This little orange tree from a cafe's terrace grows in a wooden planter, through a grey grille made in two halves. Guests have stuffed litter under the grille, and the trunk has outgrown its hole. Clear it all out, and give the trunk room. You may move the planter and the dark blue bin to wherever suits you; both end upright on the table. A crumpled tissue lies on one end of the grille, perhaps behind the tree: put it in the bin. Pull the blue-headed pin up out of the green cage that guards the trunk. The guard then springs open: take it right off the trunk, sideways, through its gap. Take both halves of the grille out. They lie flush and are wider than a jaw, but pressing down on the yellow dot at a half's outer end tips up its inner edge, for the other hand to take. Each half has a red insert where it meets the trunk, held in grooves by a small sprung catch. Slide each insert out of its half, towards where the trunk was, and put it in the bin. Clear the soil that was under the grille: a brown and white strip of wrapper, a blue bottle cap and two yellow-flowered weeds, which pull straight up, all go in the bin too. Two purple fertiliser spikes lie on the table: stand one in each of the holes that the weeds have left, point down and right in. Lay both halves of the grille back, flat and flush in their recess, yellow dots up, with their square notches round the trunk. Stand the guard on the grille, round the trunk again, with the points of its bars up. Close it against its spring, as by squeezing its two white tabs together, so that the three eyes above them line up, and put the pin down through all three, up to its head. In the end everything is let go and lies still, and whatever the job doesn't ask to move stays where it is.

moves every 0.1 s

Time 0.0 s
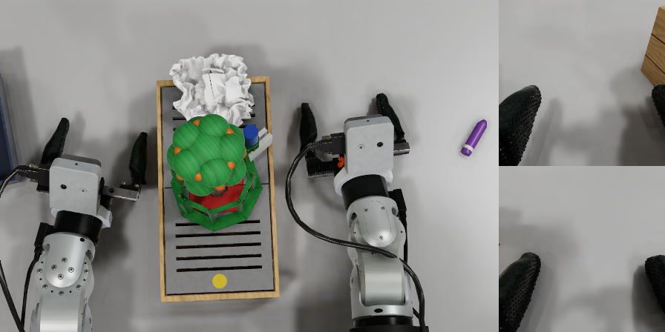C579 R528716312486530594599504513078e535688224 L461709303516523596598505482078e454688213

R499494496497496498500 L498491488500501500500
R498488491495491496500 L495482476501502499500
R496476482490483493500 L499463464502507498500
R495468475487478491500 L504449460502510497500
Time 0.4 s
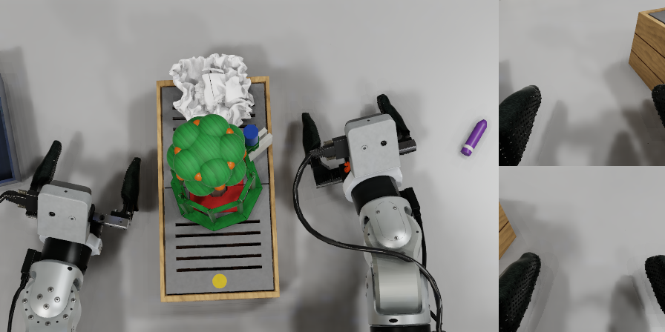C579 R528711309476538589596498527078e540687223 L460703293520523595597505478078e453688205

R493462470484475490500 L517439460503515496478
R491462467482474491500 L526436462504518495478
R492461465481474490500 L535439465506522493487
R493461463481475490500 L540445466507524492500
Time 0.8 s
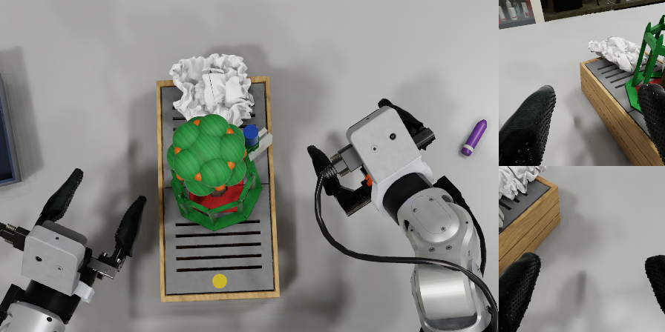C579 R526696299457557570582491557078e554679228 L470682281542516589590501457057e449685197

R494463462481476491500 L542458477508523491500
R495465463480477491500 L542469488508522492500
R496469466482479492500 L536481497506518493500
R496472469484482493500 L530489501505515494500
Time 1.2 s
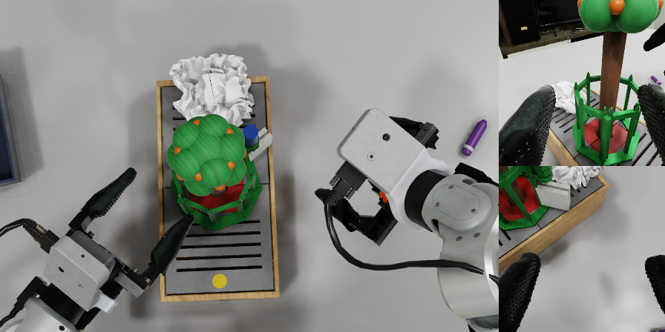C579 R524683287450575543560494580078e564662238 L483671278564502577577500436057e447686201

R497478474487487495500 L517498501501509497500
R499480480489490496500 L508501500500504498500
R501489489493495498500 L502502499
R502494496497500500500
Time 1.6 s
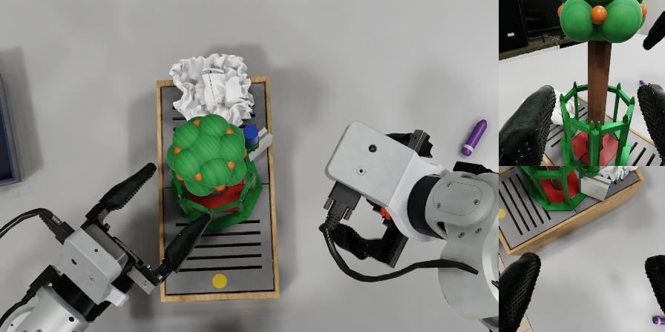C579 R523678280450582527548500588078e567652241 L487670278568500574574500432057e447686203

R503497501
R504495504501503502500
R503494504501503502500
R503494505501503502500
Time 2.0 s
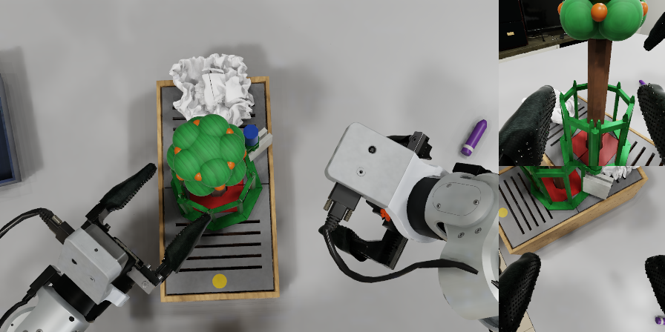C579 R523678280450582527548501588078e567652241 L487670278568500574574499432057e447686203

R503496504501503501500
R502497503
R501498502
hold
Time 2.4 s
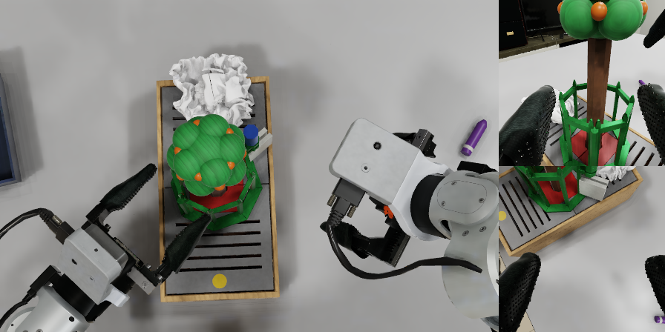C579 R524677280450582528550501587078e567651241 L487670278568500573573499432057e448686204

hold
hold
L508499506
L516499512
L522501517500500500500
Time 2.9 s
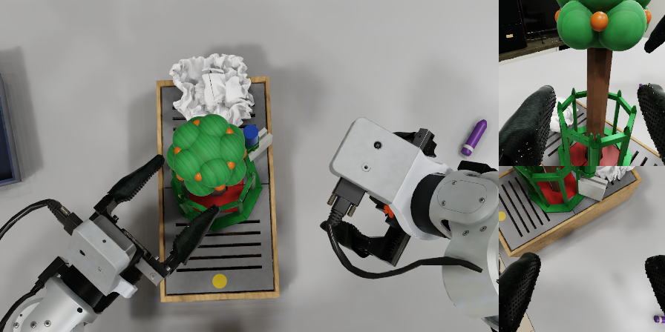C579 R524677280450582528550501587078e567651241 L490669280568499573573499432057e449687207

L523504519
L520504519
L518503518
L511503511
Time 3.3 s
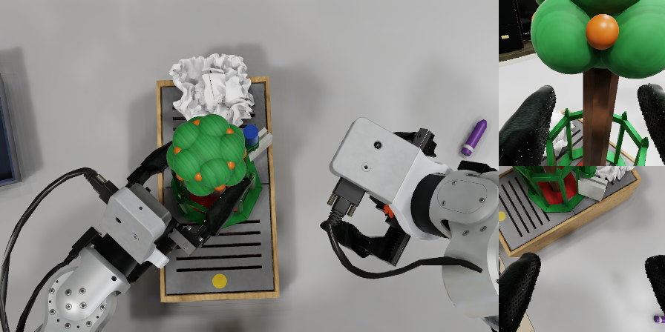C579 R524677280450582528550500587078e567651241 L496670287569499573573498431057e452688214

L506503505
L502502501500499501460
L501499501501499500460
L501499500501500500460
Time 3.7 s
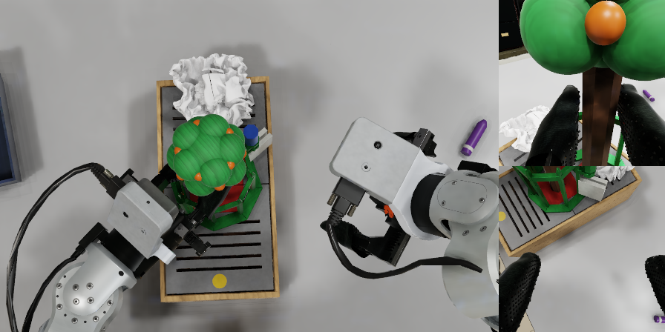C579 R524677280450582528550500587078e567651241 L497671287568500573573498432022e453688215

L501499500501500501476
L500499501501500501481
L500499501500500500481
L500499501500500500481
hold
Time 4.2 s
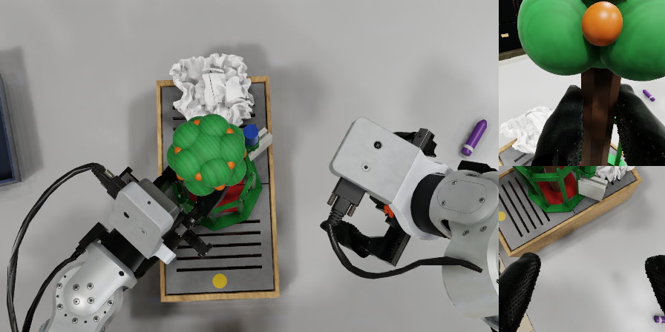C579 R524677280450582528550500587078e567651241 L497671287568500573573499432020e453688215

hold
hold
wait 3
L500492500501502500490
L501484499501505500490
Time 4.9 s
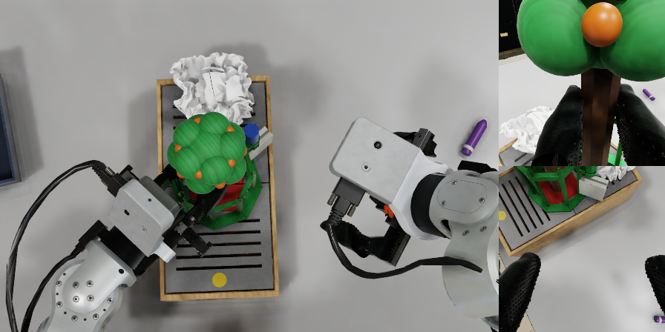C579 R524677280450582528550501587078e567651241 L497671288569502572573499431020e452688217

L502483497501515500490
L504482493502525499490
L506484490503533497490
L508485488503536495490
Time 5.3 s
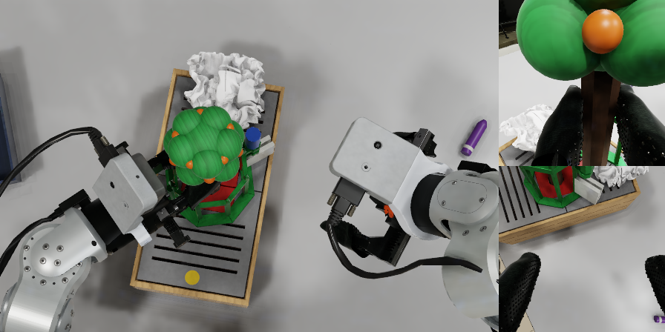C579 R524677280450582528550501587078e567651241 L497670287585506552552497415020e446684225

L507486488503537495490
L504486489504536495490
L502490491504530495490
L502493491505526495490
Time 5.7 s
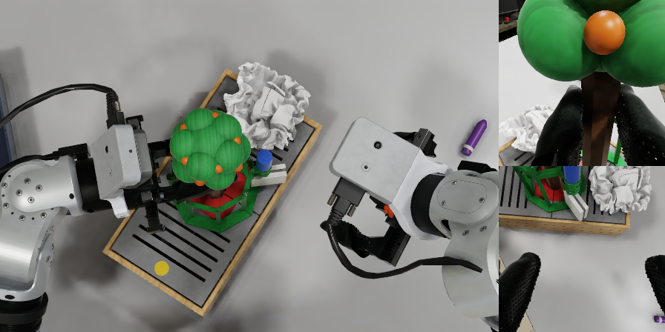C579 R524677280450582528550501587078e567651241 L499670284599505516517495402020e443679234

L501499493504518496490
L501503495503512496490
L500501497502505497490
L501499498501503498490
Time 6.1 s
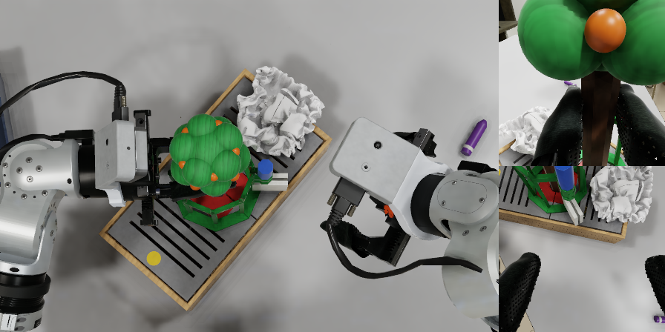C579 R524677280450582528550501587078e567651241 L499671283600502505505499400020e444678237

L501498498500502499517
L501499498500502499517
L500498499500501499514
L498498501
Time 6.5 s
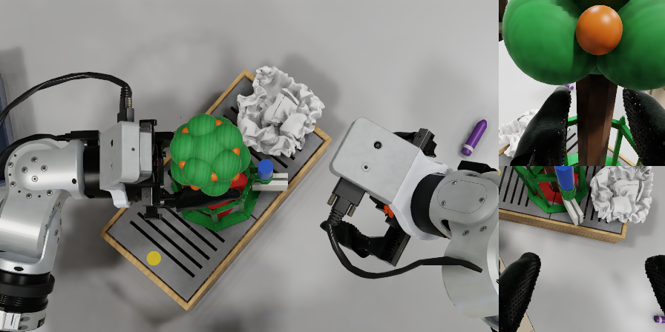C579 R524677280450582528550501587078e567651241 L500671283600501503503498400035e444678237

L498498501
L498498501
hold
hold
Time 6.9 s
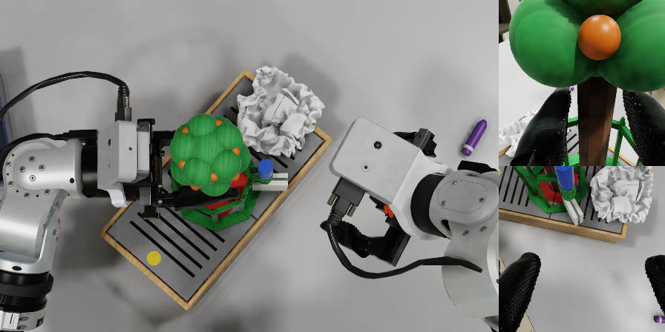C579 R524677280450582528550501587078e567651241 L499670283600500503503499400035e444678236

hold
L500500501500493500500
L500500503500486500500
L500500504500476500500
L499499506501470500500
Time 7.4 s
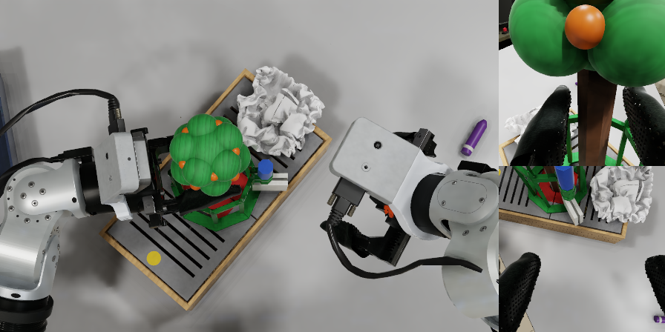C579 R524677280450582528550501587078e567651241 L499671284598500522522497402035e444681231

L499498506501467500500
L498497507502466500500
L498498506501469501500
L499500503501472501500
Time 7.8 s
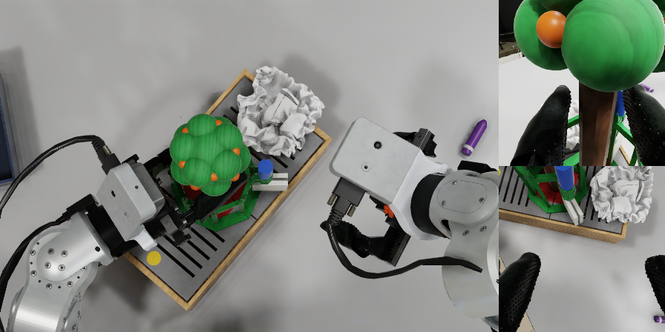C579 R524677280450582528550501587078e567651241 L498670286582499558558498418035e449686220

L499501502500478501500
L500502500500482501500
L501502500500490502500
L502502498500496501500
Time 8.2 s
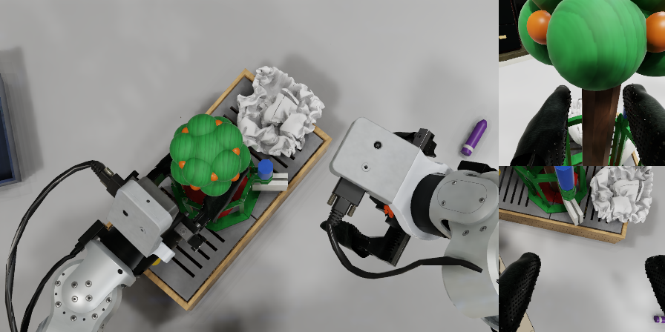C579 R524677280450582528550501587078e567651241 L497670288569499572572499431035e453688216

L502502498
L502501497
L502502497
L502502497
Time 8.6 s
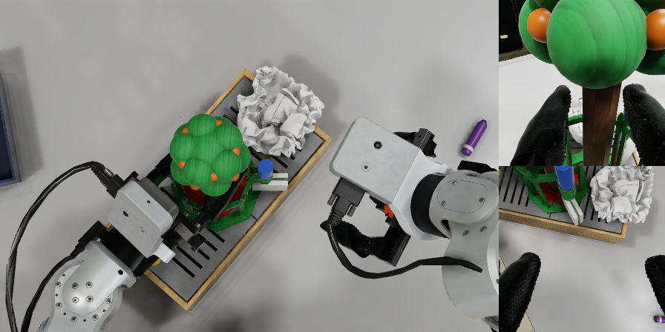C579 R524677280450582528550501587078e567651241 L497670287569500573573499431035e453688215

L502501498
L502500499
hold
hold
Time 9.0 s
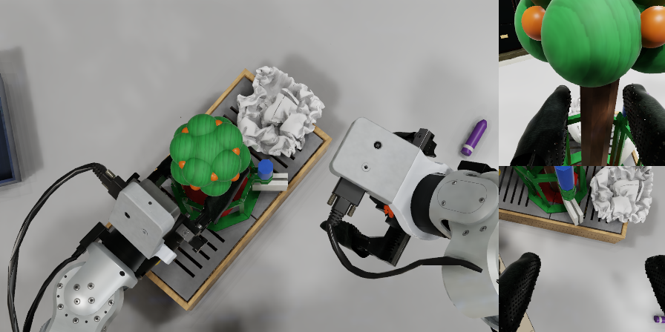C579 R524677280450582528550501587078e567651241 L497670287569500573573499431035e453688215

hold
L499500500500496500488
L499501501500493500488
L500500501500495500469
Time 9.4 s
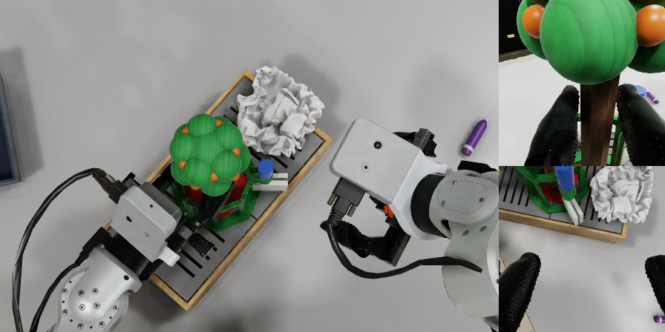C579 R524677280450582528550501587078e567651241 L497670287565499576576499435023e454688214

L500501500500498501475
L501501500500500501481
L501500500500500500481
L501500500500500500481
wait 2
L501493499500502500490
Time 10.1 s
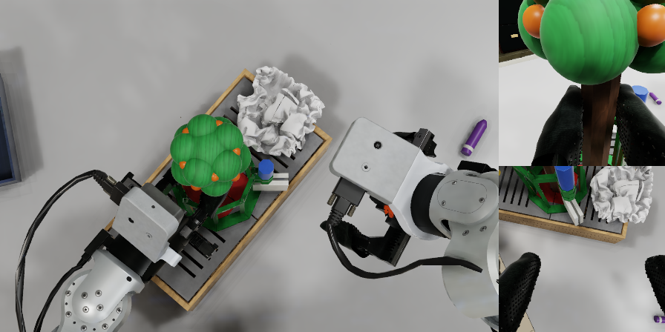C579 R524677280450582528550501587078e567651241 L497671288564500577577499436020e454688214

L501485499500504500490
L502482497500513500490
L504480495501521499490
L506481492503529497490
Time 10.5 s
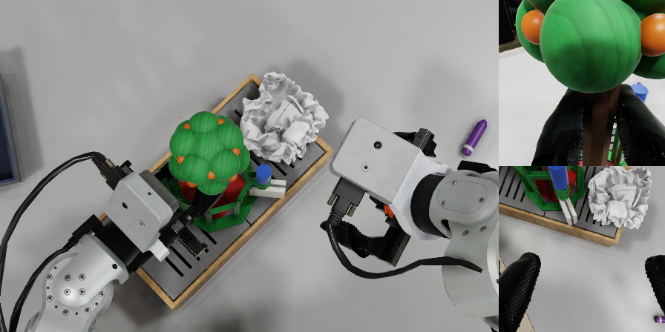C579 R524677280450582528550501587078e567651241 L497670287575507566567498425020e451687220

L507482491504533495490
L506483491504534495490
L505483491504534494490
L504485491504533494490
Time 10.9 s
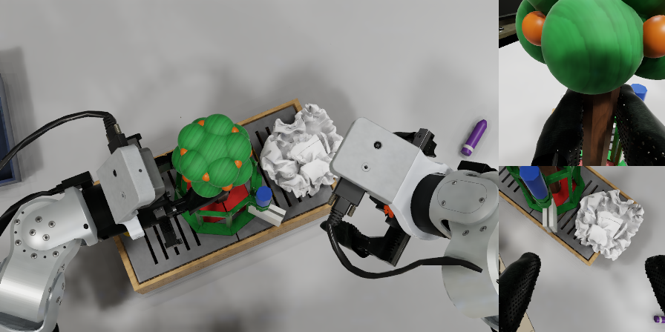C579 R524677280450582528550501587078e567651241 L499670284594507533533496406020e445682229

L502486492504532494490
L501490493505527495490
L501493494504522495490
L500497496504514495490
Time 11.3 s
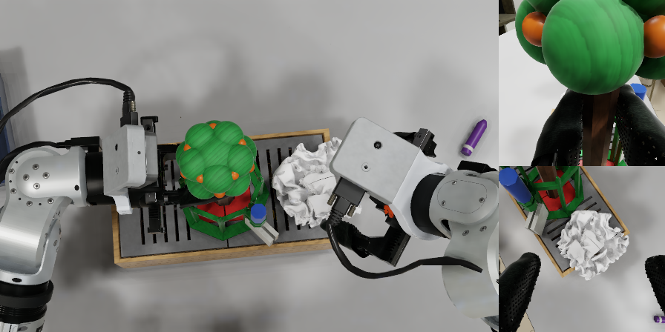C579 R524677280450582528550501587078e567651241 L500670282600504504504497400020e444678236

L500501498503508495490
L499500500502503496490
L499499502
L499499502
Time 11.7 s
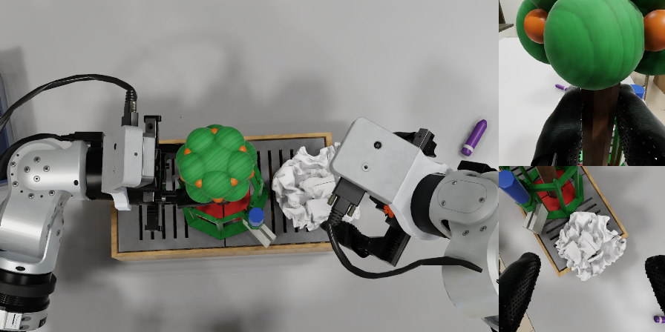C579 R524677280450582528550501587078e567651241 L500670281600501499499499400020e445678237

L499498502
L499498502
L499498502
L499498502
L499498502
L499498502500500499531
L499498502500500499531
L499498502500500499525
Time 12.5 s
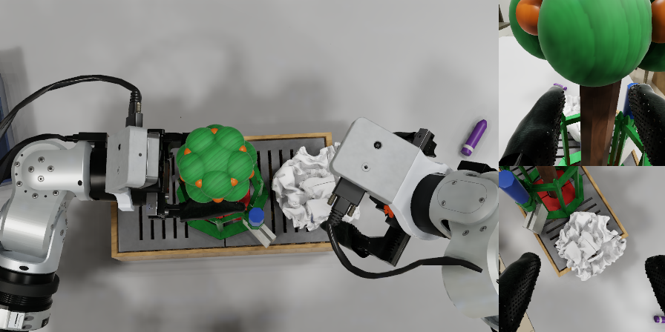C579 R524677280450582528550501587078e567651241 L501671281600501498498498400046e445678237

L498496503500499499506
L498496502
L499496502
L499498501
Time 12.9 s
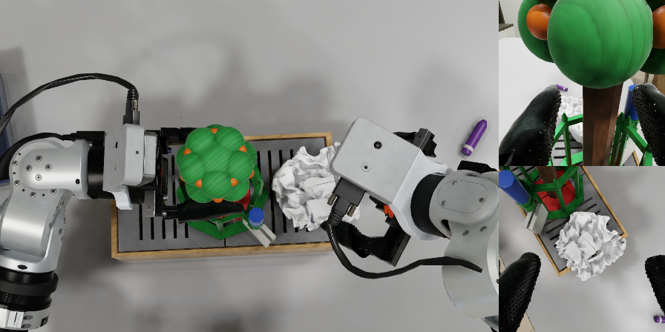C579 R524677280450582528550501587078e567651241 L501670281600500499499498400049e445678237

hold
hold
L490500500
L481500501
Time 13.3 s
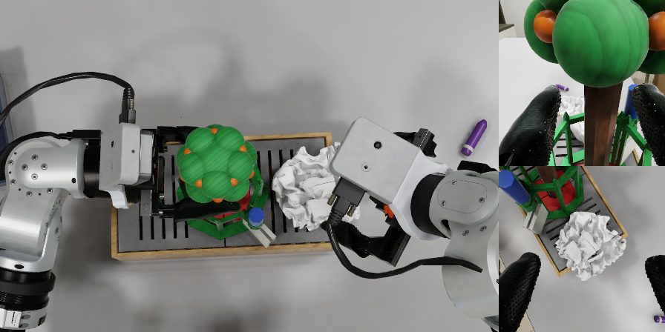C579 R524677280450582528550501587078e567651241 L499670281600501499499499400049e444678237

L477500501
L478501501
L479503503497494502500
L478504505495489505500e477494488
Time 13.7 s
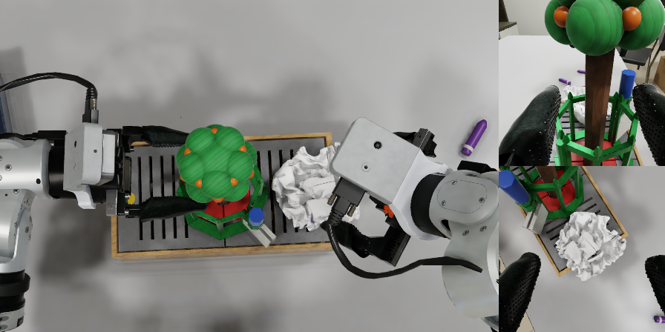C579 R524677280450582528550501587078e567651241 L491670282600502503503497400049e440676235

L474507506493482510500e472493481
L472508506491478513500
L471510506489475514484
L467510510490472515484
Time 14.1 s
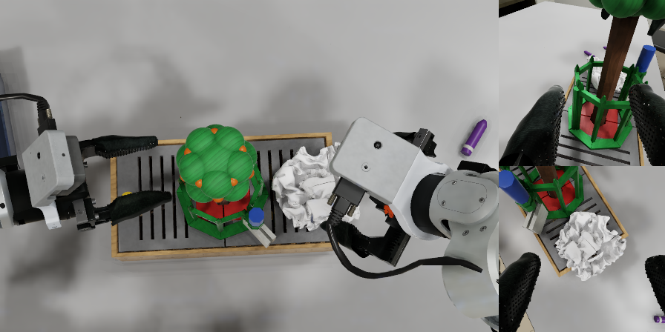C579 R524677280450582528550501587078e567651241 L481674284594519527530489405040e431674228

L466513510489471515491
L465515510489471515500
L464516510489471516500
L462517510489471516500
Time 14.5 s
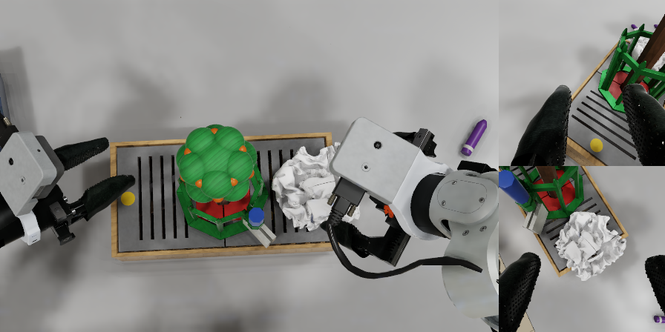C579 R524677280450582528550501587078e567651241 L470678287575540552561486422035e428673224

L461518509489470517500
L459519508488470517500
L459520507488470517500
L457521506488470517500
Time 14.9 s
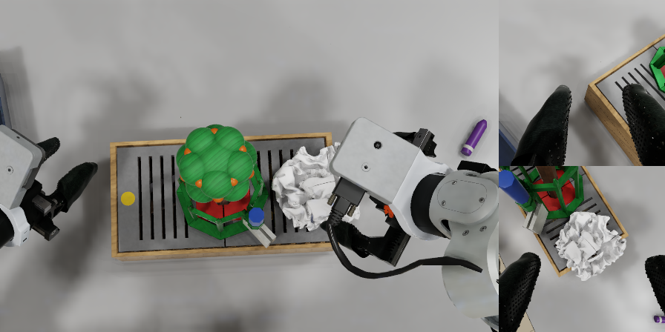C579 R524677280450582528550501587078e567651241 L458684290546559566585491449035e428672226

L456523506489470518500
L454523506489471518500
L463521503489476514500
L468519503490478511500
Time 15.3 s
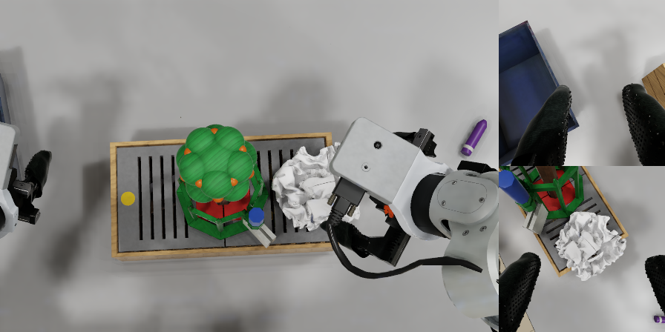C579 R524677280450582528550501587078e567651241 L444690293510572568598507479035e428671230

L475517501491482509500
L479514499492485507500
L488510498495492504500
L493506498497496502500
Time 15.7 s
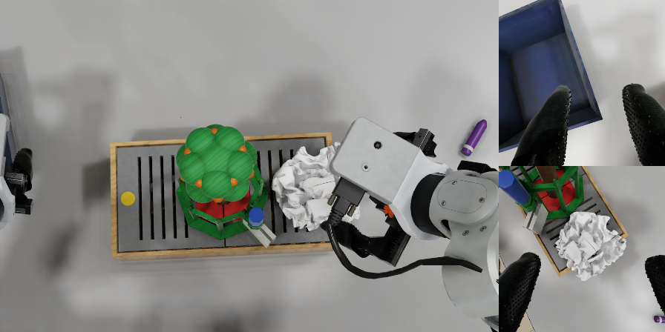C579 R524677280450582528550501587078e567651241 L439694293495577564599513492035e429670232

L496503499
L496503499
L497503499
L497503499
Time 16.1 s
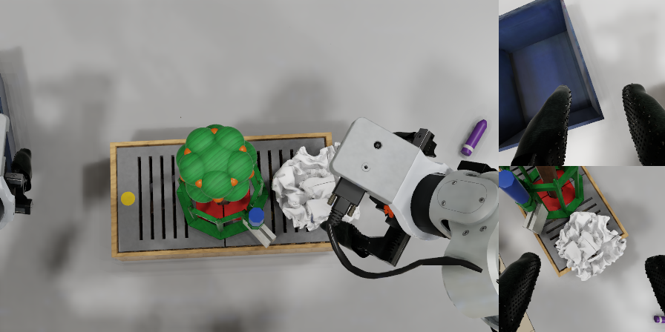C579 R524677280450582528550501587078e567651241 L438694293495577563599513493035e429670232

L498502499
L498502499
L498501500
hold
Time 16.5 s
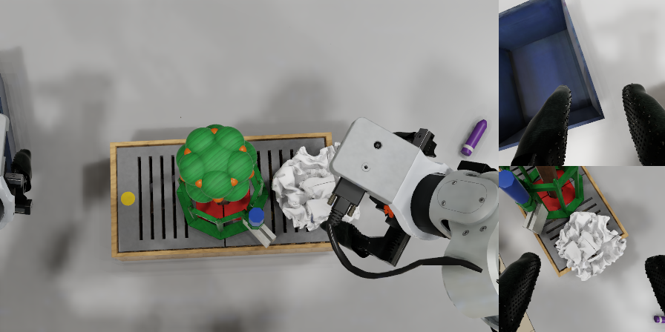C579 R524677280450582528550501587078e567652241 L438694293494578563599513493035e429670232

hold
hold
hold
R498515501 L497511504
R496531503 L494522508501501500500
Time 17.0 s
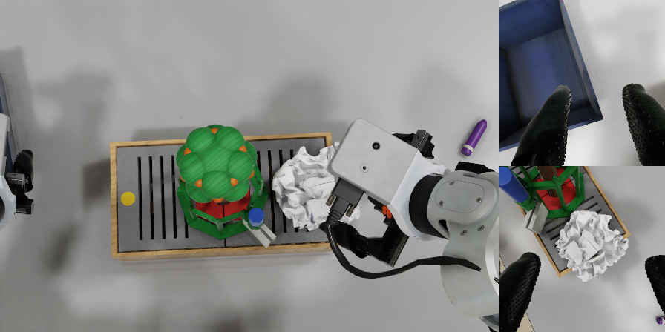C579 R523680280449582527550502587078e566654240 L438697293495578562599512493035e429670231

R492543506 L492529510
R491544510 L496530511
R491540510 L500520507
R492536509 L499509504
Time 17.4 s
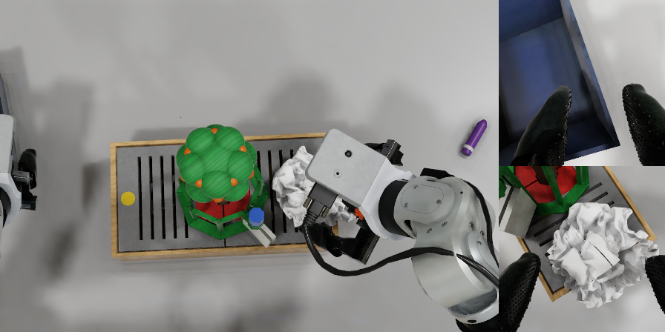C579 R520694282449581528550502587078e563663238 L436705295495578563599513492035e428670229

R496521506 L500501501501500500465
R497514499 L499500501501499500465e497497500
R499510494497500500500 L500500501500499500479
R500508494497500500500 L504501500
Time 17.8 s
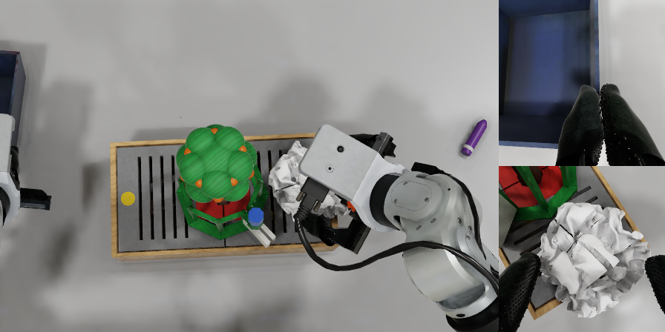C579 R519697285449580531550498587078e562665238 L435705296493577564599514494003e427669229

R500508493497500500500
R500507493497500500500
R500507493497500500500
R500507493496500500460
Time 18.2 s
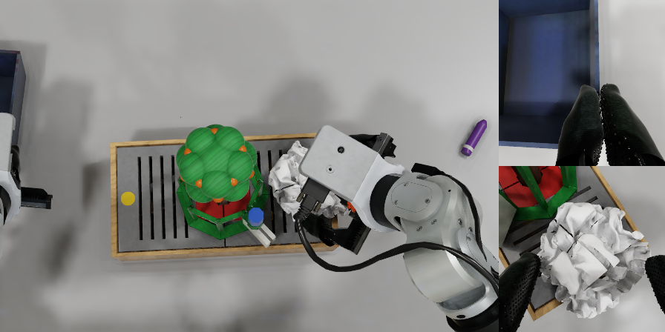C579 R519697285449580532550497586072e562665238 L435705296493577563599514494003e427669229

R500507493496500500460
R499508492495500500460
R500510491495500499460
R501510491495500499460
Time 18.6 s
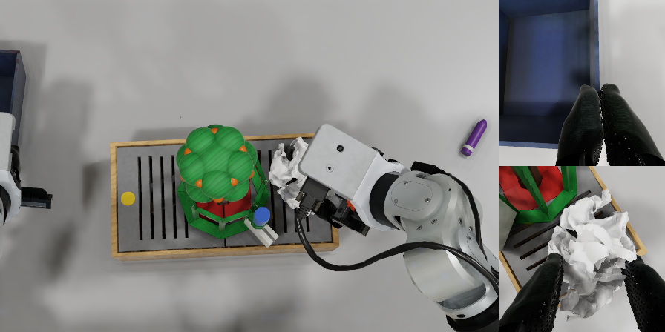C579 R518696285448579532549497587041e562665238 L435705296493577563599514494003e427669229

R501510492495500499460
R501510492496501499460
R502510492496501499462
R502510492495501499463
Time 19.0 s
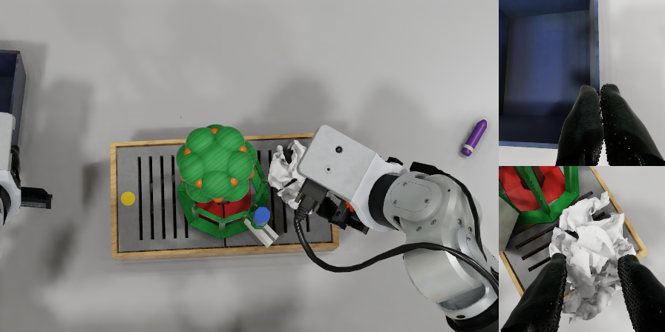C579 R518696285448579532549497587034e562665238 L435705296493577563599514494003e427669229

R502510492495501499465
R503511492495501499469
R502510492495501499469
R502511492495501499469
R503511492495501499490
R502510492495501499490
R502510492495501499490 L502493501500504500498
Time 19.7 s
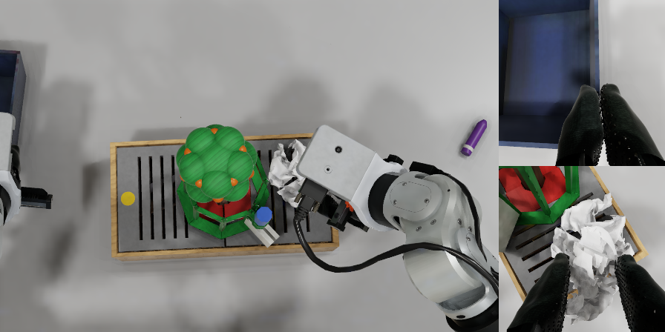C579 R518696285448579532549497587032e562665238 L435705296493577563599514493003e427669229

R502510492495501499490 L504485503501508500498
R502510492495501499490 L511483509501518500498
R503510492495501499490 L517482516503525500498
R506501492495501499490 L521485521505530501498
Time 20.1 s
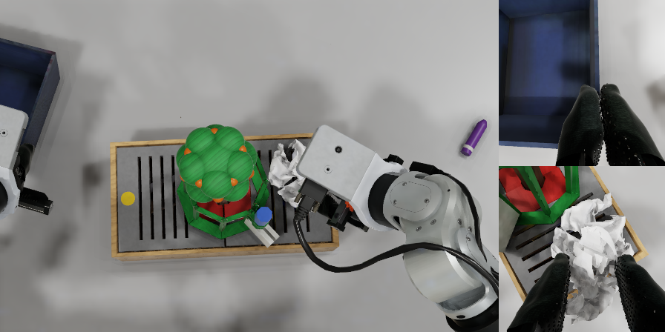C579 R518696285448579532548497587032e563665238 L442703297512580559595509469003e424663232

R509491492495501499490 L522486522507531502498
R512485493495502499490 L528487522507533502498
R510481495 L531488521508533502498
R503485498e507486501 L534490519508533502498
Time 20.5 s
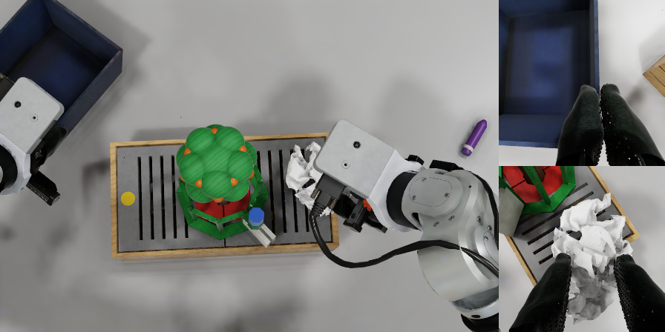C579 R522691284450582529551500586030e564661239 L453701301535579551576507435003e425657237

R501492498e505490500 L538491518508533501498
R499498498 L541492516508534501498
R498500499 L541493514508534501498
L541495510508534501498
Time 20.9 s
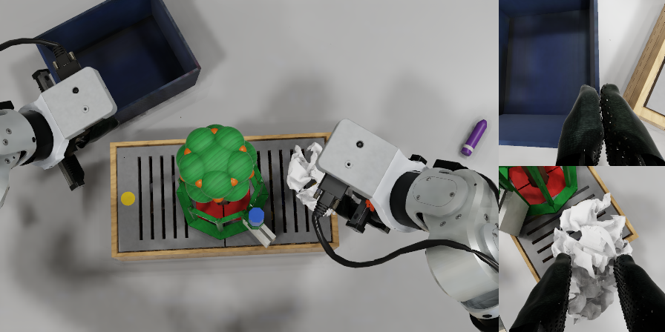C579 R522690283450581529551501586030e565659239 L468702303555577533544507411003e431657245

L541496508508534500498
L538497505508532500498
L534498504508530500498
L525498503507523500498
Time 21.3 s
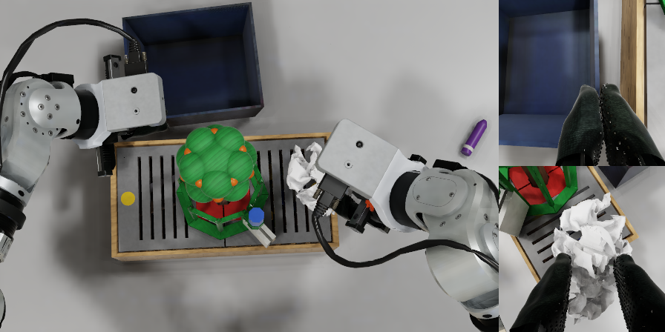C579 R522690283449581529551501586030e565659239 L481704302564576512508509401003e441658252

L519498504507518500498
L509502505506509500498
L505506504505504500498
Re503495499 L501504504504501500498
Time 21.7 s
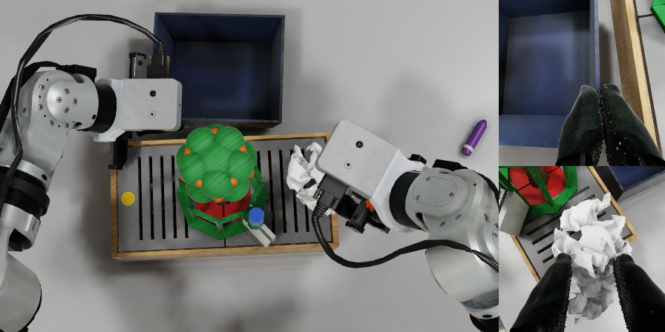C579 R522690283450581529551501586029e565659239 L485705302566575508498513401003e448658255

Re503495499 L500502503503501500498
L500501502
L500501502
L500501502
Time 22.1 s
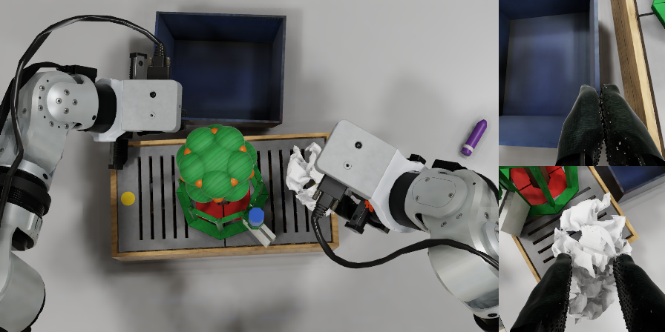C579 R522690283449581528550501587029e566658239 L485705302567574508497514401003e449658255

L500501503
L500501502
L500501502
L500501502
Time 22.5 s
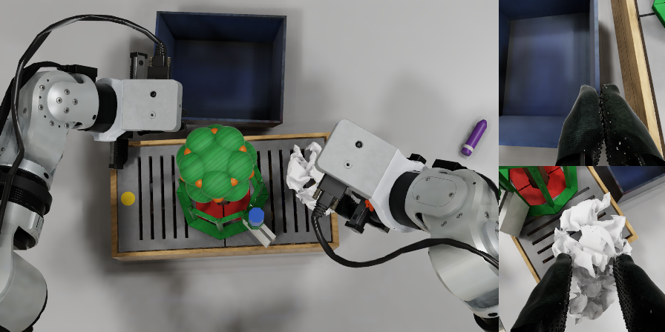C579 R522690283449581529550501586029e566658239 L485705302567574508497514401003e449658255

L499501502
hold
L500500502501500501514
L500500502501499501512
L500499501501500500509
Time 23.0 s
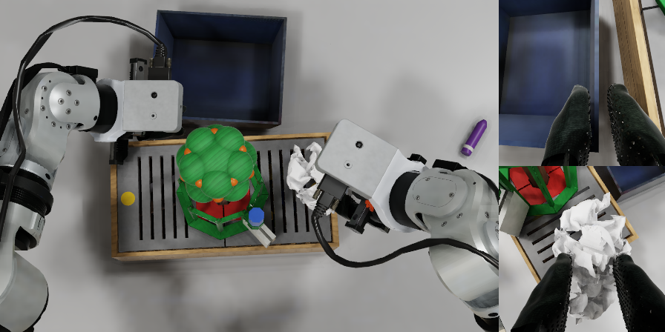C579 R522690283449581529550501586029e566658239 L484706303565575509497514401013e449658255

L501497501
L501497501
L501497501
L497489502
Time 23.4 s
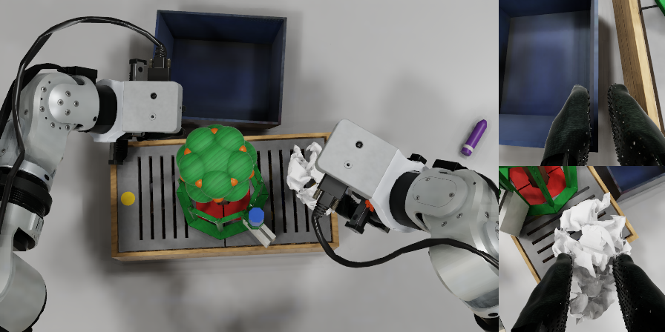C579 R522690283449581529550501586028e566658239 L484706303565575509497515401013e448658255

L493480502
R494501514501502501490 L492476502
R487503528502504503490 L496475501
R479506549503506506490 L499477494499497494500
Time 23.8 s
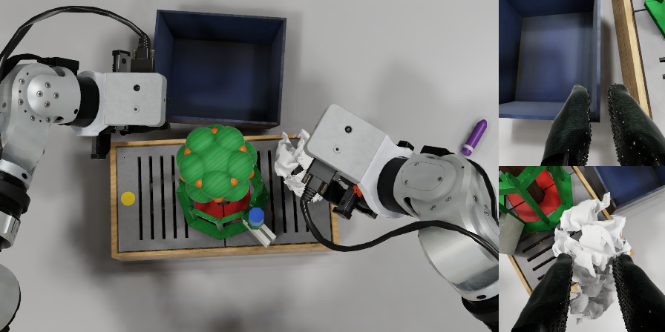C579 R518690289447579530552503586028e562658243 L480700303565576509497514401013e442656253

R479510562504508506490 L499476488498494489500
R469511564505508505490 L498477473497490482536
R463513560505508504490 L499477463497489477536
R461515549504507502490 L500475457497487474523
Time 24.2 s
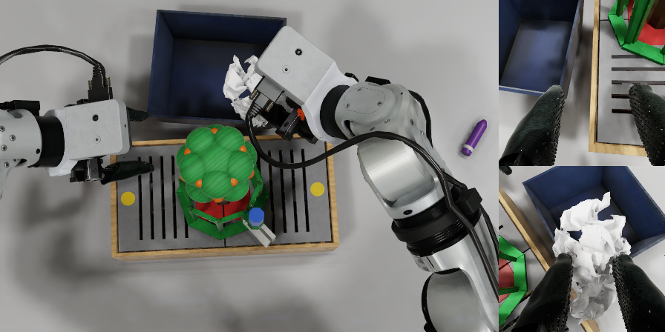C579 R503694309443573538559504581028e547660253 L476696292576564516513509401046e429657242

R466517542504507501490 L506471458498488473506
R478521529503505499490 L509471464499488476500
R485523521503503499490 L511472470500489479500
R494527512503501499490 L511476478501491483500
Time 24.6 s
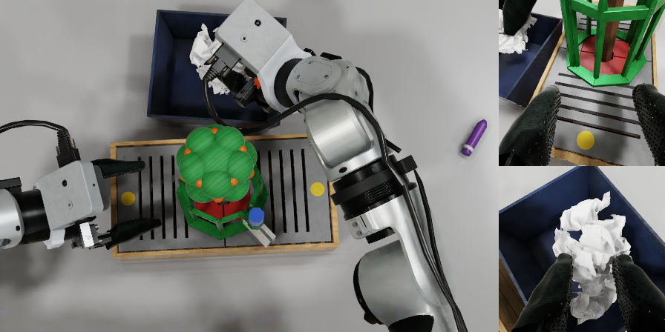C579 R495703318445571543565504576028e533660257 L479689278587542527531499405050e420658227

R496529505 L509480482501493485500
R498518503503499498490 L506485491502496491500
R497507501502498498490 L503490497502498495500
R496500501501498498490 L501494501
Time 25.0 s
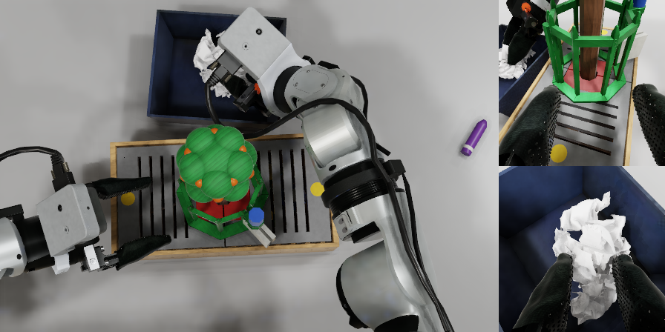C579 R496709319445571545566503575028e531661257 L481686276589535530533497406050e418658223

R495497500501497499490 L500496501
R494497500502497498490 L499497501
R494495501502497499490 L499497501
R495497501
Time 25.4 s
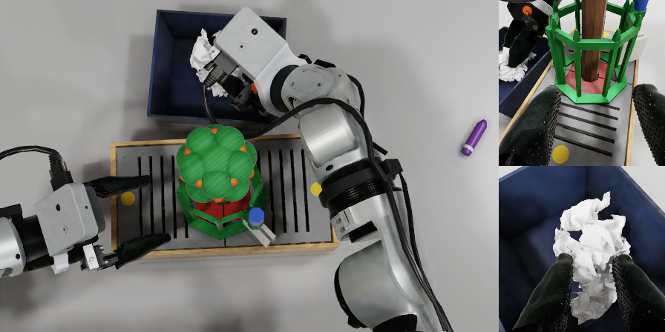C579 R495708319445571544564502576028e530660257 L480686276589534531534498406050e418658223

R498499500
hold
hold
hold
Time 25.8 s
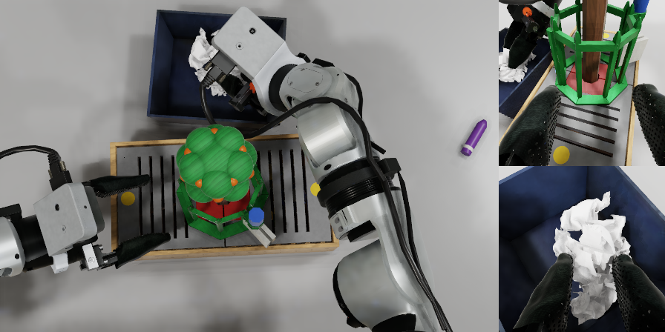C579 R495708319445571544564501577027e530660257 L480685276589534531534498406050e418658223

hold
R500500500500500500532
R500500500500500500532
R500500500500500500525
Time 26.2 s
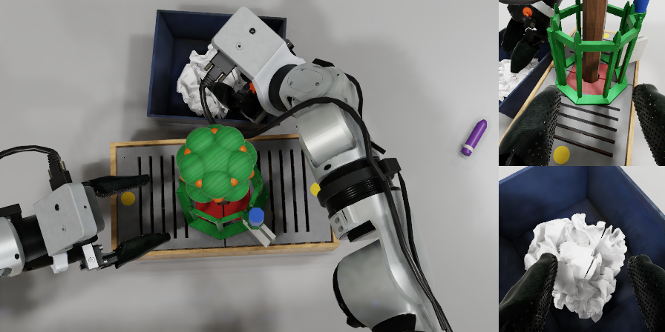C579 R495708319445571544564501577054e530660257 L480685276589534531534498406050e418658223

R500500500500500500506
hold
hold
hold
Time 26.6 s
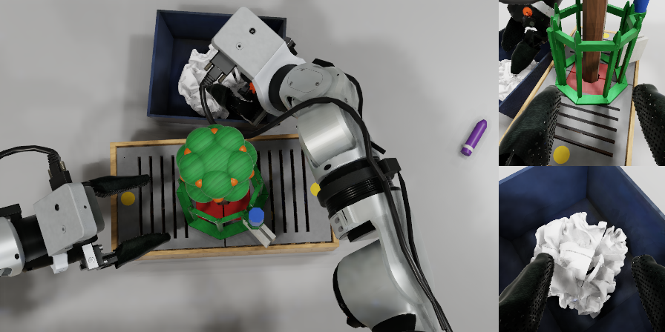C579 R495708319445571544564501577057e530660257 L480685276589534531534498406050e418658223

hold
hold
R500489500
R500478500
R508474490502496504500
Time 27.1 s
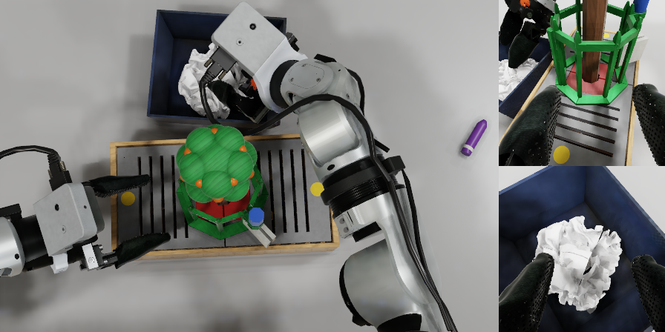C579 R496704319446571544563500577057e534660256 L480685276589534531534498406050e418658223

R515477480503492508500
R521473464506486514500
R520466453508482518500
R521459446510480520475
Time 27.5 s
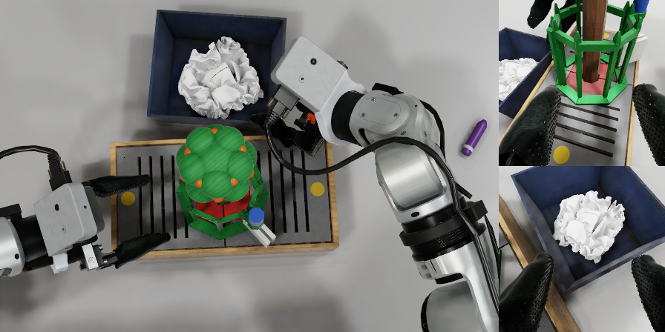C579 R507698307432562538552504585052e551666247 L480685276589534531534498406050e418658223

R518453444511479521475
R508452441512480521485
R501453440512481521500
R492457445511483520500
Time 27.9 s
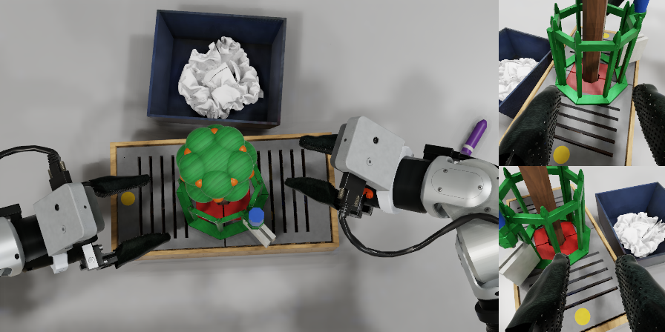C579 R511687285413542525530506595033e565667232 L480685276589534531534498406050e418658223

R491461453510486517500
R492468463508490513500
R496474470507493510500
R499483483504496507500
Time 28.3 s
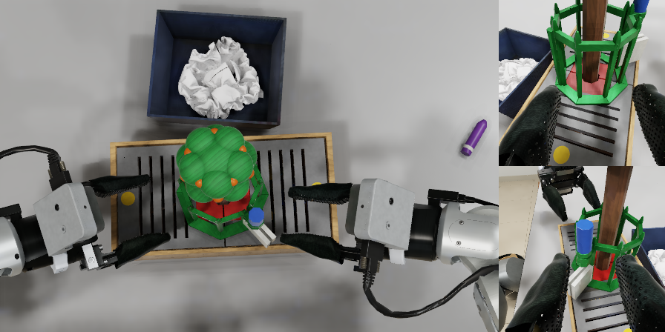C579 R508678272405527515516502599033e568668223 L480685276589534531534498406050e418658223

R501490493502499504500
R503495500
R503497500
R504498501
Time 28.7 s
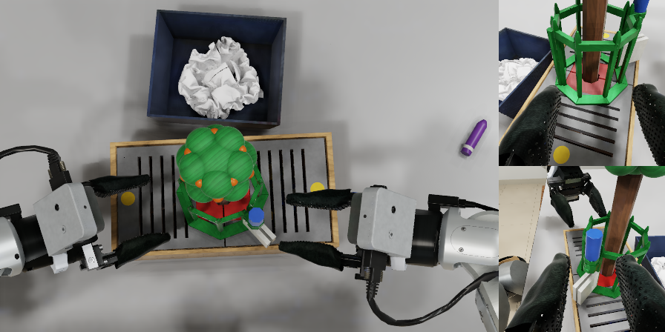C579 R508676271404525514515501599033e568668222 L480685276589534531534498406050e418658223

R504498501
R503499500
R502500501
hold
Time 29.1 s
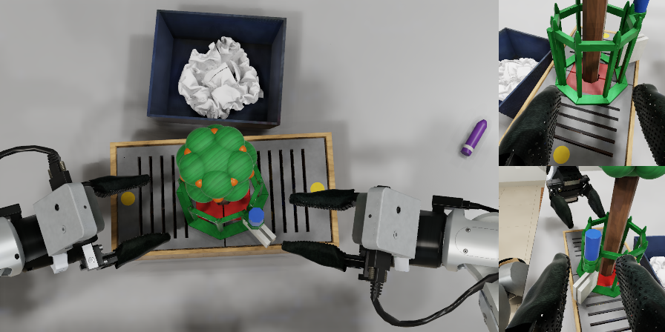C579 R509676271404524515516502599033e568668221 L480685276589534531534498406050e418658223

hold
hold
hold
R490502502 L510503502501499500500
R480504504 L520506504501497501500
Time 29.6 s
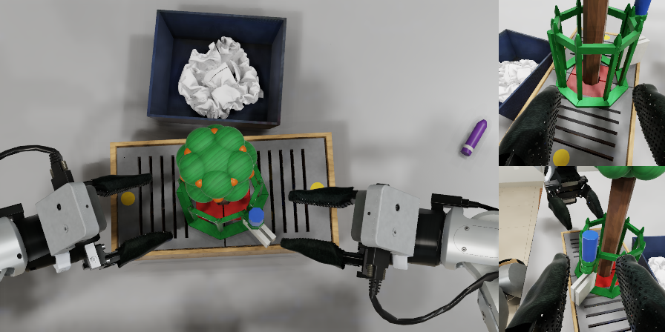C579 R507675272404524516517502599033e568668222 L482685277589533533535498406050e419659223

R474507504 L526510506
R474511503 L526512506
R483509501 L516510504
R491506500 L506508502
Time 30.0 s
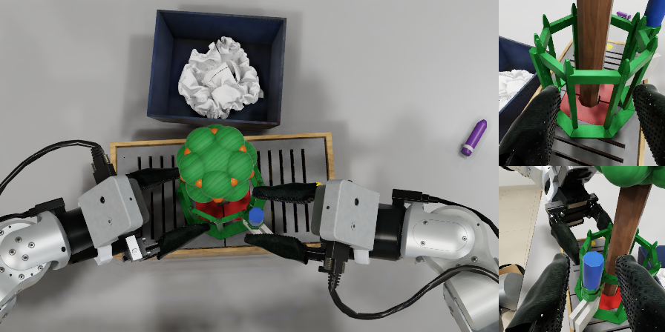C579 R500677273404523515516503599033e565671226 L490688278588533534536498407050e422663227

R497503499500500499467 L500505501500500502460
R498502499501500500467 L501502501500501501460
R498501499501500500482 L501502501500501500463
R498501499501500500487 L501502500500500500466
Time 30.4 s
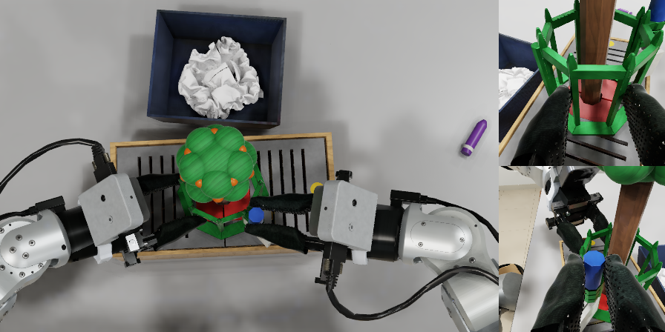C579 R500677273404523516517502599014e565671225 L489688279588534533536499407035e422663228

R498501499500500499487 L501501500500500500466
R499501499500500500487 L501501499500500500466
R499501499
hold
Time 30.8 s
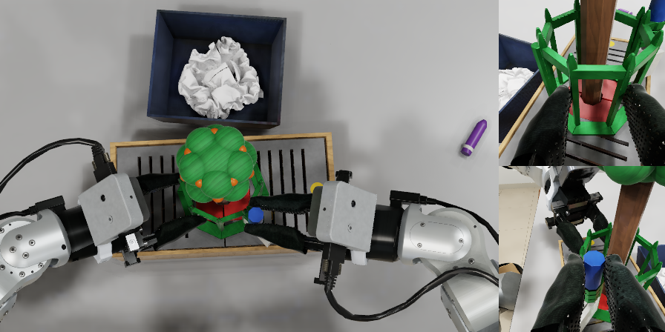C579 R500677273404523516517502599014e565671226 L489688279588534533536499407035e422663228

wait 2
R499491499
R499481499
R499474499
R499470499
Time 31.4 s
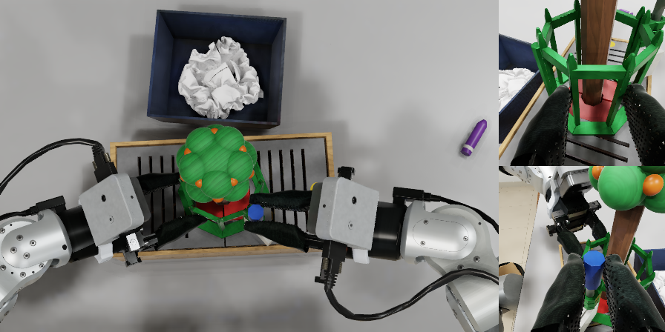C579 R499672273405525516517501598014e566669227 L490688279588533534536499407035e422663228

R500480499
R500489499
R501497500
R501498501
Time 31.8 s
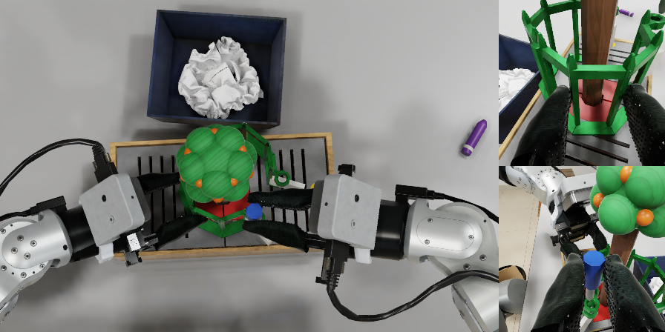C579 R499669273404524516517502599014e566668229 L490688279588533534536499407035e423663228

R501498501
R501498501
R501498501
hold
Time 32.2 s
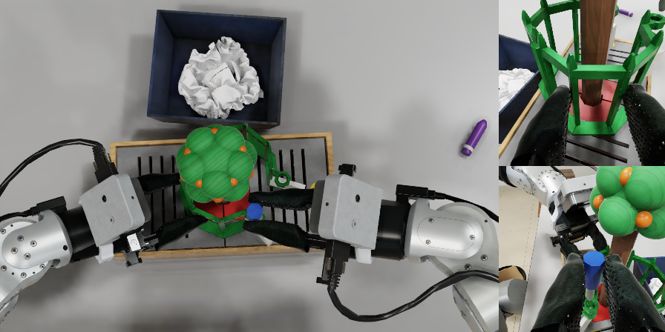C579 R499669273404524516517502599014e566667229 L490688279588533534536499407035e423663228

hold
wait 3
R501501500
R502503500
R502505500
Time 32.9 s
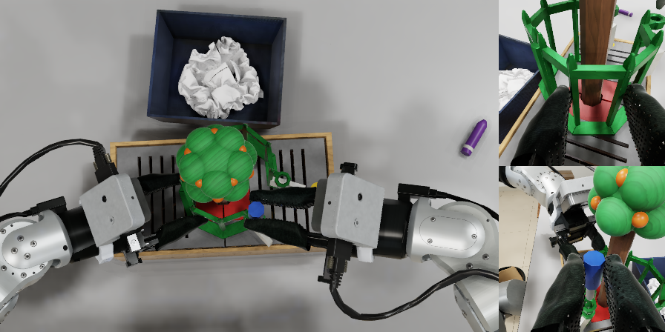C579 R500668273404523516517502599014e566667228 L490688279588533534536499407035e423663228

R502508500
R501509500
R500510500
R500513500
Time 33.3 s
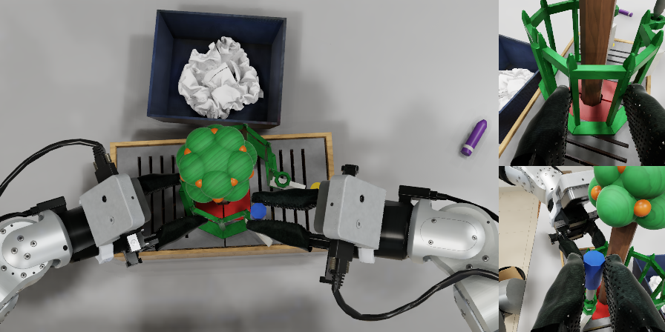C579 R500670273404523516517502599014e566668227 L490688279588533534536499407035e423663228

R500517499
R500520499
R500521499
R500515500
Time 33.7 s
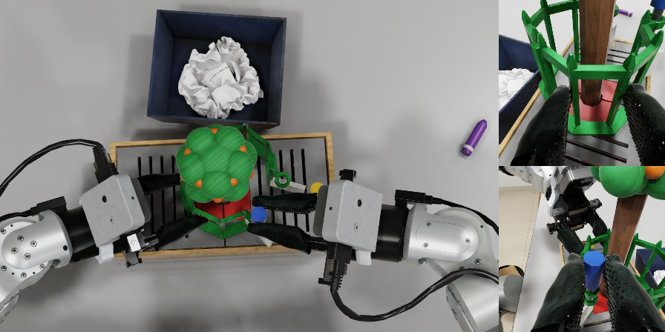C579 R500676273404522516517502599014e565670225 L490688279588533534536499407035e423663228

R500509500
R500505499
R500504499
R499504499
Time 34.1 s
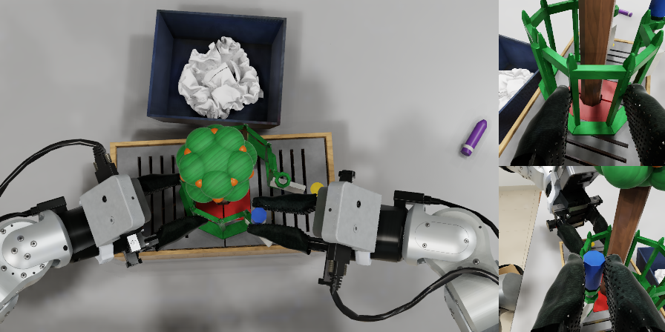C579 R500677273404522516516501599014e565671225 L490688279588533534536499407035e423663228

R499503499
R500502499
hold
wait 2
R500500500500499500519
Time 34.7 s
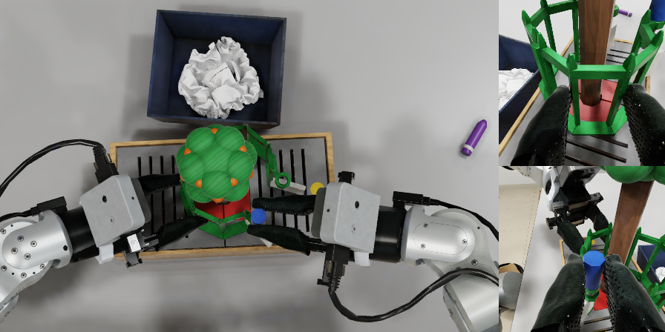C579 R500677273404523516517502599015e565671225 L490688279588533534536499407035e423663228

R500500500499500500519
R500500500500500500515
hold
hold
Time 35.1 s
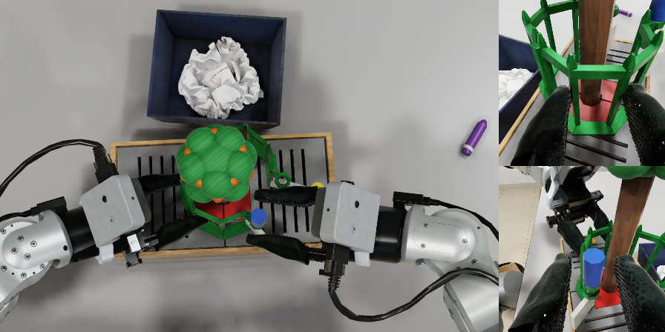C579 R500678273404524516517502599031e565671225 L490688279588533534536499407035e423663228

hold
hold
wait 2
R510497498
R521494496
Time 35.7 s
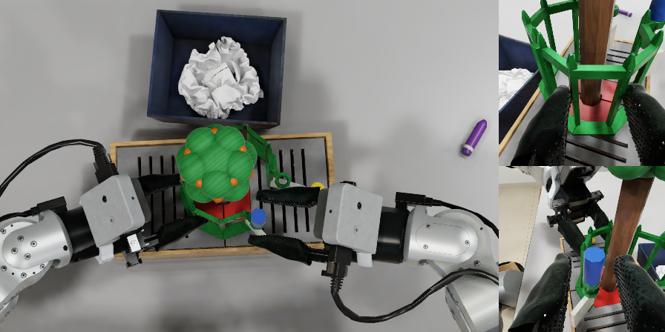C579 R502678272404524516516501599031e566670224 L490688279588533534536499407035e422663227

R527492496
R526490497
R516492499 L497499499500495500490
R508494500 L494497497500489500490
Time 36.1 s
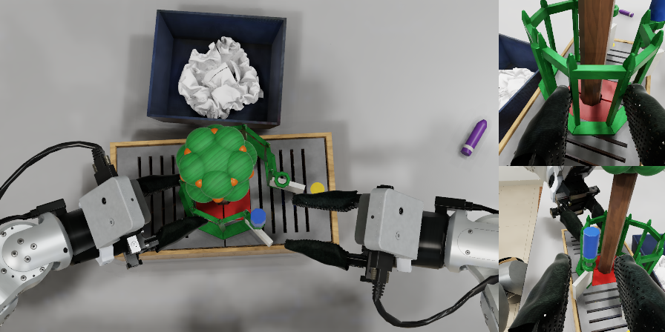C579 R509676271404525516517501599031e568668221 L489688279587533537539499408035e422663226

R503497501 L491494495500485500490
R502498501 L491492495500483500490
R502499501 L492491496501485500490
R502499500 L494490498501487499490
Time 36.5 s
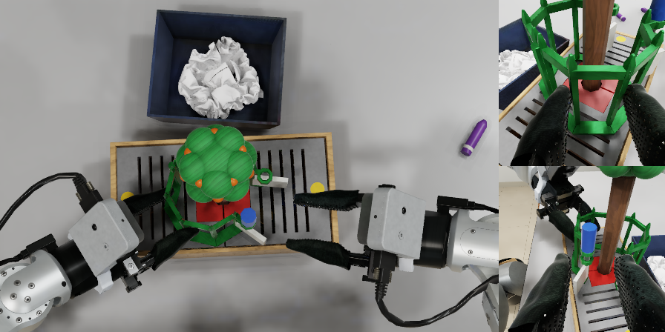C579 R510675271404524516517501599031e568668221 L486688276578536551555498417035e419661220

L489490504502492499490
L484490508503496498490
L479491511503499498490
L478490513503500498490
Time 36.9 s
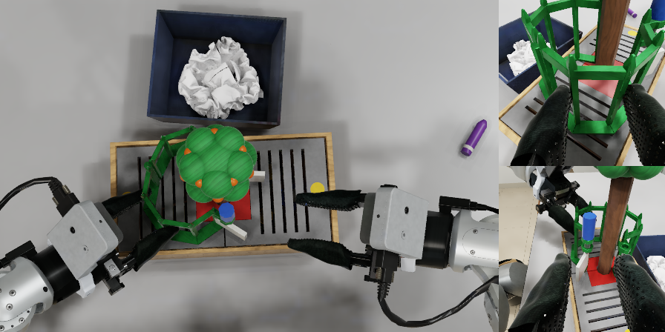C579 R510675271404524516517501599031e568668221 L480688277576537554559498419035e418659218

L479490513503500498490
L479490513503499498490
L475488514504499498490
L472486515504499498490
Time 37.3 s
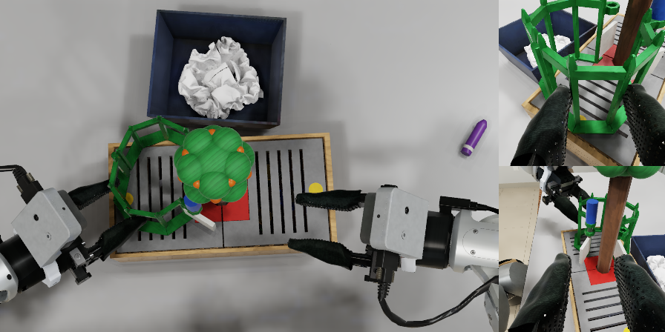C579 R510675271404524516517501599031e568668220 L472688279575538554559497419035e417656216

R497503500495503502500 L473484515504499497490
R495505499490507505500 L475483515504500497490
R491509497483512509500 L476479522505497497490
R488510496479514511500 L474475531505494498490
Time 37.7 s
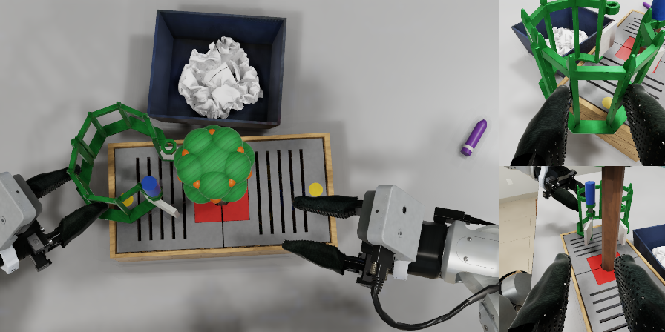C579 R509678271405521523527516595031e568670218 L462686283575538555561496421035e416654217

R486511496476516512492 L465474545506490498490
R486512495475516513492 L455478554505487498490
R486513494475516513495 L451500555504484498490
R486513494475516513500 L450519551503484499490
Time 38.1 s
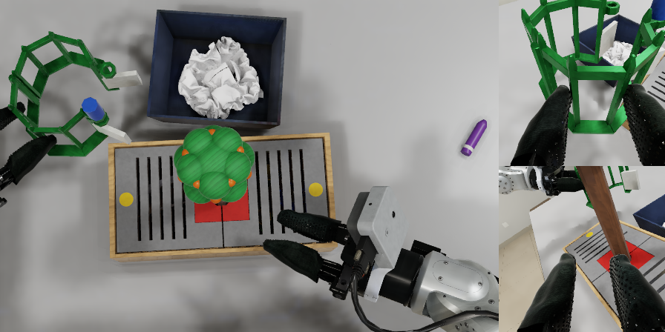C579 R505682270409517538541548578024e564675212 L448684299566535566572495430035e419657224

R485512494475516513500 L459536533503487500490
R485513493475516513500 L465540519503489501490
R485512493475516513500 L475533508504493502490
R484512492475515513500 L481524506505495502490
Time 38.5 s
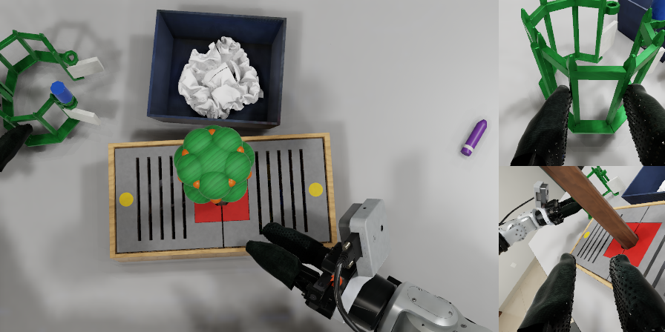C579 R501687269417519553547574548024e557680206 L438701304558537573580494440035e425666231

R484512492475515514500 L489515506506497502490
R483512491476514514500 L495512505505499501490
R483510491479512512500 L498503505505500501490
R484507492482511511500 L498502503
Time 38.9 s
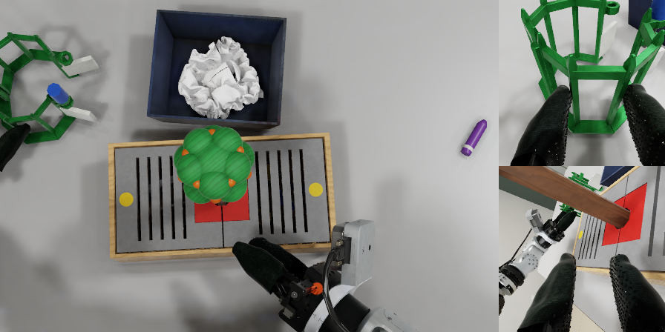C579 R498692267426525562543589516024e549684200 L436704305557533575581497441035e430668236

R486505493485508509500
R487503494488506508500
R488500494494502506500
R489497495497499504500
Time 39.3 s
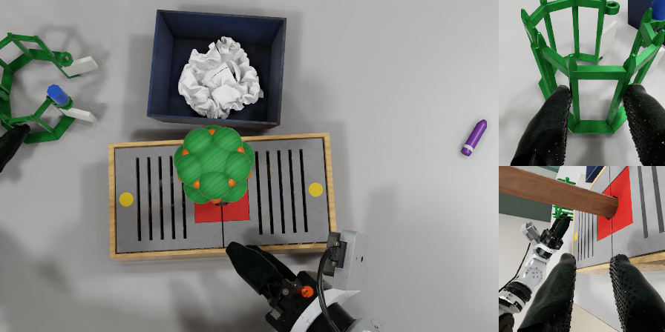C579 R497694267430529566539592500024e545685197 L436704305557533575580497440035e431668236

R491496495500498502500
R491495495500497503500
R491496495500497502500
R491496495500497502500
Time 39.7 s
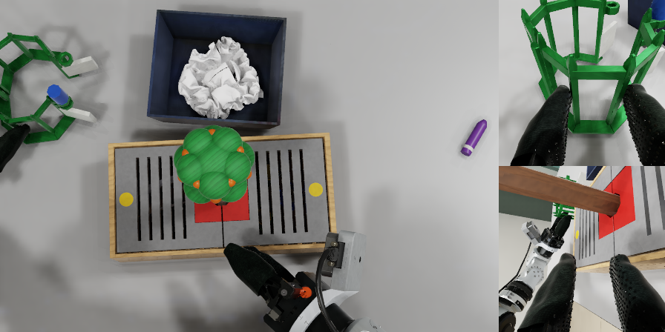C579 R496694266430529565538592500024e545685197 L436704305557532575580497440035e431668236

R493497496
R495498498
R498499499
hold
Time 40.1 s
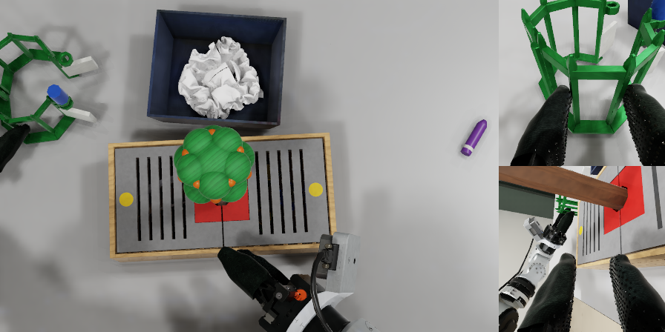C579 R495694266428528564538593501024e545685197 L436704305557532575580497440035e431668236

hold
hold
hold
L499499502500500501516
L499499502500500501516
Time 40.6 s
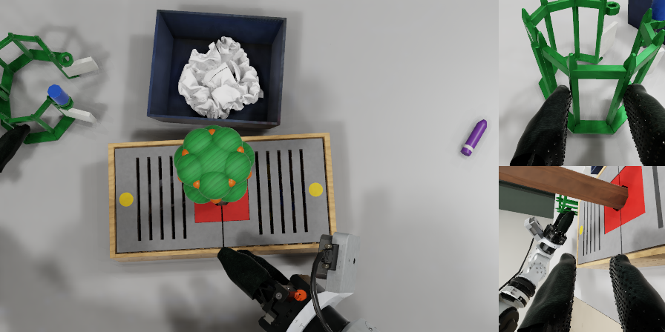C579 R495694265428528564538593501024e545685197 L435705305556534575581497441041e431668236

L500499502500500501514
L503495503
L503495503
L501496502
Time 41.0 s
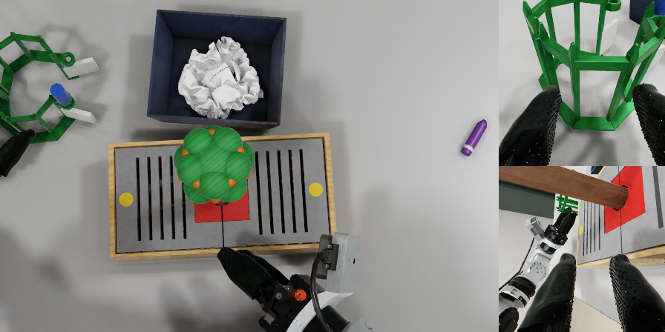C579 R495694265428528564538593501024e545685197 L436705305556534575581498441049e431668236

L500497501
hold
hold
L494497494
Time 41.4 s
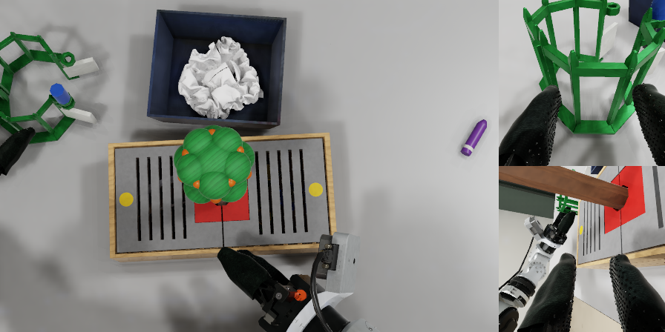C579 R495694265428528564538593501024e545685197 L436705305557534575580498440049e430668236

L489494487
L488492485
L491490488
L500490485499504503500
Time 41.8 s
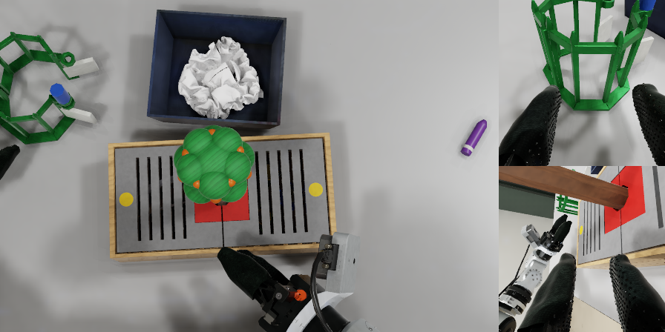C579 R495694265428528564538593501024e545685197 L432703299557536574580498440049e425666229

L507491478496508508500
L524489474491516514500
L538489472488521517500
L547490475486523521460
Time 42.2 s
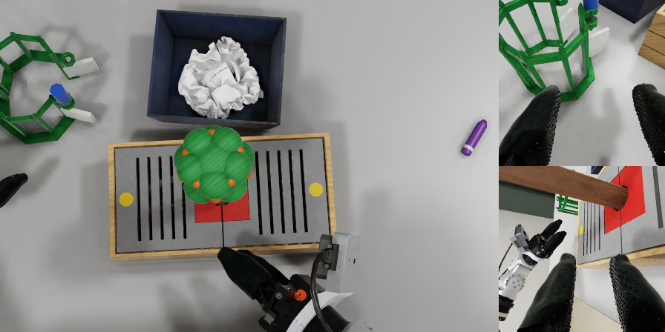C579 R495694265428528564538593501024e545685197 L439699291561553558567504426043e419658223

L551492479486524522460
L553492481486523523463
L549494477486522524483
L542498475486520522500
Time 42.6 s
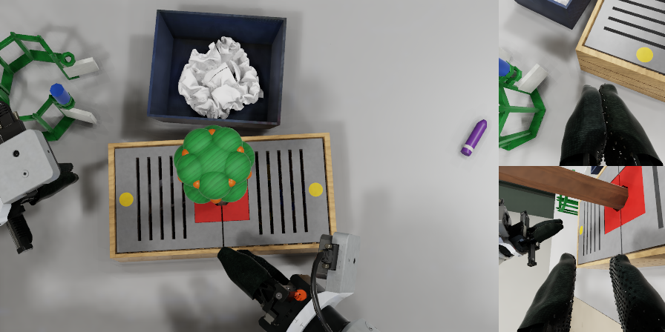C579 R495694265428528564538593501024e545685197 L459694286559575530541504409000e419650230

L537500478488517520500
L529502483490513516500
L521502487493510514500
L509502493496505508500
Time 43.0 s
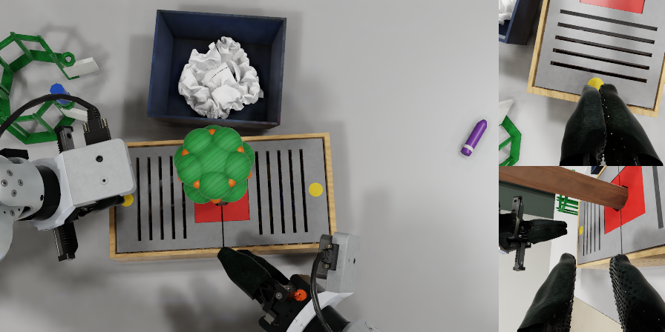C579 R495694265428528564538593501024e545685197 L470694280548587511524499403000e423649239

L503501498499502504500
L499499502
L500498504
L501497504
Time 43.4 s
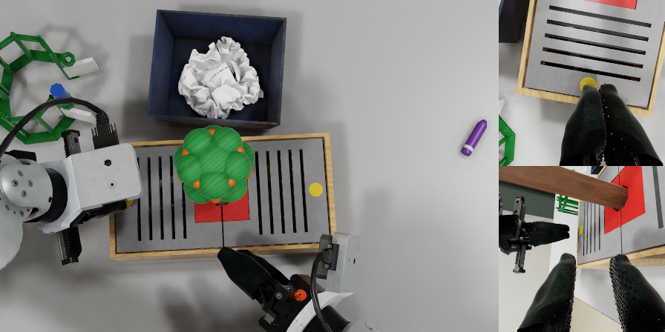C579 R495694265428528564538593501024e545685197 L470695279546588509524497403000e424649240

L501497505
L501497504
L501497503
L500498502
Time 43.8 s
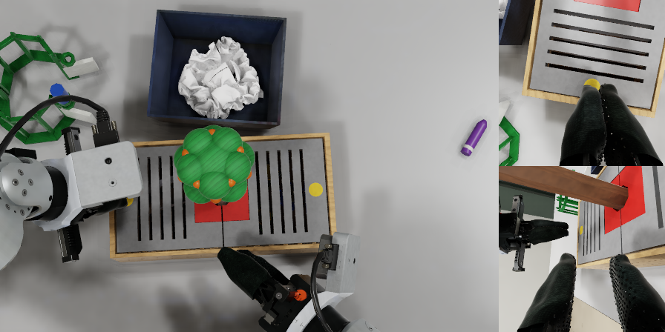C579 R495694265428528564538593501024e545685197 L470695279546588510524499403000e424649241

hold
hold
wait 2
L503508501
L505516501
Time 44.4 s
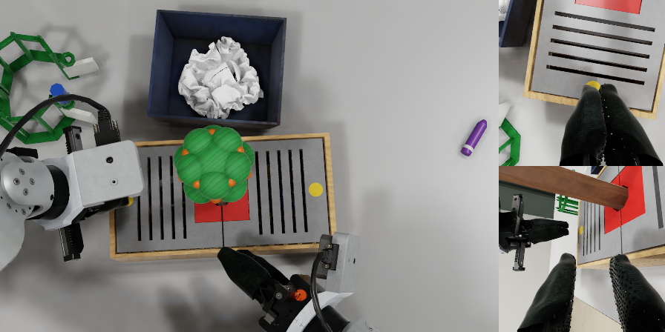C579 R495694265428528564538593501024e545685197 L471695280546588510523499403000e424649241

L504518501
L500516500
L499513499
L499513499
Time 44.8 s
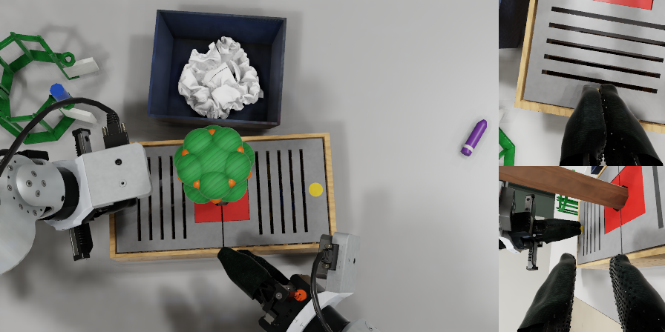C579 R495694265428528564538593501024e545685197 L472700280546588511523499403000e425652241

L499509498
L499506498
L499505497
L499504497
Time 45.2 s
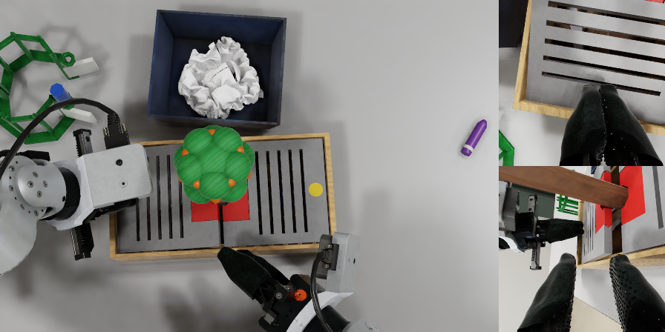C579 R495694265428528564538593501024e545685197 L472701281546588511524500403000e425652241

L499504497
L500503498
L500503498
L500502499
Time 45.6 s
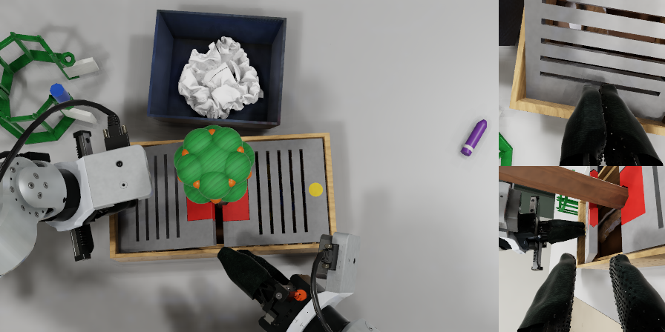C579 R495694265428528564538593501024e545685197 L472701280546588511524500403000e425653241

L500501499
R494503504500501501500
R488505507
R485509511
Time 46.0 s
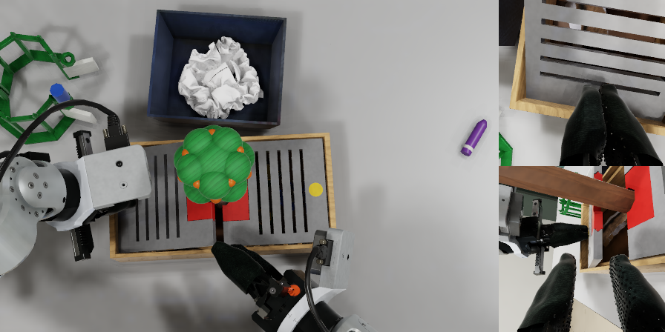C579 R492693267428527565536593501024e543686199 L472701280546588511524500403000e425653241

R486510511
R487510511
R487510511
R491508507499500499492
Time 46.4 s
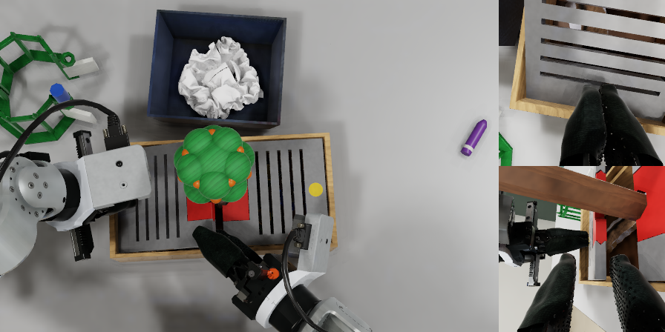C579 R488695271429527565536593501022e539688202 L472701280546588511524500403000e425653241

R496506503499500499492
R499504500
R499503499
R499502499
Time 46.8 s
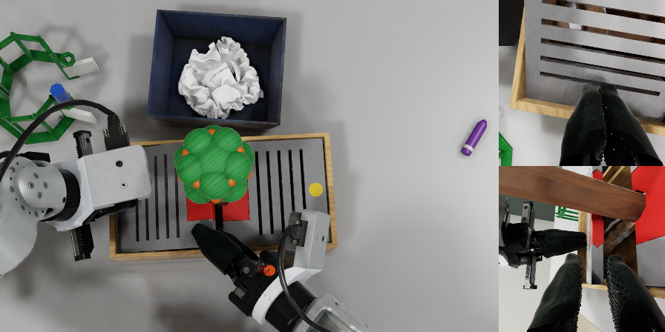C579 R487696272429527565536593501017e539688203 L472701280546588511524500403000e425653241

R499502500
R499502500499499499484
R499502500499500499484
R499500499500500500493
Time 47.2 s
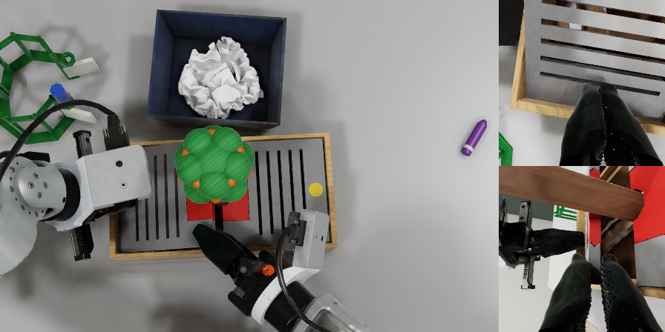C579 R487697272429528565537593500008e539688203 L472701280546588511524500403000e425653241

R499500500500500500493
R500500500500499500493
hold
hold
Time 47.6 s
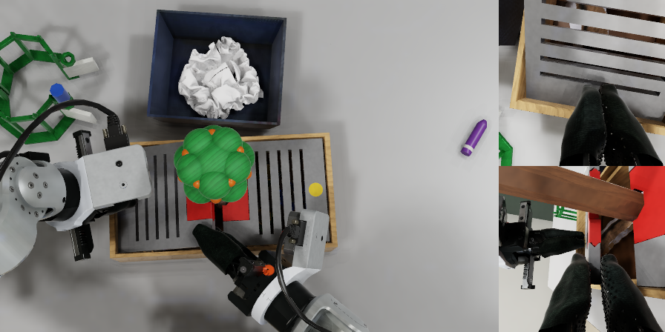C579 R487697272429528565537593500008e539688203 L472701280546588511524500403000e425652241

L497493499
L494484499
R499488499 L492478499
R499476499 L494475502
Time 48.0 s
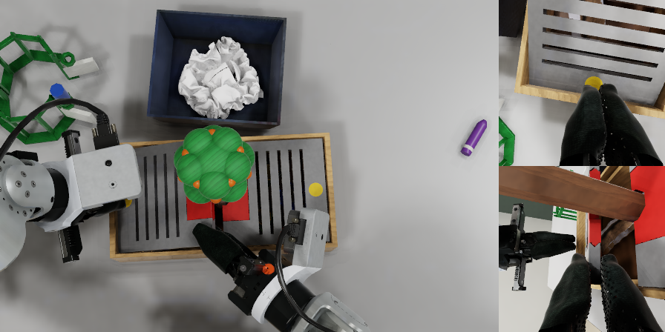C579 R487696272429530564538592499008e539688204 L469698280545589510524499403000e424650239

R492471495 L487473493502504498500
R484471491502500503493 L480471485502507496500
R487481493502500503493 L474467477502511495500
R493489496 L476465473502514493500
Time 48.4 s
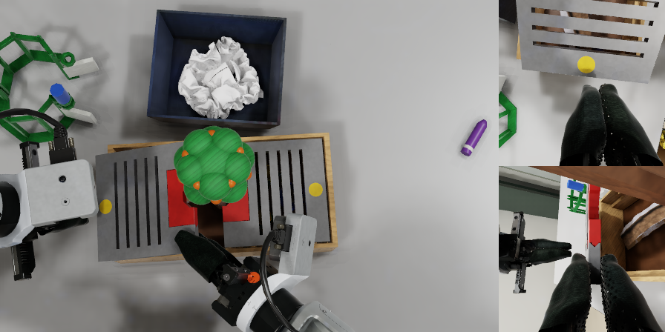C579 R483689269428529563537593500008e536688204 L460689273547588506517498402000e419643232

R499496500 L479468477503513494500
R500496501 L484472481503511494500
R501496501 L494481491502507495500
R501496501 L498488497502503497500
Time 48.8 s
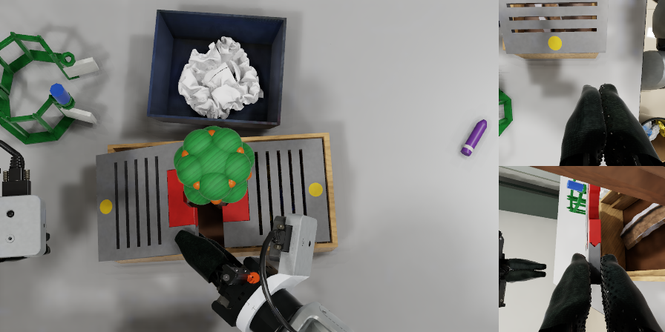C579 R484688269428529564537593500008e536688204 L455682266552585502506498400000e416636223

R501497501e495500499 L501494502
L500496502
L500497502
L500497501
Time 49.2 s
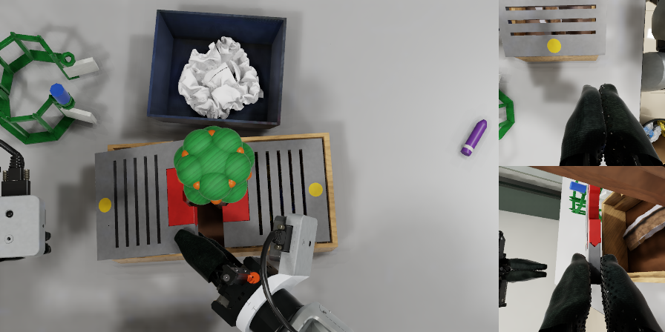C579 R483688269428528564536593501008e535689204 L455682266553585502506499400000e416636223

L500497501
L500498501
hold
hold
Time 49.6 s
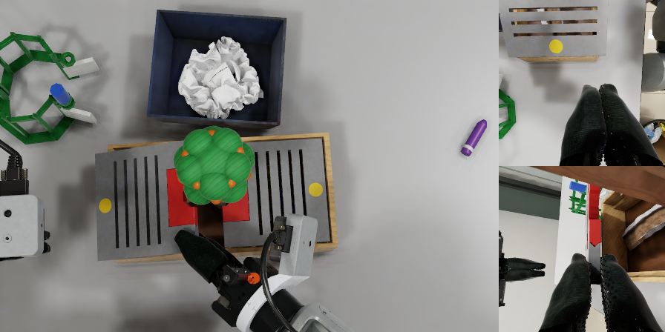C579 R484688269428528564537593501008e535688204 L455681266553585502506499400000e416636222

hold
R498496497503496497493
R497492493507491495493
R499488486513484491493
R501486480516480489493
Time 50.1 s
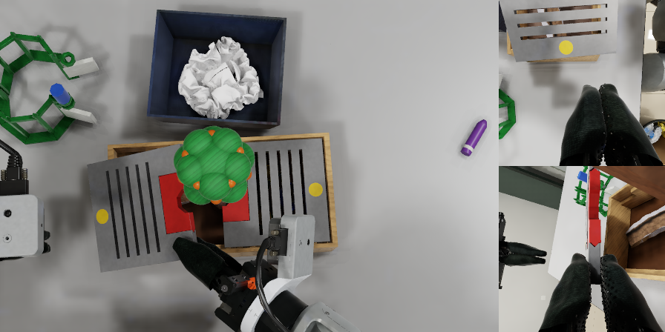C579 R484686266423527558543589515008e540688206 L455681266553585502506499400000e416636222

R509487475519478486493
R516489472519477485493
R522493472519477483493
R523494473518478483493
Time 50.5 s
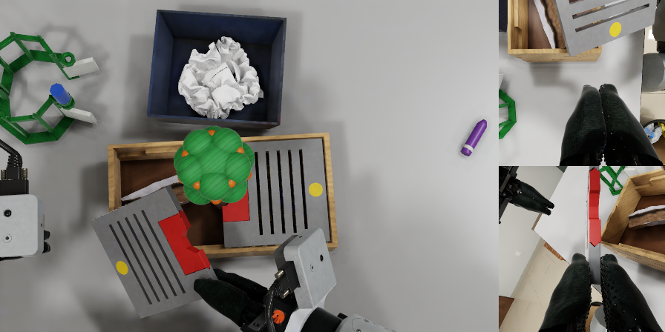C579 R490683257414531541550572548008e553683210 L455681266553585503506499400000e416636222

R522495478517479482493
R521496482516479480493
R518499488516479480493e530472520
R517503492516479480493e525472521
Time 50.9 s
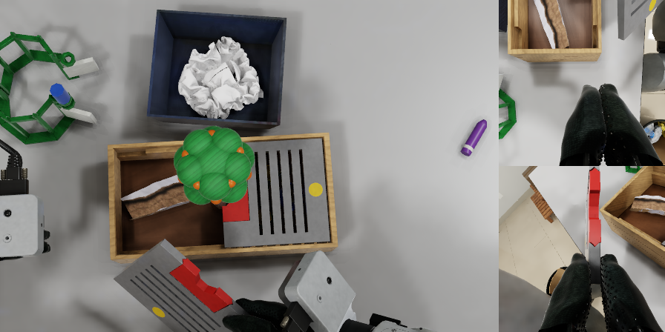C579 R496683249413544524545549575008e563675216 L455681267553585503506499400000e416636222

R517508502516480479493
R518512509516481479493
R519516512516482479493 L514502494500502500500
R521518515516483478493e513473514 L527504488500504500500
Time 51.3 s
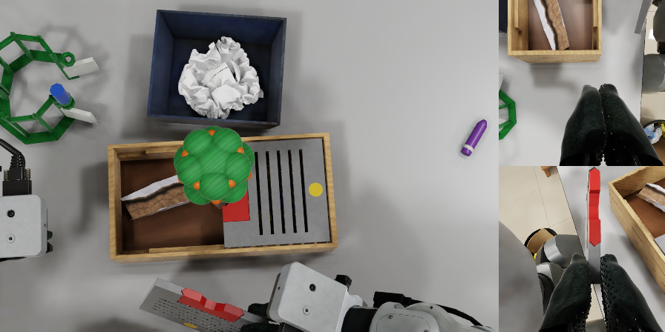C579 R501686249420559509529524593008e567669224 L457681266553585503505500400000e416637224

R521516517516485480493e516467510 L546506480500507500522
R517512516514485484493 L556508475499508500522
R511507514511489490493 L556508473499507501516
R511505515511492491493 L549510474498506502500
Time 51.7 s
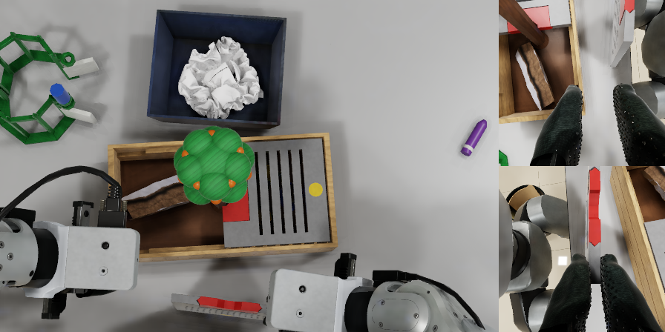C579 R505691251430571503512507599008e571660227 L477682260555584499495502400021e419641232

R508508513507497495493 L536510478498504503500
R507512513505501497493 L528510482498503503500
R505508512504503499493 L513507490498500503500
R505503512504503499493 L504505495
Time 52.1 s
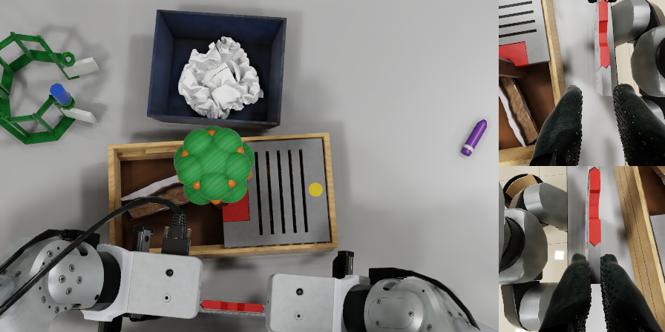C579 R506694251431573502508504600008e571659226 L486684255553585495492499400021e425646242

R505500512504503499493 L498502499
R506500512503504498493
R506499512503504498493
R506500512503504498493
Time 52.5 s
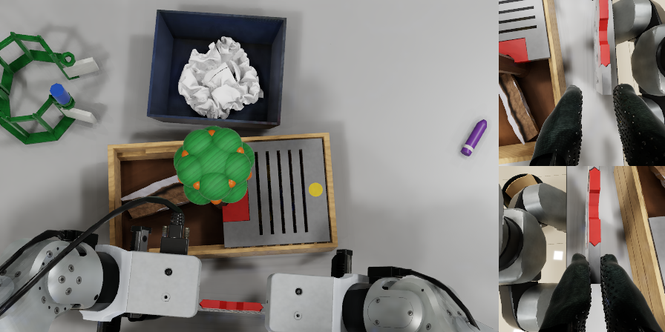C579 R506694252431572503508504600008e571659226 L486684255553585495493499400021e425646242

R506499510503504499493
R504499508502503499493
R503499505
R501500502
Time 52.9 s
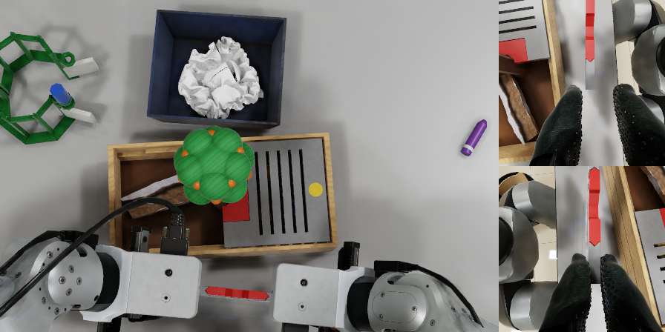C579 R507694254432573506511501599008e571659226 L486684255552585495492499400021e425646242

hold
hold
hold
hold
R499500499500500500514
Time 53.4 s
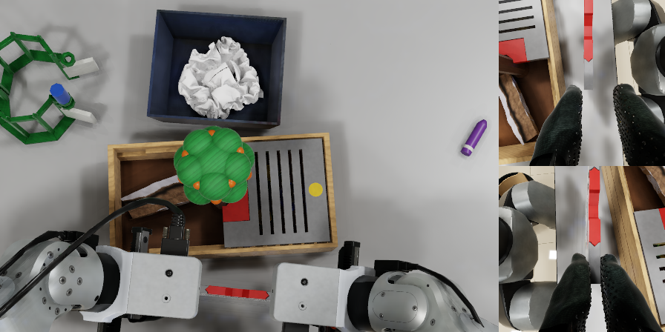C579 R507694254432573507511501599009e571659226 L486684255552585495492499400021e425646242

R499500499500500500512
R500500499500500500509
R499499499
R499499499
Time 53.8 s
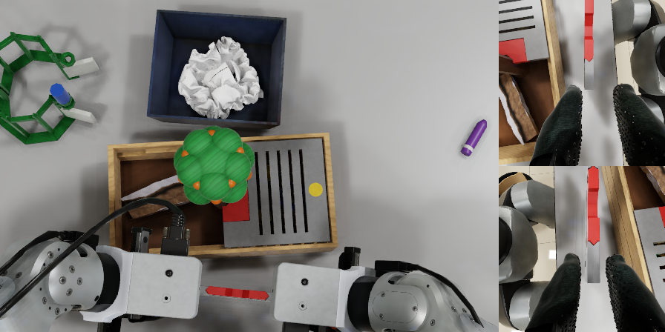C579 R507695254432573507512501599018e571659226 L486684255552585495492499400021e425646242

hold
R495503500501499505500
R492507501502499510500
R488514503503500516500
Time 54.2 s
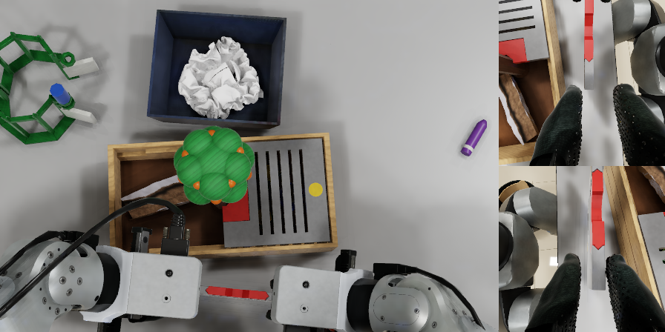C579 R505696254427568507511502599018e571661223 L486684255552585495492499400021e425646242

R485516505504500520500
R485515505504499520500 L509501500
R487514504505499519500 L518501500500501499500
R489512502504499515500 L522501500
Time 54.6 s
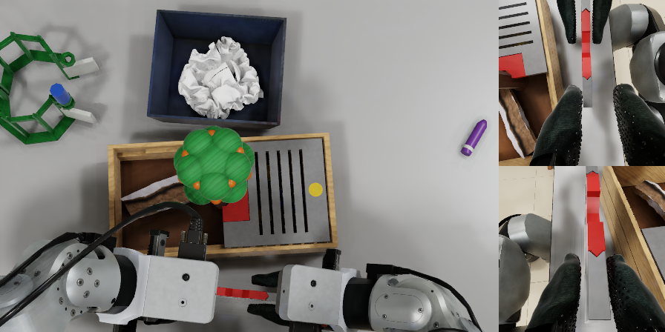C579 R500701255413549509512502599018e569668216 L491685254554584494490499401021e428648246

R491510500503499512500 L520502502
R494506499501499507500 L520501502e522499517
R497503497500499503500 L520500503e521496515
R498501497500499501482 L512501501
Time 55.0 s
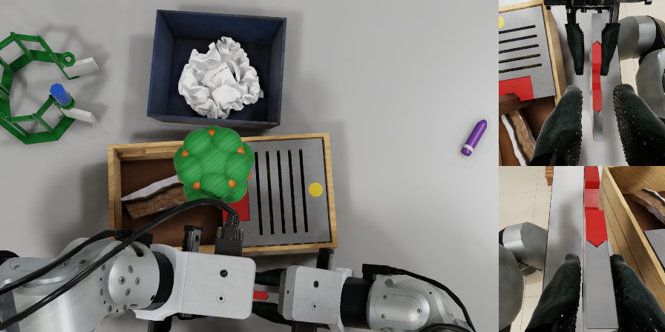C579 R499703256410541510511501599013e567671215 L498685255553584495490500400021e435649252

R498501497500499501482 L505502499
R498501497499499500493 L498501502
R498501497499499500493
R499501497499499500493
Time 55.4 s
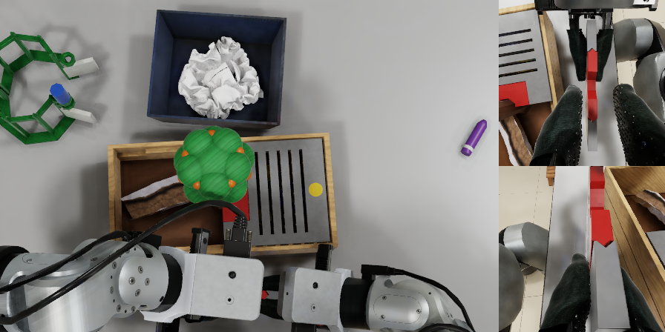C579 R498703256409541510511501599008e567671215 L499685254553585494491499400021e437649253

R499501498
hold
hold
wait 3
L502509500
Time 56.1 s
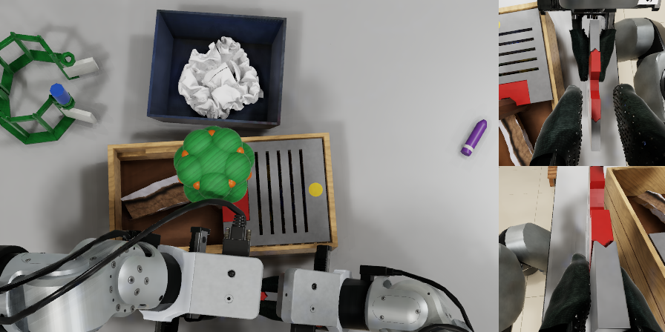C579 R498703255409541509510501599008e567671215 L499686255553585495491499400021e437650252

L504518499501499499500
L505525499
L505526499e500509497
L504517500e500502499
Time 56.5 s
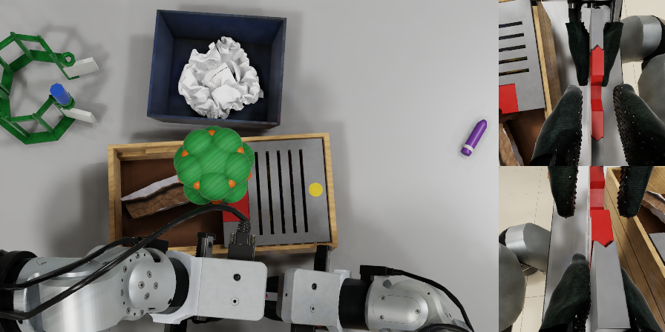C579 R498703255409541509510501599008e567671215 L500693254553584496492500400021e437653251

L502509499
L501502500500500500478
L501500500500500500478
L500500500500501500490
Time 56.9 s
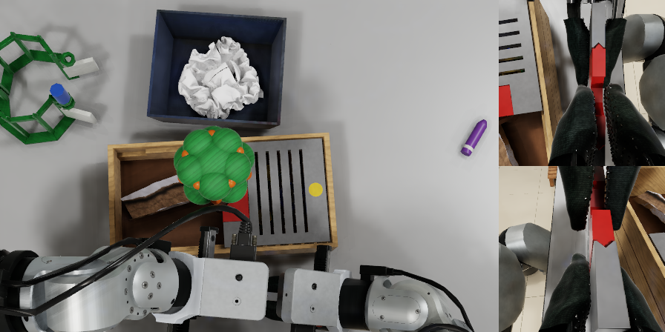C579 R498703255409541509510501599008e567671215 L500694254553584495492499400008e437653251

L500500500500501500493
L500500500500501500493
L501500500501500500493
hold
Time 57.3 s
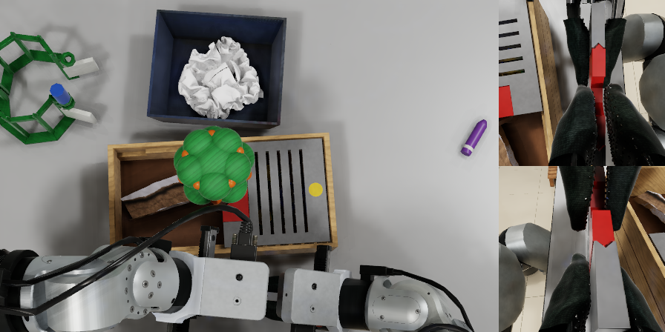C579 R498703255409541509510501599008e567671215 L500694254553585495492499400008e437653251

hold
L500494500
L500489500
L500484500
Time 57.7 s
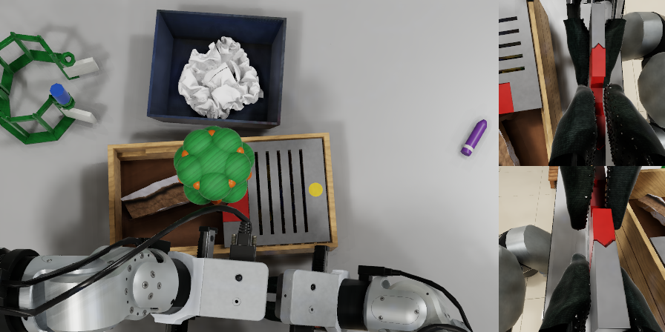C579 R498703255409540509510501600008e567672215 L500693254552585495492499400008e437652252

R502502500 L502481500
R502500500 L501481500
L501482500e500481504
L501488500e499483502
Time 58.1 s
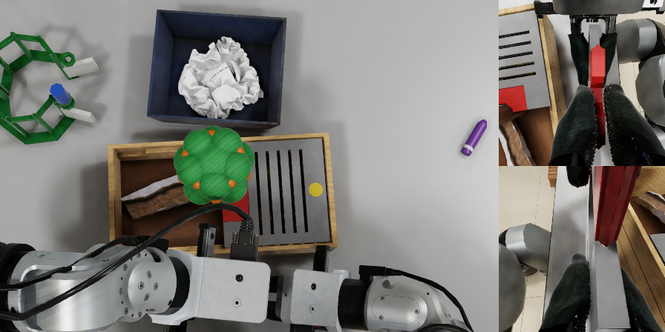C579 R498703255409541509510501599008e567671215 L500686255553585497491502400008e437648253

L500495499
L500501495497500500493
hold
hold
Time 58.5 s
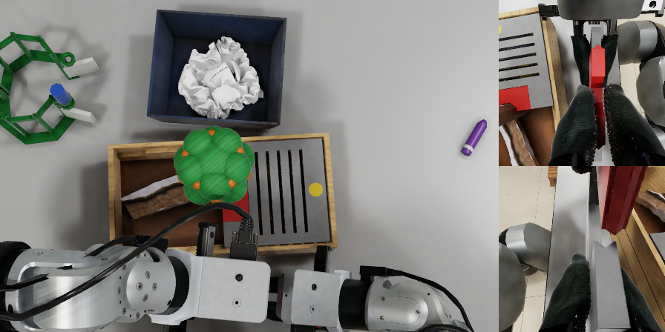C579 R498703255409541509510501599008e567671215 L500686254553585497492501400008e437646253

hold
hold
hold
L491496497502495498493
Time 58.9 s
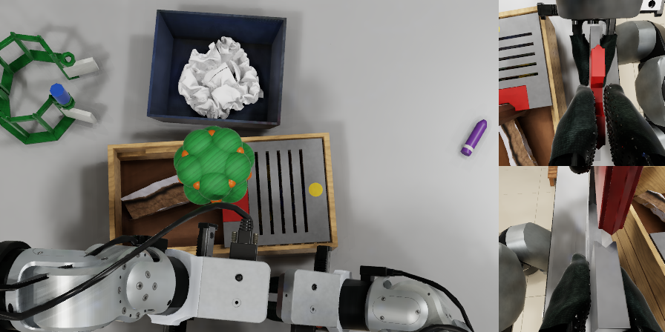C579 R498703255409541509510501599008e567671215 L500686254553585497493501400008e436646252

L483491494505491497493
L469489505505482495493
L461488517504477493493
L457497540503474492493e458494452
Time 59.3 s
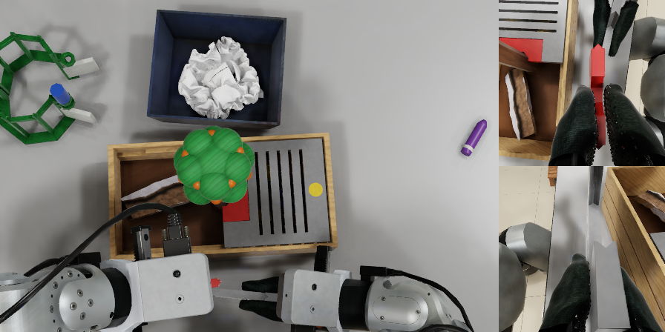C579 R498703255409541509510501599008e567671215 L488684257555582513518503402008e425646243

L461502553503477492493e473497462
L469510567503478493493
L473516572501478494493
L487518575499478497493
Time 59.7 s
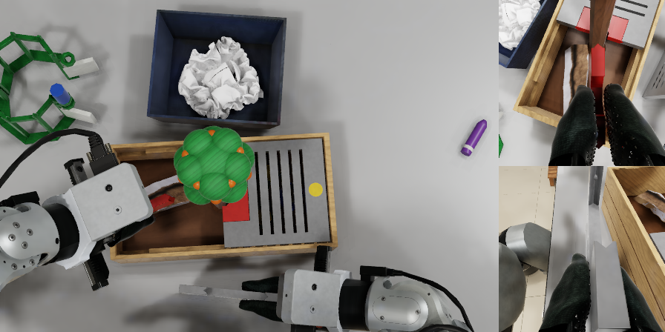C579 R498703255409541509510501599008e567671215 L477687279557577529544501410008e422648237

L496518576498478499493
L510516573497478502493
L515516570496477505493
L516517560496478505493
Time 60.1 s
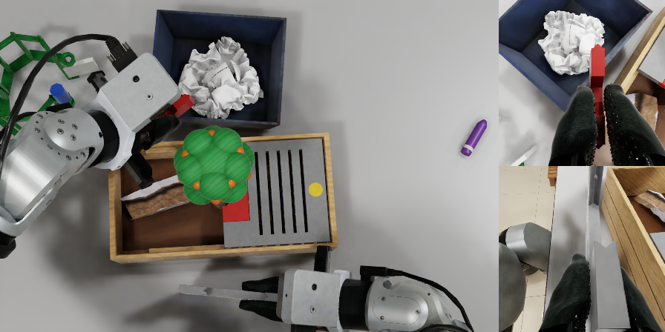C579 R498703255409541509510501599008e567671215 L484692304550578538563498423008e437652251

L509520553497479505493
L503520541498483503493
L502517534500486503493
L497522521501492503493
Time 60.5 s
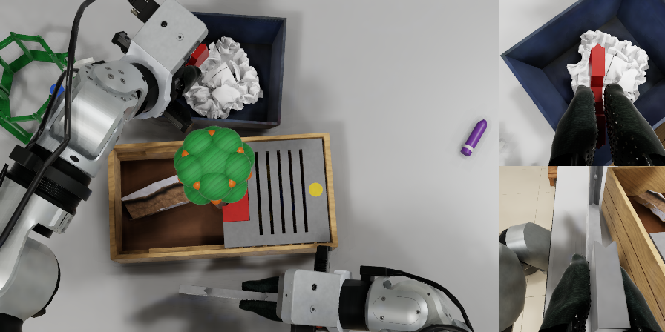C579 R498703255409541509510501599008e567671215 L487700317540581544577497436008e453652258

L496527511501496502493
L495518505
L498508502
hold
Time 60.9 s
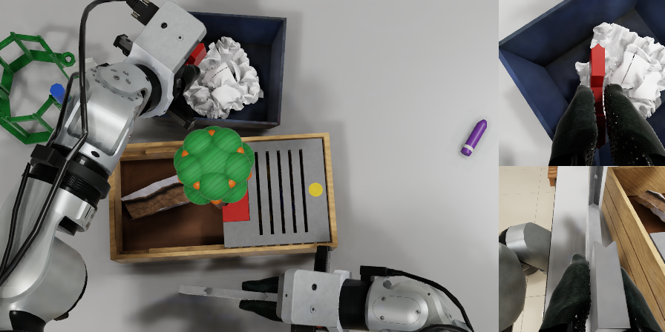C579 R498703255409541509510501599008e567671215 L486705319538580546579498439008e458654258

hold
hold
hold
hold
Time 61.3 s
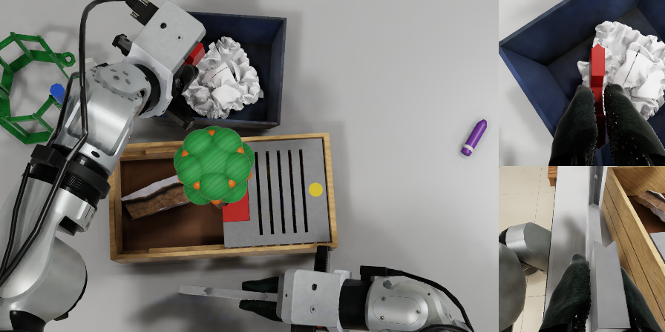C579 R498703255409541509510501599008e567671215 L485706319537581546579498439008e458654258

hold
L502499500
hold
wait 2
R500500500500500500514 L501499500500501500515
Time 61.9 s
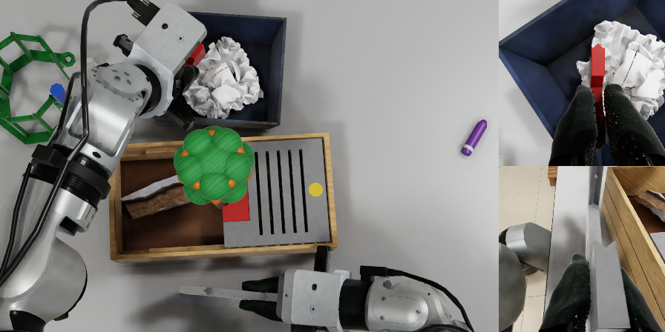C579 R498704255409541509510501599009e567671214 L486706319537581546578499438009e458654258

R500500500500500500512 L501499500500501500515
R499500500500500501509 L500499500500500500512
R498497501
R498497501
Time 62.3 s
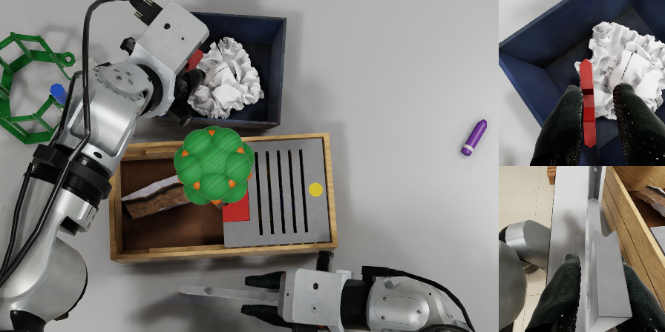C579 R499704255410542509511502599018e567671214 L486705319537581545578499437021e458654258

R498498500
R498499500
R502495500500500495500
R507492500499500490500
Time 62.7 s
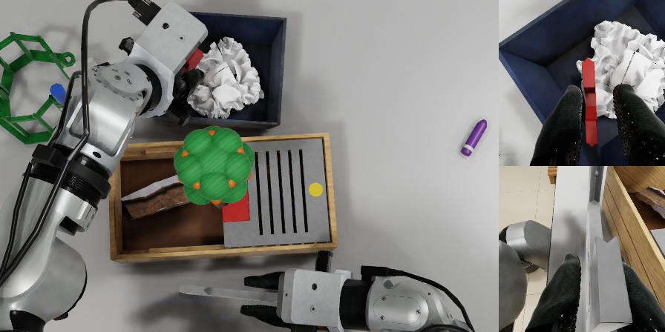C579 R499703255411545509510501600018e567670215 L486705319537581546578499438021e457654258

R512486498498500483500 L500489500
R513482498497501481500 L500478500
R513482496496501480500 L496475489500505499500
R513485496496501481500 L495480476500511498500
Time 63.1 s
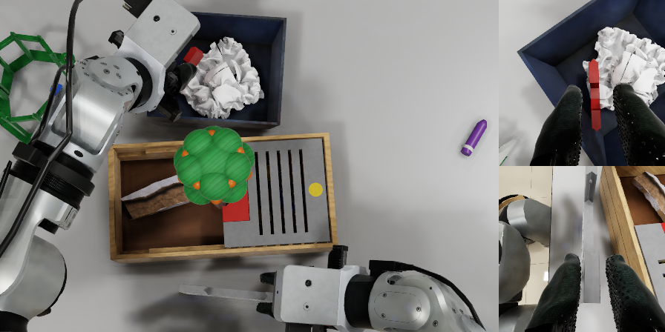C579 R504697255423563508510499600018e571663221 L483699318537581546577500437021e452652257

R512489495496502485500 L489484458501518497528
R511492496496502487500 L491486445501523496528
R507496497497502492500 L491488438502525496516
R505499499498501496500 L494491436502526495500
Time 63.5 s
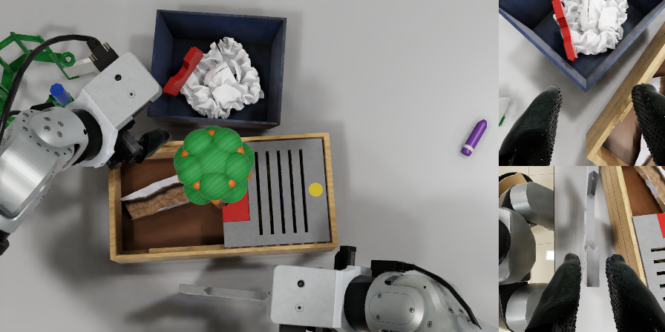C579 R506694254432573507510499599018e571660226 L476696300548580536561500421048e432652248

R503502500498501499482 L496494443502523495500
R502501501499501499482 L497496450503520495500
R502501502500501499493e502492501 L500501462502516496500
R502501502500501499493e503491501 L498504470502513497500
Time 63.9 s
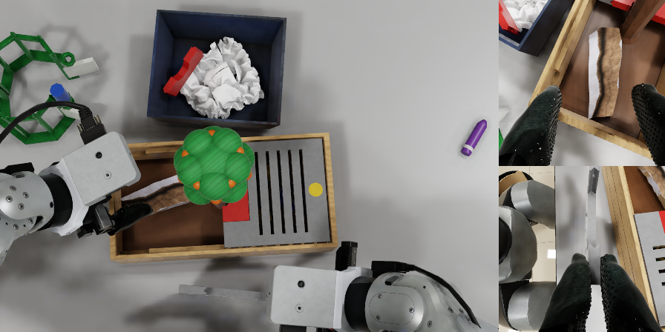C579 R507694254433573507510500599008e571659227 L474696282558578526542499409048e422650237

R501501501499501500493 L501503484501508498500
L500502493501504499500
hold
hold
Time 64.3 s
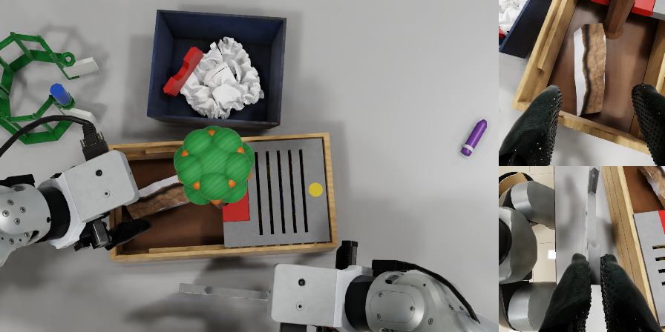C579 R507694254432573507511501599008e572658227 L474697280560577523537499407048e421650235

hold
hold
hold
hold
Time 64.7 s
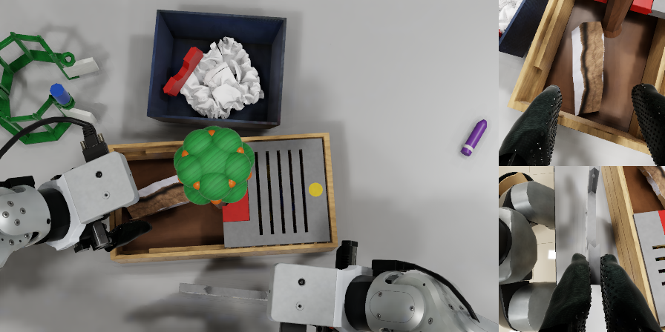C579 R507694254432573507511501599008e572658227 L474697279560577523537499407048e421650235

hold
hold
hold
hold
L506508503500496500500
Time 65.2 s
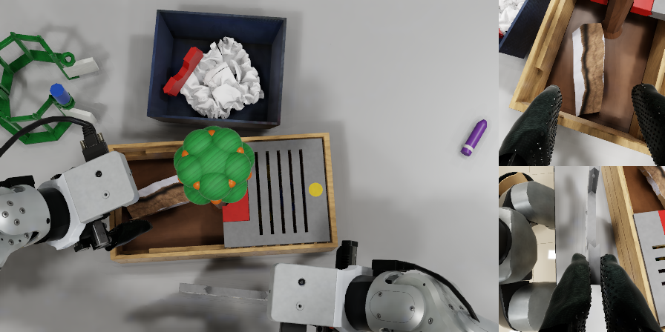C579 R507694255432573507511501599008e572658227 L475697280560576523537499407048e421651235

L512515505501491499500
L515522506501490500500
L514524507500492500500
L513524508500496501500
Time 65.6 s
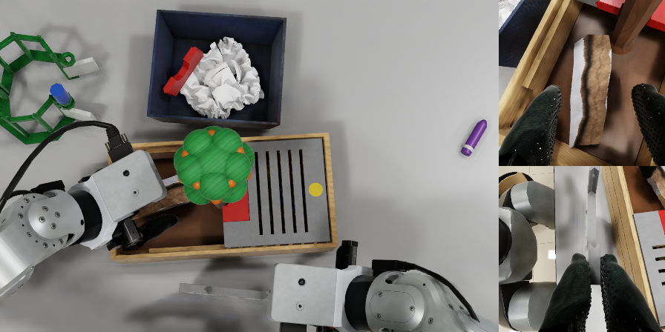C579 R507694255432573507511501599008e572658227 L481704282559575529545499411048e425657238

L510527506
L505518504
L501509501
L498503500500500501460
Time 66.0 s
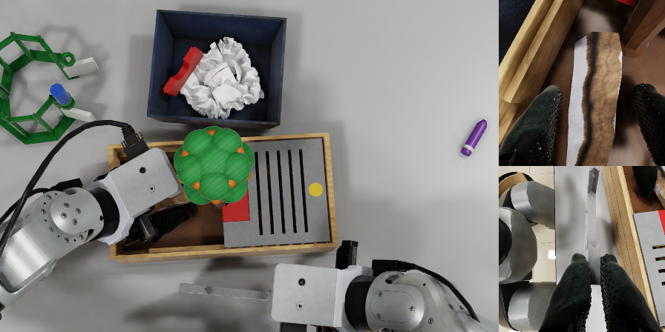C579 R507694255432573507511501599008e572658227 L483709284558576530546500411042e428661239

L500502499500500501460
L499502499500500501465
L500502498500500501466
L500501498500500500466
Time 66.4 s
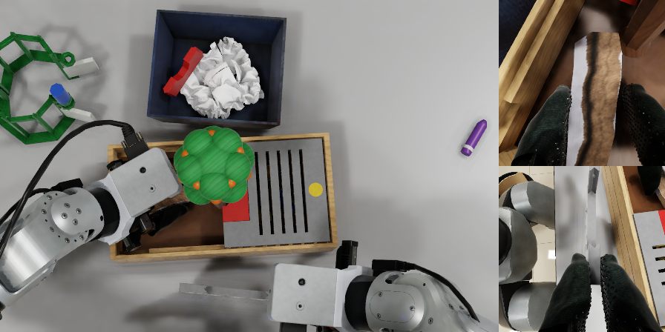C579 R507694255432573507511501599008e572658227 L482709284558576531547500412034e428661239

L500501498
hold
hold
L500487499
L500472499
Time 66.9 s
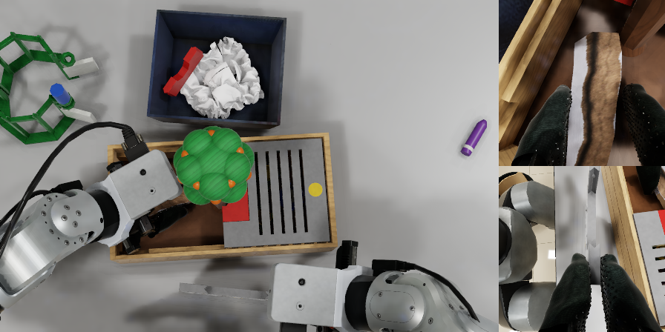C579 R507694255432573507511501599008e572658227 L482707283557576530546500411034e427659239

L499463501
L500460503
L500474503
L500486503
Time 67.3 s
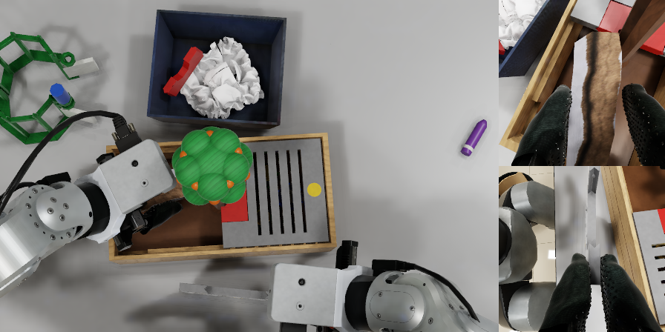C579 R507694255432573507511501599008e572658227 L482698283557577530546500411034e426655240

L501494502
L501495503
L501495504
L501496504
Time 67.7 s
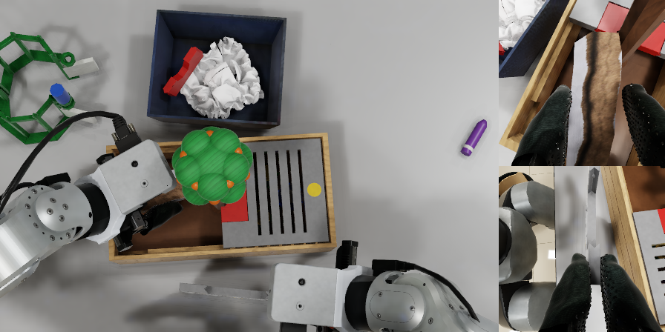C579 R507694255432573507511501599008e572658227 L482697283557577530546500411034e426655240

L501496503
L501497503
L501498502
hold
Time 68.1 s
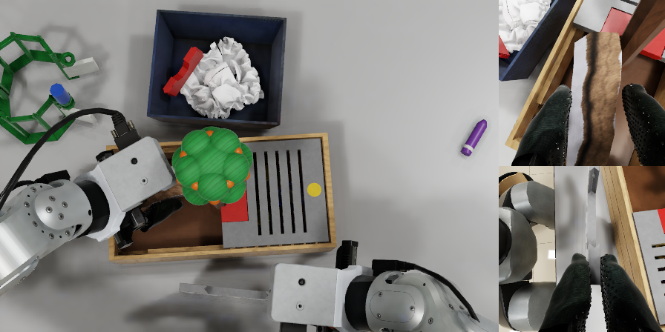C579 R507694255432573507511501599008e572658227 L482697283557576531547500412034e426654241

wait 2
L493495511500499500490
L486490522500498499490
L498490537499498498490
L513494546498498497490
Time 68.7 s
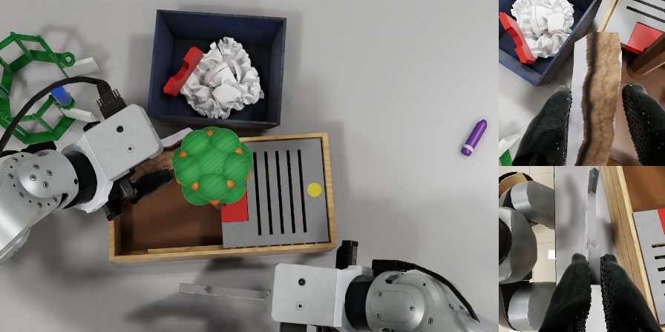C579 R507694255432573507511501599008e572658227 L482693292559574531548499412034e429652244

L530499548499496498490
L534502547500493500490
L530508543501495501490
L521513543502496501490
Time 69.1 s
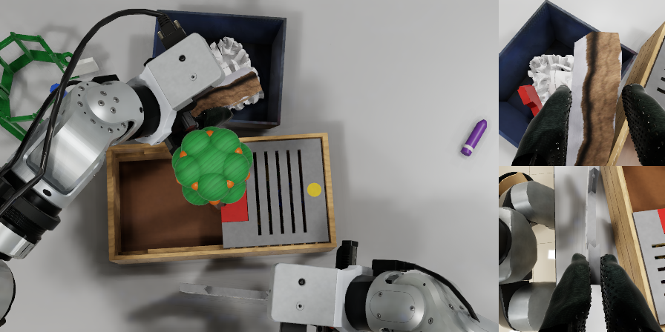C579 R507694255432573507511501599008e572658227 L496692308561572533551497414034e445653256

L509519535503497501490
L505521526503499501490
L498526515502499502490
L496530508502500502490
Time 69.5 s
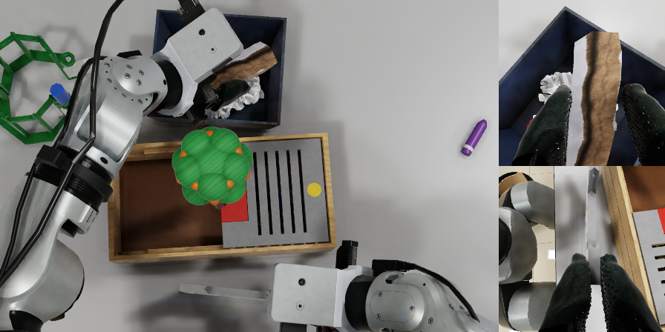C579 R507694255432573507511501599008e572658227 L499700316561571536553497415034e458654258

L494521504502500502490
L495512501501501503490
L494503501501501503490
L497502499501502503490
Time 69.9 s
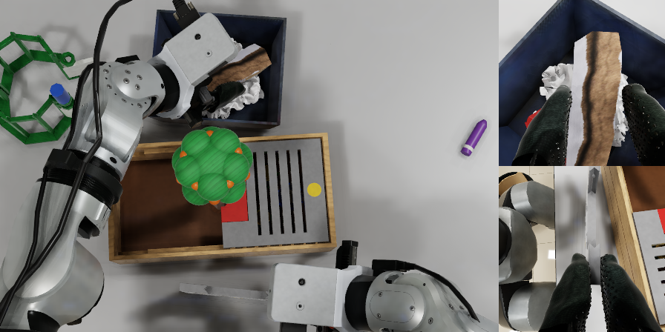C579 R507694255432573507511501599008e572658227 L498704317560571537554498416034e461656258

L499501500501502502490
L499502499501502502490
L499502500
hold
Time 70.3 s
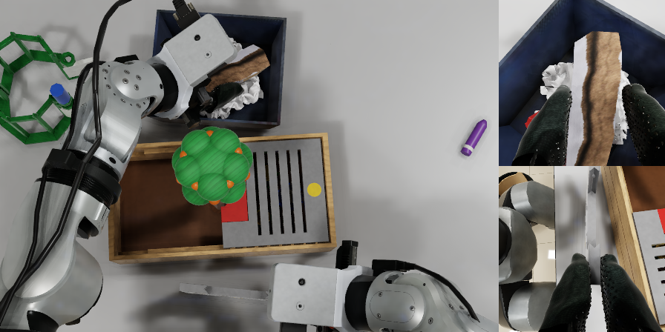C579 R507694255432573507511501599008e572658227 L497704316560571536553499415034e461656258

hold
hold
hold
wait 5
R500487500 L500500500500500500518
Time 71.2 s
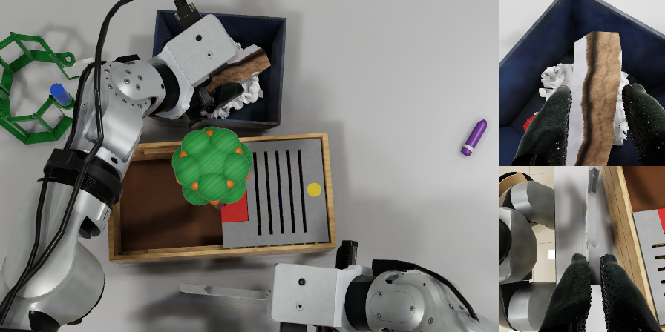C579 R507694255433574507511501599008e572657227 L497704317560571537552500415034e462656258

R500475500 L500500500500500500518
R495473499498503505493 L500500500500500500515
R488478497495505511493
R483483497490511517493 L500489499
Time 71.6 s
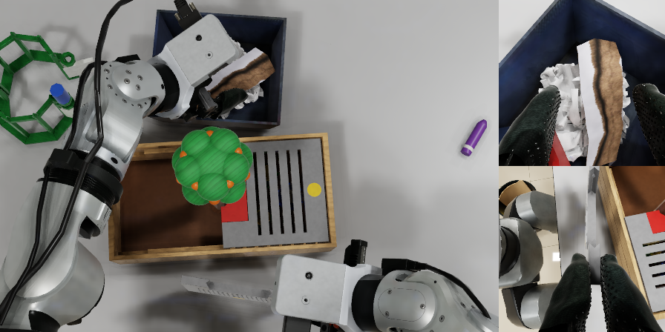C579 R507688254431572508518507598008e571657228 L497704317560571537552500415050e460655258

R480481499488515521493 L500478499
R479480501487519523493e496515492 L490476491499502499500
R479479503487520523493e497513490 L484481481499504498500
R479481506487521524493 L469485467500506497500
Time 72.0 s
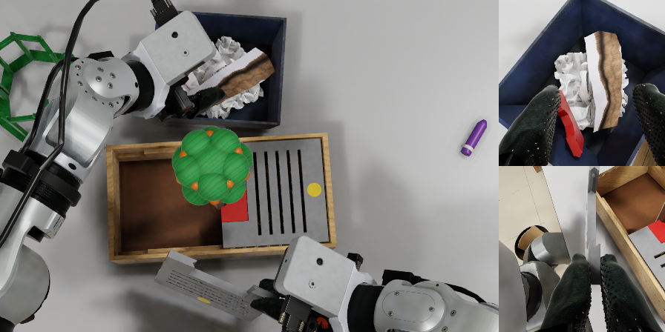C579 R501685255420558515537528588008e570663225 L490698314559572536551501414050e448653256

R478483510487522526493 L466486455500508496500
R480487514487522525493 L462483448501509495460
R480490518488522525493 L464481446502510494460
R480493519487522525493 L464480446502511494463
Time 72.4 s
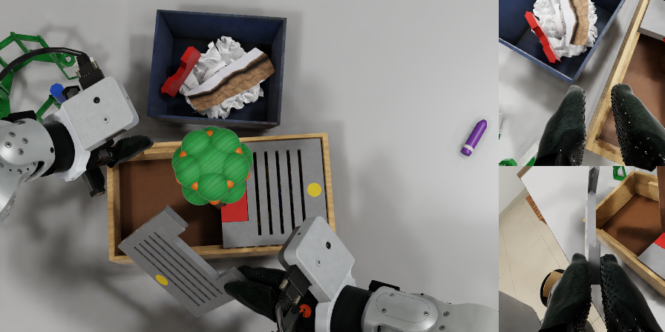C579 R495683259414541529549553569008e566671220 L473695295562572531544500410011e427652242

R480495521486522525493 L465478448503510494482
R482496521485522524493 L470479455503509494500
R483498521485522523493 L474481461503508494500
R487501519485522522493 L481483471503507495500
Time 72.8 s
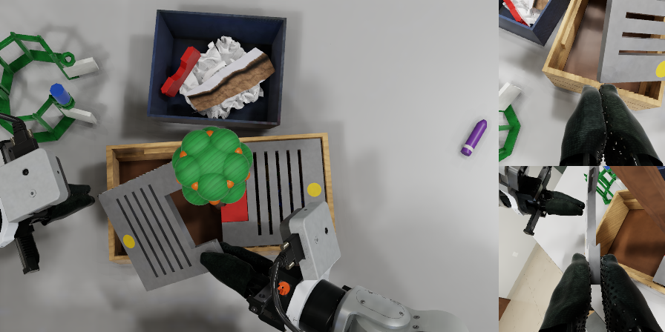C579 R489685265416528546549577542008e558680214 L461691278568569525536498407000e417645227

R490503518486523522493 L482486477503505496500
R496505516488521518493 L492489488503503497500
R498504513490518516493 L497493496
R498501509493513512493 L501495500
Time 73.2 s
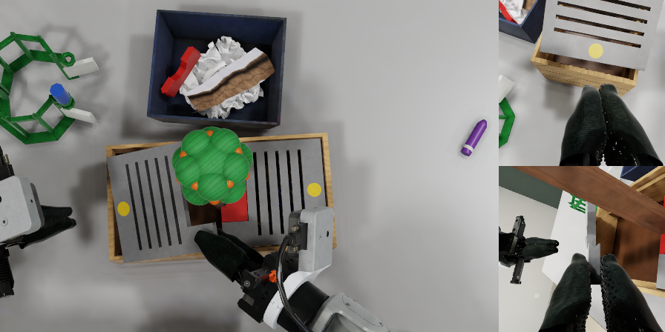C579 R488690270424524561542589516008e550685208 L459688274571567523531500405000e416641222

R498500506495511511493 L498497501
R497496504498506507493 L498498501
R497493502501503505493 L498498501
R495490501502501504493 L498498501
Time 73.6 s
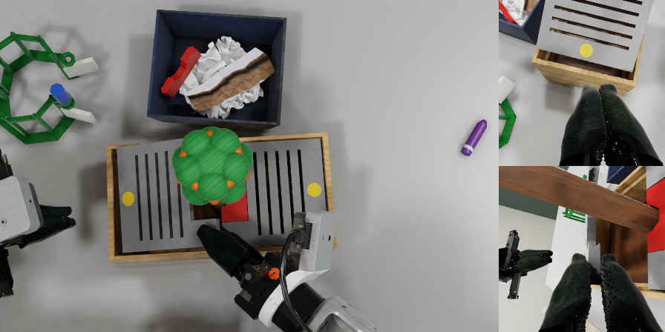C579 R489692271428525565540591509008e547686205 L459688274571566524532500405000e415641221

R495489500502501504493
R495489500502500504493
R495489500503500505493
R496490500502500504493
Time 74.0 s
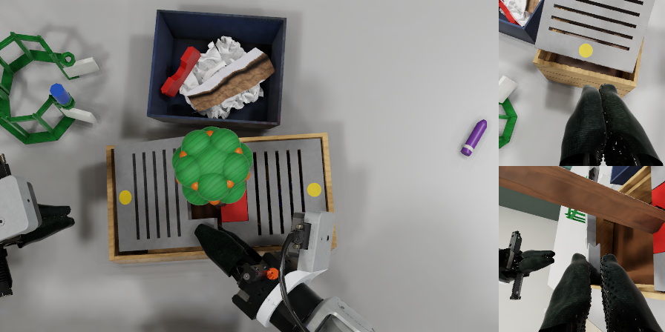C579 R488690271428523565538592510008e547686205 L458688274571566524532500405000e415641221

R497493500502500503493
R499497500
hold
hold
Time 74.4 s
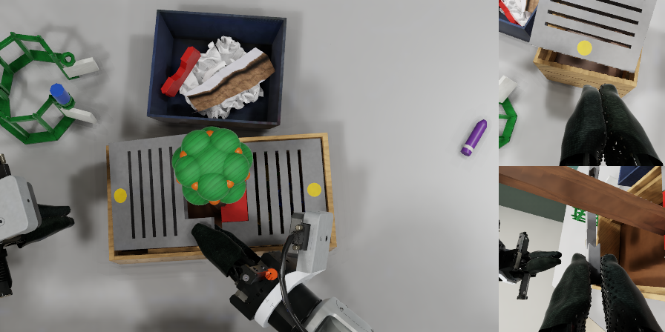C579 R487689271427520566536593511008e546686205 L458688274571566524532500405000e415641221

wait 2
R501502501499501500493
R502504501498502501493
R502509501
R502514501
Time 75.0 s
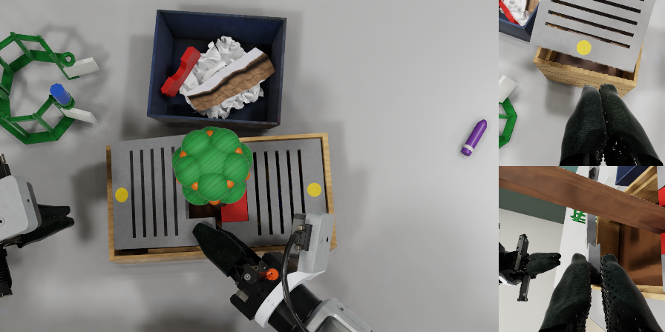C579 R488690271428520566534593509008e546686204 L458688274571566524532500405000e415641221

R501511499
R500507497
R500503496
R500501496
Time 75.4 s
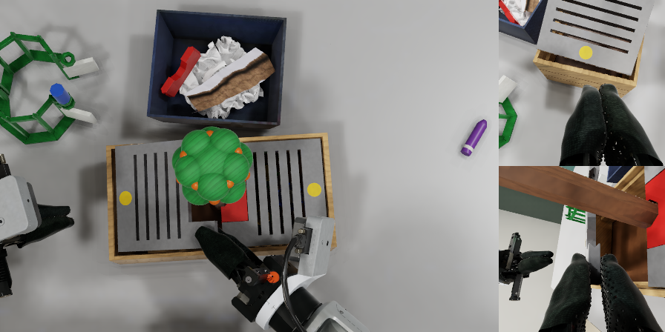C579 R488693271428521567535593508008e546686203 L458688274571566524532500405000e415641221

R499503498498500500493
R498505500496499500493
R498507501495499500493
R498507500494499500493
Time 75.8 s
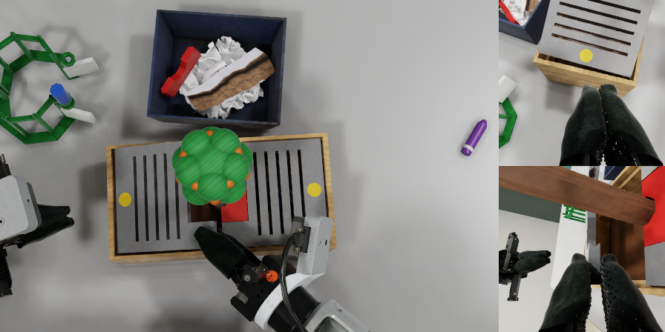C579 R488694271428523566535593506008e546686204 L458688274571566524532500405000e415641221

R499507500494500500493
R498507501494500500493
R497504501496499501493
R497504501496499501493
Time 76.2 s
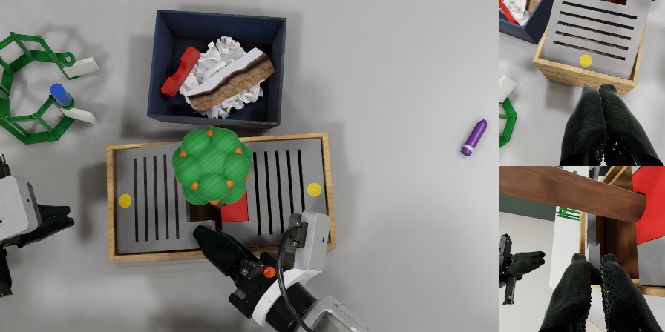C579 R487696271429527565536593501008e545686205 L458688274571566524532500405000e415641221

R498503500
R498501499
R499500499
hold
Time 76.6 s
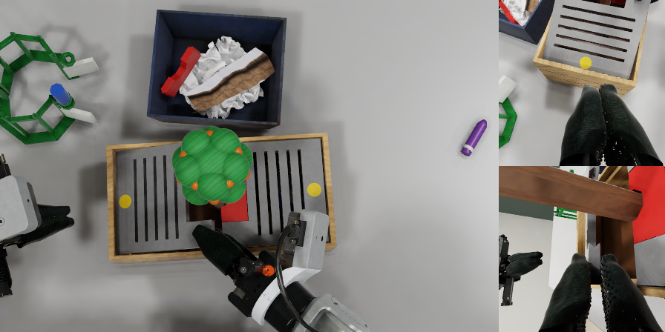C579 R487696271429528564536593500008e545686205 L458688274571566524532500405000e415641221

hold
hold
hold
R499500500500500500514 L515504503499500502500
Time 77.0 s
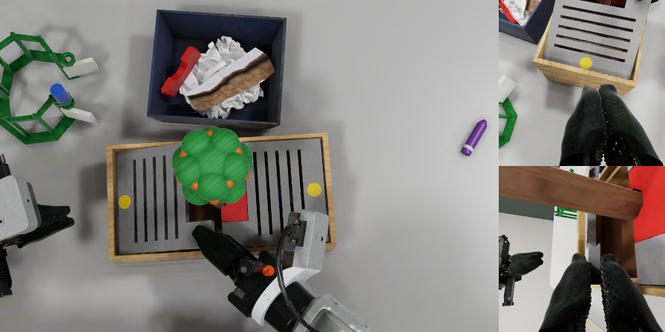C579 R487696271428528564536593499008e545686205 L459688274571566524532500405000e416642222

R499500500500500500509 L530508507498500504500
R507497493500500500506 L545512510498500506500
R515495486 L547516509497500508500
R520492482 L540516507497500508500
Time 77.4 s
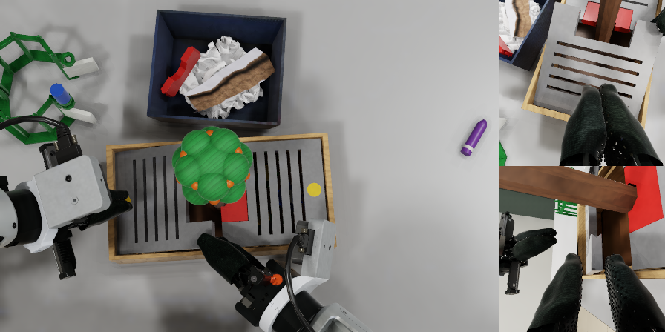C579 R490695268428528564535594498017e547685202 L474690278569569522532499405000e419647231

R520490483 L531514506498500508500
R513493490 L517515504499499506500
R506495496 L510516502500500503500
R502499500 L504517502
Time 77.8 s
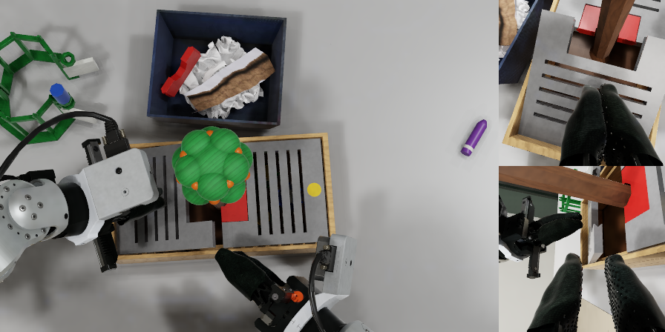C579 R493693265428527564534594499017e550683198 L480696280564574521533498406000e423652238

R502501500 L505517502
R502502500e495502498 L503511502
R502502500e494502497 L500506501
R502502500 L495493501
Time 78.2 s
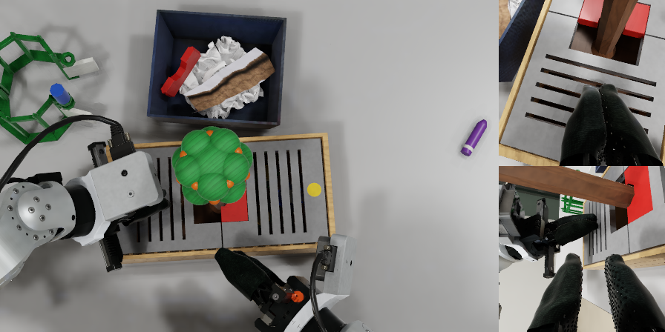C579 R494693265428526564534594499017e549683198 L480699280564574521533498406000e423653238

R502503499 L491483500
R501502500 L491478500
L495476500
L499484500
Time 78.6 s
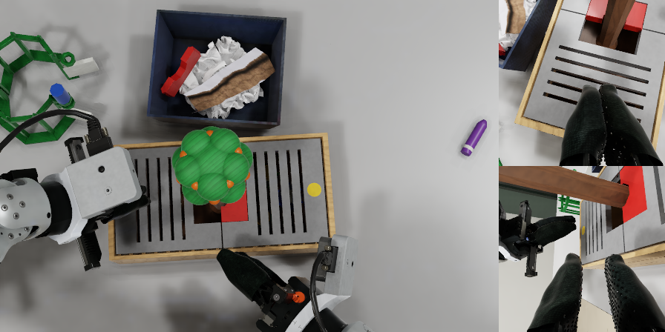C579 R494693265428528564535594499017e549683198 L476694280563574522534499406000e421650236

L501491500
L504496500
L503496500
L503497500
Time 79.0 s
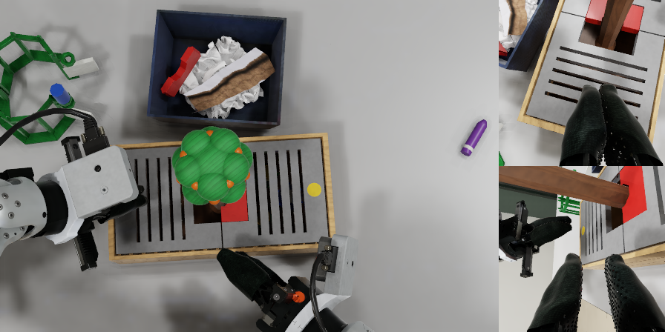C579 R494693265428528564535594499017e549683197 L476693280564574521533499406000e421649236

L503497501
L503497501
L502498501
hold
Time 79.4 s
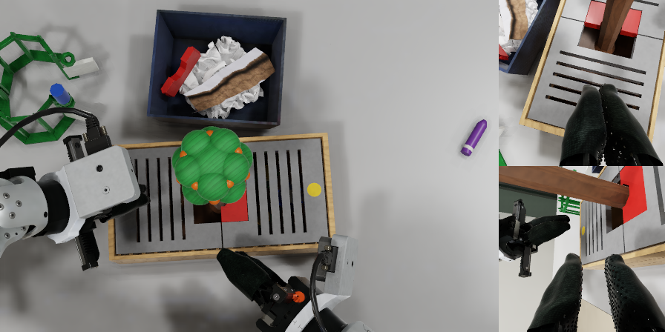C579 R494693265428528564535594499017e549683198 L477692280564574521532499405000e421649236

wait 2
R503500501503495496500 L503500498497496496500
R505500501506491492500 L505499495495492492500
R509499502509485487500 L508499491490485487500
R511498503510482485500 L510498489488482484500
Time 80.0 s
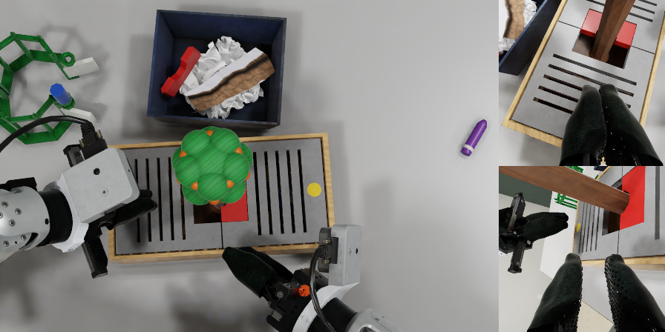C579 R496693266424531557545588512017e554681203 L479692278569568524542489410000e420651234

R513498505510479483500 L511498488486479481523
R514499506510478482500 L512497488486479480523
R515501507510478482484 L513495488486478479517
R516503508510478481484 L513494489486478479500
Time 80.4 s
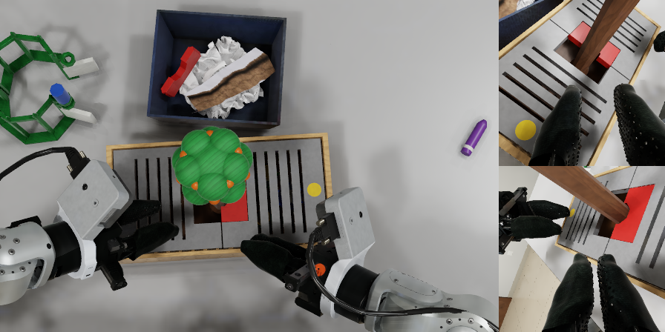C579 R500693268418541540556573539003e563675217 L482692274576556533558464427022e419655227

R518506510510479480495 L513494488485478479500
R519507511510478479500 L513495488485478479500
R519507512511479479500 L513495488485478479500
R520507513511479479500 L513495488486478479500
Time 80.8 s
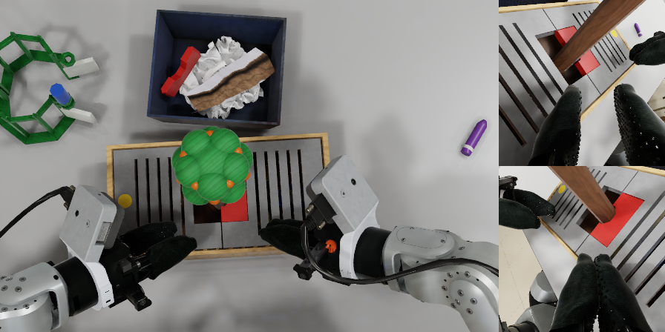C579 R505694271419554523555553565000e566667229 L486691271578543546563439452022e419661220

R520506513511479479500 L513496489486478479500
R521505515512479478500 L513497488486478479500
R520504515512479478500 L512499489486479479500e514527470
R520503516513479479500 L512501488485480480500e518527468
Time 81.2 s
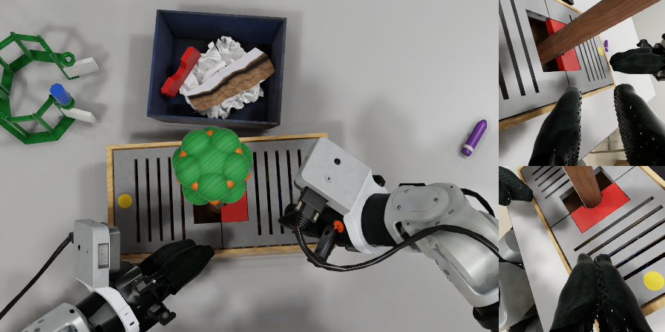C579 R510696275430570511543530585000e566659237 L490690268573532560553418479022e423668211

R520503516512480480500 L510502491487483483500
R520502516513480480500 L508503493489485486500
R518501516512482482500 L506505493491489489500
R517499516511484484500 L507506491492491490500
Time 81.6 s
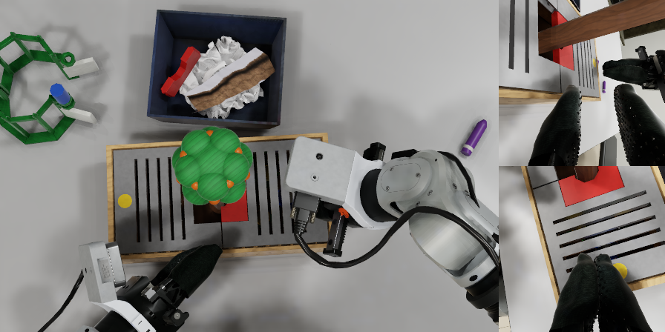C579 R515698278444583504523511597000e565652242 L492691268566527571540408497022e429675204

R515498514509488488500 L505505492494496494500
R513496514509491490500 L505504492496499497500
R509495512507496494500 L504504492497501499500
R506493511505499497500 L505503492497501499500
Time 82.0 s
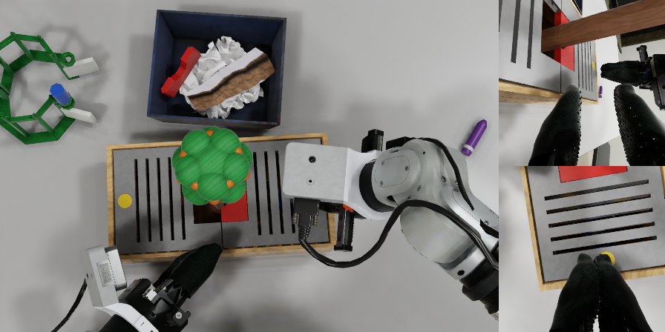C579 R517699280452588502512504599000e564650244 L492691268564526573537407500022e430676202

R505492510504502499500 L505503491497501499500
R504491510504502500500 L505503491497502499500
R503491510504502500500 L504501493
R503491510504502500500 L503500496
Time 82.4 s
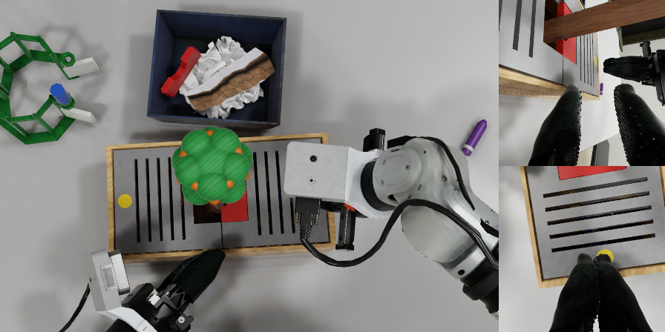C579 R518698280452588503512503599000e564650244 L493692266564527572537407502022e430676202

R503493509504502500500 L502500497
R502496506 L501500498
R501498503
hold
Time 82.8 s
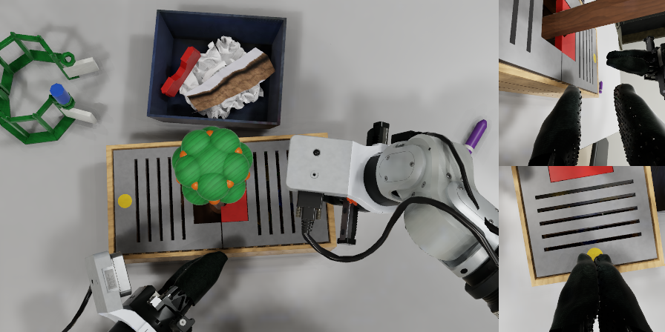C579 R518697282452588506513501599000e564650244 L493692266565527571536407502022e430676202

hold
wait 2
R497507501
R494514503501499500500
R495516502
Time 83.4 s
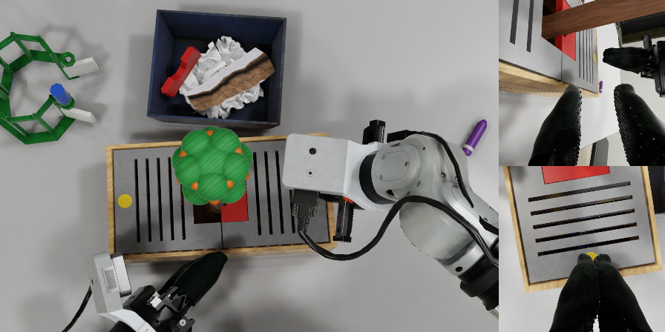C579 R517699283452588507513499599000e564651245 L493692266565527571536407502022e430676202

R498515500
R499512499
R498512498
R498509498
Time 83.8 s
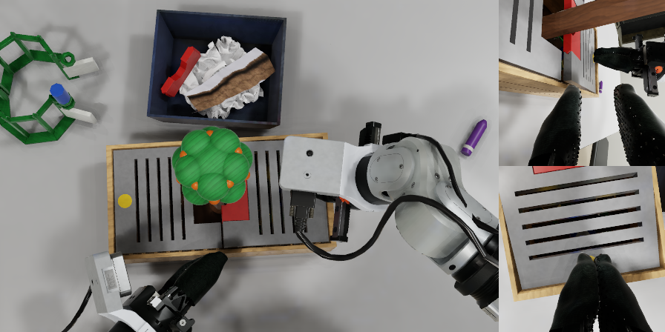C579 R517702284452588508513498599000e563652245 L493692266565527571536407502022e430676202

R499507497
R498504497
R498503497
R498503497
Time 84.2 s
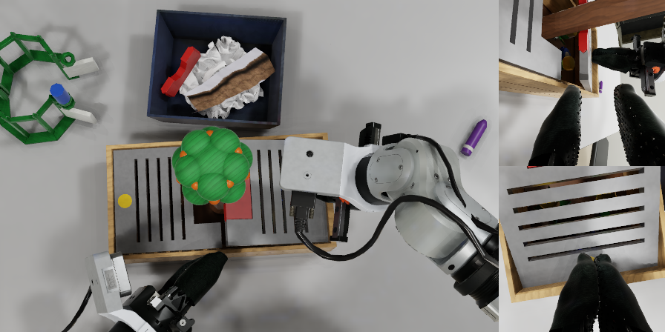C579 R517703284452588508513498599000e563653245 L493692266565527571536407502022e430676202

R498503497
R499503497
R499502498
R499502498
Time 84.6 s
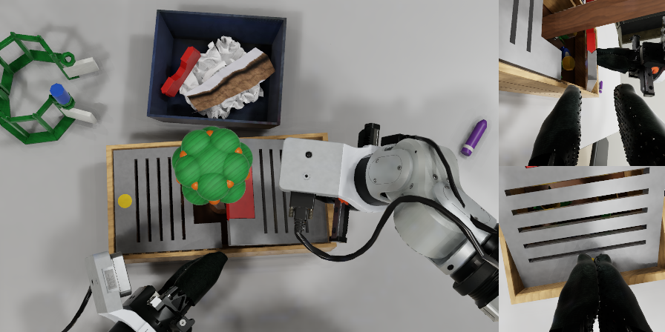C579 R517703283452588508513498599000e563653245 L493692266565527571536407502022e430676202

R499502498
R499501498 L505503505
R499501498 L510506510500499499500
R499502498 L513509513
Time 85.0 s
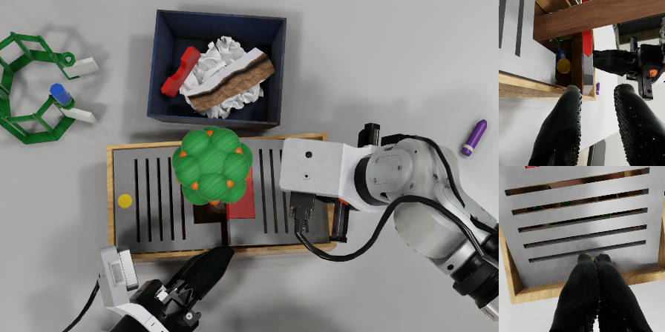C579 R517703283452588508513498599000e563653245 L495692268565525571534406502022e432678204

R499501498 L512510513
R499501498 L511509513
R499502498 L511508513
R499501498 L507506508500500502493
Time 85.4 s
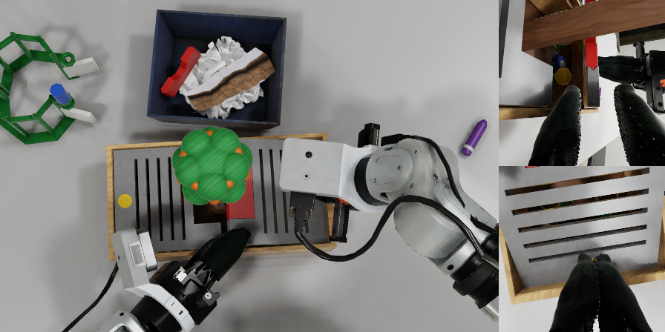C579 R517703283452588508513498599000e563653245 L499694272565526572535406502021e436681208

R499501498 L503504504500500502493
R499501498 L501503501
R499501498 L501501501
R499502498
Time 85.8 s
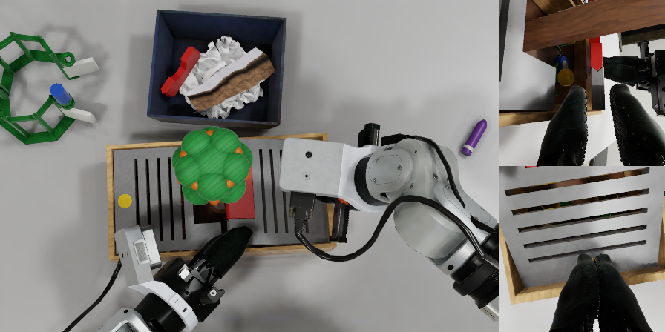C579 R517703283452588508513498599000e563653245 L500695272565527571536407502016e437682208

R499501498
R499501498 L501500501500500500484
R499501498 L500501501500500500484
R499502498 L500501501500500500493
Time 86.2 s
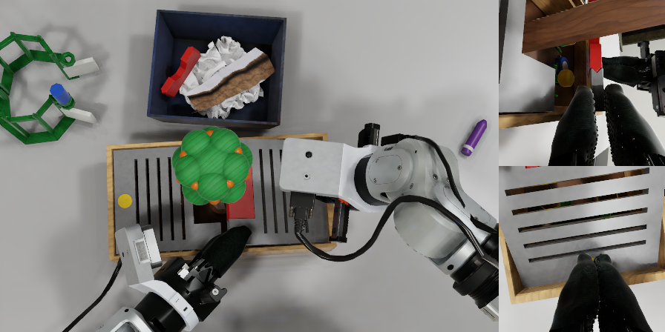C579 R517703283452588508513498599000e563653245 L500695273565527572536407502008e437682208

R499501498 L500500501500500500493
R499501498 L500500501500500500493
R499502498
R499502498
R503493498
R506484498
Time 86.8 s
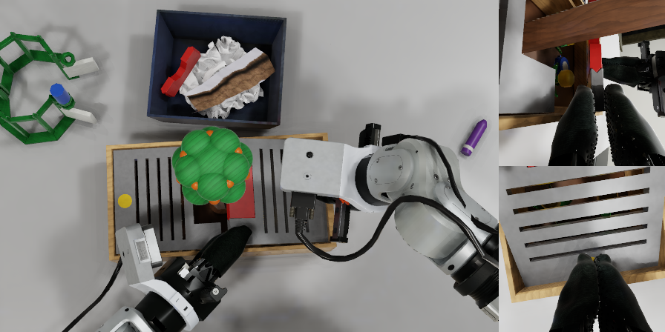C579 R518703283453588507513499599000e563652244 L500695273565527571536407502008e437682209

R508479499 L500488500
R507476502 L500476500
R514474493501497502500 L507471496
R522471485501493503500 L514472493e515508498
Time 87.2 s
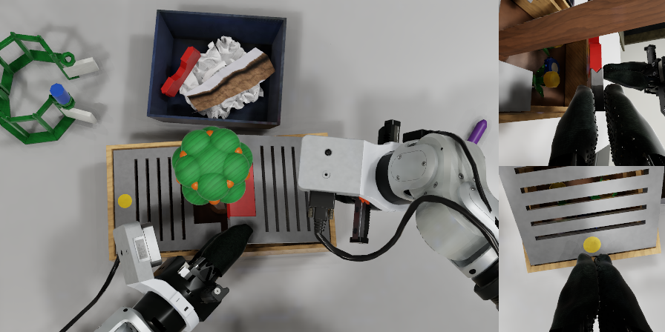C579 R523696282453588506511499599000e566648242 L501690272564528571538407503008e437682210

R528467478501490505500 L512484494e514508496
R527465474501487507500 L506490496
R523468477502488506500 L499496499
R518472482502489506500 L500496499
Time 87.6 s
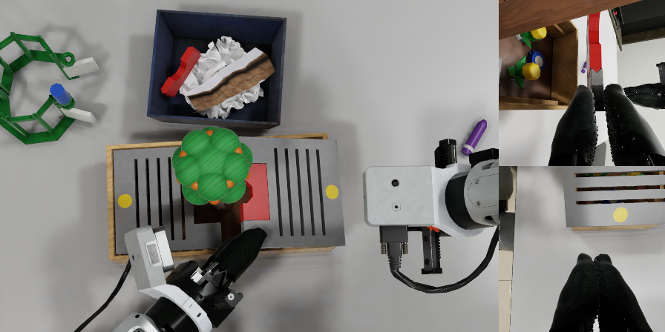C579 R534687273449586499498501600000e572641232 L503687271564528571537407503008e440684209

R509481491502494504500 L500497500
R504489498502498503500 L500497500
R500494501 L500497500
R500496501 L500498500
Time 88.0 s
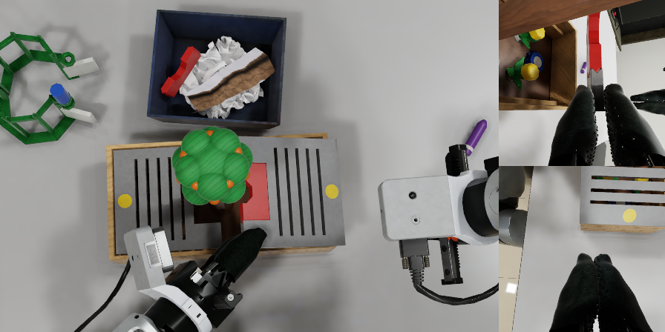C579 R535684271447585497493500600000e573639229 L503687271564527571537407502008e440684209

R501496502
R501496502
R501497502
R501498501
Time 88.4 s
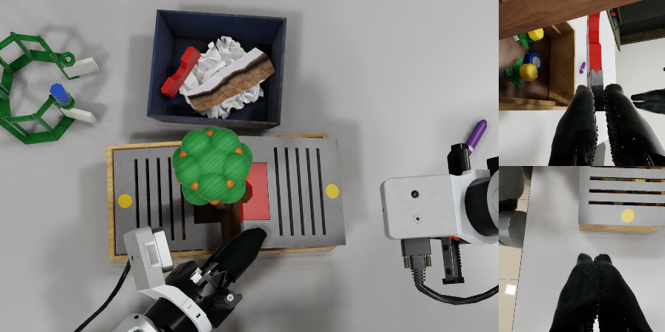C579 R535683272446584497494499600000e573638229 L503686271565527572536407502008e440684209

hold
hold
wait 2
L501496496503505503493
L503492492506510505493
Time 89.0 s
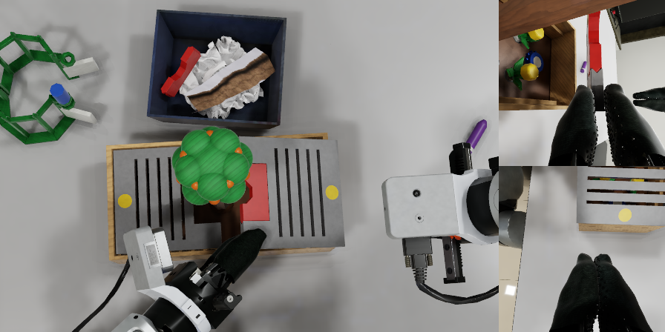C579 R535683272446584498495499600000e573638229 L503686271566527570539408499008e438683210

L502486485510518509493
L500484480512522512493
L491486476514525515493
L485487474515525515493
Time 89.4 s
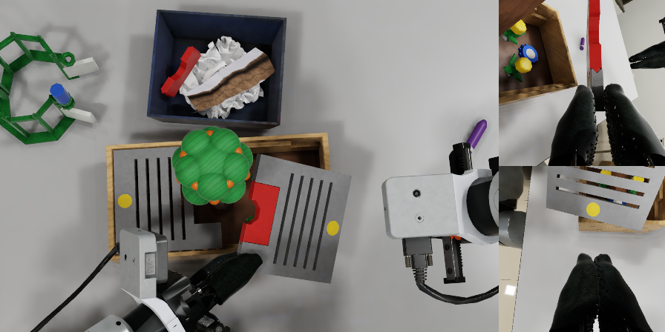C579 R535683272446584498495499600000e573638229 L502682264577531556551418475008e429675214

L477490476516524516493
L475490478517524515493
L476491483517524516493
L478492486517523517493
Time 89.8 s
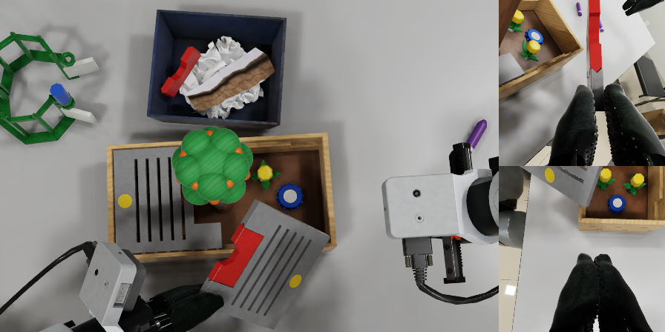C579 R535683272446584498495499600000e573638229 L494680255584540537554436445008e418659215

L482493491517523519493
L484495494516522520493
L488500498516521520493
L488508500516520521493
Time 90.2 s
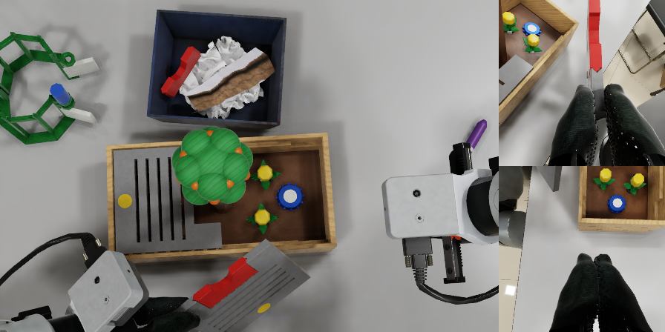C579 R535683272446584498495499600000e573638229 L489679251581554522547462420008e416649219

R486502493500498500500 L489515504517520520493
R472503487500497500500 L488521506517519520493
R454506477499494500522 L487522508516516518493
R444507472499492500522 L487520509515514516493
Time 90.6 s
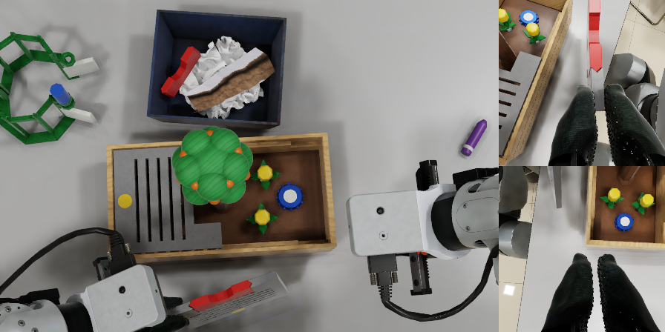C579 R525684267446584496491499600013e573639231 L487686251572568513530486406008e417650224

R443508470499492499516e492508524 L489515508512511512493
R449508471499493498500e488509529 L492511508511509509493
R462509474498495498500 L495512508507504506493
R470510477497496498500 L497514507505501503493
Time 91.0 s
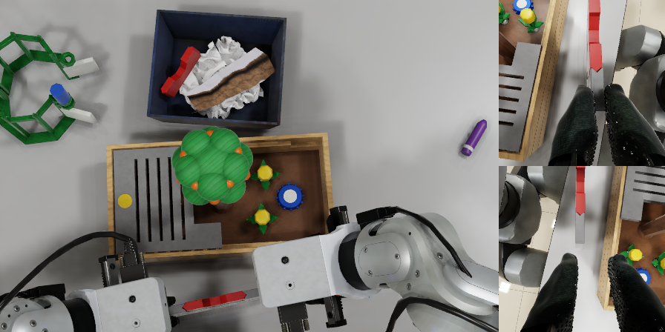C579 R508685258446584492482498598021e569642239 L485691250567574512520497402008e417651225

R485507487 L498509507
R494505493 L497504508
R501503498 L499499508
R499502498 L499499508
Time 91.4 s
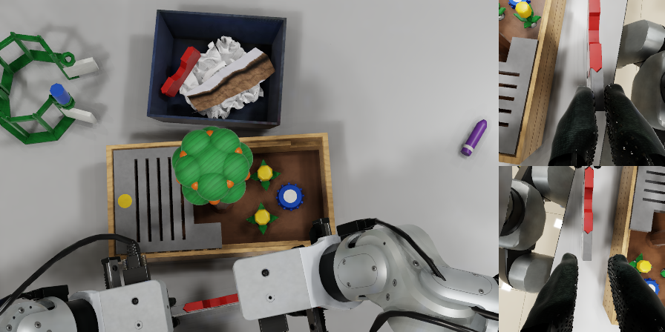C579 R505686256447584491482499598021e567643242 L485693250566574512520498402008e417652225

R499502498 L499499508
R499502498 L498499508
R499501498 L499498506
L499498504
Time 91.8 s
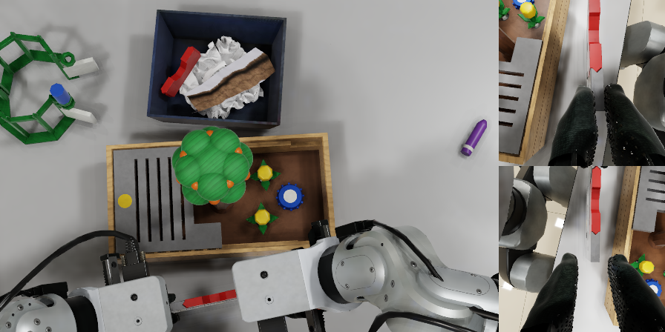C579 R505686256447584491481499598021e567644242 L484693252566574513521499402008e417653225

L499499503
hold
hold
hold
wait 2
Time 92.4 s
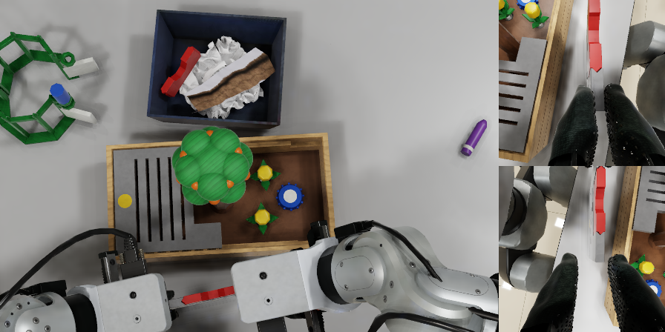C579 R505686256447585491481499598021e566644243 L484692252566574514521500402008e417652225

L500500500500500500514
L500500500500500500512
L500500500499500500509
hold
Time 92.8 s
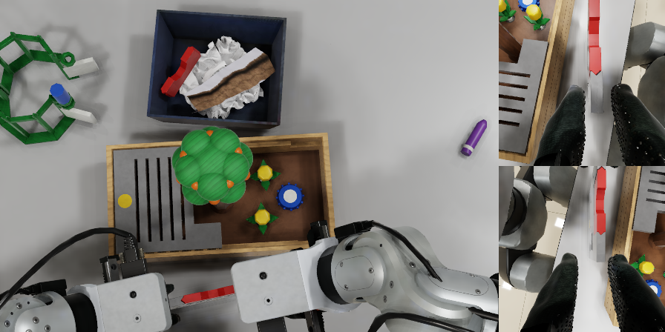C579 R505686256447585491481499598021e566644243 L484692253566574515521500402018e417652225

hold
L500501498
L504505499500500495500
L508509500501501490500
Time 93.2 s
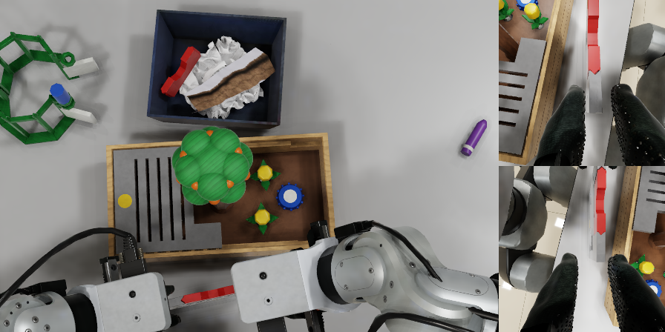C579 R505686256447585491481499598021e566644243 L485693252568572514522498402018e417653224

L513513503504501483500
L516515505506501480500
R492500500 L516514504506501480500
R483500500 L515513503506502481500
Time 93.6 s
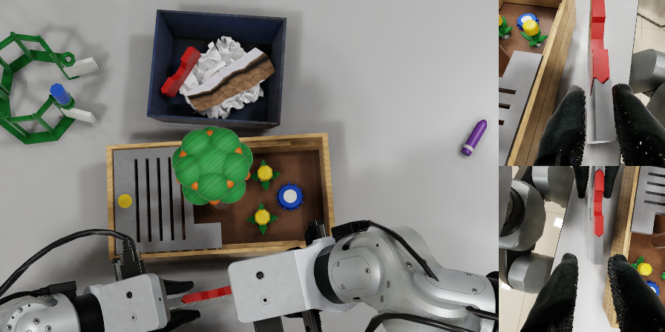C579 R503686256447584491480498598021e565644244 L489698254582554518522498403018e419660218

R478501499 L512511501504502485500
R479502500 L510509500503502487500
R480501501 L506505498502501493500
R481500501498502499500 L503502497501501497500
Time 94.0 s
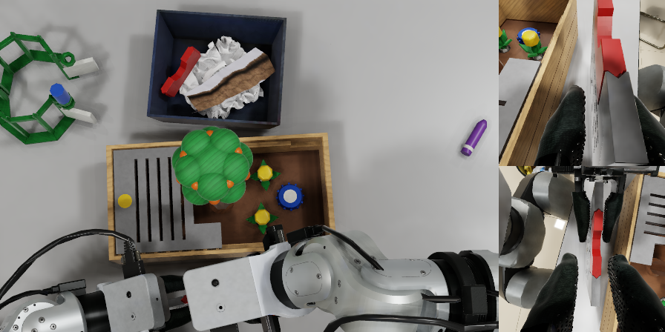C579 R495687254447584490479499598021e557647251 L492701255588542519522499402018e421666216

R489500501 L501500496500501499481
R496500502e496495504 L502500496500501499481
R501500502e502494500 L501500497500501499493
L501500497499501500493
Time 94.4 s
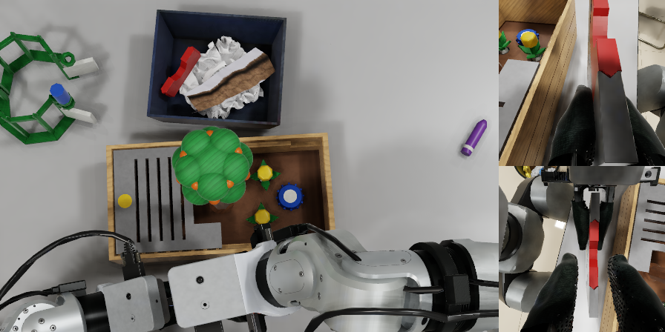C579 R493686255448585490480500598021e554647254 L492701255589542519521500402008e421666216

L501500497499501500493
L501501497
L501501498
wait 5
R498509501501502500500
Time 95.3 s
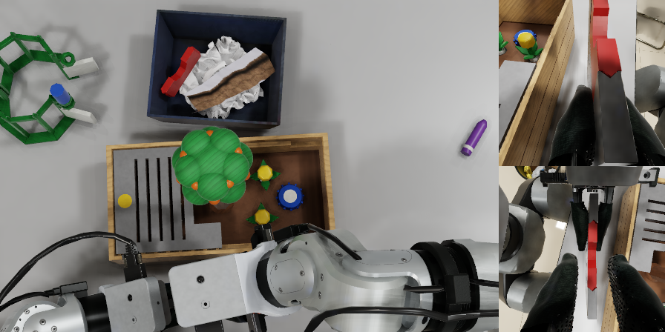C579 R493687255448585490481500598021e554647253 L492701254589542518521499402008e421666216

R497519500501503500500
R495525500
R495525501
R496515503
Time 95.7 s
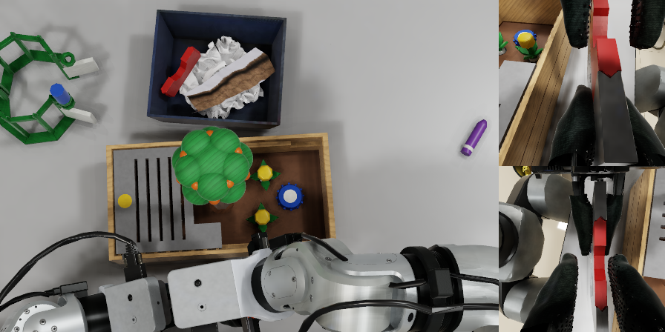C579 R492695254448585490484502599021e554652253 L493701254589542518521499402008e421666216

R498507502
R498501501502499500478
R499500501501499500478
R499499500501499500491
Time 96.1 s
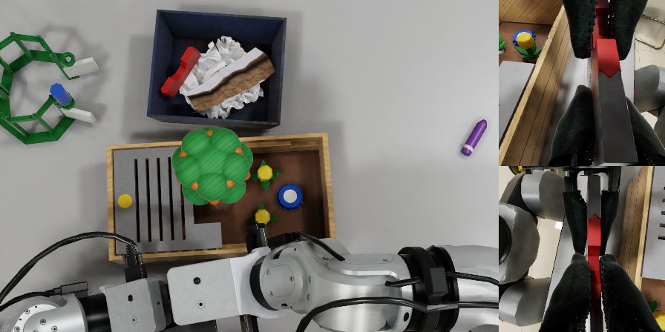C579 R491696254448585491484501599008e554653253 L493701254589542518520499402008e421666216

R499499500501499500493
R499499500501499500493
R499499500500499500493
hold
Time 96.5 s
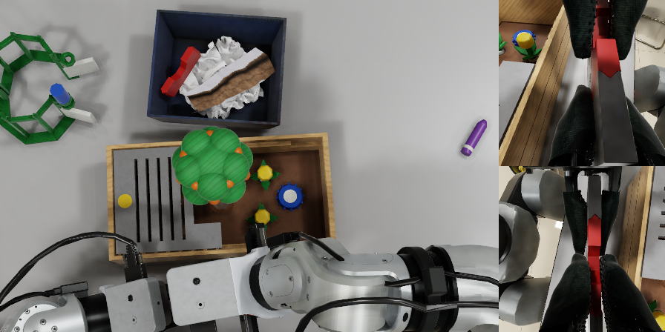C579 R491696254448585491484500599008e553653253 L493701254589542518520499402008e421666216

hold
R499494500
R499489500
R499484500
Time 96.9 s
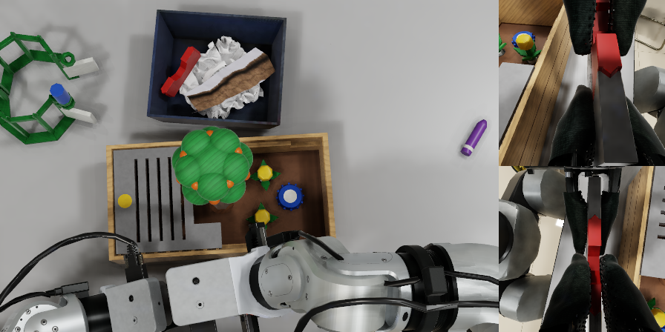C579 R492694254449586491483501599008e553652253 L493701254589542518520499402008e421666216

R498481501e501484503
R498481500e501482503
R498482500
R499489499
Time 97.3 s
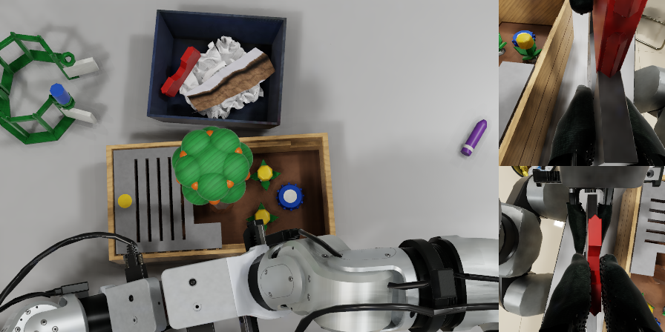C579 R491689254449585491482499598008e553647255 L493701254589542518520499402008e421666216

R499494500
hold
hold
hold
hold
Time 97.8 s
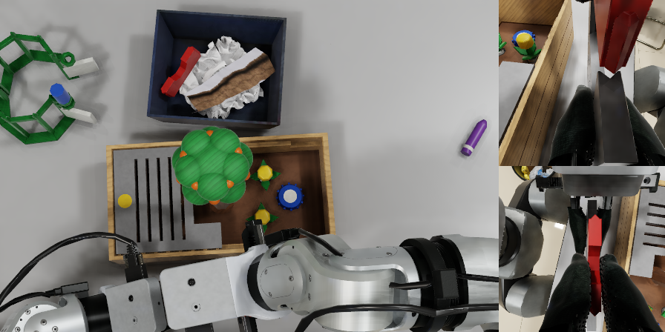C579 R491688254448585491482500598008e553646255 L493701254589542518520499402008e421666216

hold
hold
hold
R513495506501506502493
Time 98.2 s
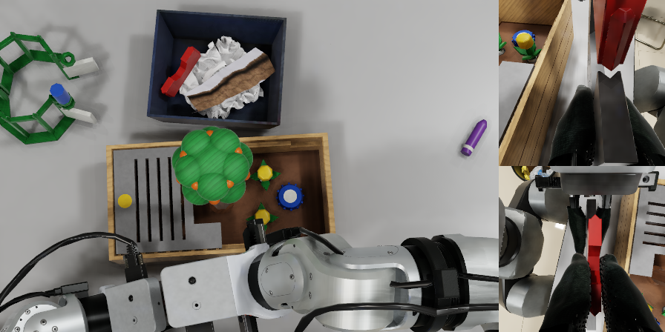C579 R492687255448585491484500599008e555646253 L493701254589542518520499402008e421666216

R526491511501511504493
R542491523502518507493
R547492530503520509493
R543500550504522508493
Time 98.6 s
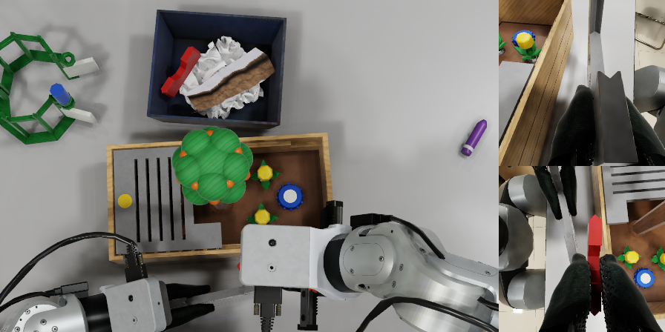C579 R507686263442581504508501600008e567644242 L493701254589542518520499402008e421666216

R533505561503521507493
R521512573501522504493
R517517575498523502493
R506520574497524500493
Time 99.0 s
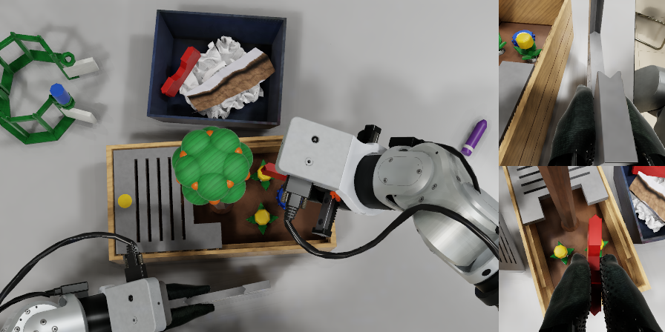C579 R511690291439577521537504593008e561648246 L493701254589542518520499402008e421666216

R502520573497526498493
R489519559498524496493
R482518546499522495493
R479515528500517495493
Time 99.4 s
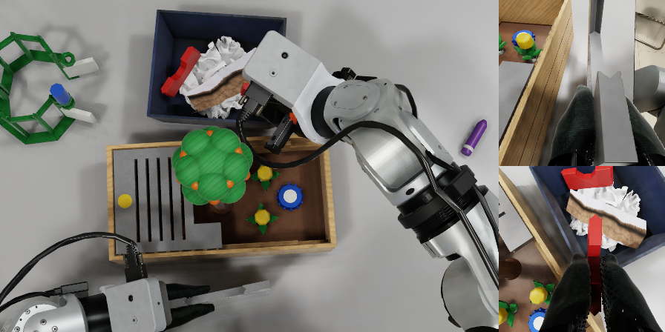C579 R503696306447579531556505583008e549652255 L493701254589542518520499402008e421666216

R480511519501514495493
R490516511502509496493
R495524505502504498493
R500517503
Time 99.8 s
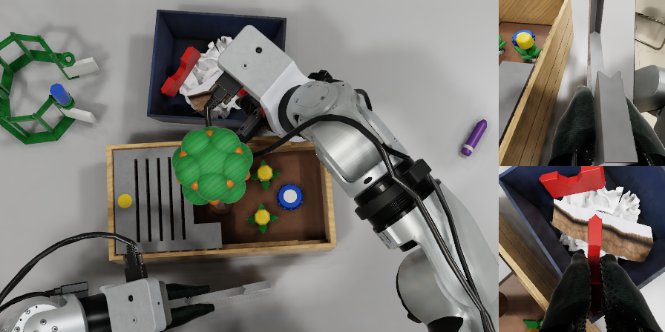C579 R500703309453580537565503576008e542656257 L493701254589542518520499402008e421666216

R499507503502499498493
R499499502502498498493
R498499501
R497497501
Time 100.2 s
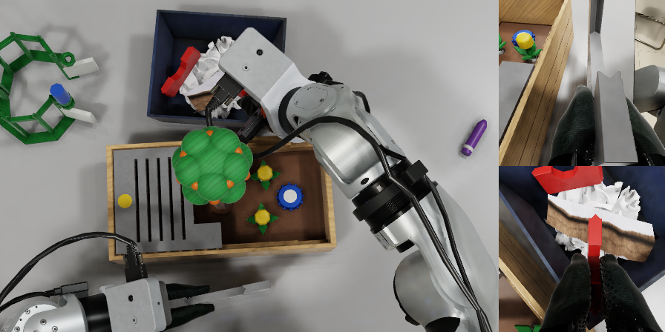C579 R500705309454580538565502576008e541657257 L493701254589542518520499402008e421666216

R498498501
R498498500
R498498500
R498498500
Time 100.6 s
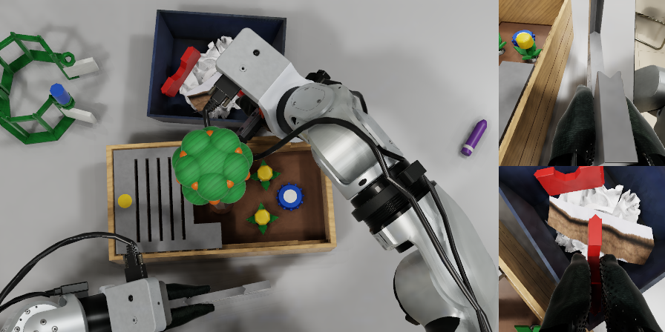C579 R500704309454580538564500577008e541656257 L493701254589542518520499402008e421666216

hold
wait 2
R499507501 L500500500500500500514
R498513502 L500500500500500500512
R499512502500501500517 L497495499500500504509
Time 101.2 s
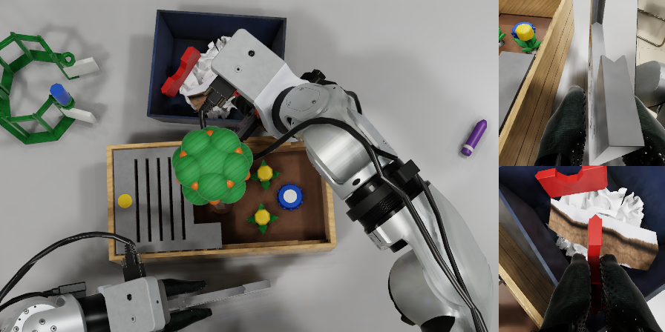C579 R498706310454580538563500577009e540657257 L491702254588544518521498402018e421665216

R502508501499501500517 L496487499500500508500
R503504500499501500514 L492481498499500514500
R502504499 L492478497497500517500
R501494499 L491479496496501518500
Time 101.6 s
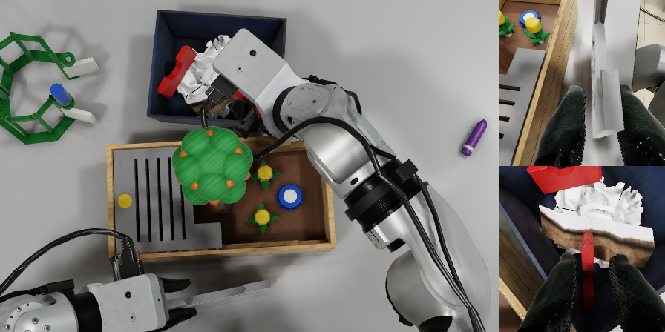C579 R499706310454580538564500577023e540657257 L488697254578560517521501402018e418658219

R501486499 L491482495496501517500
R500481498 L492487495496500514500
R500479499 L493490495497500512500
R511484492501496504500 L496494496498500506500
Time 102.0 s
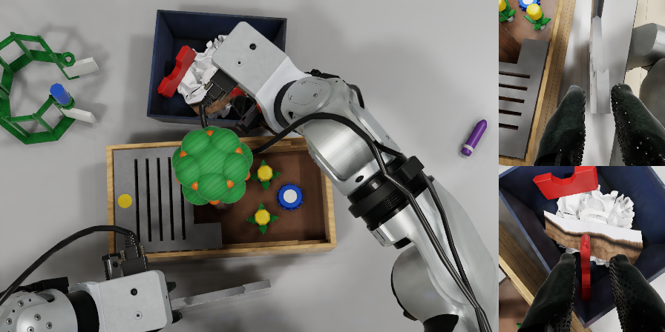C579 R500701310455581538564499577023e543655257 L484693253566574514521500402018e418653225

R523487485502491506500 L500496497
R528489469504485509500 L502497500500500499481
R520490456505480510500 L502497501501500499481
R505491449506479510500 L503497502501500499493
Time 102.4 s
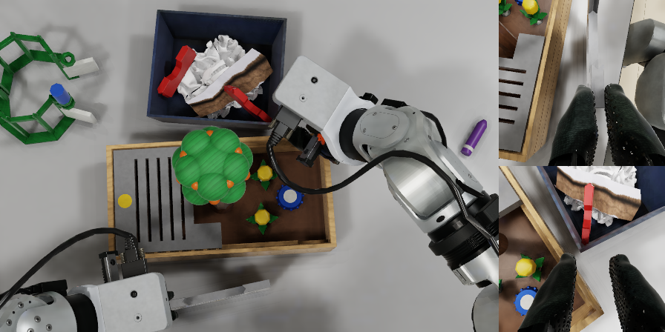C579 R512700300445576533552500586023e558655249 L484693252565575513522499402008e418653225

R490489450507480510500 L503497502502501499493
R485496461505484508500 L503497502501501499493e500494503
R489503472503488506500 L502498501e499493502
R493504487501494504500
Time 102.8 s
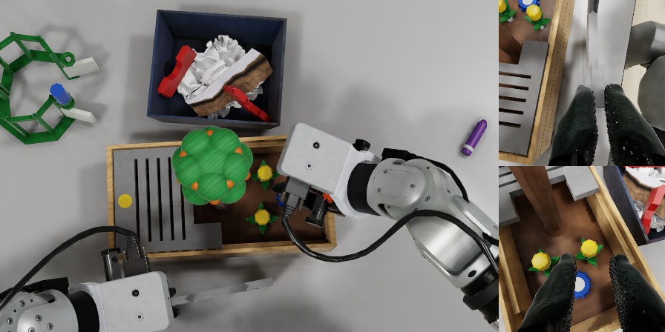C579 R508699286432570524535501594024e565656241 L485692253566574514521500402008e418652226

R499503494
hold
R502501500
R503501500
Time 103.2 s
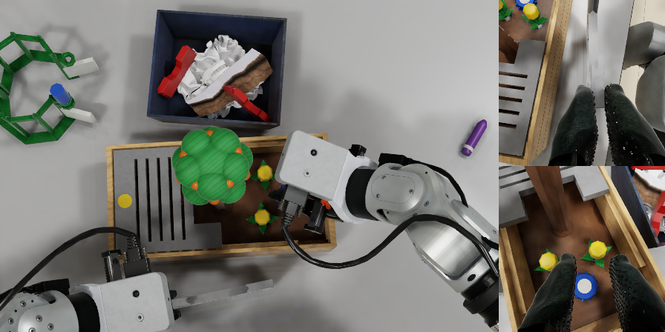C579 R508700285431569523533501594024e565656240 L485693252566574513521499402008e418652226

R503501500
R502500501
R502499501
hold
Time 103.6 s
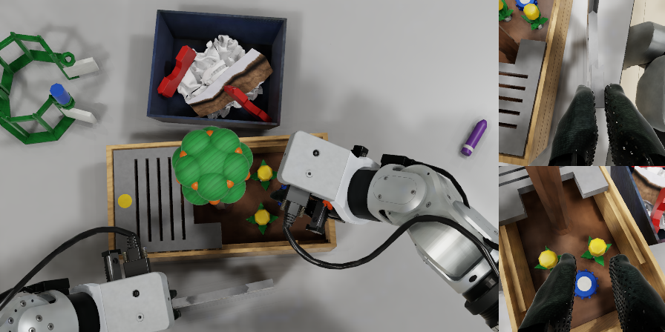C579 R508700285432569523534501594024e566656240 L485693252566574513521499402008e418652226

hold
hold
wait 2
R495508504501500500500
R490516508502501500500
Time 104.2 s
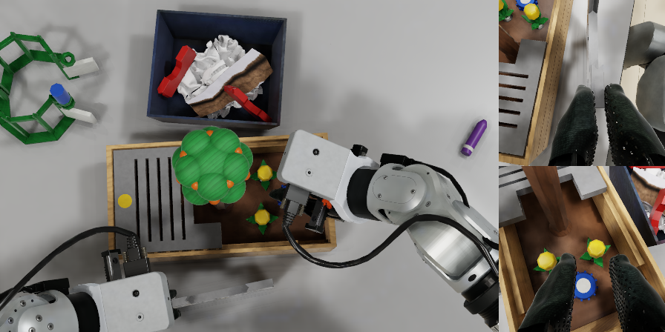C579 R507701286431568524534501594024e565657240 L485693252566574514521499402008e418651226

R487523509
R488525506
R493517503
R497509501
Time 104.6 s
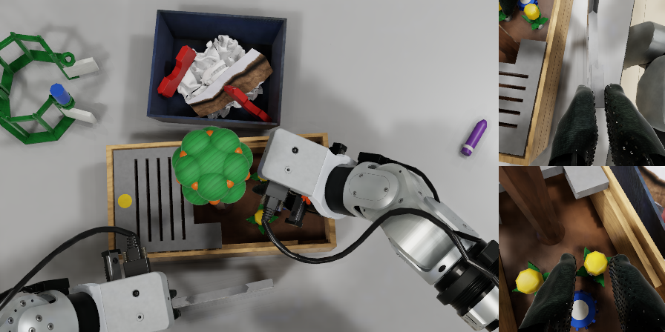C579 R504707288432568526535500594024e561661242 L485693252566574514521499402008e418651226

R500503500500499499476
R499502499500499500476
R498501499500499500485
R498501499500499500485
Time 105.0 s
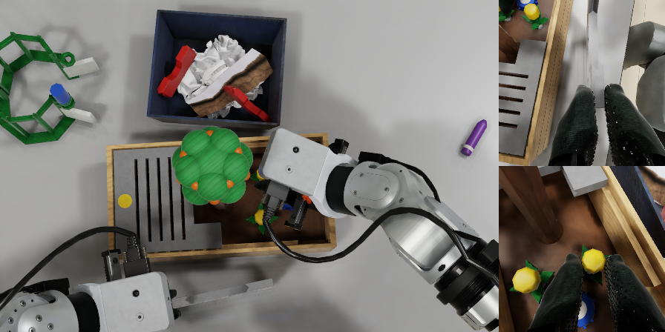C579 R504707288431568526535500594016e561661242 L485693252566574514521499402008e418651226

R499501499500499499485
hold
hold
R499493499
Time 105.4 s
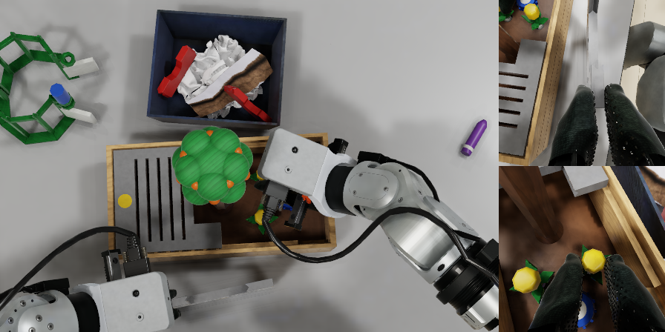C579 R504707288432569525534499594016e561661243 L485693252566574514521499402008e418651226

R499484499
R499478499
R499476501
R499484500
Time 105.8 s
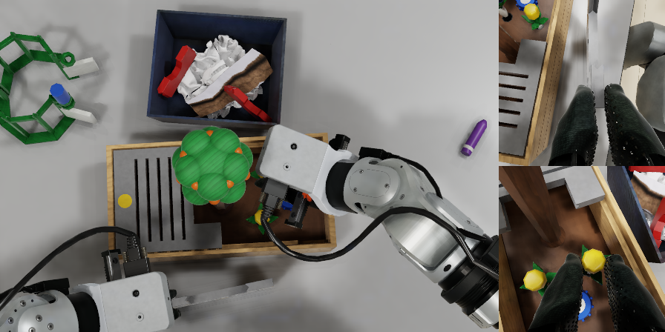C579 R504702288433570525534499594016e562658243 L485693252566574514521499402008e418651226

R500490500
R500494501
R500495501
R500496502
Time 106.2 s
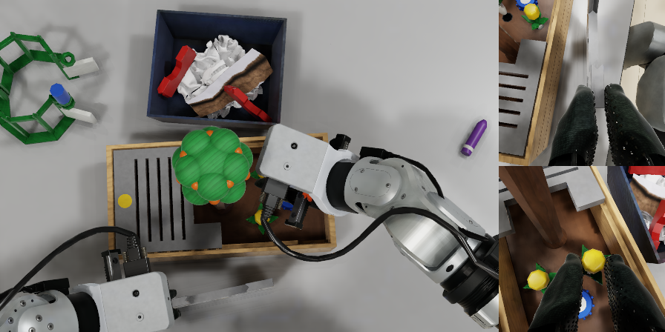C579 R504701288433570525534499594016e562658243 L485693252566574514521499402008e418651226

R500495502
R500496502
R500498501
hold
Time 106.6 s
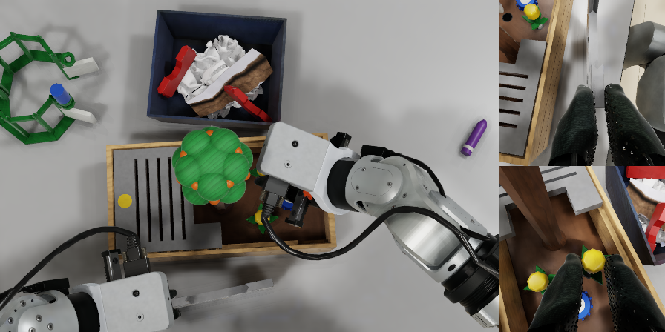C579 R504700288432569526534499594016e562658243 L485693252566574514521499402008e418651226

hold
hold
hold
R509490499498503501490
R517480497497506502490
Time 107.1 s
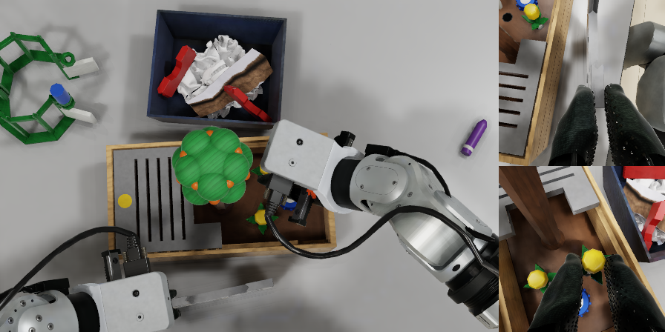C579 R506698289433569527536499593016e563657243 L485693252566574514521499402008e418651226

R515469512497508504490
R506464526498508506490
R494478546499510506490
R489495556499512506490
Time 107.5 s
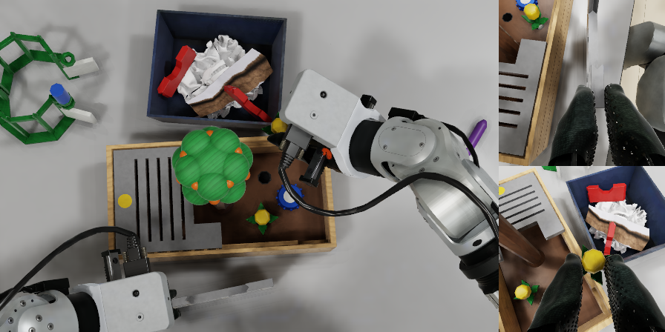C579 R505688299430564532545504589016e560653247 L485693252566574514521499402008e418651226

R479511556500513503490
R477518554502515499490
R476520544504514498490
R480520539504513498490
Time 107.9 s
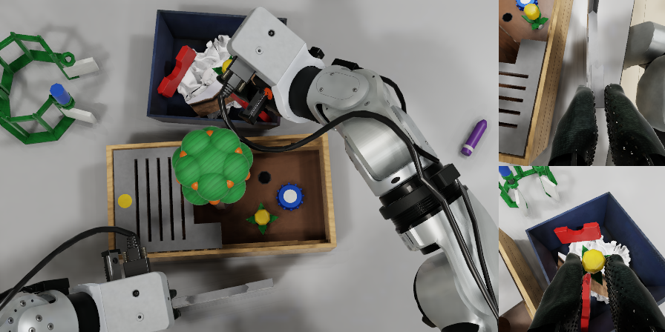C579 R494693315433561543557505582016e544656256 L485693252566574514521499402008e418651226

R486516531504510497490
R486512525504507497490
R495519515503504496490
R499528507502502497490
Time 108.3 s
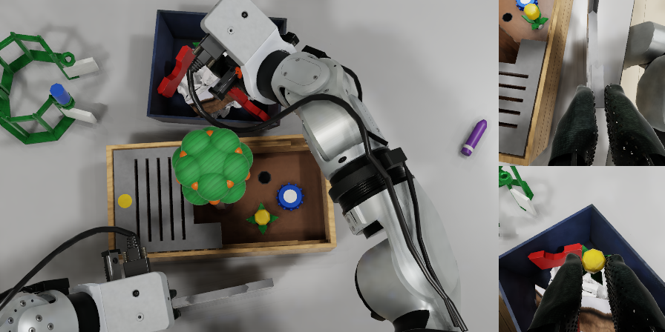C579 R489698322438560551565503576016e533657258 L485693252566574514521499402008e418651226

R502521503502500497490
R501512500502499497490
R501505500501498496490
R499504498501498496490
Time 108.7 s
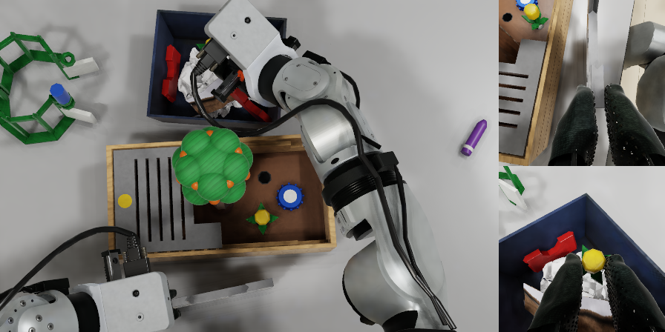C579 R490702323438559552566502575016e531658258 L485693252566574514521499402008e418651226

R500503499500498496490
R499502498500498497490
R500503499
R499502499
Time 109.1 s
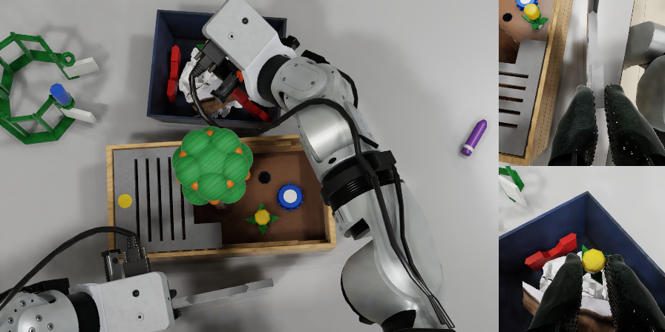C579 R490702323439560551565501576016e531658258 L485693252566574514521499402008e418651226

hold
hold
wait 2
R500501499500500500514
R500501500500500500513
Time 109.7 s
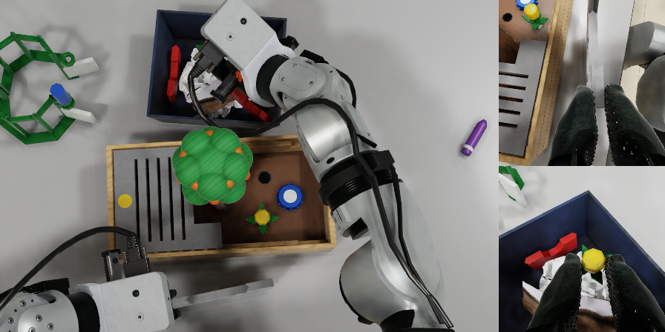C579 R490703322439561551564501577027e530658258 L485693252566574514521499402008e418651226

R500500499500500500510
R500497501
R499496501
R499498501
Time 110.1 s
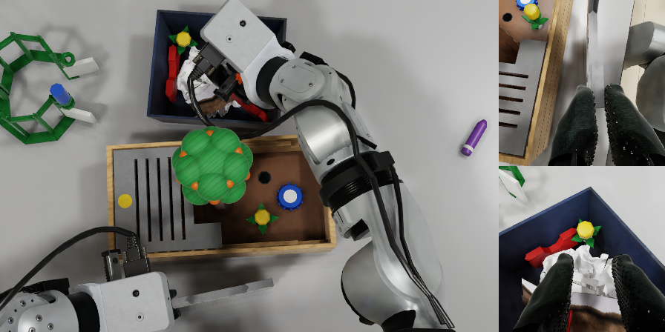C579 R490703322439561551564500577027e531658258 L485693252566574514521499402008e418651226

hold
hold
R500488501
R500477501
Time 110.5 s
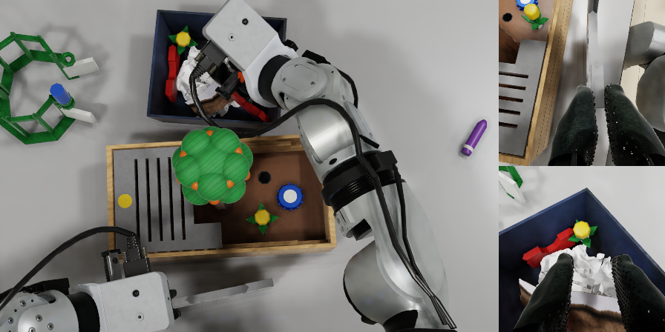C579 R491701323440561552565499576027e532658258 L485693252566574514521499402008e418651226

R503480491500493499500
R503488480500485500500
R509497467500475499500
R511500458500469498500
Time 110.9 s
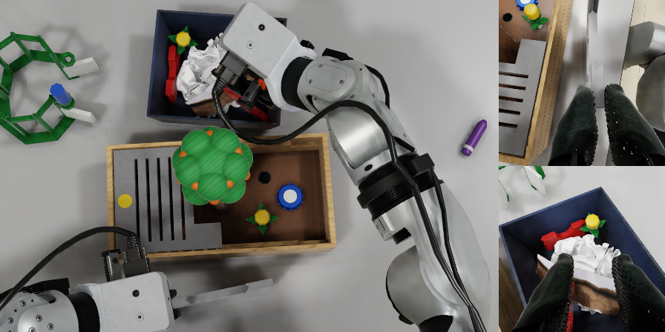C579 R495697316432562540550499587027e541657257 L485693252566574514521499402008e418651226

R513499454500464498500
R513498452500463497500
R513498449500463497500
R514499447500463496500
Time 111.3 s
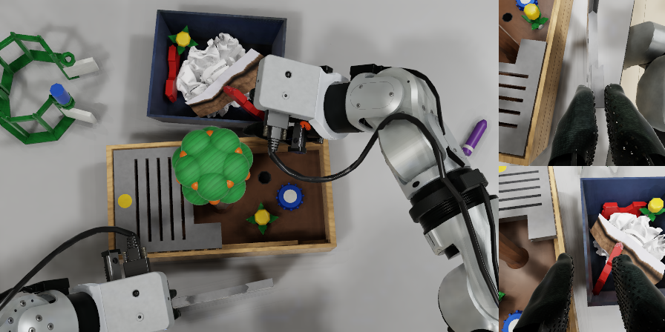C579 R501696300424564508509499600027e550655254 L485693252566574514521499402008e418651226

R513500447500463496500
R513501450500464496500
R511504457500468497500
R509506463500471497500
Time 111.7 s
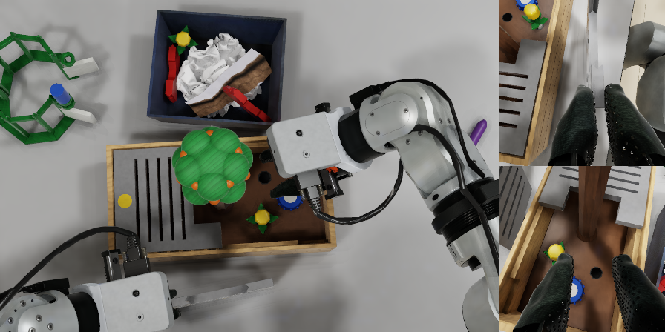C579 R505697284430568477468499595027e554655252 L485693252566574514521499402008e418651226

R507508472500478497500
R505508479500483497500
R503506489500490499500
R501503495500496500500
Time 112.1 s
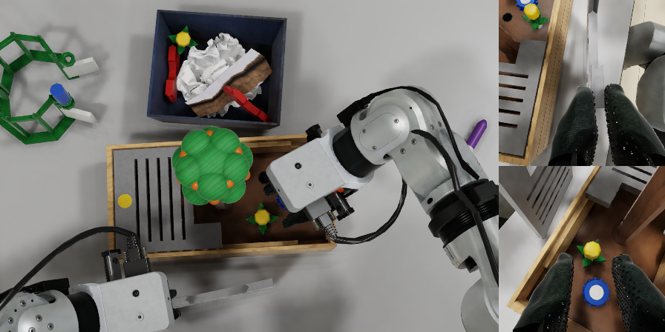C579 R507699277438570464450500586027e554655252 L485693252566574514521499402008e418651226

hold
hold
hold
hold
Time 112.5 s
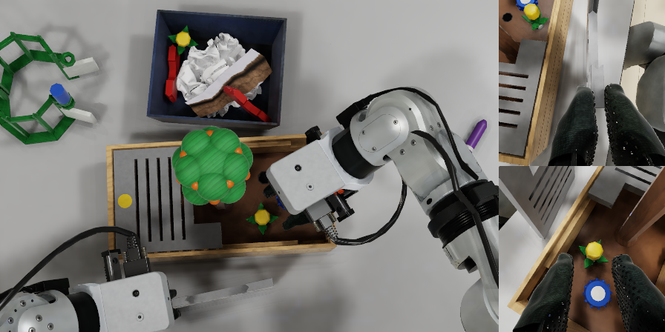C579 R507699276438570463449500586027e554655252 L485693252566574514521499402008e418651226

hold
hold
hold
hold
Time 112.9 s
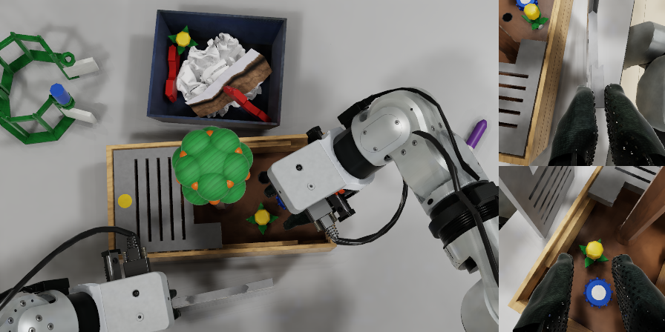C579 R507699277438570464450500587027e554656252 L485693252566574514521499402008e418651226

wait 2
R496509499
R491517498500500501500
R488523495
R487523493
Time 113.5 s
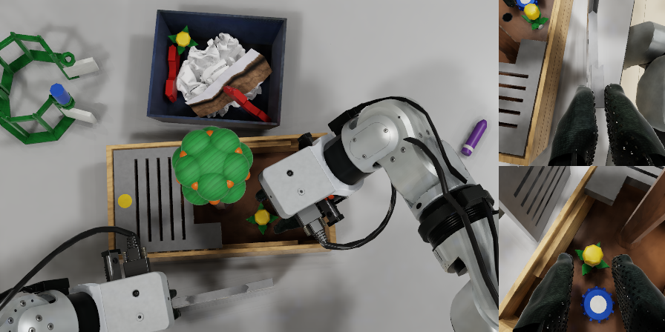C579 R505705276437569464451500587027e552658251 L485693252566574514521499402008e418651226

R492515495
R496507497
R499503499500499500473
R498502498500498500473
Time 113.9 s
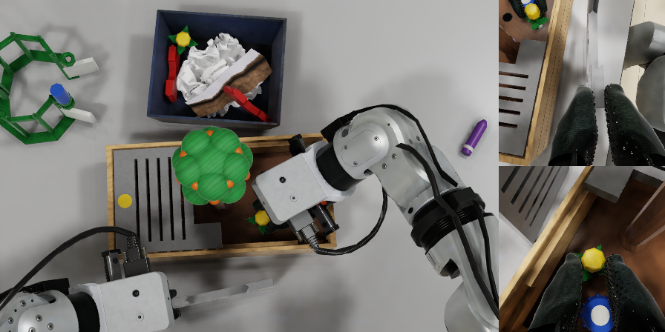C579 R504707275437569465451500587016e551660251 L485693252566574514521499402008e418651226

R498502498500498500485
R498502498500499500485
R499501498499499500485
R499501498
R499501498
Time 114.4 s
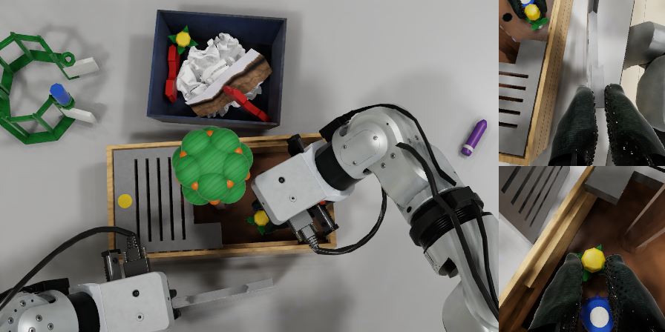C579 R503707275437569464450499587016e551660251 L485693252566574514521499402008e418651226

R500493498
R500484499
R499478499
R498476499e508482502
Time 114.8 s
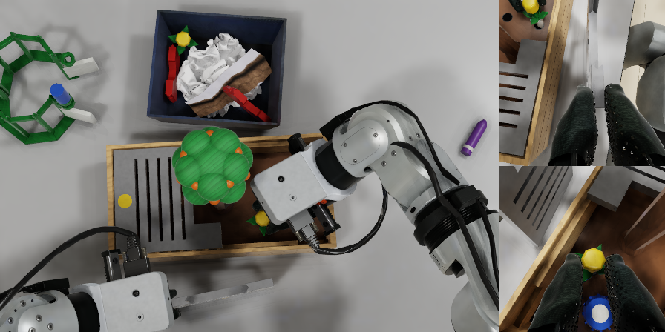C579 R504703275438570463450501586016e553658252 L485693252566574514521499402008e418651226

R498483501e506486502
R499491500
R498497499
R499496501
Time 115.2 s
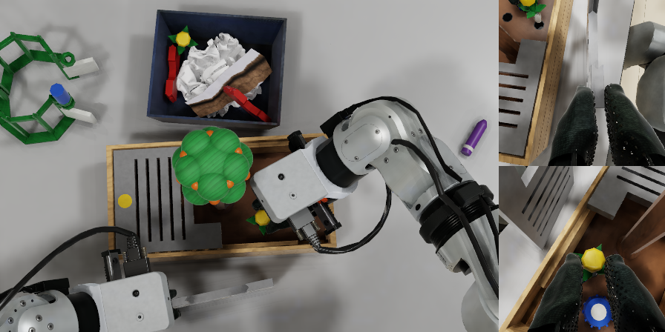C579 R504701274438570463449501586016e553655252 L485693252566574514521499402008e418651226

R499496501
R499495501
R499496501
R499497501
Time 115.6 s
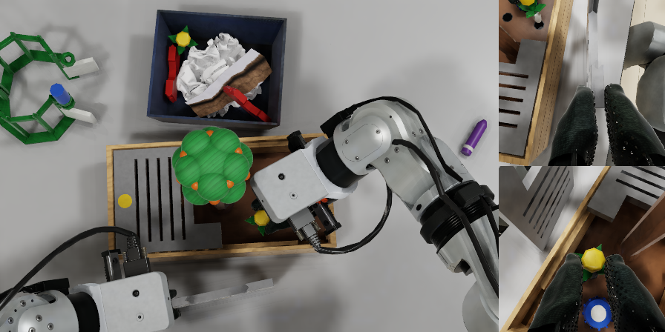C579 R503701274438569463449501586016e554655252 L485693252566574514521499402008e418651226

R500498502
hold
hold
hold
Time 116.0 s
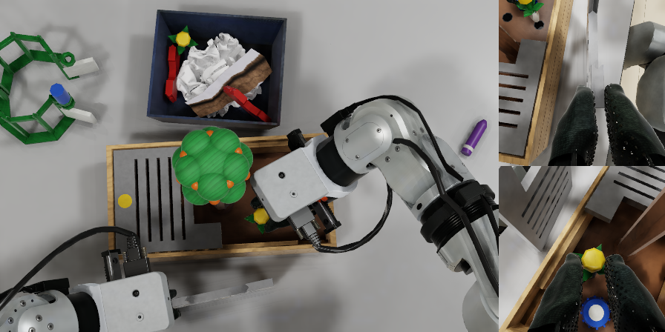C579 R503700275437569463450500586016e554654252 L485693252566574514521499402008e418651226

hold
R503498505500506500490
R506496510500511501490
R510487520499519501490
R510479527498524501490
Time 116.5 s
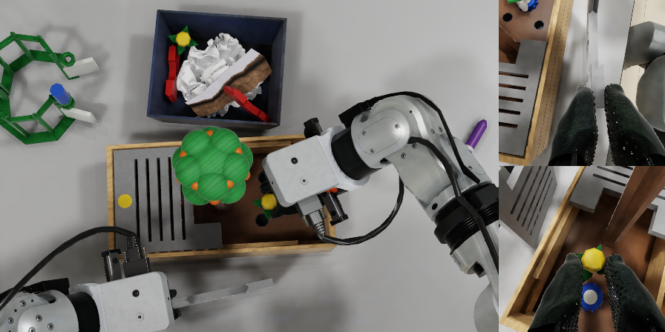C579 R506697280432569474464500593016e556652251 L485693252566574514521499402008e418651226

R508472535498529499490
R503469540498531499490
R498481545498532499490
R497494550498533499490
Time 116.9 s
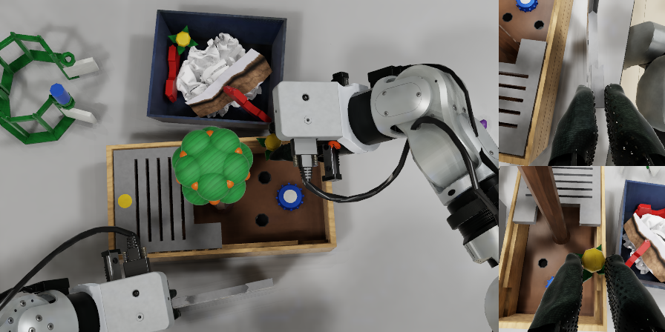C579 R505688294428569499498500600016e555647253 L485693252566574514521499402008e418651226

R497505552498533498490
R499508552499533498490
R500510545499529498490
R501509539500525498490
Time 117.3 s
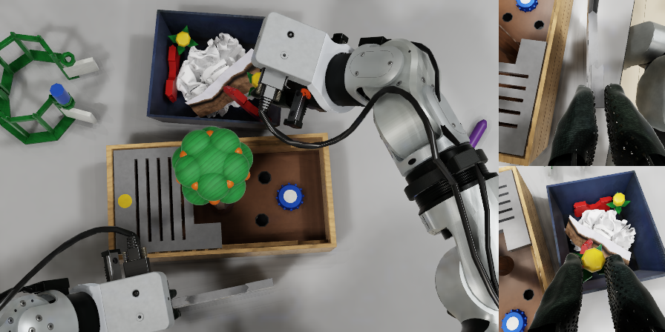C579 R502691311433570523534501594016e546648257 L485693252566574514521499402008e418651226

R502508531500520498490
R502507525500517498490
R503517514500510498490
R503527506500505498490
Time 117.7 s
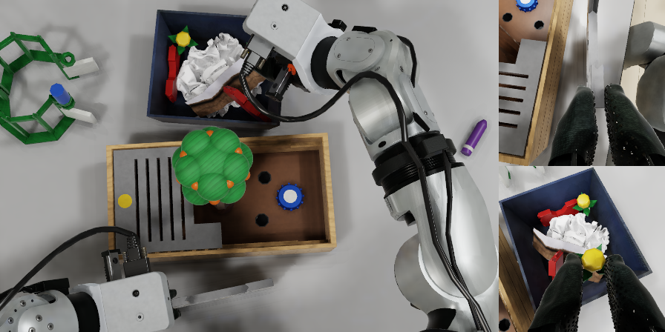C579 R502695318438571534550501587016e539649259 L485693252566574514521499402008e418651226

R503521502
R503512501
R504505501
R502505499500499497490
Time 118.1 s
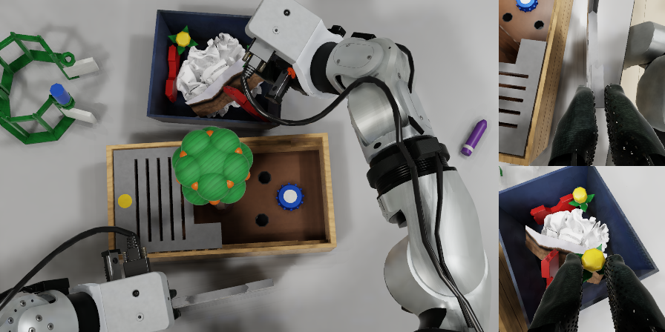C579 R502698319438570536551502586016e538651259 L485693252566574514521499402008e418651226

R502505499500498497490
R501504498500498497490
R502503499
hold
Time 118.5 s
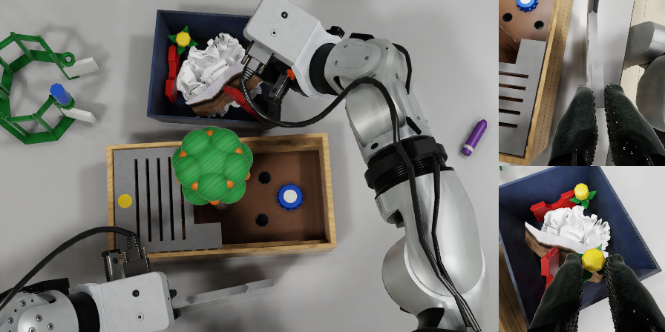C579 R502699319439571535550500587016e537652259 L485693252566574514521499402008e418651226

hold
hold
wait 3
R500500500500500500514
R500500500500500500513
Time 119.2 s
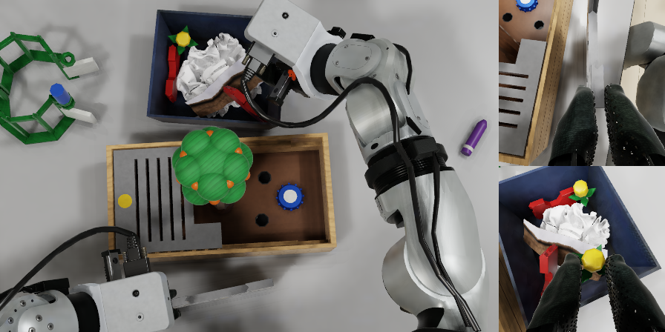C579 R503699319439571535550500587022e537652259 L485693252566574514521499402008e418651226

R500500500500500500510
hold
hold
hold
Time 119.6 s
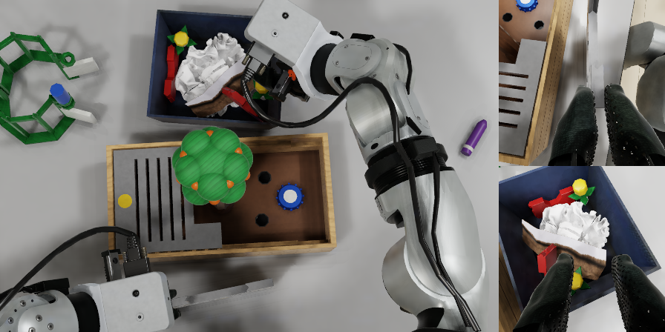C579 R503699319439571535550500587027e538651259 L485693252566574514521499402008e418651226

hold
hold
R500488500
R500478500
R503483488499495497500
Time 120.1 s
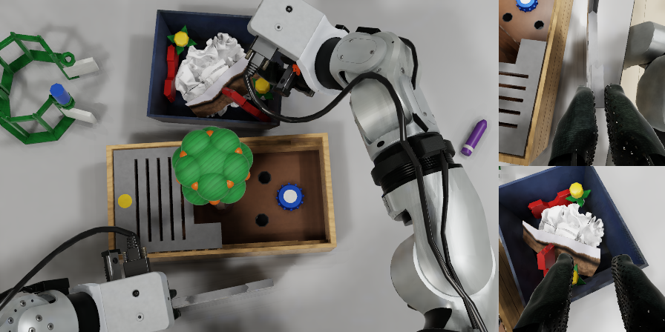C579 R504695319441573535550499587027e540650259 L485693252566574514521499402008e418651226

R505496475498490494500
R512506458496484490515
R515512446495479487515
R518509440494477485508
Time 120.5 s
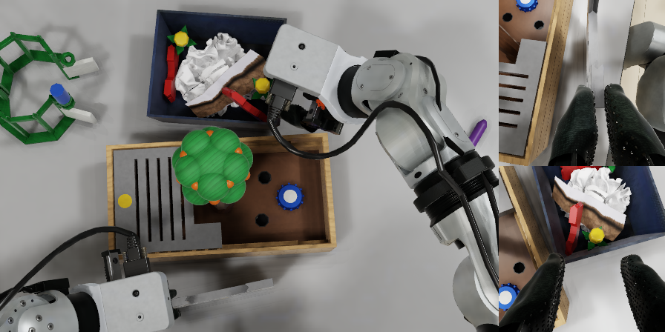C579 R511696306446581522534496594041e551647255 L485693252566574514521499402008e418651226

R516507439494475484500
R512506445495478486500
R509505452496480488500
R501504463497485491500
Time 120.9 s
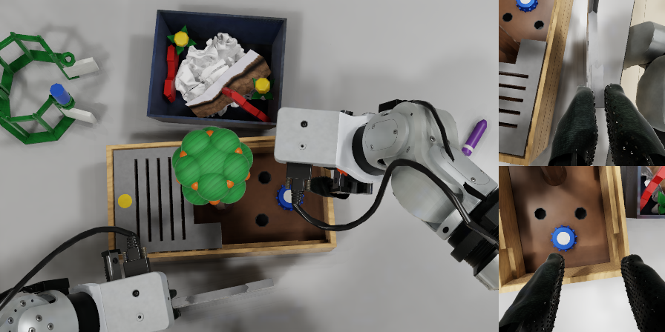C579 R517697288457590505509499600041e560643250 L485693252566574514521499402008e418651226

R497504472498488492500
R495503484499493495500
R499501494500497498500
hold
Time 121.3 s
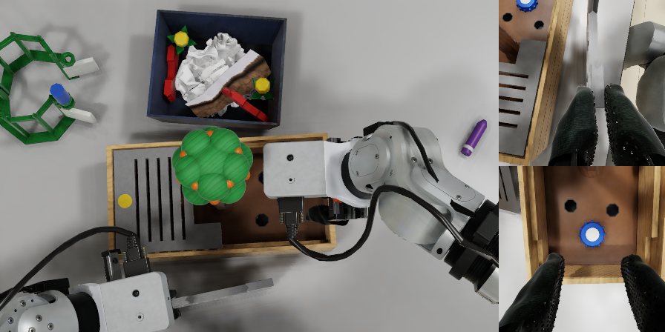C579 R517698282462593500500500600041e560642249 L485693252566574514521499402008e418651226

hold
hold
R496510501
R493520501
R491527501502500501500
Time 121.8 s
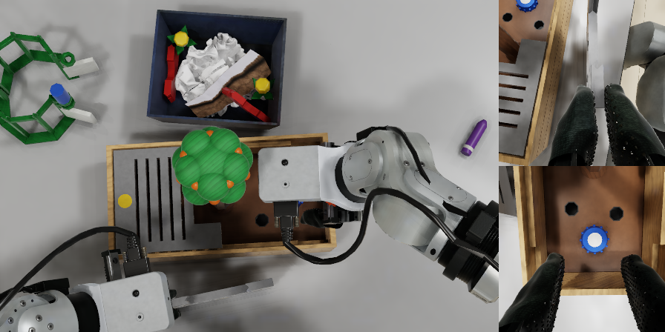C579 R515703281461592500499500600041e559644250 L485693252566574514521499402008e418651226

R491528502
R492528502
R491526502
R495517501
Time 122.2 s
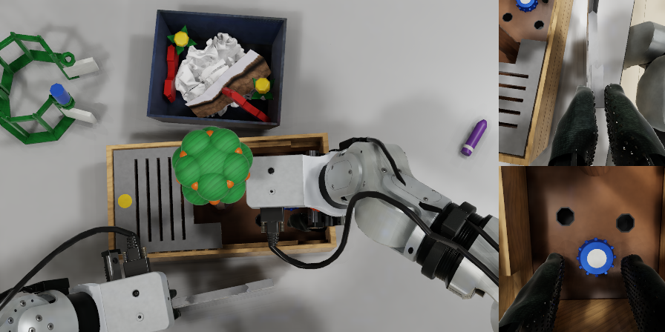C579 R512712282461592501499499600041e557649251 L485693252566574514521499402008e418651226

R498508501
R499502500
R499502500
R499502499500500500460
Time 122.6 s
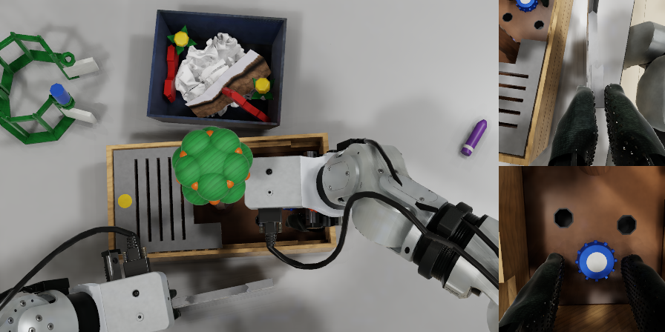C579 R512712282461592501499498600036e557650251 L485693252566574514521499402008e418651226

R499502499500500500460
R500502500500500500470
R500502501500501500470
R500502500500501500470
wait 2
R500492500
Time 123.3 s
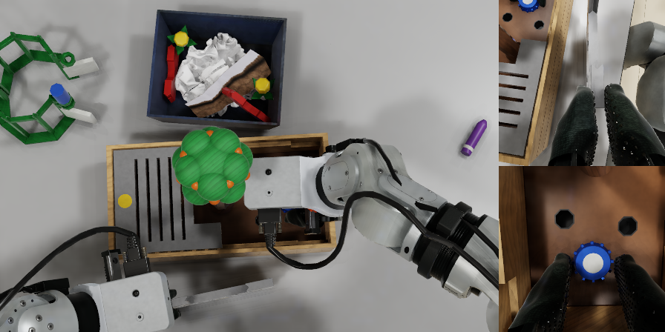C579 R512712282461592501499498600031e557650251 L485693252566574514521499402008e418651226

R500482500
R500476499
R498474498
R497484498
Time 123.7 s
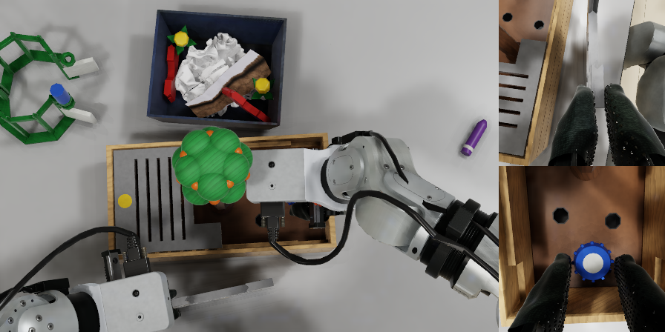C579 R513706283463593503500496600031e557647251 L485693252566574514521499402008e418651226

R497491498
R497496498
R497497498
R497497499
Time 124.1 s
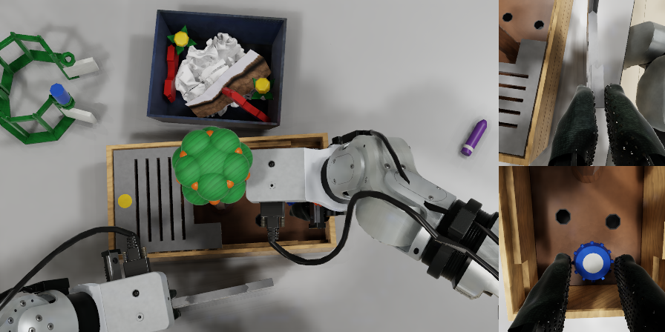C579 R513705282463593503500497600031e558646251 L485693252566574514521499402008e418651226

R498497499
R498497499
R499498500
hold
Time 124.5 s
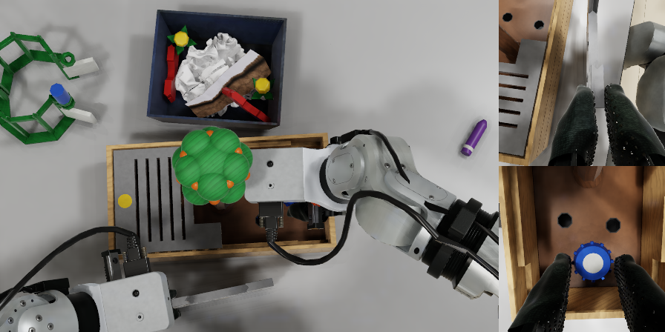C579 R512704282462592502500498600031e558646251 L485693252566574514521499402008e418651226

hold
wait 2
R502494505500504504490
R504488511500508508490
R505481526503515512490
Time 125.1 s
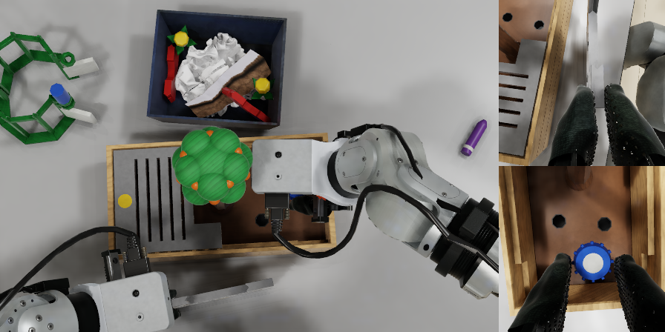C579 R513701285457590505506498600031e558646251 L485693252566574514521499402008e418651226

R505478538505519513490
R499484548506523515490
R492492552506526516490
R480496549506527517490
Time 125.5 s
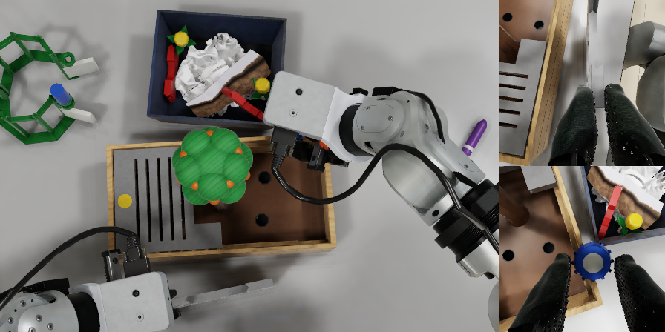C579 R510697300445580523533495594031e556648252 L485693252566574514521499402008e418651226

R475495545506528516490
R468493541506527514490
R463491541506526513490
R465500536506523511490
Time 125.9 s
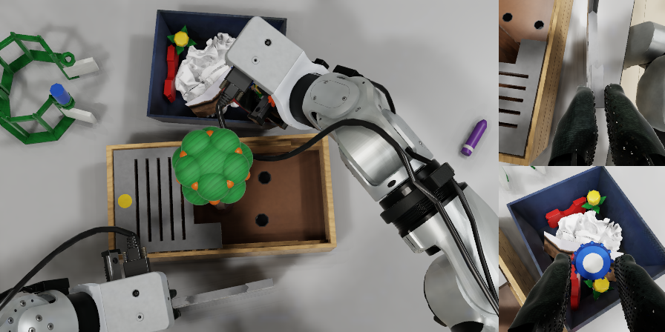C579 R497695314443568546561497579031e545654256 L485693252566574514521499402008e418651226

R471509533505521510490
R481516525504517508490
R488520518503514505490
R497526510502508502490
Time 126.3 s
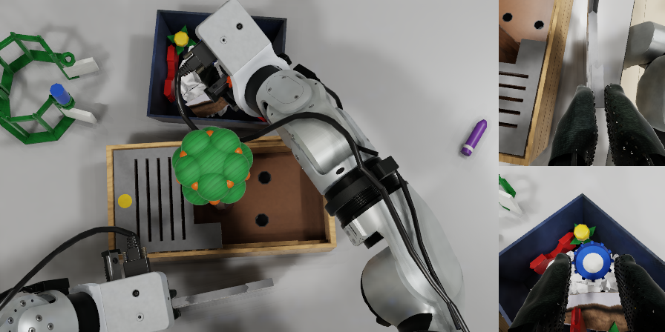C579 R489701322447561559576502565031e534659257 L485693252566574514521499402008e418651226

R498530504502503500490
R501522501
R499511499502498497490
R499503499501498497490
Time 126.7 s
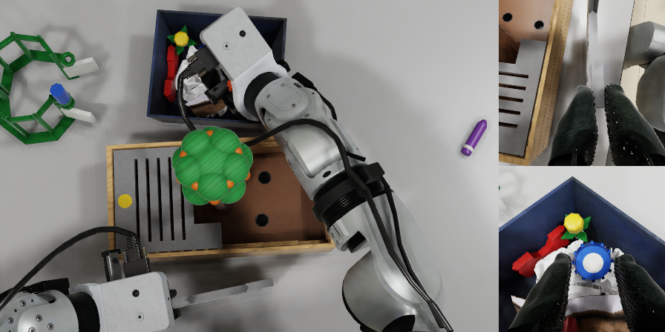C579 R490707323449560562578502563031e531661257 L485693252566574514521499402008e418651226

R497503498500498497490
R497503497500498498490
R495502497501497498490
R496501498501497499490
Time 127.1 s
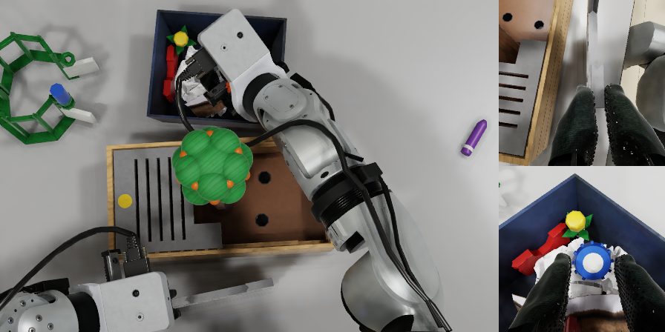C579 R489707323449560561577501564031e531662257 L485693252566574514521499402008e418651226

R499501499
hold
hold
hold
R500500500500500500514
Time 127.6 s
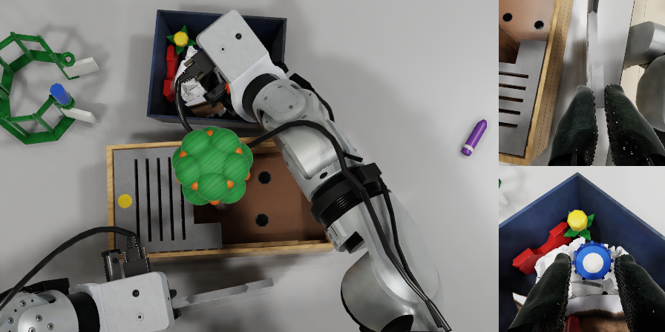C579 R489707323448560561576501564031e531662257 L485693252566574514521499402008e418651226

R500500500500500500513
R500500500500500500511
hold
hold
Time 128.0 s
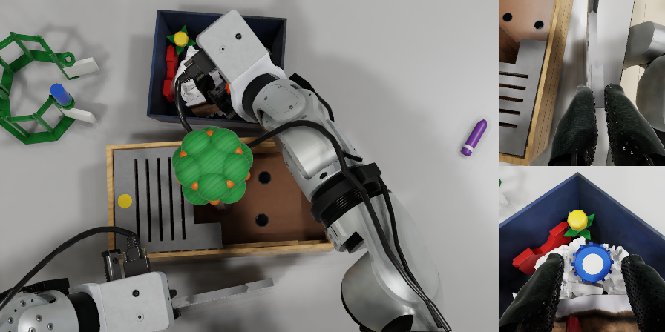C579 R489707323448560561576501564042e531662257 L485693252566574514521499402008e418651226

hold
hold
hold
R499489500
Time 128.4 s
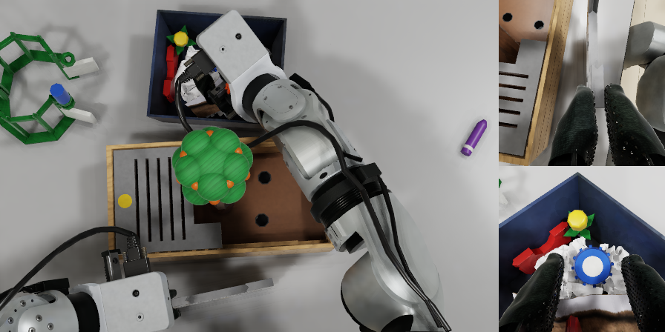C579 R489707323448560561576500565042e532661257 L485693252566574514521499402008e418651226

R500478500
R504473495500496496500
R508474491501492492500
R517479484501487484500
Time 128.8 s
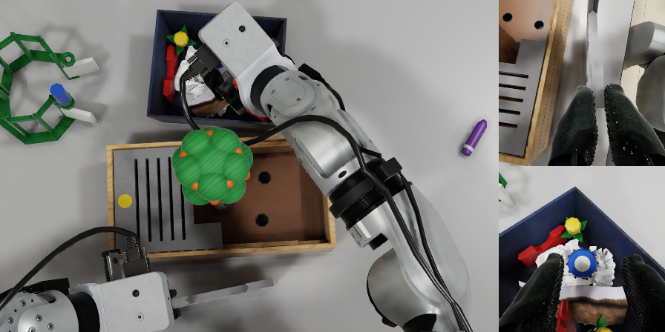C579 R493699321450564559572493569042e537658257 L485693252566574514521499402008e418651226

R523481478500483480500
R531488477500482476500
R535494477500481474500
R539500481501481473484
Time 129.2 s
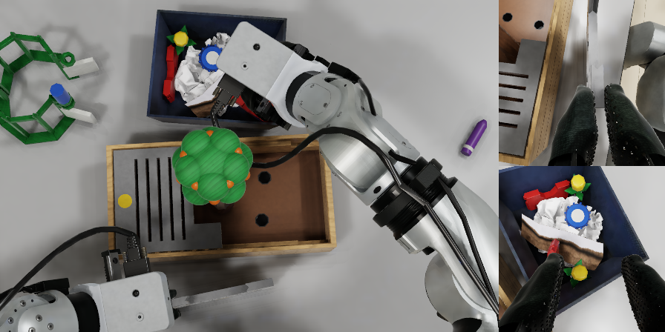C579 R504695314458576549551475583039e547650257 L485693252566574514521499402008e418651226

R541502485502480474484
R540503487501480474490
R539503488501480474500
R539503489502480474500
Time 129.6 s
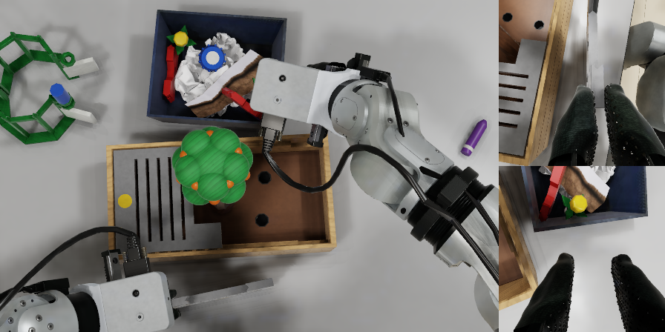C579 R518696309472586541519463591027e553643255 L485693252566574514521499402008e418651226

R539504489502480474500
R539505490502481474500
R538506491503481473500
R539507492503481473500
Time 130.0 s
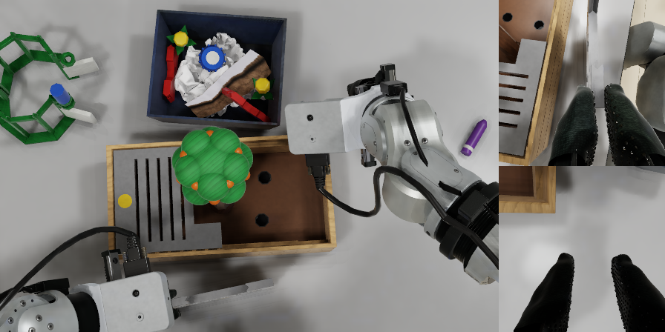C579 R531699305490592539484460590027e558639252 L485693252566574514521499402008e418651226

R539508492503481473500
R539508492503481474500
R538509492503480474500
R538509491503480474500
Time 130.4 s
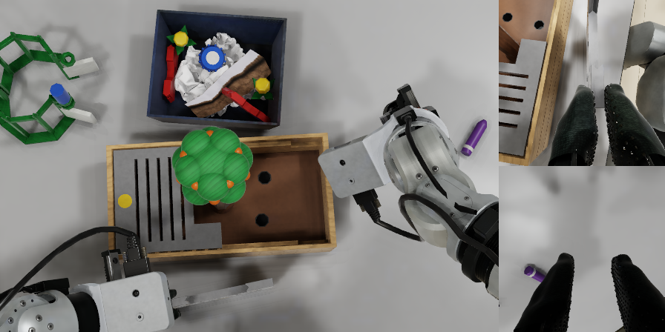C579 R544702302507591541451467581027e561637249 L485693252566574514521499402008e418651226

R538508492504480473500
R538508491504480473500
R538507492504481474500e510504488
R535506493504483477500e509505489
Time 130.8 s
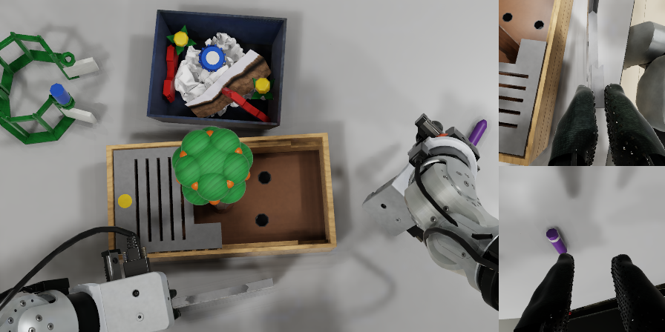C579 R556706298523585548426483565026e564637246 L485693252566574514521499402008e418651226

R531505495503485479500
R524503497503488483500
R521504496502491487500
R515502498501495492500
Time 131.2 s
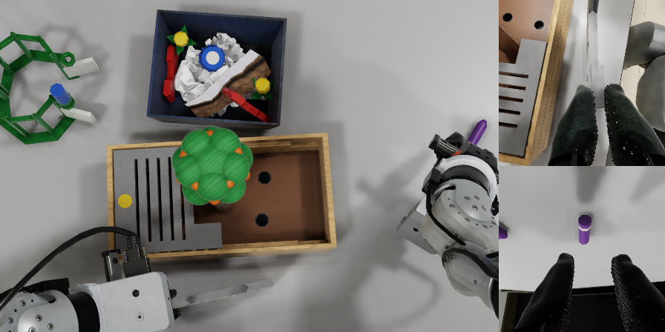C579 R563707297530579554415496552026e565638244 L485693252566574514521499402008e418651226

R510500500501498496500
R506499501
R505498501
R506499501
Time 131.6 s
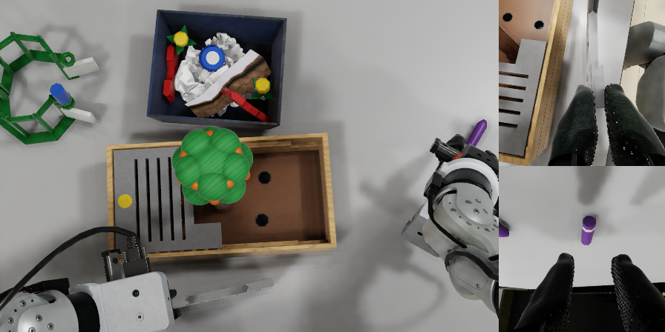C579 R563707297530578555414497550026e566638244 L485693252566574514521499402008e418651226

R506499501
R505499501
R503499501
R502499501
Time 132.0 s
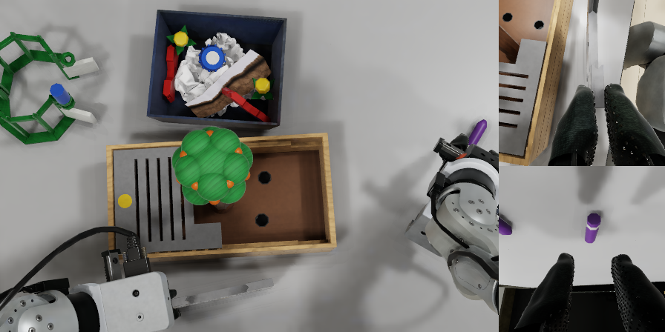C579 R564707297530578555414497551026e566639243 L485693252566574514521499402008e418651226

hold
hold
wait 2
R501506503500501500500
R503513507500502500500
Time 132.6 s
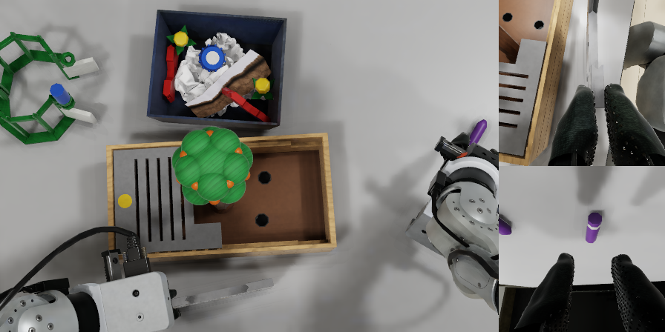C579 R565708298531577556414498551026e565639244 L485693252566574514521499402008e418651226

R504517508
R504517508500503501500
R504518506
R502518505
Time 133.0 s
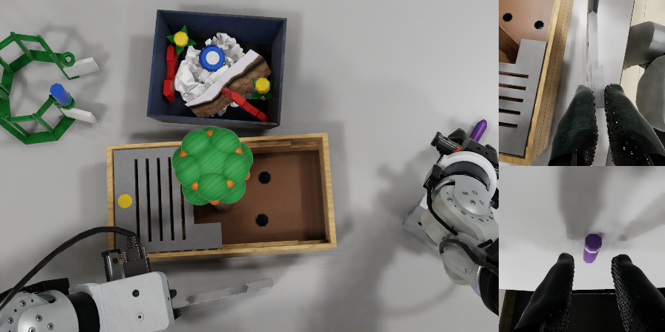C579 R565715300531577555415498552026e563644246 L485693252566574514521499402008e418651226

R502511503
R502504502
hold
hold
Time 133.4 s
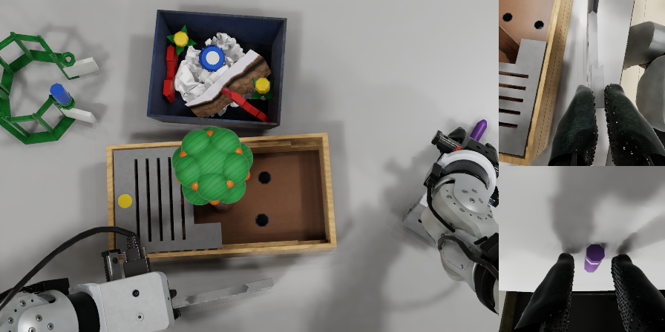C579 R566716301532577555415497552026e562646247 L485693252566574514521499402008e418651226

R499502499500501500474
R499502499500501500474
R499501499500501500487
R500501499499500500490
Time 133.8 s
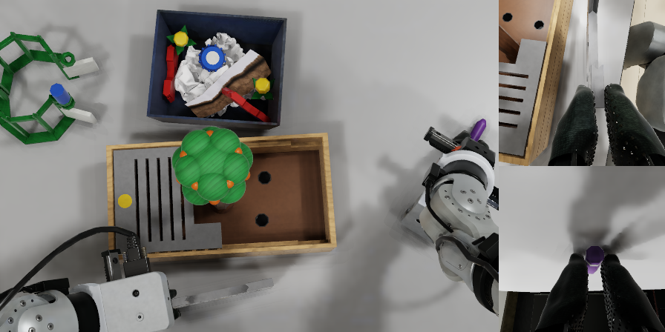C579 R566717301532577556415497553011e562646247 L485693252566574514521499402008e418651226

R499501499499500500490
R499501499499500500490
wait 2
R499490500
R499480500
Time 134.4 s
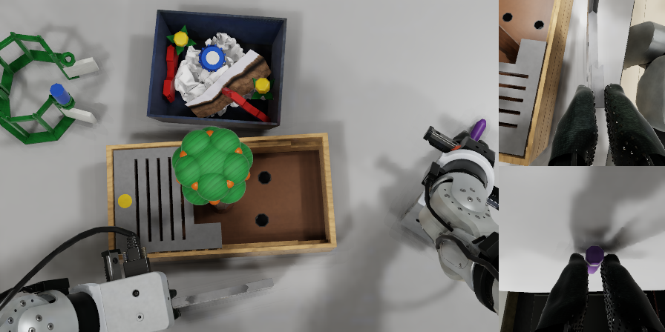C579 R566715301532577555415498553011e562645247 L485693252566574514521499402008e418651226

R500475500
R501477499
R500487499
R500494500
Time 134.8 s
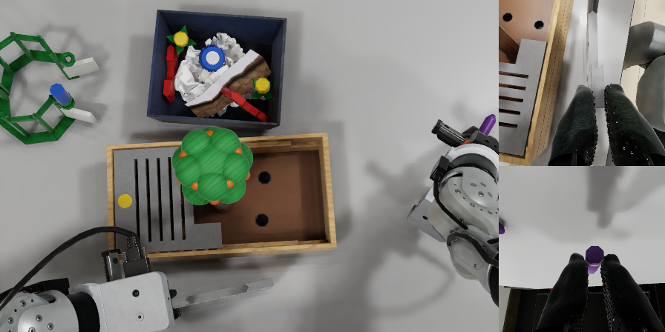C579 R566709300532578554416498554011e564640245 L485693252566574514521499402008e418651226

R500498501
R500497502
R500497502
R500497502
R501497502
R501497502
R500497502
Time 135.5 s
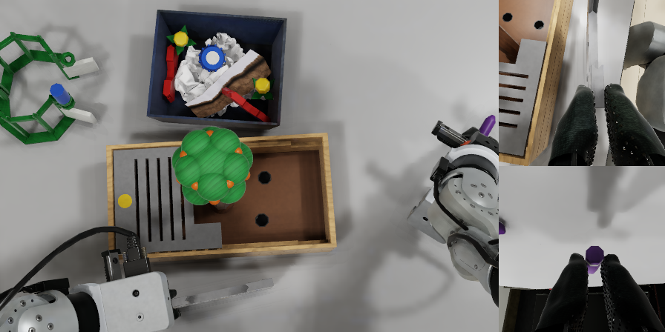C579 R566709300532578554416498554011e564640245 L485693252566574514521499402008e418651226

R500498502
hold
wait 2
R493497497497502505490
R484494494494504510490
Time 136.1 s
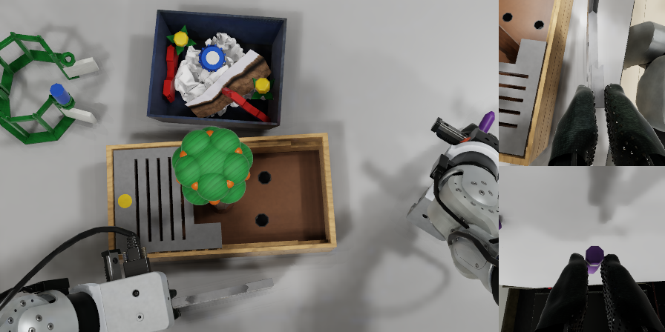C579 R565707301531578554416496554011e564639245 L485693252566574514521499402008e418651226

R471491488489508518490
R461490484484509523490
R455487482482510527490
R453486481481510529490
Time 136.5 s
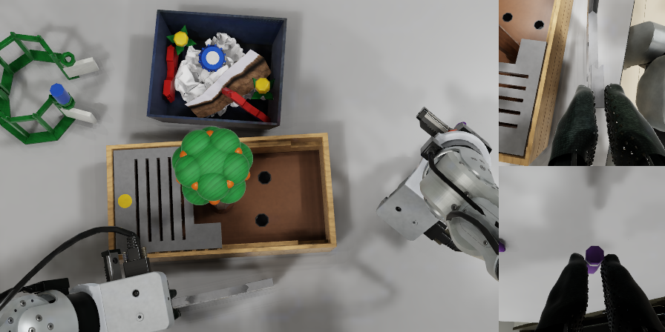C579 R554702296516592537425488565011e564634244 L485693252566574514521499402008e418651226

R452485481481510529490
R453484483482511529490
R452482484482511529490
R450481484482511530490
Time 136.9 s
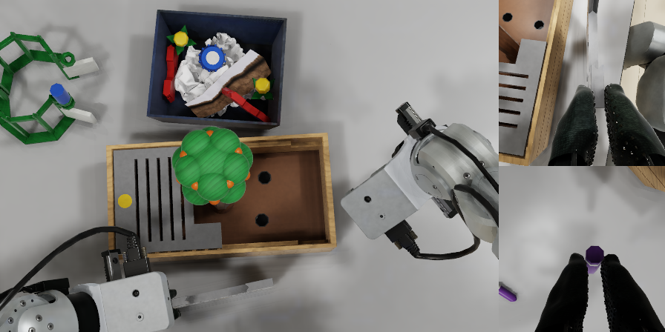C579 R540697289491598515440483578011e564632244 L485693252566574514521499402008e418651226

R449479485483510530490
R449478485483510530490
R450481486482510530490
R452485486482510530490
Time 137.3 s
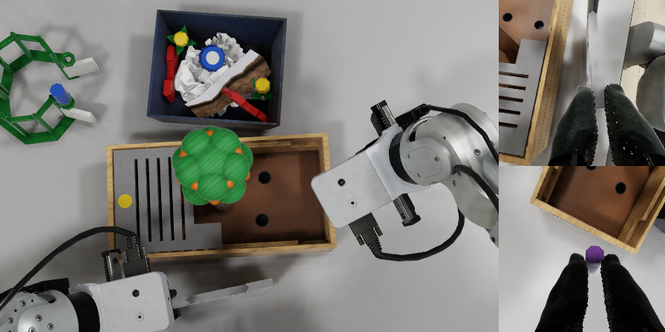C579 R525692284462592497456484588011e563632246 L485693252566574514521499402008e418651226

R453496486482510529490
R454504487483510528490
R457514488484509525490
R461518490486509523490e495532507
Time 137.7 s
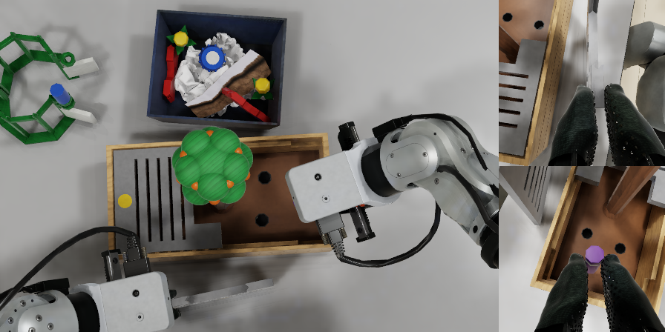C579 R512696277437576484470495595011e562639248 L485693252566574514521499402008e418651226

R467518493489508519490e495530505
R472513496493507515490
R482503500497504510490
R489499500498502506490
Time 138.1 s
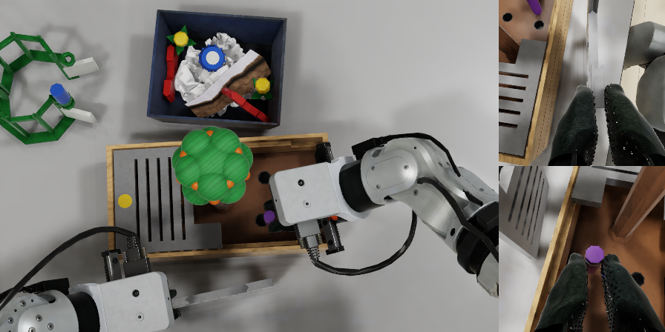C579 R505702275427566483477500597011e560647249 L485693252566574514521499402008e418651226

R493496500499501504490
R493496499499500504490
R494495499499500503490
R494496499499500503490
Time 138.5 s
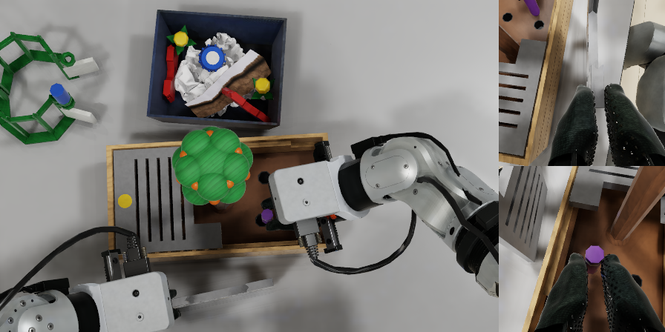C579 R505702275426565483477500597011e560647249 L485693252566574514521499402008e418651226

R496497499
R497498500
R498499500
hold
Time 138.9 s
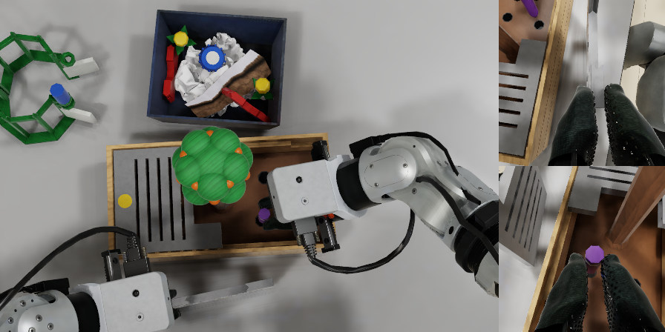C579 R504701275425564483477500597011e560647249 L485693252566574514521499402008e418651226

hold
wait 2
R499505500499500504490
R499510501499501507490
R499511502499501506490
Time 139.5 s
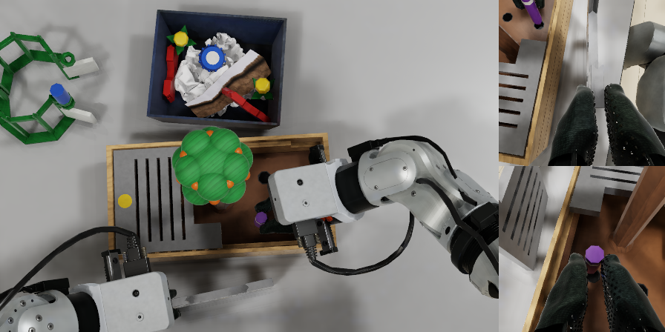C579 R503704275422560481477501597011e559650249 L485693252566574514521499402008e418651226

R501509503
R501508502
R501509501
R501510500
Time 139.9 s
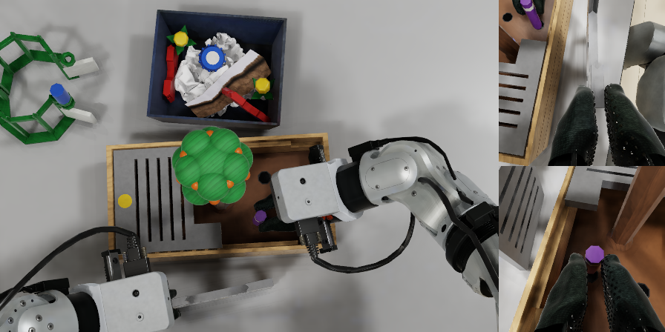C579 R502706275420558481477500597011e558653249 L485693252566574514521499402008e418651226

R502512500
R502511499
R502511500500501497490
R502510499499502497514
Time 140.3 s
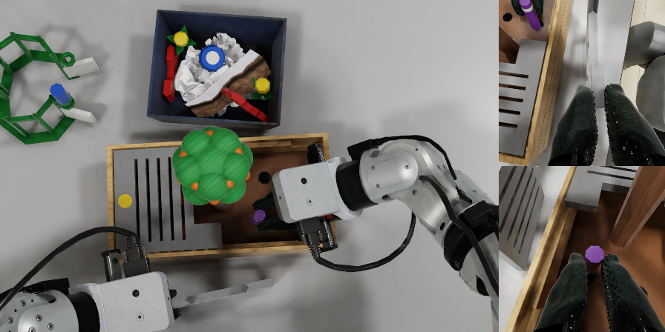C579 R502706276420556481476498597012e558654250 L485693252566574514521499402008e418651226

R502510499499502497512
R503509498499501497509
R503508496
R503508496
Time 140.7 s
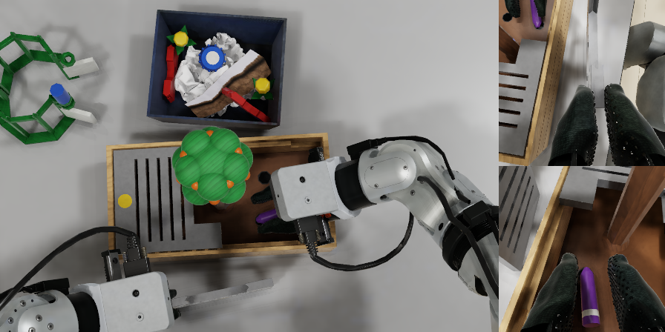C579 R502706276420557483478498597021e558654250 L485693252566574514521499402008e418651226

R503508496
R511496498
R519484499498500497500
R516485499
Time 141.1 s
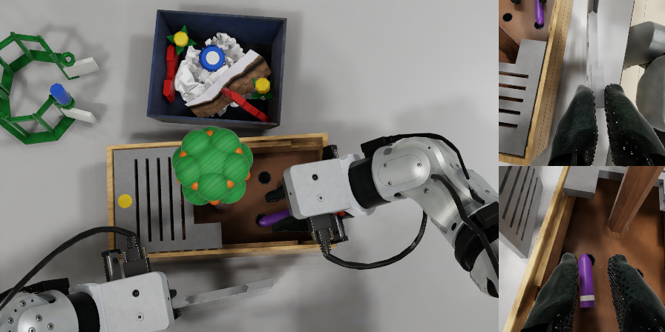C579 R506704277421559483478499598021e559652249 L485693252566574514521499402008e418651226

R506491499
R500498499
hold
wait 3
R501502500502499495500
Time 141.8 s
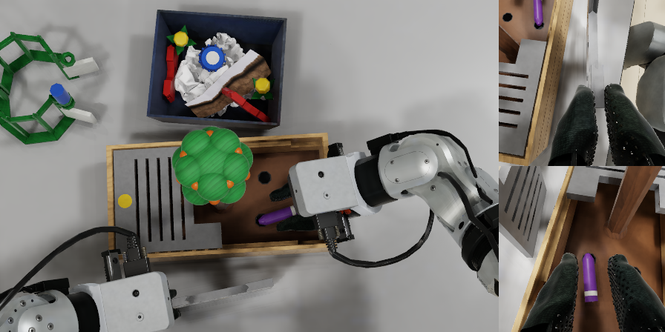C579 R507703277422559482478500598021e560650249 L485693252566574514521499402008e418651226

R502504500503498489500
R504509499504495482500
R506513497504494477500
R506517497504495480500
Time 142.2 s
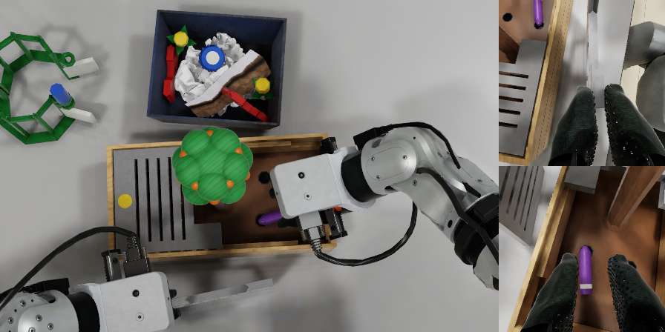C579 R507704277434573483474499596021e559646250 L485693252566574514521499402008e418651226

R504519496503496484500
R501523496501498491500
R499524498501499495500
R500518499
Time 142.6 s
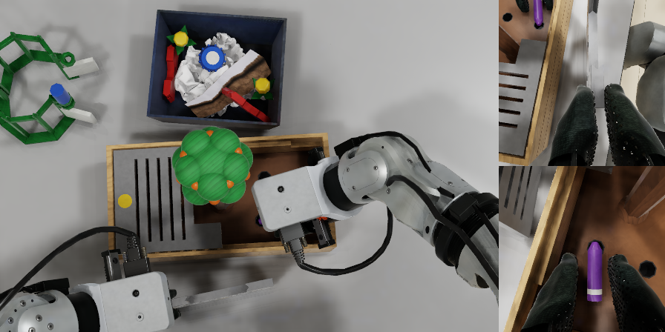C579 R507710276442579482471500596021e557647252 L485693252566574514521499402008e418651226

R503510501
R503504501501499499478
R502504500500499499478
R501504499500499499490
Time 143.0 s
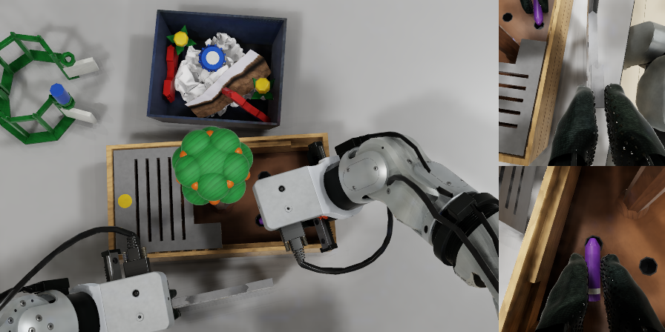C579 R507711276442579483471500596010e556647252 L485693252566574514521499402008e418651226

R501504499500499499491
R501503498500499499491
R501503499
R501503499
R501490499
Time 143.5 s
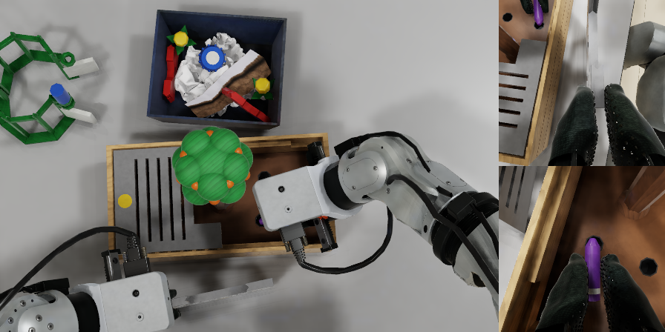C579 R507711276442580483471499596010e556647252 L485693252566574514521499402008e418651226

R501477498
R500469498
R498469499
R497479499
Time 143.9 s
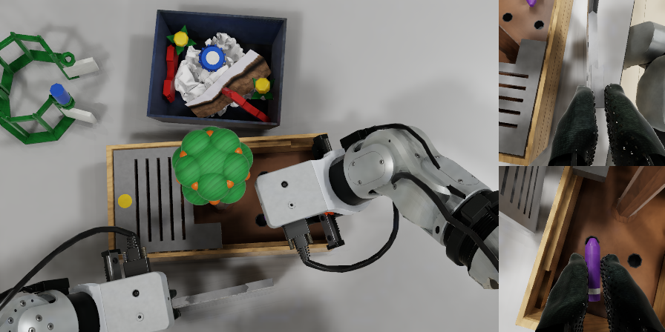C579 R509703276444581483470499595010e558642251 L485693252566574514521499402008e418651226

R498489500
R498495500
R498495501
R498495502
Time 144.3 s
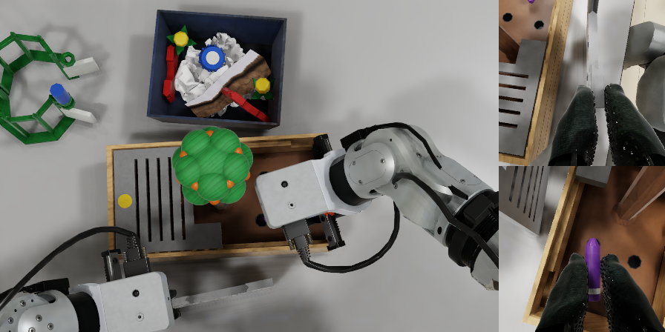C579 R508702276444581483470500595010e558641251 L485693252566574514521499402008e418651226

R498496502
R499497502
R499498501
hold
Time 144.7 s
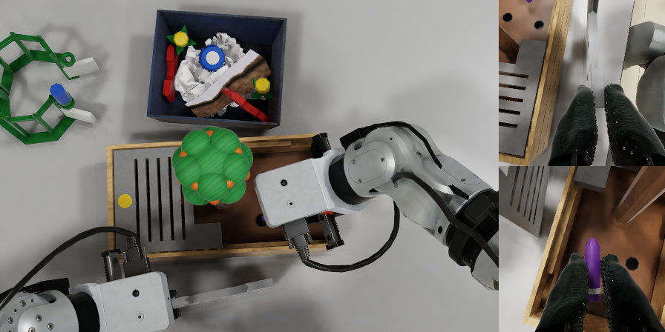C579 R508701276443580483470500596010e559641251 L485693252566574514521499402008e418651226

hold
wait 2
R507493504501506500491
R514486507501512500491
R527486512500521500491
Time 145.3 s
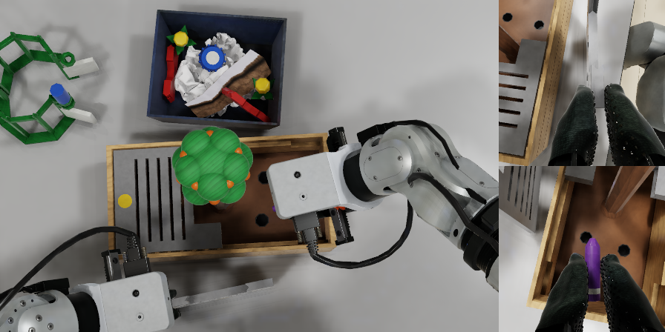C579 R512698279442581489480498598010e561639248 L485693252566574514521499402008e418651226

R534489515499525501491
R542497519499529501491
R545503521499531502491
R546514522499533501491
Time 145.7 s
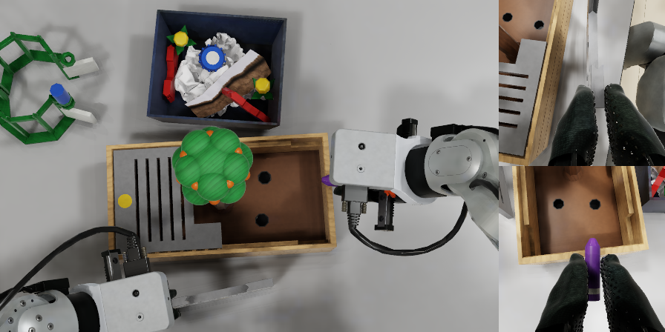C579 R526697285440580509514499599010e566637243 L485693252566574514521499402008e418651226

R544521522499533501491
R541530522498532500491
R540534522499532500491
R535531520499529499491
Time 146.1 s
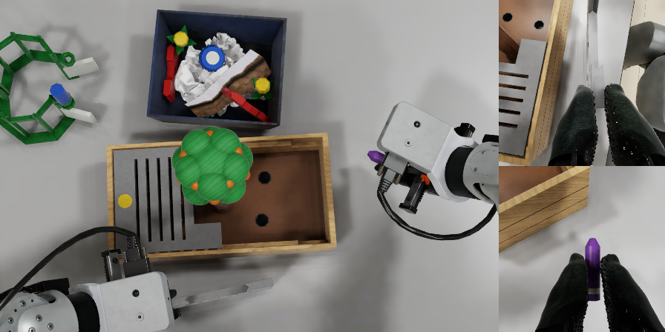C579 R539707293447580529550501587010e567642242 L485693252566574514521499402008e418651226

R531527517500526500491
R525521513500520499491
R522519510499516499491
R514517506500510499491
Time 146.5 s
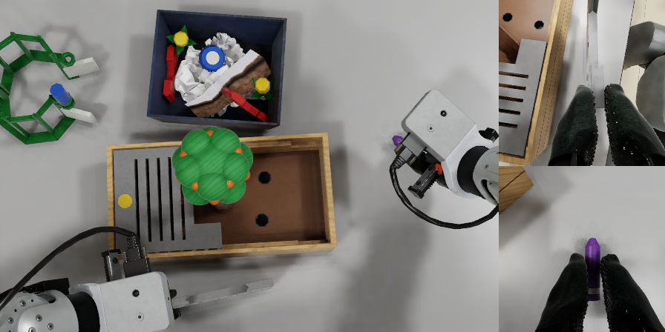C579 R546714298455580541568501574010e566647243 L485693252566574514521499402008e418651226

R508519502499505499491
R505514499
R503507499
R504505497499500499522
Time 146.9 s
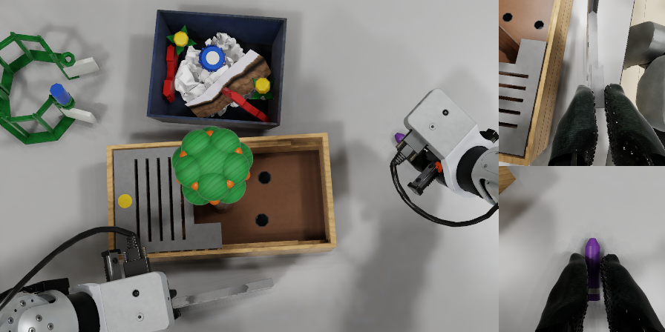C579 R546716299456579542570500572012e565649243 L485693252566574514521499402008e418651226

R503506496499500499522
R503505497499500499516
R502505497
R502503497
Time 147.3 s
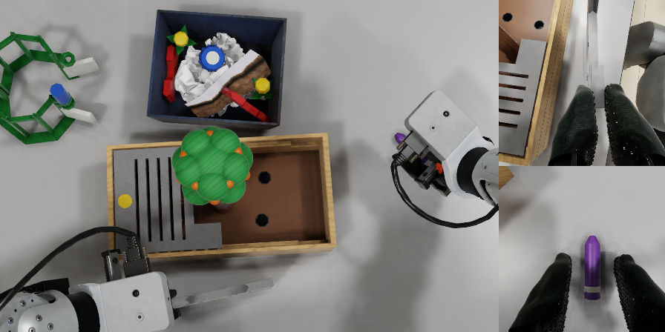C579 R547717299457579542570500571030e565650243 L485693252566574514521499402008e418651226

R502503497
R501502498
hold
hold
R501488500
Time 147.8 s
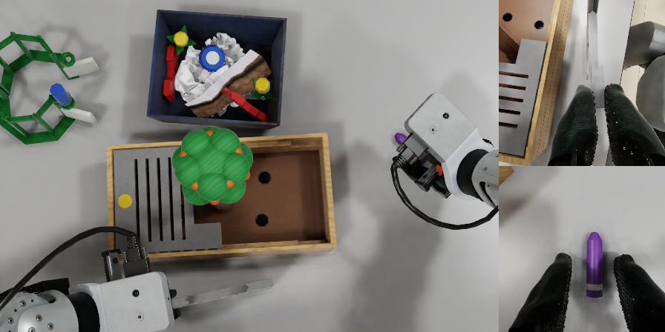C579 R547717298457580542570501571030e565649243 L485693252566574514521499402008e418651226

R501475500
R500478499502495497500
R498490499504490494500
R498497499508483489500
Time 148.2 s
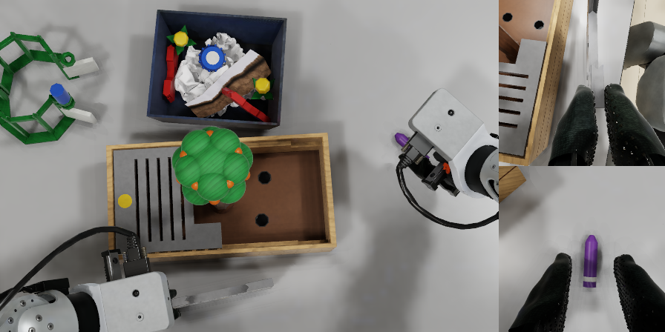C579 R548712298458581541565496576030e567645242 L485693252566574514521499402008e418651226

R500496500511478485500
R499494499513474483500e504499493
R499495499514473483500e504500493
R498492501515472483500
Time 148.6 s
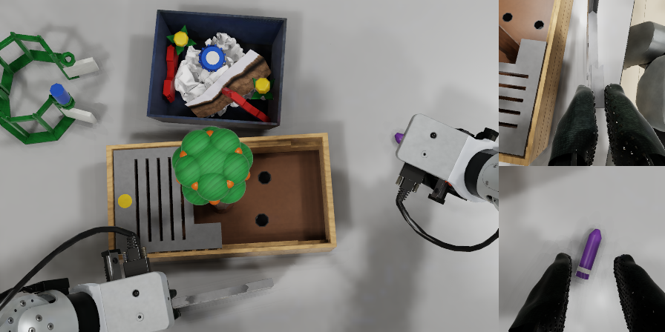C579 R548711297461582541538474589030e568645240 L485693252566574514521499402008e418651226

R498491502515472483500
R499493500514472483500
R499495498514473483500
R499495498514473483500
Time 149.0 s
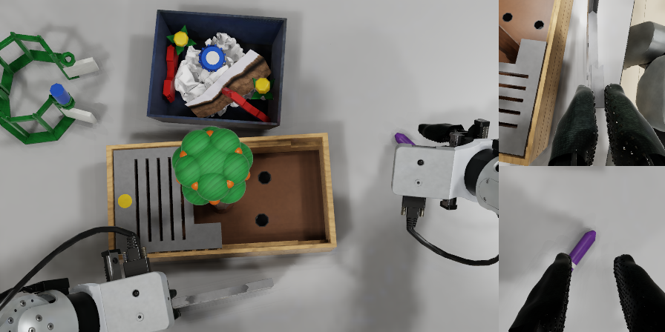C579 R549709297463582543502454589030e569643239 L485693252566574514521499402008e418651226

R499495498514473483500
R498496498513472483500
R499497497513472483500
R499498498513472483500
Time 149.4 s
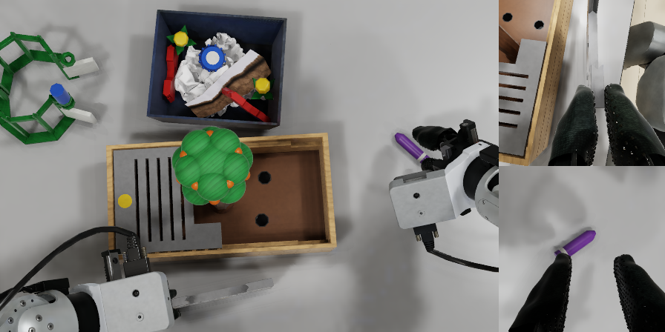C579 R548708297464582545465444575030e569642238 L485693252566574514521499402008e418651226

R500498498513473483500
R500498498513473482500
R501499498513473482500
R501500498513473482500
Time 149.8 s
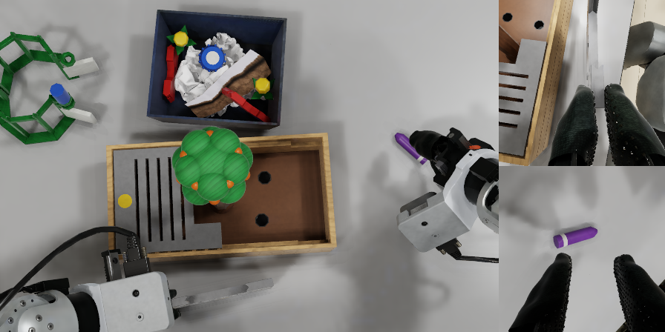C579 R549707296466581547434443549030e570641238 L485693252566574514521499402008e418651226

R501500498513473483500
R502500499513473483500
R502500499514473482500
R502500499514473482500
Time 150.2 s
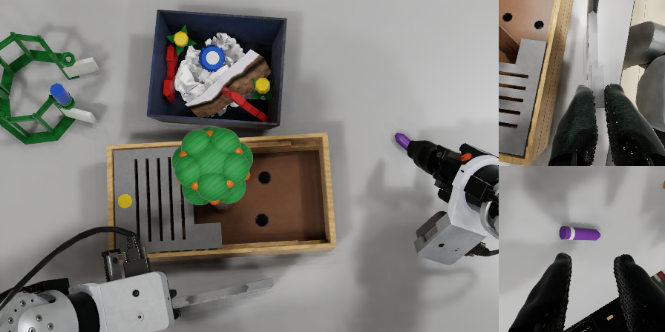C579 R549708295466580549413453516030e570640237 L485693252566574514521499402008e418651226

R502499499514473483500
R502499499513472483500
R502499500514472483500
R502499500514473482500e502503495
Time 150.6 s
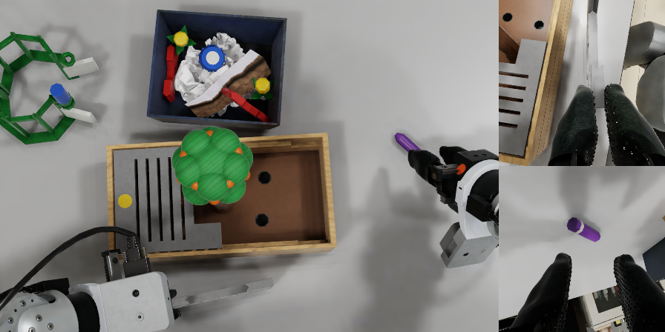C579 R550708295464579550407470480030e570640237 L485693252566574514521499402008e418651226

R502498500514474483500
R501497501512476485500
R499495503512478487500
R501498501509483489500
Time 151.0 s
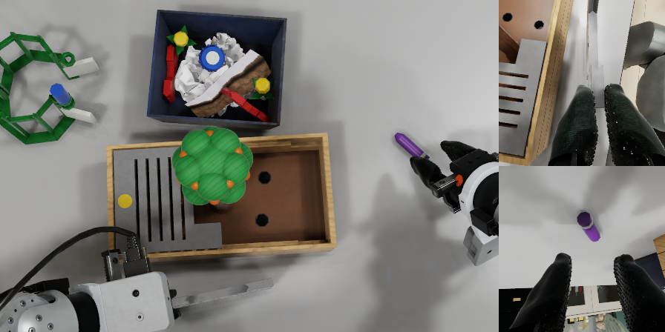C579 R550707295463577551413490452030e571641236 L485693252566574514521499402008e418651226

R501499500507487491500
R501500499504493494500
R501500499502497497500
hold
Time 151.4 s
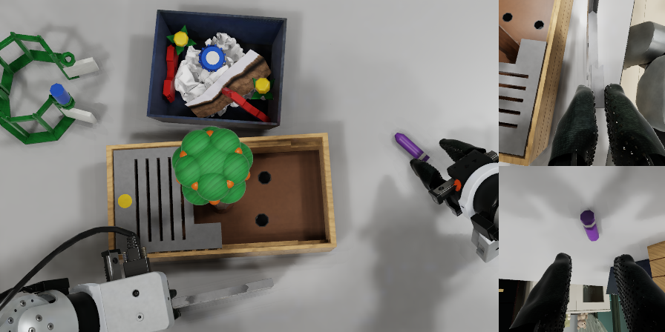C579 R549707294463577552417497445030e571641236 L485693252566574514521499402008e418651226

hold
hold
R500510503
R500520506500499500500
R500526508
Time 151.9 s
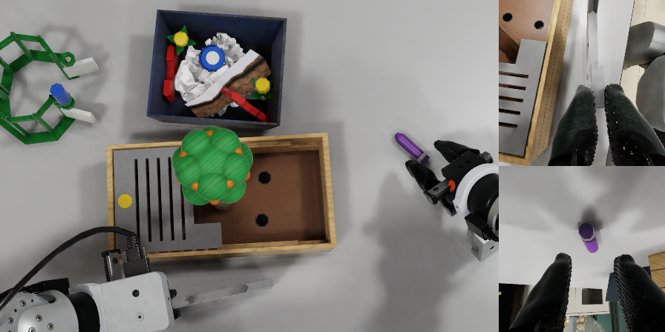C579 R549712295462577551417497444030e570644237 L485693252566574514521499402008e418651226

R500525508
R501515506
R501506504
R502501501
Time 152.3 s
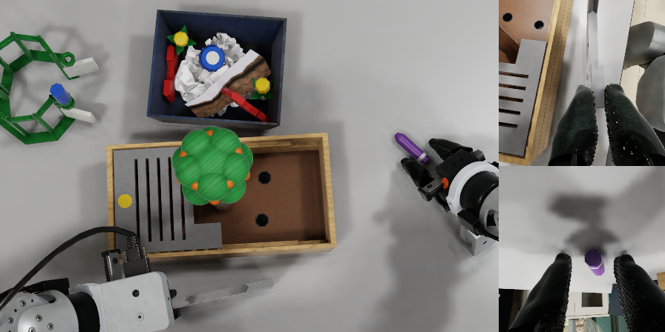C579 R549717297463577552417498444030e568649240 L485693252566574514521499402008e418651226

hold
R500501500500500500470
R500501500500500500470
R500501500500500500483
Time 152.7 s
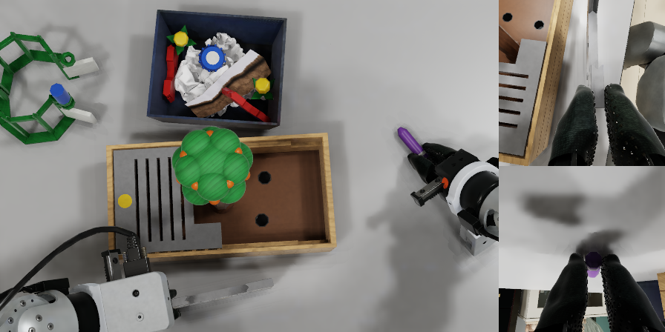C579 R549717297463577552417498444011e568649240 L485693252566574514521499402008e418651226

R500501500500500500490
R499501500500500500490
R499501499499500500490
R499501499
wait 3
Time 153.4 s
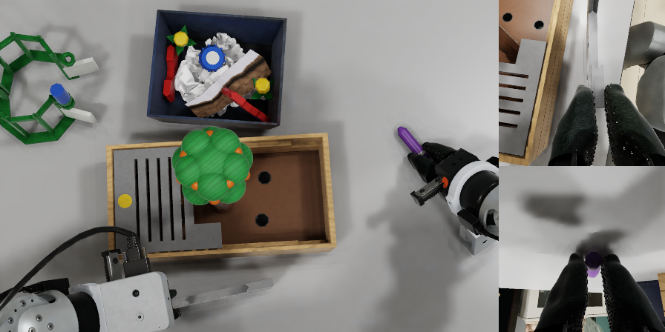C579 R549717297463577552417498444011e568648240 L485693252566574514521499402008e418651226

R500491499
R500480499
R500474500
R500474502
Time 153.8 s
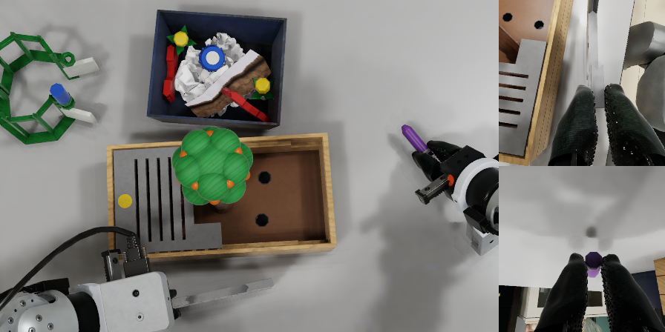C579 R549712296463578550418498443011e569644238 L485693252566574514521499402008e418651226

R499484501
R499491502
R500495503
R501495504
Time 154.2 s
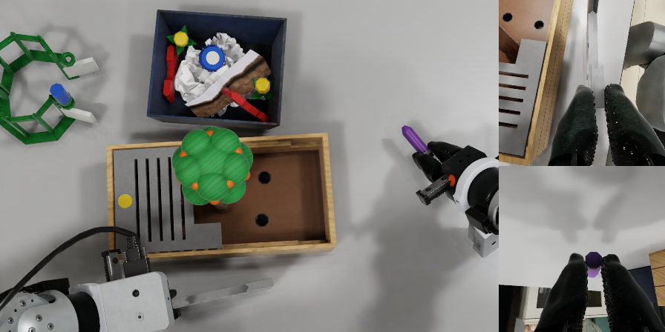C579 R549710295463579549418497443011e570642238 L485693252566574514521499402008e418651226

R501494504
R501494504
R500495504
R500497503
R500498502
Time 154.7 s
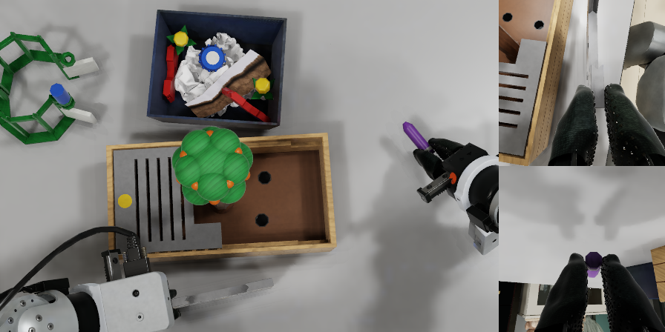C579 R549709296463578551418498443011e570642237 L485693252566574514521499402008e418651226

hold
hold
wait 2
R496497499496504502490
R492494497492508505490
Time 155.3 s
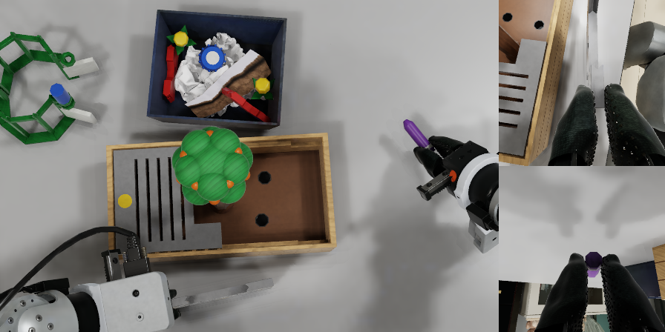C579 R549708297464578551416497445011e570641238 L485693252566574514521499402008e418651226

R483491492484514509490
R478490488479517511490
R474488485476520512490
R472488483475521512490
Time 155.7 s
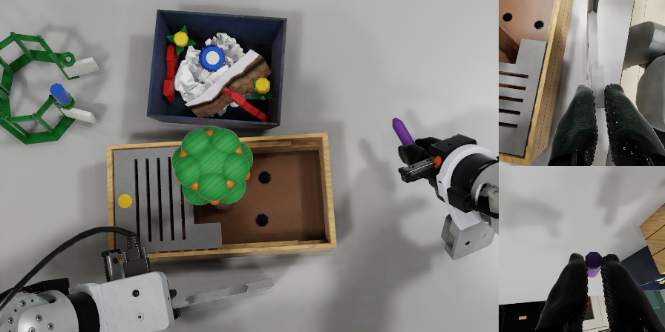C579 R543703295466585541408479467011e569637239 L485693252566574514521499402008e418651226

R471487483474521513490
R469486484474521513490
R467485484474520514490
R468483485475520514490
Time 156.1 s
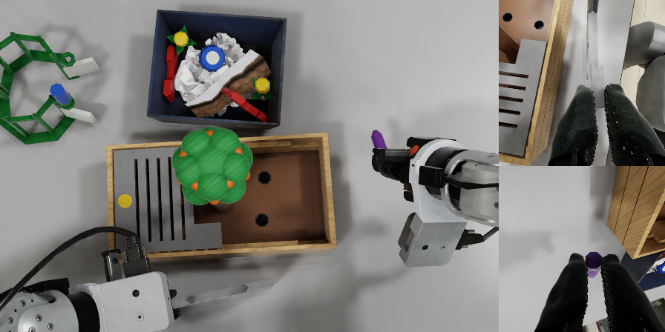C579 R535698290465590525407464500011e566634242 L485693252566574514521499402008e418651226

R468483485475520514490
R468483486475521514490
R469486486474521514490
R469487488474521514490
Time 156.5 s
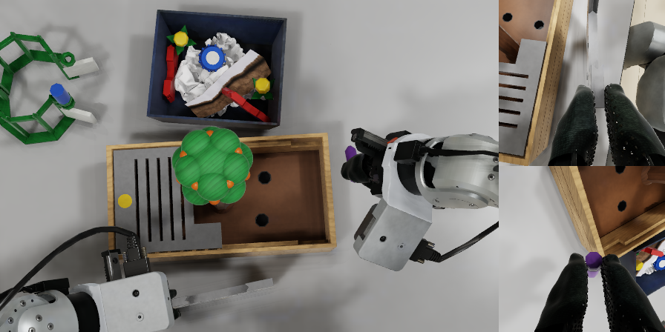C579 R526692285458590509416458534011e564633244 L485693252566574514521499402008e418651226

R469490489474521514490
R469492490475521513490
R470498490475521513490
R470503489474520513490
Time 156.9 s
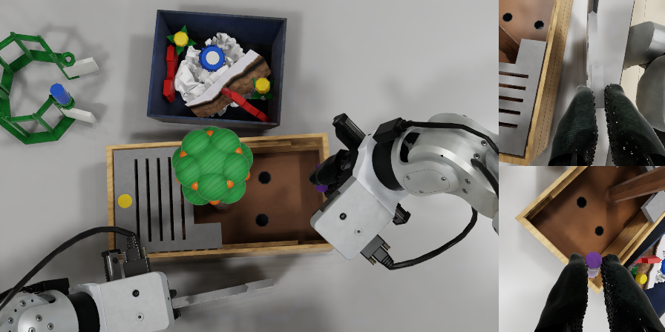C579 R517691282448585495434463565011e562633247 L485693252566574514521499402008e418651226

R472509489474520513490
R475513490474520512490
R477515491475521512490e497520506
R479517492476521512490e497522505
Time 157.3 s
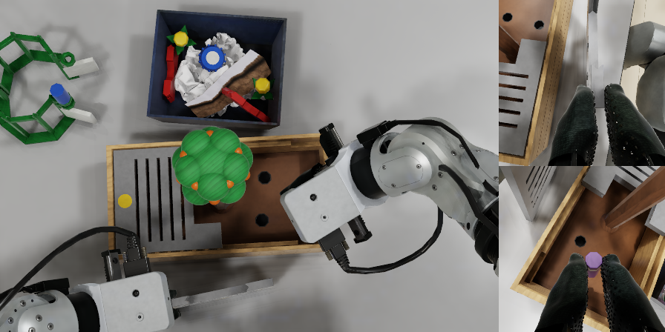C579 R510697277436575485456481588011e560638249 L485693252566574514521499402008e418651226

R481513495479518511490
R481509497482515510490
R485507498486512508490
R488506497489510506490
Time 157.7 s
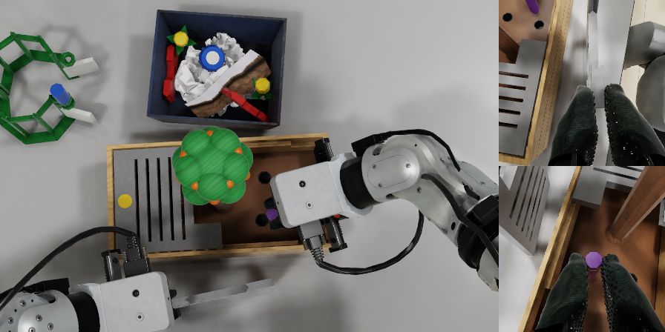C579 R505702276427566482474497596011e559644250 L485693252566574514521499402008e418651226

R491502499494506504490
R493499499497502503490
R494498499498500502490
R495498498
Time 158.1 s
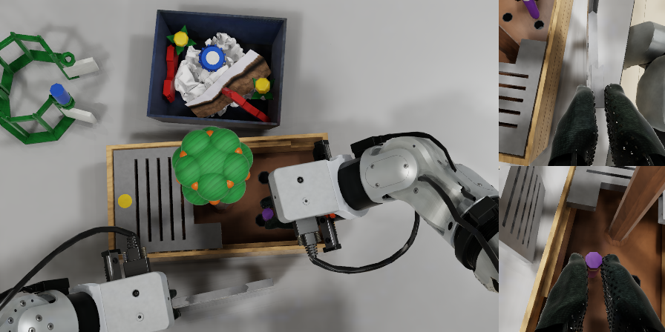C579 R504702276426565483478500597011e559645250 L485693252566574514521499402008e418651226

R495498499
R495498499
R497498499
R498499499
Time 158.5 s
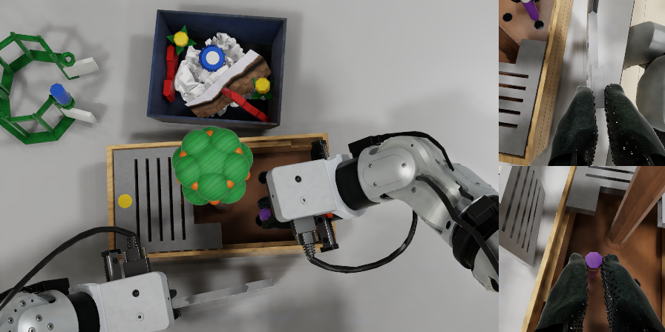C579 R504702276425564483478500598011e559645251 L485693252566574514521499402008e418651226

hold
hold
R498502500500500501490
R497505500500500502490
R498508500
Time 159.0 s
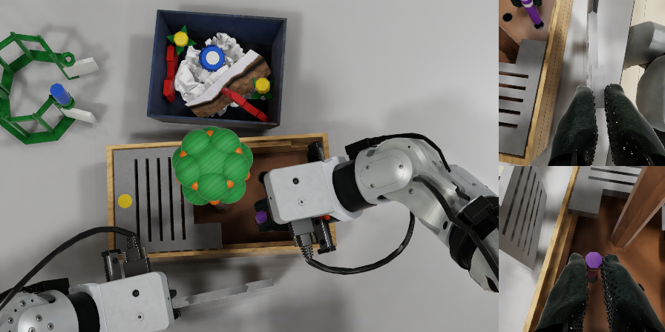C579 R503703275424563482477501597011e558646251 L485693252566574514521499402008e418651226

R500509501
R501509502
R501510501
R501511501
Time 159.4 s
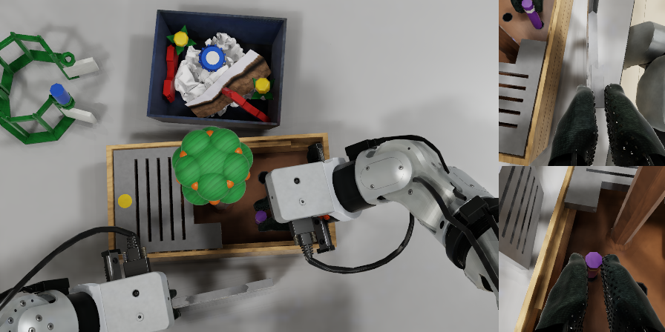C579 R503705275423561482478501598011e557648251 L485693252566574514521499402008e418651226

R500512500
R500510499
R501510500
R501510500
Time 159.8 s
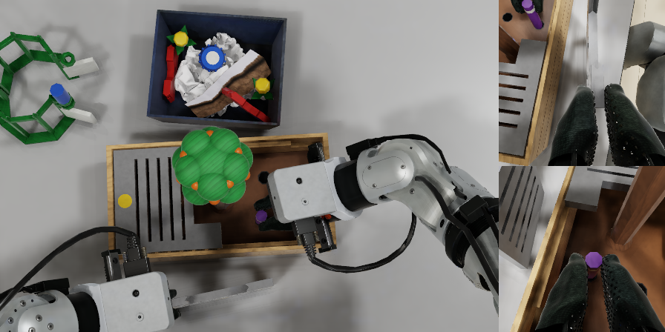C579 R503705275423560481477500597011e557649251 L485693252566574514521499402008e418651226

R501509500
R500509500500502498490
R500509500500502498490
R500509500500502497490
R501509500500502497490
R501507499500502497490
R502504500501501497490
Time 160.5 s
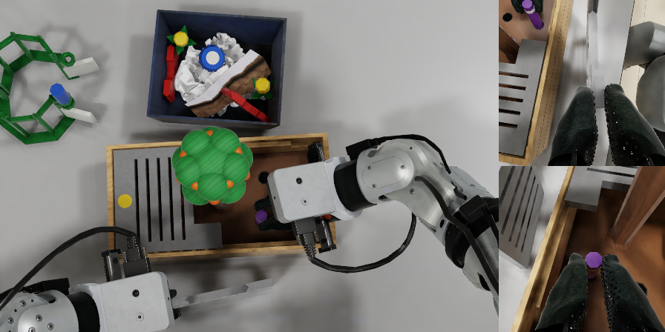C579 R503705275423561482477500597011e557649251 L485693252566574514521499402008e418651226

R501506499501501497490
R502508499
R502509500
R502511500
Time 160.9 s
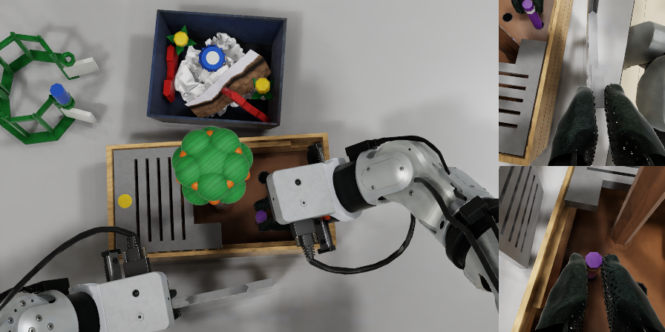C579 R503705275423561482477499597011e557649251 L485693252566574514521499402008e418651226

R501510499
R502510499
R502509499500501497490
R501509499
R501509499
R501509499
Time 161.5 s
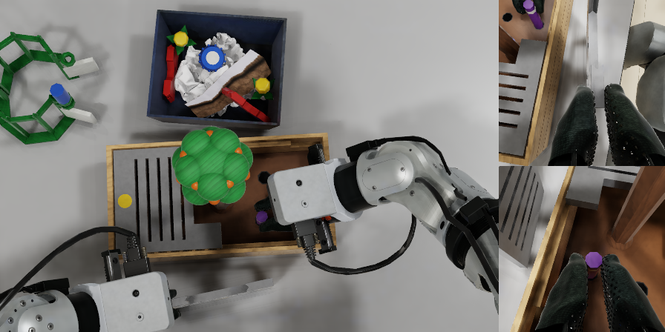C579 R503706275423562482477499597011e557649251 L485693252566574514521499402008e418651226

R501509499
R501504499
R501503499
R501503499
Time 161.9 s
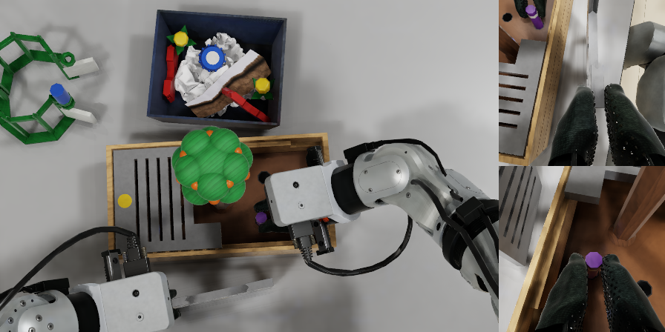C579 R503707275424562483477499597011e557649251 L485693252566574514521499402008e418651226

R501502499499500499517
R501502499499500499517
R501502499499500500513
hold
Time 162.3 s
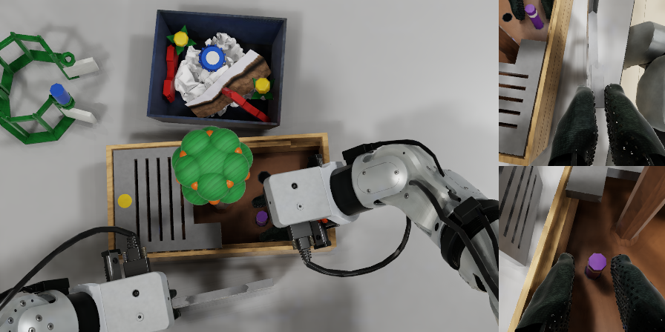C579 R503708275424563482477500597026e557650251 L485693252566574514521499402008e418651226

hold
hold
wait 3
R507487502
R513474504
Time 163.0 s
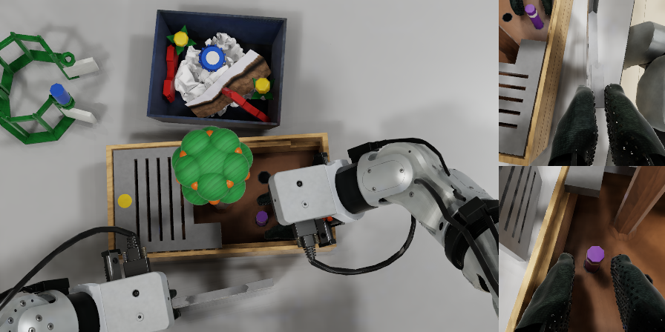C579 R505707276425564483478500598026e558648251 L485693252566574514521499402008e418651226

R515471505503498496500
R511475504505495493500
R520481504510492485500
R532485504513491479500
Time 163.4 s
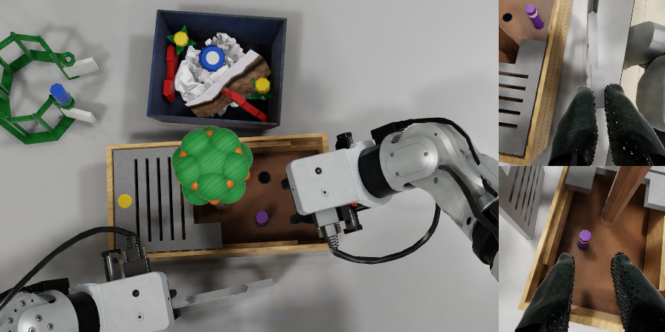C579 R514697280436576487473493596026e561639248 L485693252566574514521499402008e418651226

R542493501515490475506
R546500498515489474506
R549507496515488473500
R549510497516487473500
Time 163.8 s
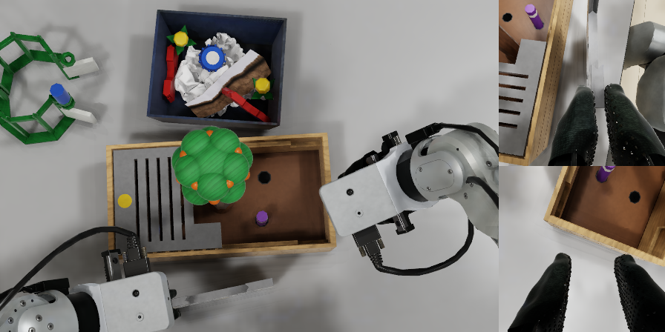C579 R529698280460592496460486591031e565633244 L485693252566574514521499402008e418651226

R550512498516487473500
R551512499517487473500
R552512499517487472500
R552511499517487472500
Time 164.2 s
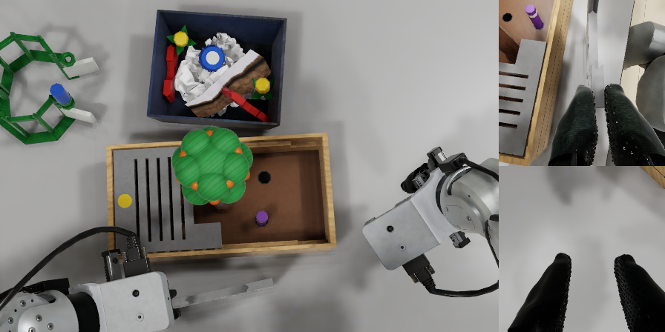C579 R548701280490599513444484581031e568631237 L485693252566574514521499402008e418651226

R550510500516487472500e510505481
R549510500516487473500e509507482
R548508504518487473500
R547504508519486474500
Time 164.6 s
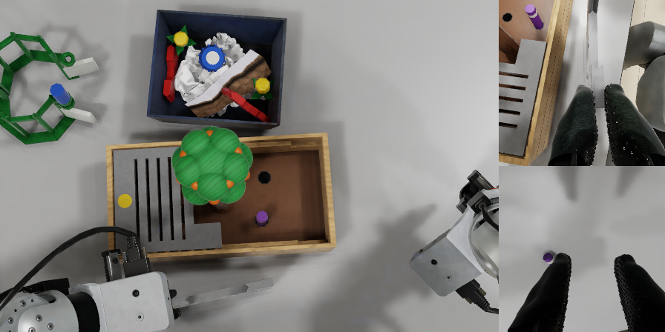C579 R566705281517593533429488570031e571632232 L485693252566574514521499402008e418651226

R544506503515488476500
R539505502513490478500
R530503501510492483500
R524501501508493486500
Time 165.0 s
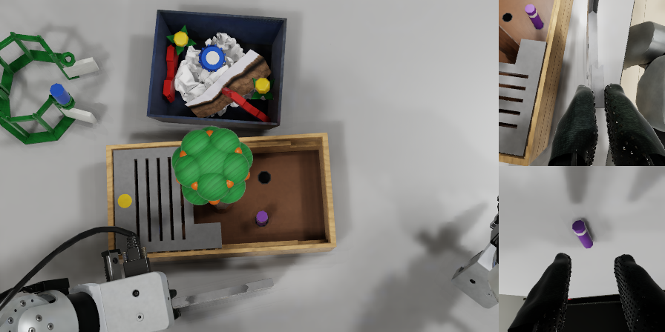C579 R579707282533581549421495561031e573635230 L485693252566574514521499402008e418651226

R513500501505495492500
R506501500502497496500
hold
R499502499
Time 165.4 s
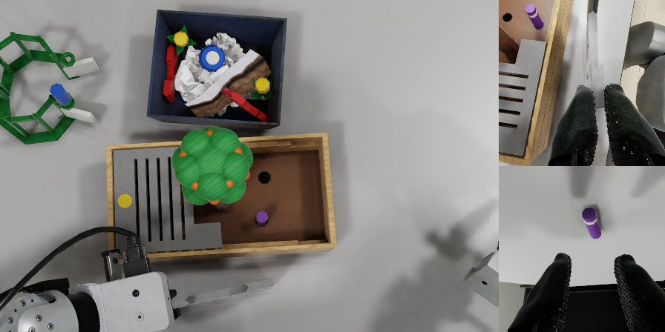C579 R581707282535577553419497559031e573635230 L485693252566574514521499402008e418651226

R499502498
R499502498
R499502498
R499502499
hold
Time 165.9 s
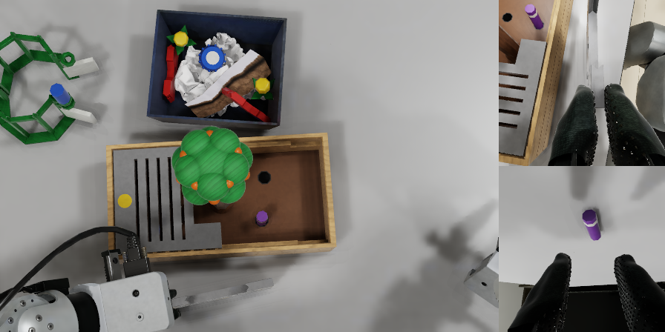C579 R581707282535577553418497558031e573636230 L485693252566574514521499402008e418651226

hold
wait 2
R503510502
R506519504500502500500
R508525506
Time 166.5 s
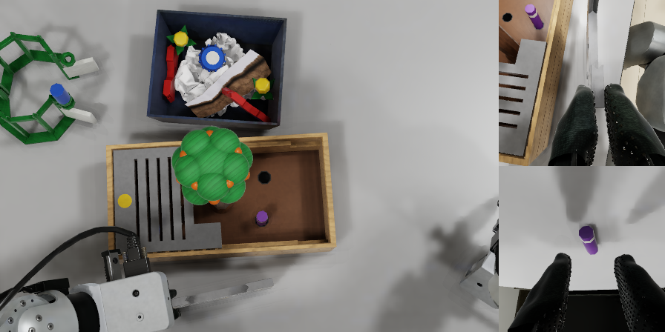C579 R581712283534578552417498556031e572638232 L485693252566574514521499402008e418651226

R510524506501504500500
R507514505502503500500
R506503504502503500500
R500500500500500500500
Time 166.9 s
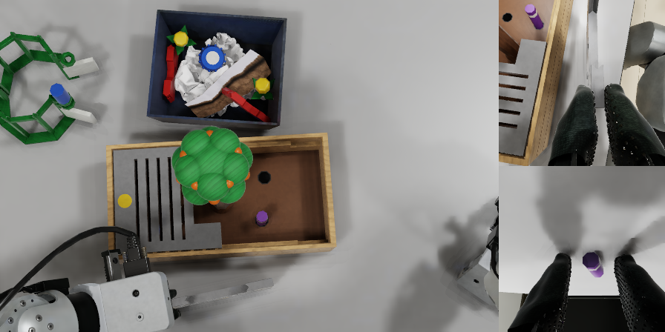C579 R582717283535578552418499557031e571642235 L485693252566574514521499402008e418651226

R500500500
hold
R500500498
hold
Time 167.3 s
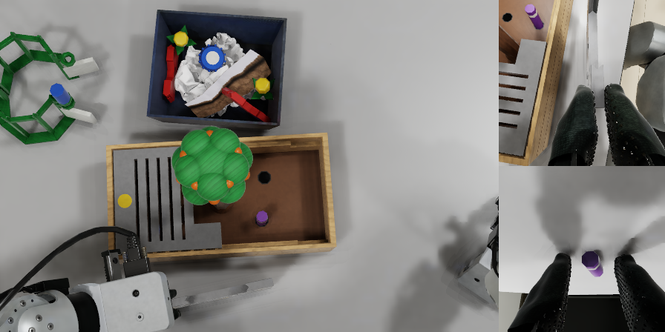C579 R582717284535578552418498557031e571643235 L485693252566574514521499402008e418651226

hold
R501499500499501500489
R502499501499501499489
R502499501500501500473
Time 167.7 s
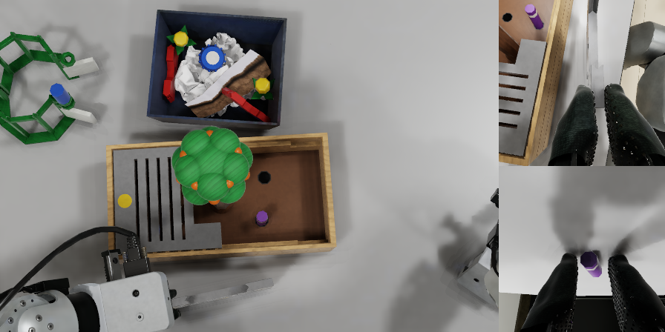C579 R582717284535578551418499557013e571642235 L485693252566574514521499402008e418651226

R501499501500501500479
R501499501500501500488
R501499500500501500489
R501499500501501500489
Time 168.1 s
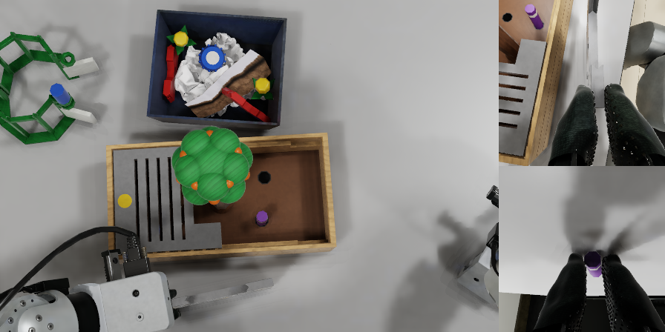C579 R582717284534579551418499557012e571642235 L485693252566574514521499402008e418651226

hold
hold
R500490500
R501481500
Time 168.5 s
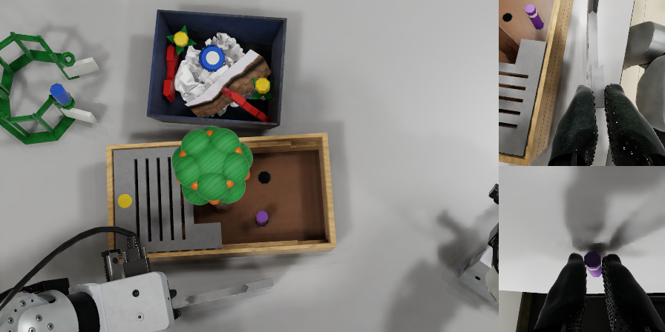C579 R583714284535578552419498558012e571641235 L485693252566574514521499402008e418651226

R500477499
R498479498
R497488499
R497495499
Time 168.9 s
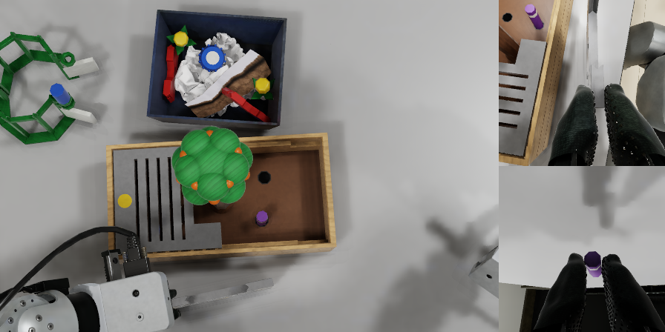C579 R583708284536578551419498559012e572636231 L485693252566574514521499402008e418651226

R498500500
R498499501
R499499502
R500499502
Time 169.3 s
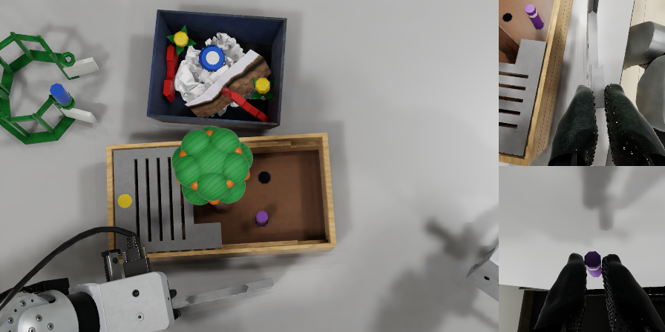C579 R582708283535579551419499558012e572636231 L485693252566574514521499402008e418651226

hold
hold
R490496502499503505490
R481494502497506511490
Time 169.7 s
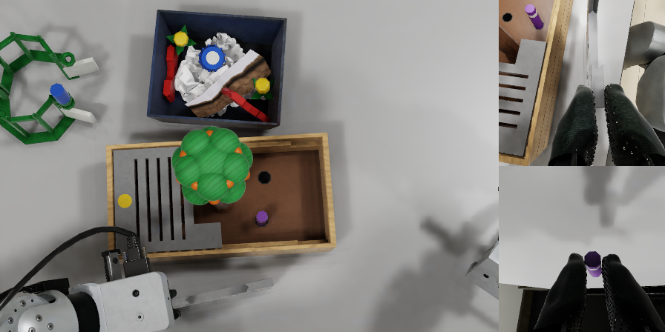C579 R581707285534579551419497559012e572636231 L485693252566574514521499402008e418651226

R466491501494511520490
R456490499492513525490
R449487499491515528490
R447485499490516529490
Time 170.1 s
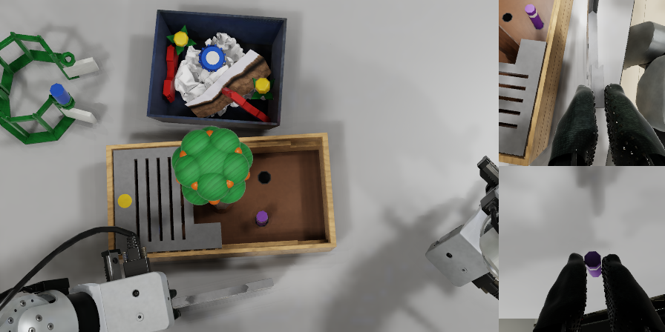C579 R568703285520590539432484571012e571632232 L485693252566574514521499402008e418651226

R445484501490516530490
R443484502491516531490
R443484502492516531490
R444482503492516531490
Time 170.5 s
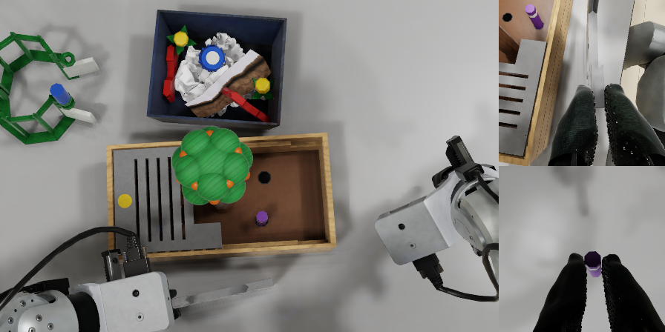C579 R550698284495596527454474585012e570631234 L485693252566574514521499402008e418651226

R444480504492516531490
R444478505491516531490
R445478505491517530490
R445478506492516530490
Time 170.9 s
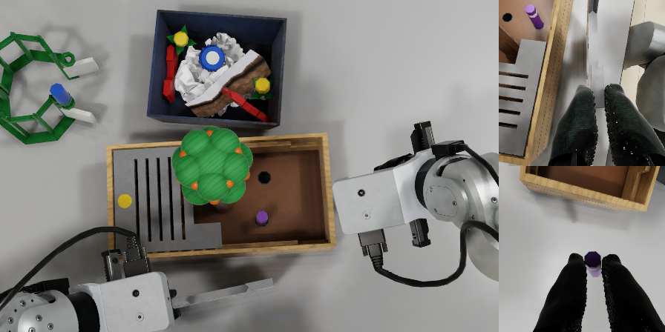C579 R533692284468593519481474595012e568631238 L485693252566574514521499402008e418651226

R446483506492517531490e496510511
R448488507492517531490e497514511
R452498509492517530490
R455504512493516529490
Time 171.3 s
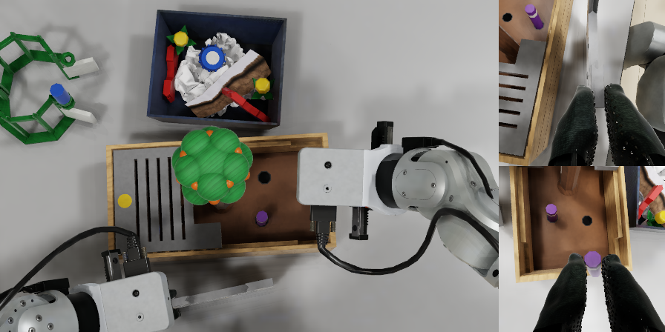C579 R516693285443580517508485599012e566636242 L485693252566574514521499402008e418651226

R463513512494515526490
R468516513495513524490
R475513513497511519490
R480510512498510515490
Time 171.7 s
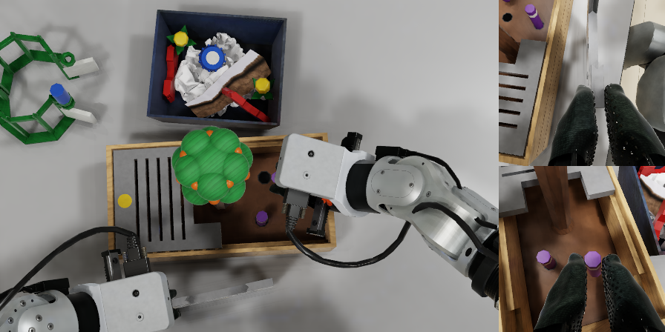C579 R507701286429567520525497597012e564645245 L485693252566574514521499402008e418651226

R488502509500506510490
R492497506500503506490
R495493504501501504490
R494493503501501503490
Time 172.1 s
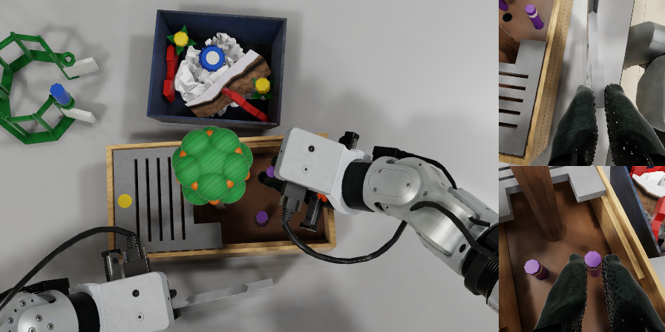C579 R506703288427564523529499596012e563648246 L485693252566574514521499402008e418651226

R494493502501500503490
R494493502
R495494501
R496496501
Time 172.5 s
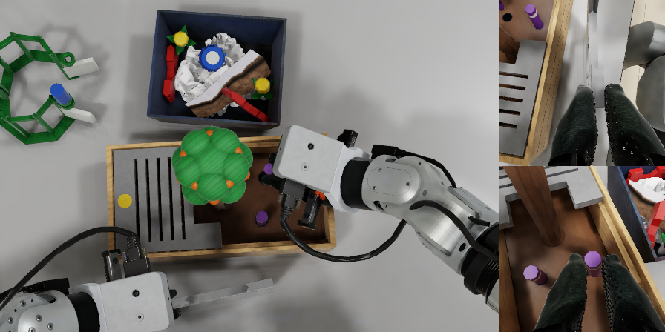C579 R505702289426563524530499595012e563648246 L485693252566574514521499402008e418651226

R497497500
R499498500
hold
hold
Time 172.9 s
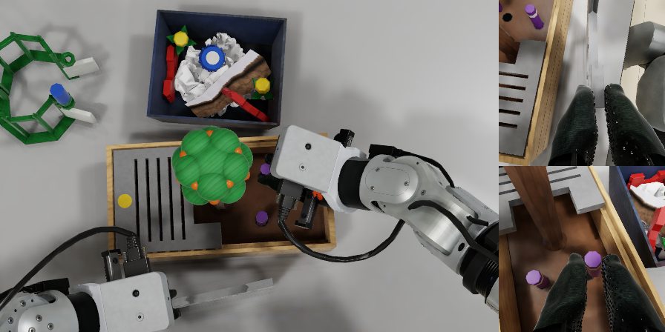C579 R504701288425562523529499596012e563648246 L485693252566574514521499402008e418651226

hold
R501501501497502501490
R500502500495504501490
R500504500492506502490
R500504499491506502490
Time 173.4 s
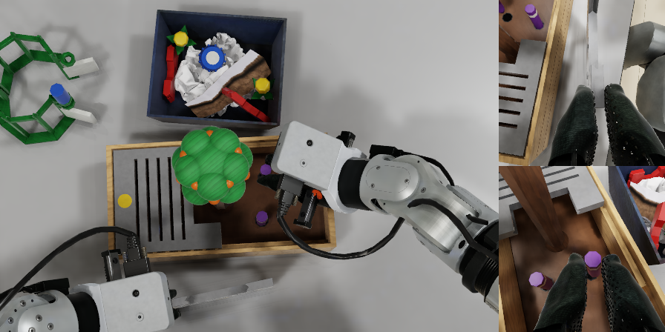C579 R504702288425562522533505594012e563648246 L485693252566574514521499402008e418651226

R499504500492505502490
R500504500493504502490
R500506500496502501490
R500508500
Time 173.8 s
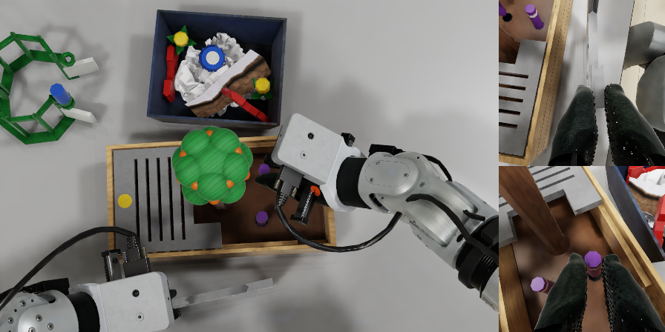C579 R504703288425562522537512592012e562649247 L485693252566574514521499402008e418651226

R500511499
R501512499
R501513499
R502513499
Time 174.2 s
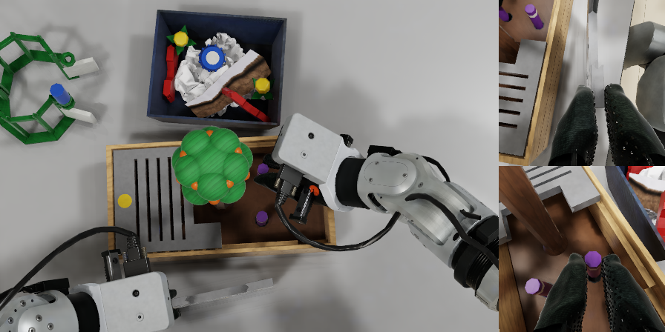C579 R503704289424561522537513592011e562650247 L485693252566574514521499402008e418651226

R501511498
R501511496
R501511495498500498490
R501510495498500498490
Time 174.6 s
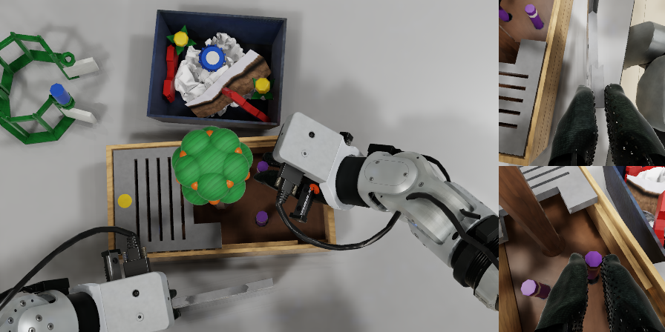C579 R503704289423560522537513592011e561651247 L485693252566574514521499402008e418651226

R501510495498500498490
R501511495498500497490
R501510495498500497490
R502510495498500497490
R502509495501499498490
R502507496504497498490
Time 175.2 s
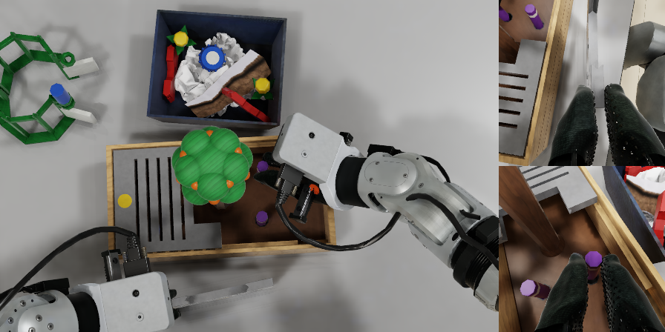C579 R503704289423560523537511592011e562651247 L485693252566574514521499402008e418651226

R502505496507496498490
R502504497508496497490
R502503498508497498490
R502502499507497498490
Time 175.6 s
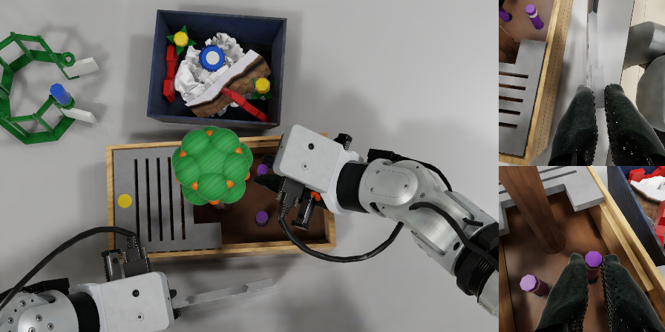C579 R503704289422558525532503595011e562651246 L485693252566574514521499402008e418651226

R502507500505498498490
R502513500503499498490
R502513500
R502512499
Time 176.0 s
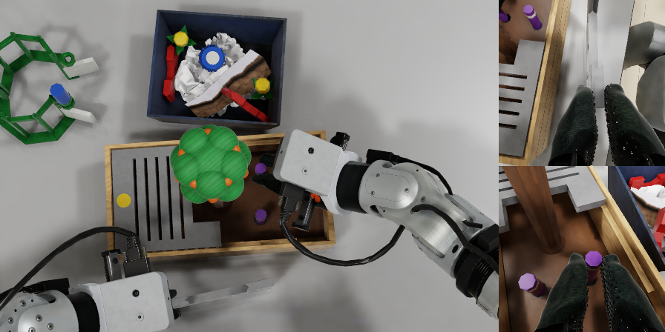C579 R503704289421555525530499595011e562652246 L485693252566574514521499402008e418651226

R503511497498501497490
R503511497498501497490
R503512497498501497490
R503511497498501497490
R503511497498501497490
R503511497498501497490
R503508498499501497490
R503506499499501496490
R502503500499501496490
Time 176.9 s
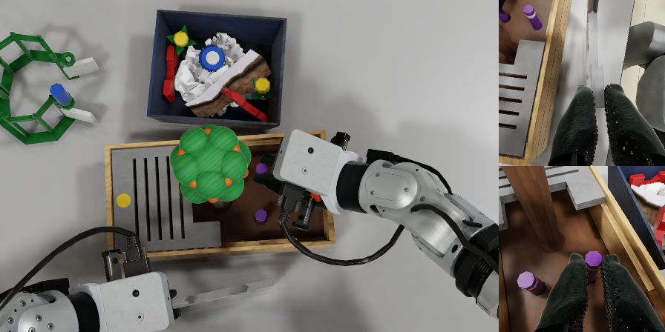C579 R503705289422557525530499595011e562652246 L485693252566574514521499402008e418651226

R502500501499502496490
R502500501500502497490
R503501501
R503502501
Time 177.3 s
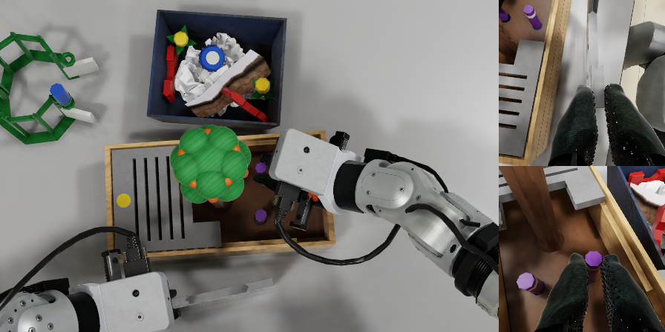C579 R503705289423559526531498595011e562651246 L485693252566574514521499402008e418651226

R503502501
R503502501
R503502501
R503502501
R503502501
R502502500
R502501500
R502501500
R502501500
hold
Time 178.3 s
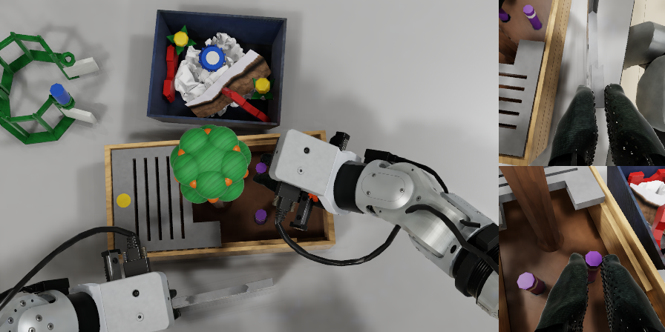C579 R503705289423559526531498595011e562651246 L485693252566574514521499402008e418651226

hold
R501503500
R500504500
R500506499499500499490
R499507499
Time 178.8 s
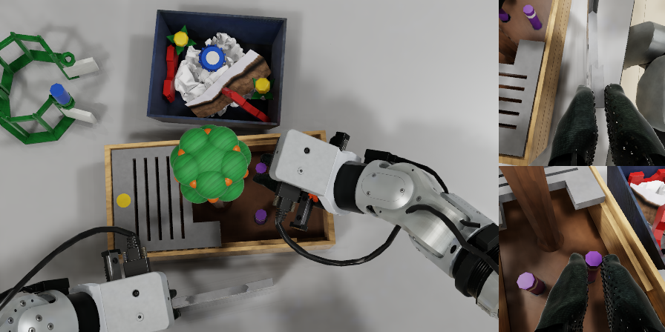C579 R503705289423559526531498595011e562652246 L485693252566574514521499402008e418651226

R499509499
R499510499499500498490
R499508499
R500508499
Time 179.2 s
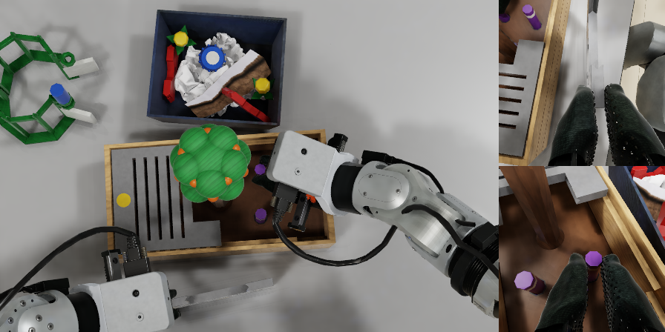C579 R503707289424560526531498595011e562652246 L485693252566574514521499402008e418651226

R500503499
R500503499
R500503499
R500503499
R500503499
R500503499
R500502499499500500516
R500501500499500500516
R499500499499500500512
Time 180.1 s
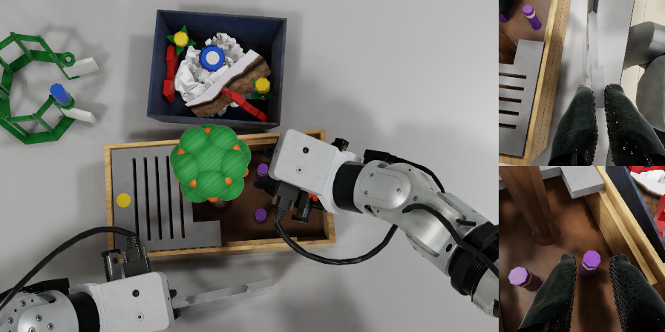C579 R504707290425561527532498595024e562652246 L485693252566574514521499402008e418651226

R496499498
R500491497
R504483496
R504478494
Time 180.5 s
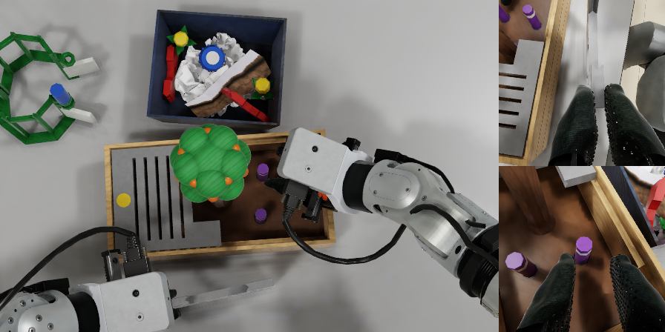C579 R507706290428563528534496594025e563650245 L485693252566574514521499402008e418651226

R498474494500497504500
R494481496500497504500
R493487497500497504500
R491492498500498504500
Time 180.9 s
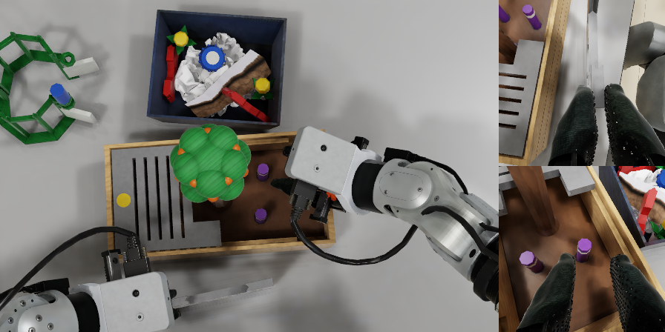C579 R508702289427563527533497594025e565648244 L485693252566574514521499402008e418651226

R492492498500498503500
R492492498500498503500
R492493498500498503500
R494494499500498503500
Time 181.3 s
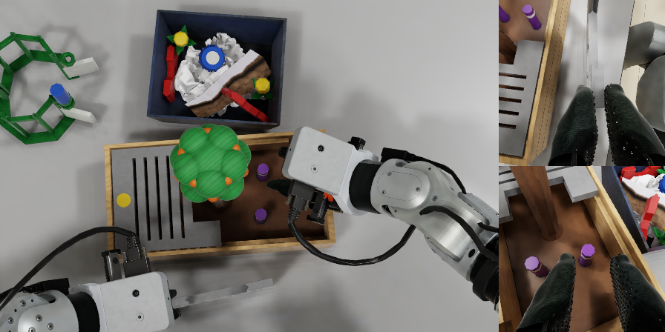C579 R507701289426562527532498595025e565647244 L485693252566574514521499402008e418651226

R496496500
R498497500
hold
hold
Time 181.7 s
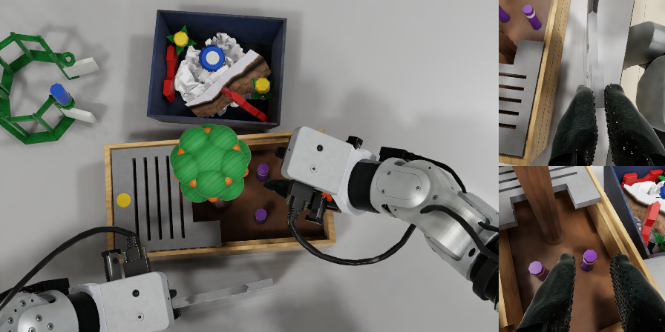C579 R506700288425561526531498595025e565647244 L485693252566574514521499402008e418651226

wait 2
R509494496500499499500 L500487500
R518488492499497498500 L500475500
R532482486499495497475 L503475500497496496493
R538482482498493497475 L506484499494491491493
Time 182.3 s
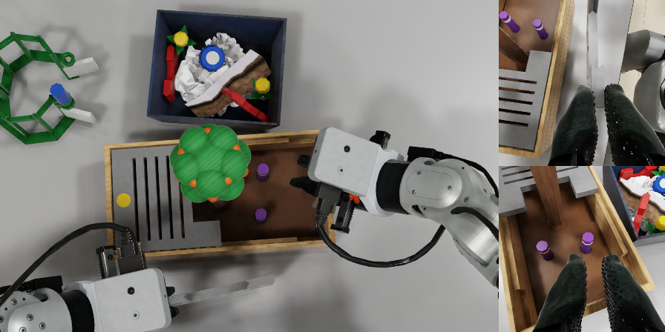C579 R515696286426563523529499596006e568643240 L485686253567573514523498403008e417648227

R540484482498493497488 L509487501490485485493
R536486483499492497500 L511485504488481481493
R531489487499494497500 L514483507487479479493
R527492490499496497500 L516483508487478478493
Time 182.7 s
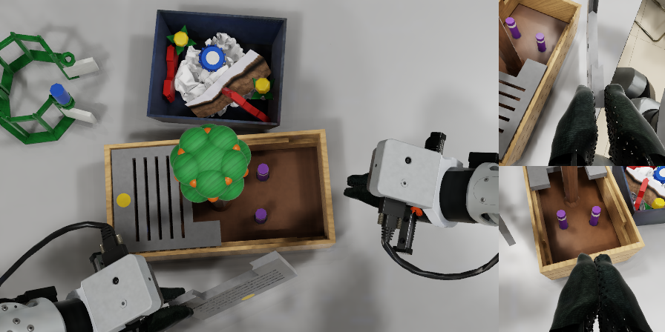C579 R526690281425564516521500598000e571638234 L489682253577560521541478412008e416650222

R516497494499498498500 L516486510487477478493
R509500497 L516489511487476478493
R504502498 L515493515487476478493
R505503499 L514495516486476479493
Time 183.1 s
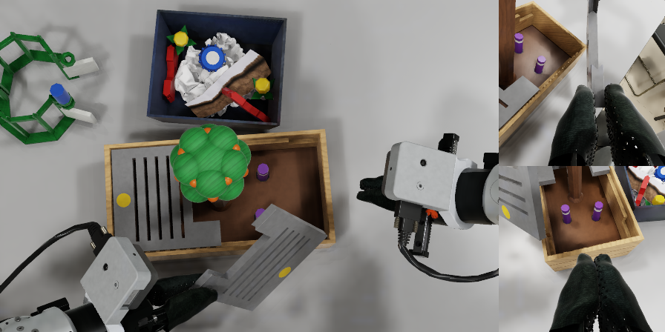C579 R528689281425564515519500598000e572637233 L494679258583542537555453430008e418657219

R504503499 L514499517485476480493
R504503499 L514501518485477480493
R503503499 L513505519485478479493
R502502499 L511508520485478479493
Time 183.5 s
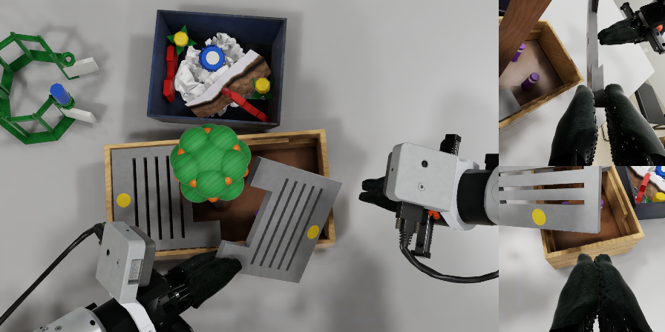C579 R529689280425565515520500598000e572637233 L499680266578527556554426460008e425671216

R502501500 L507512520485478480493
L504514519486479481493
L501516515488481484493
L500514511490484486493
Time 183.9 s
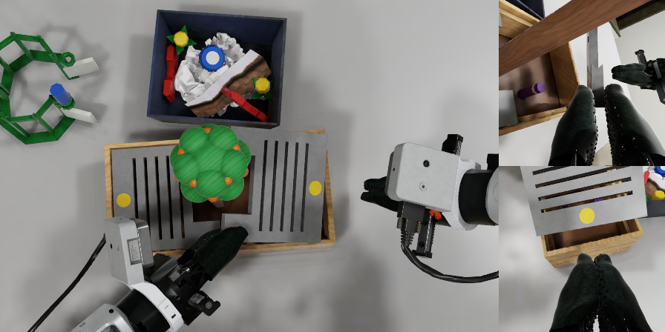C579 R529689281426565515520500598000e572637233 L499685272569522569545412483008e433679211

L500510506492488489493
L500508503494491490493
L502503500497496494493
L503500498499499497493
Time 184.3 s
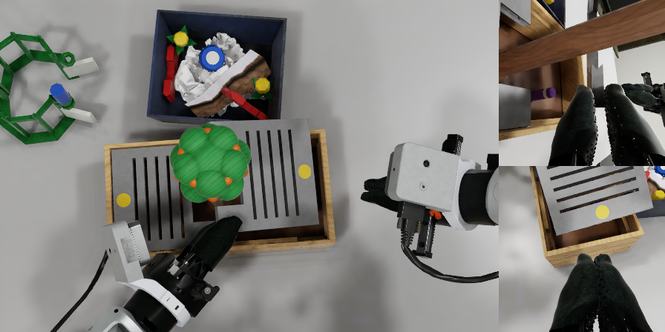C579 R529689281426565515520500598000e572637233 L497688275562521576539408494008e436682208

L505497496
L505496496
L505497496
L505496496501502498493
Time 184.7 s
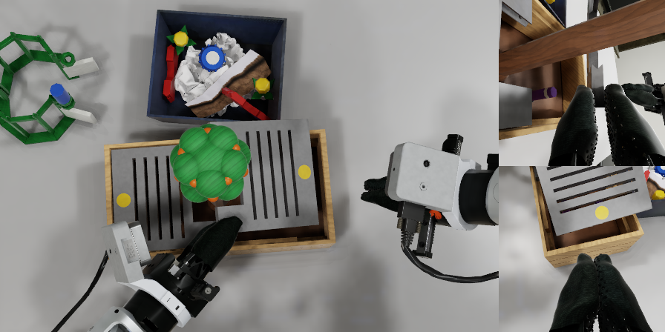C579 R529689281426565515520500598000e572637233 L497688274562522575539408494008e436682208

L504496496
L503496497
L502498498
hold
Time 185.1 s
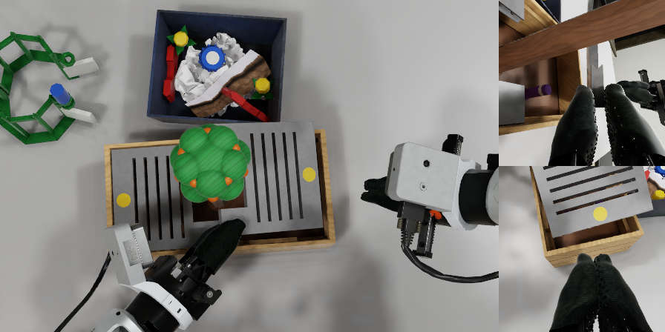C579 R529689281426565515520500598000e572637233 L498687274563520575538408493008e436682207

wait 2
L501503499
L502506498500501500493
L501511498
L500515499
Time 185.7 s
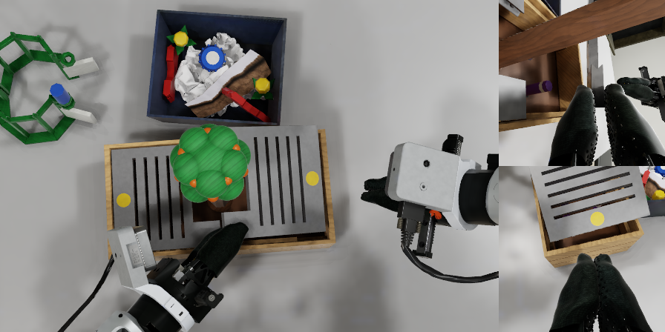C579 R529689281426565515520500598000e572637233 L499689273564519574537407492008e437682207

L500512498
L500507497
L499503497
L499502497
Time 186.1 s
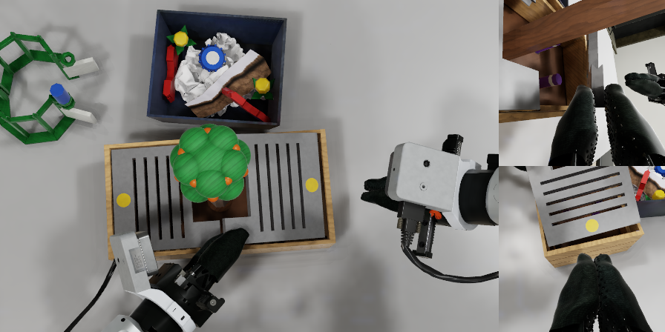C579 R529689281426565515520500598000e572637233 L499692272564520574537408493008e437682206

L500504499497500500493
L500505501495500500493
L501507502494500500493
L500508502494500500493
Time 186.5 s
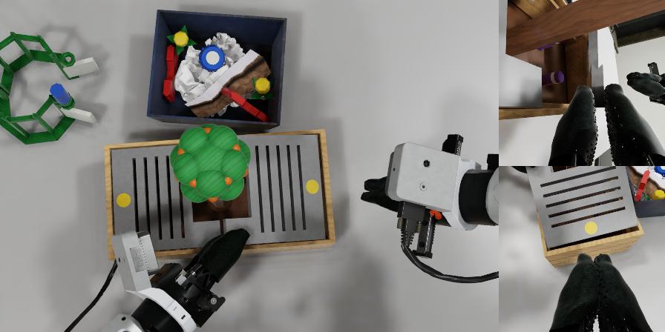C579 R529689281426565515520500598000e572637233 L499693272564522573537407496008e437682206

L500508502494500500493
L501507502495500500493
L501507502495500500493
L501507502496500501493
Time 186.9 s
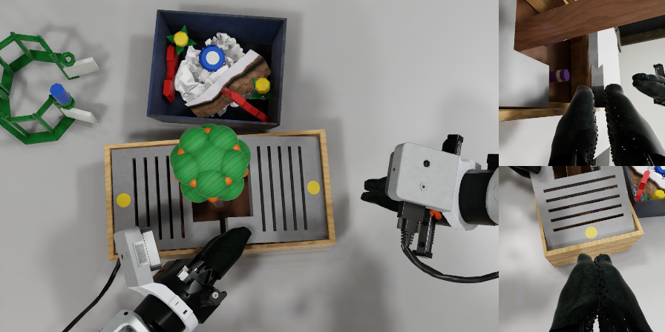C579 R529689281426565515520500598000e572637233 L500694272564525572537407500008e438682207

L500505502
L500503501
L499502501
L499502501
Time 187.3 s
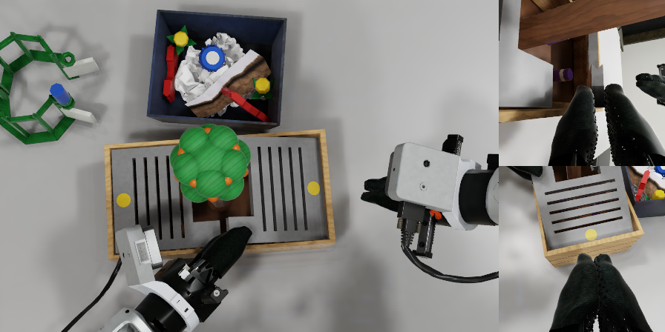C579 R529689281426565515520500598000e572637233 L500695272564527572537407501008e438682207

hold
hold
hold
hold
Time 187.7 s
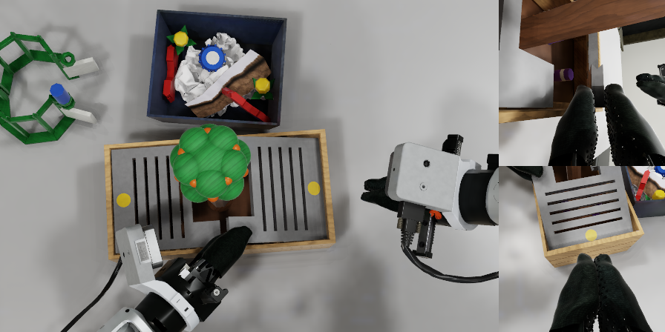C579 R529689281426565515520500598000e572637233 L500695273564527571537407502008e438682207

R484504502500500498500 L500500501500499500514
R469508505499500496500 L500500501500499500509
R455511507499499494500 L492498493500500500506
R452513507498500493500 L485496486
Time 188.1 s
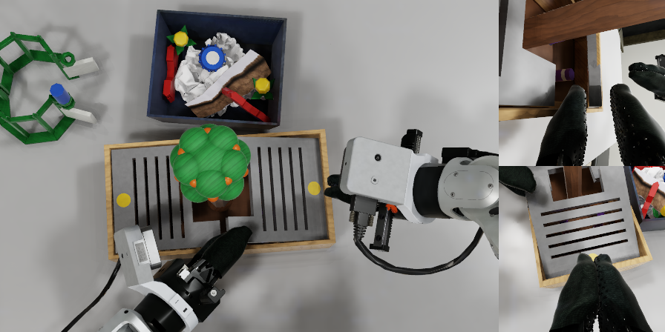C579 R518692282429569514519500598000e569639238 L498695272564528572537407503017e437682206

R458512506498501493500 L482491481
R466510505498501494500 L484487481
R480510503499501497500 L490490488
R489513501 L496493495
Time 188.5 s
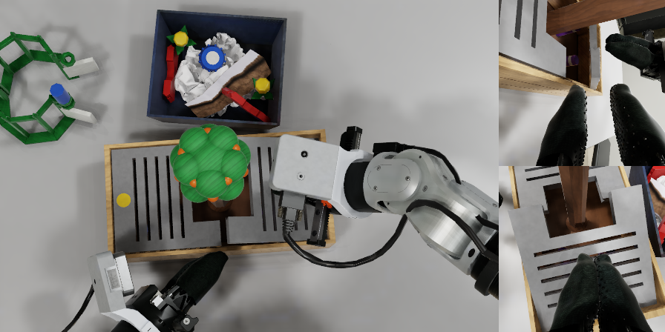C579 R507697283433574513519500598000e564641246 L493693266564528571537407502017e432677201

R495514501 L501495499
R495514501 L500498498
R498508502
R501504502 Le504502495
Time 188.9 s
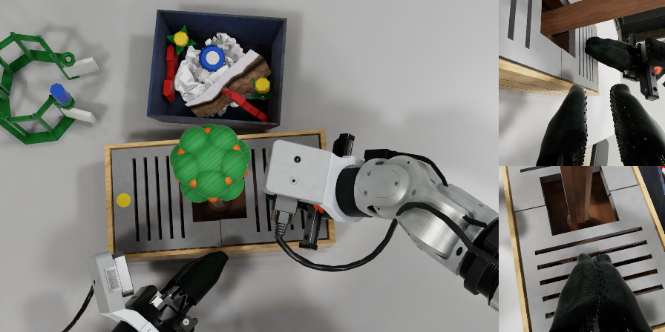C579 R506701283433573513520501598000e563644246 L493692266564527572536407502017e432677200

R506492502 Le504502495
R509483501
R511477501
R507477501
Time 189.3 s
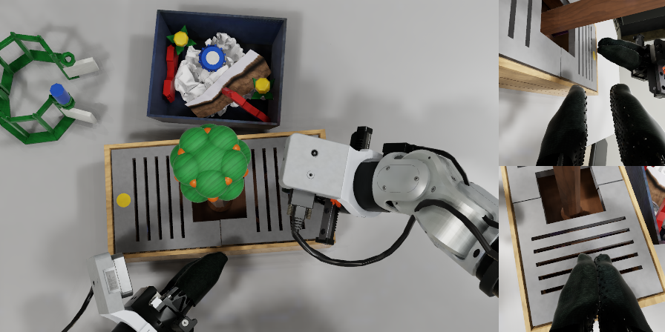C579 R511697284435574514520499598000e565641245 L493692266565527572536407502017e433677199

R503484500
R499491500
R497495500
R497495501
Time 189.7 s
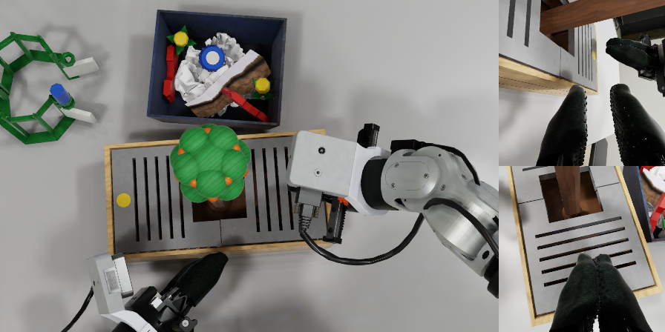C579 R512695284434574514520500598000e565640244 L493692266565527572536407502017e433677199

R497495501
R497495501
R498496500
R499498500
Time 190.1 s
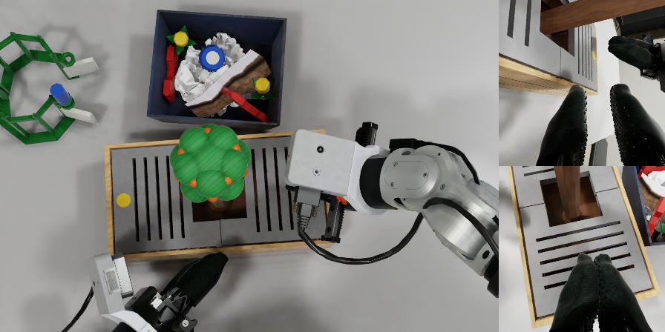C579 R511694284434574514520499598000e565640244 L493692266565527572536407502017e433677199

hold
hold
hold
R500500495503506503500 L491497506502498506500
R500500489505511507500 L481493512504496512500
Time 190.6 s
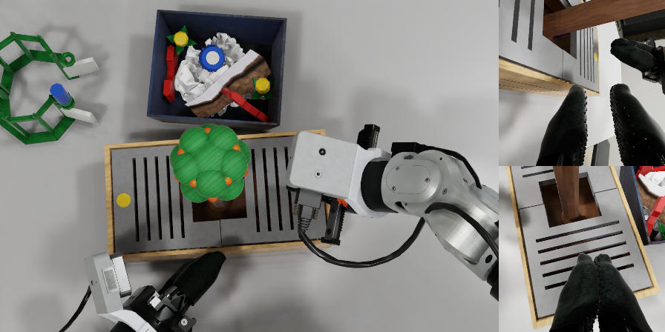C579 R512694283433572518524498597000e567640242 L492692266563529572539408502017e432677200

R498500480508518512500 L468488520506494520500
R495499475510522516500 L460486524508492524500
R494497472512525518540 L454490527509490527534
R492495471513525519540 L451496528509490528534
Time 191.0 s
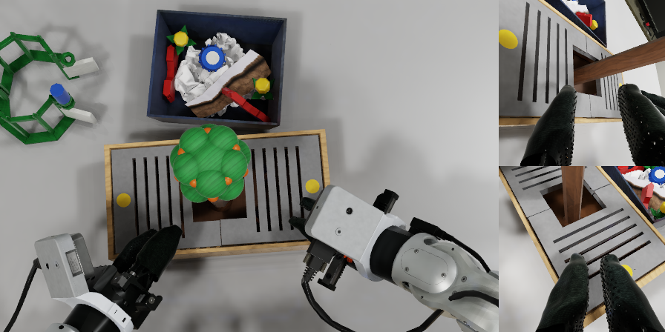C579 R513695275431557545552495585020e573641231 L478689273546539579564424500037e426672203

R493494470513525518540 L450503531510489529521
R494494470514525518540 L450508532510489531500
R495493472513522516534 L451514533510489531500
R495493474511519515520 L450517533510489532500
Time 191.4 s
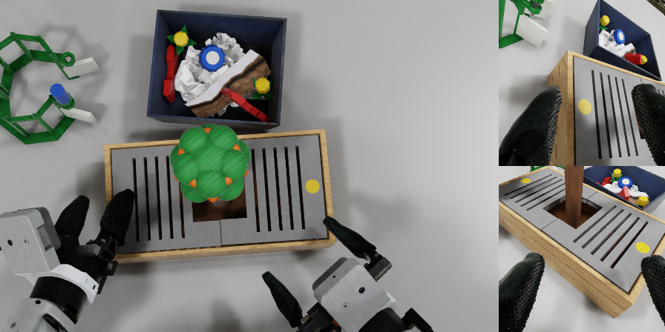C579 R512695267441537572576496564074e574648224 L463692282522543588587450503049e424670207

R496493478509515512506 L451518531510489531500
R496495480507512511500 L453518530509490531500
R497497486504506506500 L458515527508491528500
R497499490501502503500 L461513524507491525500e508509510
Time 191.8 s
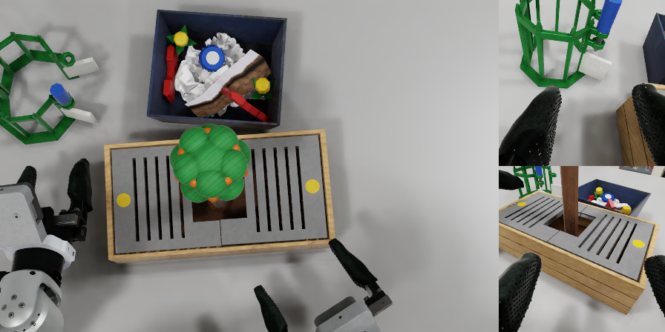C579 R512693263449524583585499553077e574655221 L449698291499539592598481509049e425672211

R497501492 L468510519506493520500
R496502491 L473506516505494517500
R496502491498498501500 L482500512504497511500
R496502491497498501500 L490498507503498505500
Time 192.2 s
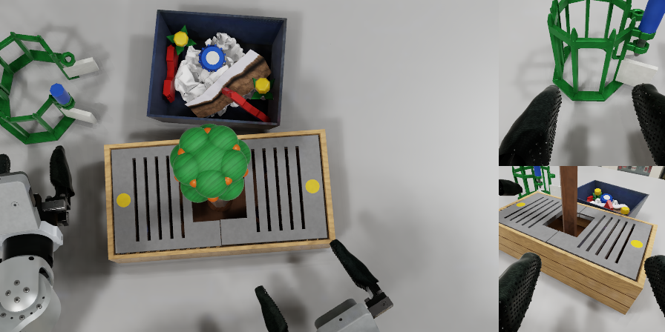C579 R512693263449524583585499552077e574655221 L442702294488535593599497514049e427674213

R496501493498498501500 L494496504502499502500
R498501495 L496496504
R500501497 L496496504
L496496504
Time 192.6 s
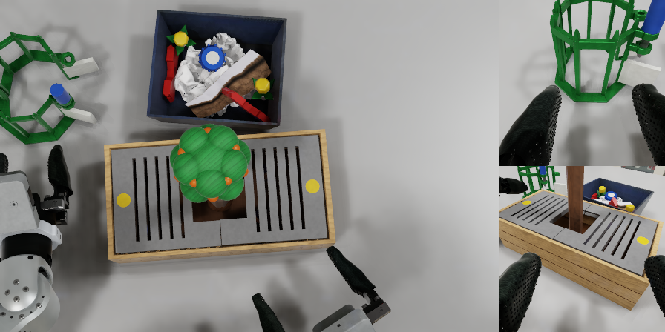C579 R512693261448525582585500553077e574656221 L442702295487535593599498514049e427674213

L497496503
L497497502
L497497502
L498498501
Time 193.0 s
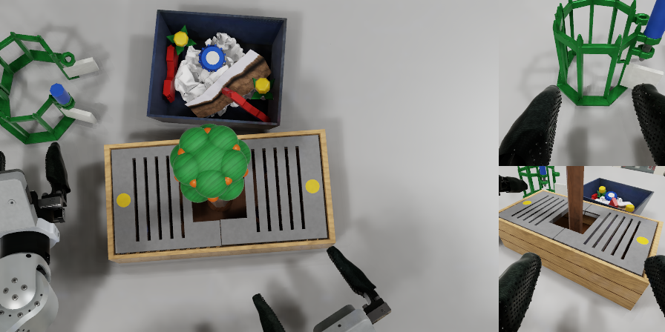C579 R512693261448524582585500553077e574655221 L441701295487534593599498515049e427674213

hold
hold
hold
L501504510
L501509521500501501500
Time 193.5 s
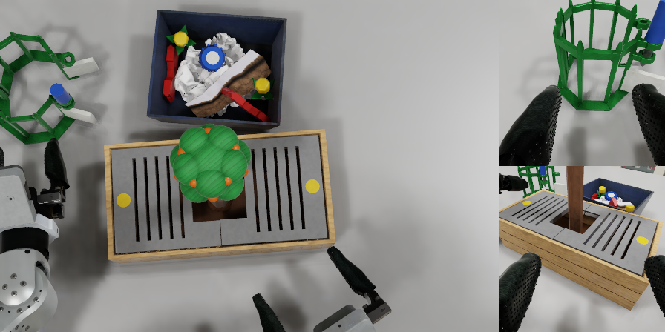C579 R512693261448525582585500553077e574655221 L441701298487533594599498515049e427674215

L500514526
L498519523
L498514513
L499509505
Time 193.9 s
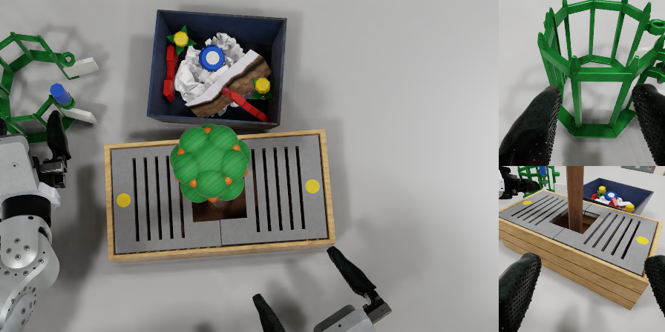C579 R512693261448525582585500553077e574655221 L440705305487533593599499514049e431676221

L502504500499501500460
L503502500500501500460
L503501500500500500464
L503501500500500500466
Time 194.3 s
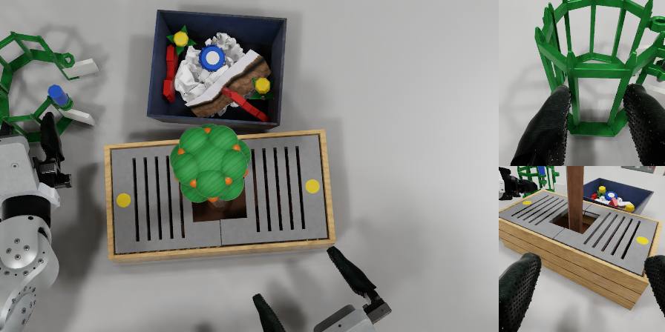C579 R512693261448525582585500553077e574655221 L440705305487533593599499514035e431676221

L503502500499500500466
L502501500499501500466
L502501499
hold
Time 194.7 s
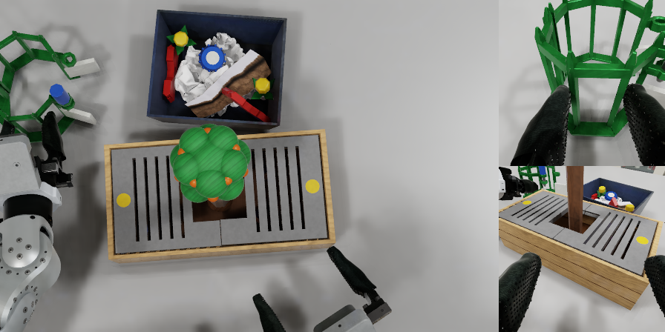C579 R512693261448525582585500553077e574655221 L440705305487533593599499514035e431676221

L500489499
L500476499
L499477500
L499483502503499499490
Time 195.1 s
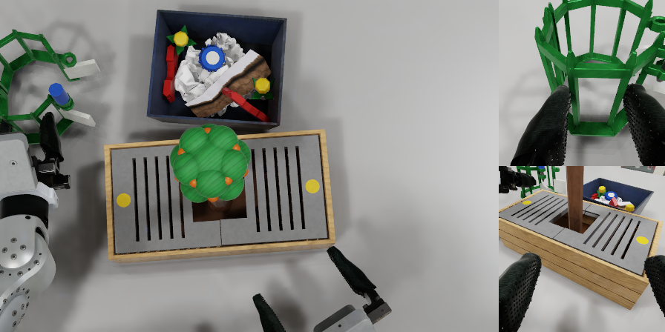C579 R512693261448525582585500553077e574655221 L441701304488536593599500512035e429674221

L499491503503499499490
L498492503503499499490
L498492503503499499490
L498492503503499499490
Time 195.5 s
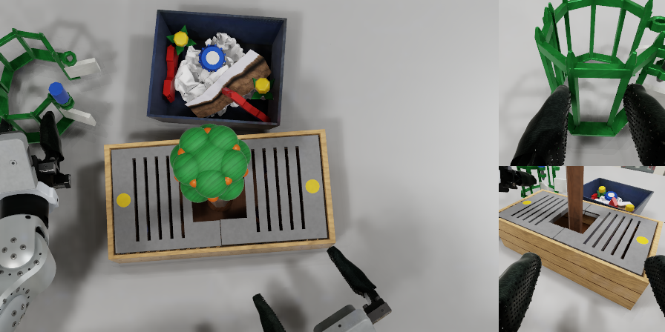C579 R512693261448525582585500553077e574655221 L441701304488535593599500513035e429674221

L498494503
L498496502
L499498501
hold
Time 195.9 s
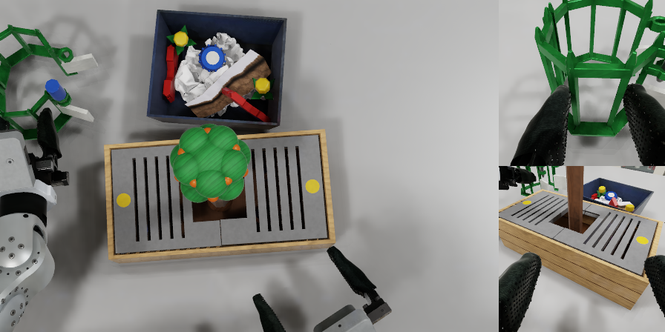C579 R512693261448525582585500553077e574655221 L441699305488534593599499513035e428674221

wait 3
L505490501500506500490
L511480502500511500490
L520468502499520500490
L528462500499525499490
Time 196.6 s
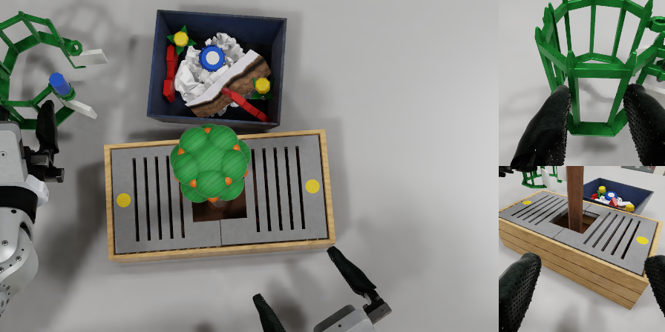C579 R512693261448525582585500553077e574655221 L444691306502533594600500498035e425669222

L534465491499529500490
L540471483499530499490
L543482479498530499490
L543488480499529499490
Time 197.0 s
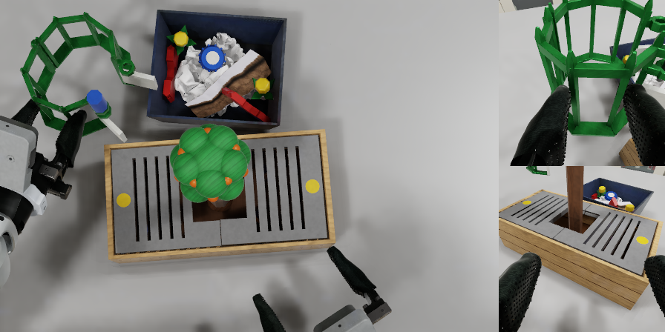C579 R512693261448525582585500553077e574655221 L457682301534534588593500463035e420661222

L538499480499526499490
L533508480499523500490
L524513483500517500490
L519514485500514500490
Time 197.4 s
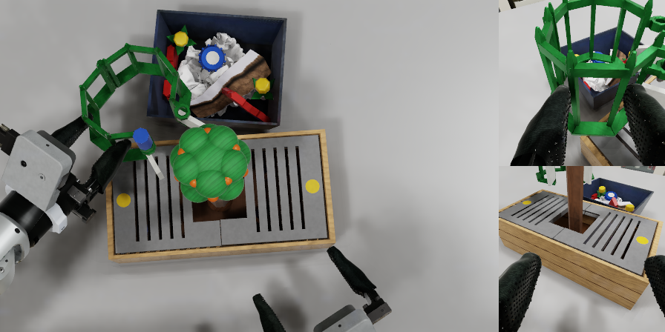C579 R512693261448525582585500553077e574655221 L469683295556533576580499440035e420661222

L510511491499508500490
L504508495499503500490
L500505498
L500503500
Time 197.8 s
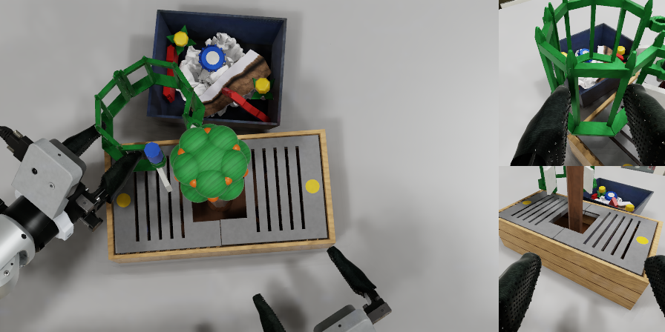C579 R512693261448525582585500553077e574655221 L471684294560533573577500436035e420662222

L500503500
L499503500
L499502500
hold
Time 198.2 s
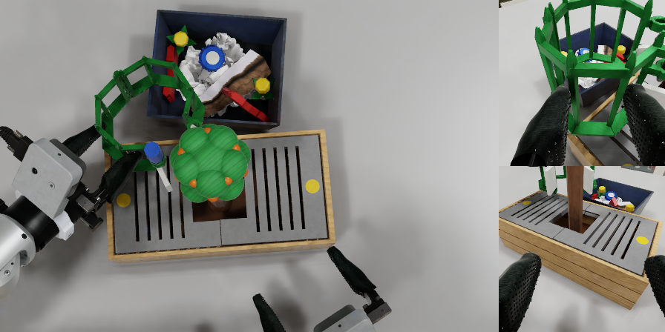C579 R512693261448525582585500553077e574655221 L471685294560533573577499437035e420662222

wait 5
L508502492500498501490
L516504484501496501490
L523503476
L525501475
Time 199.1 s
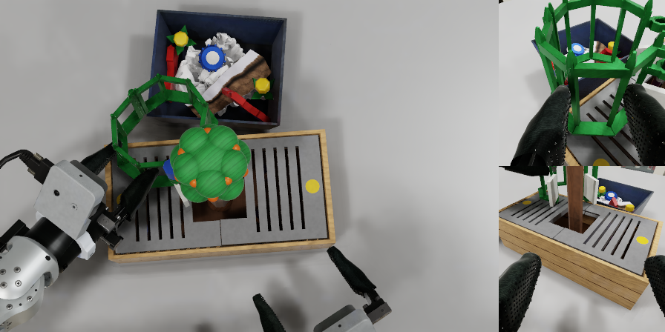C579 R512693261448525582585500553077e574655221 L475686289557534575580499440035e421664220

L524500474
L525500473
L524500472
L524501472
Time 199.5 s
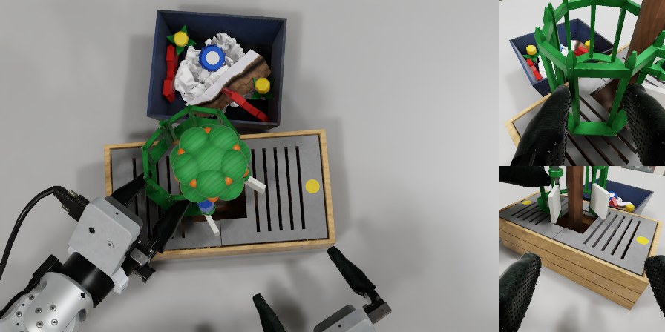C579 R512693261448525582585500553077e574655221 L483686281556533576580500440035e422667218

L523502472
L523502473
L516504480
L510507487
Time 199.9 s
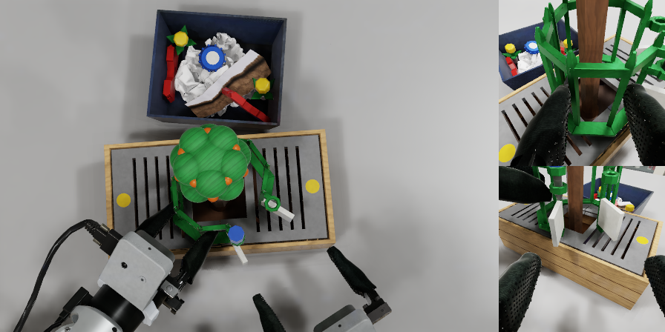C579 R512693261448525582585500553077e574655221 L489687274557533576580501440035e425671217

L504506493
L504503496
L503501496499501499516
L503500496499501499516
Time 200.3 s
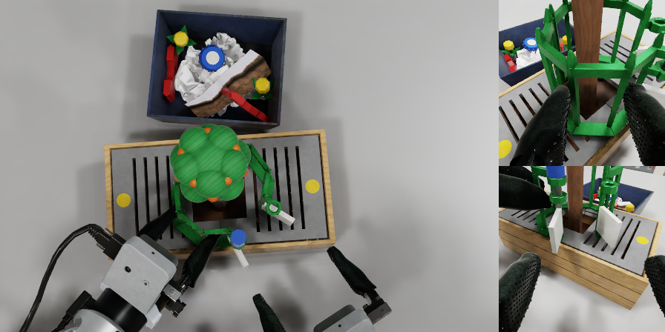C579 R512693261448525582585500553077e574655221 L490688274556533576580501440041e425671217

L503500496499501499514
L503502496
L502502496
L502502497
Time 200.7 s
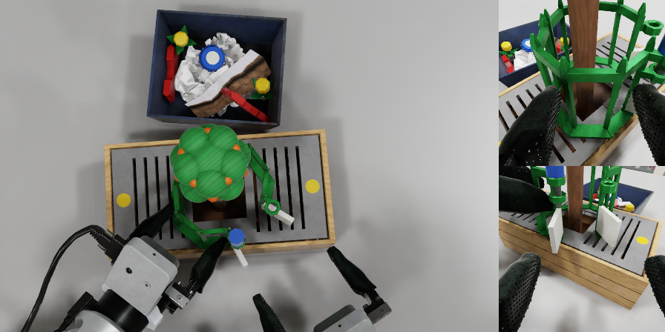C579 R512693261448525582585500553077e574655221 L490688273557533575580500439049e425671217

L501501498
hold
hold
L492495490
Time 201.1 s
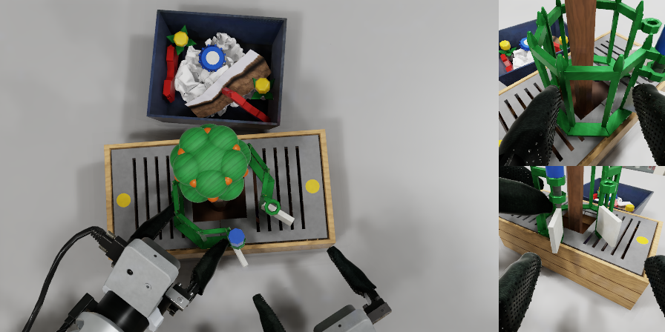C579 R512693261448525582585500553077e574655221 L490688273557534575580500439049e424670216

L483491480
L483484483503505497500
L492477493506510493500
L499465498510516491482
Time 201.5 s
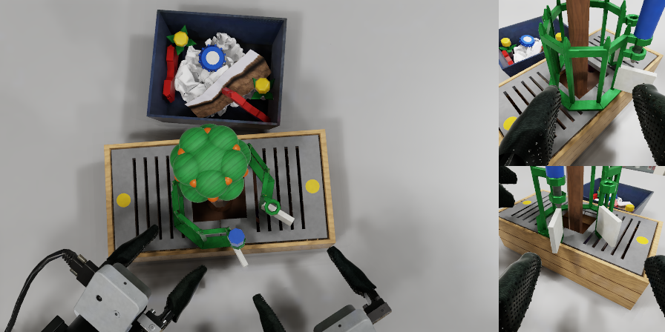C579 R512693261448525582585500553077e574655221 L486684266563531571575499434046e419662210

L501459496510519490482
L514463496508518491489
L526472497506516492500
L529489495502511496500
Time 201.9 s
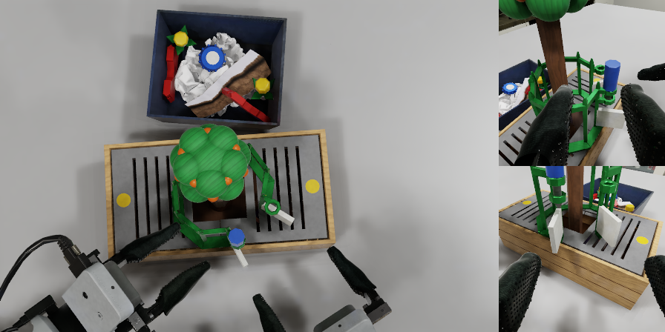C579 R512693261448525582585500553077e574655221 L491672266579517559559500420032e417658213

L525505491498507501500
L514509493498502502500
L505507497
L499504500e499497502
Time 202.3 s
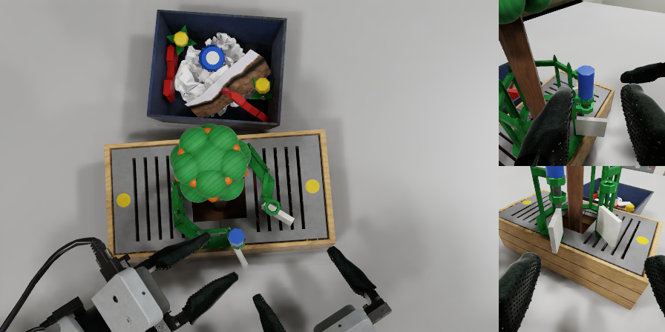C579 R512693261448525582585500553077e574655221 L496674263582518555556499417032e419663216

Le499496503
hold
hold
L499501502
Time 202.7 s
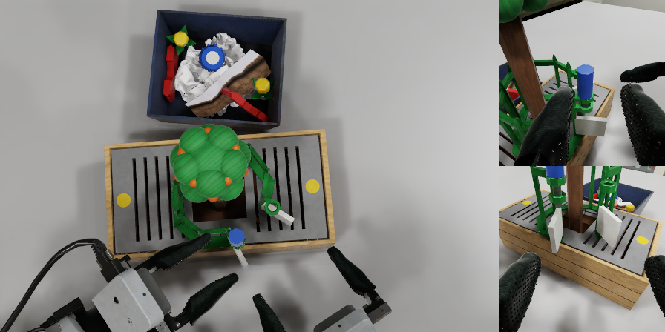C579 R512693261448525582585500553077e574655221 L496674263582518555556499417032e419662216

hold
hold
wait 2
R497501503 L504502506
R494502506 L508504511
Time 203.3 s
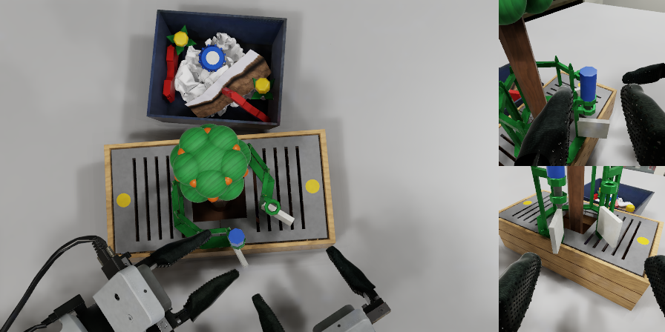C579 R511693261448524582584500554077e574656221 L497674265582517555556500417032e420663218

R492503509 L513506513
R493503510 L514508512
R494503509 L510507507
R495503508 L504506503
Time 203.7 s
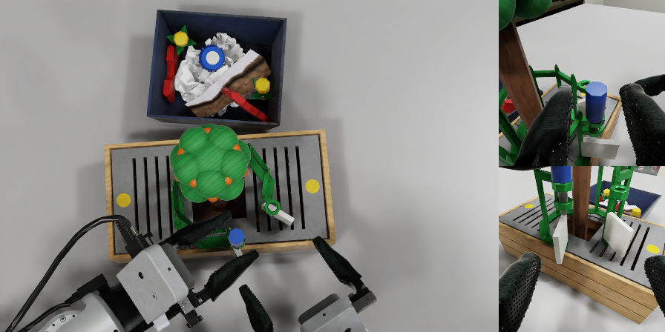C579 R508693264447524581584500555077e572658223 L501675269581518555556500417032e423667223

R497502505 L500503500498500501468
R499501504 L500500500499500500468
R500500502 L500500500500500500481
R499499502 L500499500500500500487
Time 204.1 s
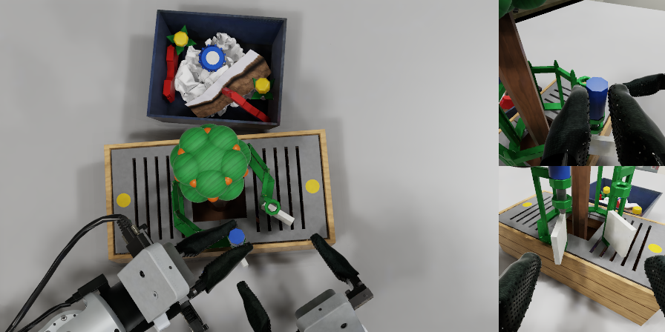C579 R508694264448525581584500554077e572659224 L501676268581519555556499417014e423667223

R499499502 L500499500500501500487
R499499502 L500499500500500500487
R498500504
R495500506
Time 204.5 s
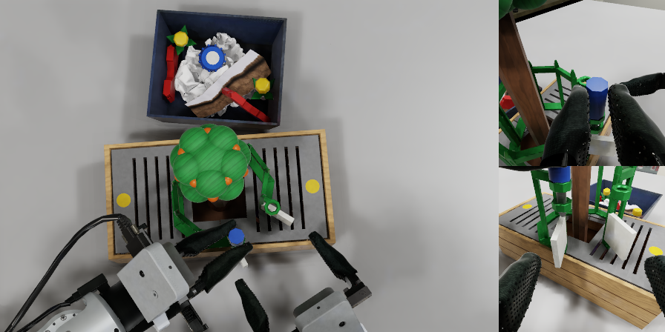C579 R507694265447524582584500554077e571660224 L501676269581519555556499417014e423667223

R495501507
R495502507
R499503507 L501490500
R501502507 L501480500
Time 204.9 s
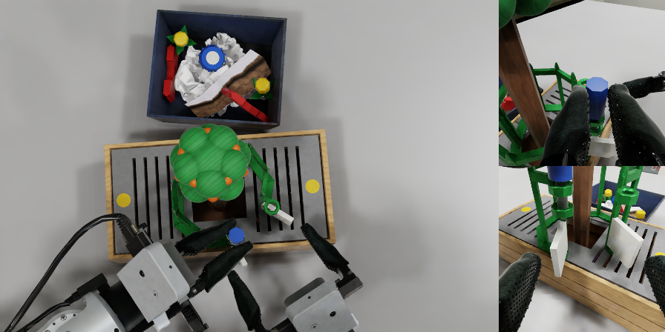C579 R505695267448525582584501554077e570661226 L501674269581518555556500417014e423666224

R504501507 L500475499e495483514
R504500507 L499476499e495481514
R500501508500496500500 L500486499
R495501510500493500500 L501494498
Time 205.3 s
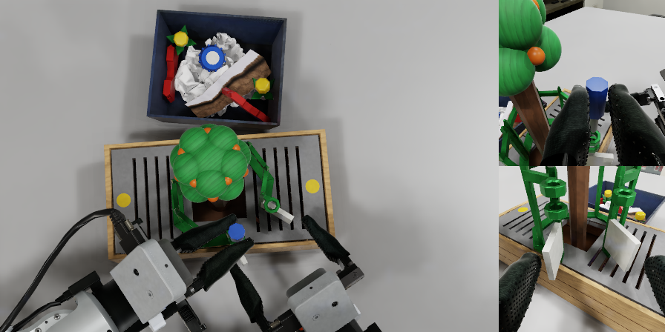C579 R505695269445524580582500557077e570660227 L501667269581518555556500417014e422662228

R493501510500491500500
R492501509500490500500
R493501507500491500500
R495500506501492500500
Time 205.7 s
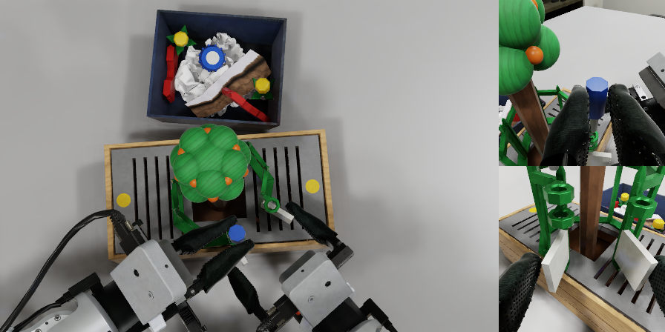C579 R502695272436525573575501566077e570659230 L501666268581518555556500417014e422662228

R498500504501496500460
R500499504501498500460
R501499503500500500460
R502499503500500499460
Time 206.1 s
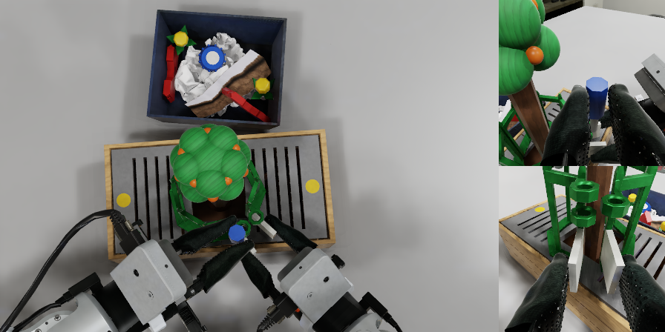C579 R501696272433525570573501569024e570659230 L501666268581518555556499417014e422662228

R502499503501501499467
R501498503501501499485
R501498502501501500491
R500499501500500500491
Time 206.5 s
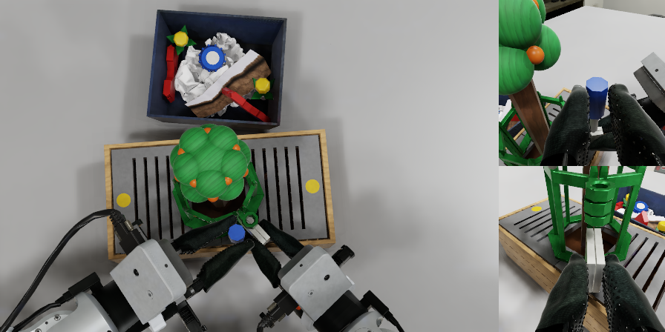C579 R501696272434525571573500568010e570658230 L501666268581518555556499417014e422662228

R500499501501500500491
L503500502
L506500503
L509501503
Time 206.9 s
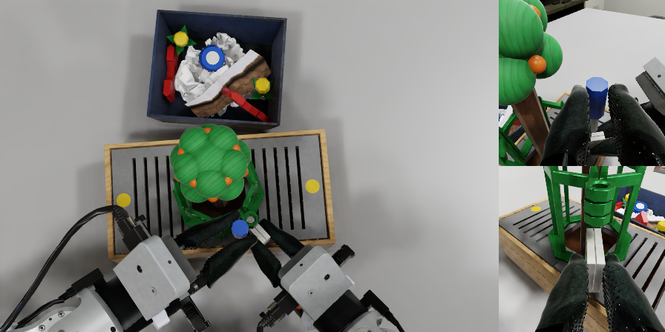C579 R502696272434525571573500568010e570658230 L502666269581518556556500417014e423662230

L510503502
R501500498 L509503502
R503500497 L508503503
R504500495 L507503502
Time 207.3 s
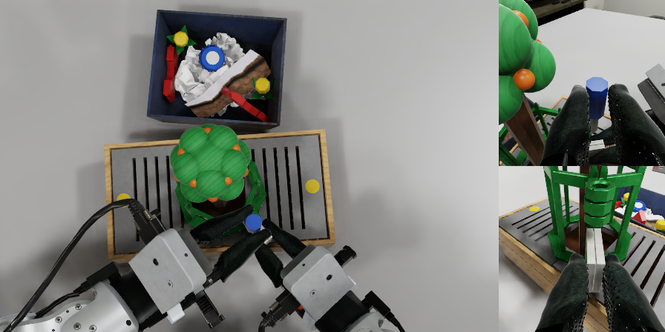C579 R502696272435525572574501567010e570658230 L505666271581518555556500417014e425664233

R504499494 L507503502
R502499493 L505502500
R501500493 L503502500e500496504
R500500494 L501501499e499495503
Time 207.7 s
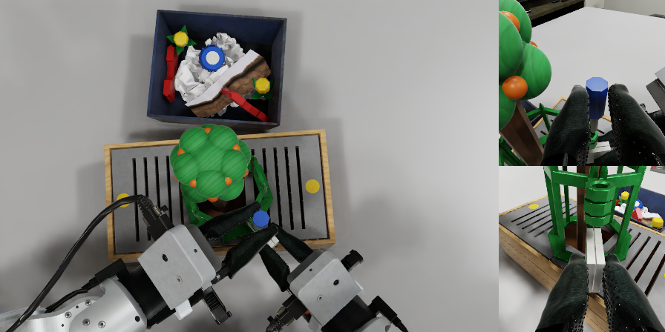C579 R504696271435525572574500567010e571657229 L507666271581519556556501417014e427664235

R499500496 L501501499
R499500497 L501501498
R499500497
R499500497
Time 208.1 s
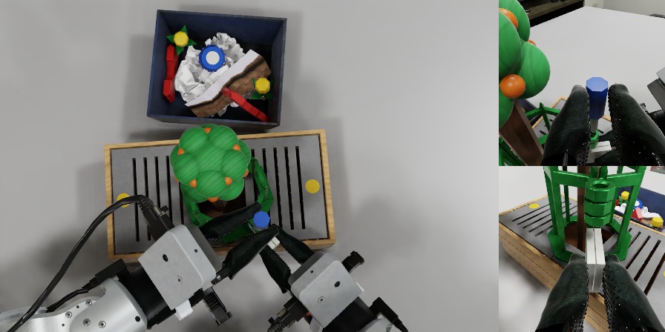C579 R504696271435525572574500567010e571657228 L507667271581519555556500417014e426664235

R499500497
R499500498
hold
hold
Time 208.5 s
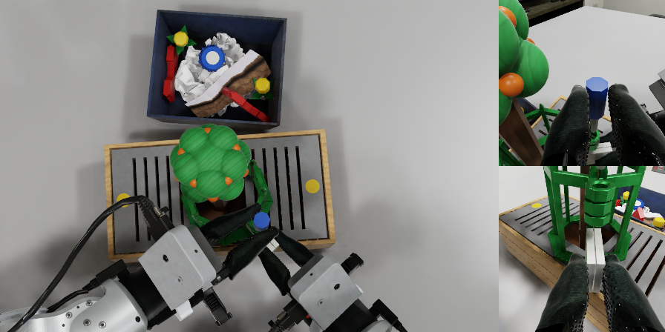C579 R504696270435525571574500568010e571657228 L507667271581519555556499417014e426664235

hold
L500501500
L499502501
L499504501
L499506502
L499507502
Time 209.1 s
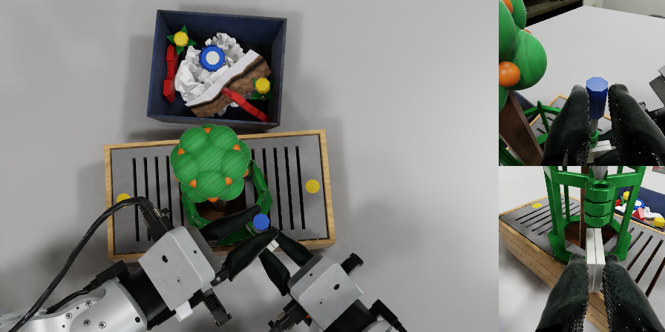C579 R504696270434525571574500568010e571657228 L507668271581519555556499417014e426664234

L499507502
L499511502
L499515501
L499518500
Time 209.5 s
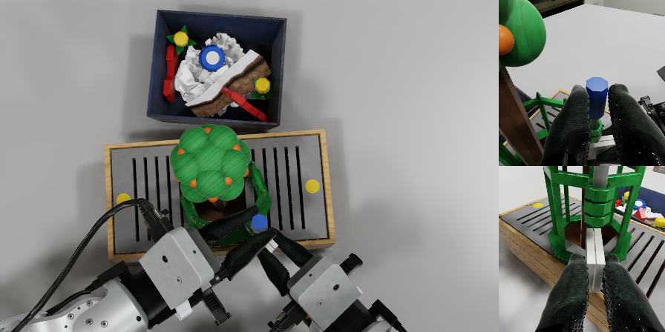C579 R503696270434525571573500568010e571657228 L506672271581518555557498418014e426666232

L500518500
L500512500
L500507500
L500503500
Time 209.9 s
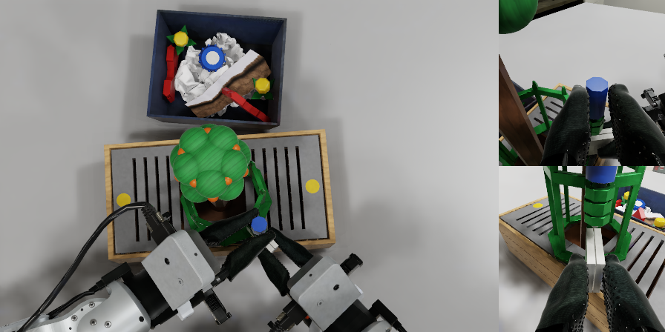C579 R504696270434525571573500568010e571657228 L506675271581518555556499417014e426668230

L500503500
L500502500
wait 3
L500501500500501501515
L500501500500501501515
L499501500500500500512
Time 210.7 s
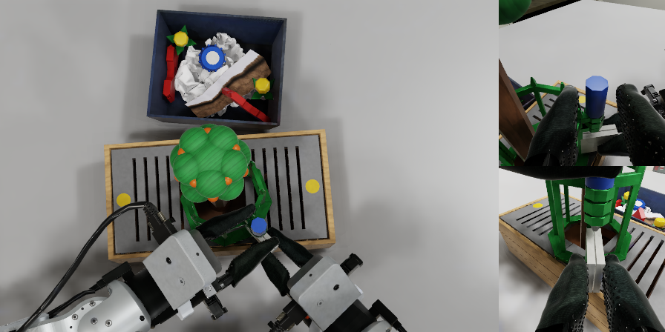C579 R504696270434525571573500568010e571657228 L506676271582519555556499417026e426668230

hold
L500498501
hold
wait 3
L487497494
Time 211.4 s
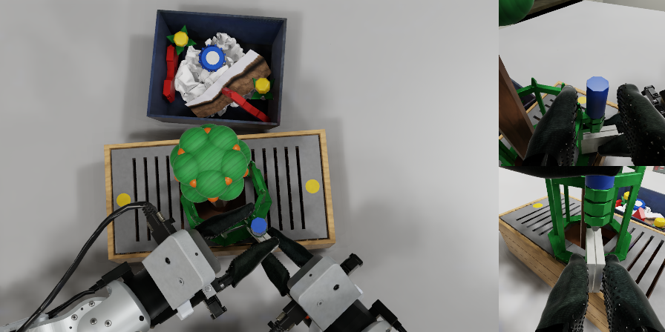C579 R504695270434525571573500568010e571657228 L506676271581519555556499417027e425666229

L473494487
L459491489
L456488495
R499500503 L462485501502502497500
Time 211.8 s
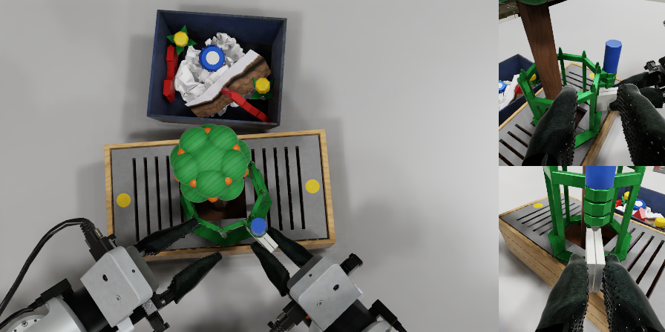C579 R504695270434525571573500568010e571657228 L491676267580522555557500418027e417656219

R496500505 L468487503502501497500
R494500507 L482490503502501497500
R493499507 L492494502
R496499505 L499496501
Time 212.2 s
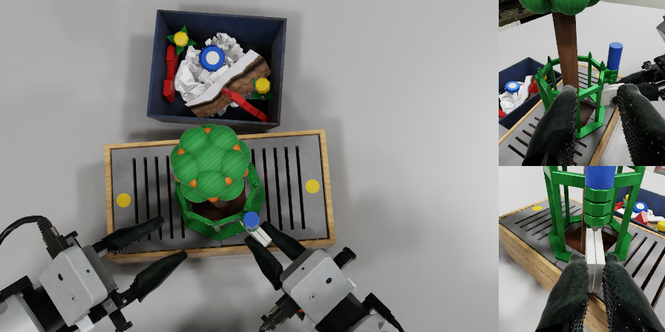C579 R502695272434525571573500568010e570658230 L485673268582518554555500417027e415649215

R498499503
R499499501500500501531 L498500501
R499499501500500501531 L498501501
R499500501500500500523 L498501501
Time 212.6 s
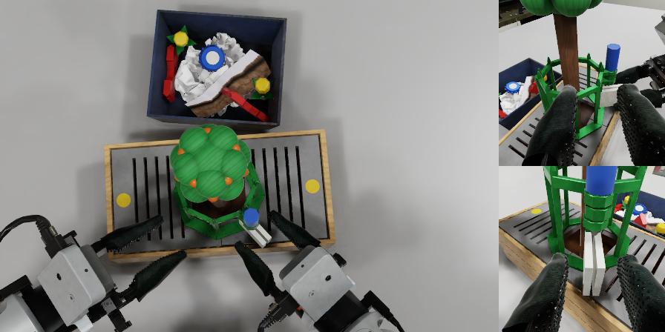C579 R502695272434524571573500568037e570658230 L485673268582518554555500417027e415648215

R499501500499500500505
hold
hold
hold
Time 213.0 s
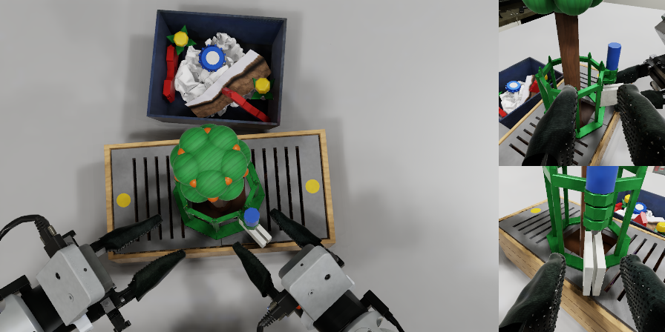C579 R502695272434525571574500568039e570658230 L485673268582518555556500417027e415648215

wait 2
R508496490
R516493481
R527491475
R529489474
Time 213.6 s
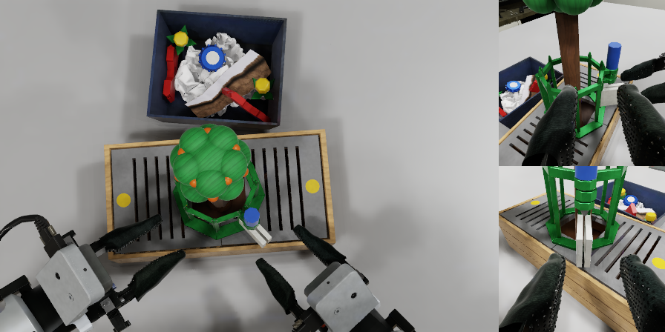C579 R509694267436526572575501566039e573653225 L485673268582519555556500417027e415648215

R527490478
R521491482501498501500
R512496489
R506499494
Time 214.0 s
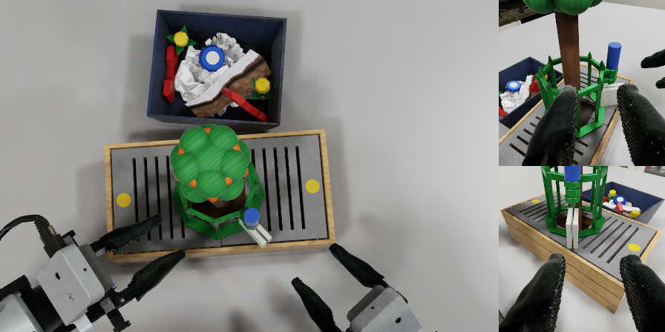C579 R516691263435524572574501567039e575646220 L485673268582519555556500417027e415648215

R501502496
R502503496
R502503496
R502503496
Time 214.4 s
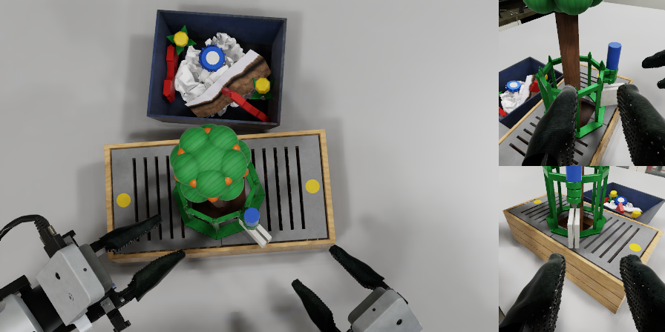C579 R516691263435524572574501567039e575645220 L485673268582519555556500417027e415648215

R501502498
R501501499
hold
hold
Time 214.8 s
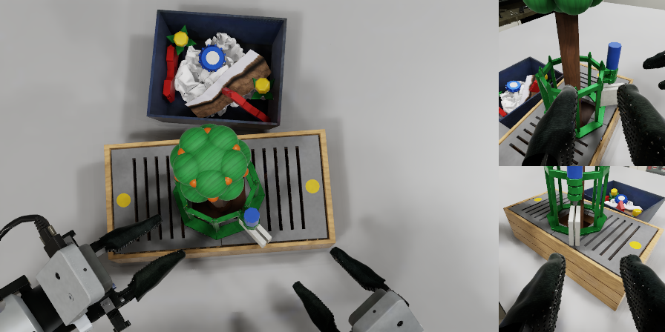C579 R517691262435525571574501567039e576645220 L485673268582519555556500417027e415648215

hold
hold
hold
hold
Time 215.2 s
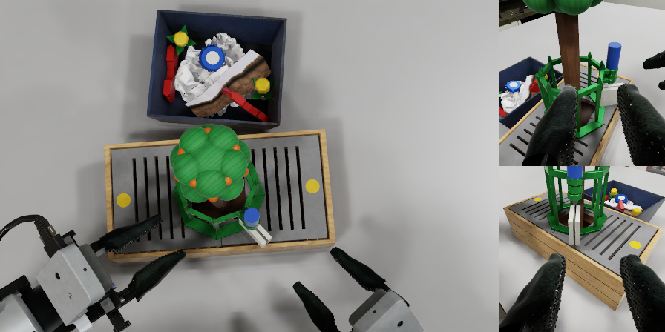C579 R517691262435525571574501567039e576645220 L485673268582519555556500417027e415648215

hold
hold
hold
hold
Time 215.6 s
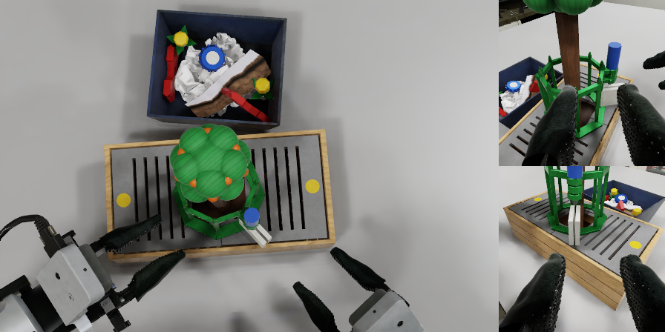C579 R517691262435525571574501567039e576645220 L485673268582519555556500417027e415648215

done
